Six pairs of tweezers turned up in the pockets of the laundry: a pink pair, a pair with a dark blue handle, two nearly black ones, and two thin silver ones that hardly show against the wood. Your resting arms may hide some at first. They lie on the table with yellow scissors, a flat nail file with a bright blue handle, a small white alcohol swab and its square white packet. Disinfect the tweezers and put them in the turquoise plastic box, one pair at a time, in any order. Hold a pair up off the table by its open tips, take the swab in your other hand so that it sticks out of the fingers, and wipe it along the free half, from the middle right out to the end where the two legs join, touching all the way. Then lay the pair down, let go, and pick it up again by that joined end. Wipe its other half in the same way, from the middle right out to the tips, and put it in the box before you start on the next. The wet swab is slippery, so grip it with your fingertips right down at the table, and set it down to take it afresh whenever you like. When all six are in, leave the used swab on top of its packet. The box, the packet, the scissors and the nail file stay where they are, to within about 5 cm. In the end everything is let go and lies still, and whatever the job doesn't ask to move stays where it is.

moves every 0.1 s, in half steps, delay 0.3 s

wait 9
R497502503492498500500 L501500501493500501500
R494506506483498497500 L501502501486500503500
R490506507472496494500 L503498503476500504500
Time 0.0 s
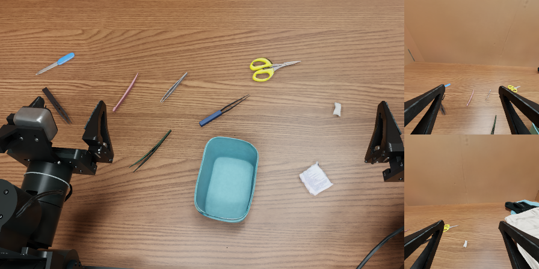C569 R560626306498499600599510503094 L442627311513505599599493488095

R486492508469494491500 L506474503475502506500
R486486511468494490500 L507460504476502507500
R487488513465494490500 L506462506475500508500
R489490514465494490500 L506466506473500510500
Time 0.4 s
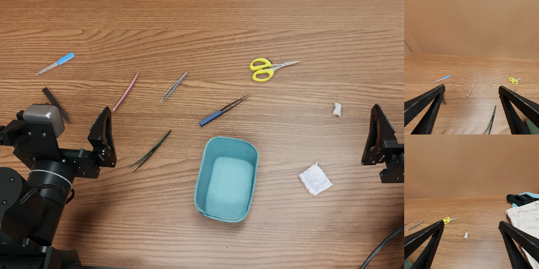C569 R559631307496514599599510503094 L442633311513520597599493488095

R490490516466494489500 L503466508472500508500
R489490517466494489500 L501466510475498508500
R489490517466494489500 L503466511475500508500
R487488518466496489500 L504466513473500507500
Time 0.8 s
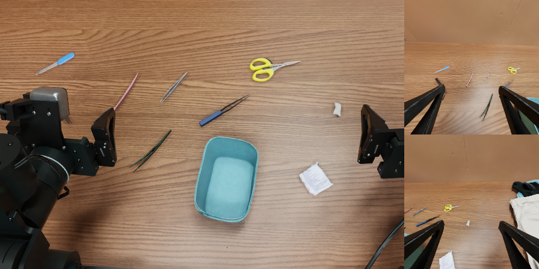C569 R556633308492539592600508505094 L443633310514542590599494488095

R489488520466496489500 L504466516473500507500
R489488520466496489500 L507466516473500507500
R491490520465494490500 L507468516475500508500
R490490521466494491500 L506468517476500507500
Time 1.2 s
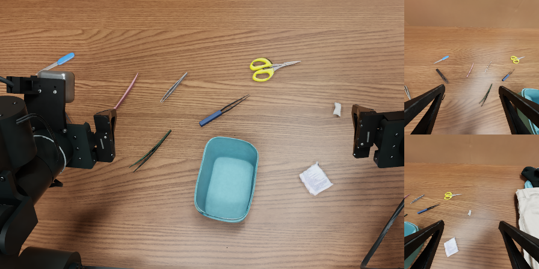C569 R554636309491562578600505508094 L444634310512562577599496488095

R489490523468494490500 L504468518475498506500
R484490524468492490500 L506470517475498506500
R486492523469492491500 L508470520475498506500
R491490520482494493500 L506472520486498503500
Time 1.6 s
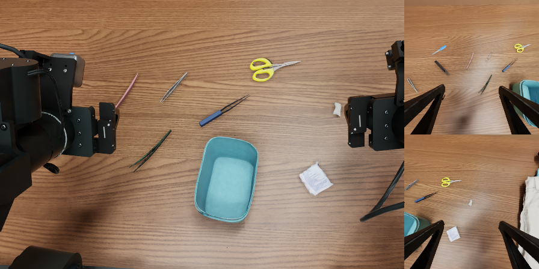C569 R552639310492582557599503510094 L445634310510579561599498487095

R490490518483496494500 L504470521490496501500
R490492516479494493500 L506474517486496503500
R489494520479494493500 L507476518486496503500
R490496518480494494500 L507476518487496504500
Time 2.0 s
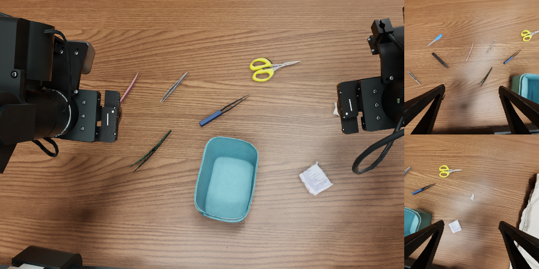C569 R550640312493592539599502513094 L446634310507590544599499486095

R491494517480494494500 L506476517489496503500
R493492516490496496500 L504476518496496501500
R494492514 L504478518
R496490510 L503478517506496500500
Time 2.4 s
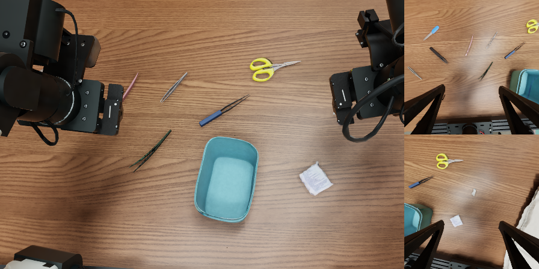C569 R549640313495597524599501515094 L446634310504595531599500485095

R497490508 L503478514506496500500
R497488508 L503480514506496500500
R497490508 L503480514507496499500
R499492507 L501484513504496499500
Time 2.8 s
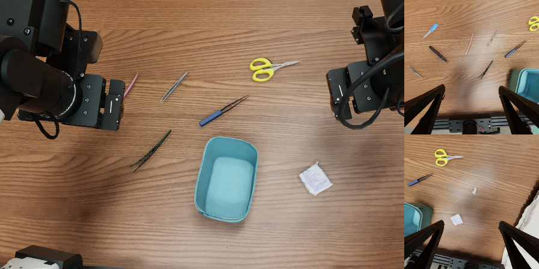C569 R548641313495598520599501516094 L447634311504596528599501485095

R500498503 L501492507
L500496503
hold
hold
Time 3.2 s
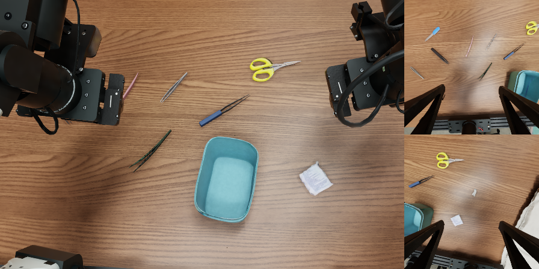C569 R548639314496598522599501517094 L447632312504595530599500486095

R500508503497504500495 L503510497499508501460
R500516506494506500495 L507522493494514503460
R499530510492512500490 L513542487489526506460
R499538513490518501490 L518560482483536508473
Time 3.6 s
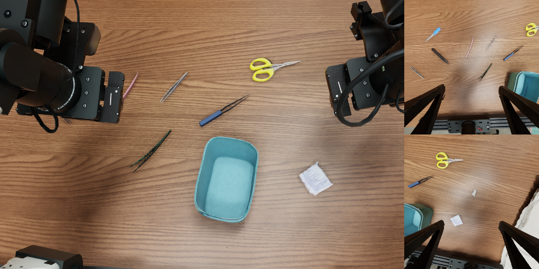C569 R548640315496598521599500517093 L447631313504595530599500487084

R499542516490522501490 L520576475479542510485
R499544518490526501490 L521580470479546510500
R497544520490526501490 L520580469479548510500
R497544523490528501490 L521578468477548508500
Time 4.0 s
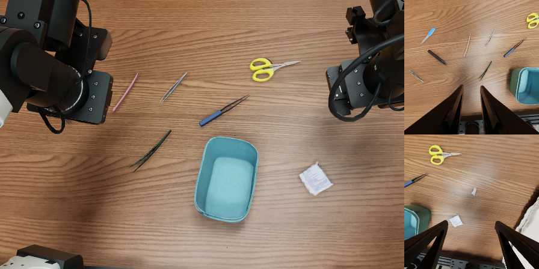C569 R548645315498599515599500513079 L449635312504596526597503477030

R497544523492526500490 L521580468477548508500
R498542521493526501490 L521576468477546506500
R499528516496520501490 L514558472482536504500
R500522514497520500490 L511550472483532503500
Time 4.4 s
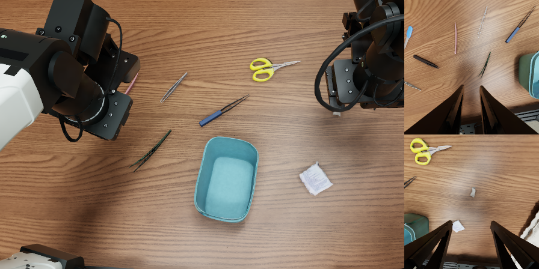C569 R548653317499600507600501502064 L452646310502599516590505457029

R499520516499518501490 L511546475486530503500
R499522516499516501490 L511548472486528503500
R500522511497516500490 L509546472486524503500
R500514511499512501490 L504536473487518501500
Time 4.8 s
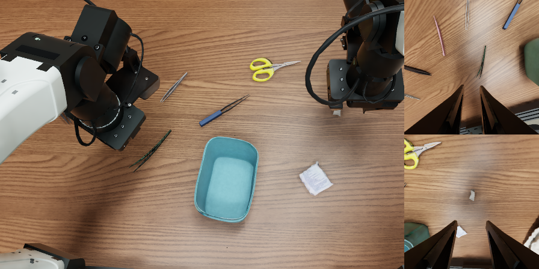C569 R547658319500600502600500494048 L454653308501600509582504443029

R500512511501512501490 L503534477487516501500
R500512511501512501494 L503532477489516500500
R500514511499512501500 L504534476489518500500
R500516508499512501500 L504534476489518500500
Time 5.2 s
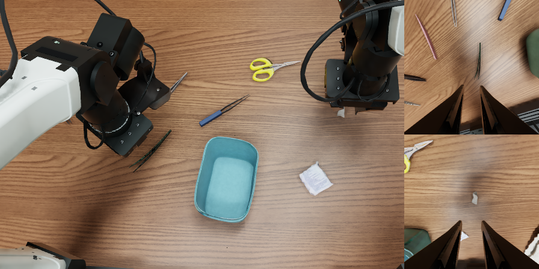C569 R547661320501600499599499490033 L456657307500600505576503435029

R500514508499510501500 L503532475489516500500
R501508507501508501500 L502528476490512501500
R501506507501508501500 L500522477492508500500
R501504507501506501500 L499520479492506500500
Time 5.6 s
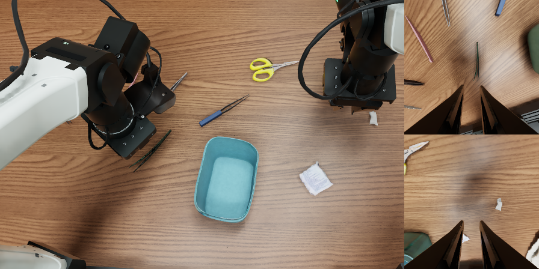C569 R547663321501600498599499487029 L456659306499600503572503431029

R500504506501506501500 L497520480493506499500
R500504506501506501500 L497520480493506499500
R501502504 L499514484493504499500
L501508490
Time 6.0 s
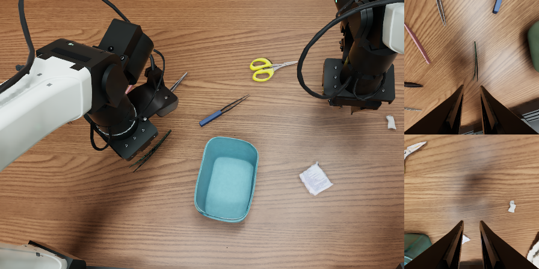C569 R547663321501600498599499486029 L457660306499600502571502429029

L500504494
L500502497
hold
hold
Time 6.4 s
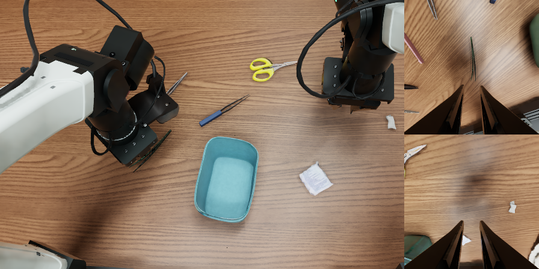C569 R547663321501600498599499484029 L457662304499600499569500428029

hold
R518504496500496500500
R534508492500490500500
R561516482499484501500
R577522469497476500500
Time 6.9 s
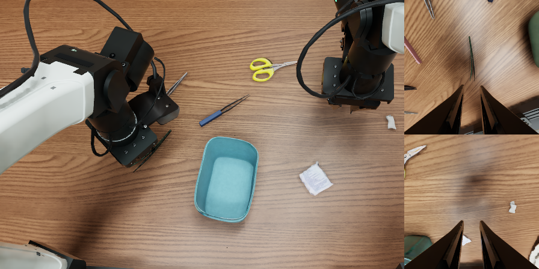C569 R547663322501600499599499484029 L457662303499600498569499427029

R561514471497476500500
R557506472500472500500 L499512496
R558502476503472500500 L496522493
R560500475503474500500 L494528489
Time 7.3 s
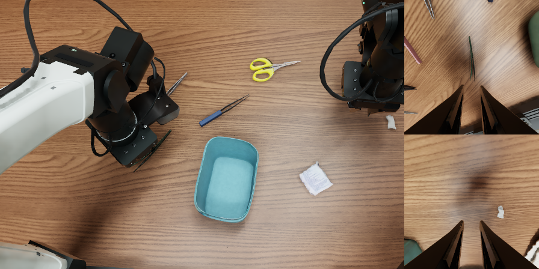C569 R557667321500600498599499486029 L457662303499600498569499427029

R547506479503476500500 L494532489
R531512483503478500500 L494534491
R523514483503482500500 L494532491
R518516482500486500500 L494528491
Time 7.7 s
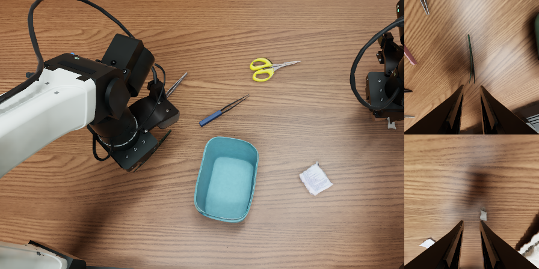C569 R566670318500600497600500495029 L457666303500600499569500427029

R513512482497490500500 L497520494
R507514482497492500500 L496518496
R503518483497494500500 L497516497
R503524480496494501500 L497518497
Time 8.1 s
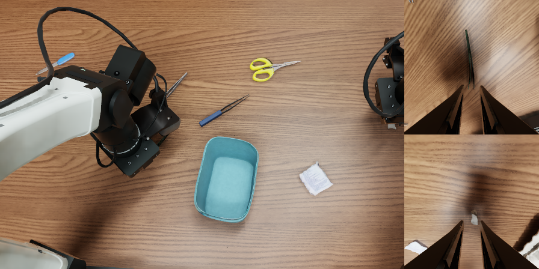C569 R570672318500600500600500501029 L456671302499600499569499427029

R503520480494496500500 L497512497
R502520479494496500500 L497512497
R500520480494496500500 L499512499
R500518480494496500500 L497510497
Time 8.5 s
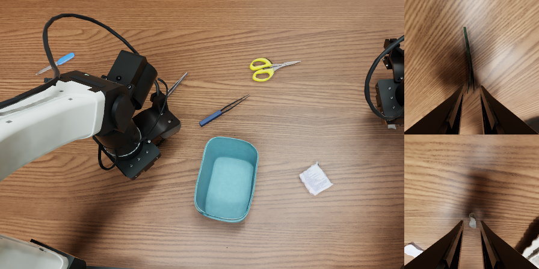C569 R570673318500600501600500503029 L456673301499600499569499427029

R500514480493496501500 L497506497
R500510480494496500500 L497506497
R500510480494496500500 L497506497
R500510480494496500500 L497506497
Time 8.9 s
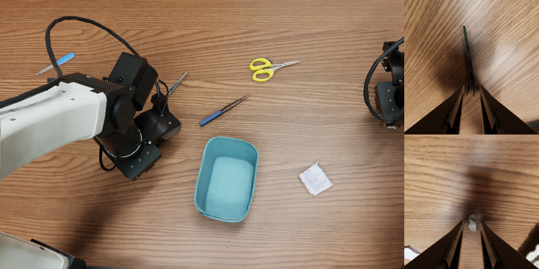C569 R571675318500600501600500503029 L456674302500600499569499427029

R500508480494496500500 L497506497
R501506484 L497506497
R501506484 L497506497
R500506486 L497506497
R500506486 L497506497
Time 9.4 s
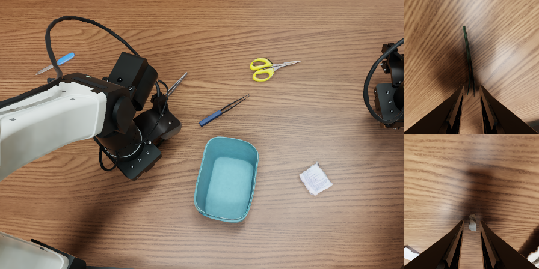C569 R570675318500600501600500504029 L456674302500600499569499427029

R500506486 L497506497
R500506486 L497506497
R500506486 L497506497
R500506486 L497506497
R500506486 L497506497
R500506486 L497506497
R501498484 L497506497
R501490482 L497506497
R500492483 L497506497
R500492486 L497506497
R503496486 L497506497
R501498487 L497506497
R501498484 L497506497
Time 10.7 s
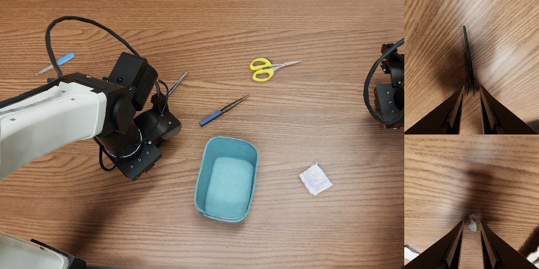C569 R570675318500600500600500505029 L456674302500600499569499427029

R501498484 L497506497
R501498484 L497506497
R501498484 L497506497
R501498484 L497506497
R501498487 L497506497
R500498492 L497506497
R500498494 L497506497
R500498494 L497506497
L497506497
L497506497
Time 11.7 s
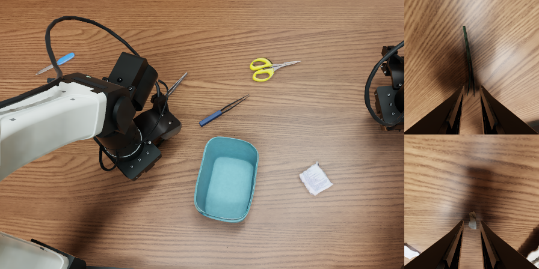C569 R571675316500600500600500505029 L456674302500600499569499427029

L497506497
L497506497
L497506497
L497506497
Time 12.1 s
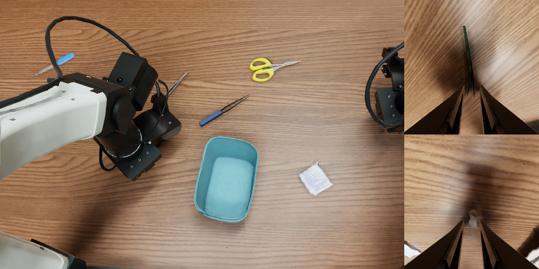C569 R571675316500600499600500505029 L456674302500600499569499427029

R500498503 L497506497
L497506497
L497506497
R500502503501500501495 L499504499499500501471
R500506506503500500495 L500502500499500501471
R500506503501500499490 L500502497497500500490
R499506501500500500490 L500500497497500500490
R497506503501500501490 L500500497497500500490
R497506503501500501492
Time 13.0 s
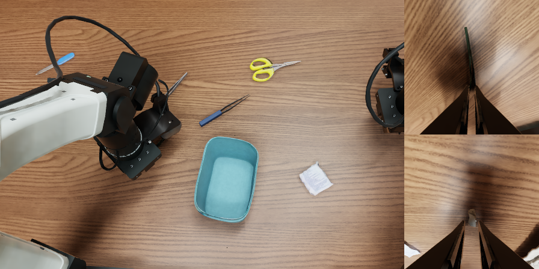C569 R571675315500600499600500504022 L456674302499600500569500427012

R496506504501500501494
R496506504501500501495
R497506503500500503495
R497506503500500503495
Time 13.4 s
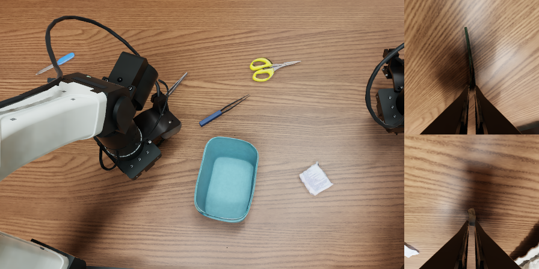C569 R571675315501600498600500504011 L456674302499600500569500427012

R496480501500500503505 L501472499499496499490
R494456503 L503442497499492496490
R479432504507492504500 L506434506504482490490
R467410518520486503500 L510432521513470485490
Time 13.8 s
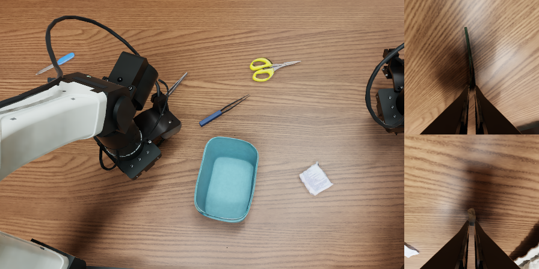C569 R571675315501600499600500504011 L456674301499600498569499427012

R467412527524484504500 L510444524514468486490
R446430520527476507500 L508452517510462484490
R429448511530468510500 L507452513510458482490
R441464503520474509500 L507456516510466484490
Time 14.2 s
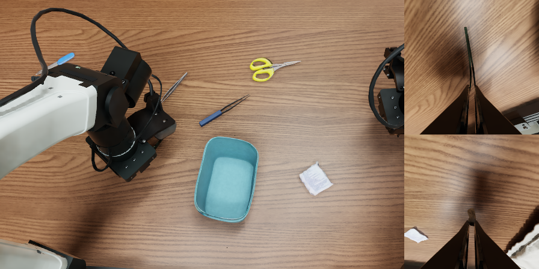C569 R569668312499600499600502507011 L455668298502600492573493432012

R436468498521472510500 L508454514510464484490
R429470497523468511500 L508454509506460483490
R441474497518474510500 L507458513509466486490
R435468500521472510500 L507456513510464484490
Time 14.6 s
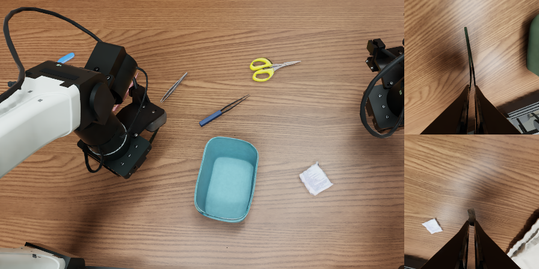C569 R560661313494599510598504520011 L456665297509599491583488445012

R428470498524468510500 L506454509507458484490
R439474495520474509500 L504460510507466487490
R436470495521472510500 L506460509507464487490
R429470494523468511500 L504458504504460484490
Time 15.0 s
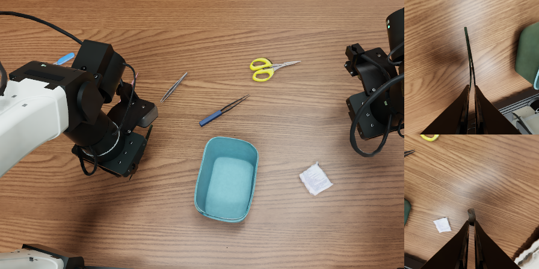C569 R551659312488597519594505534011 L456661295516598492590482460012

R441472494518474510500 L501462507507466487490
R436470493520472511500 L503460506506464486490
R428472493523468514500 L503460500504460484490
R411468487527462519500 L508452497503454483490
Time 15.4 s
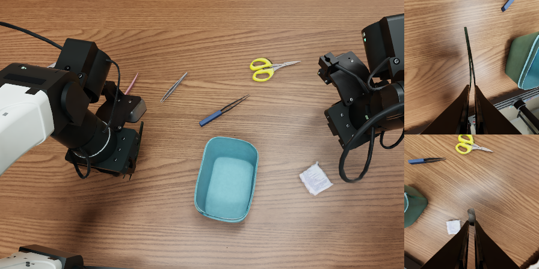C569 R541656311480594527587505549011 L457657295523597494594476475012

R407468485524462521500 L513448496501450482490
R408472484521462524500 L534444495501460484490
R410476483521462527500 L552438499503468489490
R411478478520462528500 L544448504504478493490
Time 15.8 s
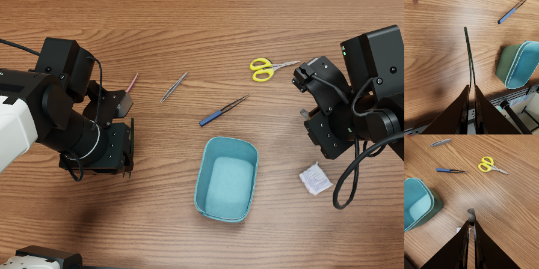C569 R529653310468588534578504563011 L457652294531595498595469493012

R411478476517460531500 L525460511507482493490
R411480476515462533500 L508472511507486496490
R412482474514462534500 L506474511508492497490
R414488470510460533500 L504476510510496499490
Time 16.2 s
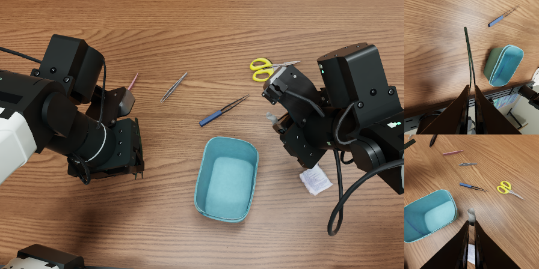C569 R516651308450578538564504577011 L463647292535594499594465505012

R417496470507460533500 L506474511511496497490
R415500468506460531500 L504480510510498499490
R415500466506460531500 L500488506
R417500464503460531500 L499496501
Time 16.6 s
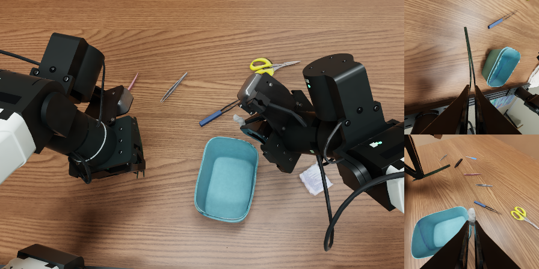C569 R502648307430562536548504588011 L464646292536593501593464509012

R424500466501462530500
R445504470497472520500
R452504471496476516500
R455500477497478517500
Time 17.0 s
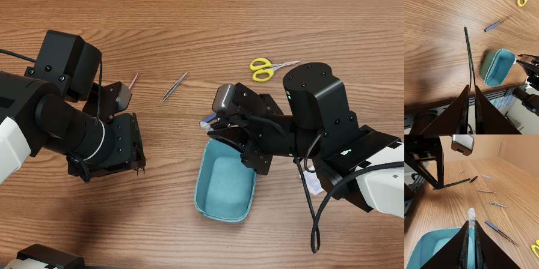C569 R489647305414545526529501596011 L464644293537593503593463509012

R456502479497480514500
R463504480494482511500
R470500484496486510500
R473498490497488508500
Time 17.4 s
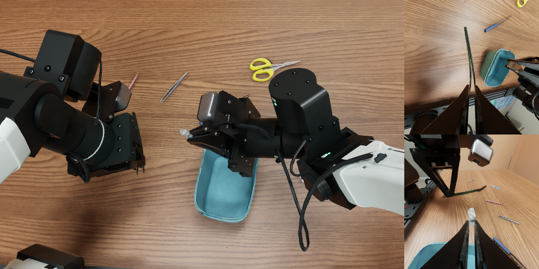C569 R482646303408535516517500598011 L464644293536593504593464509012

R473496490497488508500
R472496491497488508500
R470494493497488508500
R469494494497488508500
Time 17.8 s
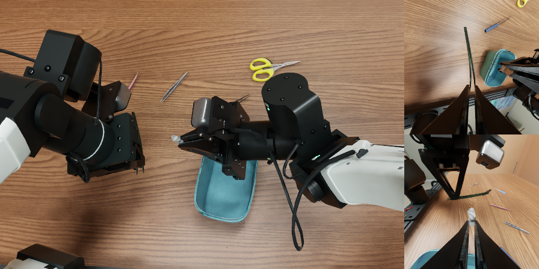C569 R478647301405530511511500599011 L464644293536593504593464509012

R473490498499492507500
R477488503499494504500
R482488504
R483488506
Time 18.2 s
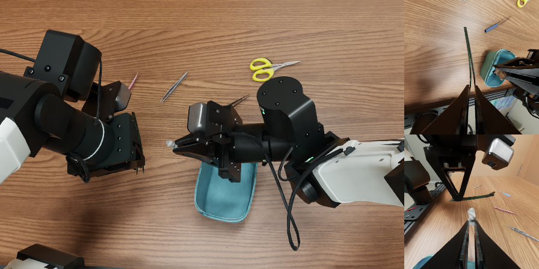C569 R476648299404527506507500600011 L464644293536593504593464509012

R484492504
R484492504
R487494501
R494498500
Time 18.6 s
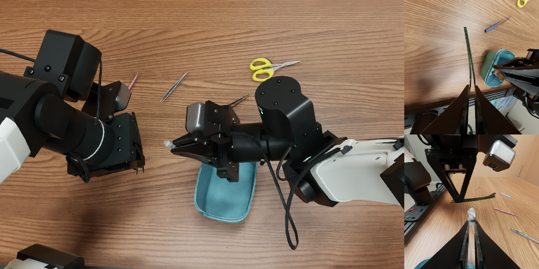C569 R475647299404526505506500600011 L464644293536593504593464509012

hold
hold
hold
hold
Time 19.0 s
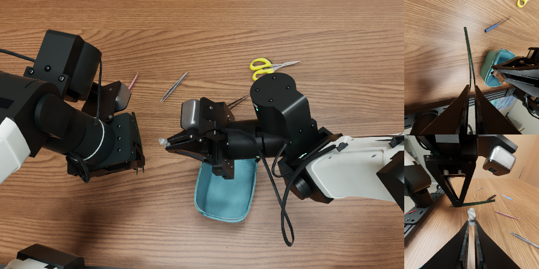C569 R474646300403525504505500600011 L464644293536593504593464509012

hold
R479504498
R459510496
R453512498
R460508508501506501500
R472504514503508500500
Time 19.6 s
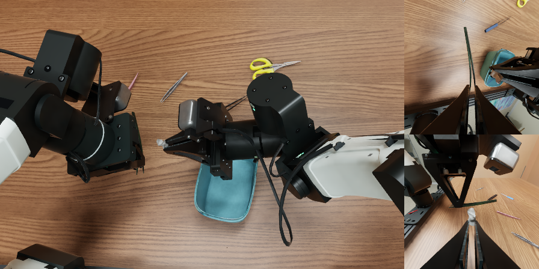C569 R472647299403525502503502600011 L464644293536593504593464509012

R480502514503508500500
R487500518504506501500
R490498521504506501500 L504498499
R491498525504506501500 L507498499
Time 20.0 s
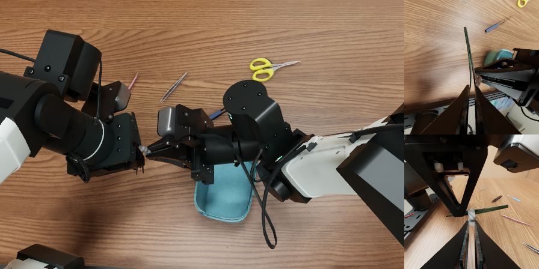C569 R465649298403525501502503600011 L463644293535594504593465509012

R491496531504506501500 L510496499499500493490
R491496537504506501500 L511496497499500493490
R493496538503506500500 L511496497497502492490
R493498535 L511496497499502493490
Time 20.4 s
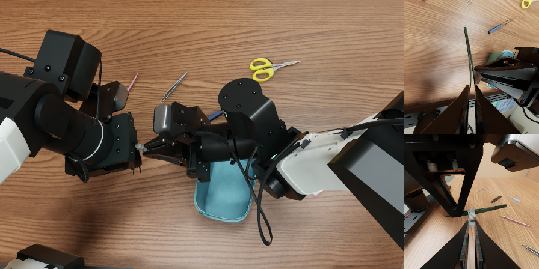C569 R464649299403525501502502600011 L462645293532594505594467509012

R491498534 L511496497499502493490
R491500531 L510496499499500493490
R490500527 L508496500
R489500525 L506498500
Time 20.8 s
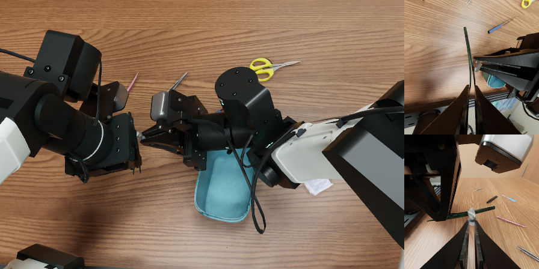C569 R463649305403525504504503600011 L462645293533594504594467509012

R489500525 L506498500
R489500523 L504498501
R489502523504496501500
R487500521504496501500
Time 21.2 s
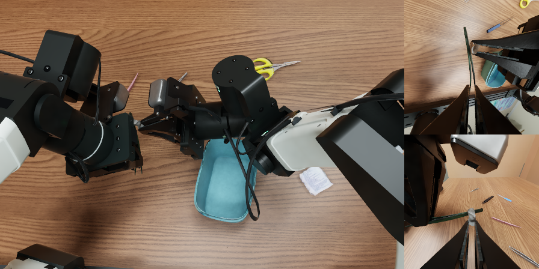C569 R462649310403525505506503600011 L463644293535594504593465510012

R489500520506496500500
R490500521506496500500
R490500524507496501500
R493502530506498500500 L490506501501500507490
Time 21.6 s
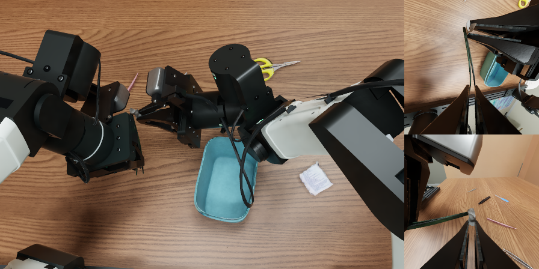C569 R461650314403525505506504600011 L464644293536593503593464511012

R497504534 L482512501501496513490
R513496527 L470526504500500520490
R528492523506500503500 L459538504501506524490
R548488514 L443558505500514531490
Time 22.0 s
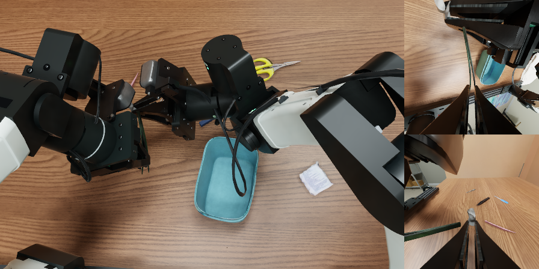C569 R458650317403526503504504600011 L466643293541591503591459507012

R559484506 L432578503498520538490
R561482482 L421594497496522544490
R555470465508498503500 L415596491493524547490
R537466469511498503500 L429572488493518538490
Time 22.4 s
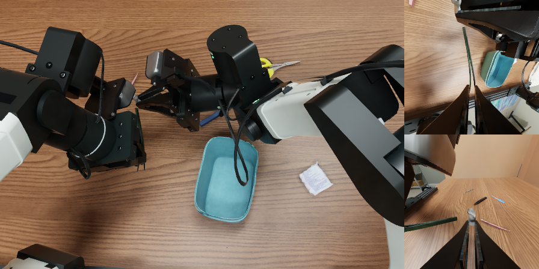C569 R461650321403525503504505600011 L463646295535594504594465501012

R526470463511498503500 L428570487493520538490
R521478459508500503500 L428572490496520538490
R519482462508500503500 L434566484493516535490
R514480466508502503500 L439564479491512531490
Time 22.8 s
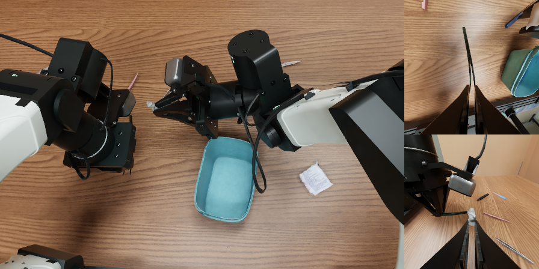C569 R468650316403526502504506600011 L456656296521598501597479489012

R510480465508502503500 L446560483493508527490
R507480465508502503500 L451560479491506525490
R509480472507504501500 L453554476490504524490
R509482483507506501500 L458542474490500518490
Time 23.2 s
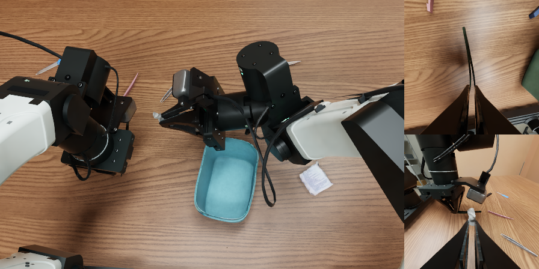C569 R470649311403526502503505600011 L450664298511599502597490479012

R509482486507506501500 L463534474490498516490
R507484484507506501500 L469528474491496514490
R507484482506504503500 L472526474490496513490
R507484482506504503500 L473526473490496513490
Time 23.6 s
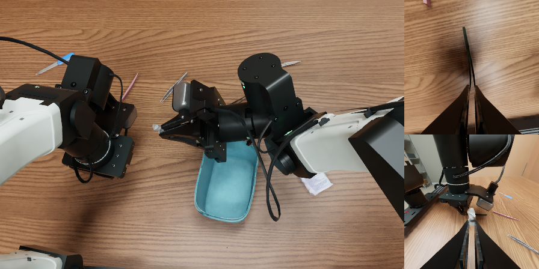C569 R470649306403526501502504600011 L448669298505600502597495475012

R510484487506506503500 L475524474490496513490
R509484492506506503500 L475528474490496513490
R507484499506506503500 L475530474491496511490
R507484499507504501500 L475528472491496511490
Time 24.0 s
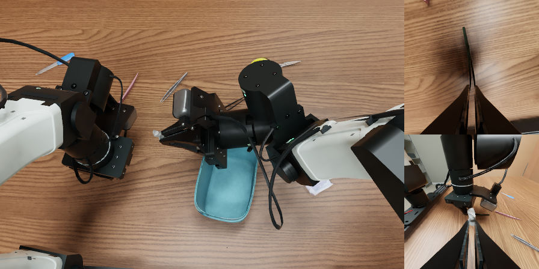C569 R471649304403526501502504600011 L447670298505600501597496474012

R507486499507504501500 L475524472490496513490
R507484499507504501500 L476522473490494513490
R504488499504504501500 L475520474491494511490
R503494500 L476520476491494511490
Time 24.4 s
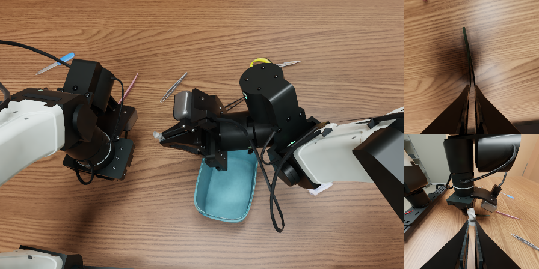C569 R471648303403525502503504600011 L447671298504600502596496474012

L477518474491494511490
L480514480493494510490
L485508487496496507490
L490504493497496503490
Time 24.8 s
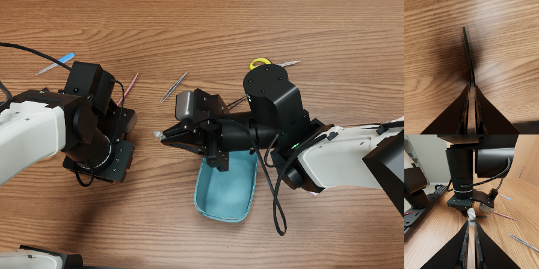C569 R472647303403525504504502600011 L446673297503600500597497474012

L496502496
hold
hold
hold
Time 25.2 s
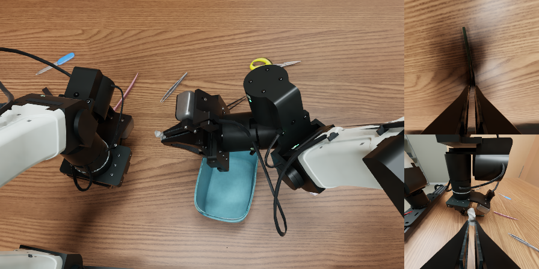C569 R472647303403525504505502600011 L444674295499600498597500475012

hold
L500500500500500500518
L500500500500500500518
L500500500500500500513
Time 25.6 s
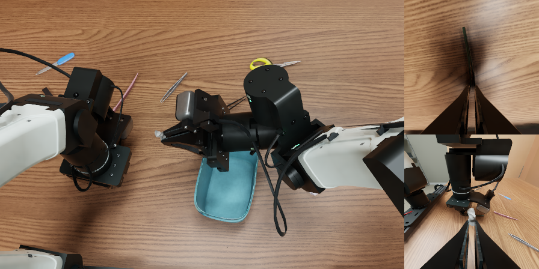C569 R472647303403525504505502600011 L444674295499600498597500476012

hold
hold
hold
L501482507500498500500
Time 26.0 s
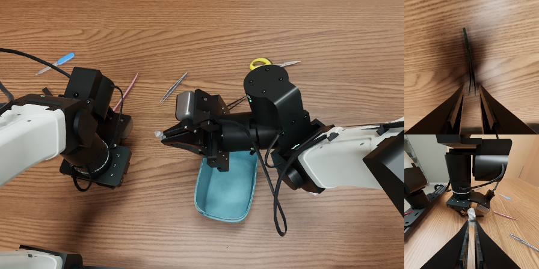C569 R472647303403525504505502600011 L444674295499600498597500476028

L503462514500496500500
L508458551504488499500
L515460589511482497500
L517470591511480497500
L514490568507482499500
L511502554507486499500
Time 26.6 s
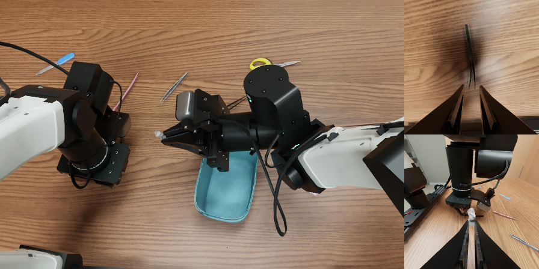C569 R472647303403525504505502600011 L444671297499600495598500479028

L510506547506488497500
L510504547507490499500
L510500547508492497500
L508494540508494497500
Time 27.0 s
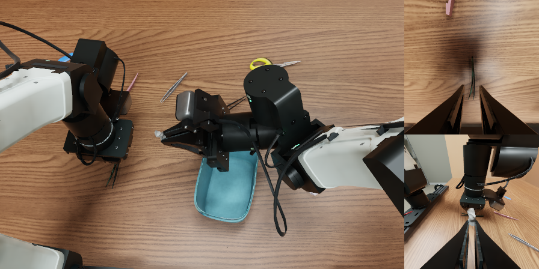C569 R472647303403525504505502600011 L445671304499600494599501487028

L508496531508498497500
L507500530508498497500
L507502527508500497500
L507504521507500499500
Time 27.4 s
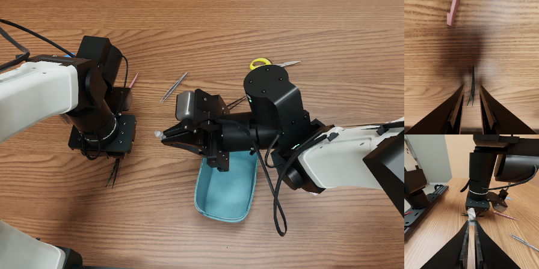C569 R472647303403525504505502600011 L446673307498600494600501491028

L504506518
L504504513
L506504511
L506504511
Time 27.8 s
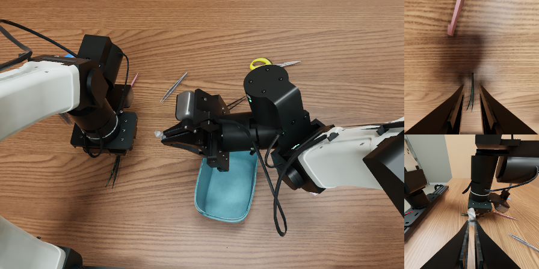C569 R472647303403525504505502600011 L446674309499600496600501491028

L506504511
L506504511
L506504511
L504504510
L504504510
L504504510
L504504510
L504504510
L504504510
L504504510
L503502506501500499472
L500502500501500499472
L497502494500500500492
L499502493
L501472493499500496500
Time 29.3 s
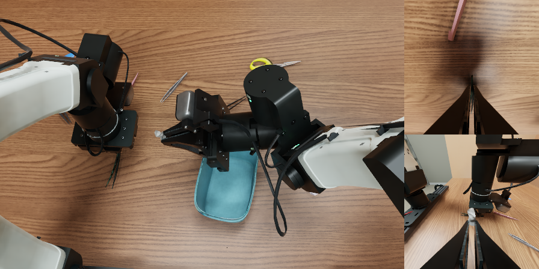C569 R472647303403525504505502600011 L446674310499600498600500492006

L503444492499500493500
L514416500500502480497
L531394526509504466497
L531414534514506469497
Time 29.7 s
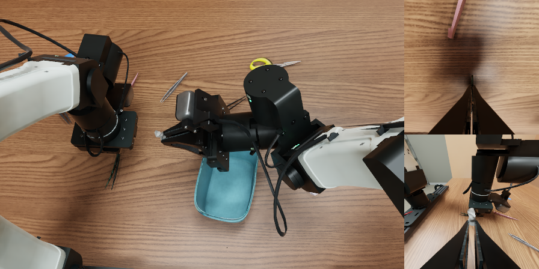C569 R472647303403525504505502600011 L446674307499600495600501492004

L537422528511508463497
L540418517504508459497
L552410519506508458497
L559414523511508460497
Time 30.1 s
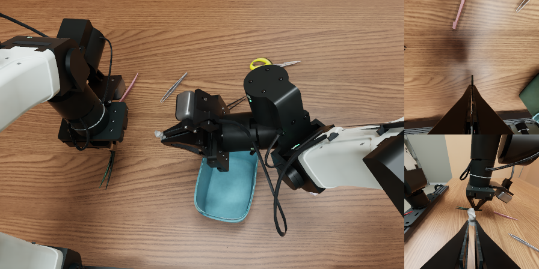C569 R472647303403525504505502600011 L447663306510599491599490494004

L558422519513508465497
L548434517511508472497
L545444514513508479497
L542452514513508485497
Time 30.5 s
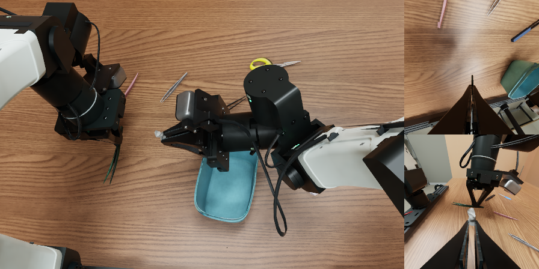C569 R472647303403525504505502600011 L452655306526596487596474496004

L542456512513508490497
L538456513511504492497
L534456511511502492497
L531458511511502492497
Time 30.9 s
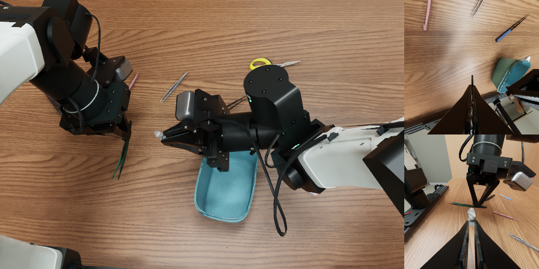C569 R472647303403525504505502600011 L457651307533594487594466494004

L532458510510502493497
L531458509510502493497
L527460510510502493497
L518464510511502494497
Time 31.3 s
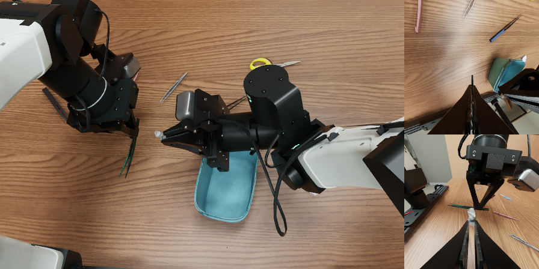C569 R472647303403525504505502600011 L460650307533593487594466493004

L517466511511502494497
L516466510513502493497
L516466510513502493497
L516466510513504493497
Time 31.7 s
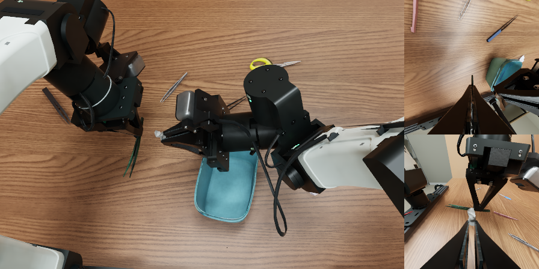C569 R472647303403525504505502600011 L462649307533593487594466494004

L513472510509502494497
L507484504504502496497
L503494500
hold
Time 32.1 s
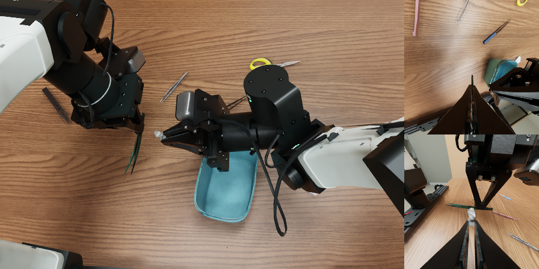C569 R472647303403525504505502600011 L463646308535593490593465492004

hold
hold
hold
R483506500
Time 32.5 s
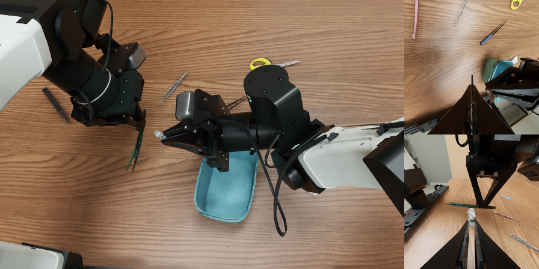C569 R472647303403525504505502600011 L464645308536593491593463492004

R467510501
R459516504
R458524514
R466524520499506496500
R473522521499506496500
R482518515499506496500
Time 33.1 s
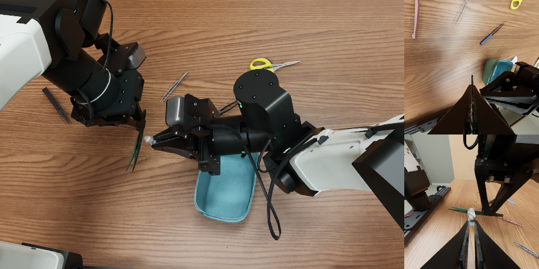C569 R467646301403523501502500600011 L464644308536593491593463492004

R489516508499506496500
R490516499499506496500
R489516491497506497500
R490516484
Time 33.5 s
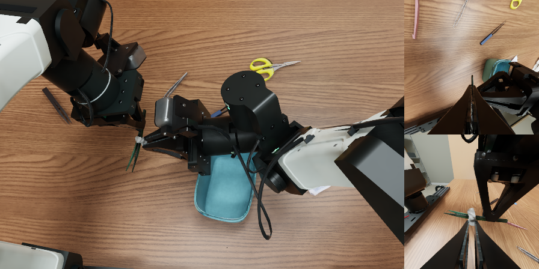C569 R464647301403524502502500600011 L464644308536593491593463491004

R492514477 L504498501
R492514475 L507498501
R490510473 L507498501
R489506474 L507498501
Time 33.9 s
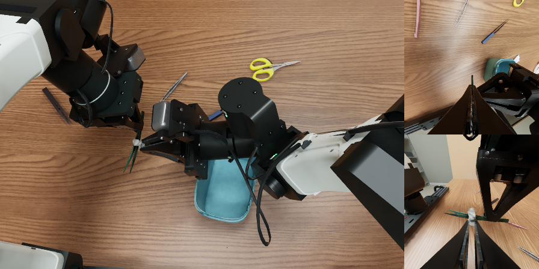C569 R463647300403524504504500600011 L463645308534593490593465491004

R489504474 L507498501
R489504472 L507498501
R487504470 L508498500
R487502470 L507498501
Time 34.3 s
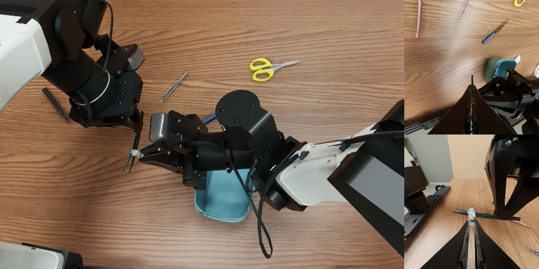C569 R463649296403525504504501600011 L463645308534594490593465490004

R487502473 L507498501
R486502474 L507498501
R486502474 L506498500
R486500472 L506498500
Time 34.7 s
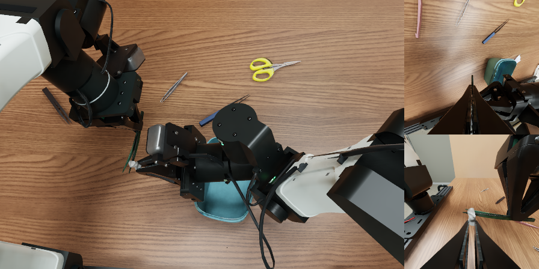C569 R462649292403525504504501600011 L463645308534594490593465490004

R486500469 L506498500
R487500467 L506498500
R493500476 L489506497500500508497
R521496487501508499500 L479512498500502514497
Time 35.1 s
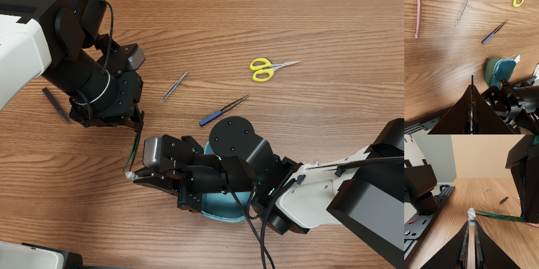C569 R460649287403525502503501600011 L464644308537593491592463491004

R547490493501508499500 L477512500501502516497
R569486505500510497500 L493514493503502517497
R581490513500512494500 L511514489503502517497
R583496516501512493500 L524514485501500516497
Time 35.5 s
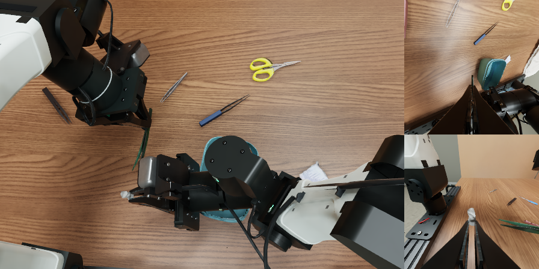C569 R461649280403525500501501600011 L466643308541591490590458492004

R582500517501510490500 L534516478500496517497
R582506523501510490500 L543520472500494520497
R583504527503510489500 L550522468500494520497
R555506516504506493500 L523522475499490518497
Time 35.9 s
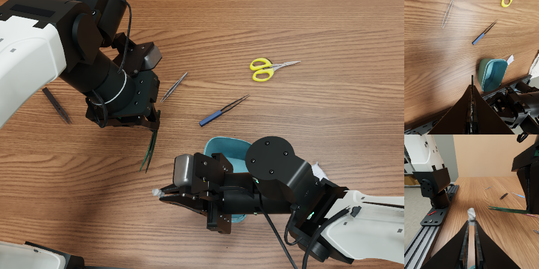C569 R474646281404528506507503600011 L471644307536593491592463488004

R554502514506504494500 L523524475497488520497
R566510519501508490500 L533526473498490521497
R583510524501510487500 L550528471500492523497
R555502516504504493500 L527526485500490520497
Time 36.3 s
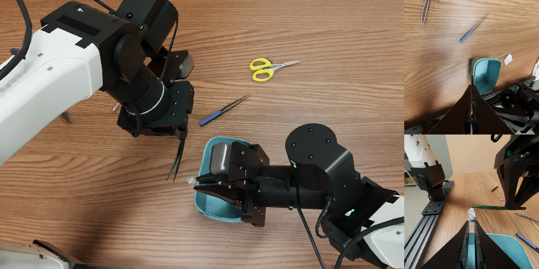C569 R486645284406532512514503599011 L481644304531595493594468486004

R552500513507502493500 L528526492501488521497
R564506516503504492500 L541522493506490525497
R576502526504508490500 L558522490507492527497
R549492521510502496500 L537522497506492523497
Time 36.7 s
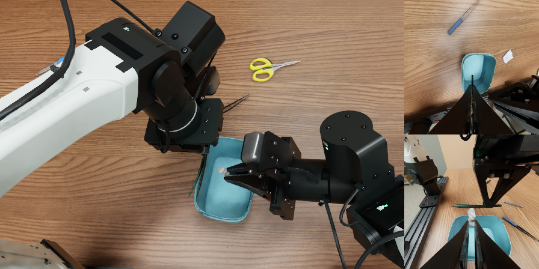C569 R497646287409538518521504598011 L489646298525597492596474486004

R547482524514500494500 L516520504506490523497
R551482526511502494500 L506518506506490523497
R555482530513504493500 L508516506507492521497
R547482527514500494500 L507518504507494521497
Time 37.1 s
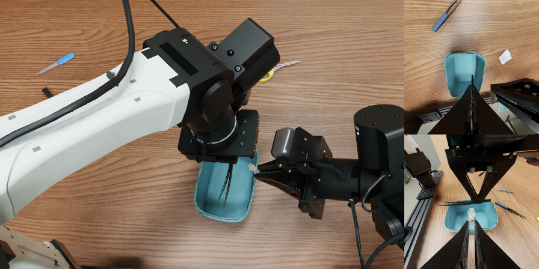C569 R508649289413544522528508596011 L499647295517598494597482485004

R532482521516498496500 L500516506506494520497
R525484520514496497500 L494516508504496516497
R525488517508498497500 L489516511504496513497
R524490518507500499500 L487514510503498511497
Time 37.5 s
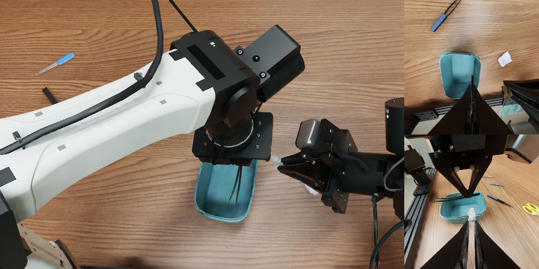C569 R517649292416547526533506594011 L502648294512599496598488487004

R521492516506500497500 L487514510503498511497
R520492514 L489514508501498510497
R520492514 L490512507503498508497
R518492516504500499500 L493508504
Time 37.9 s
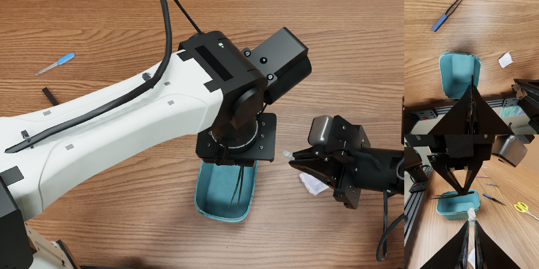C569 R521648294417548529534503594011 L503648295509600497599490488004

R515492513 L496504504
R511492511 L497504500
R506492511
R504494510
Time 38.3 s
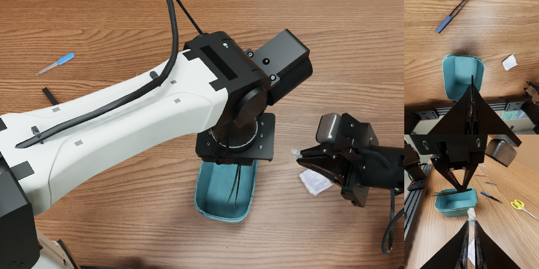C569 R524648294418549530535502594011 L502649296506600499599494489004

R503494508
R503494508
R503494508
R503494506
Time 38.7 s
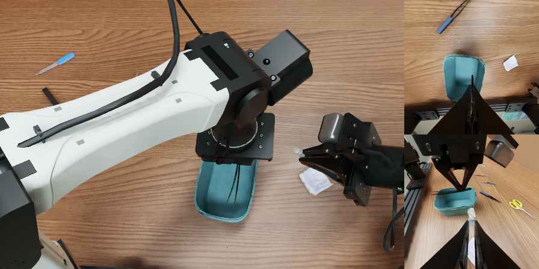C569 R525648295418549530535500594011 L501650296505600499599495489004

R501496504
R500498503
hold
hold
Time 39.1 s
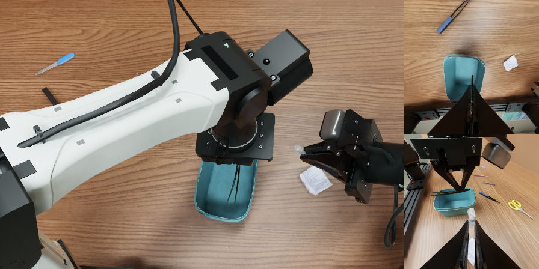C569 R525647296418549530535501594011 L501650296505600499599495489004

hold
L499522499
L499546499
L494570494
L490576493
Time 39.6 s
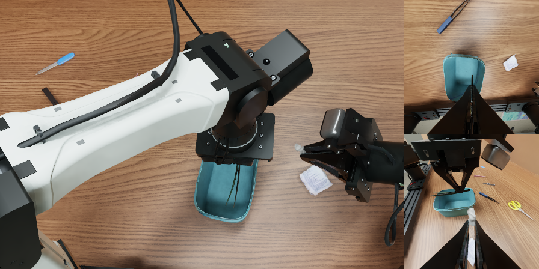C569 R525647296418548530534501594011 L501650296505600499599495489004

L489568491496500504497
L492554491
L493544493
L493540493
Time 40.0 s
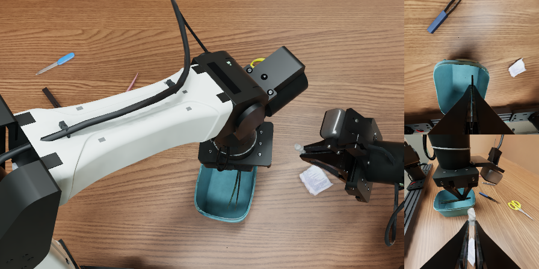C569 R525647296418548530534501594011 L502659296506600499599494489004

L493536493
L493532493
L493528493
L494522494
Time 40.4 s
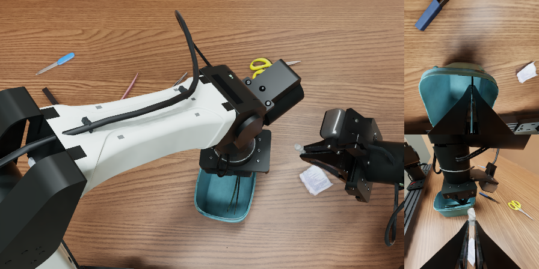C569 R525647296418548530534501594011 L501665296506600499599494489004

L493524493
L494526494
L493524493
L493518493
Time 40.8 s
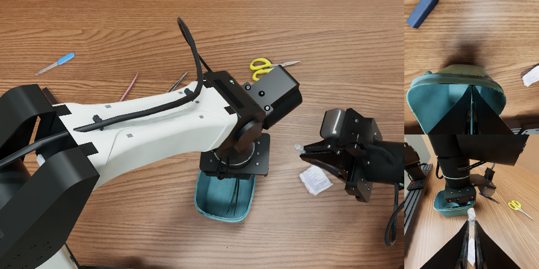C569 R525647296418548530534501594011 L501668296506600499599494489004

L494512494
L494510494
L494510494
L494508494
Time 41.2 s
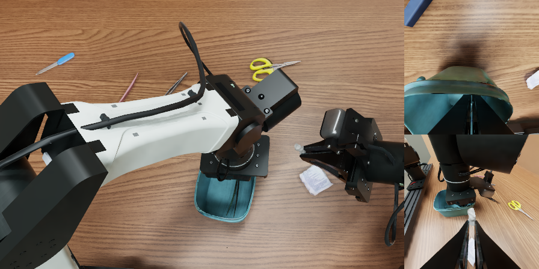C569 R525647296418548530534501594011 L501670296505600499599494489004

L497506497
hold
hold
hold
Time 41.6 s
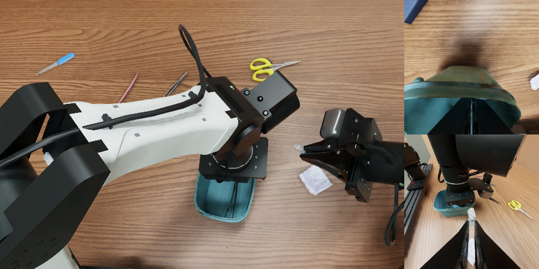C569 R525647296418548530534501594011 L500671295505600498599495489004

hold
L500500500500500500514
L500500500500500500508
hold
hold
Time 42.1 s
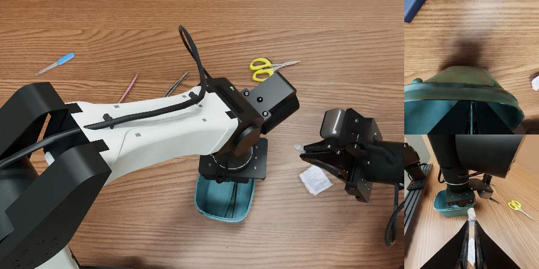C569 R525647296418548530534501594011 L500671295505600498599495489006

hold
hold
hold
L503464503
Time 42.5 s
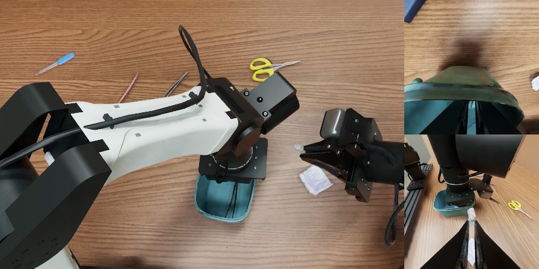C569 R525647296418548530534501594011 L500671295505600498599495489012

L504426504
L515388513
L534358526510500487500
L535356527511500483500
L532370524511500483500
L504410535510502487500
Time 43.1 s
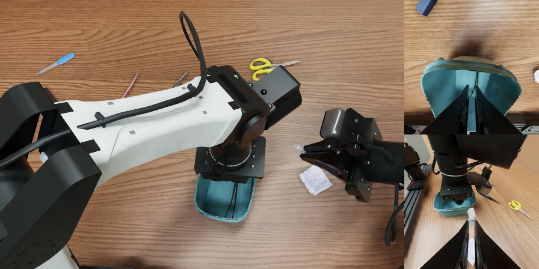C569 R525647296418548530534501594011 L498664293498600493599501489012

L480442548509506489500
L457460559509510492500
L445464569509514492500
L446464565510518493500
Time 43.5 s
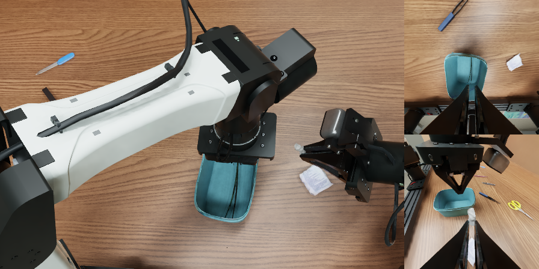C569 R525647296418548530534501594011 L500650296501600495599499489012

L443466562509520494500
L440470562509522494500
L443470565510520496500
L443478565510520496500
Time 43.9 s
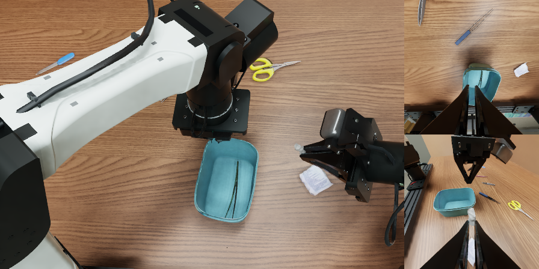C569 R525647296418548530534501594011 L491650305501600494599498487012

L443486568511522497500
L445494566510520499500
L443504568508520500500
L443512570507520501500
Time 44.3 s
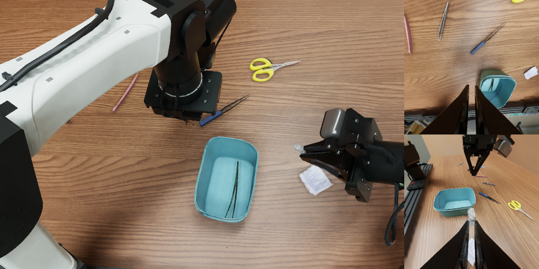C569 R525647296418548530534501594011 L481649313502600494598497481012

L445512569507520501500
L443512570510520501500
L442512572510520501500
L442510569510520501500
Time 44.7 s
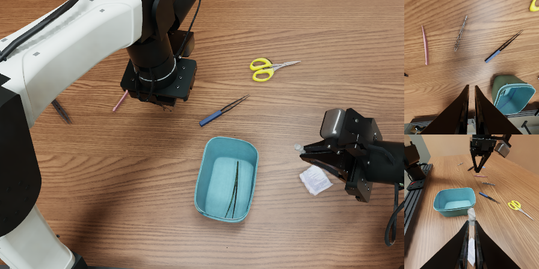C569 R525647296418548530534501594011 L472653321502600494597497476012

L442512569508518503500
L446508565508518503500
L452506559508516503500
L459502552508516503500
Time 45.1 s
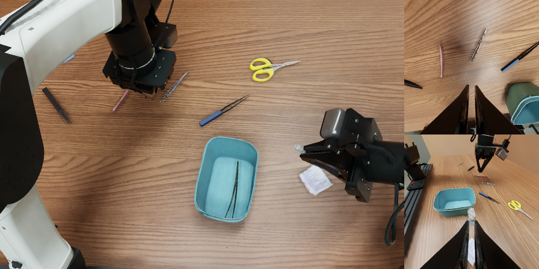C569 R525647296418548530534501594011 L463658329501600494595497470012

L470496544508512500500
L473494541508510500500
L474492539508508500500
L477492539507508501500
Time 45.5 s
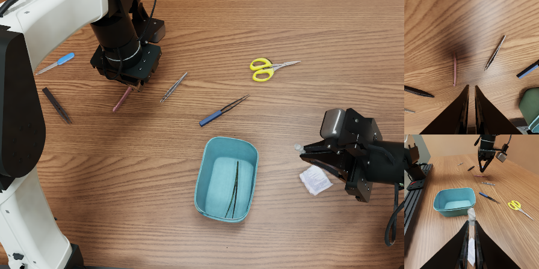C569 R525647296418548530534501594011 L456662335501600494594497465012

L479492535507506501500
L480492534507506501500
L479492532507506501500
L477492534508506503500
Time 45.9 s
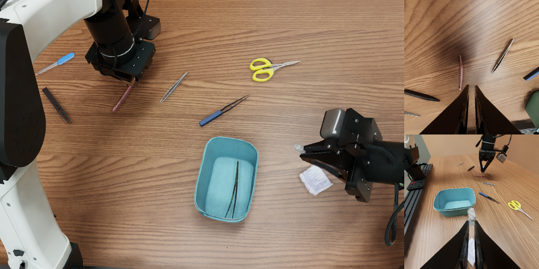C569 R525647296418548530534501594011 L454663338501600494593497462012

L480490531508504503500
L483488528507504501500
L487486527508502500500
L489484525508502500500
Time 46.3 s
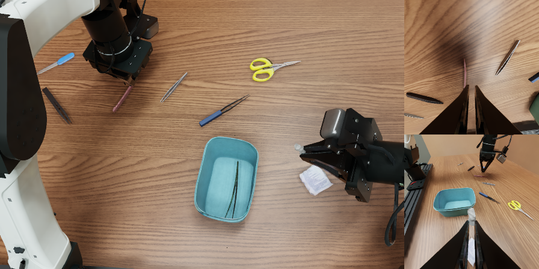C569 R525647296418548530534501594011 L452664339500600494592498461012

L490486524507502501500
L490486521507502501500
L491488517
L494494508
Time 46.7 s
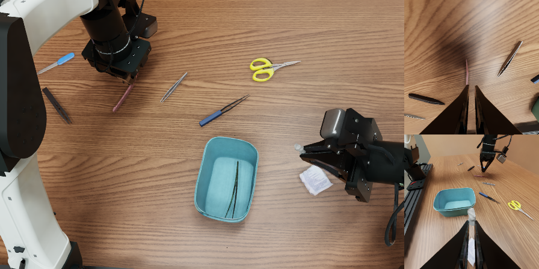C569 R525647296418548530534501594011 L451664340500600495592498460012

L497496506
L499498501
L499498501
hold
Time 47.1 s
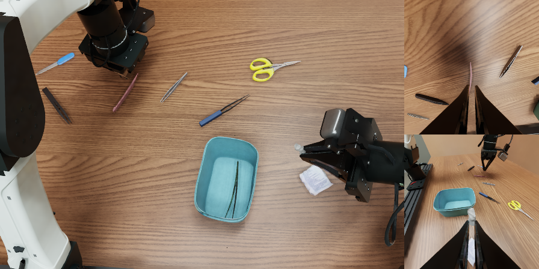C569 R525647296418548530534501594011 L450663343500600498591499459012

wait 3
L500514506499500499516
L501528513499498499516
L501542513499498499508
L503544508
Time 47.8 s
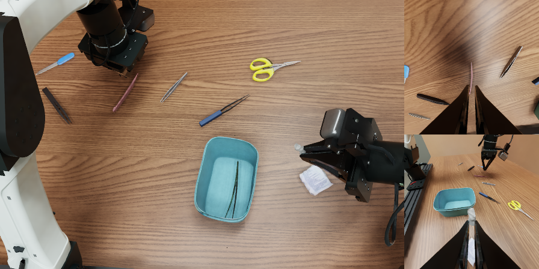C569 R525647296418548530534501594011 L450663343499600498591500459016

L503538503
L501534496
L500528492
L499528487
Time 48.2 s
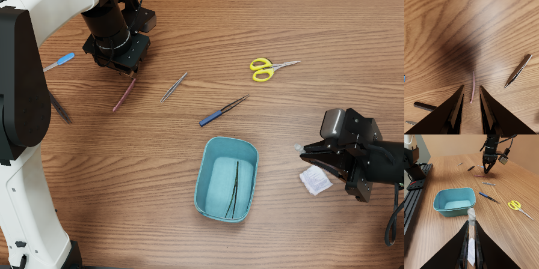C569 R525647296418548530534501594011 L450668346500600499591500460027

L499530484
L499534482
L500530477493500501500
L499530476492500500500
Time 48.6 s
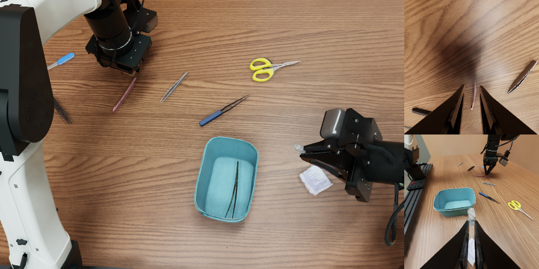C569 R525647296418548530534501594011 L450670348500600501591500460027

L500530477492500500500
L500528477492500500500
L499526476492500500500
L500522477494500500500
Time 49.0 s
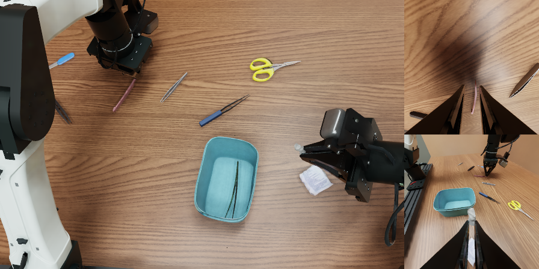C569 R525647296418548530534501594011 L450672348500600501592501460027

L500520477494500500500
L499518476492500500500
L500516477492500500500
L500512483
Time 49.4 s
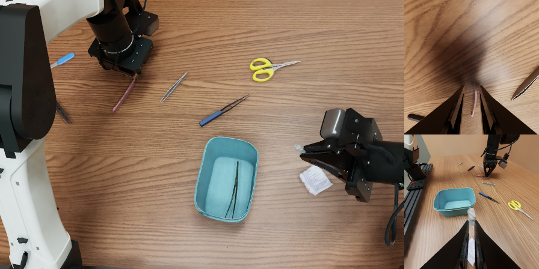C569 R525647296418548530534501594011 L450673348500600501592501460027

L500510486
L500508492
L500508492
L500506492
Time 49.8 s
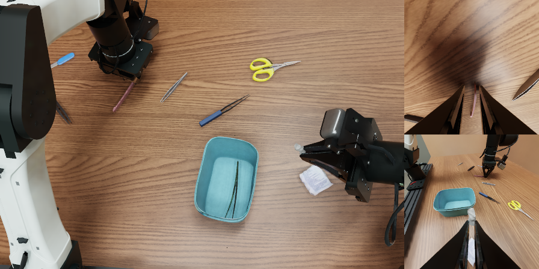C569 R525647296418548530534501594011 L450675347500600499592500460027

L500506492
L500506494
L500506494
L500506494
L500506494
L500506494
L500506494
L500506494
L500506494
L500506494
L500504497499500501473
L500502500499500501473
L503496500499500499490
L504496501499500499490
R477500503500496503500 L504470493499498496490
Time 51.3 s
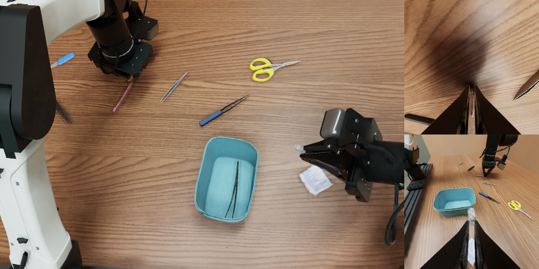C569 R525647296418548530534501594011 L450675346499600499592501460011

R455498505500492506500 L506442486497496494490
R431504501494490511500 L509426472500492486490
R421512494487490513500 L513412470509486480490
R425520490477494511500 L514404469513482476490
R427520491476494510500 L516406465511480475490
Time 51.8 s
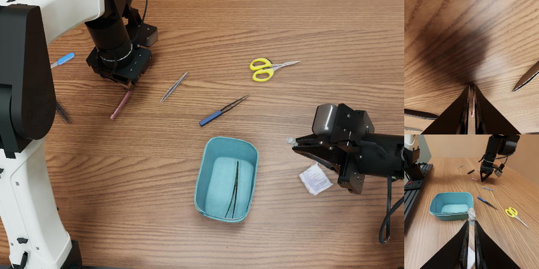C569 R520645299416545530530493595011 L449674341499600491592497460011

R425520495479494510500 L519416456510478473490
R426520497480494508500 L519424453507478473490
R426520497480494508500 L519422451507478473490
R424512502484494510500 L519422451509478472490
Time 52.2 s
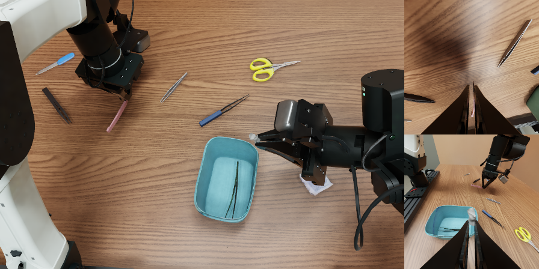C569 R506644300410538523522493597011 L450666331508599488593488466011

R424506508489492508500 L519426451509478472490
R422502512489492508500 L528426458507480473490
R426500514491494508500 L536428465507482476490
R435500511493494507500 L538434473510484479490
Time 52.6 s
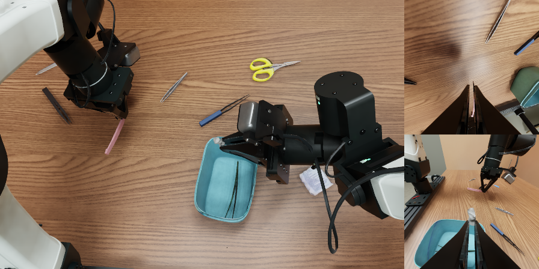C569 R493646300407533514514498599011 L451659319520597486594477476011

R446502508493496504500 L535438479510486482490
R465500507494498503500 L525450492510490487490
R472500506 L531456503510492490490
R473500507497500503500 L535458507511496492490
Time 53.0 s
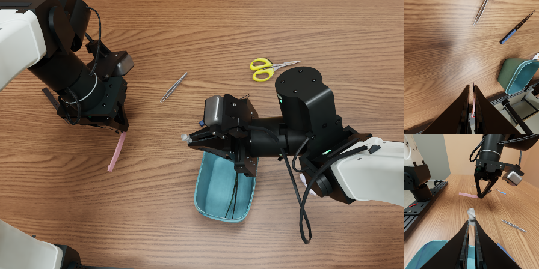C569 R481646301404529508508499600011 L454653310530594486593468485011

R473500507 L537456506511496492490
R477502506497500503500 L534456509513496493490
R479500504 L530456510511496494490
R479500504499498501500 L530456513513496496490
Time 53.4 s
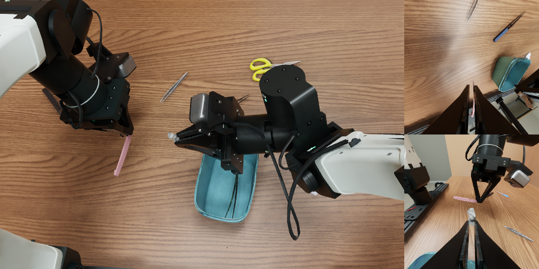C569 R477646302404527506506500600011 L457651308533593485593465488011

R479500504 L528454514514496494490
R480500506500498503500 L528452517516496493490
R484500501 L523452520517498494490
R490502501 L518454521517498494490
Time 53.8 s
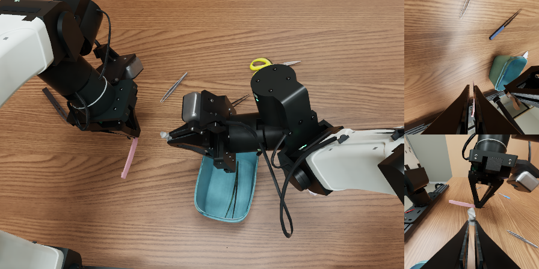C569 R474646303403526504505501600011 L460650307533593484593465489011

R493500499 L517456523517498494490
R494500500 L515456524518498493490
R494500500 L515456524518498493490
R493500499 L515454524518498493490
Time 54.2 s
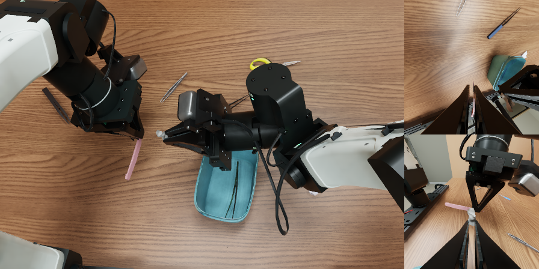C569 R472646303403525504504500600011 L461650306533593483593465490011

R494500500 L514460523517500494490
L508476514510500496490
L504492504
hold
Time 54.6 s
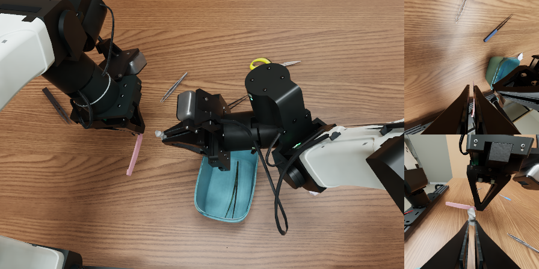C569 R472646303403525504504501600011 L462646308535593488593464488011

hold
hold
R484506499
R467510496
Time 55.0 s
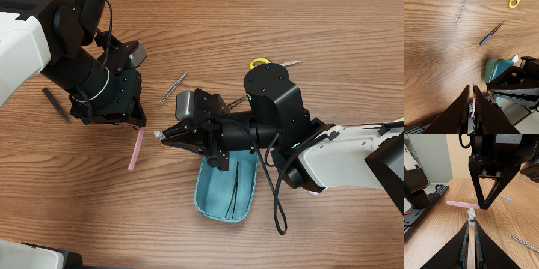C569 R472646303403525503504501600011 L463645309536593491592463487011

R460514497
R465514501
R475510506
R482506507
R489504500
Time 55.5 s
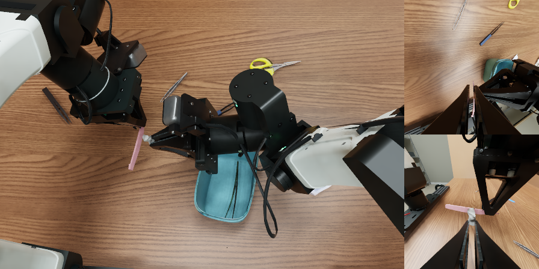C569 R466648302403524502502500600011 L463644309536593491592463487011

R492502494 L504498499
R492502486 L507496499
R492502477 L508496500
R493502470 L510496499499500493490
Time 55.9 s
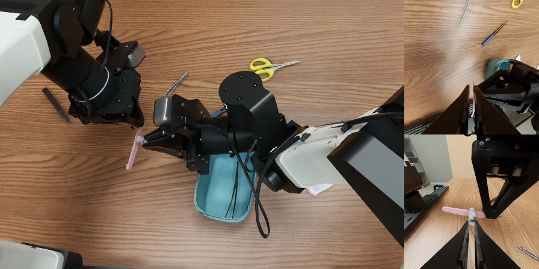C569 R464649302403525503503501600011 L462645309534594491593465487011

R493504465 L510496499499500493490
R493502459 L513496499499500493490
R492504455 L513496499499500493490
R492502449497494497500 L514496500500500492490
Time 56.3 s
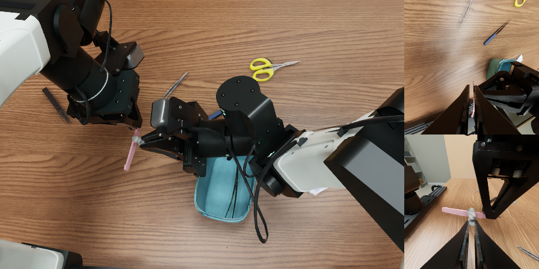C569 R463649302403524506506500600011 L461645309532594491593467487011

R490500448496494499500 L514494500499500490490
R490496445497492500500 L516494499499500490490
R490496445497492500500 L517494500499498490490
R490494445500492500500 L517494500499498490490
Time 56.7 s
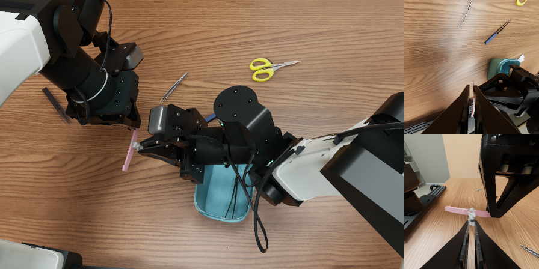C569 R462650300404525508508500600011 L461645309531595491594468487011

R490494445500492500500 L517494500499496490490
R489492446500490500500 L518494501499496490490
R492490452500492503500 L518494501499496490490
R493490450500494503500 L517494500499496490490
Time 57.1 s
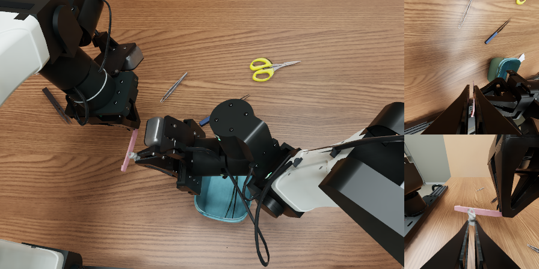C569 R461650295404526508508501600011 L461645309531595490594468486011

R493490448 L517494500499494490490
R493488448 L517494500497494492490
R493486450 L516496501497494492490
R519482470 L479522504500496514490
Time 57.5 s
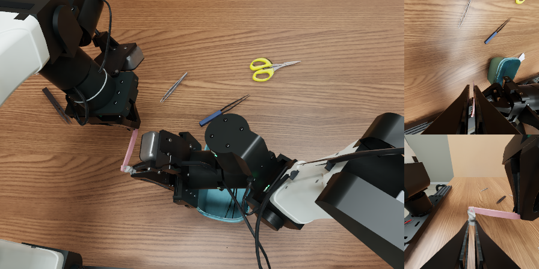C569 R460651290404526506507501600011 L461645309532594490593467485011

R538480485 L449544508504498530490
R555476496 L429570505505500542490
R562476503 L414592498501498552490
R558480507 L414592490497498554490
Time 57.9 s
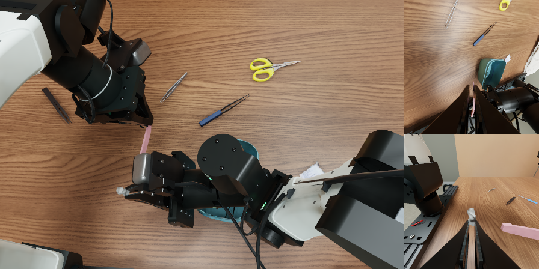C569 R458650282404526502503502600011 L466643310542590491590457489011

R548488520 L405594490497498557490
R539492531 L400602490494498559490
R534494534503494500500 L401598488493496558490
R521488535504492501500 L407594485491496554490
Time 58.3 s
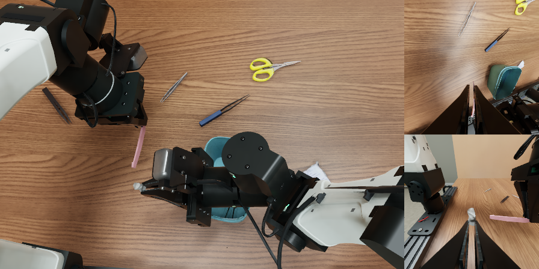C569 R465647283403525505506502600011 L462651312532595497594468487011

R511486534506492503500 L414584484494496548490
R510492533506492503500 L421578480493498544490
R510502527503494500500 L425568476490498541490
R510506516501494499500 L432554477490498535490
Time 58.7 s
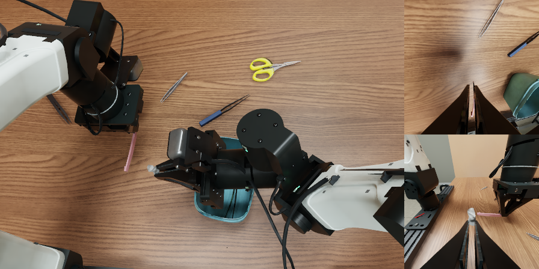C569 R470646291403525506507503600011 L456661314518598500598482488011

R510504513501494499500 L438544477490500532490
R508504514 L444538477491500528490
R510504518 L445536476490500527490
R508504517 L446536474490500527490
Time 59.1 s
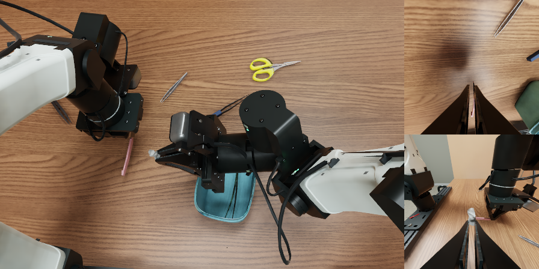C569 R470646295403524505506502600011 L453667314512599500599489489011

R510504516 L448536476490500527490
R508504509 L448540476490500527490
R510504504 L448542476490500527490
R508504500 L449540474490500527490
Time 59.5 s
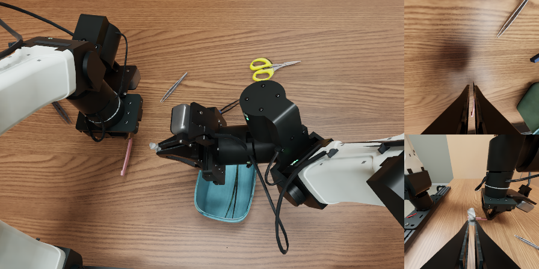C569 R470646298403524505505502600011 L452668314511599501599489490011

R508504500 L448536473490500527490
R507504501 L448532476490500527490
R507504501 L448530476490500527490
R507502501 L448530476490500527490
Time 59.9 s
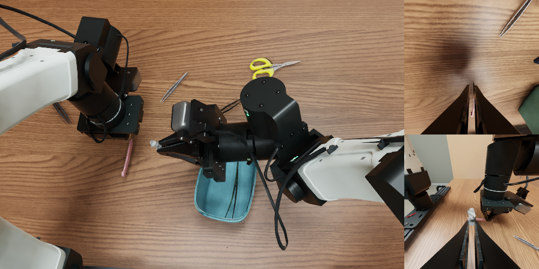C569 R470646299403524504505502600011 L452670314511599501599489490011

R503500500 L448530476490500527490
L455524480493502524490
L465514490497502520490
L475506497500504514490
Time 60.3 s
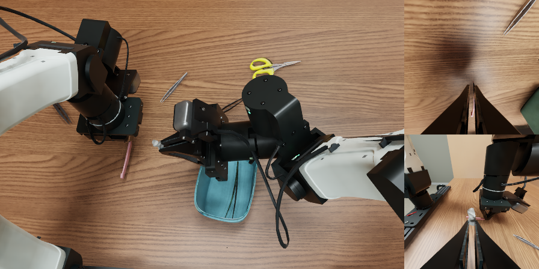C569 R471646299403525504504502600011 L451671313509600499599491490011

L480502500500504511490
L489502500500502506490
L494500500
hold
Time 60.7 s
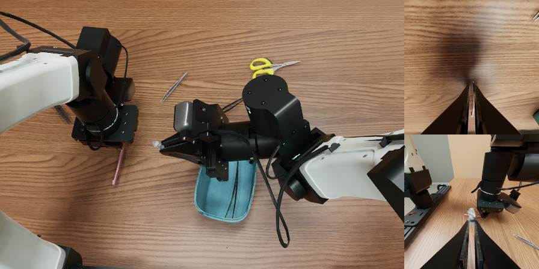C569 R471646299403525503504501600011 L447673311501600496600498490011

hold
hold
hold
L501500499500500500518
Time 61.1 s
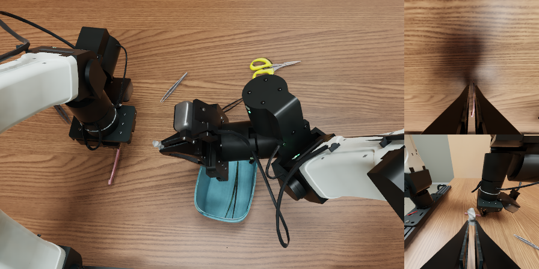C569 R471646299403525503504501600011 L446673311499600497599501490011

L503500500500500500518
L501500499500500500514
hold
hold
hold
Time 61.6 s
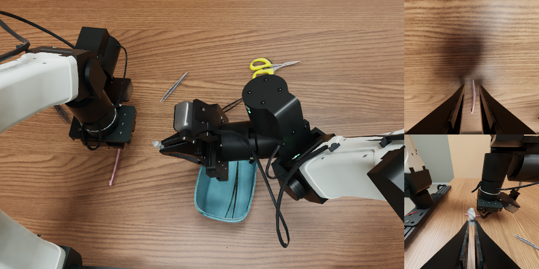C569 R471646299403525503504501600011 L446673311499600497599501489027

L501480493
L500462486
L497460463
L497462458511500497500
L496474450511500497500
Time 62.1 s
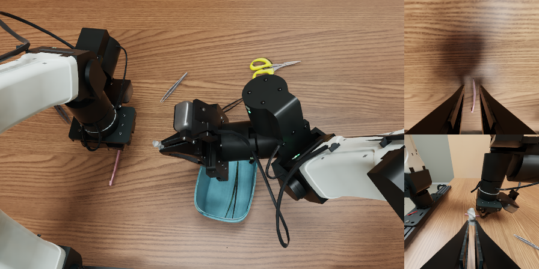C569 R471646299403525503504501600011 L445673309499600494599501489027

L497494458508500497500
L497506469506500497500
L499512476
L501508487507502499500
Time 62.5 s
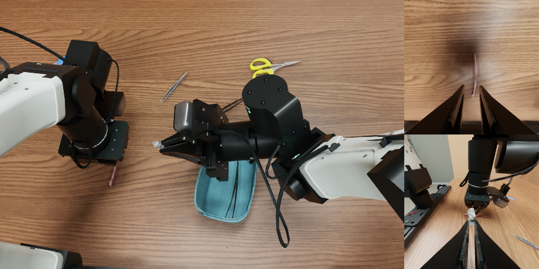C569 R471646299403525503504501600011 L444669301499600496599501489027

L503504492507502499500
L503498500507502499500
L503500506507500499500
L504504510508500497500
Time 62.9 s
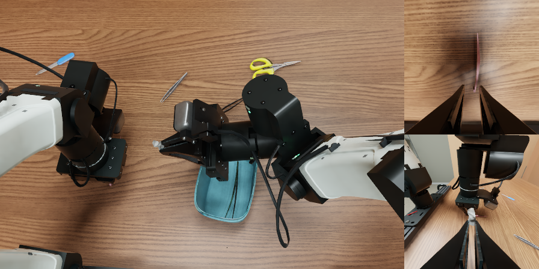C569 R471646299403525503504501600011 L443672295499600495599501489027

L506506509507500499500
L506508506
L503508506
L504506504
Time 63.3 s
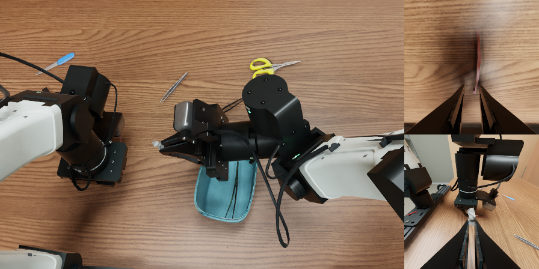C569 R471646299403525503504501600011 L443673295499600496599501489027

L503504503
L503502503
L503502503
L503502503
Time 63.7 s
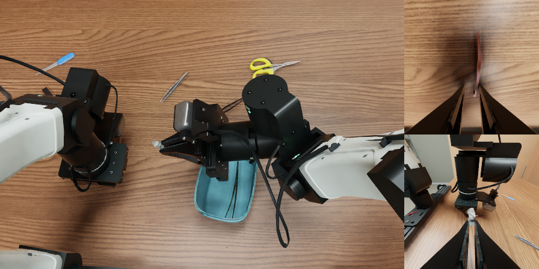C569 R471646299403525503504501600011 L443674295499600497599501489027

L503502503
L503502503
L503502503
L503502503
L503502503
L503502503
L503502503
L503502503
L501502501501500499473
L503500500501500499473
L501500499501502499492
L501500499501500499494
L504474499500500497494
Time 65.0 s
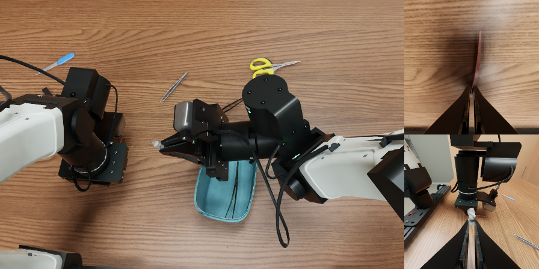C569 R471646299403525503504501600011 L443674295499600498599500489008

L506446497501498496494
L517424506504490484494
L531408531516480473494
L541412533516472465494
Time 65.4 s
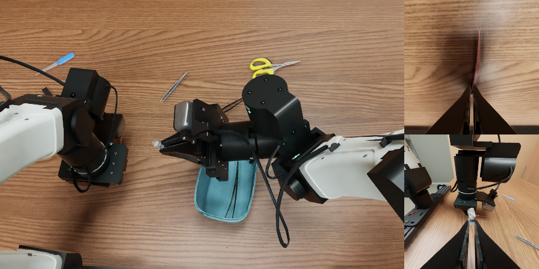C569 R471646299403525503504501600011 L443674293499600494599500489007

L544420524513468462494
L545424523510468459494
L547424521510466459494
L555424521510470462494
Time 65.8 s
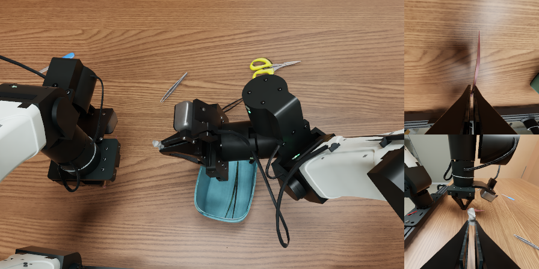C569 R471646299403525503504501600011 L445663292509599494600491497007

L558428519510474468494
L556432517509478472494
L547444516509484477494
L541452516509488483494
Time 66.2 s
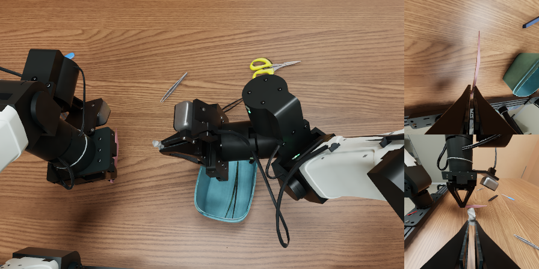C569 R471646299403525503504501600011 L451655292525597497596475512007

L540458514507492487494
L537460514507494490494
L532460516509494492494
L530462516509496494494
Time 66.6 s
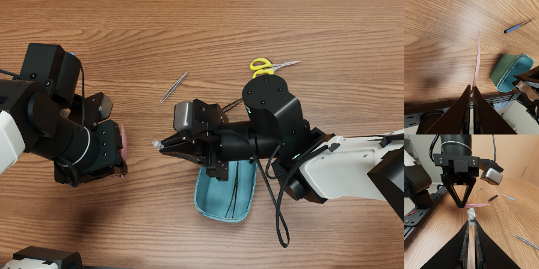C569 R471646299403525503504501600011 L456651292533594500593468518007

L528462514509496494494
L527464516509496494494
L523466514509496494494
L518468513509496494494
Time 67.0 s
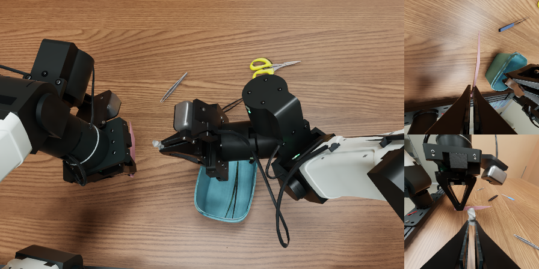C569 R471646299403525503504501600011 L460649292534594500592467519007

L514468514509496494494
L511470514509498494494
L511470514509498494494
L511470514510500496494
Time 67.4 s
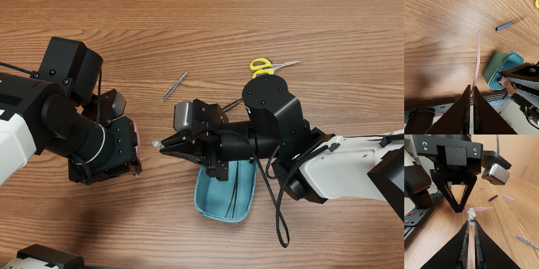C569 R471646299403525503504501600011 L462648292534594499592467520007

L510470516510500496494
L508476511509500494494
L506488506
L503494500
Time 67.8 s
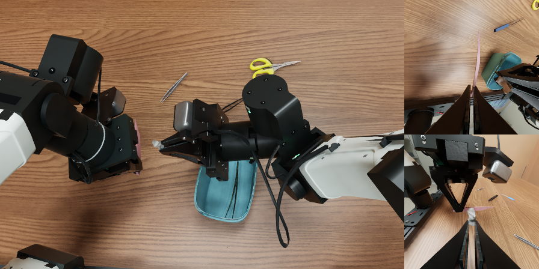C569 R471646299403525503504501600011 L463647293535594501592466520007

hold
hold
hold
hold
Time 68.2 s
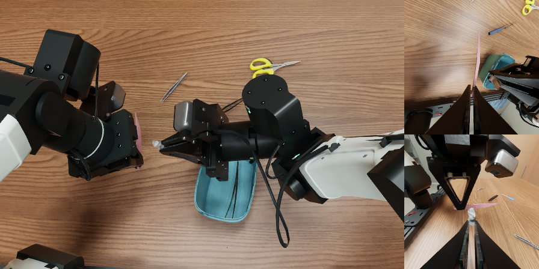C569 R471646299403525503504501600011 L463645294536593503591464519007

hold
R486504506
R472510511
R463516511
R462528501
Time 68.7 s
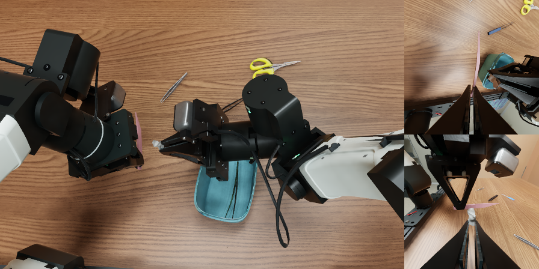C569 R471646299403525503504501600011 L464644293537593503591463519007

R469528497494500497500
R475522497
R484520504494502497500
R490518507494502497500
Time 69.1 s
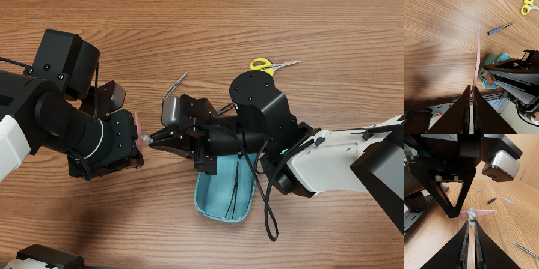C569 R466646301403524504504499600011 L464644293537593503591463519007

R493518513
R491520517494500497500
R493520521494500497500
R493522521494500497500 L506500500
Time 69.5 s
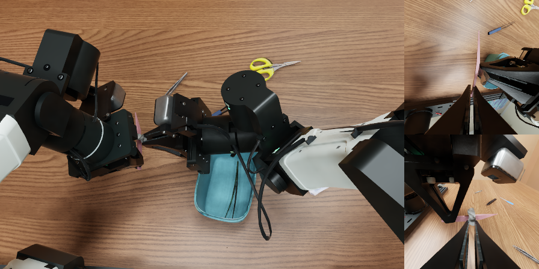C569 R464646302403524505504498600011 L463644293536593503591464519007

R493522521494498497500 L507498499
R493522521494498497500 L507498499
R491524520494498497500 L507498499
R490524521494498497500 L507498499
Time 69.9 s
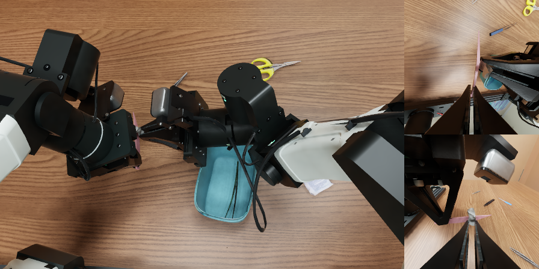C569 R463646306403524505505499600011 L463645294535594504592465520007

R489524520496498496500 L507498499
R489524520 L507498499
R489526517
R487526515496496499500
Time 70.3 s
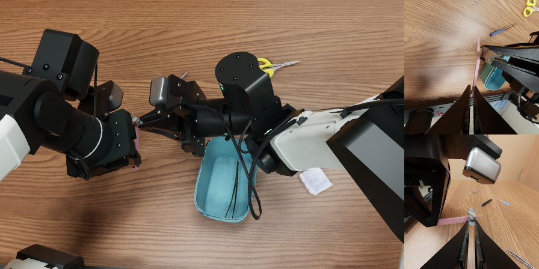C569 R462646310403524506506500600011 L463645294535594504591465520007

R489528514494496497500
R489528511494494497500
R489526514494494497500
R491526517494494497500 L496502501
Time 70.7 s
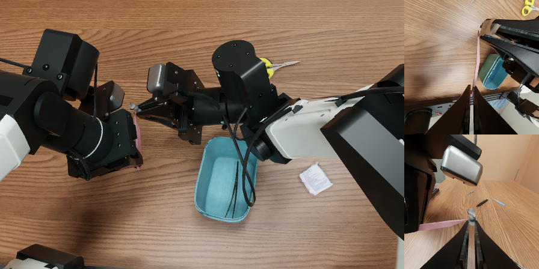C569 R461646315403524507507499600011 L463644293536593503591464520007

R494526520494494497500 L490506504501498507494
R497526525496494499500 L487506504501498510494
R524520518496496499500 L487506504501498507494
R548516509494496497500 L490506504501498507494
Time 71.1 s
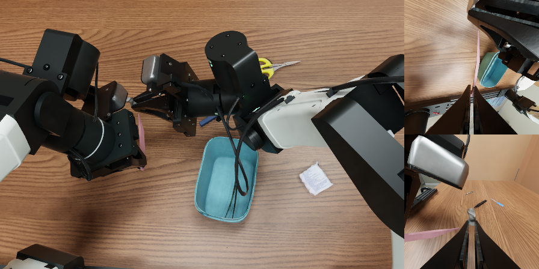C569 R459646318403524506506500600011 L465644293540592502590461520007

R572512493494498494500 L508506497501500510494
R584504476497498494500 L524508490500504511494
R581490468 L531508486499504513494
R577488458503498497500 L543510483499502516494
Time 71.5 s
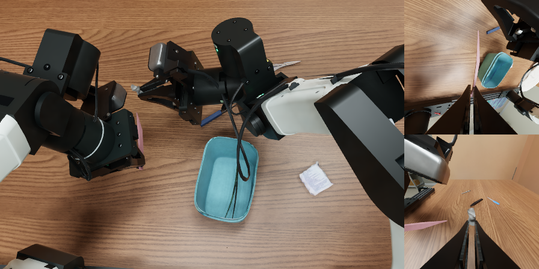C569 R463648324403525507508501600011 L464644293537593503591463519007

R578500448500500494500 L555512482499502518494
R578504442499502493500 L561516479496502521494
R578504445500504494500 L559516480497500523494
R578504445501504493500 L558516482498500524494
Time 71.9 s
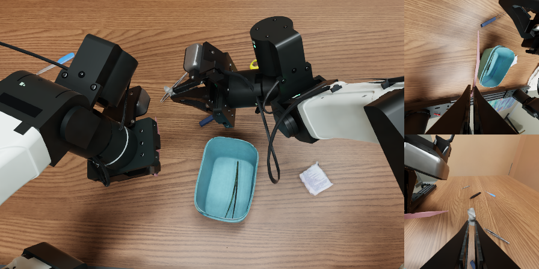C569 R477647321405529510511502599011 L472645290532595502594468509007

R577508444499504493500 L558514482500500525494
R575506445501504493500 L552514485501502527494
R575506445501504493500 L545514486503502528494
R575508445501504493500 L538514487503504528494
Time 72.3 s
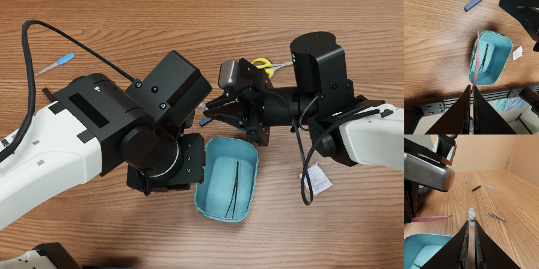C569 R490646314407534515516503599011 L484647286521598498598479499007

R572508445503504494500 L524512493503502525494
R565508449503502494500 L511510497501502521494
R555508454503500497500 L503510500503500517494
R543506461504498499500 L500508500503500514494
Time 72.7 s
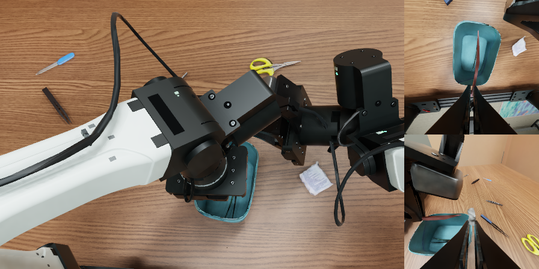C569 R504646307410539520524503597011 L494648283509600498599491491007

R527508465 L496508499500498511494
R520508469501496501500 L494508500499496510494
R519510470 L492508500500496508494
R519510470499496501500 L492508500499496507494
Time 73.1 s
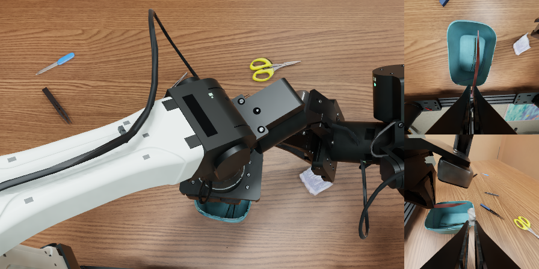C569 R513646302413542525528502596011 L496648282503600500599497488007

R514508472 L493508499499496507494
R513508473499496501500 L493508499499496507494
R511508475 L494506500500496506494
R510506476 L496502499
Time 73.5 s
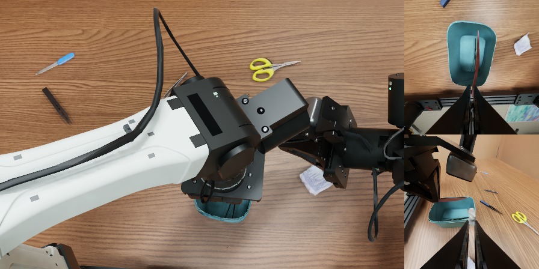C569 R517646300414544526529501596011 L496648283501600500599499487007

R507506479500496503500
R503504483
R499504484499496504500
R497506483497496506500
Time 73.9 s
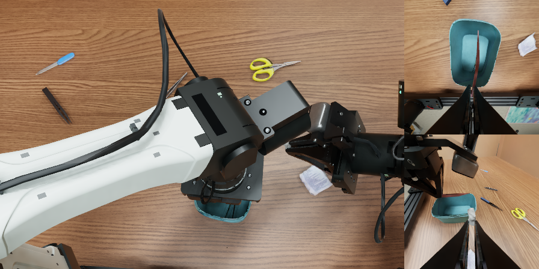C569 R520647298415545526530500595011 L495649282499600499599501489007

R496506484494496506500
R496508484494496506500
R496508484494498506500
R497508486494498506500
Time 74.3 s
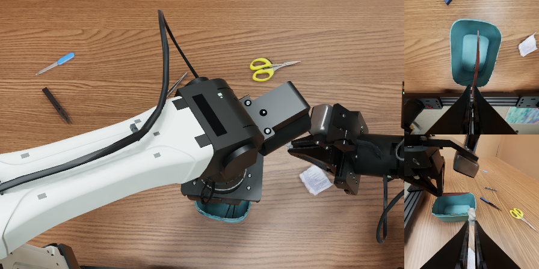C569 R521646298415545527529498596011 L495649282498600500599502489007

R497506492
hold
hold
hold
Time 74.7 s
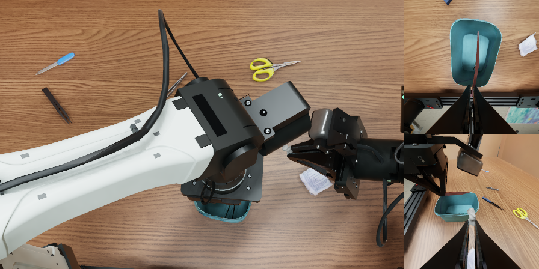C569 R520647296414544525529500596011 L495649282498600499599502489007

hold
hold
L500522506
L501542510499502499494
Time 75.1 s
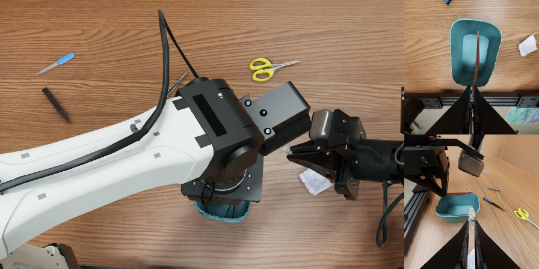C569 R520647296413543525528501596011 L495649282498600499599502489007

L496566507
L484578496496504504494
L479574493496502507494
L479558493496502507494
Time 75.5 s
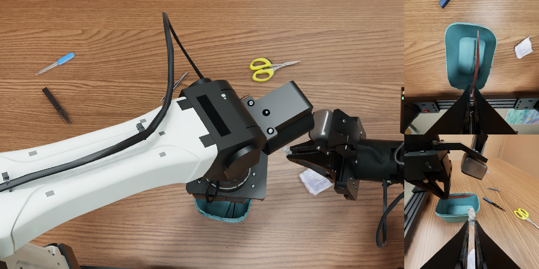C569 R520647296413543525528501596011 L498652284501600501599499489007

L480548494496502504494
L480542494
L480538494496502504494
L480536494496502504494
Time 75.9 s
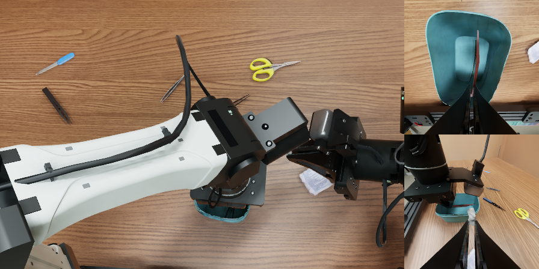C569 R520647296413543525528501596011 L497661284500600501599500489007

L482534496496502504494
L480528494496500504494
L480528494496500504494
L480530494
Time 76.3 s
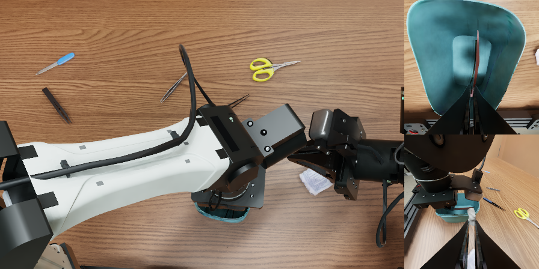C569 R520647296413543525528501596011 L497665284500600501599500488007

L480528494
L480524494496500504494
L482518496
L482516496
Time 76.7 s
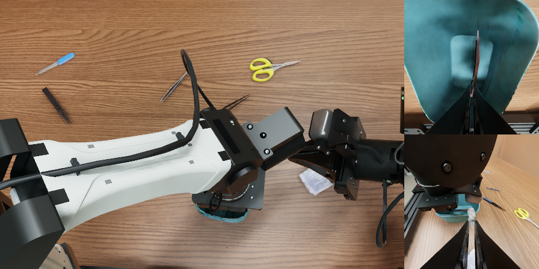C569 R520647296413543525528501596011 L497667284500600501599500488007

L482516496
L482516496
L486512494
L492506497
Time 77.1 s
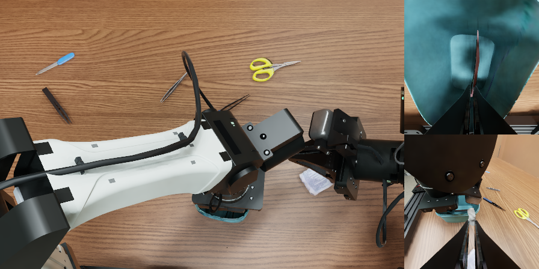C569 R520647296413543525528501596011 L497668283500600500599500488007

L497502497
hold
hold
L501500499500500500514
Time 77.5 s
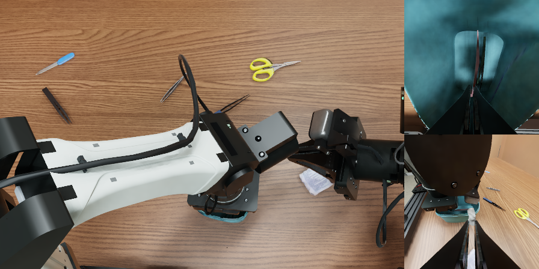C569 R520647296413543525528501596011 L495670283498600499599502488007

L500500500500500500508
L500500500500500500505
hold
hold
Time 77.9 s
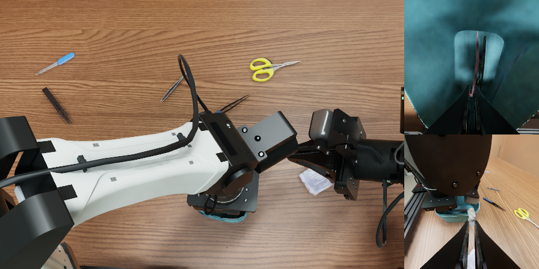C569 R520647296413543525528501596011 L495670283498600499599502488013

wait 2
L503464500
L506430503
L518392510
L537366523509500486500
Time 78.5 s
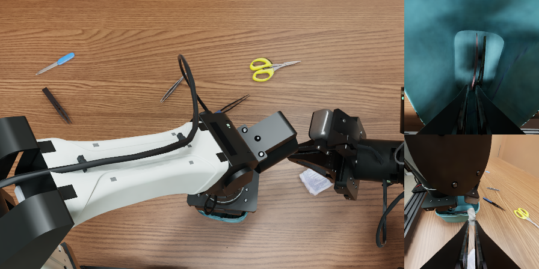C569 R520647296414544525528501596011 L494670283498600498599502488015

L537368523510500484500
L531382520509500486500
L524422530507510487500
L521450544507518487500
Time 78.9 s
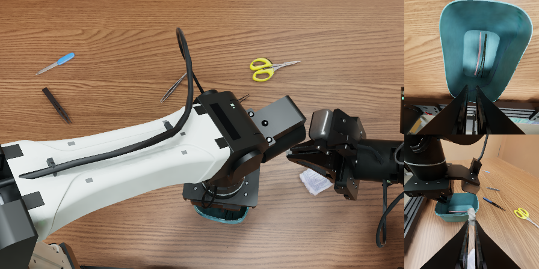C569 R520647296414544525528501596011 L494657282493600496599507488015

L517468562504530490500
L514476574504540493500
L515486581503548497500
L512488581503554497500
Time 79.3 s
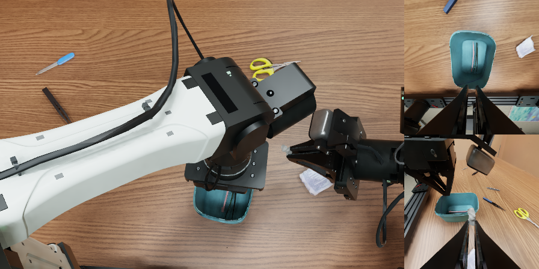C569 R520647296414544525528501596011 L496647287497600498599503484015

L514486582503556497500
L512484583503556497500
L514486585504558496500
L514488585504558496500
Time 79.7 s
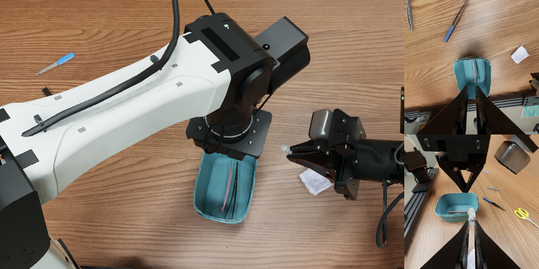C569 R520647296414544525528501596011 L497647299498600498594501465015

L511502582503556497500
L511516582503556497500
L508514557503542497500
L508522548504536499500
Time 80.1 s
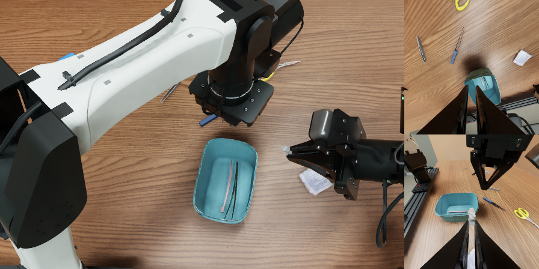C569 R520647296414544525528501596011 L499647313498600498582500442015

L513524547506530497500
L514528548506528497500
L508528542504524499500
L508514534506518497500
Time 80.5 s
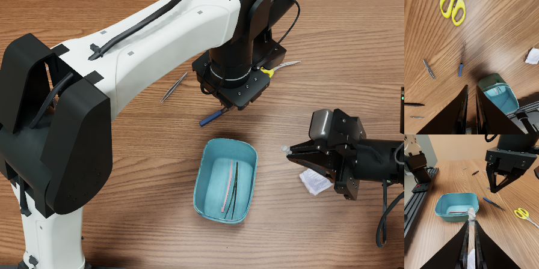C569 R520647296414544525528501596011 L499653321498600496568499427015

L508506531506514497500
L510504530506512497500
L510506530506510497500
L508506528506508497500
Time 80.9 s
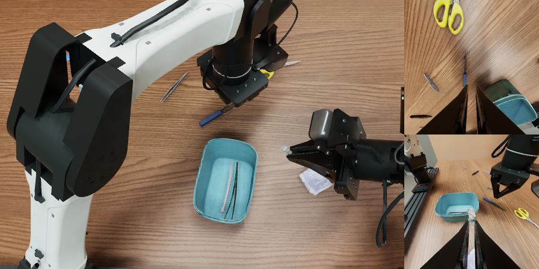C569 R520647296414544525528501596011 L499659325498600496560498420015

L510502527506508497500
L510502527506508497500
L510502527506506497500
L510500524506504497500
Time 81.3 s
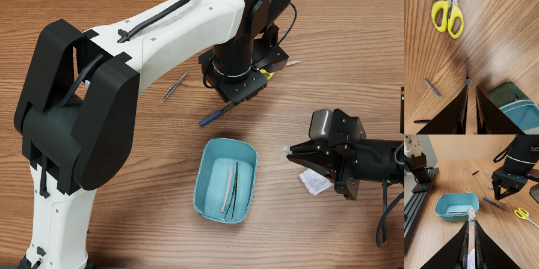C569 R520647296414544525528501596011 L499662327498600496556498417015

L508494523506504497500
L508490520506502497500
L508488520506502497500
L510490518506500497500
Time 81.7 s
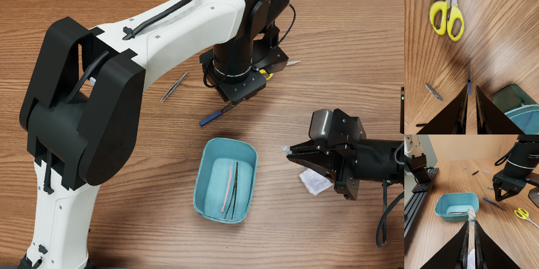C569 R520647296414544525528501596011 L499664328498600496554498416015

L510490518506500497500
L507492513
L503496508
hold
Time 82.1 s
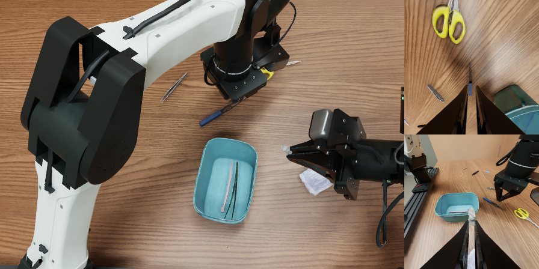C569 R520647296414544525528501596011 L500663329499600497553498415015

hold
hold
hold
hold
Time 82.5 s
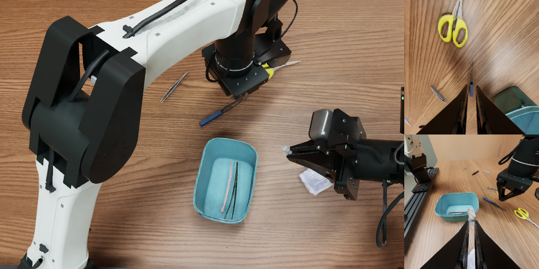C569 R520647296414544525528501596011 L500663331499600498553499415015

L507514504500498500513
L517526509500496500513
L517538509500494500507
L513540504
L511534500
L509528494
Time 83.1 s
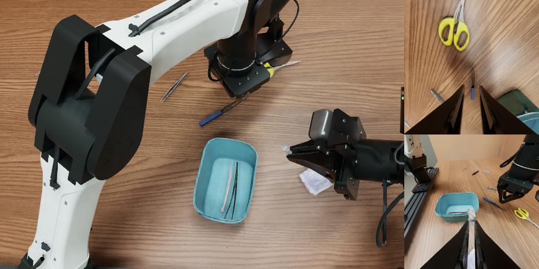C569 R520647296414544525528501596011 L501665332499600498553499415027

L506524492
L503522489
L501524487
L500528486497496503500
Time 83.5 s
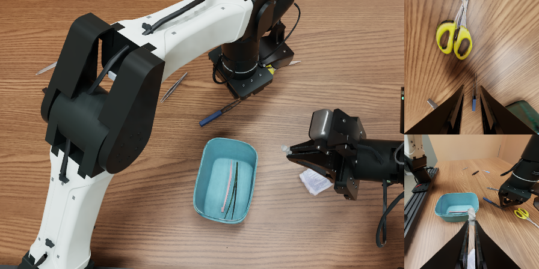C569 R520647296414544525528501596011 L503670334500600500554500416027

L497526483496496504500
L493528479493496504500
L493528479493496504500
L494526477493496504500
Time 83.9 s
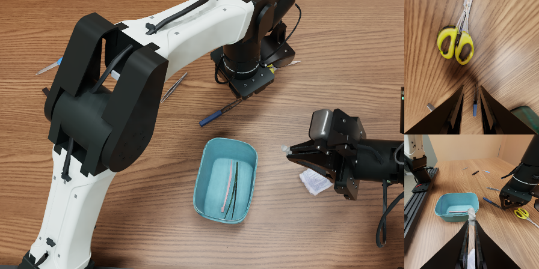C569 R520647296414544525528501596011 L504671335501600501555500416027

L494522477493496504500
L493522476493498504500
L493522476493498504500
L493522476493498504500
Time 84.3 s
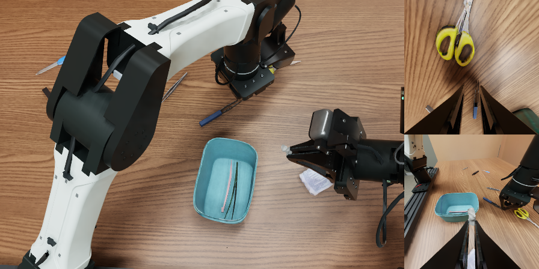C569 R520647296414544525528501596011 L504672336501600501555500416027

L493522476493498504500
L492522477493498504500
L492520480494498506500
L492520480494498506500
L492520480493498504500
L492520480493498504500
L492520480493498504500
L492520480494498506500
L492520480494498506500
L492520480493498504500
L492520480493498504500
L496510490493498504472
L500500500494500506472
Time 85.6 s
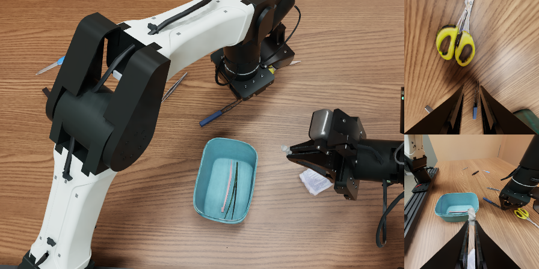C569 R520647296414544525528501596011 L504673335501600501556500417028

L500502506497500506492
L503502506
R486498503501498501500 L494474500499496501500
R470498504501496504500 L489448494497492500500
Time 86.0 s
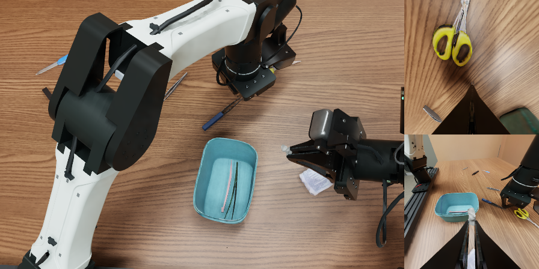C569 R520647296414544525528501596011 L504672335501600499556499417000

R450500504497494506500 L472436486497480492500
R438506503490492507500 L459428487500470483500
R455508500486496506500 L463428489501472482500
R452510500483498506500 L463430486502468479500
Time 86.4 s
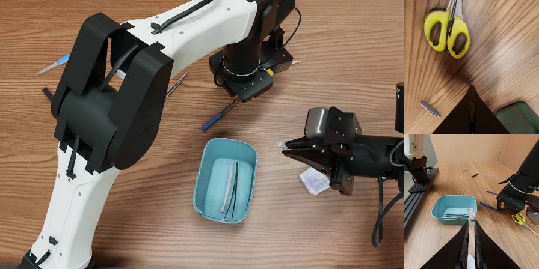C569 R517646298412541526526495596011 L502672332497600494557497418000

R442506504487496507500 L461440472499466476500
R428506507487494507500 L444442457493460476500
R426508508484494507500 L441438460493456473500
R425502512487496507500 L444436463494456472500
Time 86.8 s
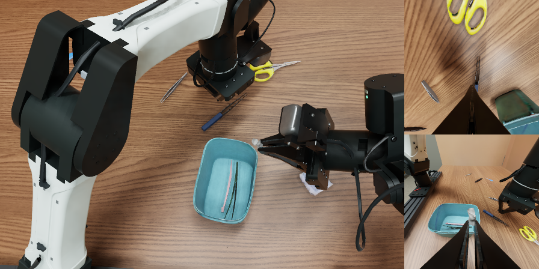C569 R508646299409537520520495598011 L494667329502600492568493427000

R422494521491496508500 L446440460494456472500
R419490524494496508500 L446444457493456473500
R421492525494496508500 L446446457493456473500
R446492520494498506500 L470454473499470479500
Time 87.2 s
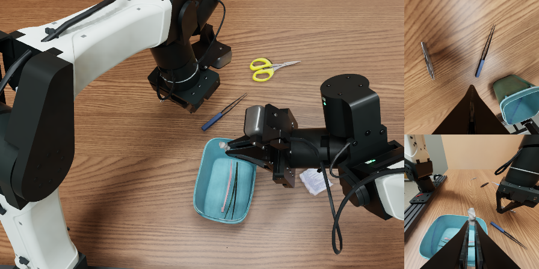C569 R495647298407533513513499599011 L481662322513598488582483445000

R452492520496498504500 L475456477500474480500
R450488518500498506500 L476458476499476482500
R445488518501496507500 L469458474499474482500
R459492515 L480460483500482483500
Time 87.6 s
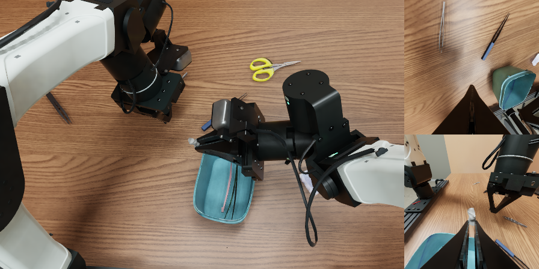C569 R484648300405530508508501600011 L472657316524596487589473464000

R470492515 L492458483500488486500
R474490514500502503500 L499456487500492489500
R474488514 L499454490503494492500
R477490514501500504500 L499454496506494492500
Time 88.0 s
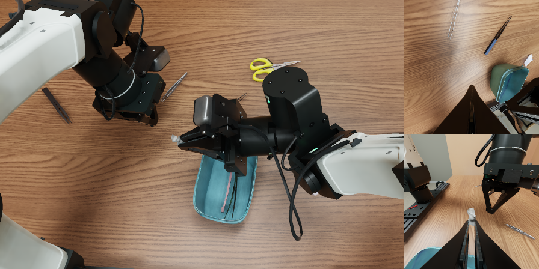C569 R478648301404527505505502600011 L467654314530595489591468475000

R479490513 L500452503509494492500
R479490513 L501452504509494492500
R479490510 L503450506509494492500
R480490511503500503500 L503448508510494490500
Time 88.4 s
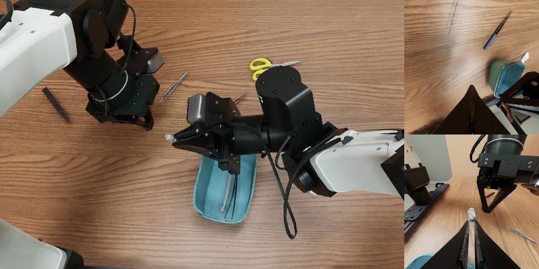C569 R476647302404526504505502600011 L465652311532594486591466478000

R483490511 L504452513513494490500
R486490511 L506456514513496490500
R487490510 L507460513511496492500
R489490511 L507462513511498492500
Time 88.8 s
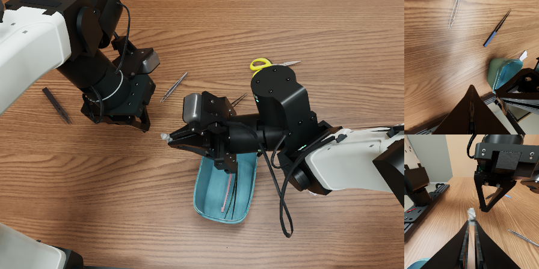C569 R474647302403526504504502600011 L465650310532593485592465480000

R490490510 L507464513510498493500
R489490508 L506464511511498494500
R490492507 L506470511511498494500
R494496506 L503480506507498496500
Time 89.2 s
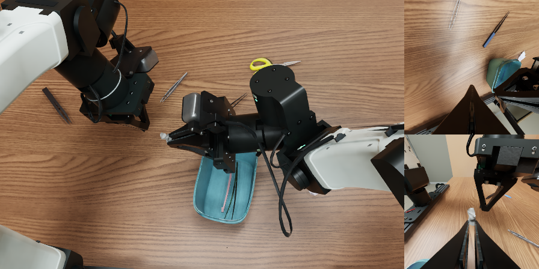C569 R474647303403526504504502600011 L465649310533593486591465481000

R499500504 L501492501
hold
hold
hold
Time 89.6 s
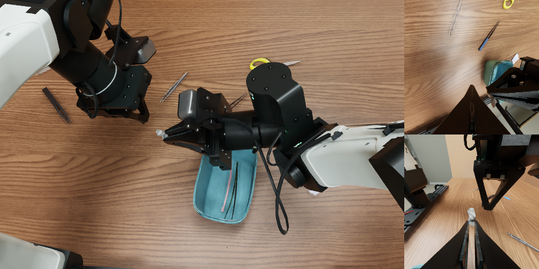C569 R473646303403525504505501600011 L465645312536593491591463480000

hold
R520500494 L511508506501506504528
R540500489 L524514513504514507528
R567502479 L538522521506522511517
R585498472 L548536526506528517500
R572490471503494503500 L539540523504524518500
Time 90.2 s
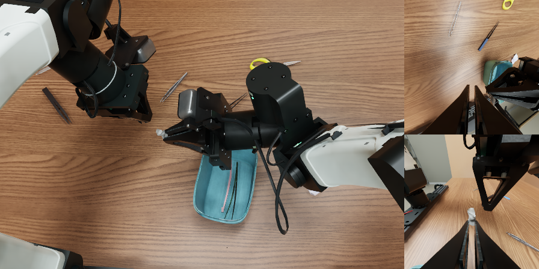C569 R473647303403525504505502600011 L466644312536593492591463479019

R572492465506492503500 L537542523506526520500
R579494461506490503500 L539542528507528521500
R572494462506492503500 L537540526506528520500
R565490464508490506500 L542546528508532523500
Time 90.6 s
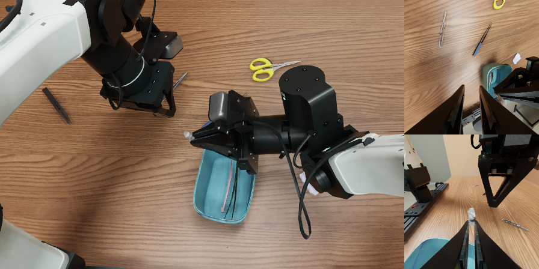C569 R484648302404526507508504600011 L473647315531595491589468467027

R562492461508490506500 L549550533510536524500
R545492466508490506500 L559554537513542527500
R523490472511490506500 L555556536511542526500
R509492477508490506500 L535546527510532521500
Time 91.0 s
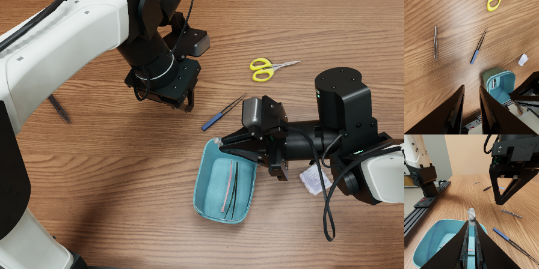C569 R496648300404527507509505599011 L481650319522597491586476455027

R509496480503494503500 L527540524508528520500
R509496480500494503500 L525538523508526520500
R509496483 L528540520507526518500
R506494486 L524542513504524518500
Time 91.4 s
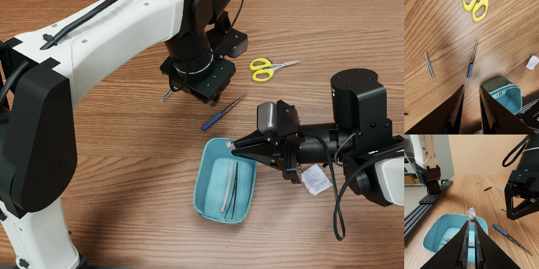C569 R499647298403526505506502600011 L490655324513599493579486440027

R504498490 L514536509504520516500
R503500494 L511534506503518514500
L510532504501516513500
L513534504500516514500
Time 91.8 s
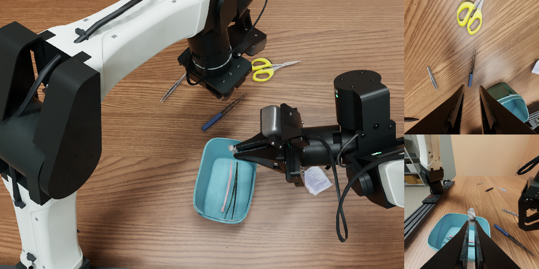C569 R500647296403524504504501600011 L495657328508600497573492432027

L513536504500516514500
L513536504500516514500
L510534501500516514500
L504532499500512511500
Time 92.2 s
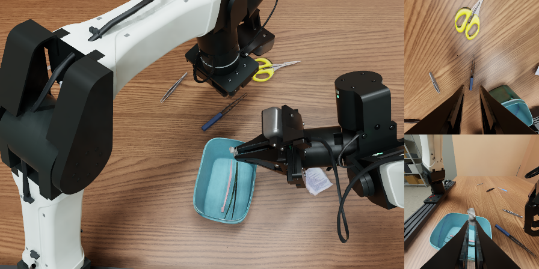C569 R500647296403524503503502600011 L497658330506600499570495429027

L500530497500510511500
L499530496499508510500
L499530496499508510500
L500530494499508510500
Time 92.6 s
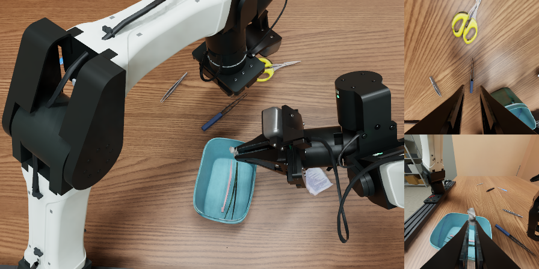C569 R500647296403524503503502600011 L499659330504600499568497427027

L500526494497508508500
L499516496499506504500
L497506500
hold
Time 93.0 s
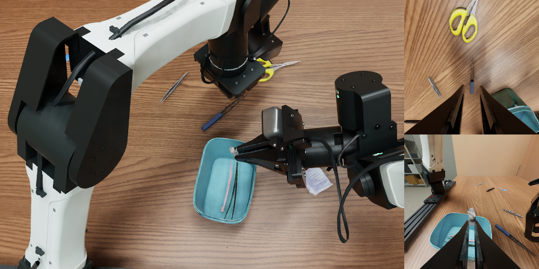C569 R500647296403524503503502600011 L499661330501600499566498425027

hold
hold
L506514503500498500506
L514526506500496500506
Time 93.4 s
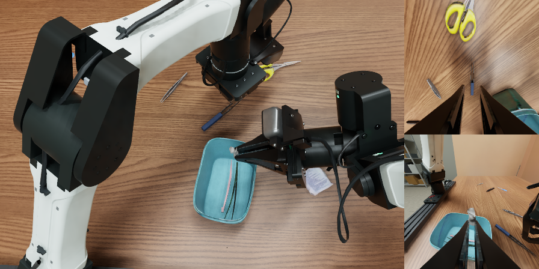C569 R500647296403524503503502600011 L498663330499600498565499424027

L514540506
L514544506
L513536504
L510528504
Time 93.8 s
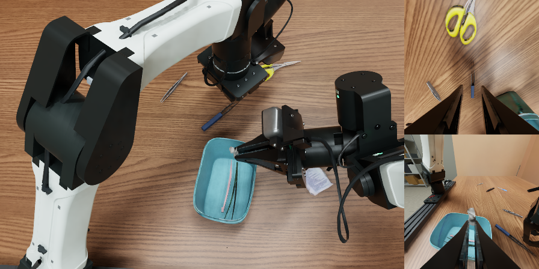C569 R500647296403524503503502600011 L500665330500600499564499423033

L507520501
L507518501
L507518501
L507520501
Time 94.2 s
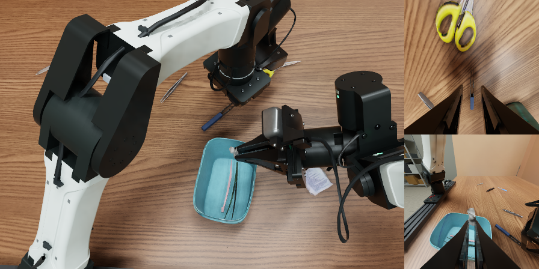C569 R500647296403524503503502600011 L501671331499600499564499423033

L504516501
L504514501
L506514503
L504512501
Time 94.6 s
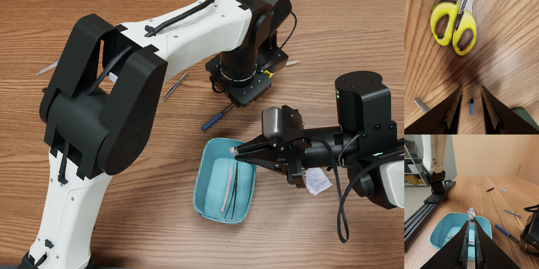C569 R500647296403524503503502600011 L502673332499600498564499423033

L503508500
L503504500
L503506500
L503506500
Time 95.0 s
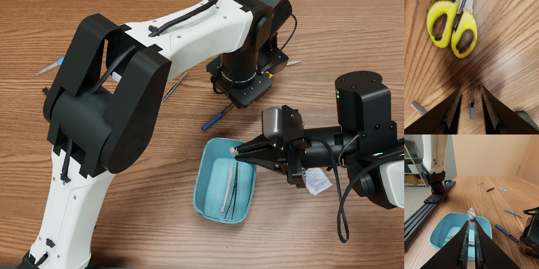C569 R500647296403524503503502600011 L502675332499600499564499423033

L503504500
L503506500
L503506500
L503504500
L503504500
L501504499
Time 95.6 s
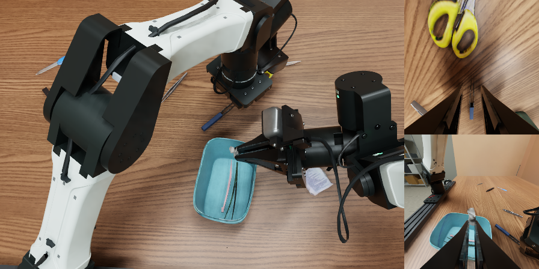C569 R500647296403524503504502600011 L502675332499600499566500424033

L500504497
L499504499
L499504499
L499504499499500501467
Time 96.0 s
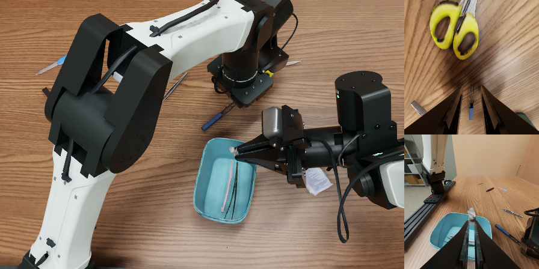C569 R500647296403524503504502600011 L502675333499600499566500425033

L500502500499500501467
L501502496497500500490
L499502496497500500492
R490500501 L493474490496498499492
R479498504 L485444487494494497492
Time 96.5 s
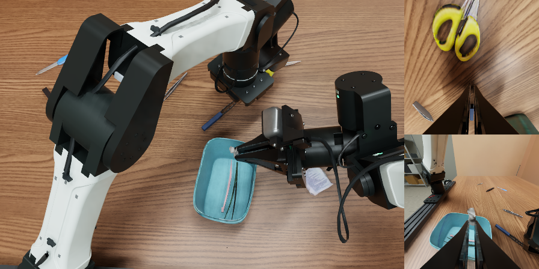C569 R500647296403524503504502600011 L503675333499600500566501425009

R466500508 L465434476493484490492
R458504508 L453422476497474480492
R463510508492502497500 L452420480502472479492
R459506515493502499500 L446416483502466476492
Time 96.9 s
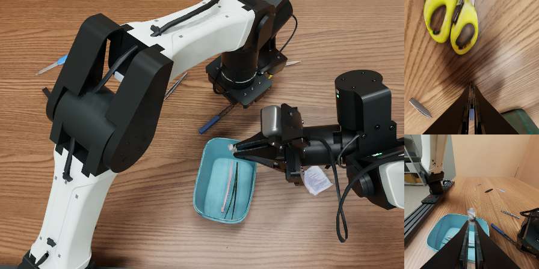C569 R499646297403524504504498600011 L501674330497600495566499425009

R452500520 L444424474500464475492
R459502518493502499500 L451436473499470479492
R457504517493504499500 L448436473499468479492
R452502520 L444436469499466476492
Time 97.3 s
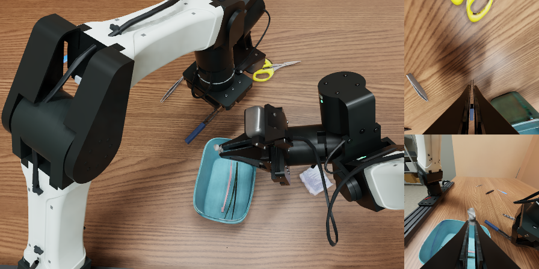C569 R493646297403524504503498600011 L492668326504600491576491435009

R457504517 L451442473499470479492
R456504518494502500500 L449440474500470477492
R450502518 L445440467499468476492
R456502515 L451446470499472479492
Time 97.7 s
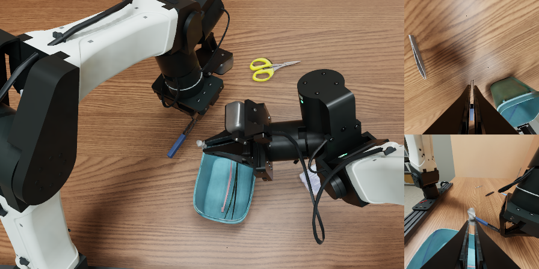C569 R487646299403524504504499600011 L483664320512598488584483449009

R458502514 L453444473500472477492
R459502515 L458448469499474479492
R458502514 L455450466499474482492
R466504514 L468454473501480484492
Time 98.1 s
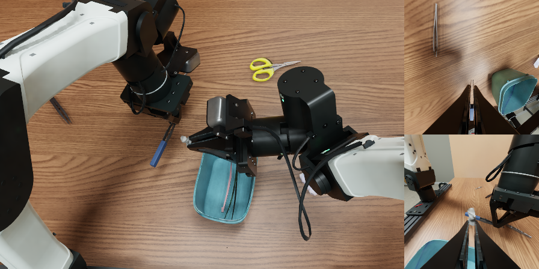C569 R481646301403524504504500600011 L474659317522597488589475463009

R472504511 L480452480503486486492
R476504510 L486450483503490489492
R476504507 L489450486504492490492
R476502507 L492450491506492492492
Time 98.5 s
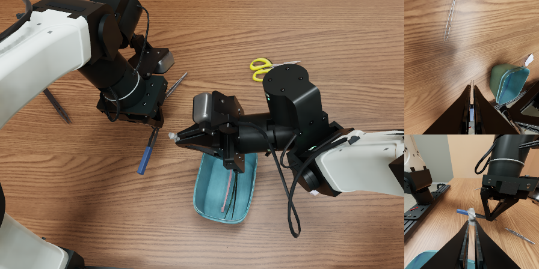C569 R477646302403524504504500600011 L468655313530595488591468474009

R479504507 L492452497509492492492
R479504507 L492450500510494493492
R479504507 L492448503511494492492
R479502504 L493444504511494492492
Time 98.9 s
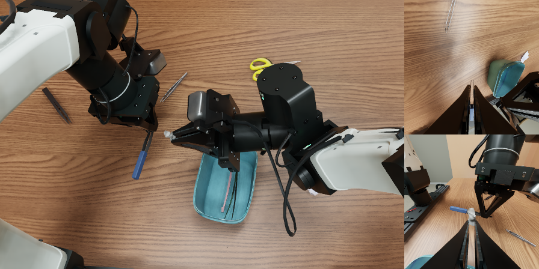C569 R476646303403525504504500600011 L466652310532594485591465478009

R482502504 L496448510514494492492
R484504504 L499454510516496493492
R484504504 L500458508514496494492
R484504504 L500460508514496494492
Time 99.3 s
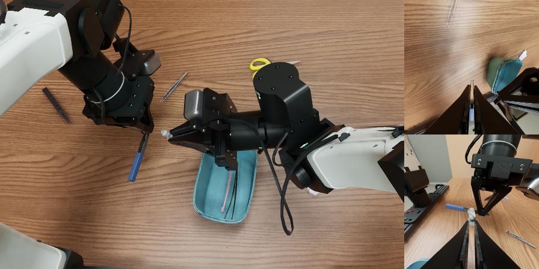C569 R475646303403525504505500600011 L465650309533593484592465481009

R484504504 L499462507514496494492
R489504503 L497462508514496494492
R494502500 L499466507511498494492
L499480504506498497492
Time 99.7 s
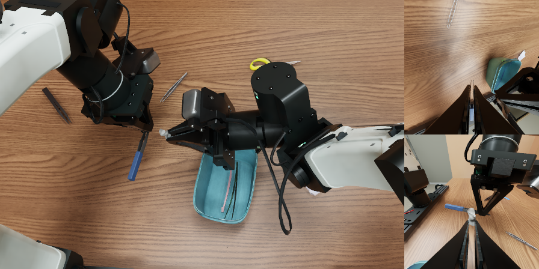C569 R474646303403524504504501600011 L465649309533593485591464481009

L501492501
hold
hold
R483508500
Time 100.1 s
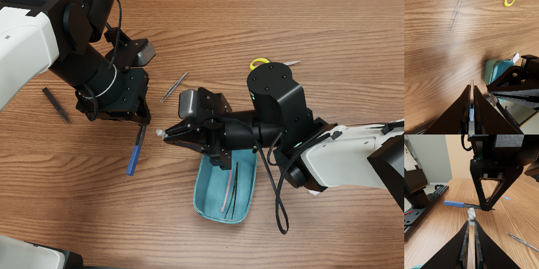C569 R473646303403524504504501600011 L465645311535593491591463480009

R465516498
R459520498
R465516501
R475508506
R482504507
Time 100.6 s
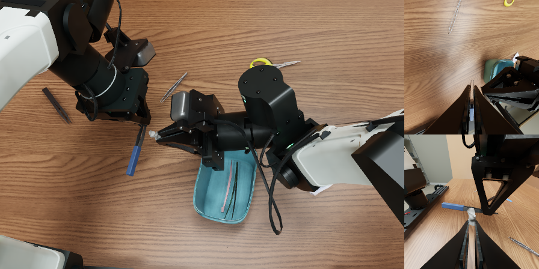C569 R469647303403524503503500600011 L465645310535593491591463480009

R487504499
R490502493 L506498497
R492502486 L508498497
R492502477 L508498497500502494492
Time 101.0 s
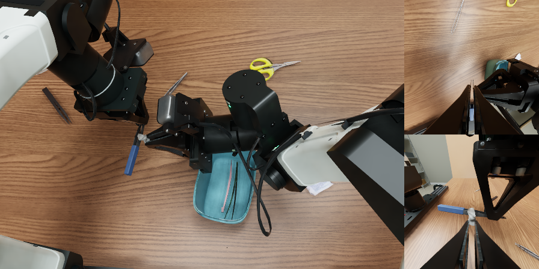C569 R465649303403524503503501600011 L464645311534594491592465480009

R493502470 L510498499499502493492
R493504465 L511498497499502493492
R495504460 L513498499499502493492
R493504453 L514498497500502492492
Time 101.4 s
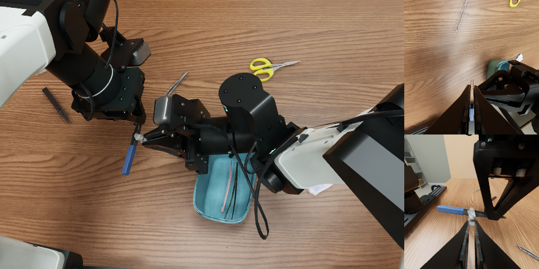C569 R463649303403524505506501600011 L463645311532594491592467481009

R493502450497494497500 L514498497500500492492
R492498449497494497500 L514498497499500493492
R490496448499494499500 L514498497497500492492
R490494448500492500500 L514498497497498492492
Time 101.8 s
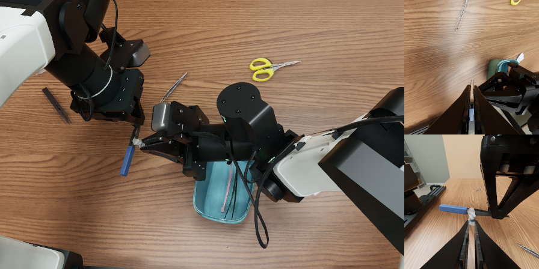C569 R463650301403524507508500600011 L462645310532594491592467480009

R490494448500492500500 L514496497497498492492
R490492448500492500500 L514498497497498492492
R490492448500492500500 L514498497497496492492
R492490449500492503500 L514498497497496492492
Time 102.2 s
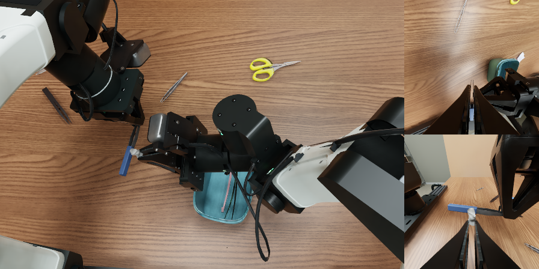C569 R462651297404526508508501600011 L462645310532594491592467479009

R492490452500492503500 L514498497497494492492
R493490453500494500500 L514498497496494493492
R492490452 L514498497496494493492
R492490449 L514498497496494493492
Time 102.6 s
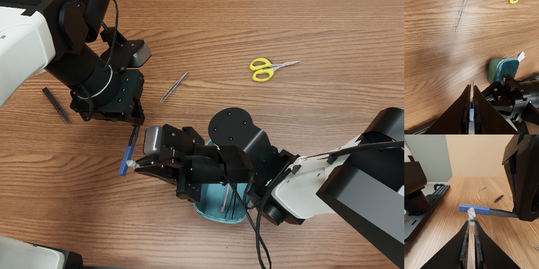C569 R461651292404526507507501600011 L462645310532594491592467478009

R493490448 L514498497496494493492
R493490448 L514498497496492493492
R516484465 L490518501499494507492
R540480483 L459542507504496524492
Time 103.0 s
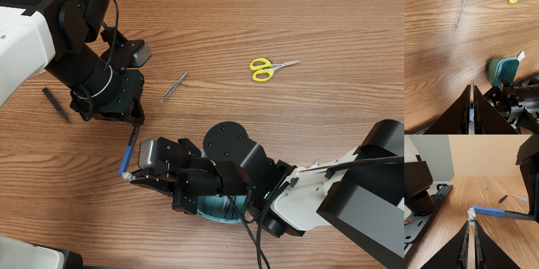C569 R459651287404527505506501600011 L463645310534594491591465478009

R557474497 L436568504504496538492
R564474505 L417590495501496550492
R559480509 L415586491498496549492
R548488520 L410588491498498552492
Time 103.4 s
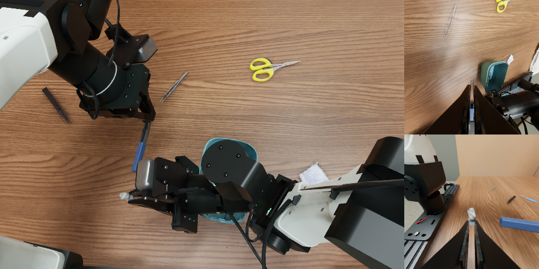C569 R460650280404527503503501600011 L467645312540592493589460480009

R538492533 L405594492498496555492
R531494537501494501500 L405594490496496555492
R521488538504492504500 L410592485491496551492
R513490538506492503500 L418584485493496547492
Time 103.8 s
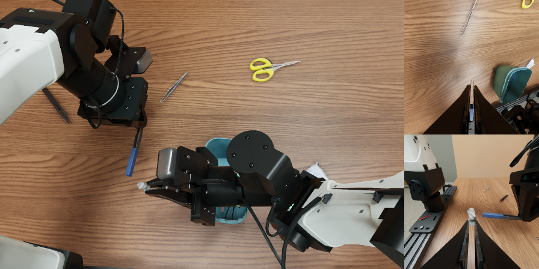C569 R467648284404526506507502600011 L461654313527596498594473480009

R514502534503492500500 L425578484493496541492
R513504527501492499500 L429568480493498538492
R510502516501494499500 L438552480493498532492
R510500513503494500500 L444540480491498528492
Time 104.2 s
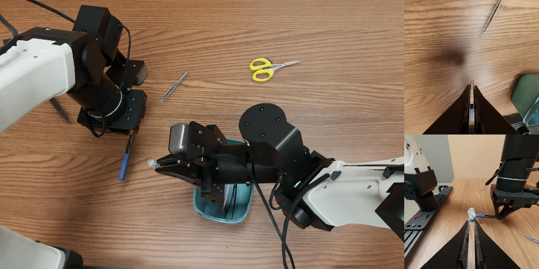C569 R470646292403525506507502600011 L455664314514599500597486481009

R508502514 L448534481491498525492
R511504517 L451534481491498525492
R510504516 L451534481491498525492
R510502516 L452534480491500525492
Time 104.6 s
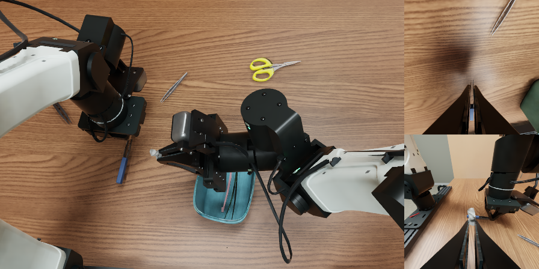C569 R471646296403525505506501600011 L453668314510599500598490481009

R508502511 L452534480490500524492
R508504506 L453536479491500523492
R508504500 L452540480491500523492
R508504500 L453536479491500523492
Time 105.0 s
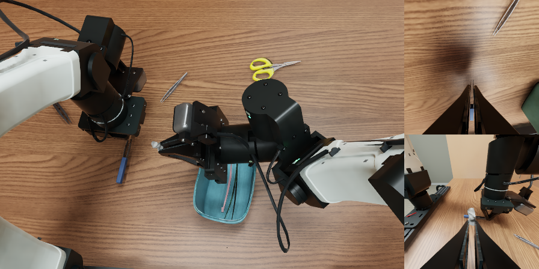C569 R471646299403525505506501600011 L453669314510600500598491482009

R508504500 L452534477490500524492
R508504500 L453530479491500523492
R506502500 L453530479491500523492
R504502499 L453530479491500523492
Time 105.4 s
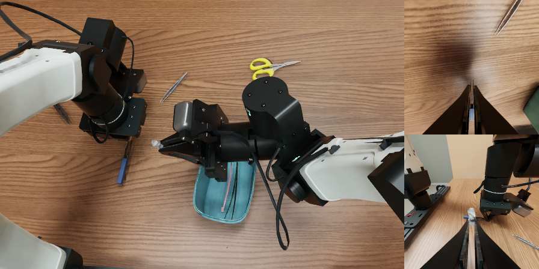C569 R471646299403525505505501600011 L453670314510600500598491482009

L453530479491500523492
L459522484493500521492
L469512494497502517492
L479504498500502514492
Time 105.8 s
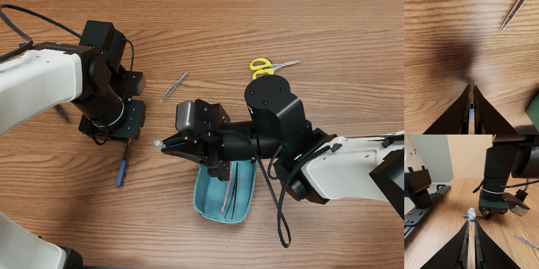C569 R472646299403525504504501600011 L452672313508600499598492483009

L484502499500502508492
L492502497
hold
hold
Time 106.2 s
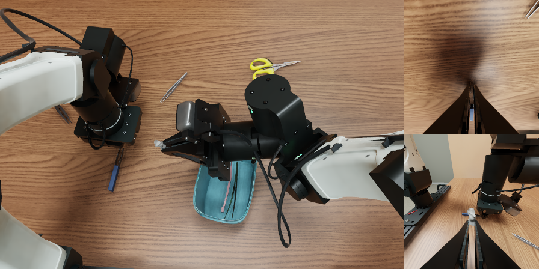C569 R472646299403525504504501600011 L448674312501600497598498483009

hold
hold
L503500500500500500520
L503500500500500500520
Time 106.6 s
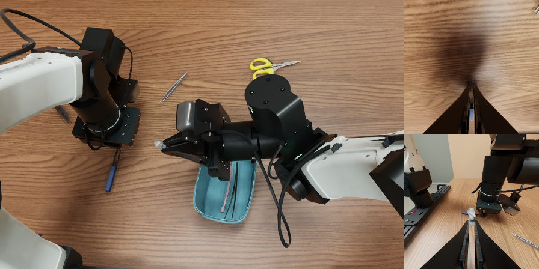C569 R472646299403525504504501600011 L447674312499600497598500482009

L503500500500500500515
hold
hold
hold
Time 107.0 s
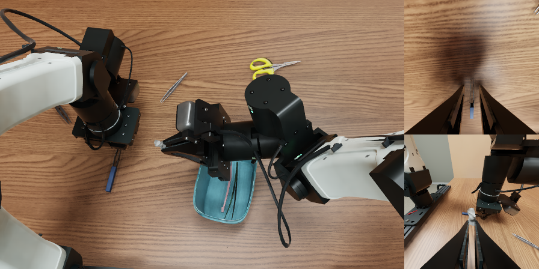C569 R472646299403525504504501600011 L447674312499600497598500482027

L500480492
L497460486
L493456462
L492458458511500497500
L490470448511500497500
L493492453507500499500
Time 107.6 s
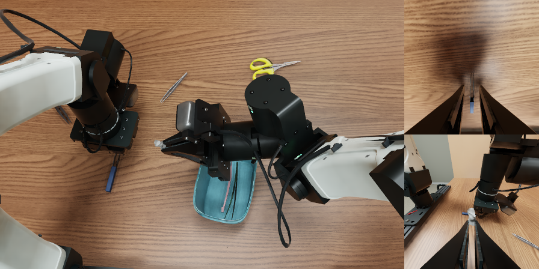C569 R472646299403525504504501600011 L446673308498600493598500482027

L495504463506500497500
L497510472
L499508482507500499500
L499504490508500497500
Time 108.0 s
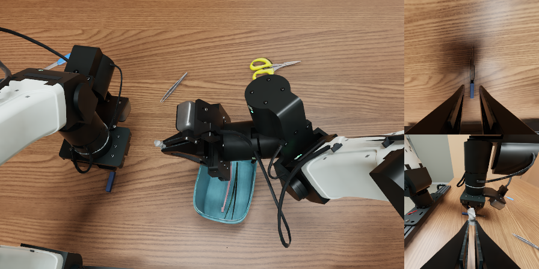C569 R472646299403525504504501600011 L445670299499600496598500482027

L500498497507500499500
L501500504507500499500
L503504508507500499500
L503506506506500497500
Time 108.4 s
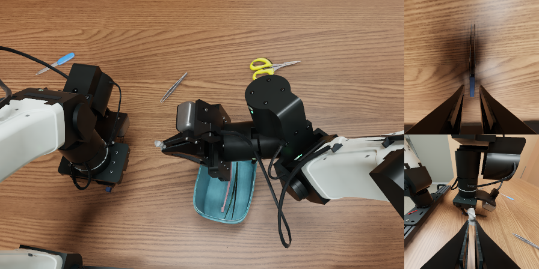C569 R472647299403525504504501600011 L444673294499600495598500482027

L501508504
L503510503
L501506501
hold
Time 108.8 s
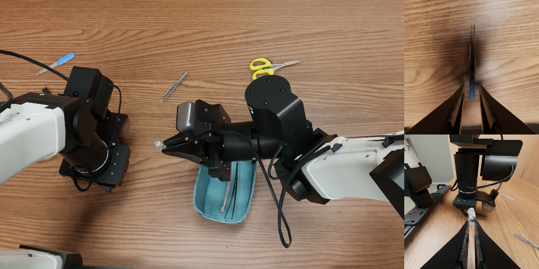C569 R472647299403525504504501600011 L444674295499600497598500482027

hold
hold
L500502500501500499473
L500502500501500499473
L501502499500500500492
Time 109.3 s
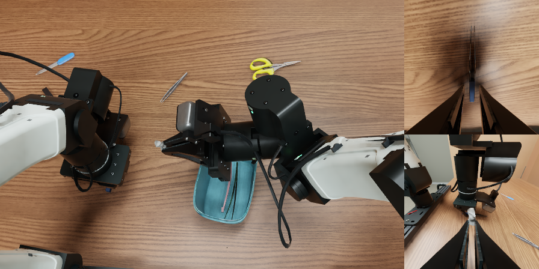C569 R472647299403525504504501600011 L444674295499600498598500482027

L501502499500500500492
L503474497500498497492
L506446497500496494492
L517424503503488483492
L531410528514480472492
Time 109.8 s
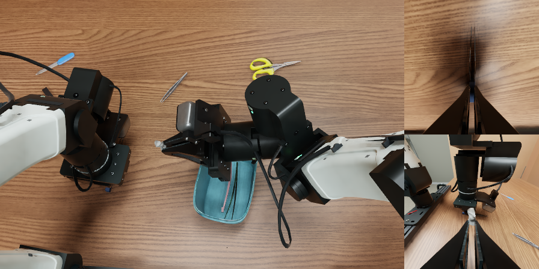C569 R472647299403525504504501600011 L444674295499600498598501482009

L538412533516472465492
L542418526511468460492
L544422521510468459492
L545422520510468459492
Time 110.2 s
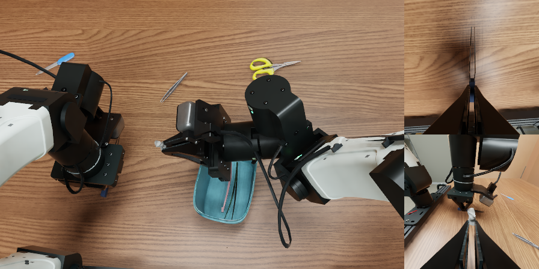C569 R472647299403525504504501600011 L445666292505600494599494487009

L554422520510470462492
L556426520510474468492
L555432519509478472492
L545442517507484479492
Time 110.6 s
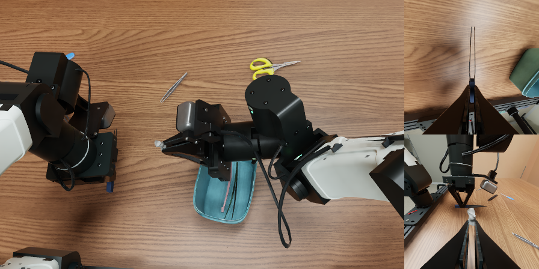C569 R472647299403525504504501600011 L450657291522597496597478502009

L542450514507490484492
L540456514507494490492
L537458514509494492492
L531460514509494492492
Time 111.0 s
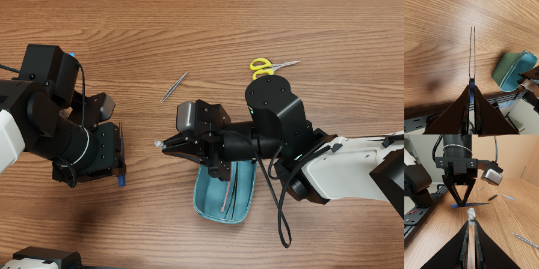C569 R472647299403525504504501600011 L455651292533595500594468511009

L528462514510494493492
L528462514509496494492
L528460514509496494492
L524462516509496494492
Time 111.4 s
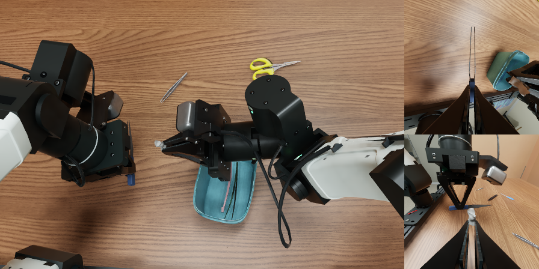C569 R472647299403525504504501600011 L459650292534594499593467513009

L517466514509496494492
L514468514509498494492
L511470514509498494492
L511470514510500496492
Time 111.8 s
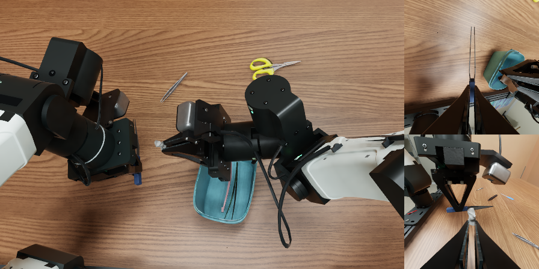C569 R472647299403525504504501600011 L462648292534594500593466514009

L511470514509500494492
L511470514509500494492
L508476511507500496492
L507484504506500497492
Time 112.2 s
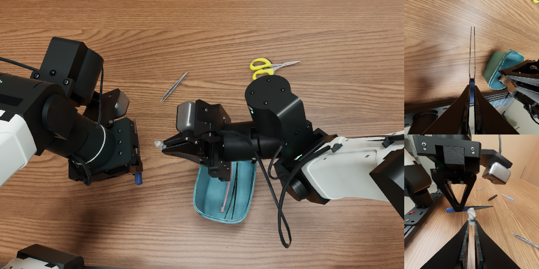C569 R472647299403525504504501600011 L462648292534594500593466514009

L504492501
L503496500
hold
hold
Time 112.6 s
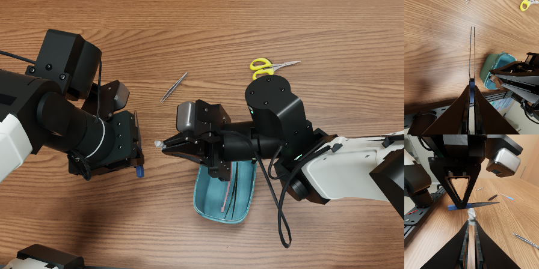C569 R472647299403525504504501600011 L464645294536593504592464513009

hold
R483504503
R467508504
R458512505
R449508505
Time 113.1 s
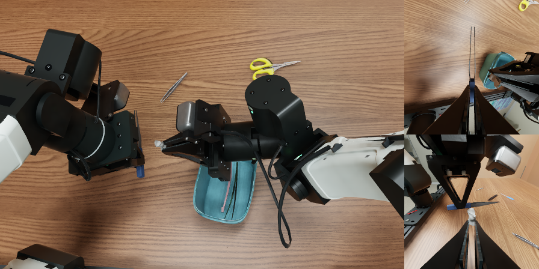C569 R472647299403525504504501600011 L464645294536593504592464513009

R456502504
R463500505
R473498510
R477498514
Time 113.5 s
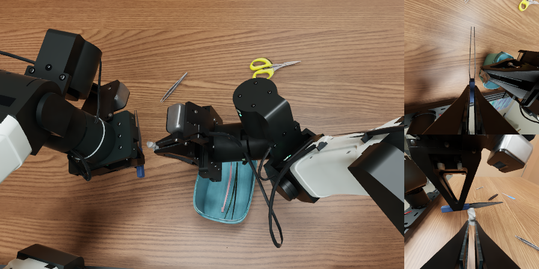C569 R468649300404526504505501600011 L464645294536593504592464513009

R482496518
R482496521
R482498524
R483498525
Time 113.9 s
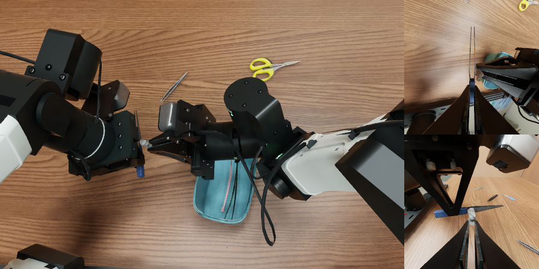C569 R466649301404526505505500600011 L464645294536593504592464513009

R484500527
R484500524
R486500523
R486500523499494501500
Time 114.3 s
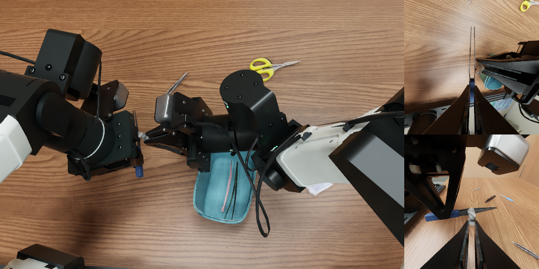C569 R464649304404526506506500600011 L463645294535594504593465513009

R484500521499494501500
R483500523500494503500
R484502521501494501500
R484502521501494501500
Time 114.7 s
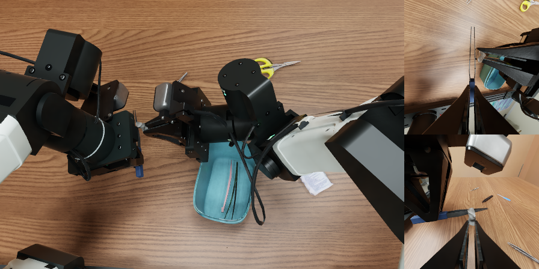C569 R464649309404526506507502600011 L463645294535594504593465513009

R483500523501494501500
R483502523501494501500
R483502523501494501500
R483502520501494501500
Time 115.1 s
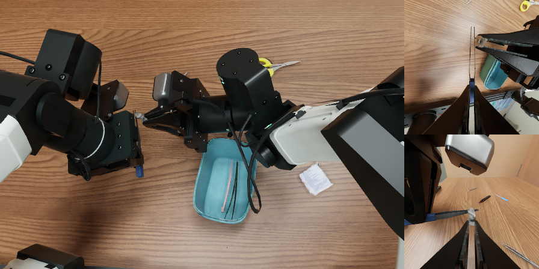C569 R463649313404526506507502600011 L463645294535594504593465513009

R483502523501494501500
R483502525501494501500
R481502530500494503500
R486502534500494503500 L492504503
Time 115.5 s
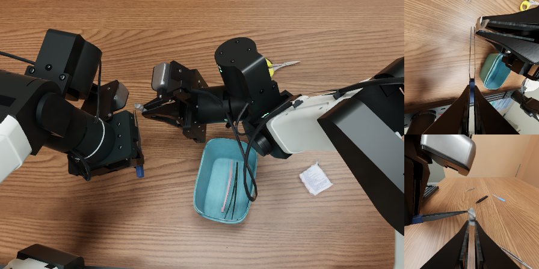C569 R463649317404526506507502600011 L464645294536593504592464514009

R514498526500494503500 L489504503501498507492
R542490514501494501500 L490504504501498507492
R564488499501496499500 L504506499501500510492
R574480481503498500500 L518508493500500511492
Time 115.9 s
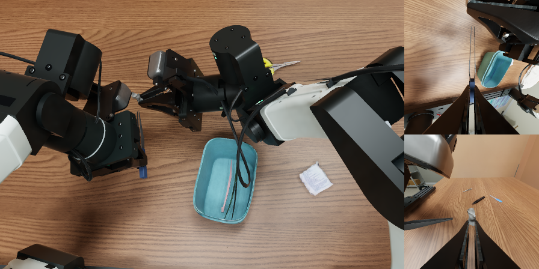C569 R462649322404526506507502600011 L465644293539592503591461513009

R574464472507498501500 L528508492500500511492
R572466465507500499500 L538510490499496516492
R571474458507502496500 L548512489497494517492
R570480454507502496500 L554514486497490520492
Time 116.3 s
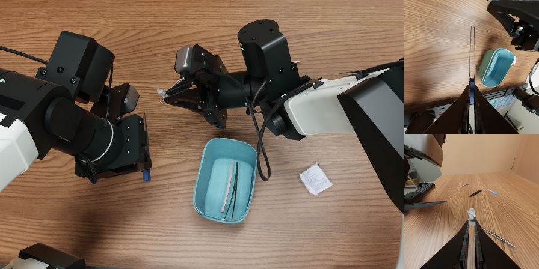C569 R473651323405530508510505599011 L467645292535594502593465508009

R547482465507500499500 L534514495497486517492
R547484468506502497500 L534514495497486517492
R554488461504504496500 L542514495498488521492
R567488456504506493500 L557516489498492521492
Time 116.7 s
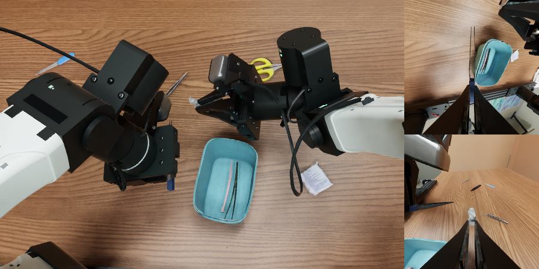C569 R486649317407534513515505599011 L477645288529596500596471503009

R547484471507504496500 L538514496500488517492
R547486473510504496500 L533514496500488520492
R557492466506506494500 L538514496501490524492
R571494461506508492500 L547516490500494528492
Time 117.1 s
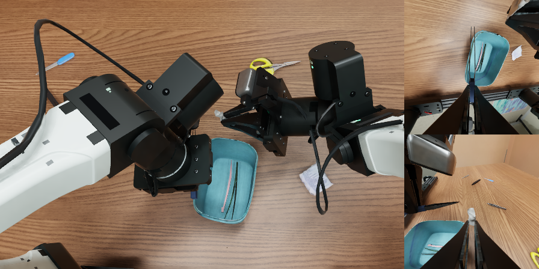C569 R496649311409538517521506598011 L485647285521598499598479501009

R547488473510502496500 L528516494501492524492
R545488475511502494500 L516514501503492520492
R548494469506502494500 L506512503501492518492
R551492466507502496500 L506512503501494518492
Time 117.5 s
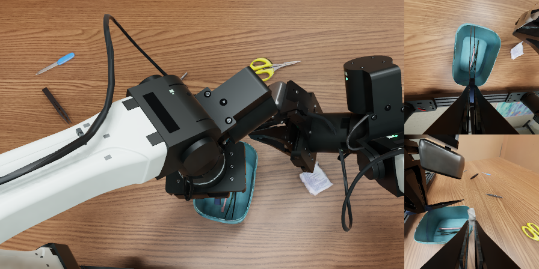C569 R507649305412543522527506596011 L494648283511599498599489499009

R543488475511500497500 L504512501501494516492
R526488480511496500500 L500510503501494513492
R517490483510496501500 L496510504501494510492
R514490483507496501500 L493512504501494510492
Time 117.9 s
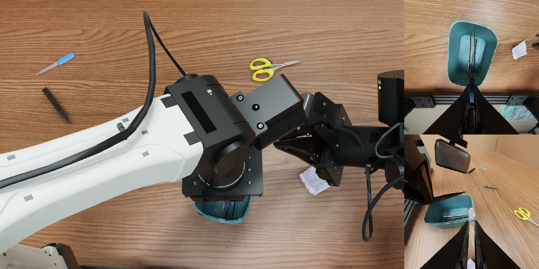C569 R517649301416548527533506594011 L497648283504600498600496498009

R513492482504496501500 L493512504503494508492
R511490486506496503500 L493510504501494507492
R510490487506496503500 L493510504501494507492
R507488487506496503500 L493510504500494506492
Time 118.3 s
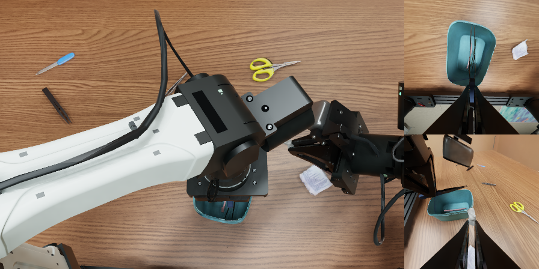C569 R522649298418550529535503593011 L498648283502600499600498498009

R507488487506496503500 L494506503
R507488490506496503500 L496502501
R501488493506494506500
R496488496506494506500
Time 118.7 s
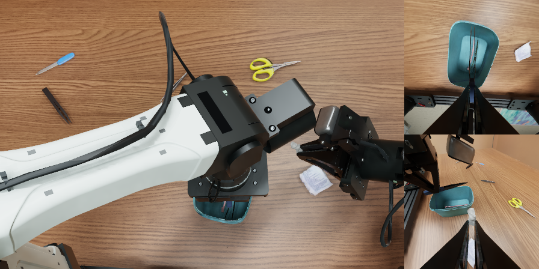C569 R525649297420551530537503593011 L497649283500600499600500500009

R493486499506494506500
R492488497503494506500
R492488497503496506500
R493488499503496506500
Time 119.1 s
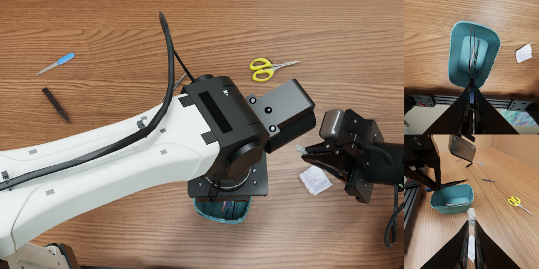C569 R526649296420551531537501593011 L497649283499600499600501501009

R493488499503496506500
R494490500
R496494501
R499496501
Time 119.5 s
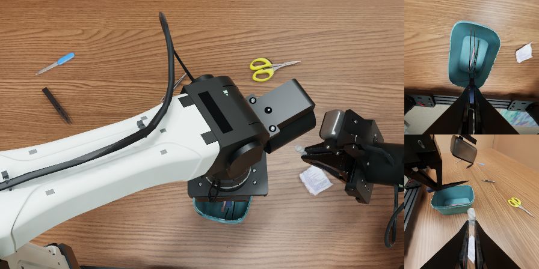C569 R526649296419550530536501593011 L497649283499600499600501501009

hold
hold
hold
hold
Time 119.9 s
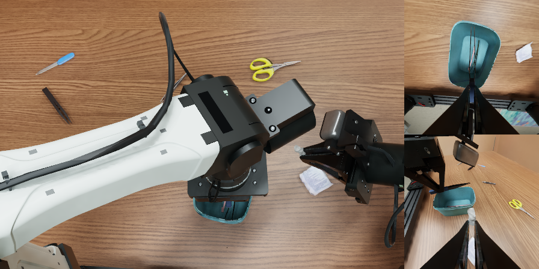C569 R525648295418549530535502594011 L497649283499600499600501501009

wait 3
L484520499500508500492
L469538497500516500492
L466560494500516503492
L475560497500512500492
L486552500501508499492
L486544500
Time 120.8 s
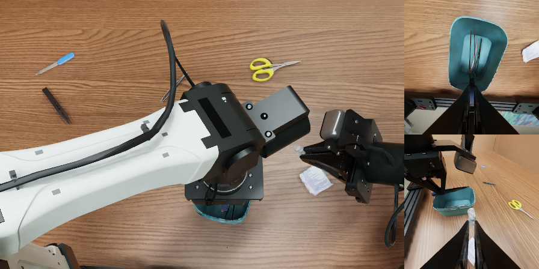C569 R525648296418549530535501594011 L495654282498600498600502498009

L486540500
L486540500
L486536500
L489532500
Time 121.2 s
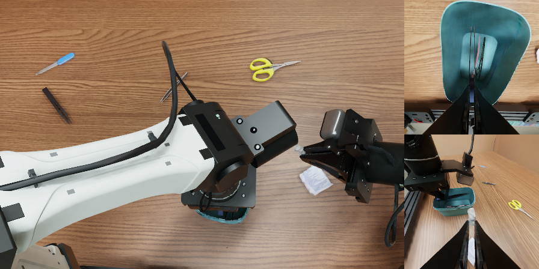C569 R525647296418549530535501594011 L494661282499600500600500494009

L489530500
L489524500
L489524500
L492524503
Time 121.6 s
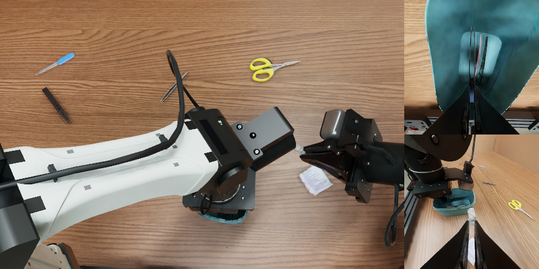C569 R525647296418549530535501594011 L494666282499600499600501493009

L490524501
L489518500
L487514499
L489512500
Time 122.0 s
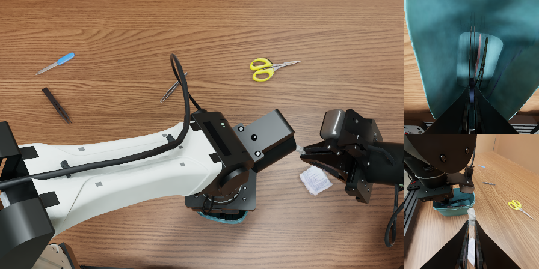C569 R525647296418549530535501594011 L494668283499600499600501493009

L489512500
L489512500
L487510499
L489508500
L494504500
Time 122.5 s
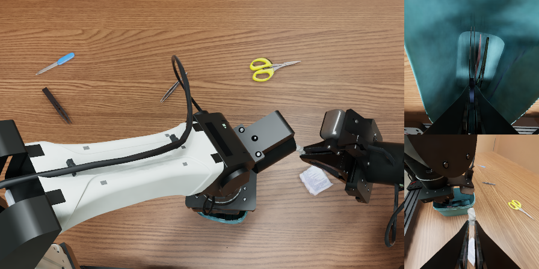C569 R525647296418549530535501594011 L494669283499600499600501493009

hold
hold
hold
L499500501500500500514
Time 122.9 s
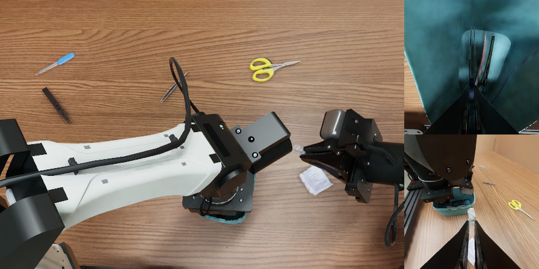C569 R525647296418549530535501594011 L493670282498600499600502493009

L500500500500500500508
L500500500500500500505
hold
hold
hold
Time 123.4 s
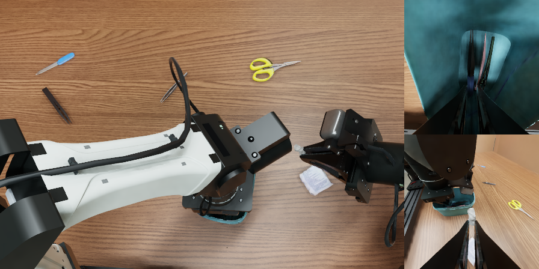C569 R525648296418549530535501594011 L493670282498600499600502493018

hold
L507464504
L513430507
L521394513503500494500
L530370519507500487500
L530372519510500484500
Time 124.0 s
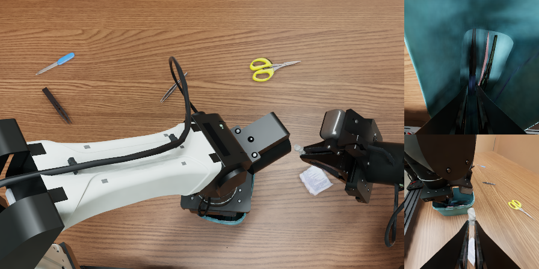C569 R525648296418549530535501594011 L491669281495600497600505493017

L530382519510500484500
L511422537507508487500
L496450555507516487500
L478468572506524492500
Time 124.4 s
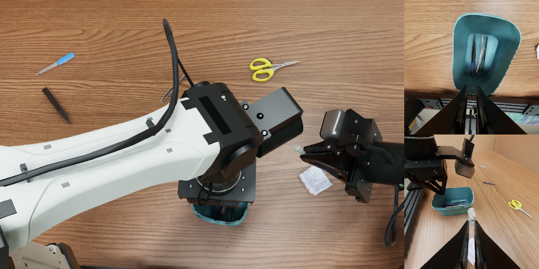C569 R525648296418549530535501594011 L492653282493600496600506493017

L476472578506532492500
L477474576506534492500
L474480576503536494500
L474486579503538497500
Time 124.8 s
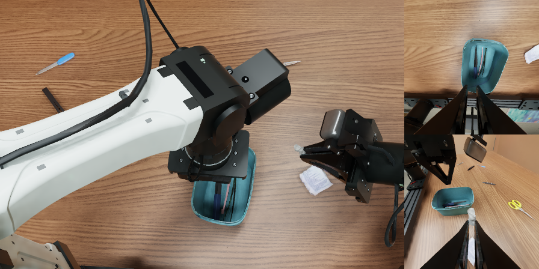C569 R525648296418549530535501594011 L490648291496600497599504489017

L476486575503538497500
L476494575504538496500
L474500576504538496500
L474504573503536497500
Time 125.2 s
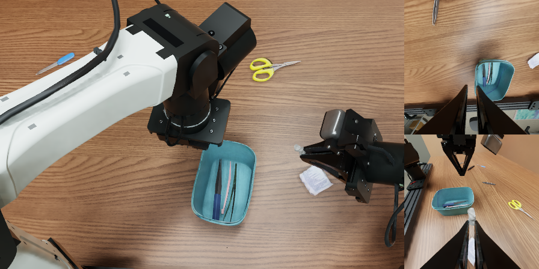C569 R525648296418549530535501594011 L483647303497600497597502476017

L478514575504536496500
L480520576506536494500
L481522572506532494500
L481522569504530496500
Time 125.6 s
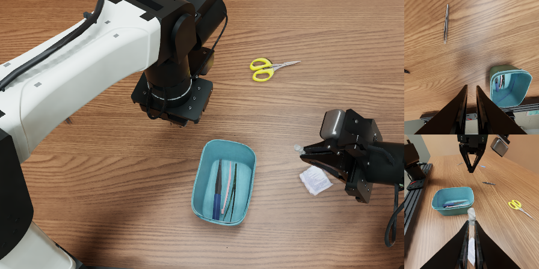C569 R525648296418549530535501594011 L477650313497600496592501462017

L483518565504528496500
L487516561504526496500
L491510554507522496500
L498502541507518496500
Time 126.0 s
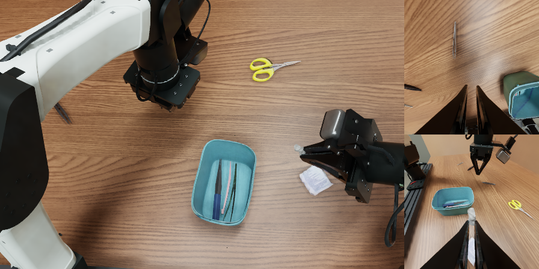C569 R525648296418549530535501594011 L472656323498600496587500450017

L500498537507514496500
L501498538507512496500
L501498538504510496500
L501498533504508496500
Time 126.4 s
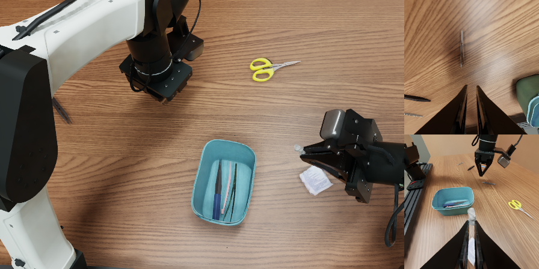C569 R525648296418549530535501594011 L469661328498600496582499442017

L503496531504508496500
L503496531507506496500
L504496533507506496500
L503494528506506497500
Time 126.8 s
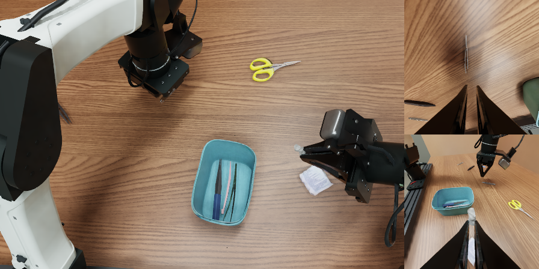C569 R525648296418549530535501594011 L467663331498600495579499439017

L506490525504504496500
L508488523504502496500
L508486520504500496500
L508488517504500496500
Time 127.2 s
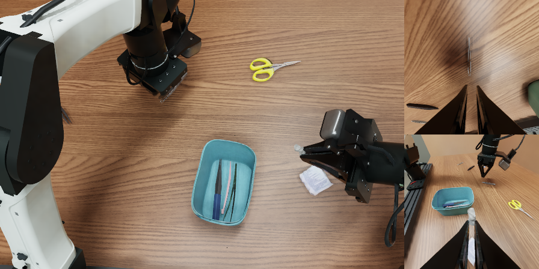C569 R525648296418549530535501594011 L466664333498600496577499436017

L508488517504500496500
L507490513
L504494507
L503498503
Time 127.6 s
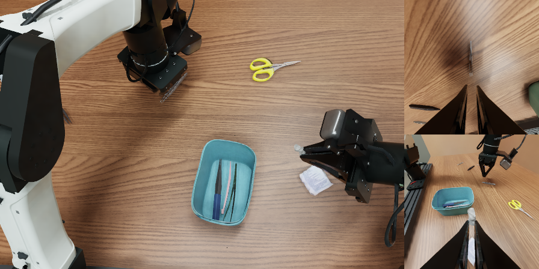C569 R525648296418549530535501594011 L467663334498600497577500436017

hold
hold
hold
hold
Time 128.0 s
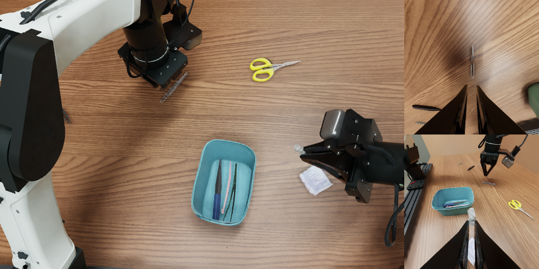C569 R525648296418549530535501594011 L467662336499600499577500436017

L499514490501500499517
L494530483501498499517
L492544475497498500508
L490544470
L493536479
L493536479
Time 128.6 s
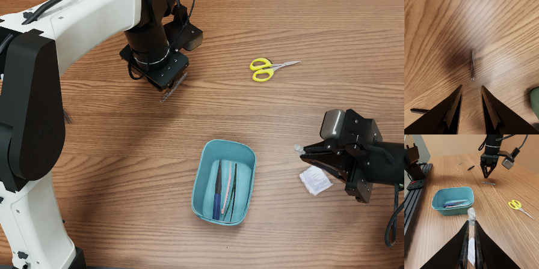C569 R525648296418549530535501594011 L467665336500600500577500436033

L493530479494498503500
L493530479494498503500
L494530483494498503500
L494530486494498503500
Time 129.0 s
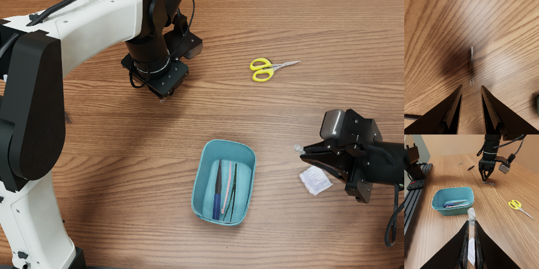C569 R525648296418549530535501594011 L467669335500600501577500436033

L494528483494498503500
L494526486
L494524486
L494524483494498503500
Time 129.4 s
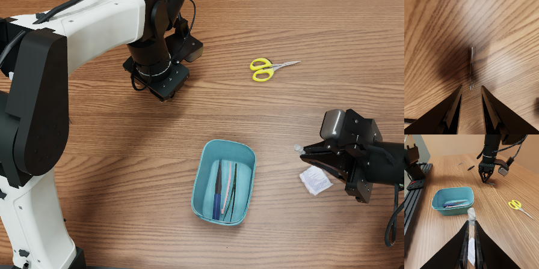C569 R525648296418549530535501594011 L467672335500600501577500436033

L493520482494498503500
L493516482494498503500
L494514483
L494514483
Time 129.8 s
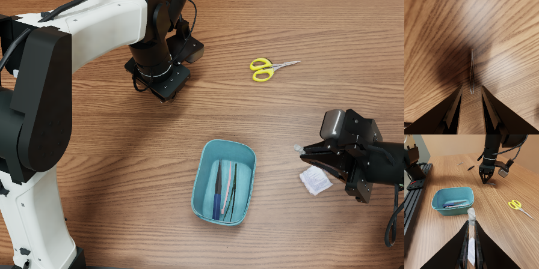C569 R525648296418549530535501594011 L467673336500600501577500436033

L494512486
L496508490
L499504496
L499504496
L499504496
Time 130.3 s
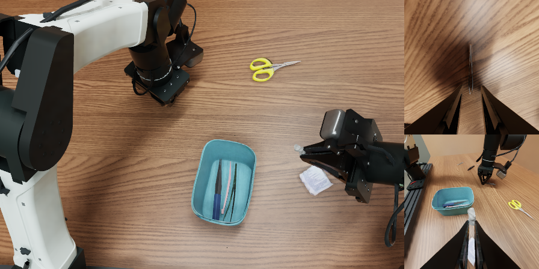C569 R525648296418549530535501594011 L467675334500600499577500436033

L499504496
L499504496
L499504496
L499504496
L499504496
L497504494
L497504494
L500502497499500501467
L503502500499500501467
L506502497499500499490
L504502499
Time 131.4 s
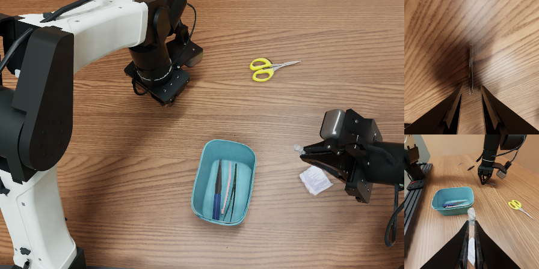C569 R525648296418549530535501594011 L467675335499600499578500437022

R482498501500498503500 L504472490497496497500
R466498503501494504500 L503444483496494496500
R472502497496496504500 L506444489499494496496
R458512491489496508500 L509434486507482487496
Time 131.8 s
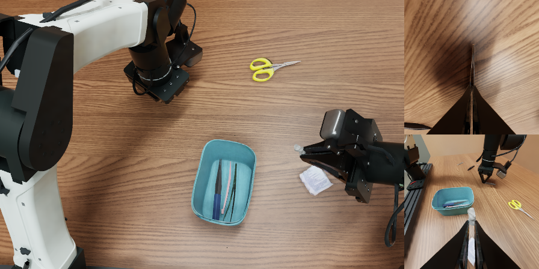C569 R525647296418549530535500594011 L467675335499600499578500437005

R438514494490494510500 L509424475511470480496
R419518490486490511500 L506424452507460476496
R419522487477492511500 L504432445504454473496
R451526487476498507500 L507450465503466480496
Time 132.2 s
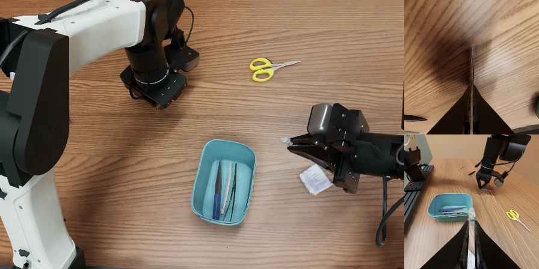C569 R518645299415544529529493595011 L466672329499600493581496442005

R452526488477500506500 L507454462503466480496
R439520493484496507500 L506452455503462477496
R453522490484498504500 L506456466504470482496
R452522491482498504500 L509450469506466480496
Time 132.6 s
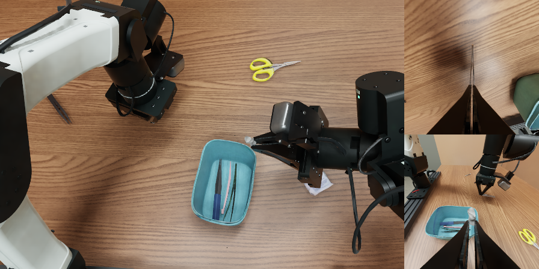C569 R506644299410538522522495597011 L465665319509599493590489458005

R438512500490496507500 L507452459503464477496
R452514497487496504500 L506458466504470482496
R446510503489496506500 L506456466504468479496
R435500508494494508500 L506456455502464479496
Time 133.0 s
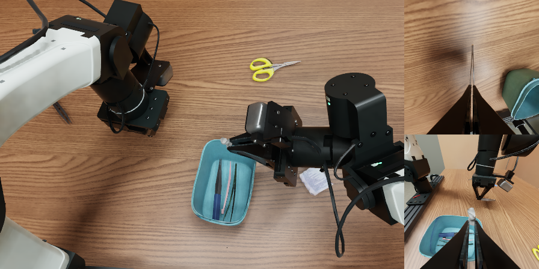C569 R496645299408534517516497599011 L464662311517598494595482474005

R448502507494496506500 L504462465503470483496
R453504504493496504500 L506458469503470483496
R452500505496496507500 L503462466500472483496
R446500505496496507500 L503462463500472483496
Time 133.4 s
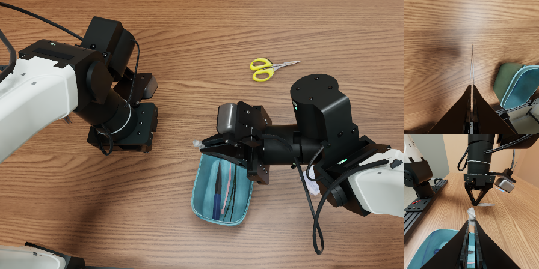C569 R486646299405531510510499599011 L464658303525597497596475490005

R465504504494498503500 L504466476503480486496
R475504503 L504464484503484489496
R479502504497500503500 L504462490501490490496
R480502503 L504458493503492492496
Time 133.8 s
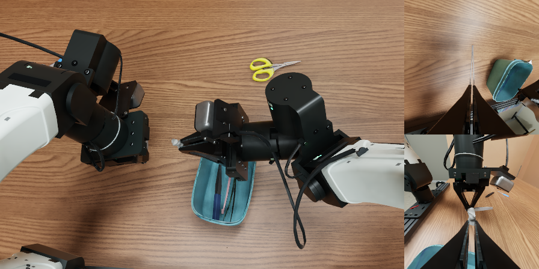C569 R478646299404527506506499600011 L463654298531595500595469504005

R483504503 L504458499506494492496
R484502501 L507456504509494492496
R484500501499500501500 L507454507510496493496
R486502503 L507452510510496493496
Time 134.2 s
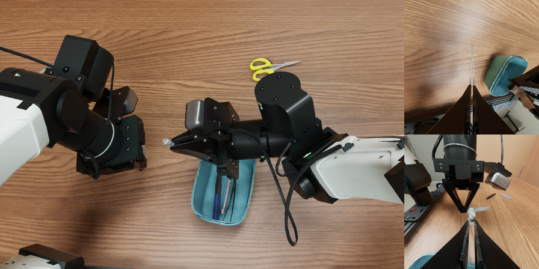C569 R475646300404526505505500600011 L463652294533594499594467510005

R486502503 L507450513513496493496
R490502501 L508452517514496492496
R493502501 L508458517513498493496
R496502501 L508462517513500493496
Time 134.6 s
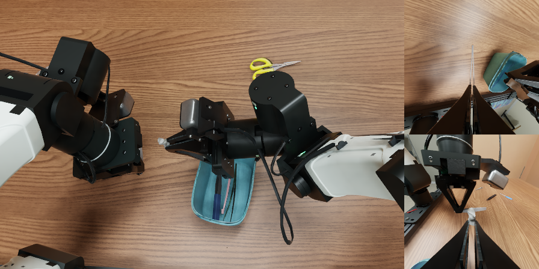C569 R473646300403525504504500600011 L463650292533594498594467513005

R496502501 L507464518511500494496
R496502501 L508464517511500494496
R496502501 L507466518511500494496
R496502501 L506474514511500494496
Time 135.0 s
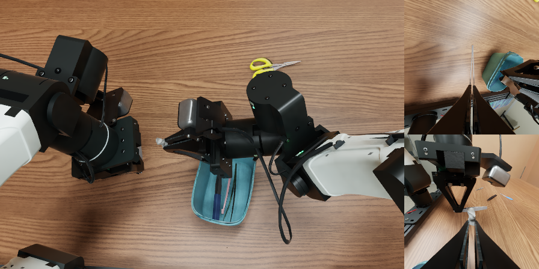C569 R473646300403525503504500600011 L463649292534594499593467514005

L503484506507500496496
L501492501
L501496501
hold
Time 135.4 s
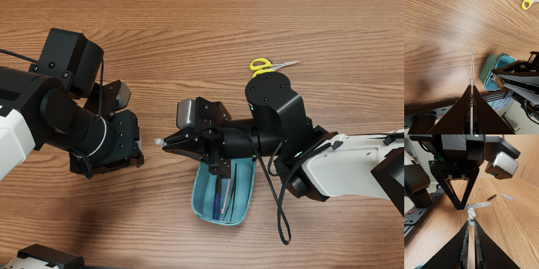C569 R472647300403525504504501600011 L464646294536593503592464513005

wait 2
R483506497
R466512494
R459516496
R465514501
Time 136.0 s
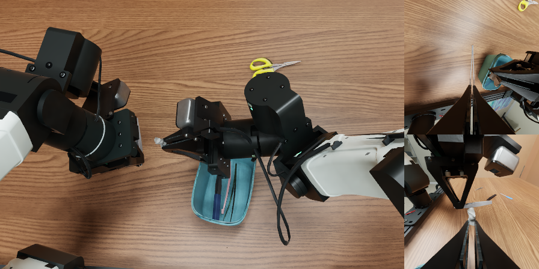C569 R472647300403525504505501600011 L464645294537593503592463512005

R475510506
R480506506
R484504507 L506498497
R490502510 L510496496
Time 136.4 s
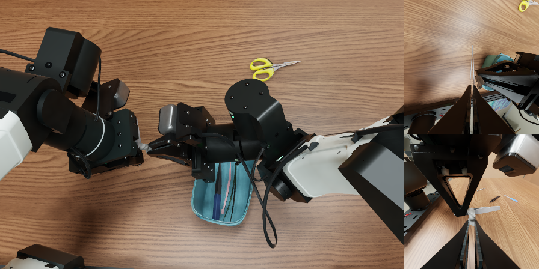C569 R466649299403525503503501600011 L463645294536593504592464513005

R490502516 L511496497499502496496
R491502520 L508498497
R493502524 L508498497
R493502527 L513496496497502494496
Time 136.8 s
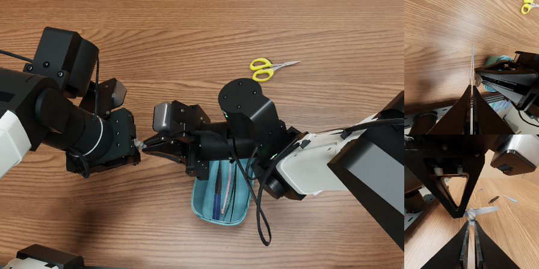C569 R464649301403525504504501600011 L462645295534594504593465514005

R494502525 L513496496499502493496
R494502523 L511496497500502494496
R493502521 L510496499
R491504520 L508496500
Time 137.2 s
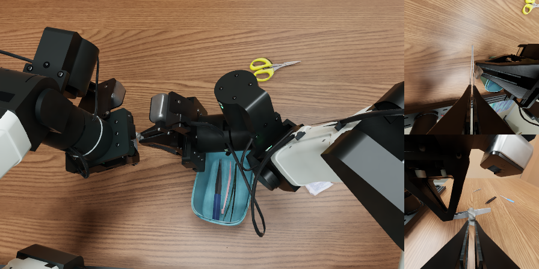C569 R462649305403525505506501600011 L462645295534594504593466514005

R490504518 L508498500
R490504516 L507498499
R490504516500494500500 L506498500
R491502514500494500500 L506498500
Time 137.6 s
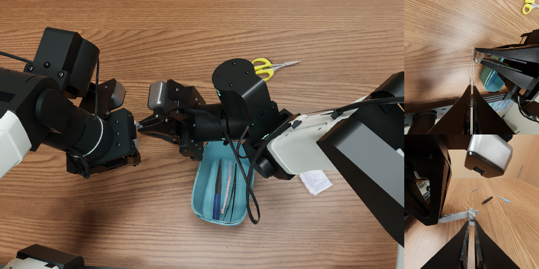C569 R462649309403525507507501600011 L462645295534594504593465515005

R491502517500494500500 L506498500
R490502518501492499500
R494502523501492499500 L484506504501498507496
R496496527504494501500 L476512507500496514496
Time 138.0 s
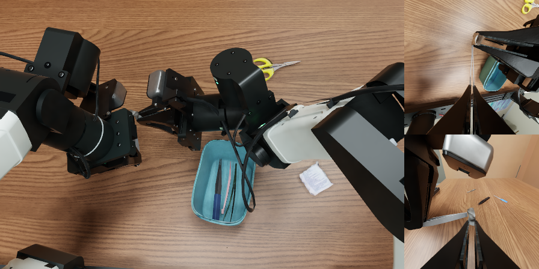C569 R461649314403525507508502600011 L464645294537593503592463514005

R510490521504494501500 L465524507500500520496
R530498513 L455538508500504525496
R545496506 L441558508497512534496
R555488499 L428574507496516541496
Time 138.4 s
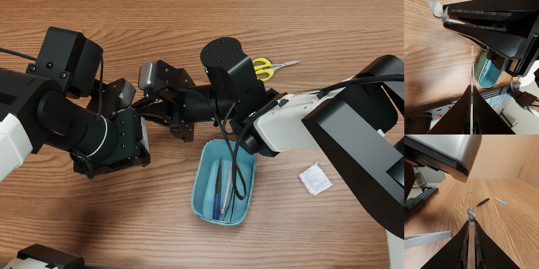C569 R458649317403525505505502600011 L467643294541591503590459510005

R559484480 L418588502494522545496
R558474465504496504500 L411594495493524549496
R544472448504494504500 L407596491491526551496
R531476444506494503500 L410590488491526548496
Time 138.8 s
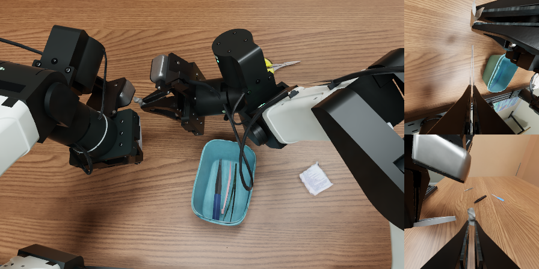C569 R463650319404527505506504600011 L462649296532595501595468502005

R521480456506496503500 L424568486491520540496
R514482460506496503500 L435562480491514534496
R511486460 L444558483493510530496
R510486459 L448560479490506527496
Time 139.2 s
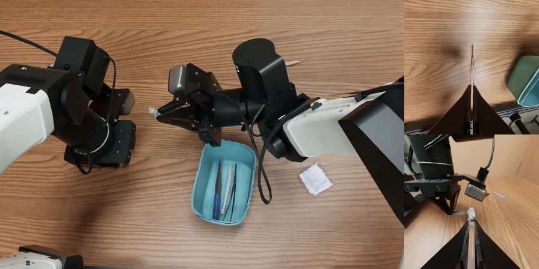C569 R469649313404526505506504600011 L453660298516599498598484489005

R510486465 L451554476489504525496
R509486475 L456544476489502523496
R509488475 L461534474491500520496
R509488475 L465530476491498517496
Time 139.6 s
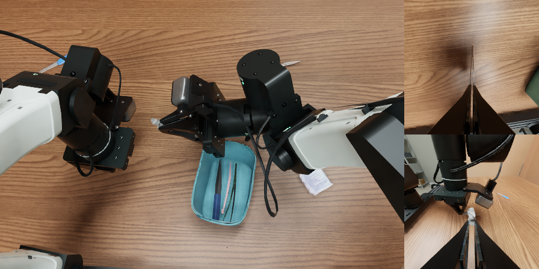C569 R470648309403526503504503600011 L449667299508600498598492481005

R510488473 L466528474490496516496
R509488475 L468526476490494516496
R509488480 L469530474490494516496
R509488486 L469532474491494514496
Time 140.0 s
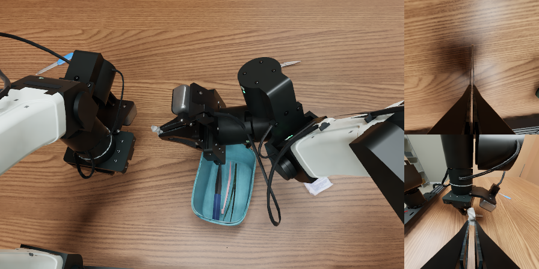C569 R470648306403526503504502600011 L448669299505600498598494479005

R509488492 L470530473491494514496
R509488492 L470524473490494516496
R509488492 L470522473490494516496
R507490493 L472520474491494514496
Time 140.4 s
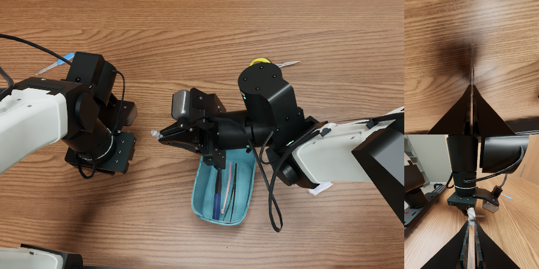C569 R470648304403526503504502600011 L448671299505600498598495479005

R504496496 L472520474490494513496
L472520474490494513496
L475516480491494511496
L483508489497496508496
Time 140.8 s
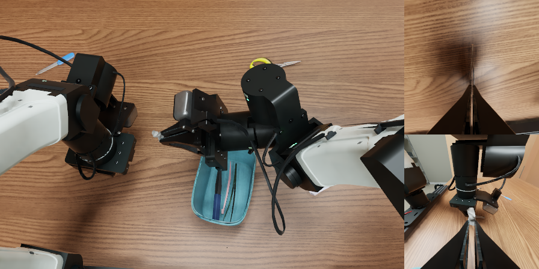C569 R471647303403525504504501600011 L447672299504600497598495479005

L490504493499496504496
L494502497
hold
hold
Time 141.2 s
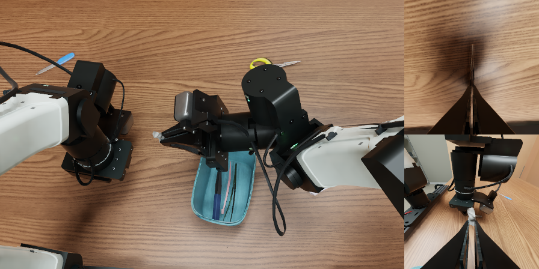C569 R471647303403525504504501600011 L445674296499600494598499480005

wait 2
L503498500500500500524
L503500500500500500524
L503500500500500500516
hold
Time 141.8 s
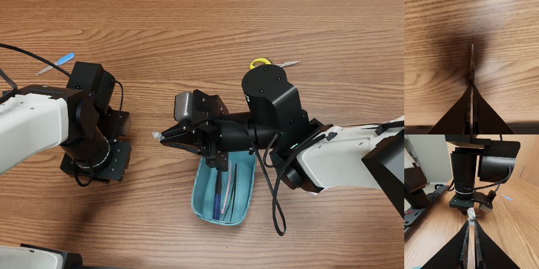C569 R471647303403525504504501600011 L444674296499600494598500481008

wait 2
L503480506
L503462511
L508458548507500499500
L514460582517500497500
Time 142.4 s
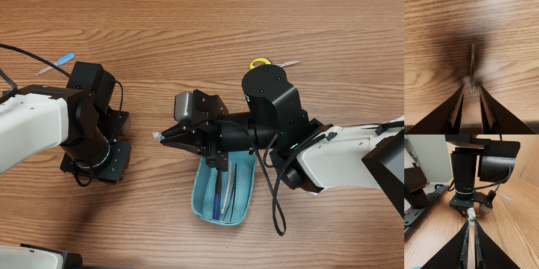C569 R471647303403525504504501600011 L444674295499600493598500482027

L515470581516500496500
L511494559508502497500
L510506547507502499500
L510510541507502499500
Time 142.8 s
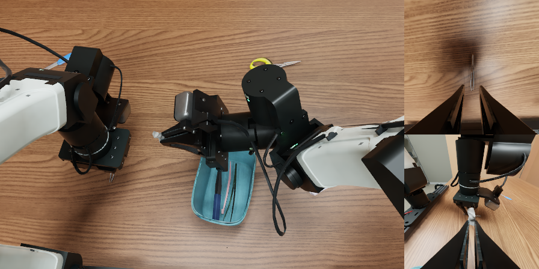C569 R471647303403525504504501600011 L445669301499600495598500482027

L508506540507502499500
L507504538507502499500
L506504531
L506506525
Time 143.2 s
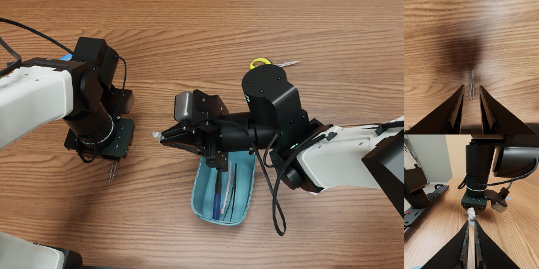C569 R471647303403525504504501600011 L446671305499600496598500482027

L504506521
L504508516
L504508513
L503506508
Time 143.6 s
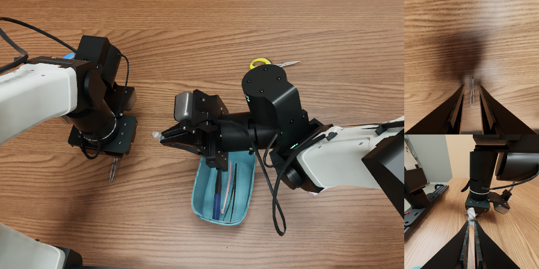C569 R471647303403525504504501600011 L446673308499600497598500482027

L503504506
L501502504
L501502504
L500502506
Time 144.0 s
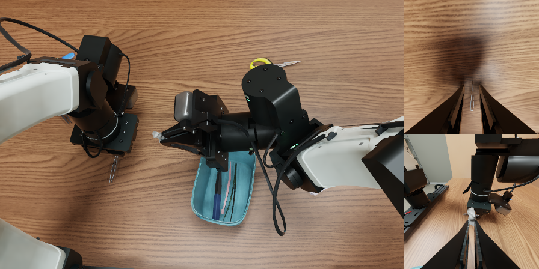C569 R471647303403525504504501600011 L446674309500600498598500482027

L501502504
L501502504
L501502504
L501502504
L501502504
L501502504
L501502504
L501502504
L500502503500500500473
L501502501500500500473
L501502496497500500492
L501502493
L503472494497500497500
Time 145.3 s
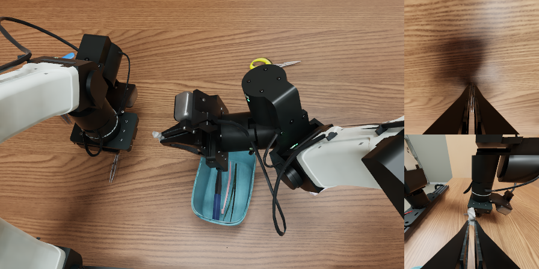C569 R471647303403525504504501600010 L446674310499600500598501482006

L504444493496500493500
L517416503497502480499
L532396521507504465499
L528416528511502469499
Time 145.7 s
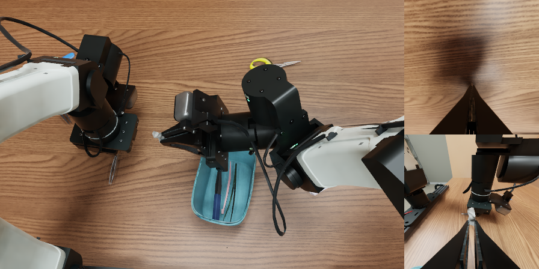C569 R471647303403525504504501600010 L446674308499600496598500482002

L531422520509504463499
L535420510503506458499
L547412510504506456499
L555414516509506460499
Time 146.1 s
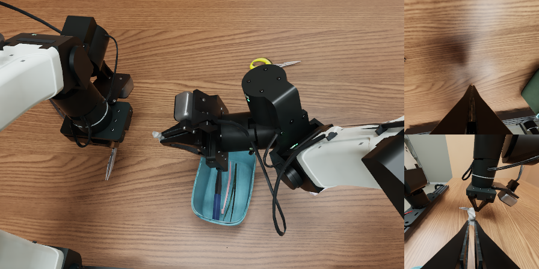C569 R471647303403525504504501600010 L448663308510599492598489482002

L555422513509504466499
L544436510510502473499
L540446509510502482499
L540452506510502487499
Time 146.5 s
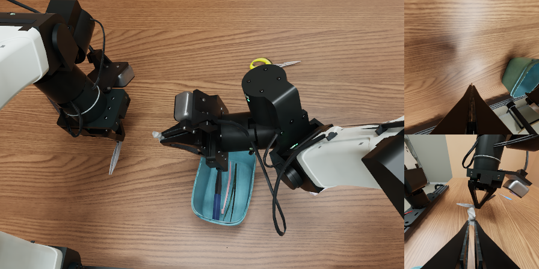C569 R471647303403525504504501600010 L453655308526596487594472482002

L540454506510502490499
L533458504509498492499
L528458503509496492499
L527458504507496493499
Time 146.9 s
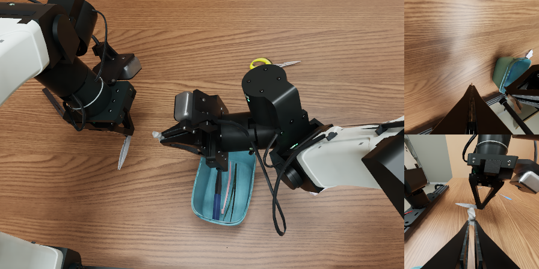C569 R471647303403525504504501600010 L458651308532594487592466481002

L527458504507496493499
L527458504509498494499
L520464503507498493499
L516466504507498493499
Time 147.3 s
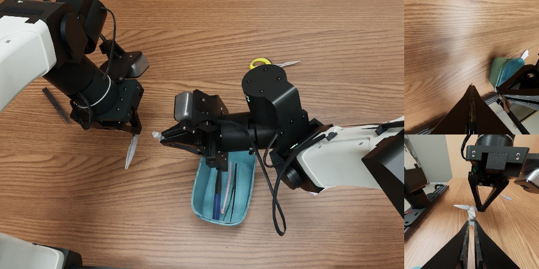C569 R471647303403525504504501600010 L461650308533594487592465481002

L510466504509496494499
L510466504509498494499
L510468504509498494499
L510468504509498494499
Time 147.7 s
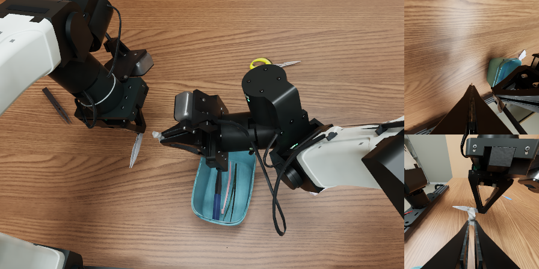C569 R471647303403525504504501600010 L463649308533593487592465481002

L510472504507498496499
L507484501
L504494499
hold
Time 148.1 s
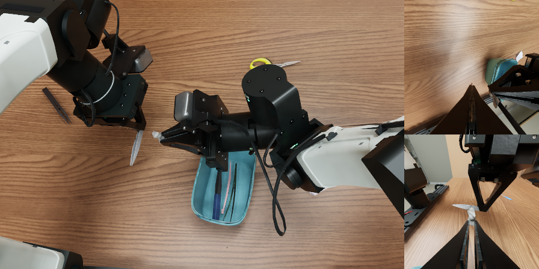C569 R471647303403525504504501600010 L464646309535593490591464481002

hold
hold
R486506503
R470512507
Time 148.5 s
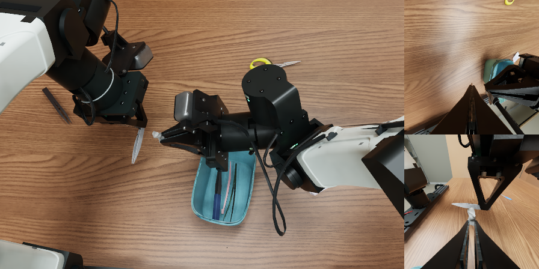C569 R471647303403525504504501600010 L464645309536593491591463481002

R460516508
R453522513
R463522514497506497500
R469518517499506499500
R477518511497506497500
R483518506497506497500
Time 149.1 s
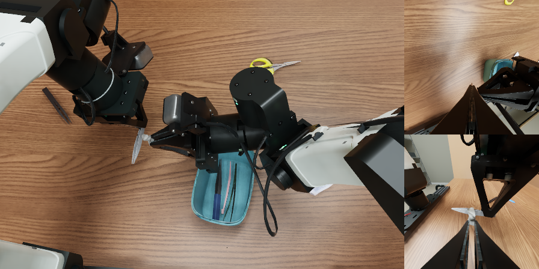C569 R467647302403524502502500600010 L465645309536593491591463481002

R486514497
R484516490
R486518483
R486516477
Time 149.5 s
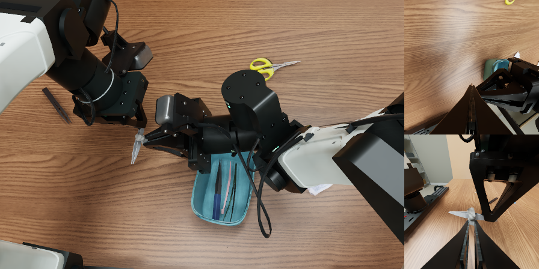C569 R464647302403524503503501600010 L464645309535593491591464481002

R485516473 L506498500
R485514470 L506498500500500494499
R485512470 L508498500499500493499
R485508467 L508498500499500493499
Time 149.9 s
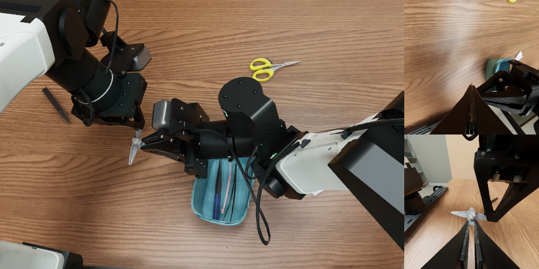C569 R463648301403524505505500600010 L463645309533594491592466481002

R482508465 L508498500499500493499
R480506466 L510498499499500493499
R482504467 L510498499499500493499
R482502467 L510498499499500493499
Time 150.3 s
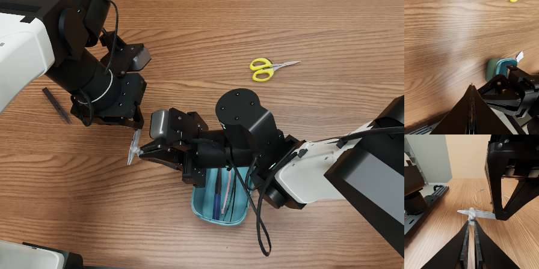C569 R463649297403525505506501600010 L463645309532594491592466480002

R480502463 L510498499497498494499
R480502466 L507498499
R479500465 L506500500
R486500469 L494504500
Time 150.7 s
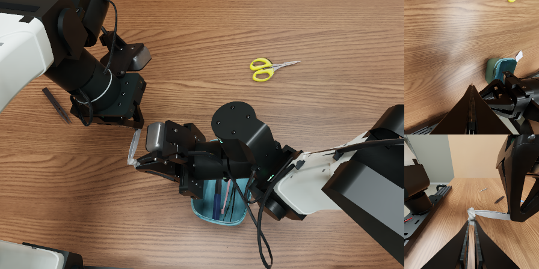C569 R461650293403525504505502600010 L463645309534594491591465479002

R516496482501506499500 L479510504503502514499
R540488492501508499500 L475512506503502517499
R562484500501510499500 L475512506503502517499
R576486506501510496500 L476512504504502516499
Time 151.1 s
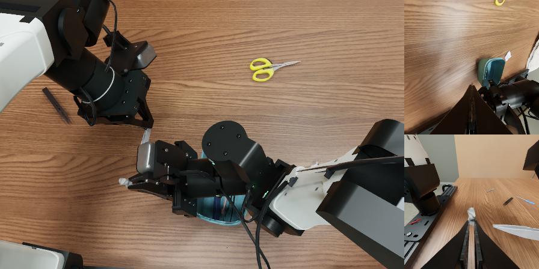C569 R459650285403525501501502600010 L467643308543590489588456482002

R573494509500510494500 L479510504504502513499
R573496509501510493500 L500510497503502514499
R576502512500510489500 L520510489503502514499
R576504514501510487500 L533508482503500511499
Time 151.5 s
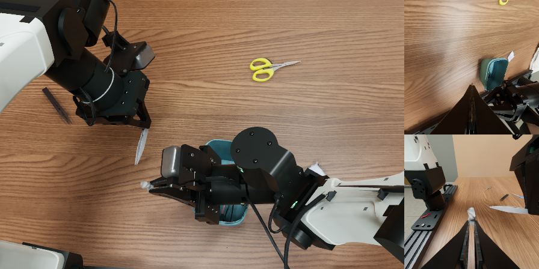C569 R469647284404526505506503600010 L466644308539591490590460482002

R576500517504510490500 L545510475501494513499
R578502516504510490500 L555512465500492517499
R573504514504510490500 L557512458499490518499
R573502514506508489500 L557514458500488520499
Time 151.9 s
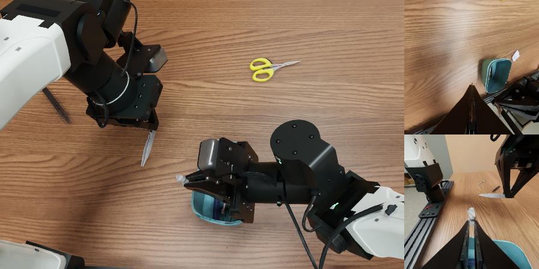C569 R483647286406533512514505599010 L470645308533594491591466477002

R576502514504508487500 L557516461501486521499
R573500514506508489500 L555516465501484521499
R572496516509506489500 L557518469503484525499
R575496519509506489500 L561516476506484528499
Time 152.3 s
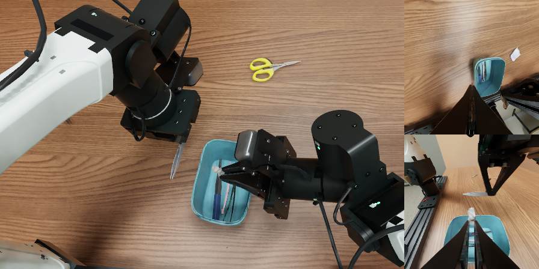C569 R497647288410540519524507597010 L482646302525597493593474474002

R568488523511504492500 L561512482508484528499
R564476527517504492500 L542510489508484525499
R558476524517502492500 L523508497507484521499
R552478524516500493500 L510506501507486518499
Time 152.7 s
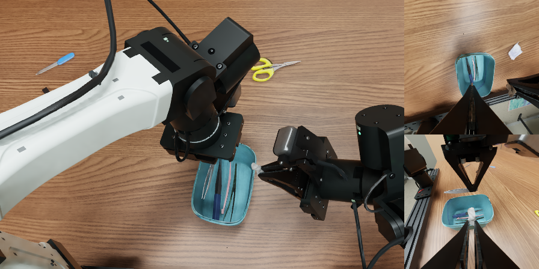C569 R511650290416548525533510594010 L494648295513599494595486473002

R542480523516498493500 L508504503506488517499
R528482520514496494500 L506504503504492513499
R524486516510496496500 L501504504503492508499
R523490514507496496500 L499504504503494506499
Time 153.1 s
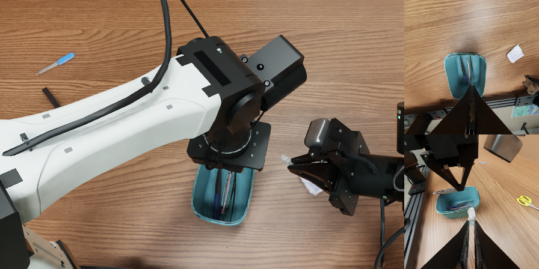C569 R522649292420552531540507591010 L499649293503600498597496476002

R520490514506498497500 L497502503501496504499
R517490514506498497500 L499504501
R517490514
R518490513504498499500
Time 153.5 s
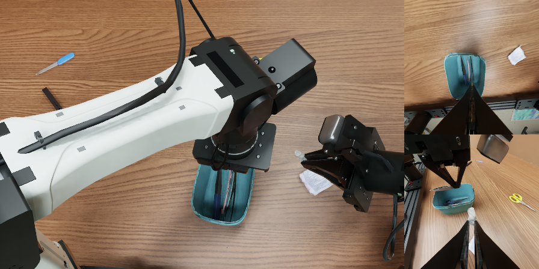C569 R526649293422553533541504591010 L500649293500600499598499478002

R518490513504498499500
R511490511
R506490511
R503490508
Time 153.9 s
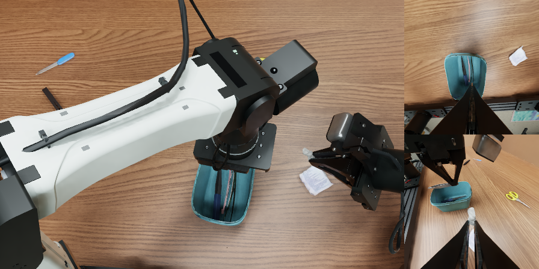C569 R529649294423554534542503591010 L500650293499600499598501479002

R503492508
R501492510
R501492510
R500492506
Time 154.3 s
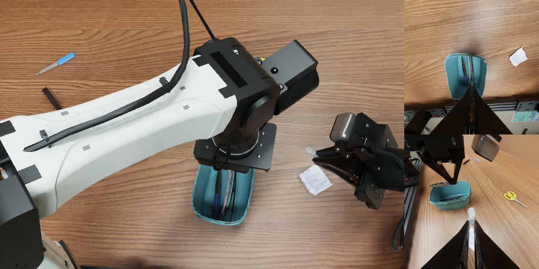C569 R530649294423554534542501591010 L500650294499600499598501479002

R500496503
hold
hold
hold
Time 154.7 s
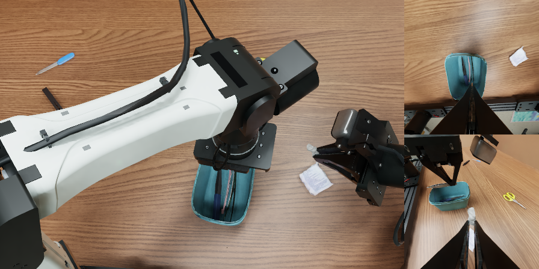C569 R530648295423554534541501591010 L500650293499600499598501479002

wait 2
L497522500
L494544497
L492568494
L482580487496500507499
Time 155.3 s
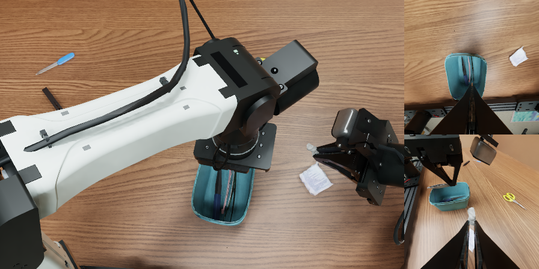C569 R530648295422553534541501591010 L500650294499600499598501479002

L480576489496500507499
L482560487497500506499
L483550489497500506499
L484542490
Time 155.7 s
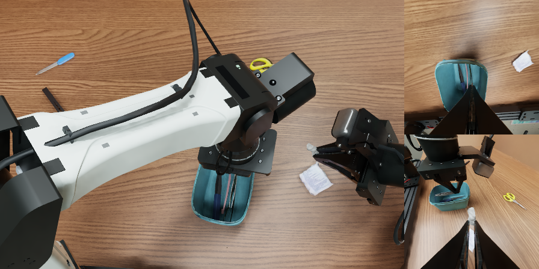C569 R530648295422553534541501591010 L501658294501600501598500479002

L484540490496500504499
L484536490
L484534490
L484528490
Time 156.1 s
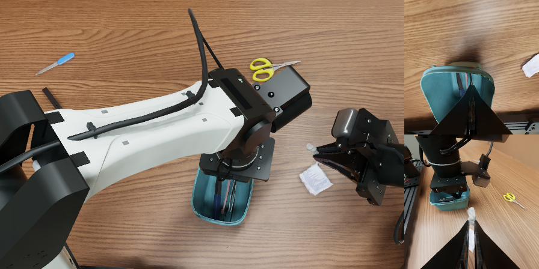C569 R530648295422553534541501591010 L501664294500600500598500479002

L486528491
L487530493
L487530493
L484524490496500504499
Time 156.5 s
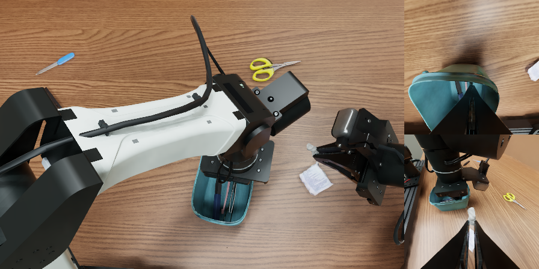C569 R530648295422553534541501591010 L501667294500600500598500479002

L484518490
L484514490
L484516490
L484516490
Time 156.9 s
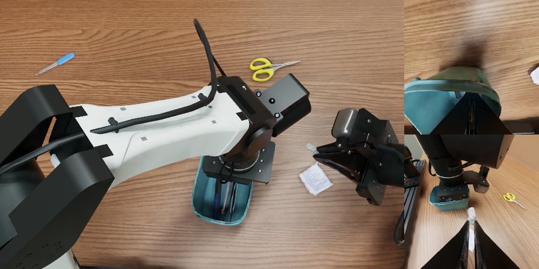C569 R530648295422553534541501591010 L501669295500600500598500479002

L487510493
L493506496
hold
hold
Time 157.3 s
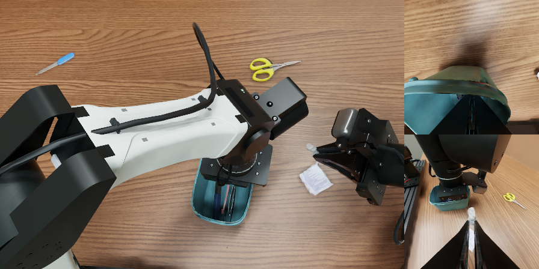C569 R530648295422553534541501591010 L500671294499600499598501479002

hold
hold
L500498500500502500514
L500498500500502500509
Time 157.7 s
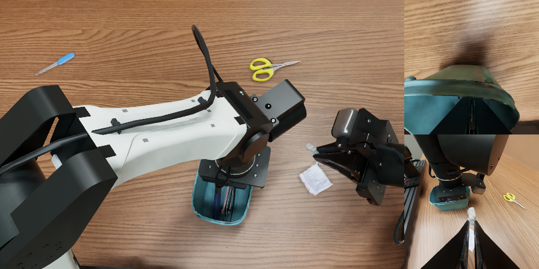C569 R530648295422553534541501591010 L499671293498600499598502479002

hold
hold
hold
hold
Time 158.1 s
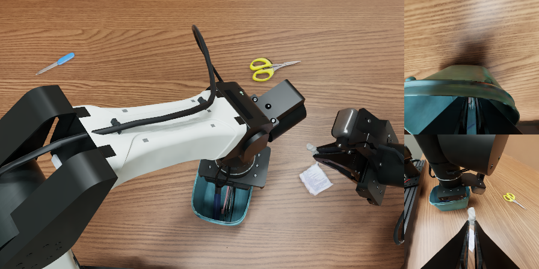C569 R530648295422553534541501591010 L499671293498600499598502479012

hold
L503462503
L506426503
L520388514503498494500
L537362526510498487500
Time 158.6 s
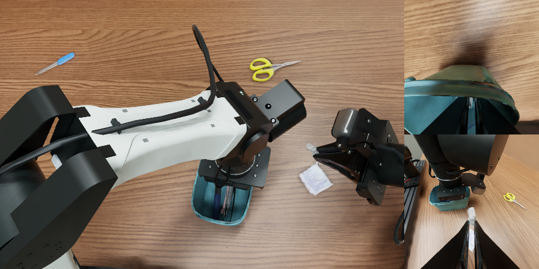C569 R530648295422553534541501591010 L499671293497600498598502478011

L537366526511500483500
L530380521511500486500
L496420524509492489500
L469450534509484489500
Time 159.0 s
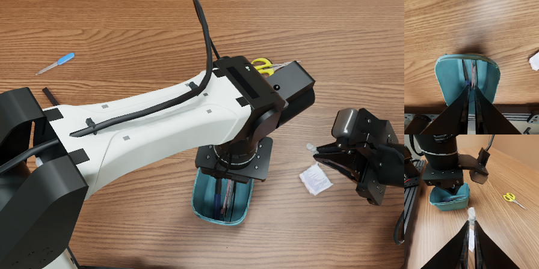C569 R530648295422553534541501591010 L498657292493600495597506478011

L440468539506476492500
L421480536504474496500
L418486534503474497500
L418490531503474497500
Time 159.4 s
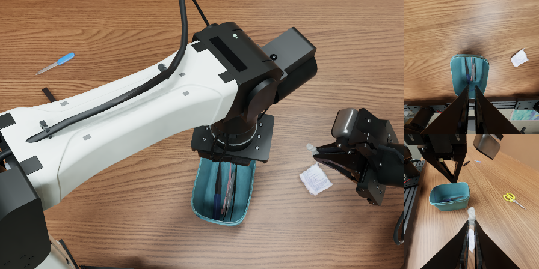C569 R530648295422553534541501591010 L497647296497600497598503483011

L419492532504474496500
L418496531506476497500
L421500534506476497500
L421504534506476497500
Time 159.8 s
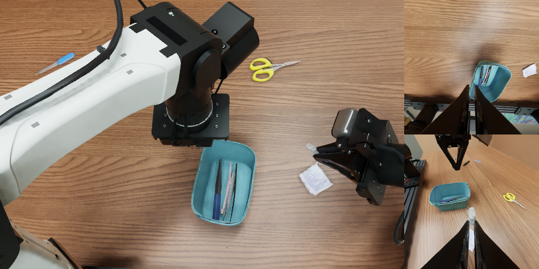C569 R530648295422553534541501591010 L483647302497600496600503499011

L421508534504478499500
L421510531504478499500
L421510531504478499500
L421510531507478499500
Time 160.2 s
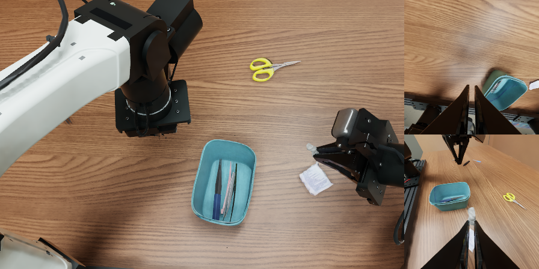C569 R530648295422553534541501591010 L469649307498600496599503514011

L422512532507478499500
L421512531506478500500
L421514531503478500500
L419518529501478501500
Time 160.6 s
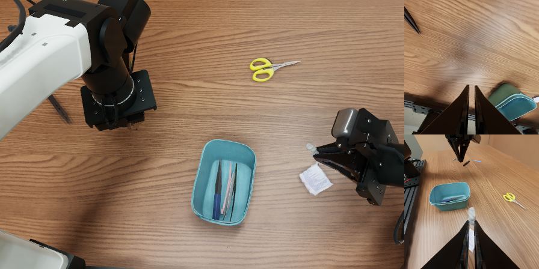C569 R530648295422553534541501591010 L456652312499600496596502529011

L419526529499478501500
L419528529499478501500
L421524531500478503500
L426518534501480501500
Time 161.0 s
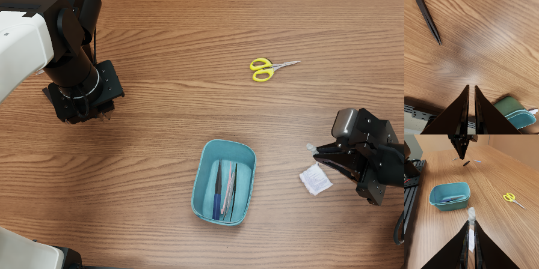C569 R530648295422553534541501591010 L443655317500600498591500542011

L436512535504482501500
L445506538506486503500
L462498532506490503500
L466496531506492503500
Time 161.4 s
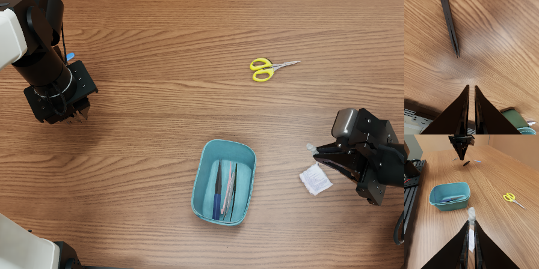C569 R530648295422553534541501591010 L431660320501600495585502553011

L467496530506492503500
L467498530506492503500
L469498528506492503500
L470496527506492503500
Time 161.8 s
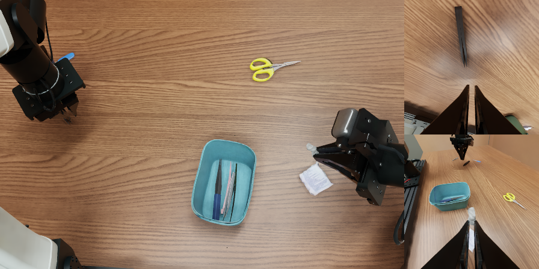C569 R530648295422553534541501591010 L426662322502600495581502558011

L473494527507492504500
L473496527507494504500
L474496525506494503500
L477494523506494503500
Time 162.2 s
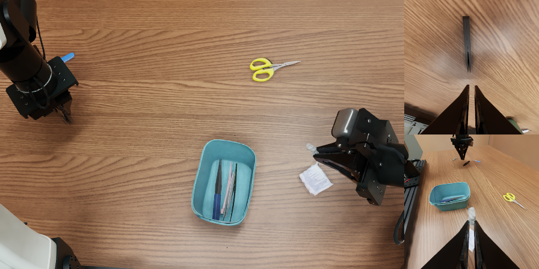C569 R530648295422553534541501591010 L423663323502600495579502561011

L482492521506496503500
L486490520506498503500
L487490521506498503500
L489492520506498503500
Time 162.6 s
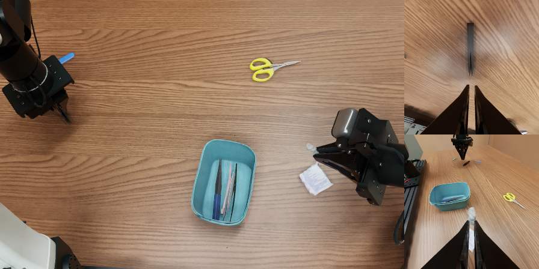C569 R530648295422553534541501591010 L421663324502600495578502563011

L487492518506498503500
L490494513
L491496508
L496498504
hold
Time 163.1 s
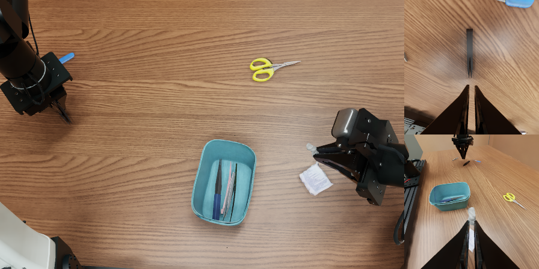C569 R530648295422553534541501591010 L420663326501600497578501563011

hold
hold
L497514494500500500523
L497530489500500500523
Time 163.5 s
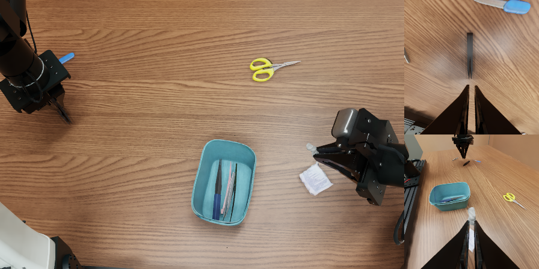C569 R530648295422553534541501591010 L419662327501600498577501563011

L499544482497500500511
L503554469490500499500
L504550470490500499500
L503542472490500499500
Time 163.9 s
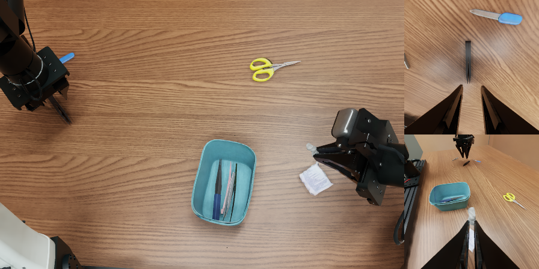C569 R530648295422553534541501591010 L418663329500600502577499563033

L504530473492500497500
L506528475492500497500
L506528477493500499500
L506532477492500497500
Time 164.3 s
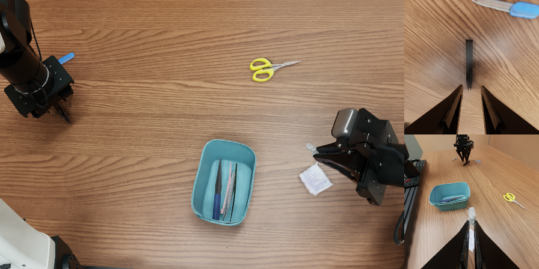C569 R530648295422553534541501591010 L418669328499600501577499564033

L507528476492500497500
L506526477492500497500
L506526480492500497500
L507524479492500497500
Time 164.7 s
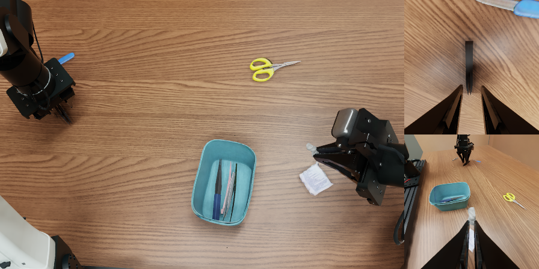C569 R530648295422553534541501591010 L418671329499600502577499564033

L507518479493500499500
L506512480
L507510479
L506510477493500499500
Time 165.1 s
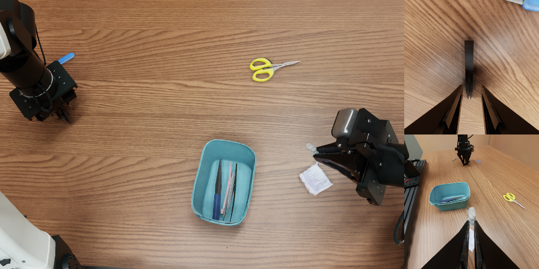C569 R530648295422553534541501591010 L418674329500600500577500564033

L506510477493500499500
L507508482
L506506486
L504504490
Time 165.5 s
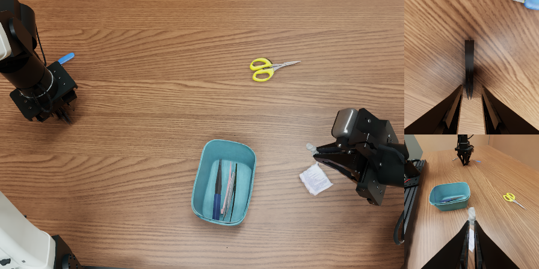C569 R530648295422553534541501591010 L418674328500600500577500564033

L504504490
L504504490
L504504490
L503504492
L503504492
L501504493
L503504494
L503504494
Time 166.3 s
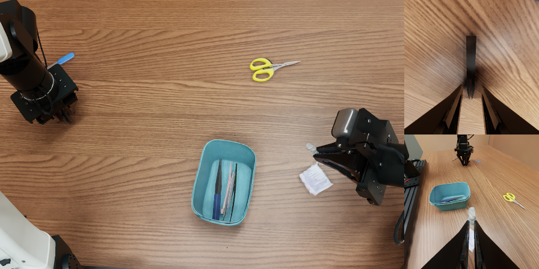C569 R530648295422553534541501591010 L418674327500600499577501564033

L501504493
L500504494
L500504494
L501504493
L501504496
L503504494
L500504494
R503506503497502492500 L500504494
R506512506492504483500 L501504496
R507522516486506472500 L503504494
R507530521479506465500 L501504496
R510538527475510457500 L500504494
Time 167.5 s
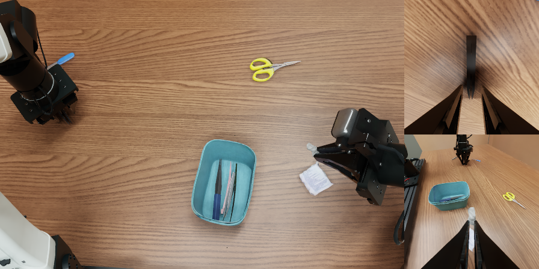C569 R531648296424555534541501591010 L418674327500600499577501564033

R515542530473512453500 L500504494
R517542531473514450500 L501504496
R520544531473514450500 L501504496
R520542531476514450500 L501504496
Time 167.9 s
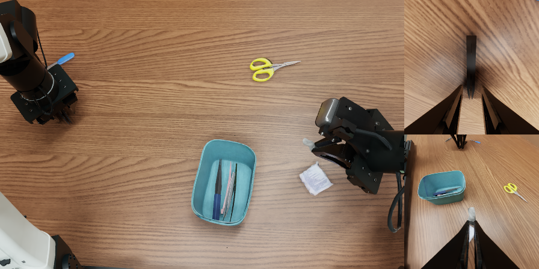C569 R531652299435571528542502591010 L418674327500600499577501564033

R522542531476514450500 L501502496
R520538531478514449500 L501502496
R521538533478514449500 L501504496
R521536533480512449500 L501504496
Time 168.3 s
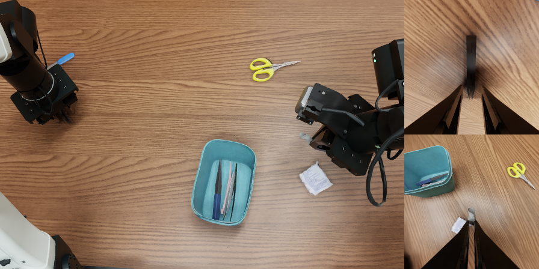C569 R532658304455587518545504589010 L418674327500600499577501564033

R521536533480512449500 L501502496
R518538524486510458500 L501502496
R514536520492508466500 L501504496
R514532511494508475500 L500502494
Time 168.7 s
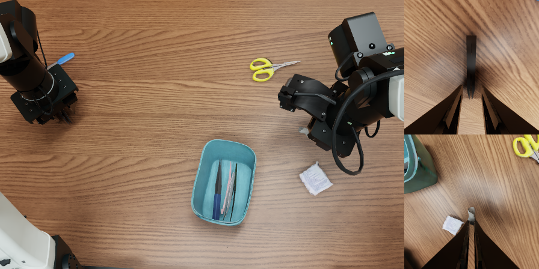C569 R534664309479597506549505587010 L418674327500600499577501564033

R510524507494506480500 L500504494
R507520504496504484500 L501504496
R503518503497502489500 L501502496
R500518503499502493500 L501502496
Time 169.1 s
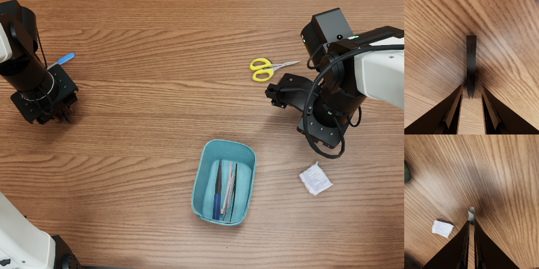C569 R536670312494600501552502585010 L418674327500600499577501564033

R500514503 L501504496
R497514503 L501502496
R497516506 L501502496
R497514503 L500504494
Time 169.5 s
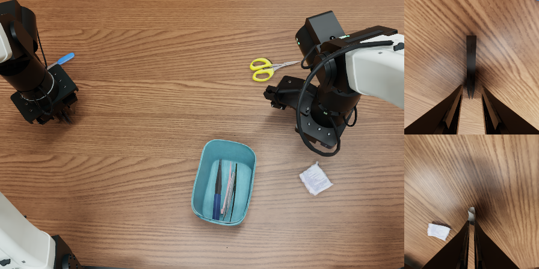C569 R537672312498600498553503585010 L418674327500600499577501564033

R497510500 L500504494
R497506500 L501502496
R497506500 L501502496
R497506500 L501502496
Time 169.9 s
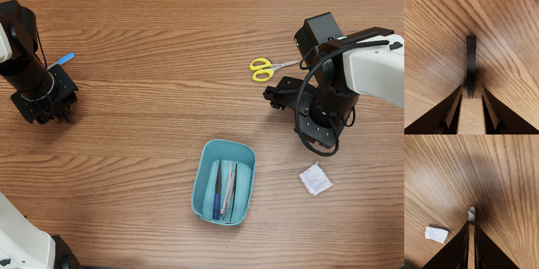C569 R537674313498600498553502584010 L418674327500600499577501564033

R497506500 L501502496
R500506500 L501504496
L501504496
L501502496
L501502496
L501502496
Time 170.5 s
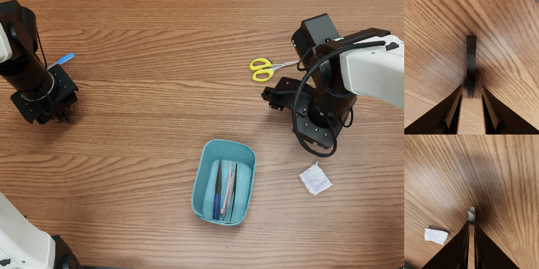C569 R536674313499600499554502584010 L418674327500600499577501564033

L500502494
L500504494
R500500497500500500519 L501504496
R500500497500500500519 L501502496
R500500497500500500510 L501502496
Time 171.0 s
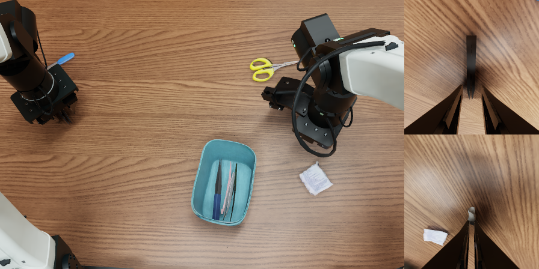C569 R537674313500600499554501584010 L418674327500600499577501564033

L501502496
L501502496
L501504496
L500502494
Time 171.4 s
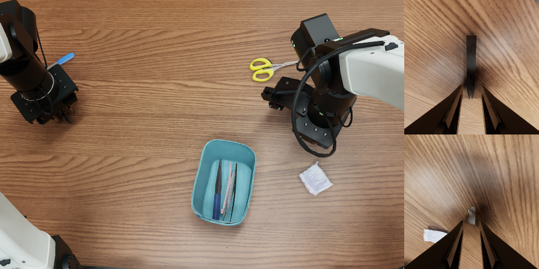C569 R537674313500600499554501584028 L418674327500600499577501564033

L500502494
R496500504 L501502496
R490498507 L501502496
R491502508 L501504496
R493504510 L501504496
R496502510 L501504496
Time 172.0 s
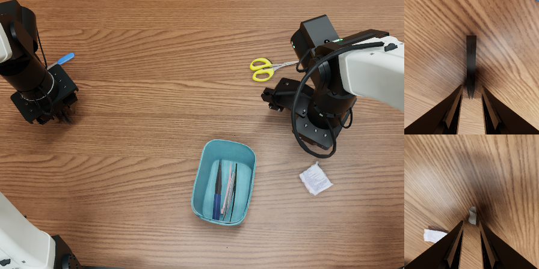C569 R536675312500600499554501584028 L418674327500600499577501564033

R496500510 L501502496
R499498510 L500504494
R499498510 L500504494
R499498510 L501502496
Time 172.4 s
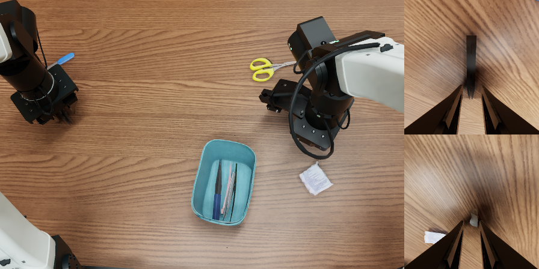C569 R536675312500600498554502584028 L418674327500600499577501564033

R497498511 L501504496
R497498508 L501502496
R499498507 L501502496
R499498504 L501502496
L501502496
L501504496
L501504496
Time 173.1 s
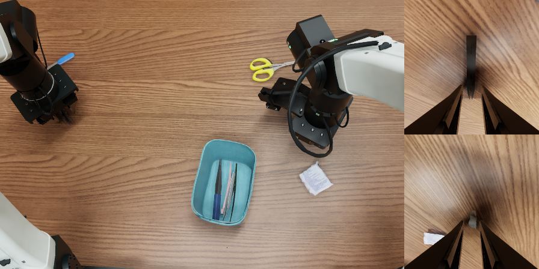C569 R535675313500600499554501584028 L418674327500600499577501564033

L500504494
R500504500499500499495 L501502499499500499467
R500508500499500499495 L501502501499500499467
R501506499500500500490 L500500506500500500489
R500506497500500500490 L500500506500500500495
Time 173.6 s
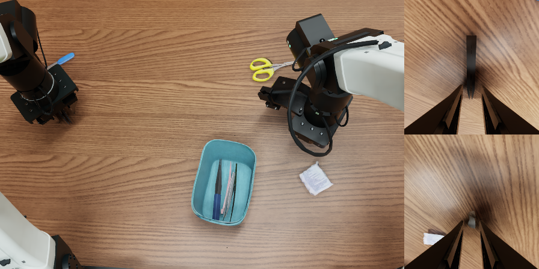C569 R535675314500600499554501584027 L418674327500600499577500564022

R501506496497500500491 L500500506500500500495
R501506493497500500493 L500500506500500500495
R501506493497500500494 L499500507
R503506492497500500494 L497500506
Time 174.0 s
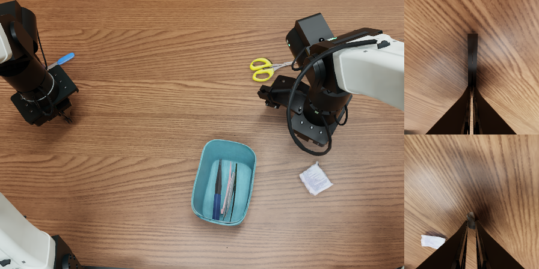C569 R535675315500600500554500584014 L418674327500600499577501564006

R501504493497500500495 L499498507
R503504492497500500495 L500500506
R501480493497500500505 L506470500501502499495
R501454493 L513442493501506496495
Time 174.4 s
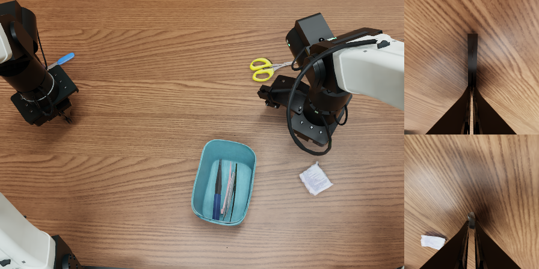C569 R535675315500600500554500584011 L418674327500600499577501564006

R490426496501498504500 L531432483509514492495
R476406507511496511500 L547424487521522487495
R466396511517494517500 L557424486527528485495
R449408505520490526500 L564432473526530480495
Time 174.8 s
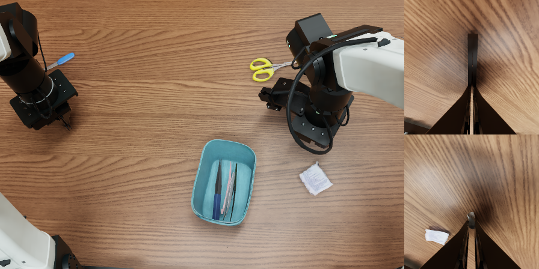C569 R536674312502600495554503584011 L419673322502600491577504563006

R436426495520486531500 L569442468524532479495
R434440487515484533500 L568446469523532477495
R432446483514482534500 L569446471523534477495
R431452478515482535500 L569446468524534476495
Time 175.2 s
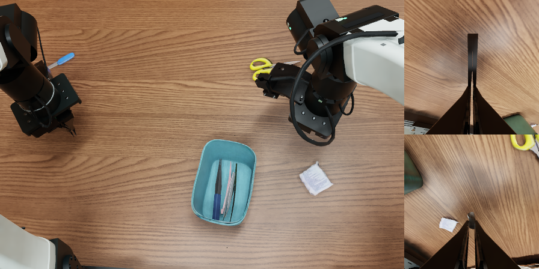C569 R532662313496600501552501586011 L426665316507600495584496555006

R434456476514482534500 L569448468524532476495
R435456471513482535500 L571446466524532476495
R434458473511482537500 L574448464524532476495
R438460471511482534500 L571450466524532476495
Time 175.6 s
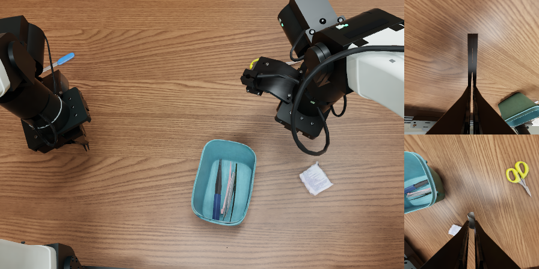C569 R522656313481598508545501589011 L436660307517599497590486542006

R438462471510482535500 L574450469523530477495
R439464470510482535500 L579448472521528479495
R441466469510484535500 L581448471520524477495
R435468466508482540500 L584448482518516482495
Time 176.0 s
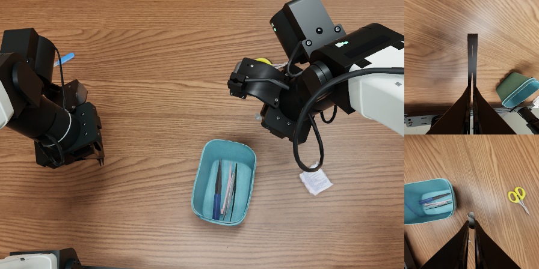C569 R512652311465593513538501592011 L446654299526597499593476528006

R429468463508482545500 L589448491514506486495
R449474466503486537500 L566458499510500487495
R448476462500486537500 L538462510511494489495
R441476466503484542500 L520462520514492489495
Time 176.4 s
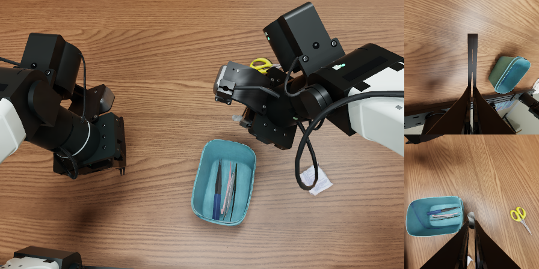C569 R503649310448584517530499595011 L457649294531595499594469513006

R432480460503482548500 L517462520517496489495
R434486453500480551500 L517462520517498489495
R435492452496480549500 L517462520517500489495
R442500450493480544500 L515468518514502492495
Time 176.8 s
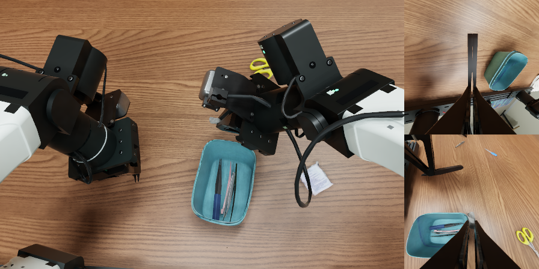C569 R493647309431570518524499597011 L462649292532595496594469515006

R462510453486484528500 L511482511509502494495
R471512456484484524500 L506492506506502497495
R469504466490486524500 L503496503
R470506467491486523500
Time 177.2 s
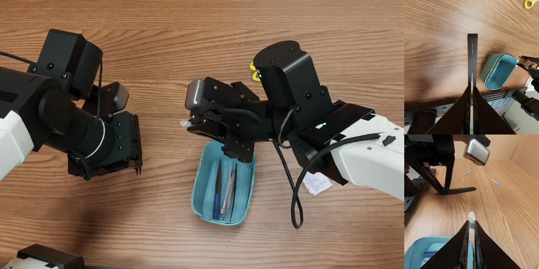C569 R482645306414548516516496599011 L463645293535594502593465514006

R478510466489488517500
R487510470489490511500
R487508473490492510500
R487504476493492510500
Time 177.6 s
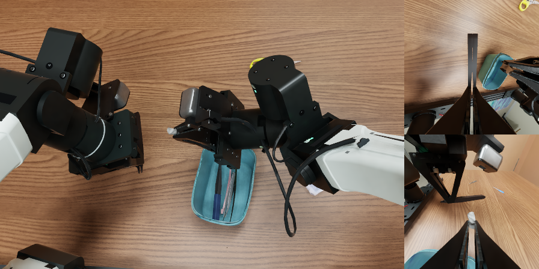C569 R476645304407536511511497599011 L464644294536593503592464513006

R485506476493492510500
R486506477494492511500
R490508476493492510500
R497510477490494504500
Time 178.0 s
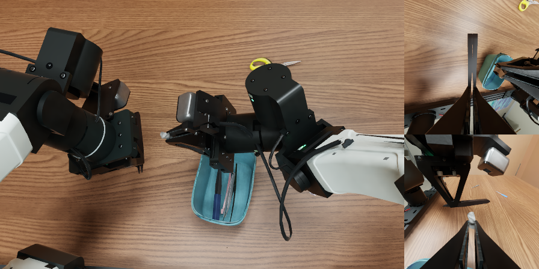C569 R473646303405530508508498600011 L464644294536593503592464513006

R500508480492494500500
R500502483494496500500
R501500484496496501500
R501502484496496501500
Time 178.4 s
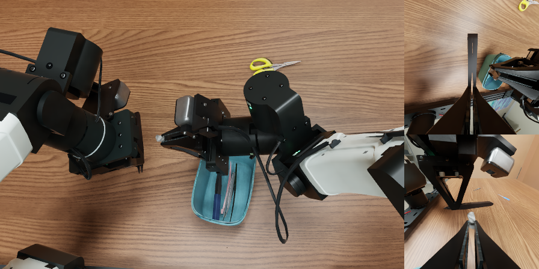C569 R472646302403525507507499600011 L464644294536593504592464513006

R501502484
R501502487
R501500493
R500498497
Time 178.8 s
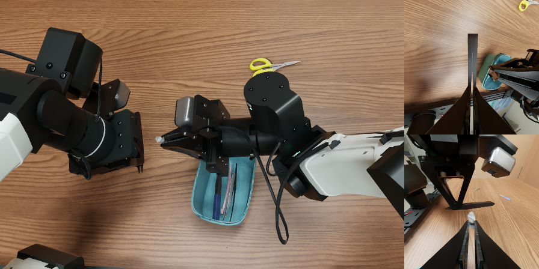C569 R472646301403525506506500600011 L464644294536593504592464513006

hold
hold
hold
hold
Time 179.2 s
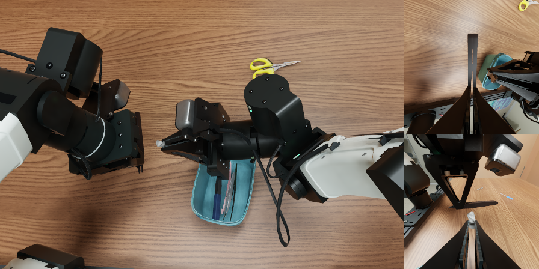C569 R472647300403525504505502600011 L464644294536593504592464513006

R484502499
R469506497
R460510500
R459510513
R463498522503506500500
R470496524503508500500
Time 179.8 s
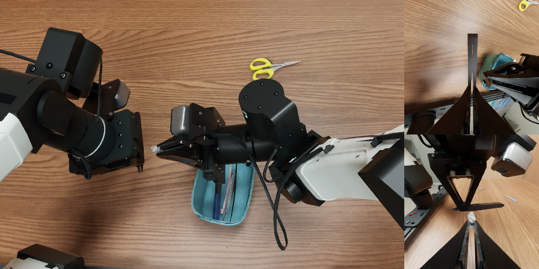C569 R469648297403525501502502600011 L464644294536593504592464513006

R479494527503508500500
R481492530504506501500 L504498499
R483492537504506501500 L508496497499500493495
R484492544506506500500 L510496496497500492495
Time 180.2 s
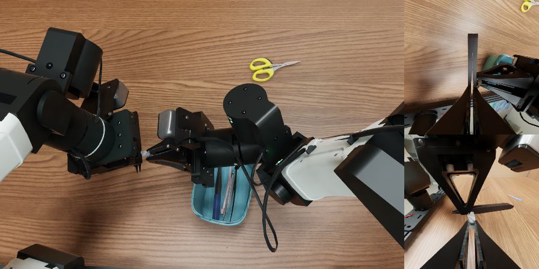C569 R465649297403525501502503600011 L463645294534594504593466513006

R486490548506506500500 L513496496497500492495
R487490549506506500500 L513496496497502492495
R487490547507504501500 L508498497497502494495
R487490547507504501500 L508498497497500494495
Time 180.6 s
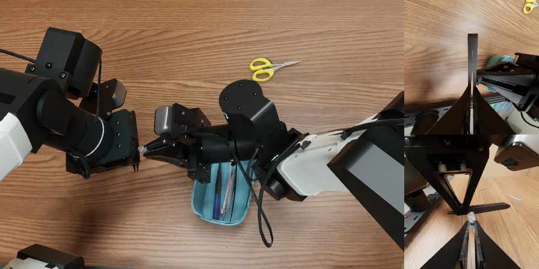C569 R464650299403526501502504600011 L462645295532594505594467513006

R486488545507502501500 L507498499
R486488545507502501500 L506498497
R486488545507502501500 L506498497
R486490542507502501500 L504500499
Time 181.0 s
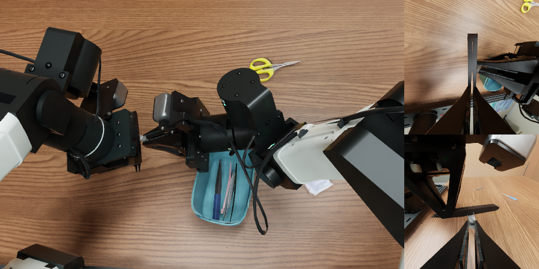C569 R464650304403526503504504600011 L463645294534594504593466513006

R486490542507502501500 L504500499
R484490541507500501500
R484490541507500501500
R484490541510500501500
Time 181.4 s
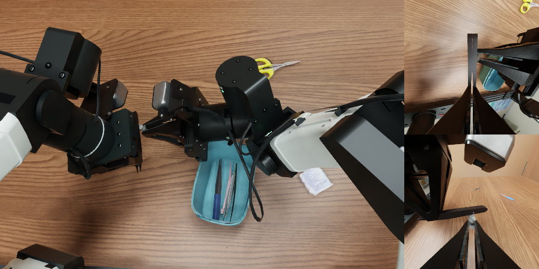C569 R463650308403526503504505600011 L463645294535594504592465514005

R484490544510502501500
R484490547508502500500
R484490549507502501500
R483488551508500503500
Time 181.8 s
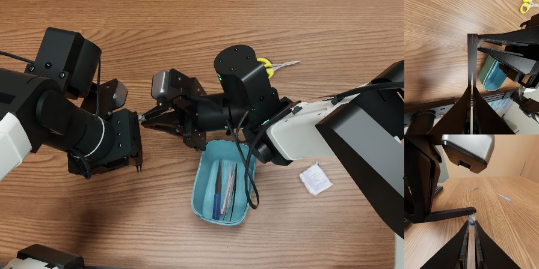C569 R463650313403526503504505600011 L463645294535593504592465515005

R500490537507500501500 L482516504503506511496
R518492524 L456536510503506525496
R540488520 L435558511503512537495
R554480517 L418576511503516545495
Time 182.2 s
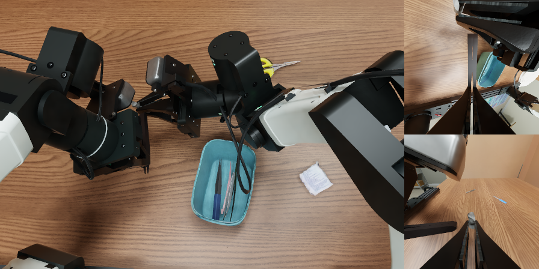C569 R460649318403525503504503600011 L467643293542591501590458512006

R555476493506500500500 L404588508504518552495
R548466472508498503500 L394598498501520558495
R528464478511498503500 L411576493498514549495
R517470472510500504500 L407574491497514551495
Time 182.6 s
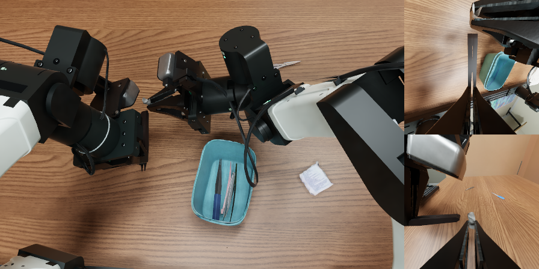C569 R466651319404527503505506600011 L464648296536593500593464502006

R511476469510500504500 L407574494500516551495
R509478472508502503500 L411568490497512548495
R503478475507502501500 L418564485496508544495
R500478477507504501500 L425560487497504540495
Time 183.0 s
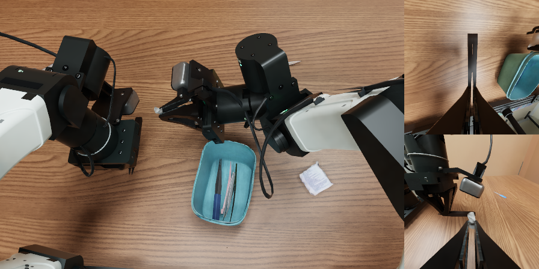C569 R470649314403526502504505600011 L457658297523597499597477490006

R500478480507504501500 L429560483496502535495
R500480486507506501500 L432552480494500534495
R500480494507506501500 L438540480494498531495
R500480494506506503500 L444532480494496528495
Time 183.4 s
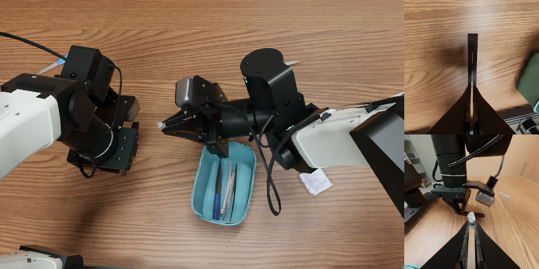C569 R471649308403526501502504600011 L452665298514599499597486482006

R500480494506506503500 L446528480496494527495
R500480492504504501500 L449528480496494527495
R500480492504504501500 L449526480494492525495
R500480497507504501500 L451524479494492525495
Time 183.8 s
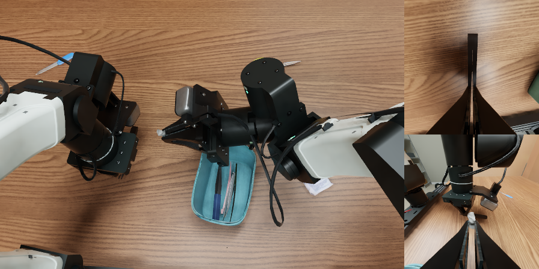C569 R471649305403526501503504600011 L451669298510599499597489479006

R501482501507506501500 L451526479496492524495
R500482506506506503500 L451530479496492524495
R500480508506506503500 L451528479496492524495
R500480508506504503500 L451524479494492525495
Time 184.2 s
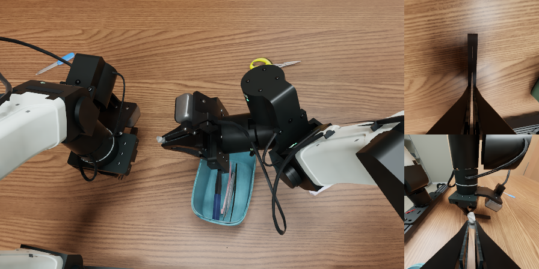C569 R472649302404526501502504600011 L450670298510600499597490479006

R500482508506504503500 L451520479496492524495
R499484507504504501500 L452520480496492524495
R500490506 L452518480496492524495
R500494503 L452518480496492524495
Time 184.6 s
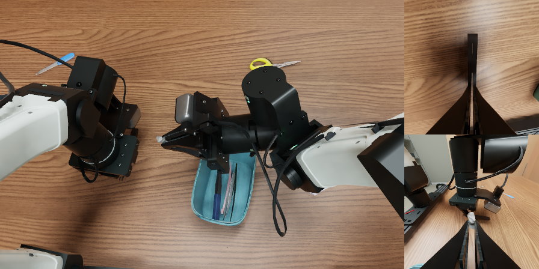C569 R472648302403526502503503600011 L450671298510600499597490479006

R499500501 L458514486496494521495
L466508491499494518495
L476504496500496514495
L483502497499498510495
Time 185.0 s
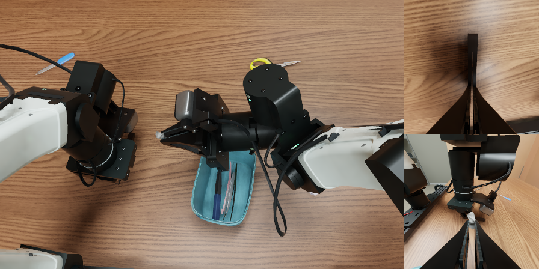C569 R471646303403525504505501600011 L448673296506600497598493480006

L492500500500498506495
L496500501
hold
hold
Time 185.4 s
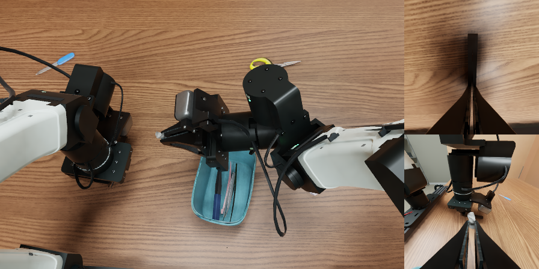C569 R471646303403525504505501600011 L445674296500600497598499481006

hold
hold
L501500501501500499523
L503500500501500499523
L501500499499500499515
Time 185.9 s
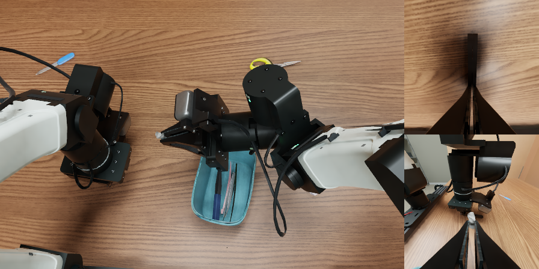C569 R471646303403525504505501600011 L444674296499600497598501482006

hold
hold
hold
L503480508
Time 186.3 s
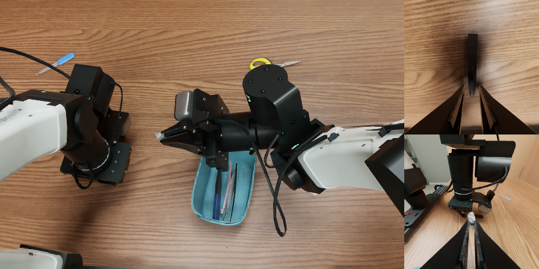C569 R471646303403525504505501600011 L444674296499600497598501482027

L503462514
L510458552507500499500
L515462584514500497500
L515474581510500499500
L511494559
L510506547
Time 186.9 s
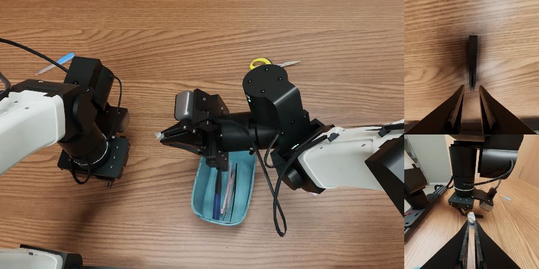C569 R471646303403525504505501600011 L444670298499600495598501482027

L507510541
L508506542507500499500
L508502540508500497500
L506504531507500499500
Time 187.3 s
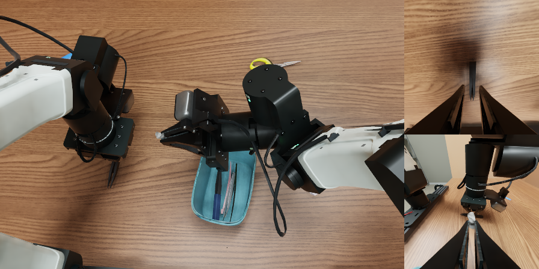C569 R471646303403525504505501600011 L446671305498600495598501482027

L506506525507500499500
L504506521506500497500
L504506518
L504508513
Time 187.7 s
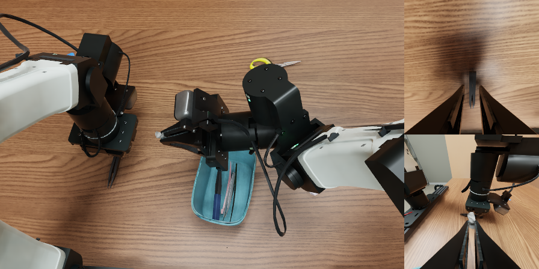C569 R471646303403525504505501600011 L446673308499600496598501482027

L504506510
L504502507
L504502507
L504502507
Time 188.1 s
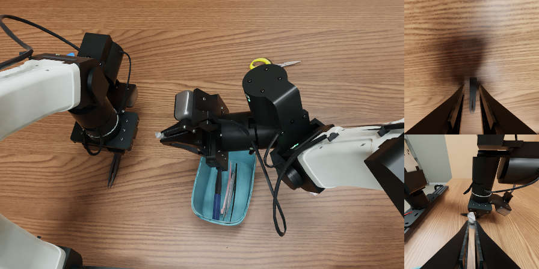C569 R471646303403525504505501600011 L446674310499600497598501482027

L504502507
L504502507
L504502507
L504502507
L503502506
L503502506
L503502506
L503502506
L503502506
L501502504501502499473
L501502501501502499473
L500502497500502500492
L500502497500502500494
L501472496500502497494
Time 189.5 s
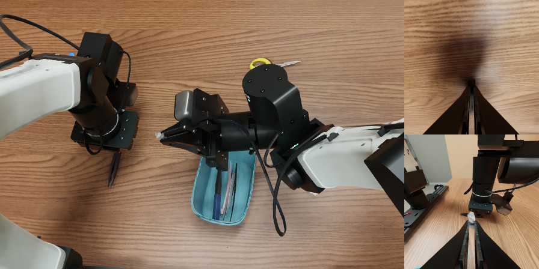C569 R471646303403525504505501600011 L446674310499600498598500482008

L504444496499502496494
L516416501499504482494
L528396526509504466495
L528420528513506470494
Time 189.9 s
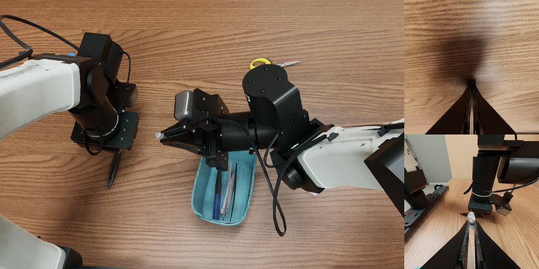C569 R471646303403525504505501600011 L446674308499600495598500483007

L535426521510508465495
L540424511504510459494
L549416513506508458495
L556418517510508462495
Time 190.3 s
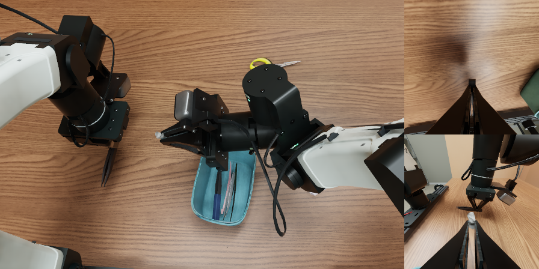C569 R471646303403525504505501600011 L448663307510599491598489484007

L557426514510508468495
L547438513511508475495
L544448513513506482495
L544456510511506486495
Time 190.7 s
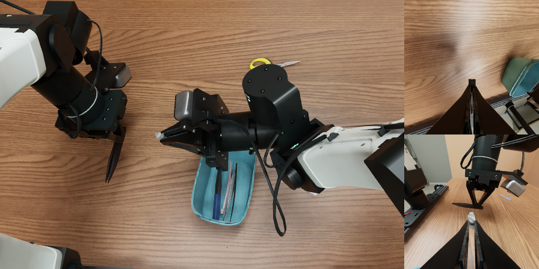C569 R471646303403525504505501600011 L453654307527596487595472485007

L541458507510506490495
L535462507510504493495
L531462509509502494495
L531464509509502494495
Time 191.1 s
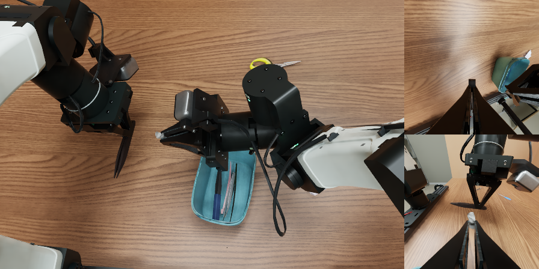C569 R471646303403525504505501600011 L458651308533593488592465483006

L530464510509500494495
L530466507509500494495
L524468507509500494495
L518470507509502494495
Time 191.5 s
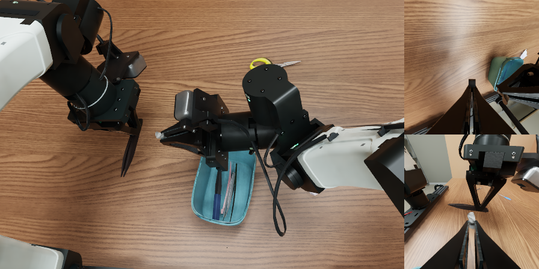C569 R471646303403525504505501600011 L461649308534593488592464482006

L514470509510502496495
L514470509510502496495
L513470507510502496495
L513470507510502496495
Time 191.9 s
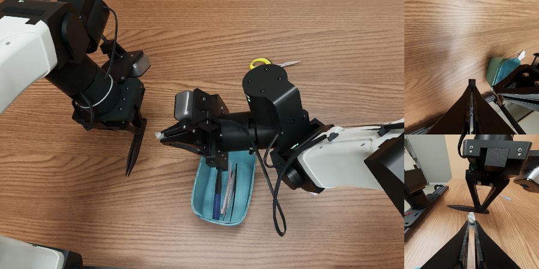C569 R471646303403525504505501600011 L462648308534593487592464483006

L511476506509502494495
L508486503
L503496500
hold
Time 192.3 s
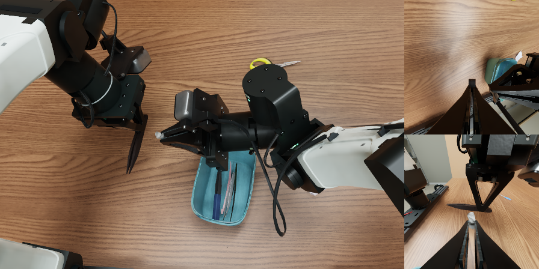C569 R471646303403525504505501600011 L463646308535593490591464481006

hold
hold
R486506500
R469512500
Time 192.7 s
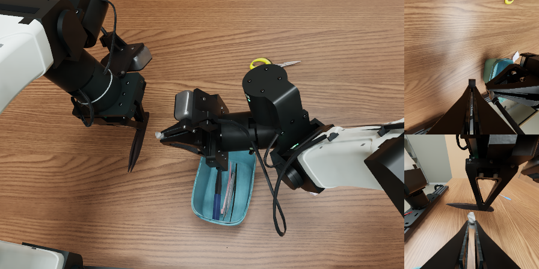C569 R471646303403525504505501600011 L464645309536593491591463481006

R460514503
R462508510
R472504514503506500500
R479500513504506501500
R487498507504506501500
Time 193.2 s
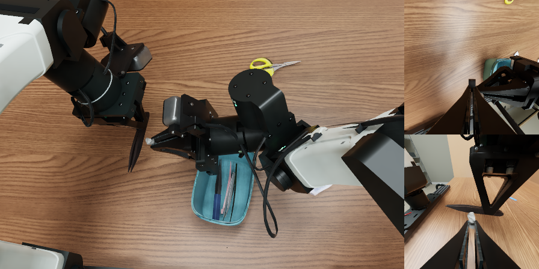C569 R466649302403526501502503600011 L464645309536593491591463481006

R490498501503506500500
R490496493 L506498500
R492496486 L507496499
R490496479 L508496500
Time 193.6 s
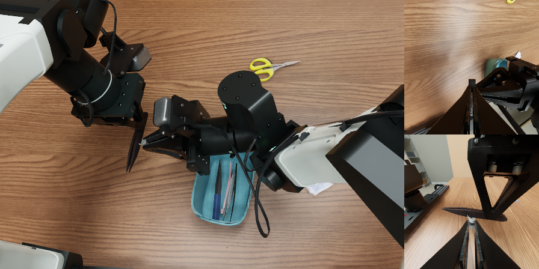C569 R464650302403526502502502600011 L463645309535593491591464480006

R492496472 L511496500
R493496467 L511496500500500494495
R492494463 L514496500499500493495
R493492462 L514496500499500493495
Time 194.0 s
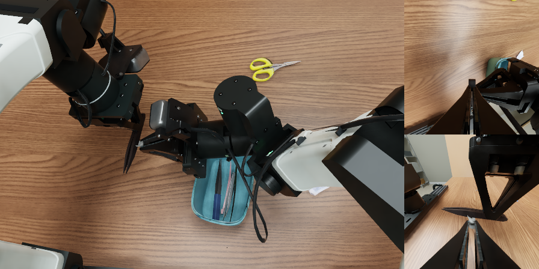C569 R463650301404526504504502600011 L462645308533594491592466481006

R490488462 L514496500499500493495
R490486462 L514496500499498493495
R490484462 L511496500499498493495
R490484459504498504500 L511496500499498493495
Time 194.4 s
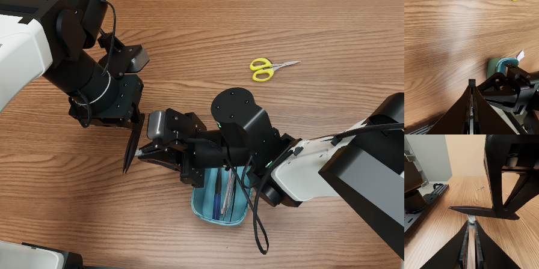C569 R462651298404527505505502600011 L462645308533594491592466480006

R490480462506498506500 L506498500
R500482477504504504500 L484508501501500513495
R503482483504506504500 L476512504503500517495
R503480480504506504500 L475512506503500517495
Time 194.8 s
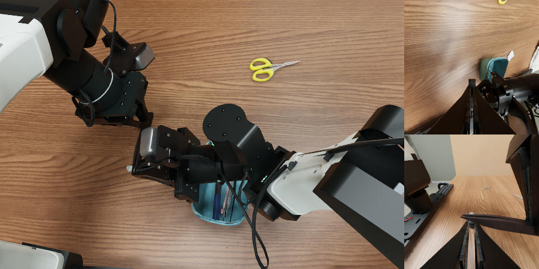C569 R459652291404527501502503600011 L467644308541590490588457481006

R503480477504506504500 L476512504504500516495
R502480473504506504500 L479510504503500514495
R502480473504508504500 L484508501501500510495
R526476480504508504500 L489504500
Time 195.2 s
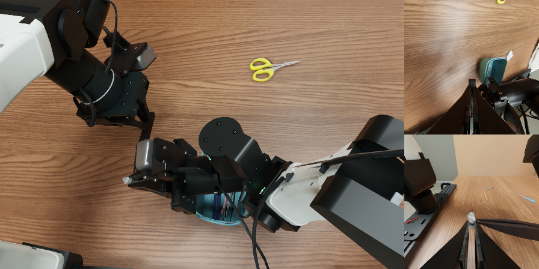C569 R458652286404527500501502600011 L466644308540591490589458481006

R551470489504508504500 L494502500
R575466502503510503500 L513504493501500504495
R586468507504510501500 L527504487501500507495
R583476510503510500500 L534506483500500508495
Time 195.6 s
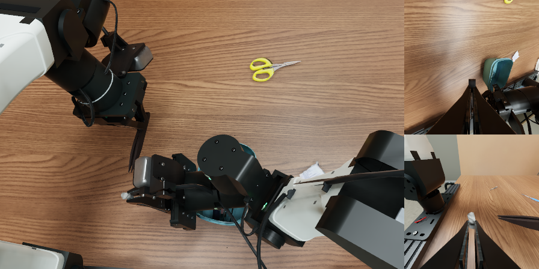C569 R459651280404528500501502600011 L464645308536593491591463481006

R585484512504508499500 L544510473499496513495
R586490516504508496500 L552516471499494516495
R586492519506508494500 L555518468497494517495
R585488517507506496500 L554522463497490520495
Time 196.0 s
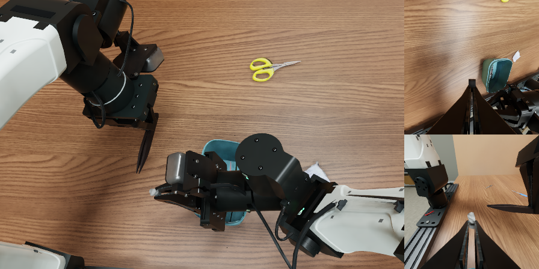C569 R471648281404529505507504600011 L469644308532594493592467478006

R586490519510506496500 L555524465497490523495
R583492516510506496500 L554524469498488524495
R582492515510504496500 L551526475501488527495
R583494513510504496500 L554524483503488528495
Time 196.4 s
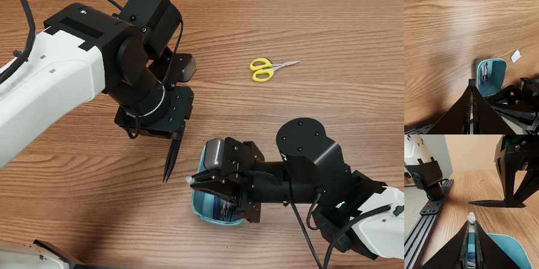C569 R485648286407534511514506599011 L480645303525597495593475475006

R578492513513502496500 L551522486504488530495
R573490514516500496500 L535520490503488528495
R565484517517500497500 L517518494501488524495
R555474521523498500500 L507516499503490520495
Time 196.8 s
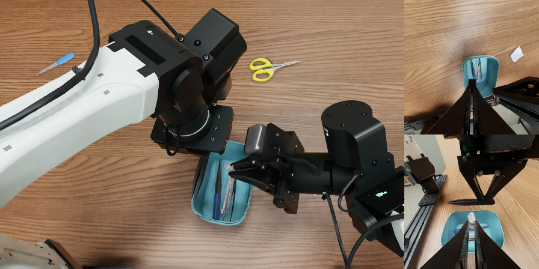C569 R500649290410540517522509597011 L491647298514599496596486474006

R545472520524498502500 L504514499503492517495
R531476514523496500500 L503514497500494514495
R524478513520496500500 L500514500499496510495
R523480511518496501500 L497514500497496508495
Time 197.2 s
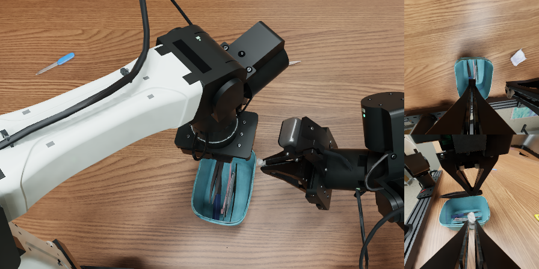C569 R511650292413544520527510596011 L495648297504600499597496477006

R523482511517498500500 L496514499497498508495
R521484510514498500500 L497514497497498508495
R518486510511498500500 L497516497496500507495
R517488511511500500500 L499512499
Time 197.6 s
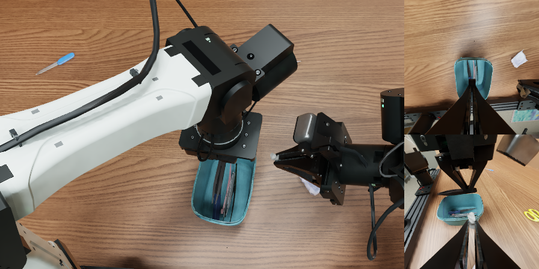C569 R516649294413545522528507596011 L496648297502600501598498479006

R518490510511500500500 L499506499
R516492507508500500500
R510490507508498500500
R506490506508498503500
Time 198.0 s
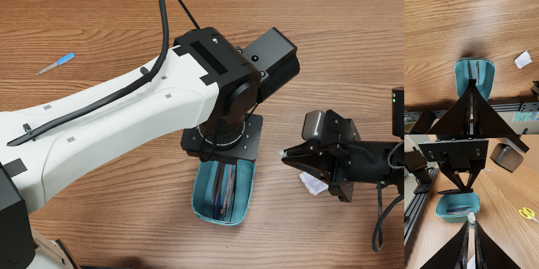C569 R518648295414545523528505596011 L495650297499600499598501479006

R504492504508498503500
R503492503506500503500
R503492503506500503500
R503494503
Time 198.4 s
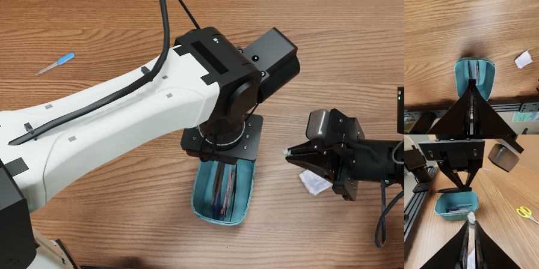C569 R520648295414545524528503596011 L495650297499600499598501479006

R501494501
R500496500
hold
hold
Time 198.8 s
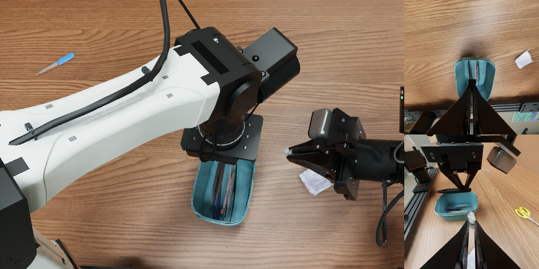C569 R520648296414544524528503596011 L495650297499600499598501479006

hold
hold
hold
hold
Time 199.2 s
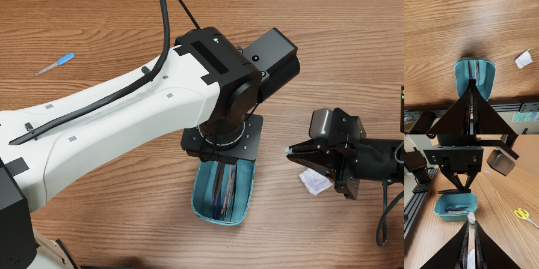C569 R520647296413543525528501596011 L495650297499600499598501479006

hold
L501520499
L504540496500498500495
L500562494
L489574486497496506495
L485570484496496507495
L485554487497496506495
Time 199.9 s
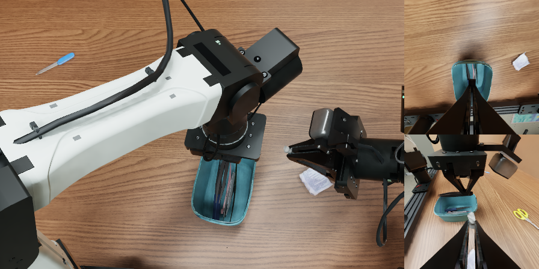C569 R520647296413543525528501596011 L497652298501600501598499479006

L486546489497498506495
L486542489497498506495
L486540489497498506495
L484536490496498504495
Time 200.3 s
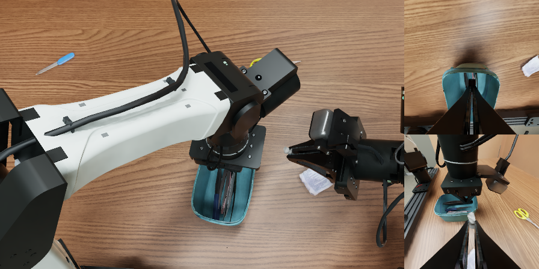C569 R520647296413543525528501596011 L497660297500600500598500479006

L484532490496498504495
L486532491496498504495
L487532493
L487530493
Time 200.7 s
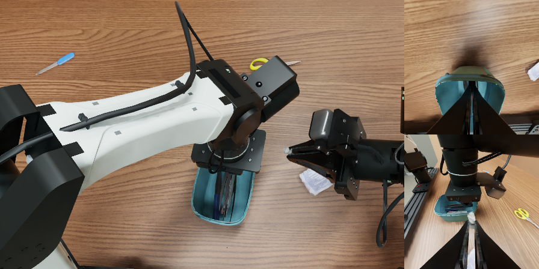C569 R520647296413543525528501596011 L498664297500600500598500479006

L486524491
L484518490
L484516490
L484516490
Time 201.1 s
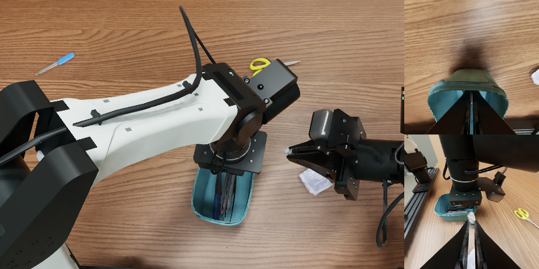C569 R520647296413543525528501596011 L498667298500600500598500479006

L489512491
L494506494
L497504497
hold
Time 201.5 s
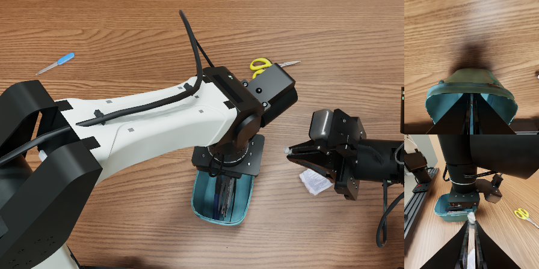C569 R520647296413543525528501596011 L497668297498600499598501479006

hold
hold
L501500499500498500514
L501500499500498500508
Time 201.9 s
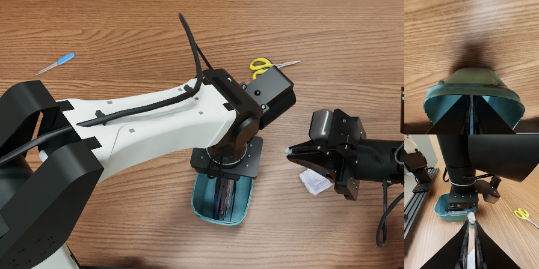C569 R520647296413543525528501596011 L496669296498600499598502479006

L500500500500500500505
hold
hold
hold
hold
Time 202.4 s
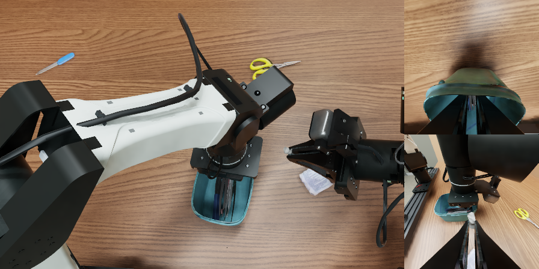C569 R520647296413543525528501596011 L496669296498600499598502480014

L503466503
L504432504
L514396511
L532372524510500487500
L534370526513500485500
L528380523511500486500
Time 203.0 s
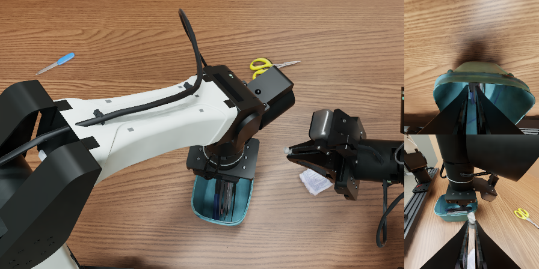C569 R520647296413543525528501596011 L494666294493600494598506480014

L496418521510496487500
L466448522509490489500
L436464524509486492500
L416476521504484496500
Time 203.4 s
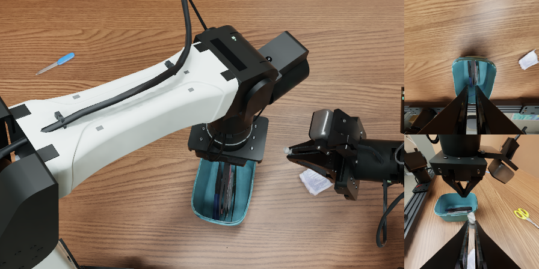C569 R520647296413543525528501596011 L496651296494600496598505480014

L415480517504486496500
L415482517504486496500
L415482517506488497500
L418482517506488497500
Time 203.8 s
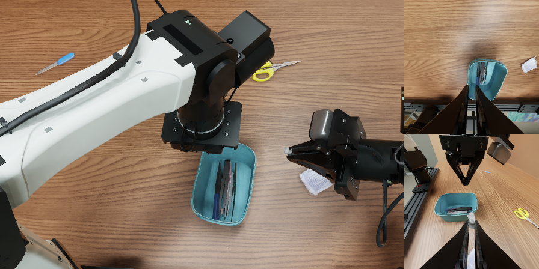C569 R520647296413543525528501596011 L487647300497600497599503490014

L416486518506490497500
L414490518506490497500
L416492518506490497500
L416494518506490497500
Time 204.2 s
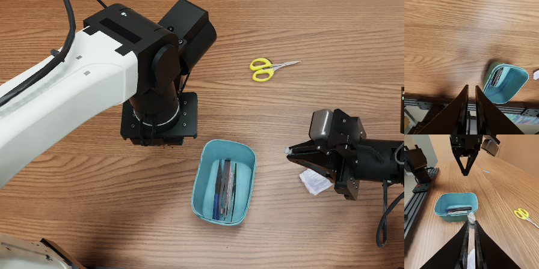C569 R520647296413543525528501596011 L472647302498600496600502502014

L418498517507490499500
L419500518507492499500
L418502517506492500500
L416504518506492500500
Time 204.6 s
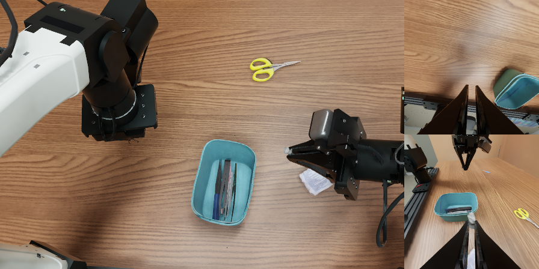C569 R520647296413543525528501596011 L458648305499600496599502513014

L418504517506492500500
L416504515506492500500
L415506514504492501500
L418510514501492501500
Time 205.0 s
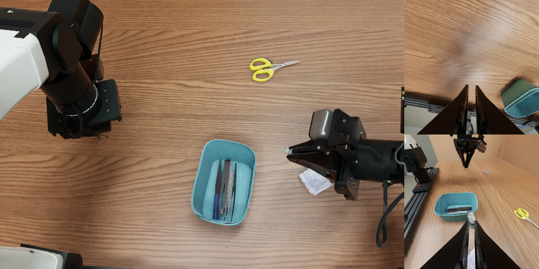C569 R520647296413544525528501596011 L445650308500600496597501523014

L418514514500492503500
L416516515500492503500
L415512517501492501500
L412510519503492503500
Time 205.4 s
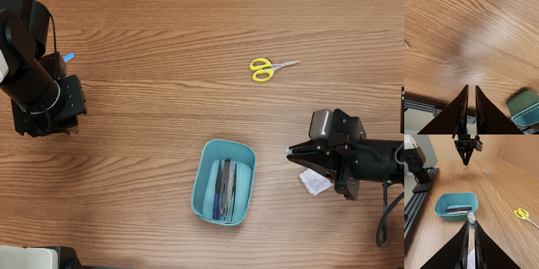C569 R520647296413544525528501596011 L431652310501600498595500532014

L411506526504492504500
L411500532507492504500
L409498534507490504500
L408500532507490504500
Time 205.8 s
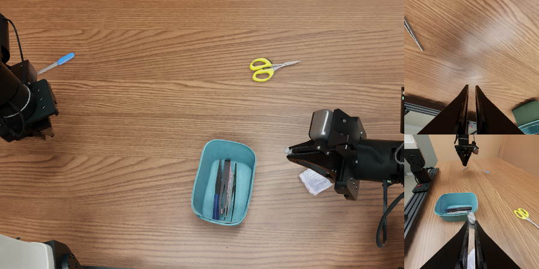C569 R520647296413544525528501596011 L418657311502600495591500541014

L408500532506490506500
L408500529504490504500
L414498529506490506500
L422498527506492506500
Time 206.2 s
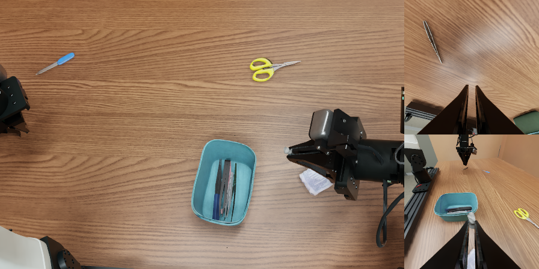C569 R520647296413544525528501596011 L405660314503600496587499549014

L433496524506494506500
L449492520506496506500
L455490520506498506500
L457490520506498506500
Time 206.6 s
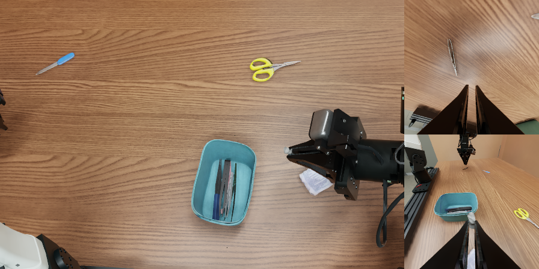C569 R520647296413544525528501596011 L394662316504600496583499556014

L457490517504498504500
L460490514503498506500
L465490515503498506500
L466490514503498506500
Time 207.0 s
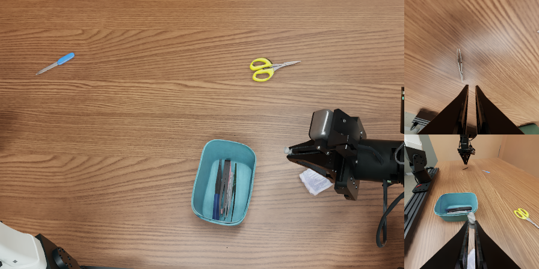C569 R520647296413544525528501596011 L389663318503600497581499558014

L465490513
L467490510
L473488510
L477486508
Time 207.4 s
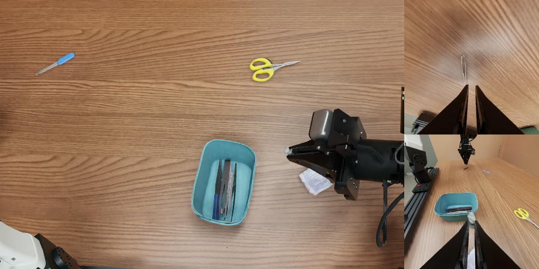C569 R520647296413544525528501596011 L386664319503600497580499560014

L480486508
L480486508
L480486508
L483490506
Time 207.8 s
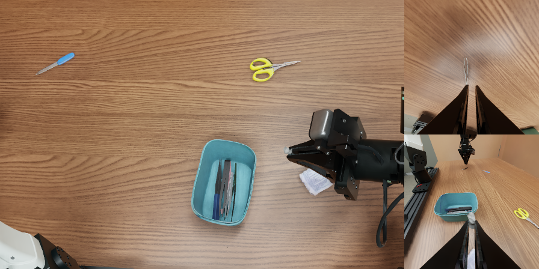C569 R520647296413544525528501596011 L384664319503600497580499561014

L492494500
hold
hold
hold
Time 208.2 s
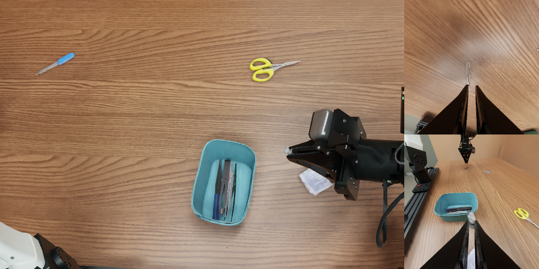C569 R520647296413544525528501596011 L382663320501600499580500560014

hold
L494512503501498499520
L487524504501496499520
L487538504499496499509
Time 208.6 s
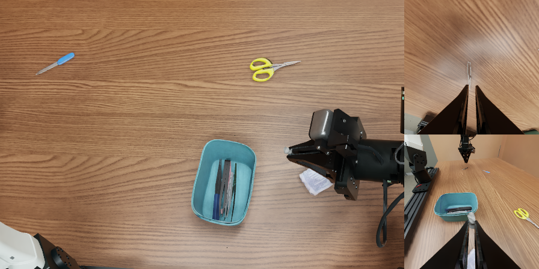C569 R520647296413544525528501596011 L382663320501600499580500560014

L489540508
L491534508
L493528504
L494520503
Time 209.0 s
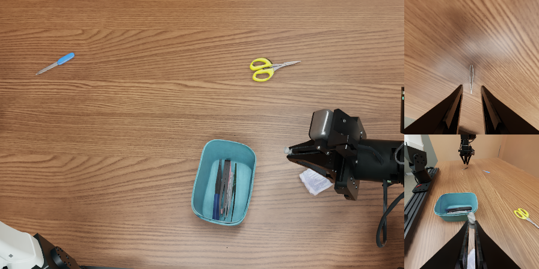C569 R520647296413544525528501596011 L380667320501600498579500561033

L499518501
L500520503
L500522503
L501520501
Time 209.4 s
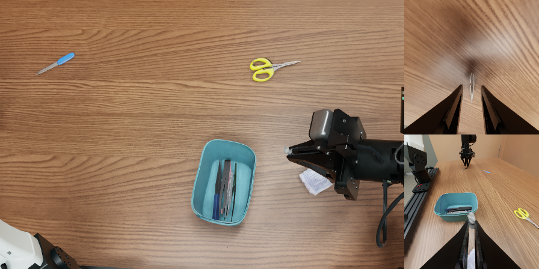C569 R520647296413544525528501596011 L379670321501600498579500561033

L501518501
L500518503
L500514500
L501510499
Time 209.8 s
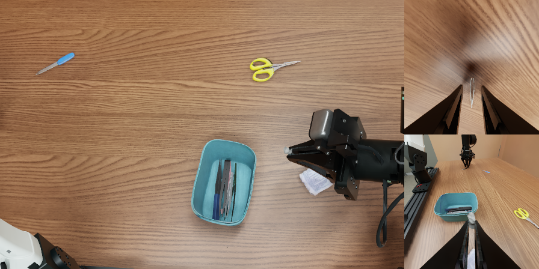C569 R520647296413544525528501596011 L378673322501600498579500561033

L500506500
L500506500
L503506500
L503506500
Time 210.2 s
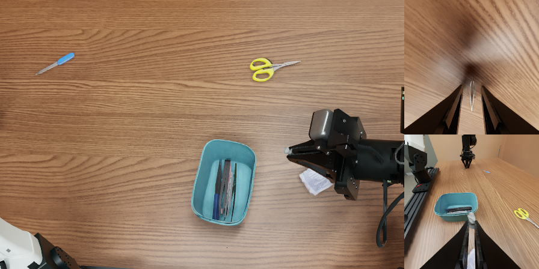C569 R520647296413544525528501596011 L378674322501600498579500561033

L503506497
L504504496
L506504494
L504504496
L504504496
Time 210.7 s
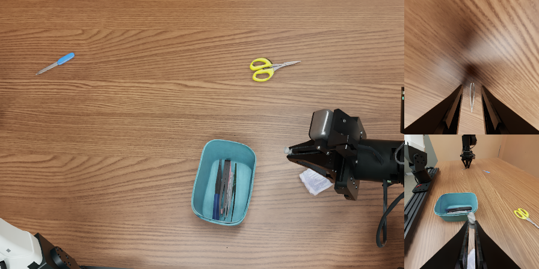C569 R520647296413544525528501596011 L377674322501600498579500561033

L504504496
L504504496
L503502497501498499467
L500502500500498500467
L501496499499498499490
L501496499500498497495
R486500503500498500500 L513468499500502497495
R475500506500496503500 L521440499501506496495
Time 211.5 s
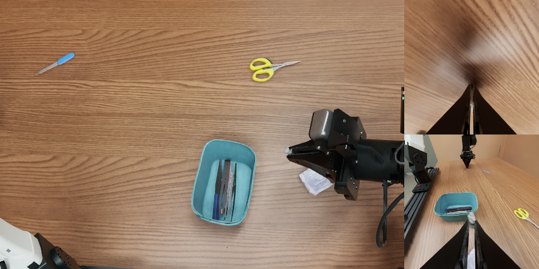C569 R520647296413544525528501596011 L377674322500600499579501561006

R477502500 L518440501503506497495
R469510494490496504500 L530432516514514500495
R462512496490496504500 L549430519518522499495
R455512497487494504500 L575430510516528493495
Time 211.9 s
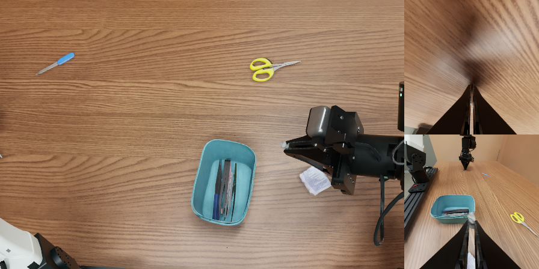C569 R518646298413542526527496596011 L380674319505600493579501561006

R470516493483498503500 L562448509513524493495
R469514494483498503500 L565456506513524493495
R462512498489496503500 L574458500511526492495
R453512498490494504500 L591452500511530489495
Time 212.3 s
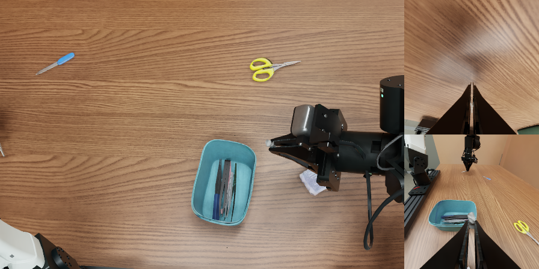C569 R513645298411539524524495597011 L387667318507600496584497554006

R467514496487498501500 L566456507513524493495
R467516496486498503500 L565458506514524492495
R460514500489498503500 L574460500511526489495
R455516500487496501500 L591456498511530486495
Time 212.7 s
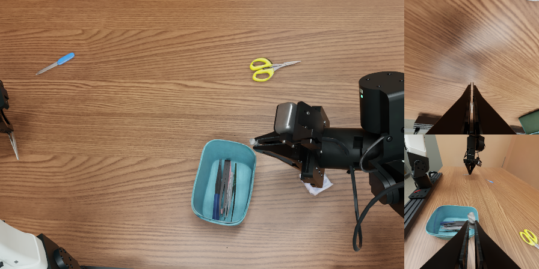C569 R507645299409537520520496598011 L398664317511599496590492543006

R469516497486498500500 L569460505513522490495
R467510504490498501500 L569460502514522489495
R459502507494498503500 L576460498513524487495
R449502508493496504500 L592456493511530486495
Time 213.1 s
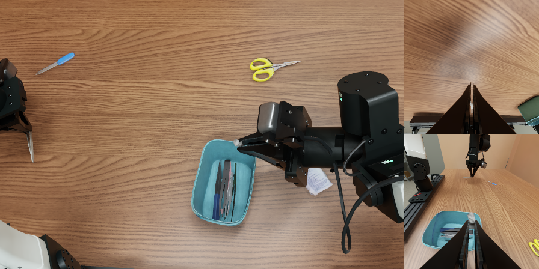C569 R501646299408535517518498598011 L409661315516599495594486531006

R462500510494498503500 L571462500511522489495
R462500513494498503500 L571462497511522489495
R456498513497496503500 L578462493511524486495
R449496514497496506500 L595458491513530485495
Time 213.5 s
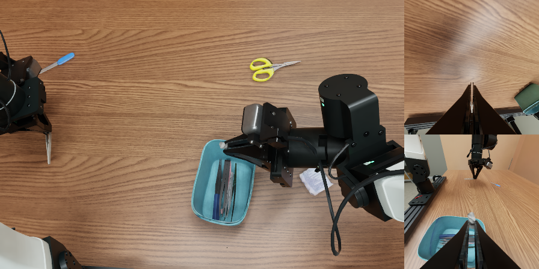C569 R495647299407533514515500599011 L420658314521598495596480519006

R462498513 L571464497513522487495
R460500511494498503500 L572464496511522486495
R455500511496496501500 L578464490509522486495
R446498514499494504500 L596460486509528483495
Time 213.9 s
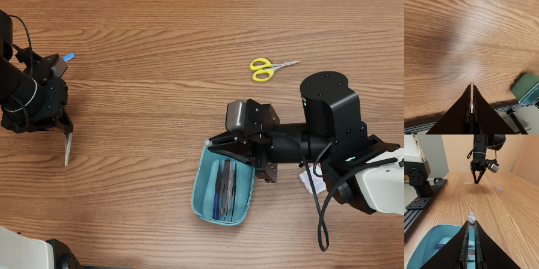C569 R489646300406531512512499599011 L431656312525597494597475507006

R460498511 L571464492509520486495
R459502510497498503500 L571462492509516486495
R456500510497498503500 L574460492509516486495
R452500511497496503500 L581458490509516486495
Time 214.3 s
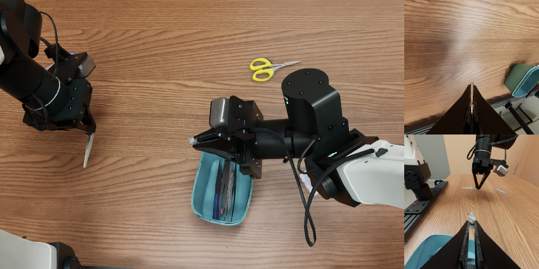C569 R484646301405529509509500600011 L442653311529595491595470494006

R458500511 L572458493507510487495
R470500510 L548464497507504490495
R476500507497500503500 L541462502507500493495
R476502507 L540460506507498493495
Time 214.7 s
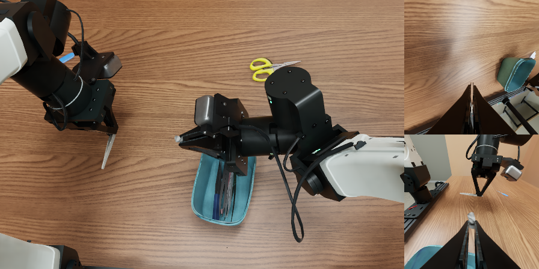C569 R478646302404527506506500600011 L452651309532594489593466483006

R475504506497498500500 L542458506509498494495
R477502506 L538456510510498493495
R479500507499498501500 L535454513510496493495
R479504504 L531454514511496492495
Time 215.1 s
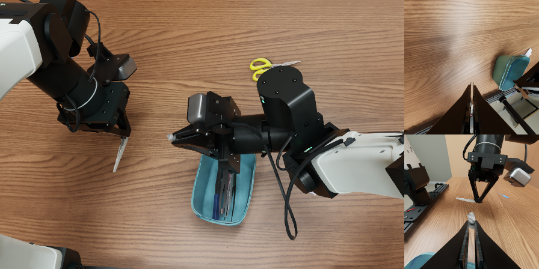C569 R476646302404526505506500600011 L457650307533593487592465481006

R480506503 L532456513511498494495
R477502503 L532456513511498494495
R479500504 L530456513513498493495
R482502504 L521458513511498494495
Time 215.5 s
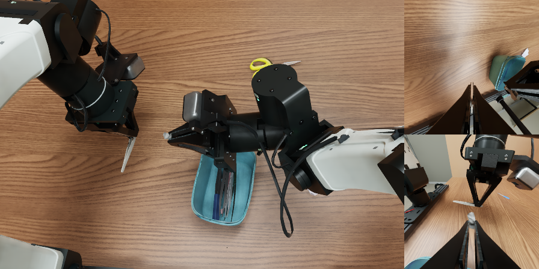C569 R474646303403526505505500600011 L460649307533593486592465482006

R486502506 L518460513510498493495
R487502504 L517462514511498492495
R487502504 L517462514510498493495
R487502504 L515464513510498493495
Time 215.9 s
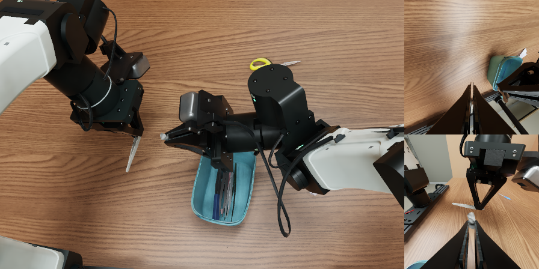C569 R473646302403525504504501600011 L462648307533593487592465482006

R490502504 L513470510509500494495
R494502503 L510482504507500496495
L504492501
L503496500
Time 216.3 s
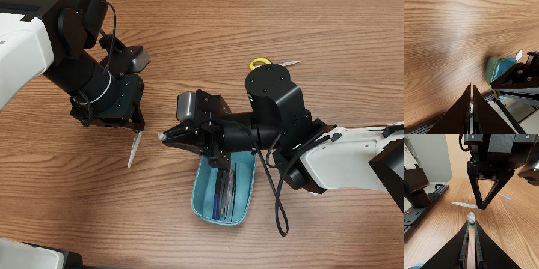C569 R472646303403525504504501600011 L463645308535593490591464481006

hold
hold
hold
R483500500
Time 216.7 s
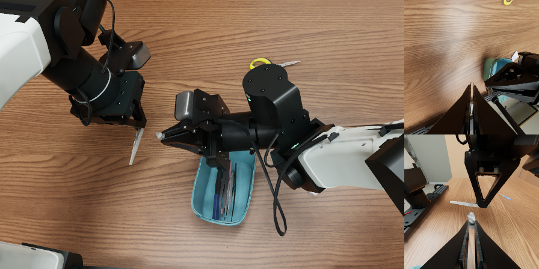C569 R472647303403525504505501600011 L464644308536593491591463481006

R465500501
R459504501
R463508505
R475510506
R483508506
R489506500
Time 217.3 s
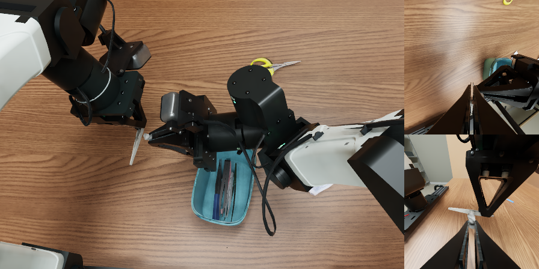C569 R466647303403525503503500600011 L464643308536593491591463481006

R490504493 L504500499
R492504486 L506498500
R492502477 L507498499
R492504472 L510496499497500494495
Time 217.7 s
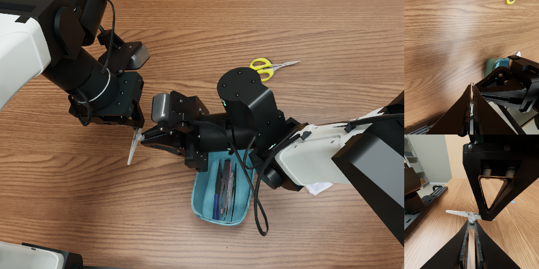C569 R463648303403525503504501600011 L463644309534594492592465480006

R493504465 L511496497497500492495
R492504460 L513496499497500492495
R492504455 L514496500500500492495
R492500455 L514496500500500492495
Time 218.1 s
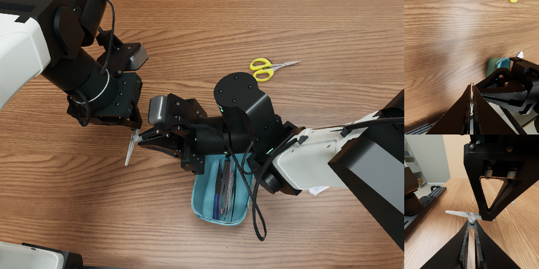C569 R462648302403525506506500600011 L462644308532594491592467481006

R490500450500494500500 L514496500499500493495
R490496450500492500500 L514496500497500492495
R492494452500494500500 L514496500497500492495
R492490455 L514496500497498492495
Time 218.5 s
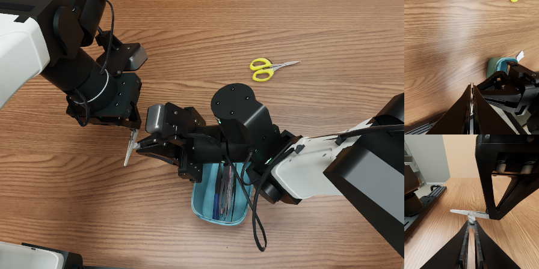C569 R461649299404526507507501600011 L462644308532594491592467481006

R492488455 L514496500499498493495
R493486456 L513496501499496493495
R499486465 L492506503500498506495
R504488467 L477512506503498514495
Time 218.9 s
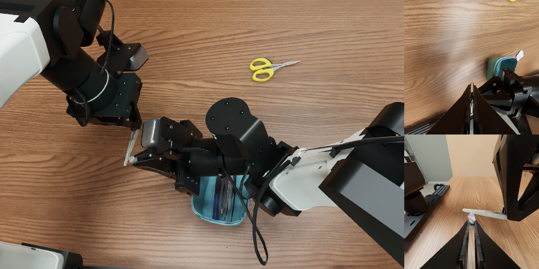C569 R460650294404527505505501600011 L463643308535593491591464480006

R503488466 L475512506501500516495
R520484475 L462530507504498524495
R534480483 L453548507504498530495
R551476495 L441570503503498537495
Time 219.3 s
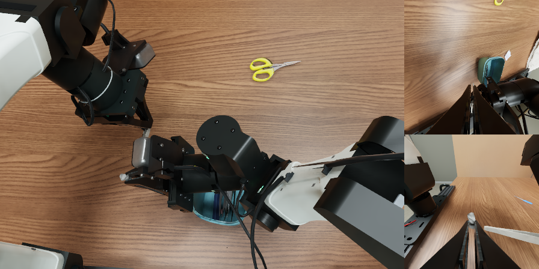C569 R457650287404527502502501600011 L467642308542590490588457481006

R558476499 L431590490497498542495
R557482503 L432586486493496541495
R549488513 L428588484493496544495
R542494523 L424592486494496545495
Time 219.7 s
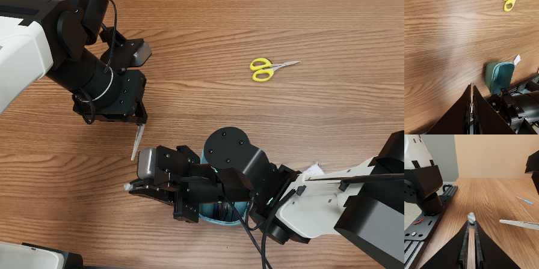C569 R461648284403526503503501600011 L463646311533594496592467479006

R538496527 L424588483493496544495
R528492528503494503500 L431584478491496540495
R518490527503492503500 L439574479493496532495
R513492527504492501500 L446568477491496528495
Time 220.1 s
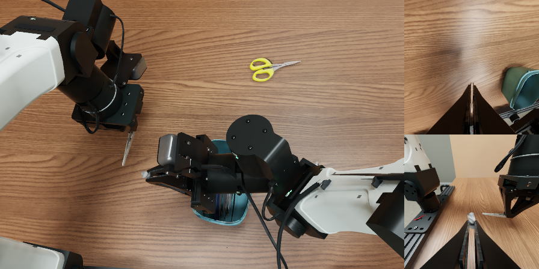C569 R467647289404526506507502600011 L456657312518598499596482479006

R511502523503494500500 L451560476491496525495
R508504514503494500500 L456548476490496521495
R508506514 L463538474490496518495
R510502516 L469532474491496514495
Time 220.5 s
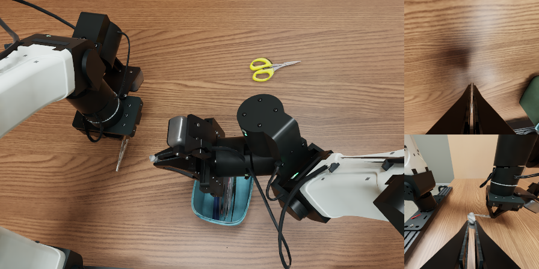C569 R469646294403525505506502600011 L452666313508600500598493480006

R511504517 L472528474490496513495
R510504516 L473528473490498513495
R508504514 L475528474490498513495
R508504509 L473530476491498511495
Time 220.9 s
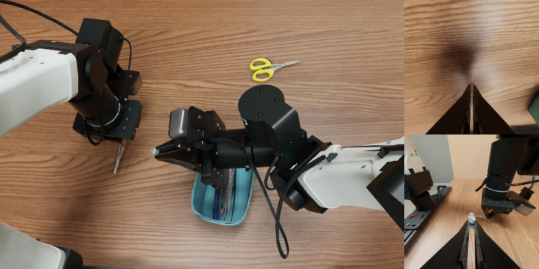C569 R470646297403524505505501600011 L450669313504600500598496481006

R508504503 L475534474491498511495
R508504500 L475532472490498513495
R508506500 L475528472489498511495
R508506500 L475524474489498511495
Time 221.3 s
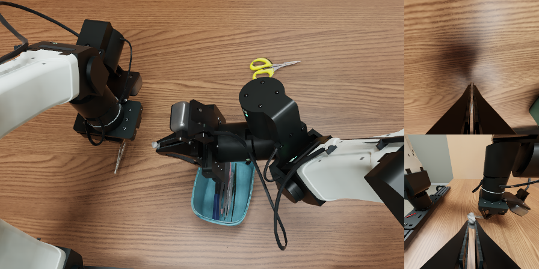C569 R470646299403524504505501600011 L450670313504600501598496481006

R507504501 L475522474491498511495
R504502499 L475520474491498511495
L475520474491498511495
L480516480493498510495
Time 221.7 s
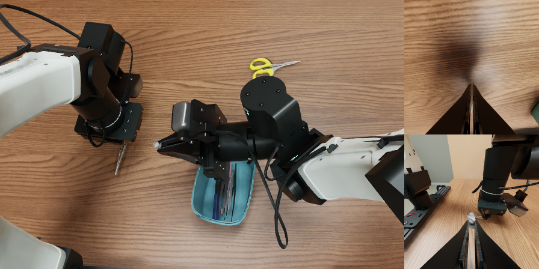C569 R471646299403524504504501600011 L450671313504600500598496481006

L486510486494500506495
L492506491
L496502496
hold
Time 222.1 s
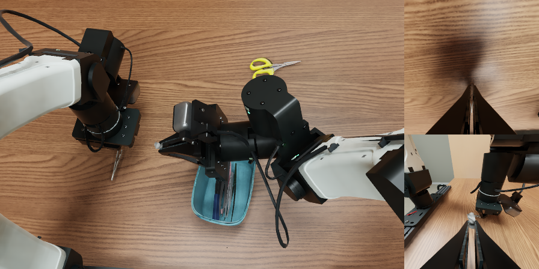C569 R471646299403525503503501600011 L447673310500600497598499482006

hold
hold
L503500500500502500523
L501500501500502500523
L500500500500500500515
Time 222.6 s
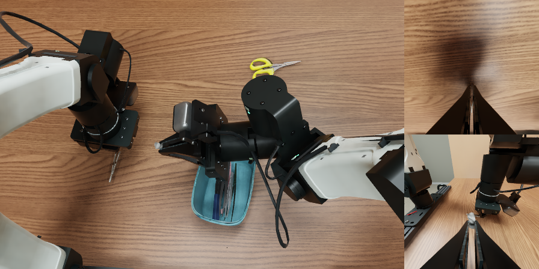C569 R471646299403525503503501600011 L446674310499600496598500482006

hold
hold
hold
L500482494
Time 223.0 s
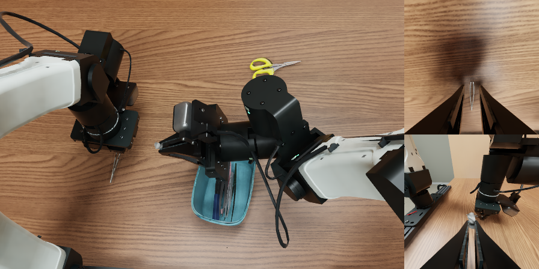C569 R471646299403525503503501600011 L446674310499600496598500482027

L499464490
L496458470504500499500
L495458466514500497500
L493468459513500499500
L493492462507500499500
L494506472
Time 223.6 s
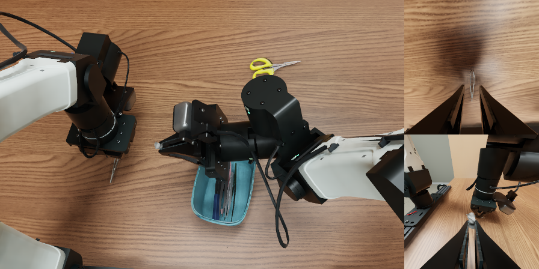C569 R471646299403525503503501600011 L446671305499600494598500482027

L496512476
L499508487507500499500
L500504494510500499500
L500504500508500497500
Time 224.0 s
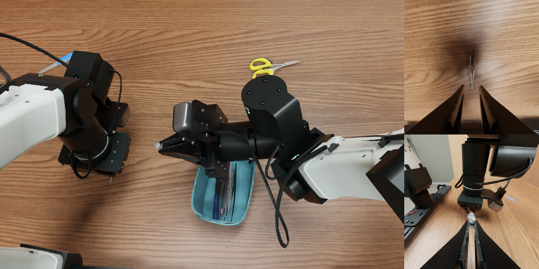C569 R471646299403525503503501600011 L444671297499600494598500482027

L501506504507500499500
L501506507507500499500
L501506507
L501508504
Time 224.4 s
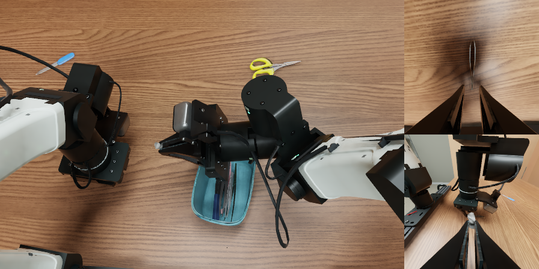C569 R471646299403525503503501600011 L444673295499600496598500482027

L501506504
L501504501
hold
hold
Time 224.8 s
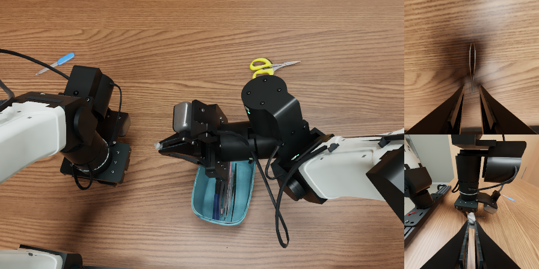C569 R471646299403525503503501600011 L444674296499600498598500482027

hold
L500500500500500500473
L500500500500500500473
L500500500500500500492
hold
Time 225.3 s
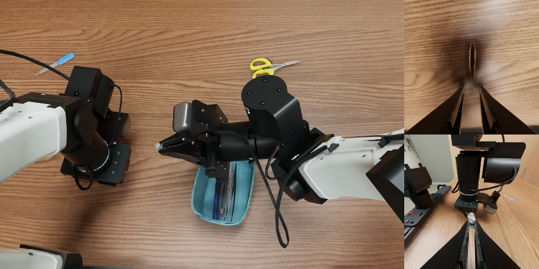C569 R471646299403525503503501600011 L444674296499600498598500482018

L504472499500498497500
L504444499500496494500
L516422507504488484498
L530408530514478472498
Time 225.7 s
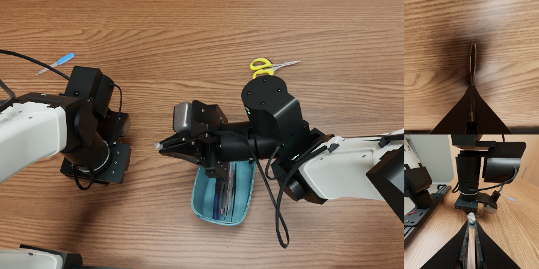C569 R471646299403525503503501600011 L444674296499600498598500482003

L538412530513472465498
L541420521510468462498
L544422519510468459498
L545422517510468459498
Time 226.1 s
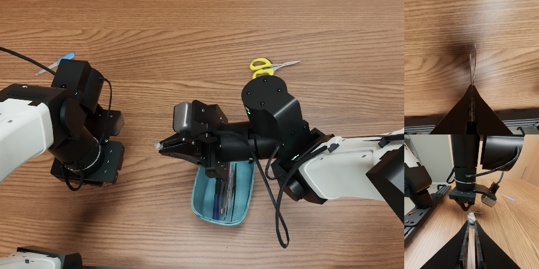C569 R471646299403525503503501600011 L445666293505600494599495487003

L554422517510470462498
L558426519507474468498
L557432514506478472498
L545444514506484477498
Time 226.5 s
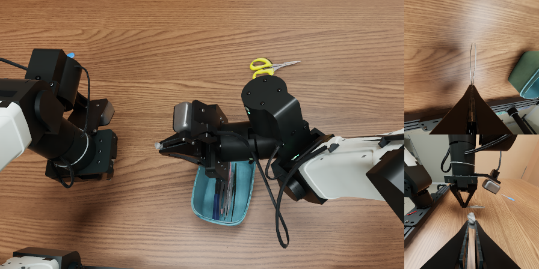C569 R471646299403525503503501600011 L449657293522598497598478502003

L542452512507488484498
L540458511506492489498
L537460511506494492498
L531460511507494493498
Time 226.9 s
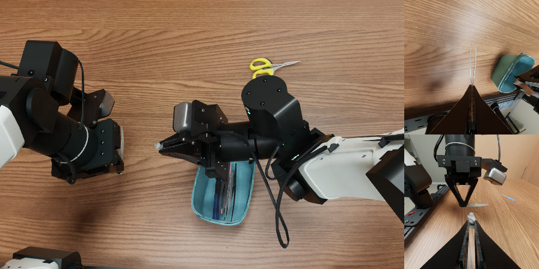C569 R471646299403525503503501600011 L455651293532595500594468511003

L528462511507496493498
L528462511507496493498
L528464511507496493498
L527464510506496494498
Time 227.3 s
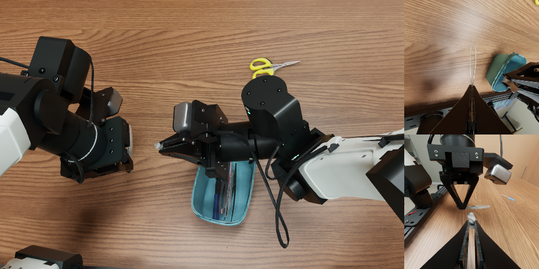C569 R471646299403525503503501600011 L459649293534594500593467512003

L520466511506496494498
L514468511507496496498
L511472511507496496498
L510472510507498496498
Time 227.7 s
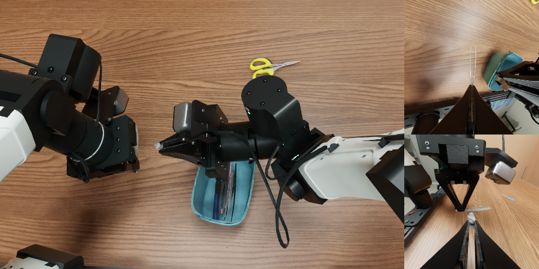C569 R471646299403525503503501600011 L462648293534594500593466513003

L510472510507498496498
L510472510507498496498
L508478509507500496498
L504486504
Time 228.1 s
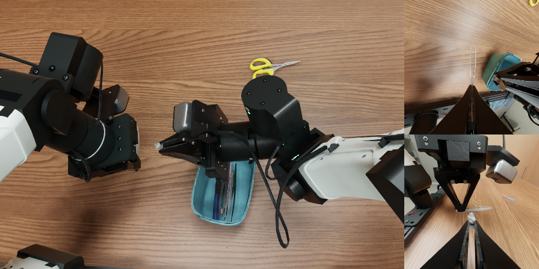C569 R471646299403525503503501600011 L462647293534594501593466514003

L503494500
L503496500
hold
hold
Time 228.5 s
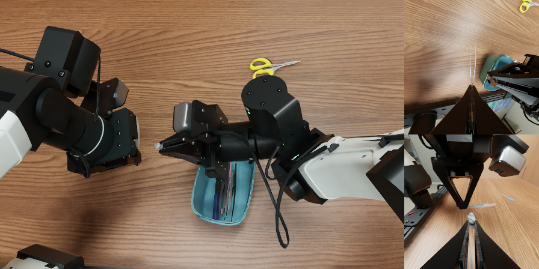C569 R471646299403525503503501600011 L463644294535594504593465513003

hold
hold
hold
R484504504
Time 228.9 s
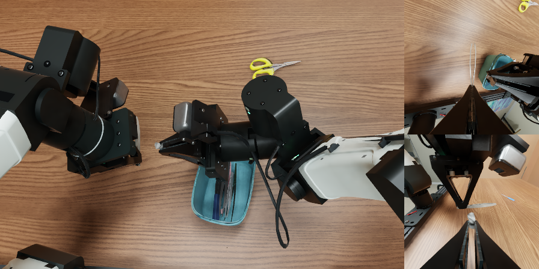C569 R471646299403525503504501600011 L463644294536593504592464513003

R469506508
R459508510
R450512510
R458516505
R466514505
R474510511
R479508515
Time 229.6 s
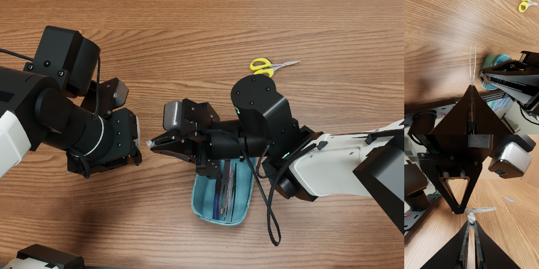C569 R467647300403525504504499600011 L463644294536593504592464513003

R480508520
R483510523
R483510525
R484512527
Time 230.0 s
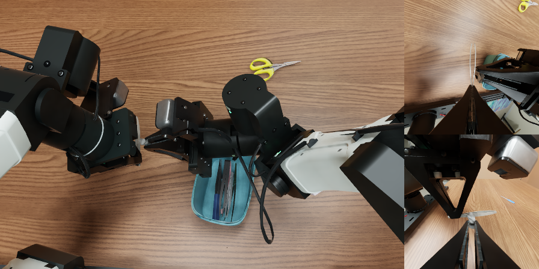C569 R465647301403525504504499600011 L463644294536593504592464513003

R486512528
R486510528
R486510525
R484510527
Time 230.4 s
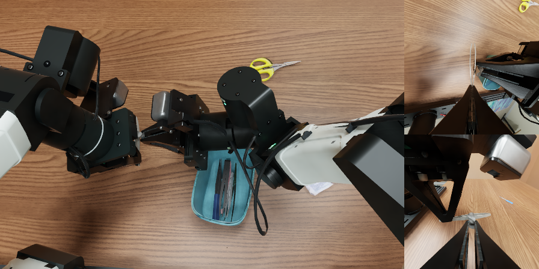C569 R463647305403525505505499600011 L463644294535593504593464513003

R483512525
R483510525
R482512524
R482512524
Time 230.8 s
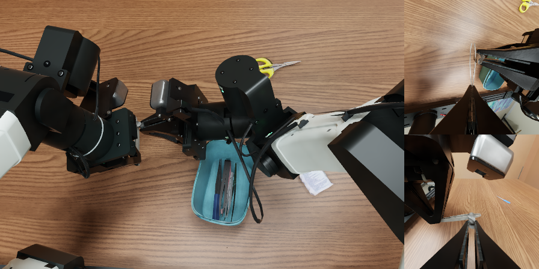C569 R463647309403525506506500600011 L463644294535594504593465513003

R481512527
R483512528497494500500
R484512530497494500500
R487510532
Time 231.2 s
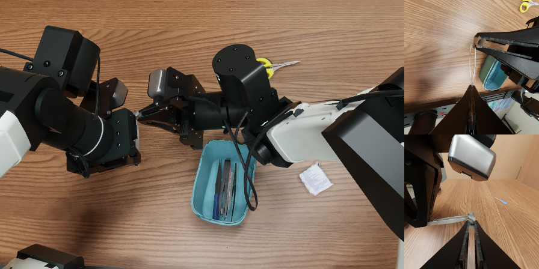C569 R462647313403525506506500600011 L463644294535594504593465513003

R514508526 L496502501
R542504517 L496502501
R565502503497500494500 L496502501
R576496486497502492500 L496502501
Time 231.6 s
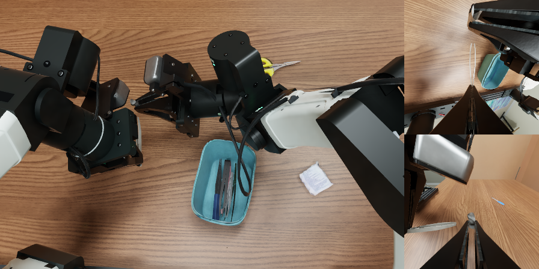C569 R461647318403525506506501600011 L464644294537593503592463513003

R576482478501504490500 L496502501
R574480475503508486500 L510506496500500506498
R574490469501512482500 L526506489500502508498
R565498472501514482500 L533508487499500510498
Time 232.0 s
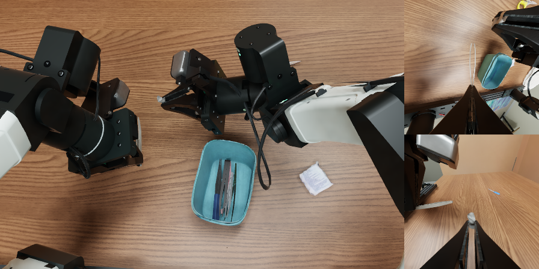C569 R472649319405531508511506599011 L464644294537593503592463513003

R568502478502518479500 L543510483497496514498
R572508479500522477500 L552514479499494518498
R569506482502520476500 L555514479497492520498
R569506482502520476500 L557518480496490521498
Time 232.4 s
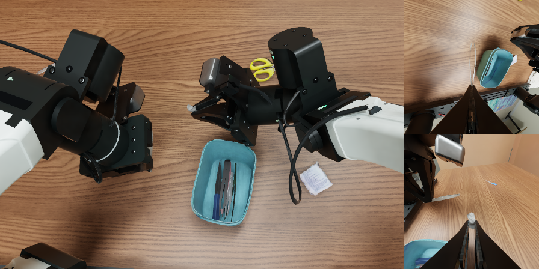C569 R485647313410542514519508598011 L469644292533594502594467506003

R574508481500522475500 L559520480497490525498
R569510482499520476500 L557518483498490524498
R571510483497522475500 L558518482500490528498
R574512481494524472500 L561518482500492531498
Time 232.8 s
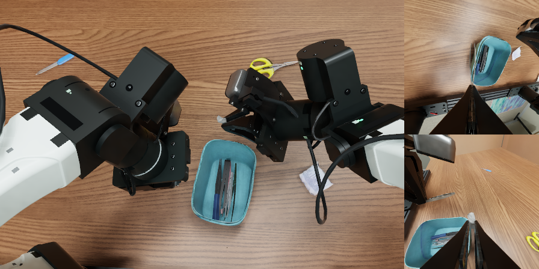C569 R498648308419554522531509595011 L480646286525597500597475500003

R561512485496520476500 L548518486500492528498
R561510485494524475500 L530518493500492528498
R567516479489528472500 L517514497503494528498
R568518478483532469500 L510512501503494520498
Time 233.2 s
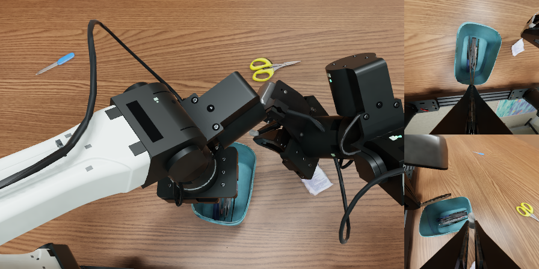C569 R510649303430566528544508590011 L492647281513599499599487496003

R565516483483536469500 L501512504501494513498
R555516488479538470500 L494510506501492510498
R547508493480538472500 L494510506501494507498
R527496507487530482500 L493512504501494507498
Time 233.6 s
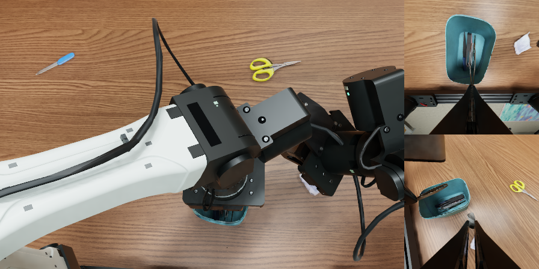C569 R520651297446578530556507583011 L497648280502600499600498495003

R517494509489528483500 L494512503499494507498
R513498504483530483500 L494512503499496507498
R507500504486524486500 L496508501
R506500506485526487500
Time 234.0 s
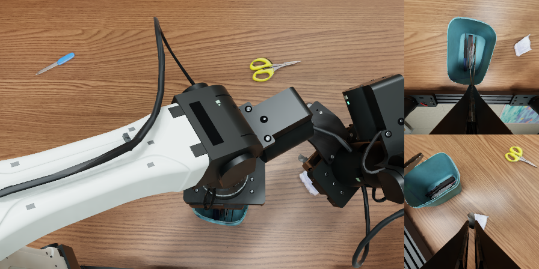C569 R529654293463589528570506572011 L497648280501600500600499496003

R506500503483526486500
R504502501483526486500
R504502504483526486500
R503502503483528486500
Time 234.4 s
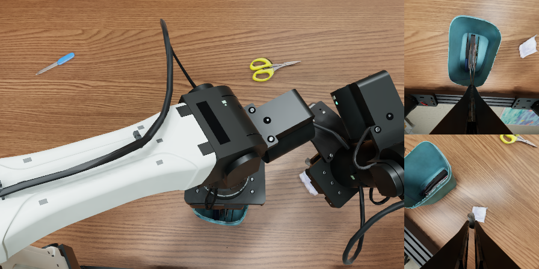C569 R531655291474594522578506562011 L496650280498600499600502497003

R503502503485528484500
R500500506490522490500
R497498511496514493500
R493496513500508497500
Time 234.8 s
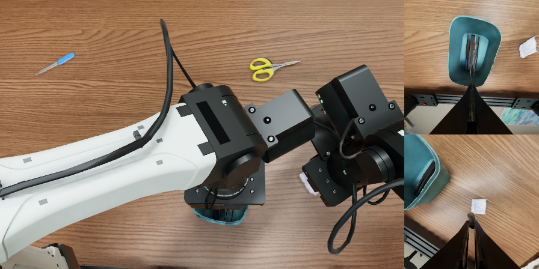C569 R533656289484598514585506552011 L496649280498600499600502497003

R491496511
R493496510
R491496508
R493498507
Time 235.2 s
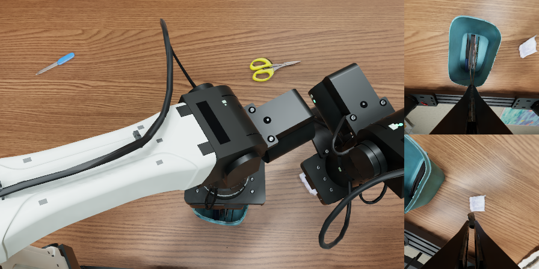C569 R534657288488599512589505546011 L496649280498600499600502497003

R496498504
hold
hold
hold
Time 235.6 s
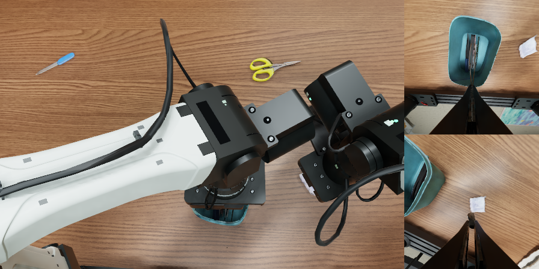C569 R533656289489599512589504545011 L496649280498600499600502497003

hold
L500506503500506500498
L499512504501514499498
L504524510500526500498
L507534516500536500498
L500556511500530503498
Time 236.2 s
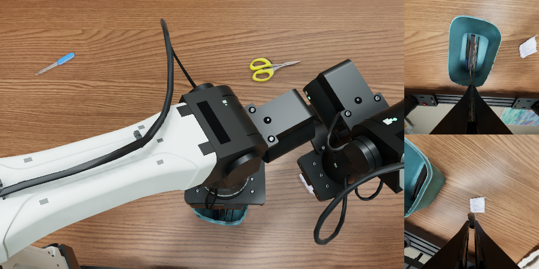C569 R533656290489599512589504545011 L496650280498600499600502496003

L493564507499520504498
L480568497497512506498
L479558496496508507498
L479548496497504506498
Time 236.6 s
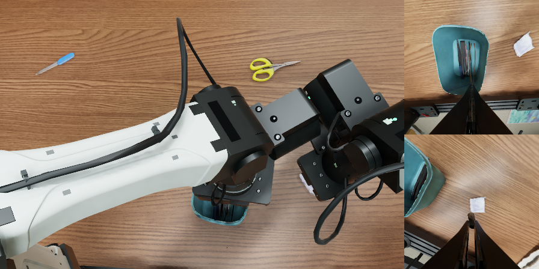C569 R533656290489599513589504545011 L500654283501600501599499483003

L483542497497502506498
L482538496497502506498
L482536496497502506498
L480534497
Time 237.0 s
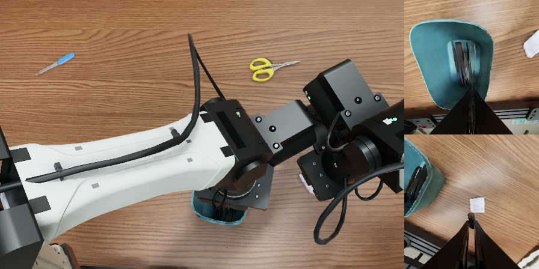C569 R533656290489599513589504545011 L499661283500600500598500479003

L483534497
L483532497
L483530497
L482524496
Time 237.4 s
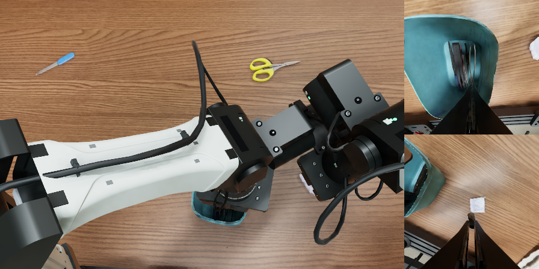C569 R533656290489599513589504545011 L500665283500600500598500479003

L482518496
L482516496
L482516496
L482516496
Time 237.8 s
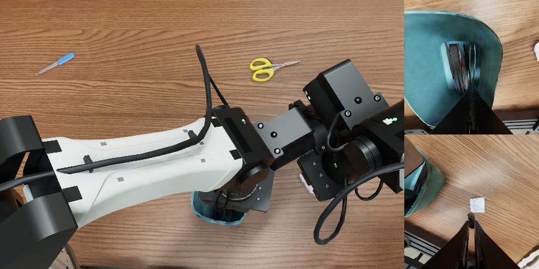C569 R533656290489599513589504545011 L500667283500600500598500479003

L482516496
L483512497
L490506499
L494504500
hold
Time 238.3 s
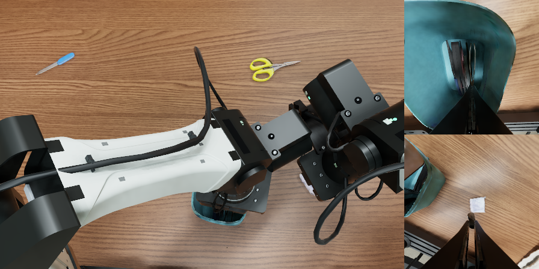C569 R533656290489599513589504545011 L499668283499600499598501479003

hold
hold
hold
hold
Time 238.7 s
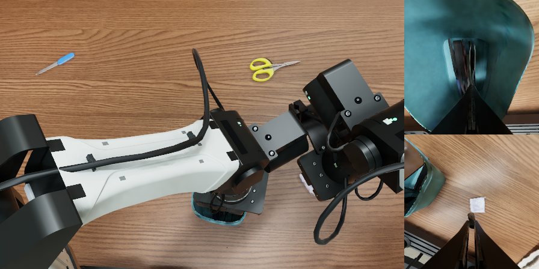C569 R533656290489599513589504545011 L498669283498600499598502478003

L501498501500498500514
L501498501500498500509
L501498501500498500505
hold
hold
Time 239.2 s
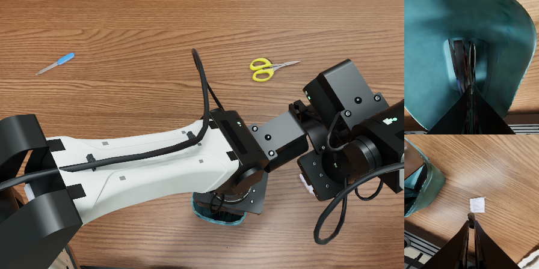C569 R533656290489599513589504545011 L497669283498600499598502478009

hold
hold
L501468501
L501438504
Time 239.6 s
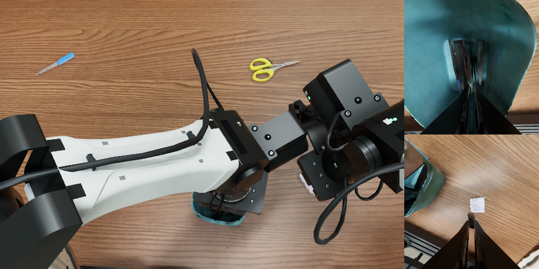C569 R533656290489599512589504545011 L497669283498600499598502479012

L513434510503500494500
L521418516507500487500
L514406514507500487500
L513400513507500487500
L493408521507502487500
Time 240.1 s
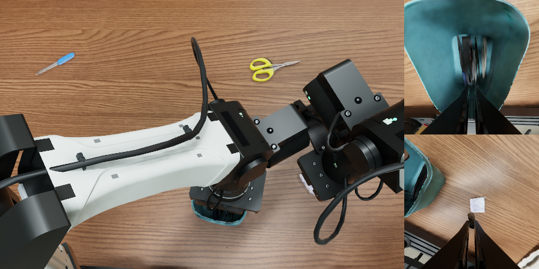C569 R533656290489599512589504545011 L496664282493600496598506479012

L469420525507502487500
L462436524507504490500
R503510500496502499500 L455452525507506490500
R506518500493506496500 L443468528506508492500
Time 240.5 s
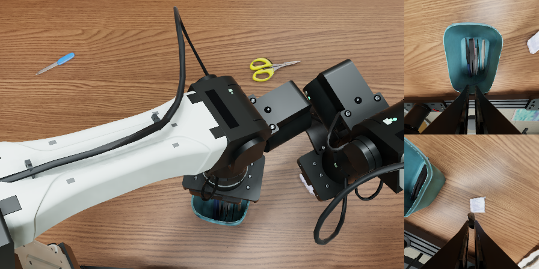C569 R533656290489599512589504545011 L493652284494600496598505481012

R508522500492508494500 L433478527503508494500
R510528504490514493500 L424486519501512499500
R511532509490518490500 L426490517501512499500
R511532511490520490500 L432490514501512499500
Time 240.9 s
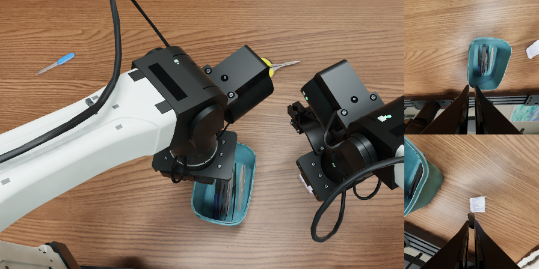C569 R533658289491599509589504545011 L485645289498600499599502484012

R508524514496518493500 L449490508501514499500
R507526516499516496500 L459492504501514499500
R507528516499514496500 L463494503501512499500
R508530511497514494500 L467494501501510499500
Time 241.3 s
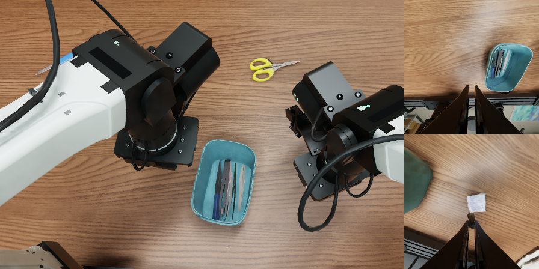C569 R534663288496600501592503540011 L473644294498600498599502484012

R513528507497512494500 L472492500501510499500
R511524506499512496500 L477494497501508499500
R513522504499510496500 L482494496501508499500
R511522503499510496500 L489494494501508499500
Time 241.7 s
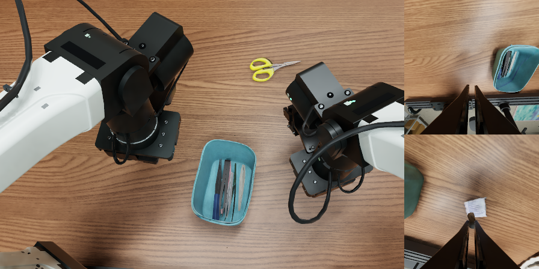C569 R534667290498600499593502536011 L468644296498600498598501482012

R511522503500508497500 L493494493501506499500
R510522501500508497500 L496494493501506499500
R513522499500508497500 L496496493
R514520494497508497500 L496496493
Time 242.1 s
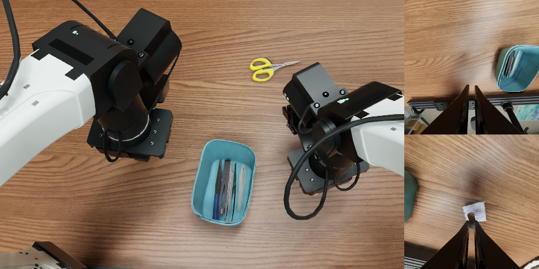C569 R534669291499600499594501534011 L465644296498600498598501481012

R516516490497506497500 L496494493
R516514490497506497500 L497496494
R514514492497506497500 L499498496
R514514492497506497500
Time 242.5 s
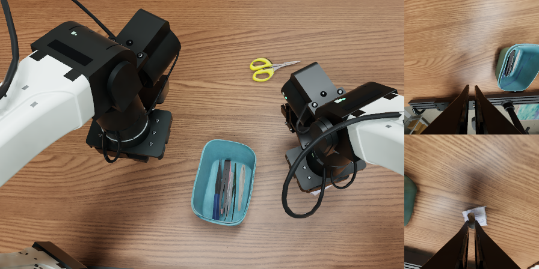C569 R533671292499600500594501534011 L465644296498600499598501480012

R511510494497506497500
R507506496
R504504499
hold
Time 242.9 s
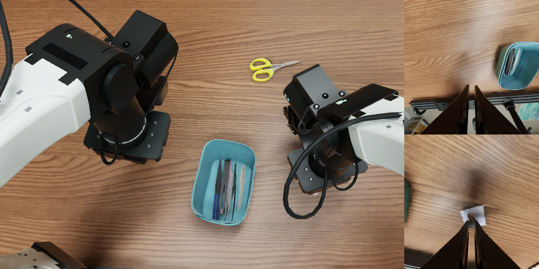C569 R534672291500600499595501532011 L465643296499600499598501479012

hold
hold
hold
R500500500500498500518
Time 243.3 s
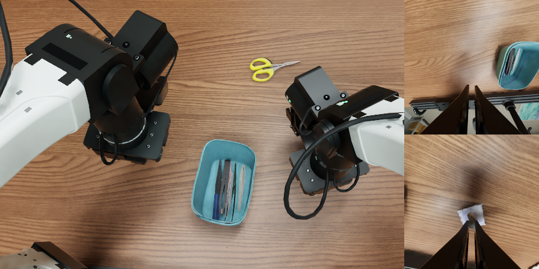C569 R535672291500600498595500531011 L465643296499600499598501479012

R500500500500498500518
R500500500500498500510
hold
hold
hold
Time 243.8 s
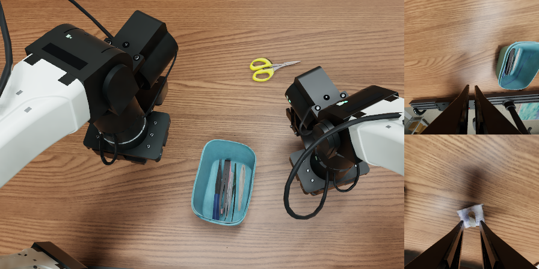C569 R535672291500600498595500531028 L465643296499600499598501479012

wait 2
R500476500
R500454500
R496418490
R487386493511500506500
R485390487516500507500
R482408482514502506500
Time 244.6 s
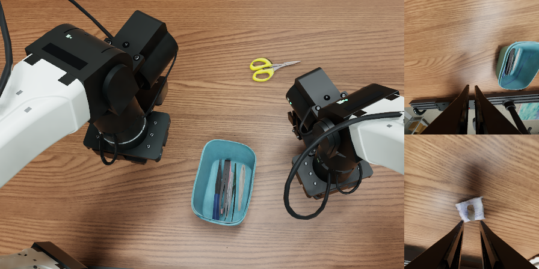C569 R537670288503600493595499531028 L465643296499600499598501479012

R485442487510502504500
R486464500508504506500
R489476506507502504500
R490478504506502503500
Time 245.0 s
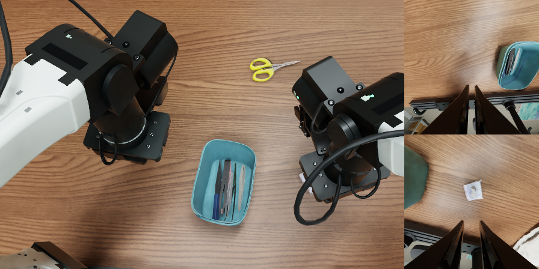C569 R536656284502600496595499532028 L465643296499600499598501479012

R490478504507502504500
R489478506507500504500
R491484506506500503500
R494490503
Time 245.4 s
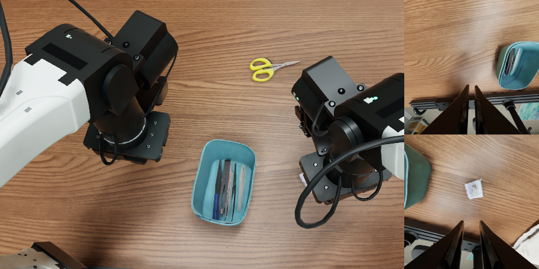C569 R536655284502600497595499531028 L465643296499600499598501479012

R499496499
hold
hold
hold
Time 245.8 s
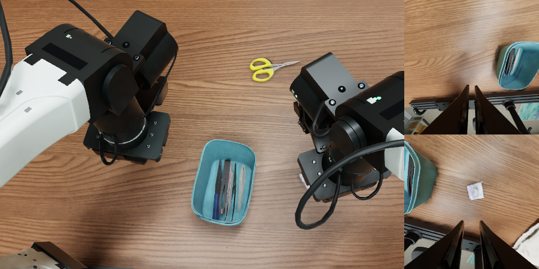C569 R535653284500600499595500531028 L465643295499600499598501479012

hold
hold
hold
hold
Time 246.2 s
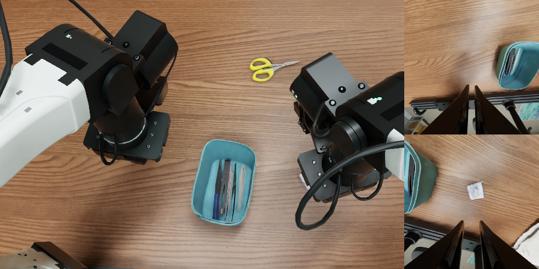C569 R535652284500600499595500531028 L465643295499600499598501479012

hold
hold
hold
hold
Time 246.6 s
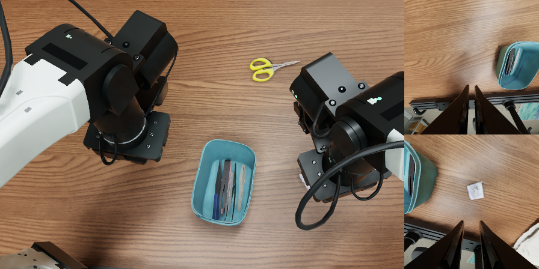C569 R535652284500600499595500531028 L465643295499600499598501479012

hold
hold
hold
hold
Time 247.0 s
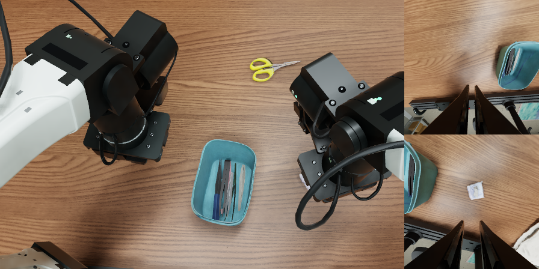C569 R535652284500600499595500531028 L465643295499600499598501479012

done
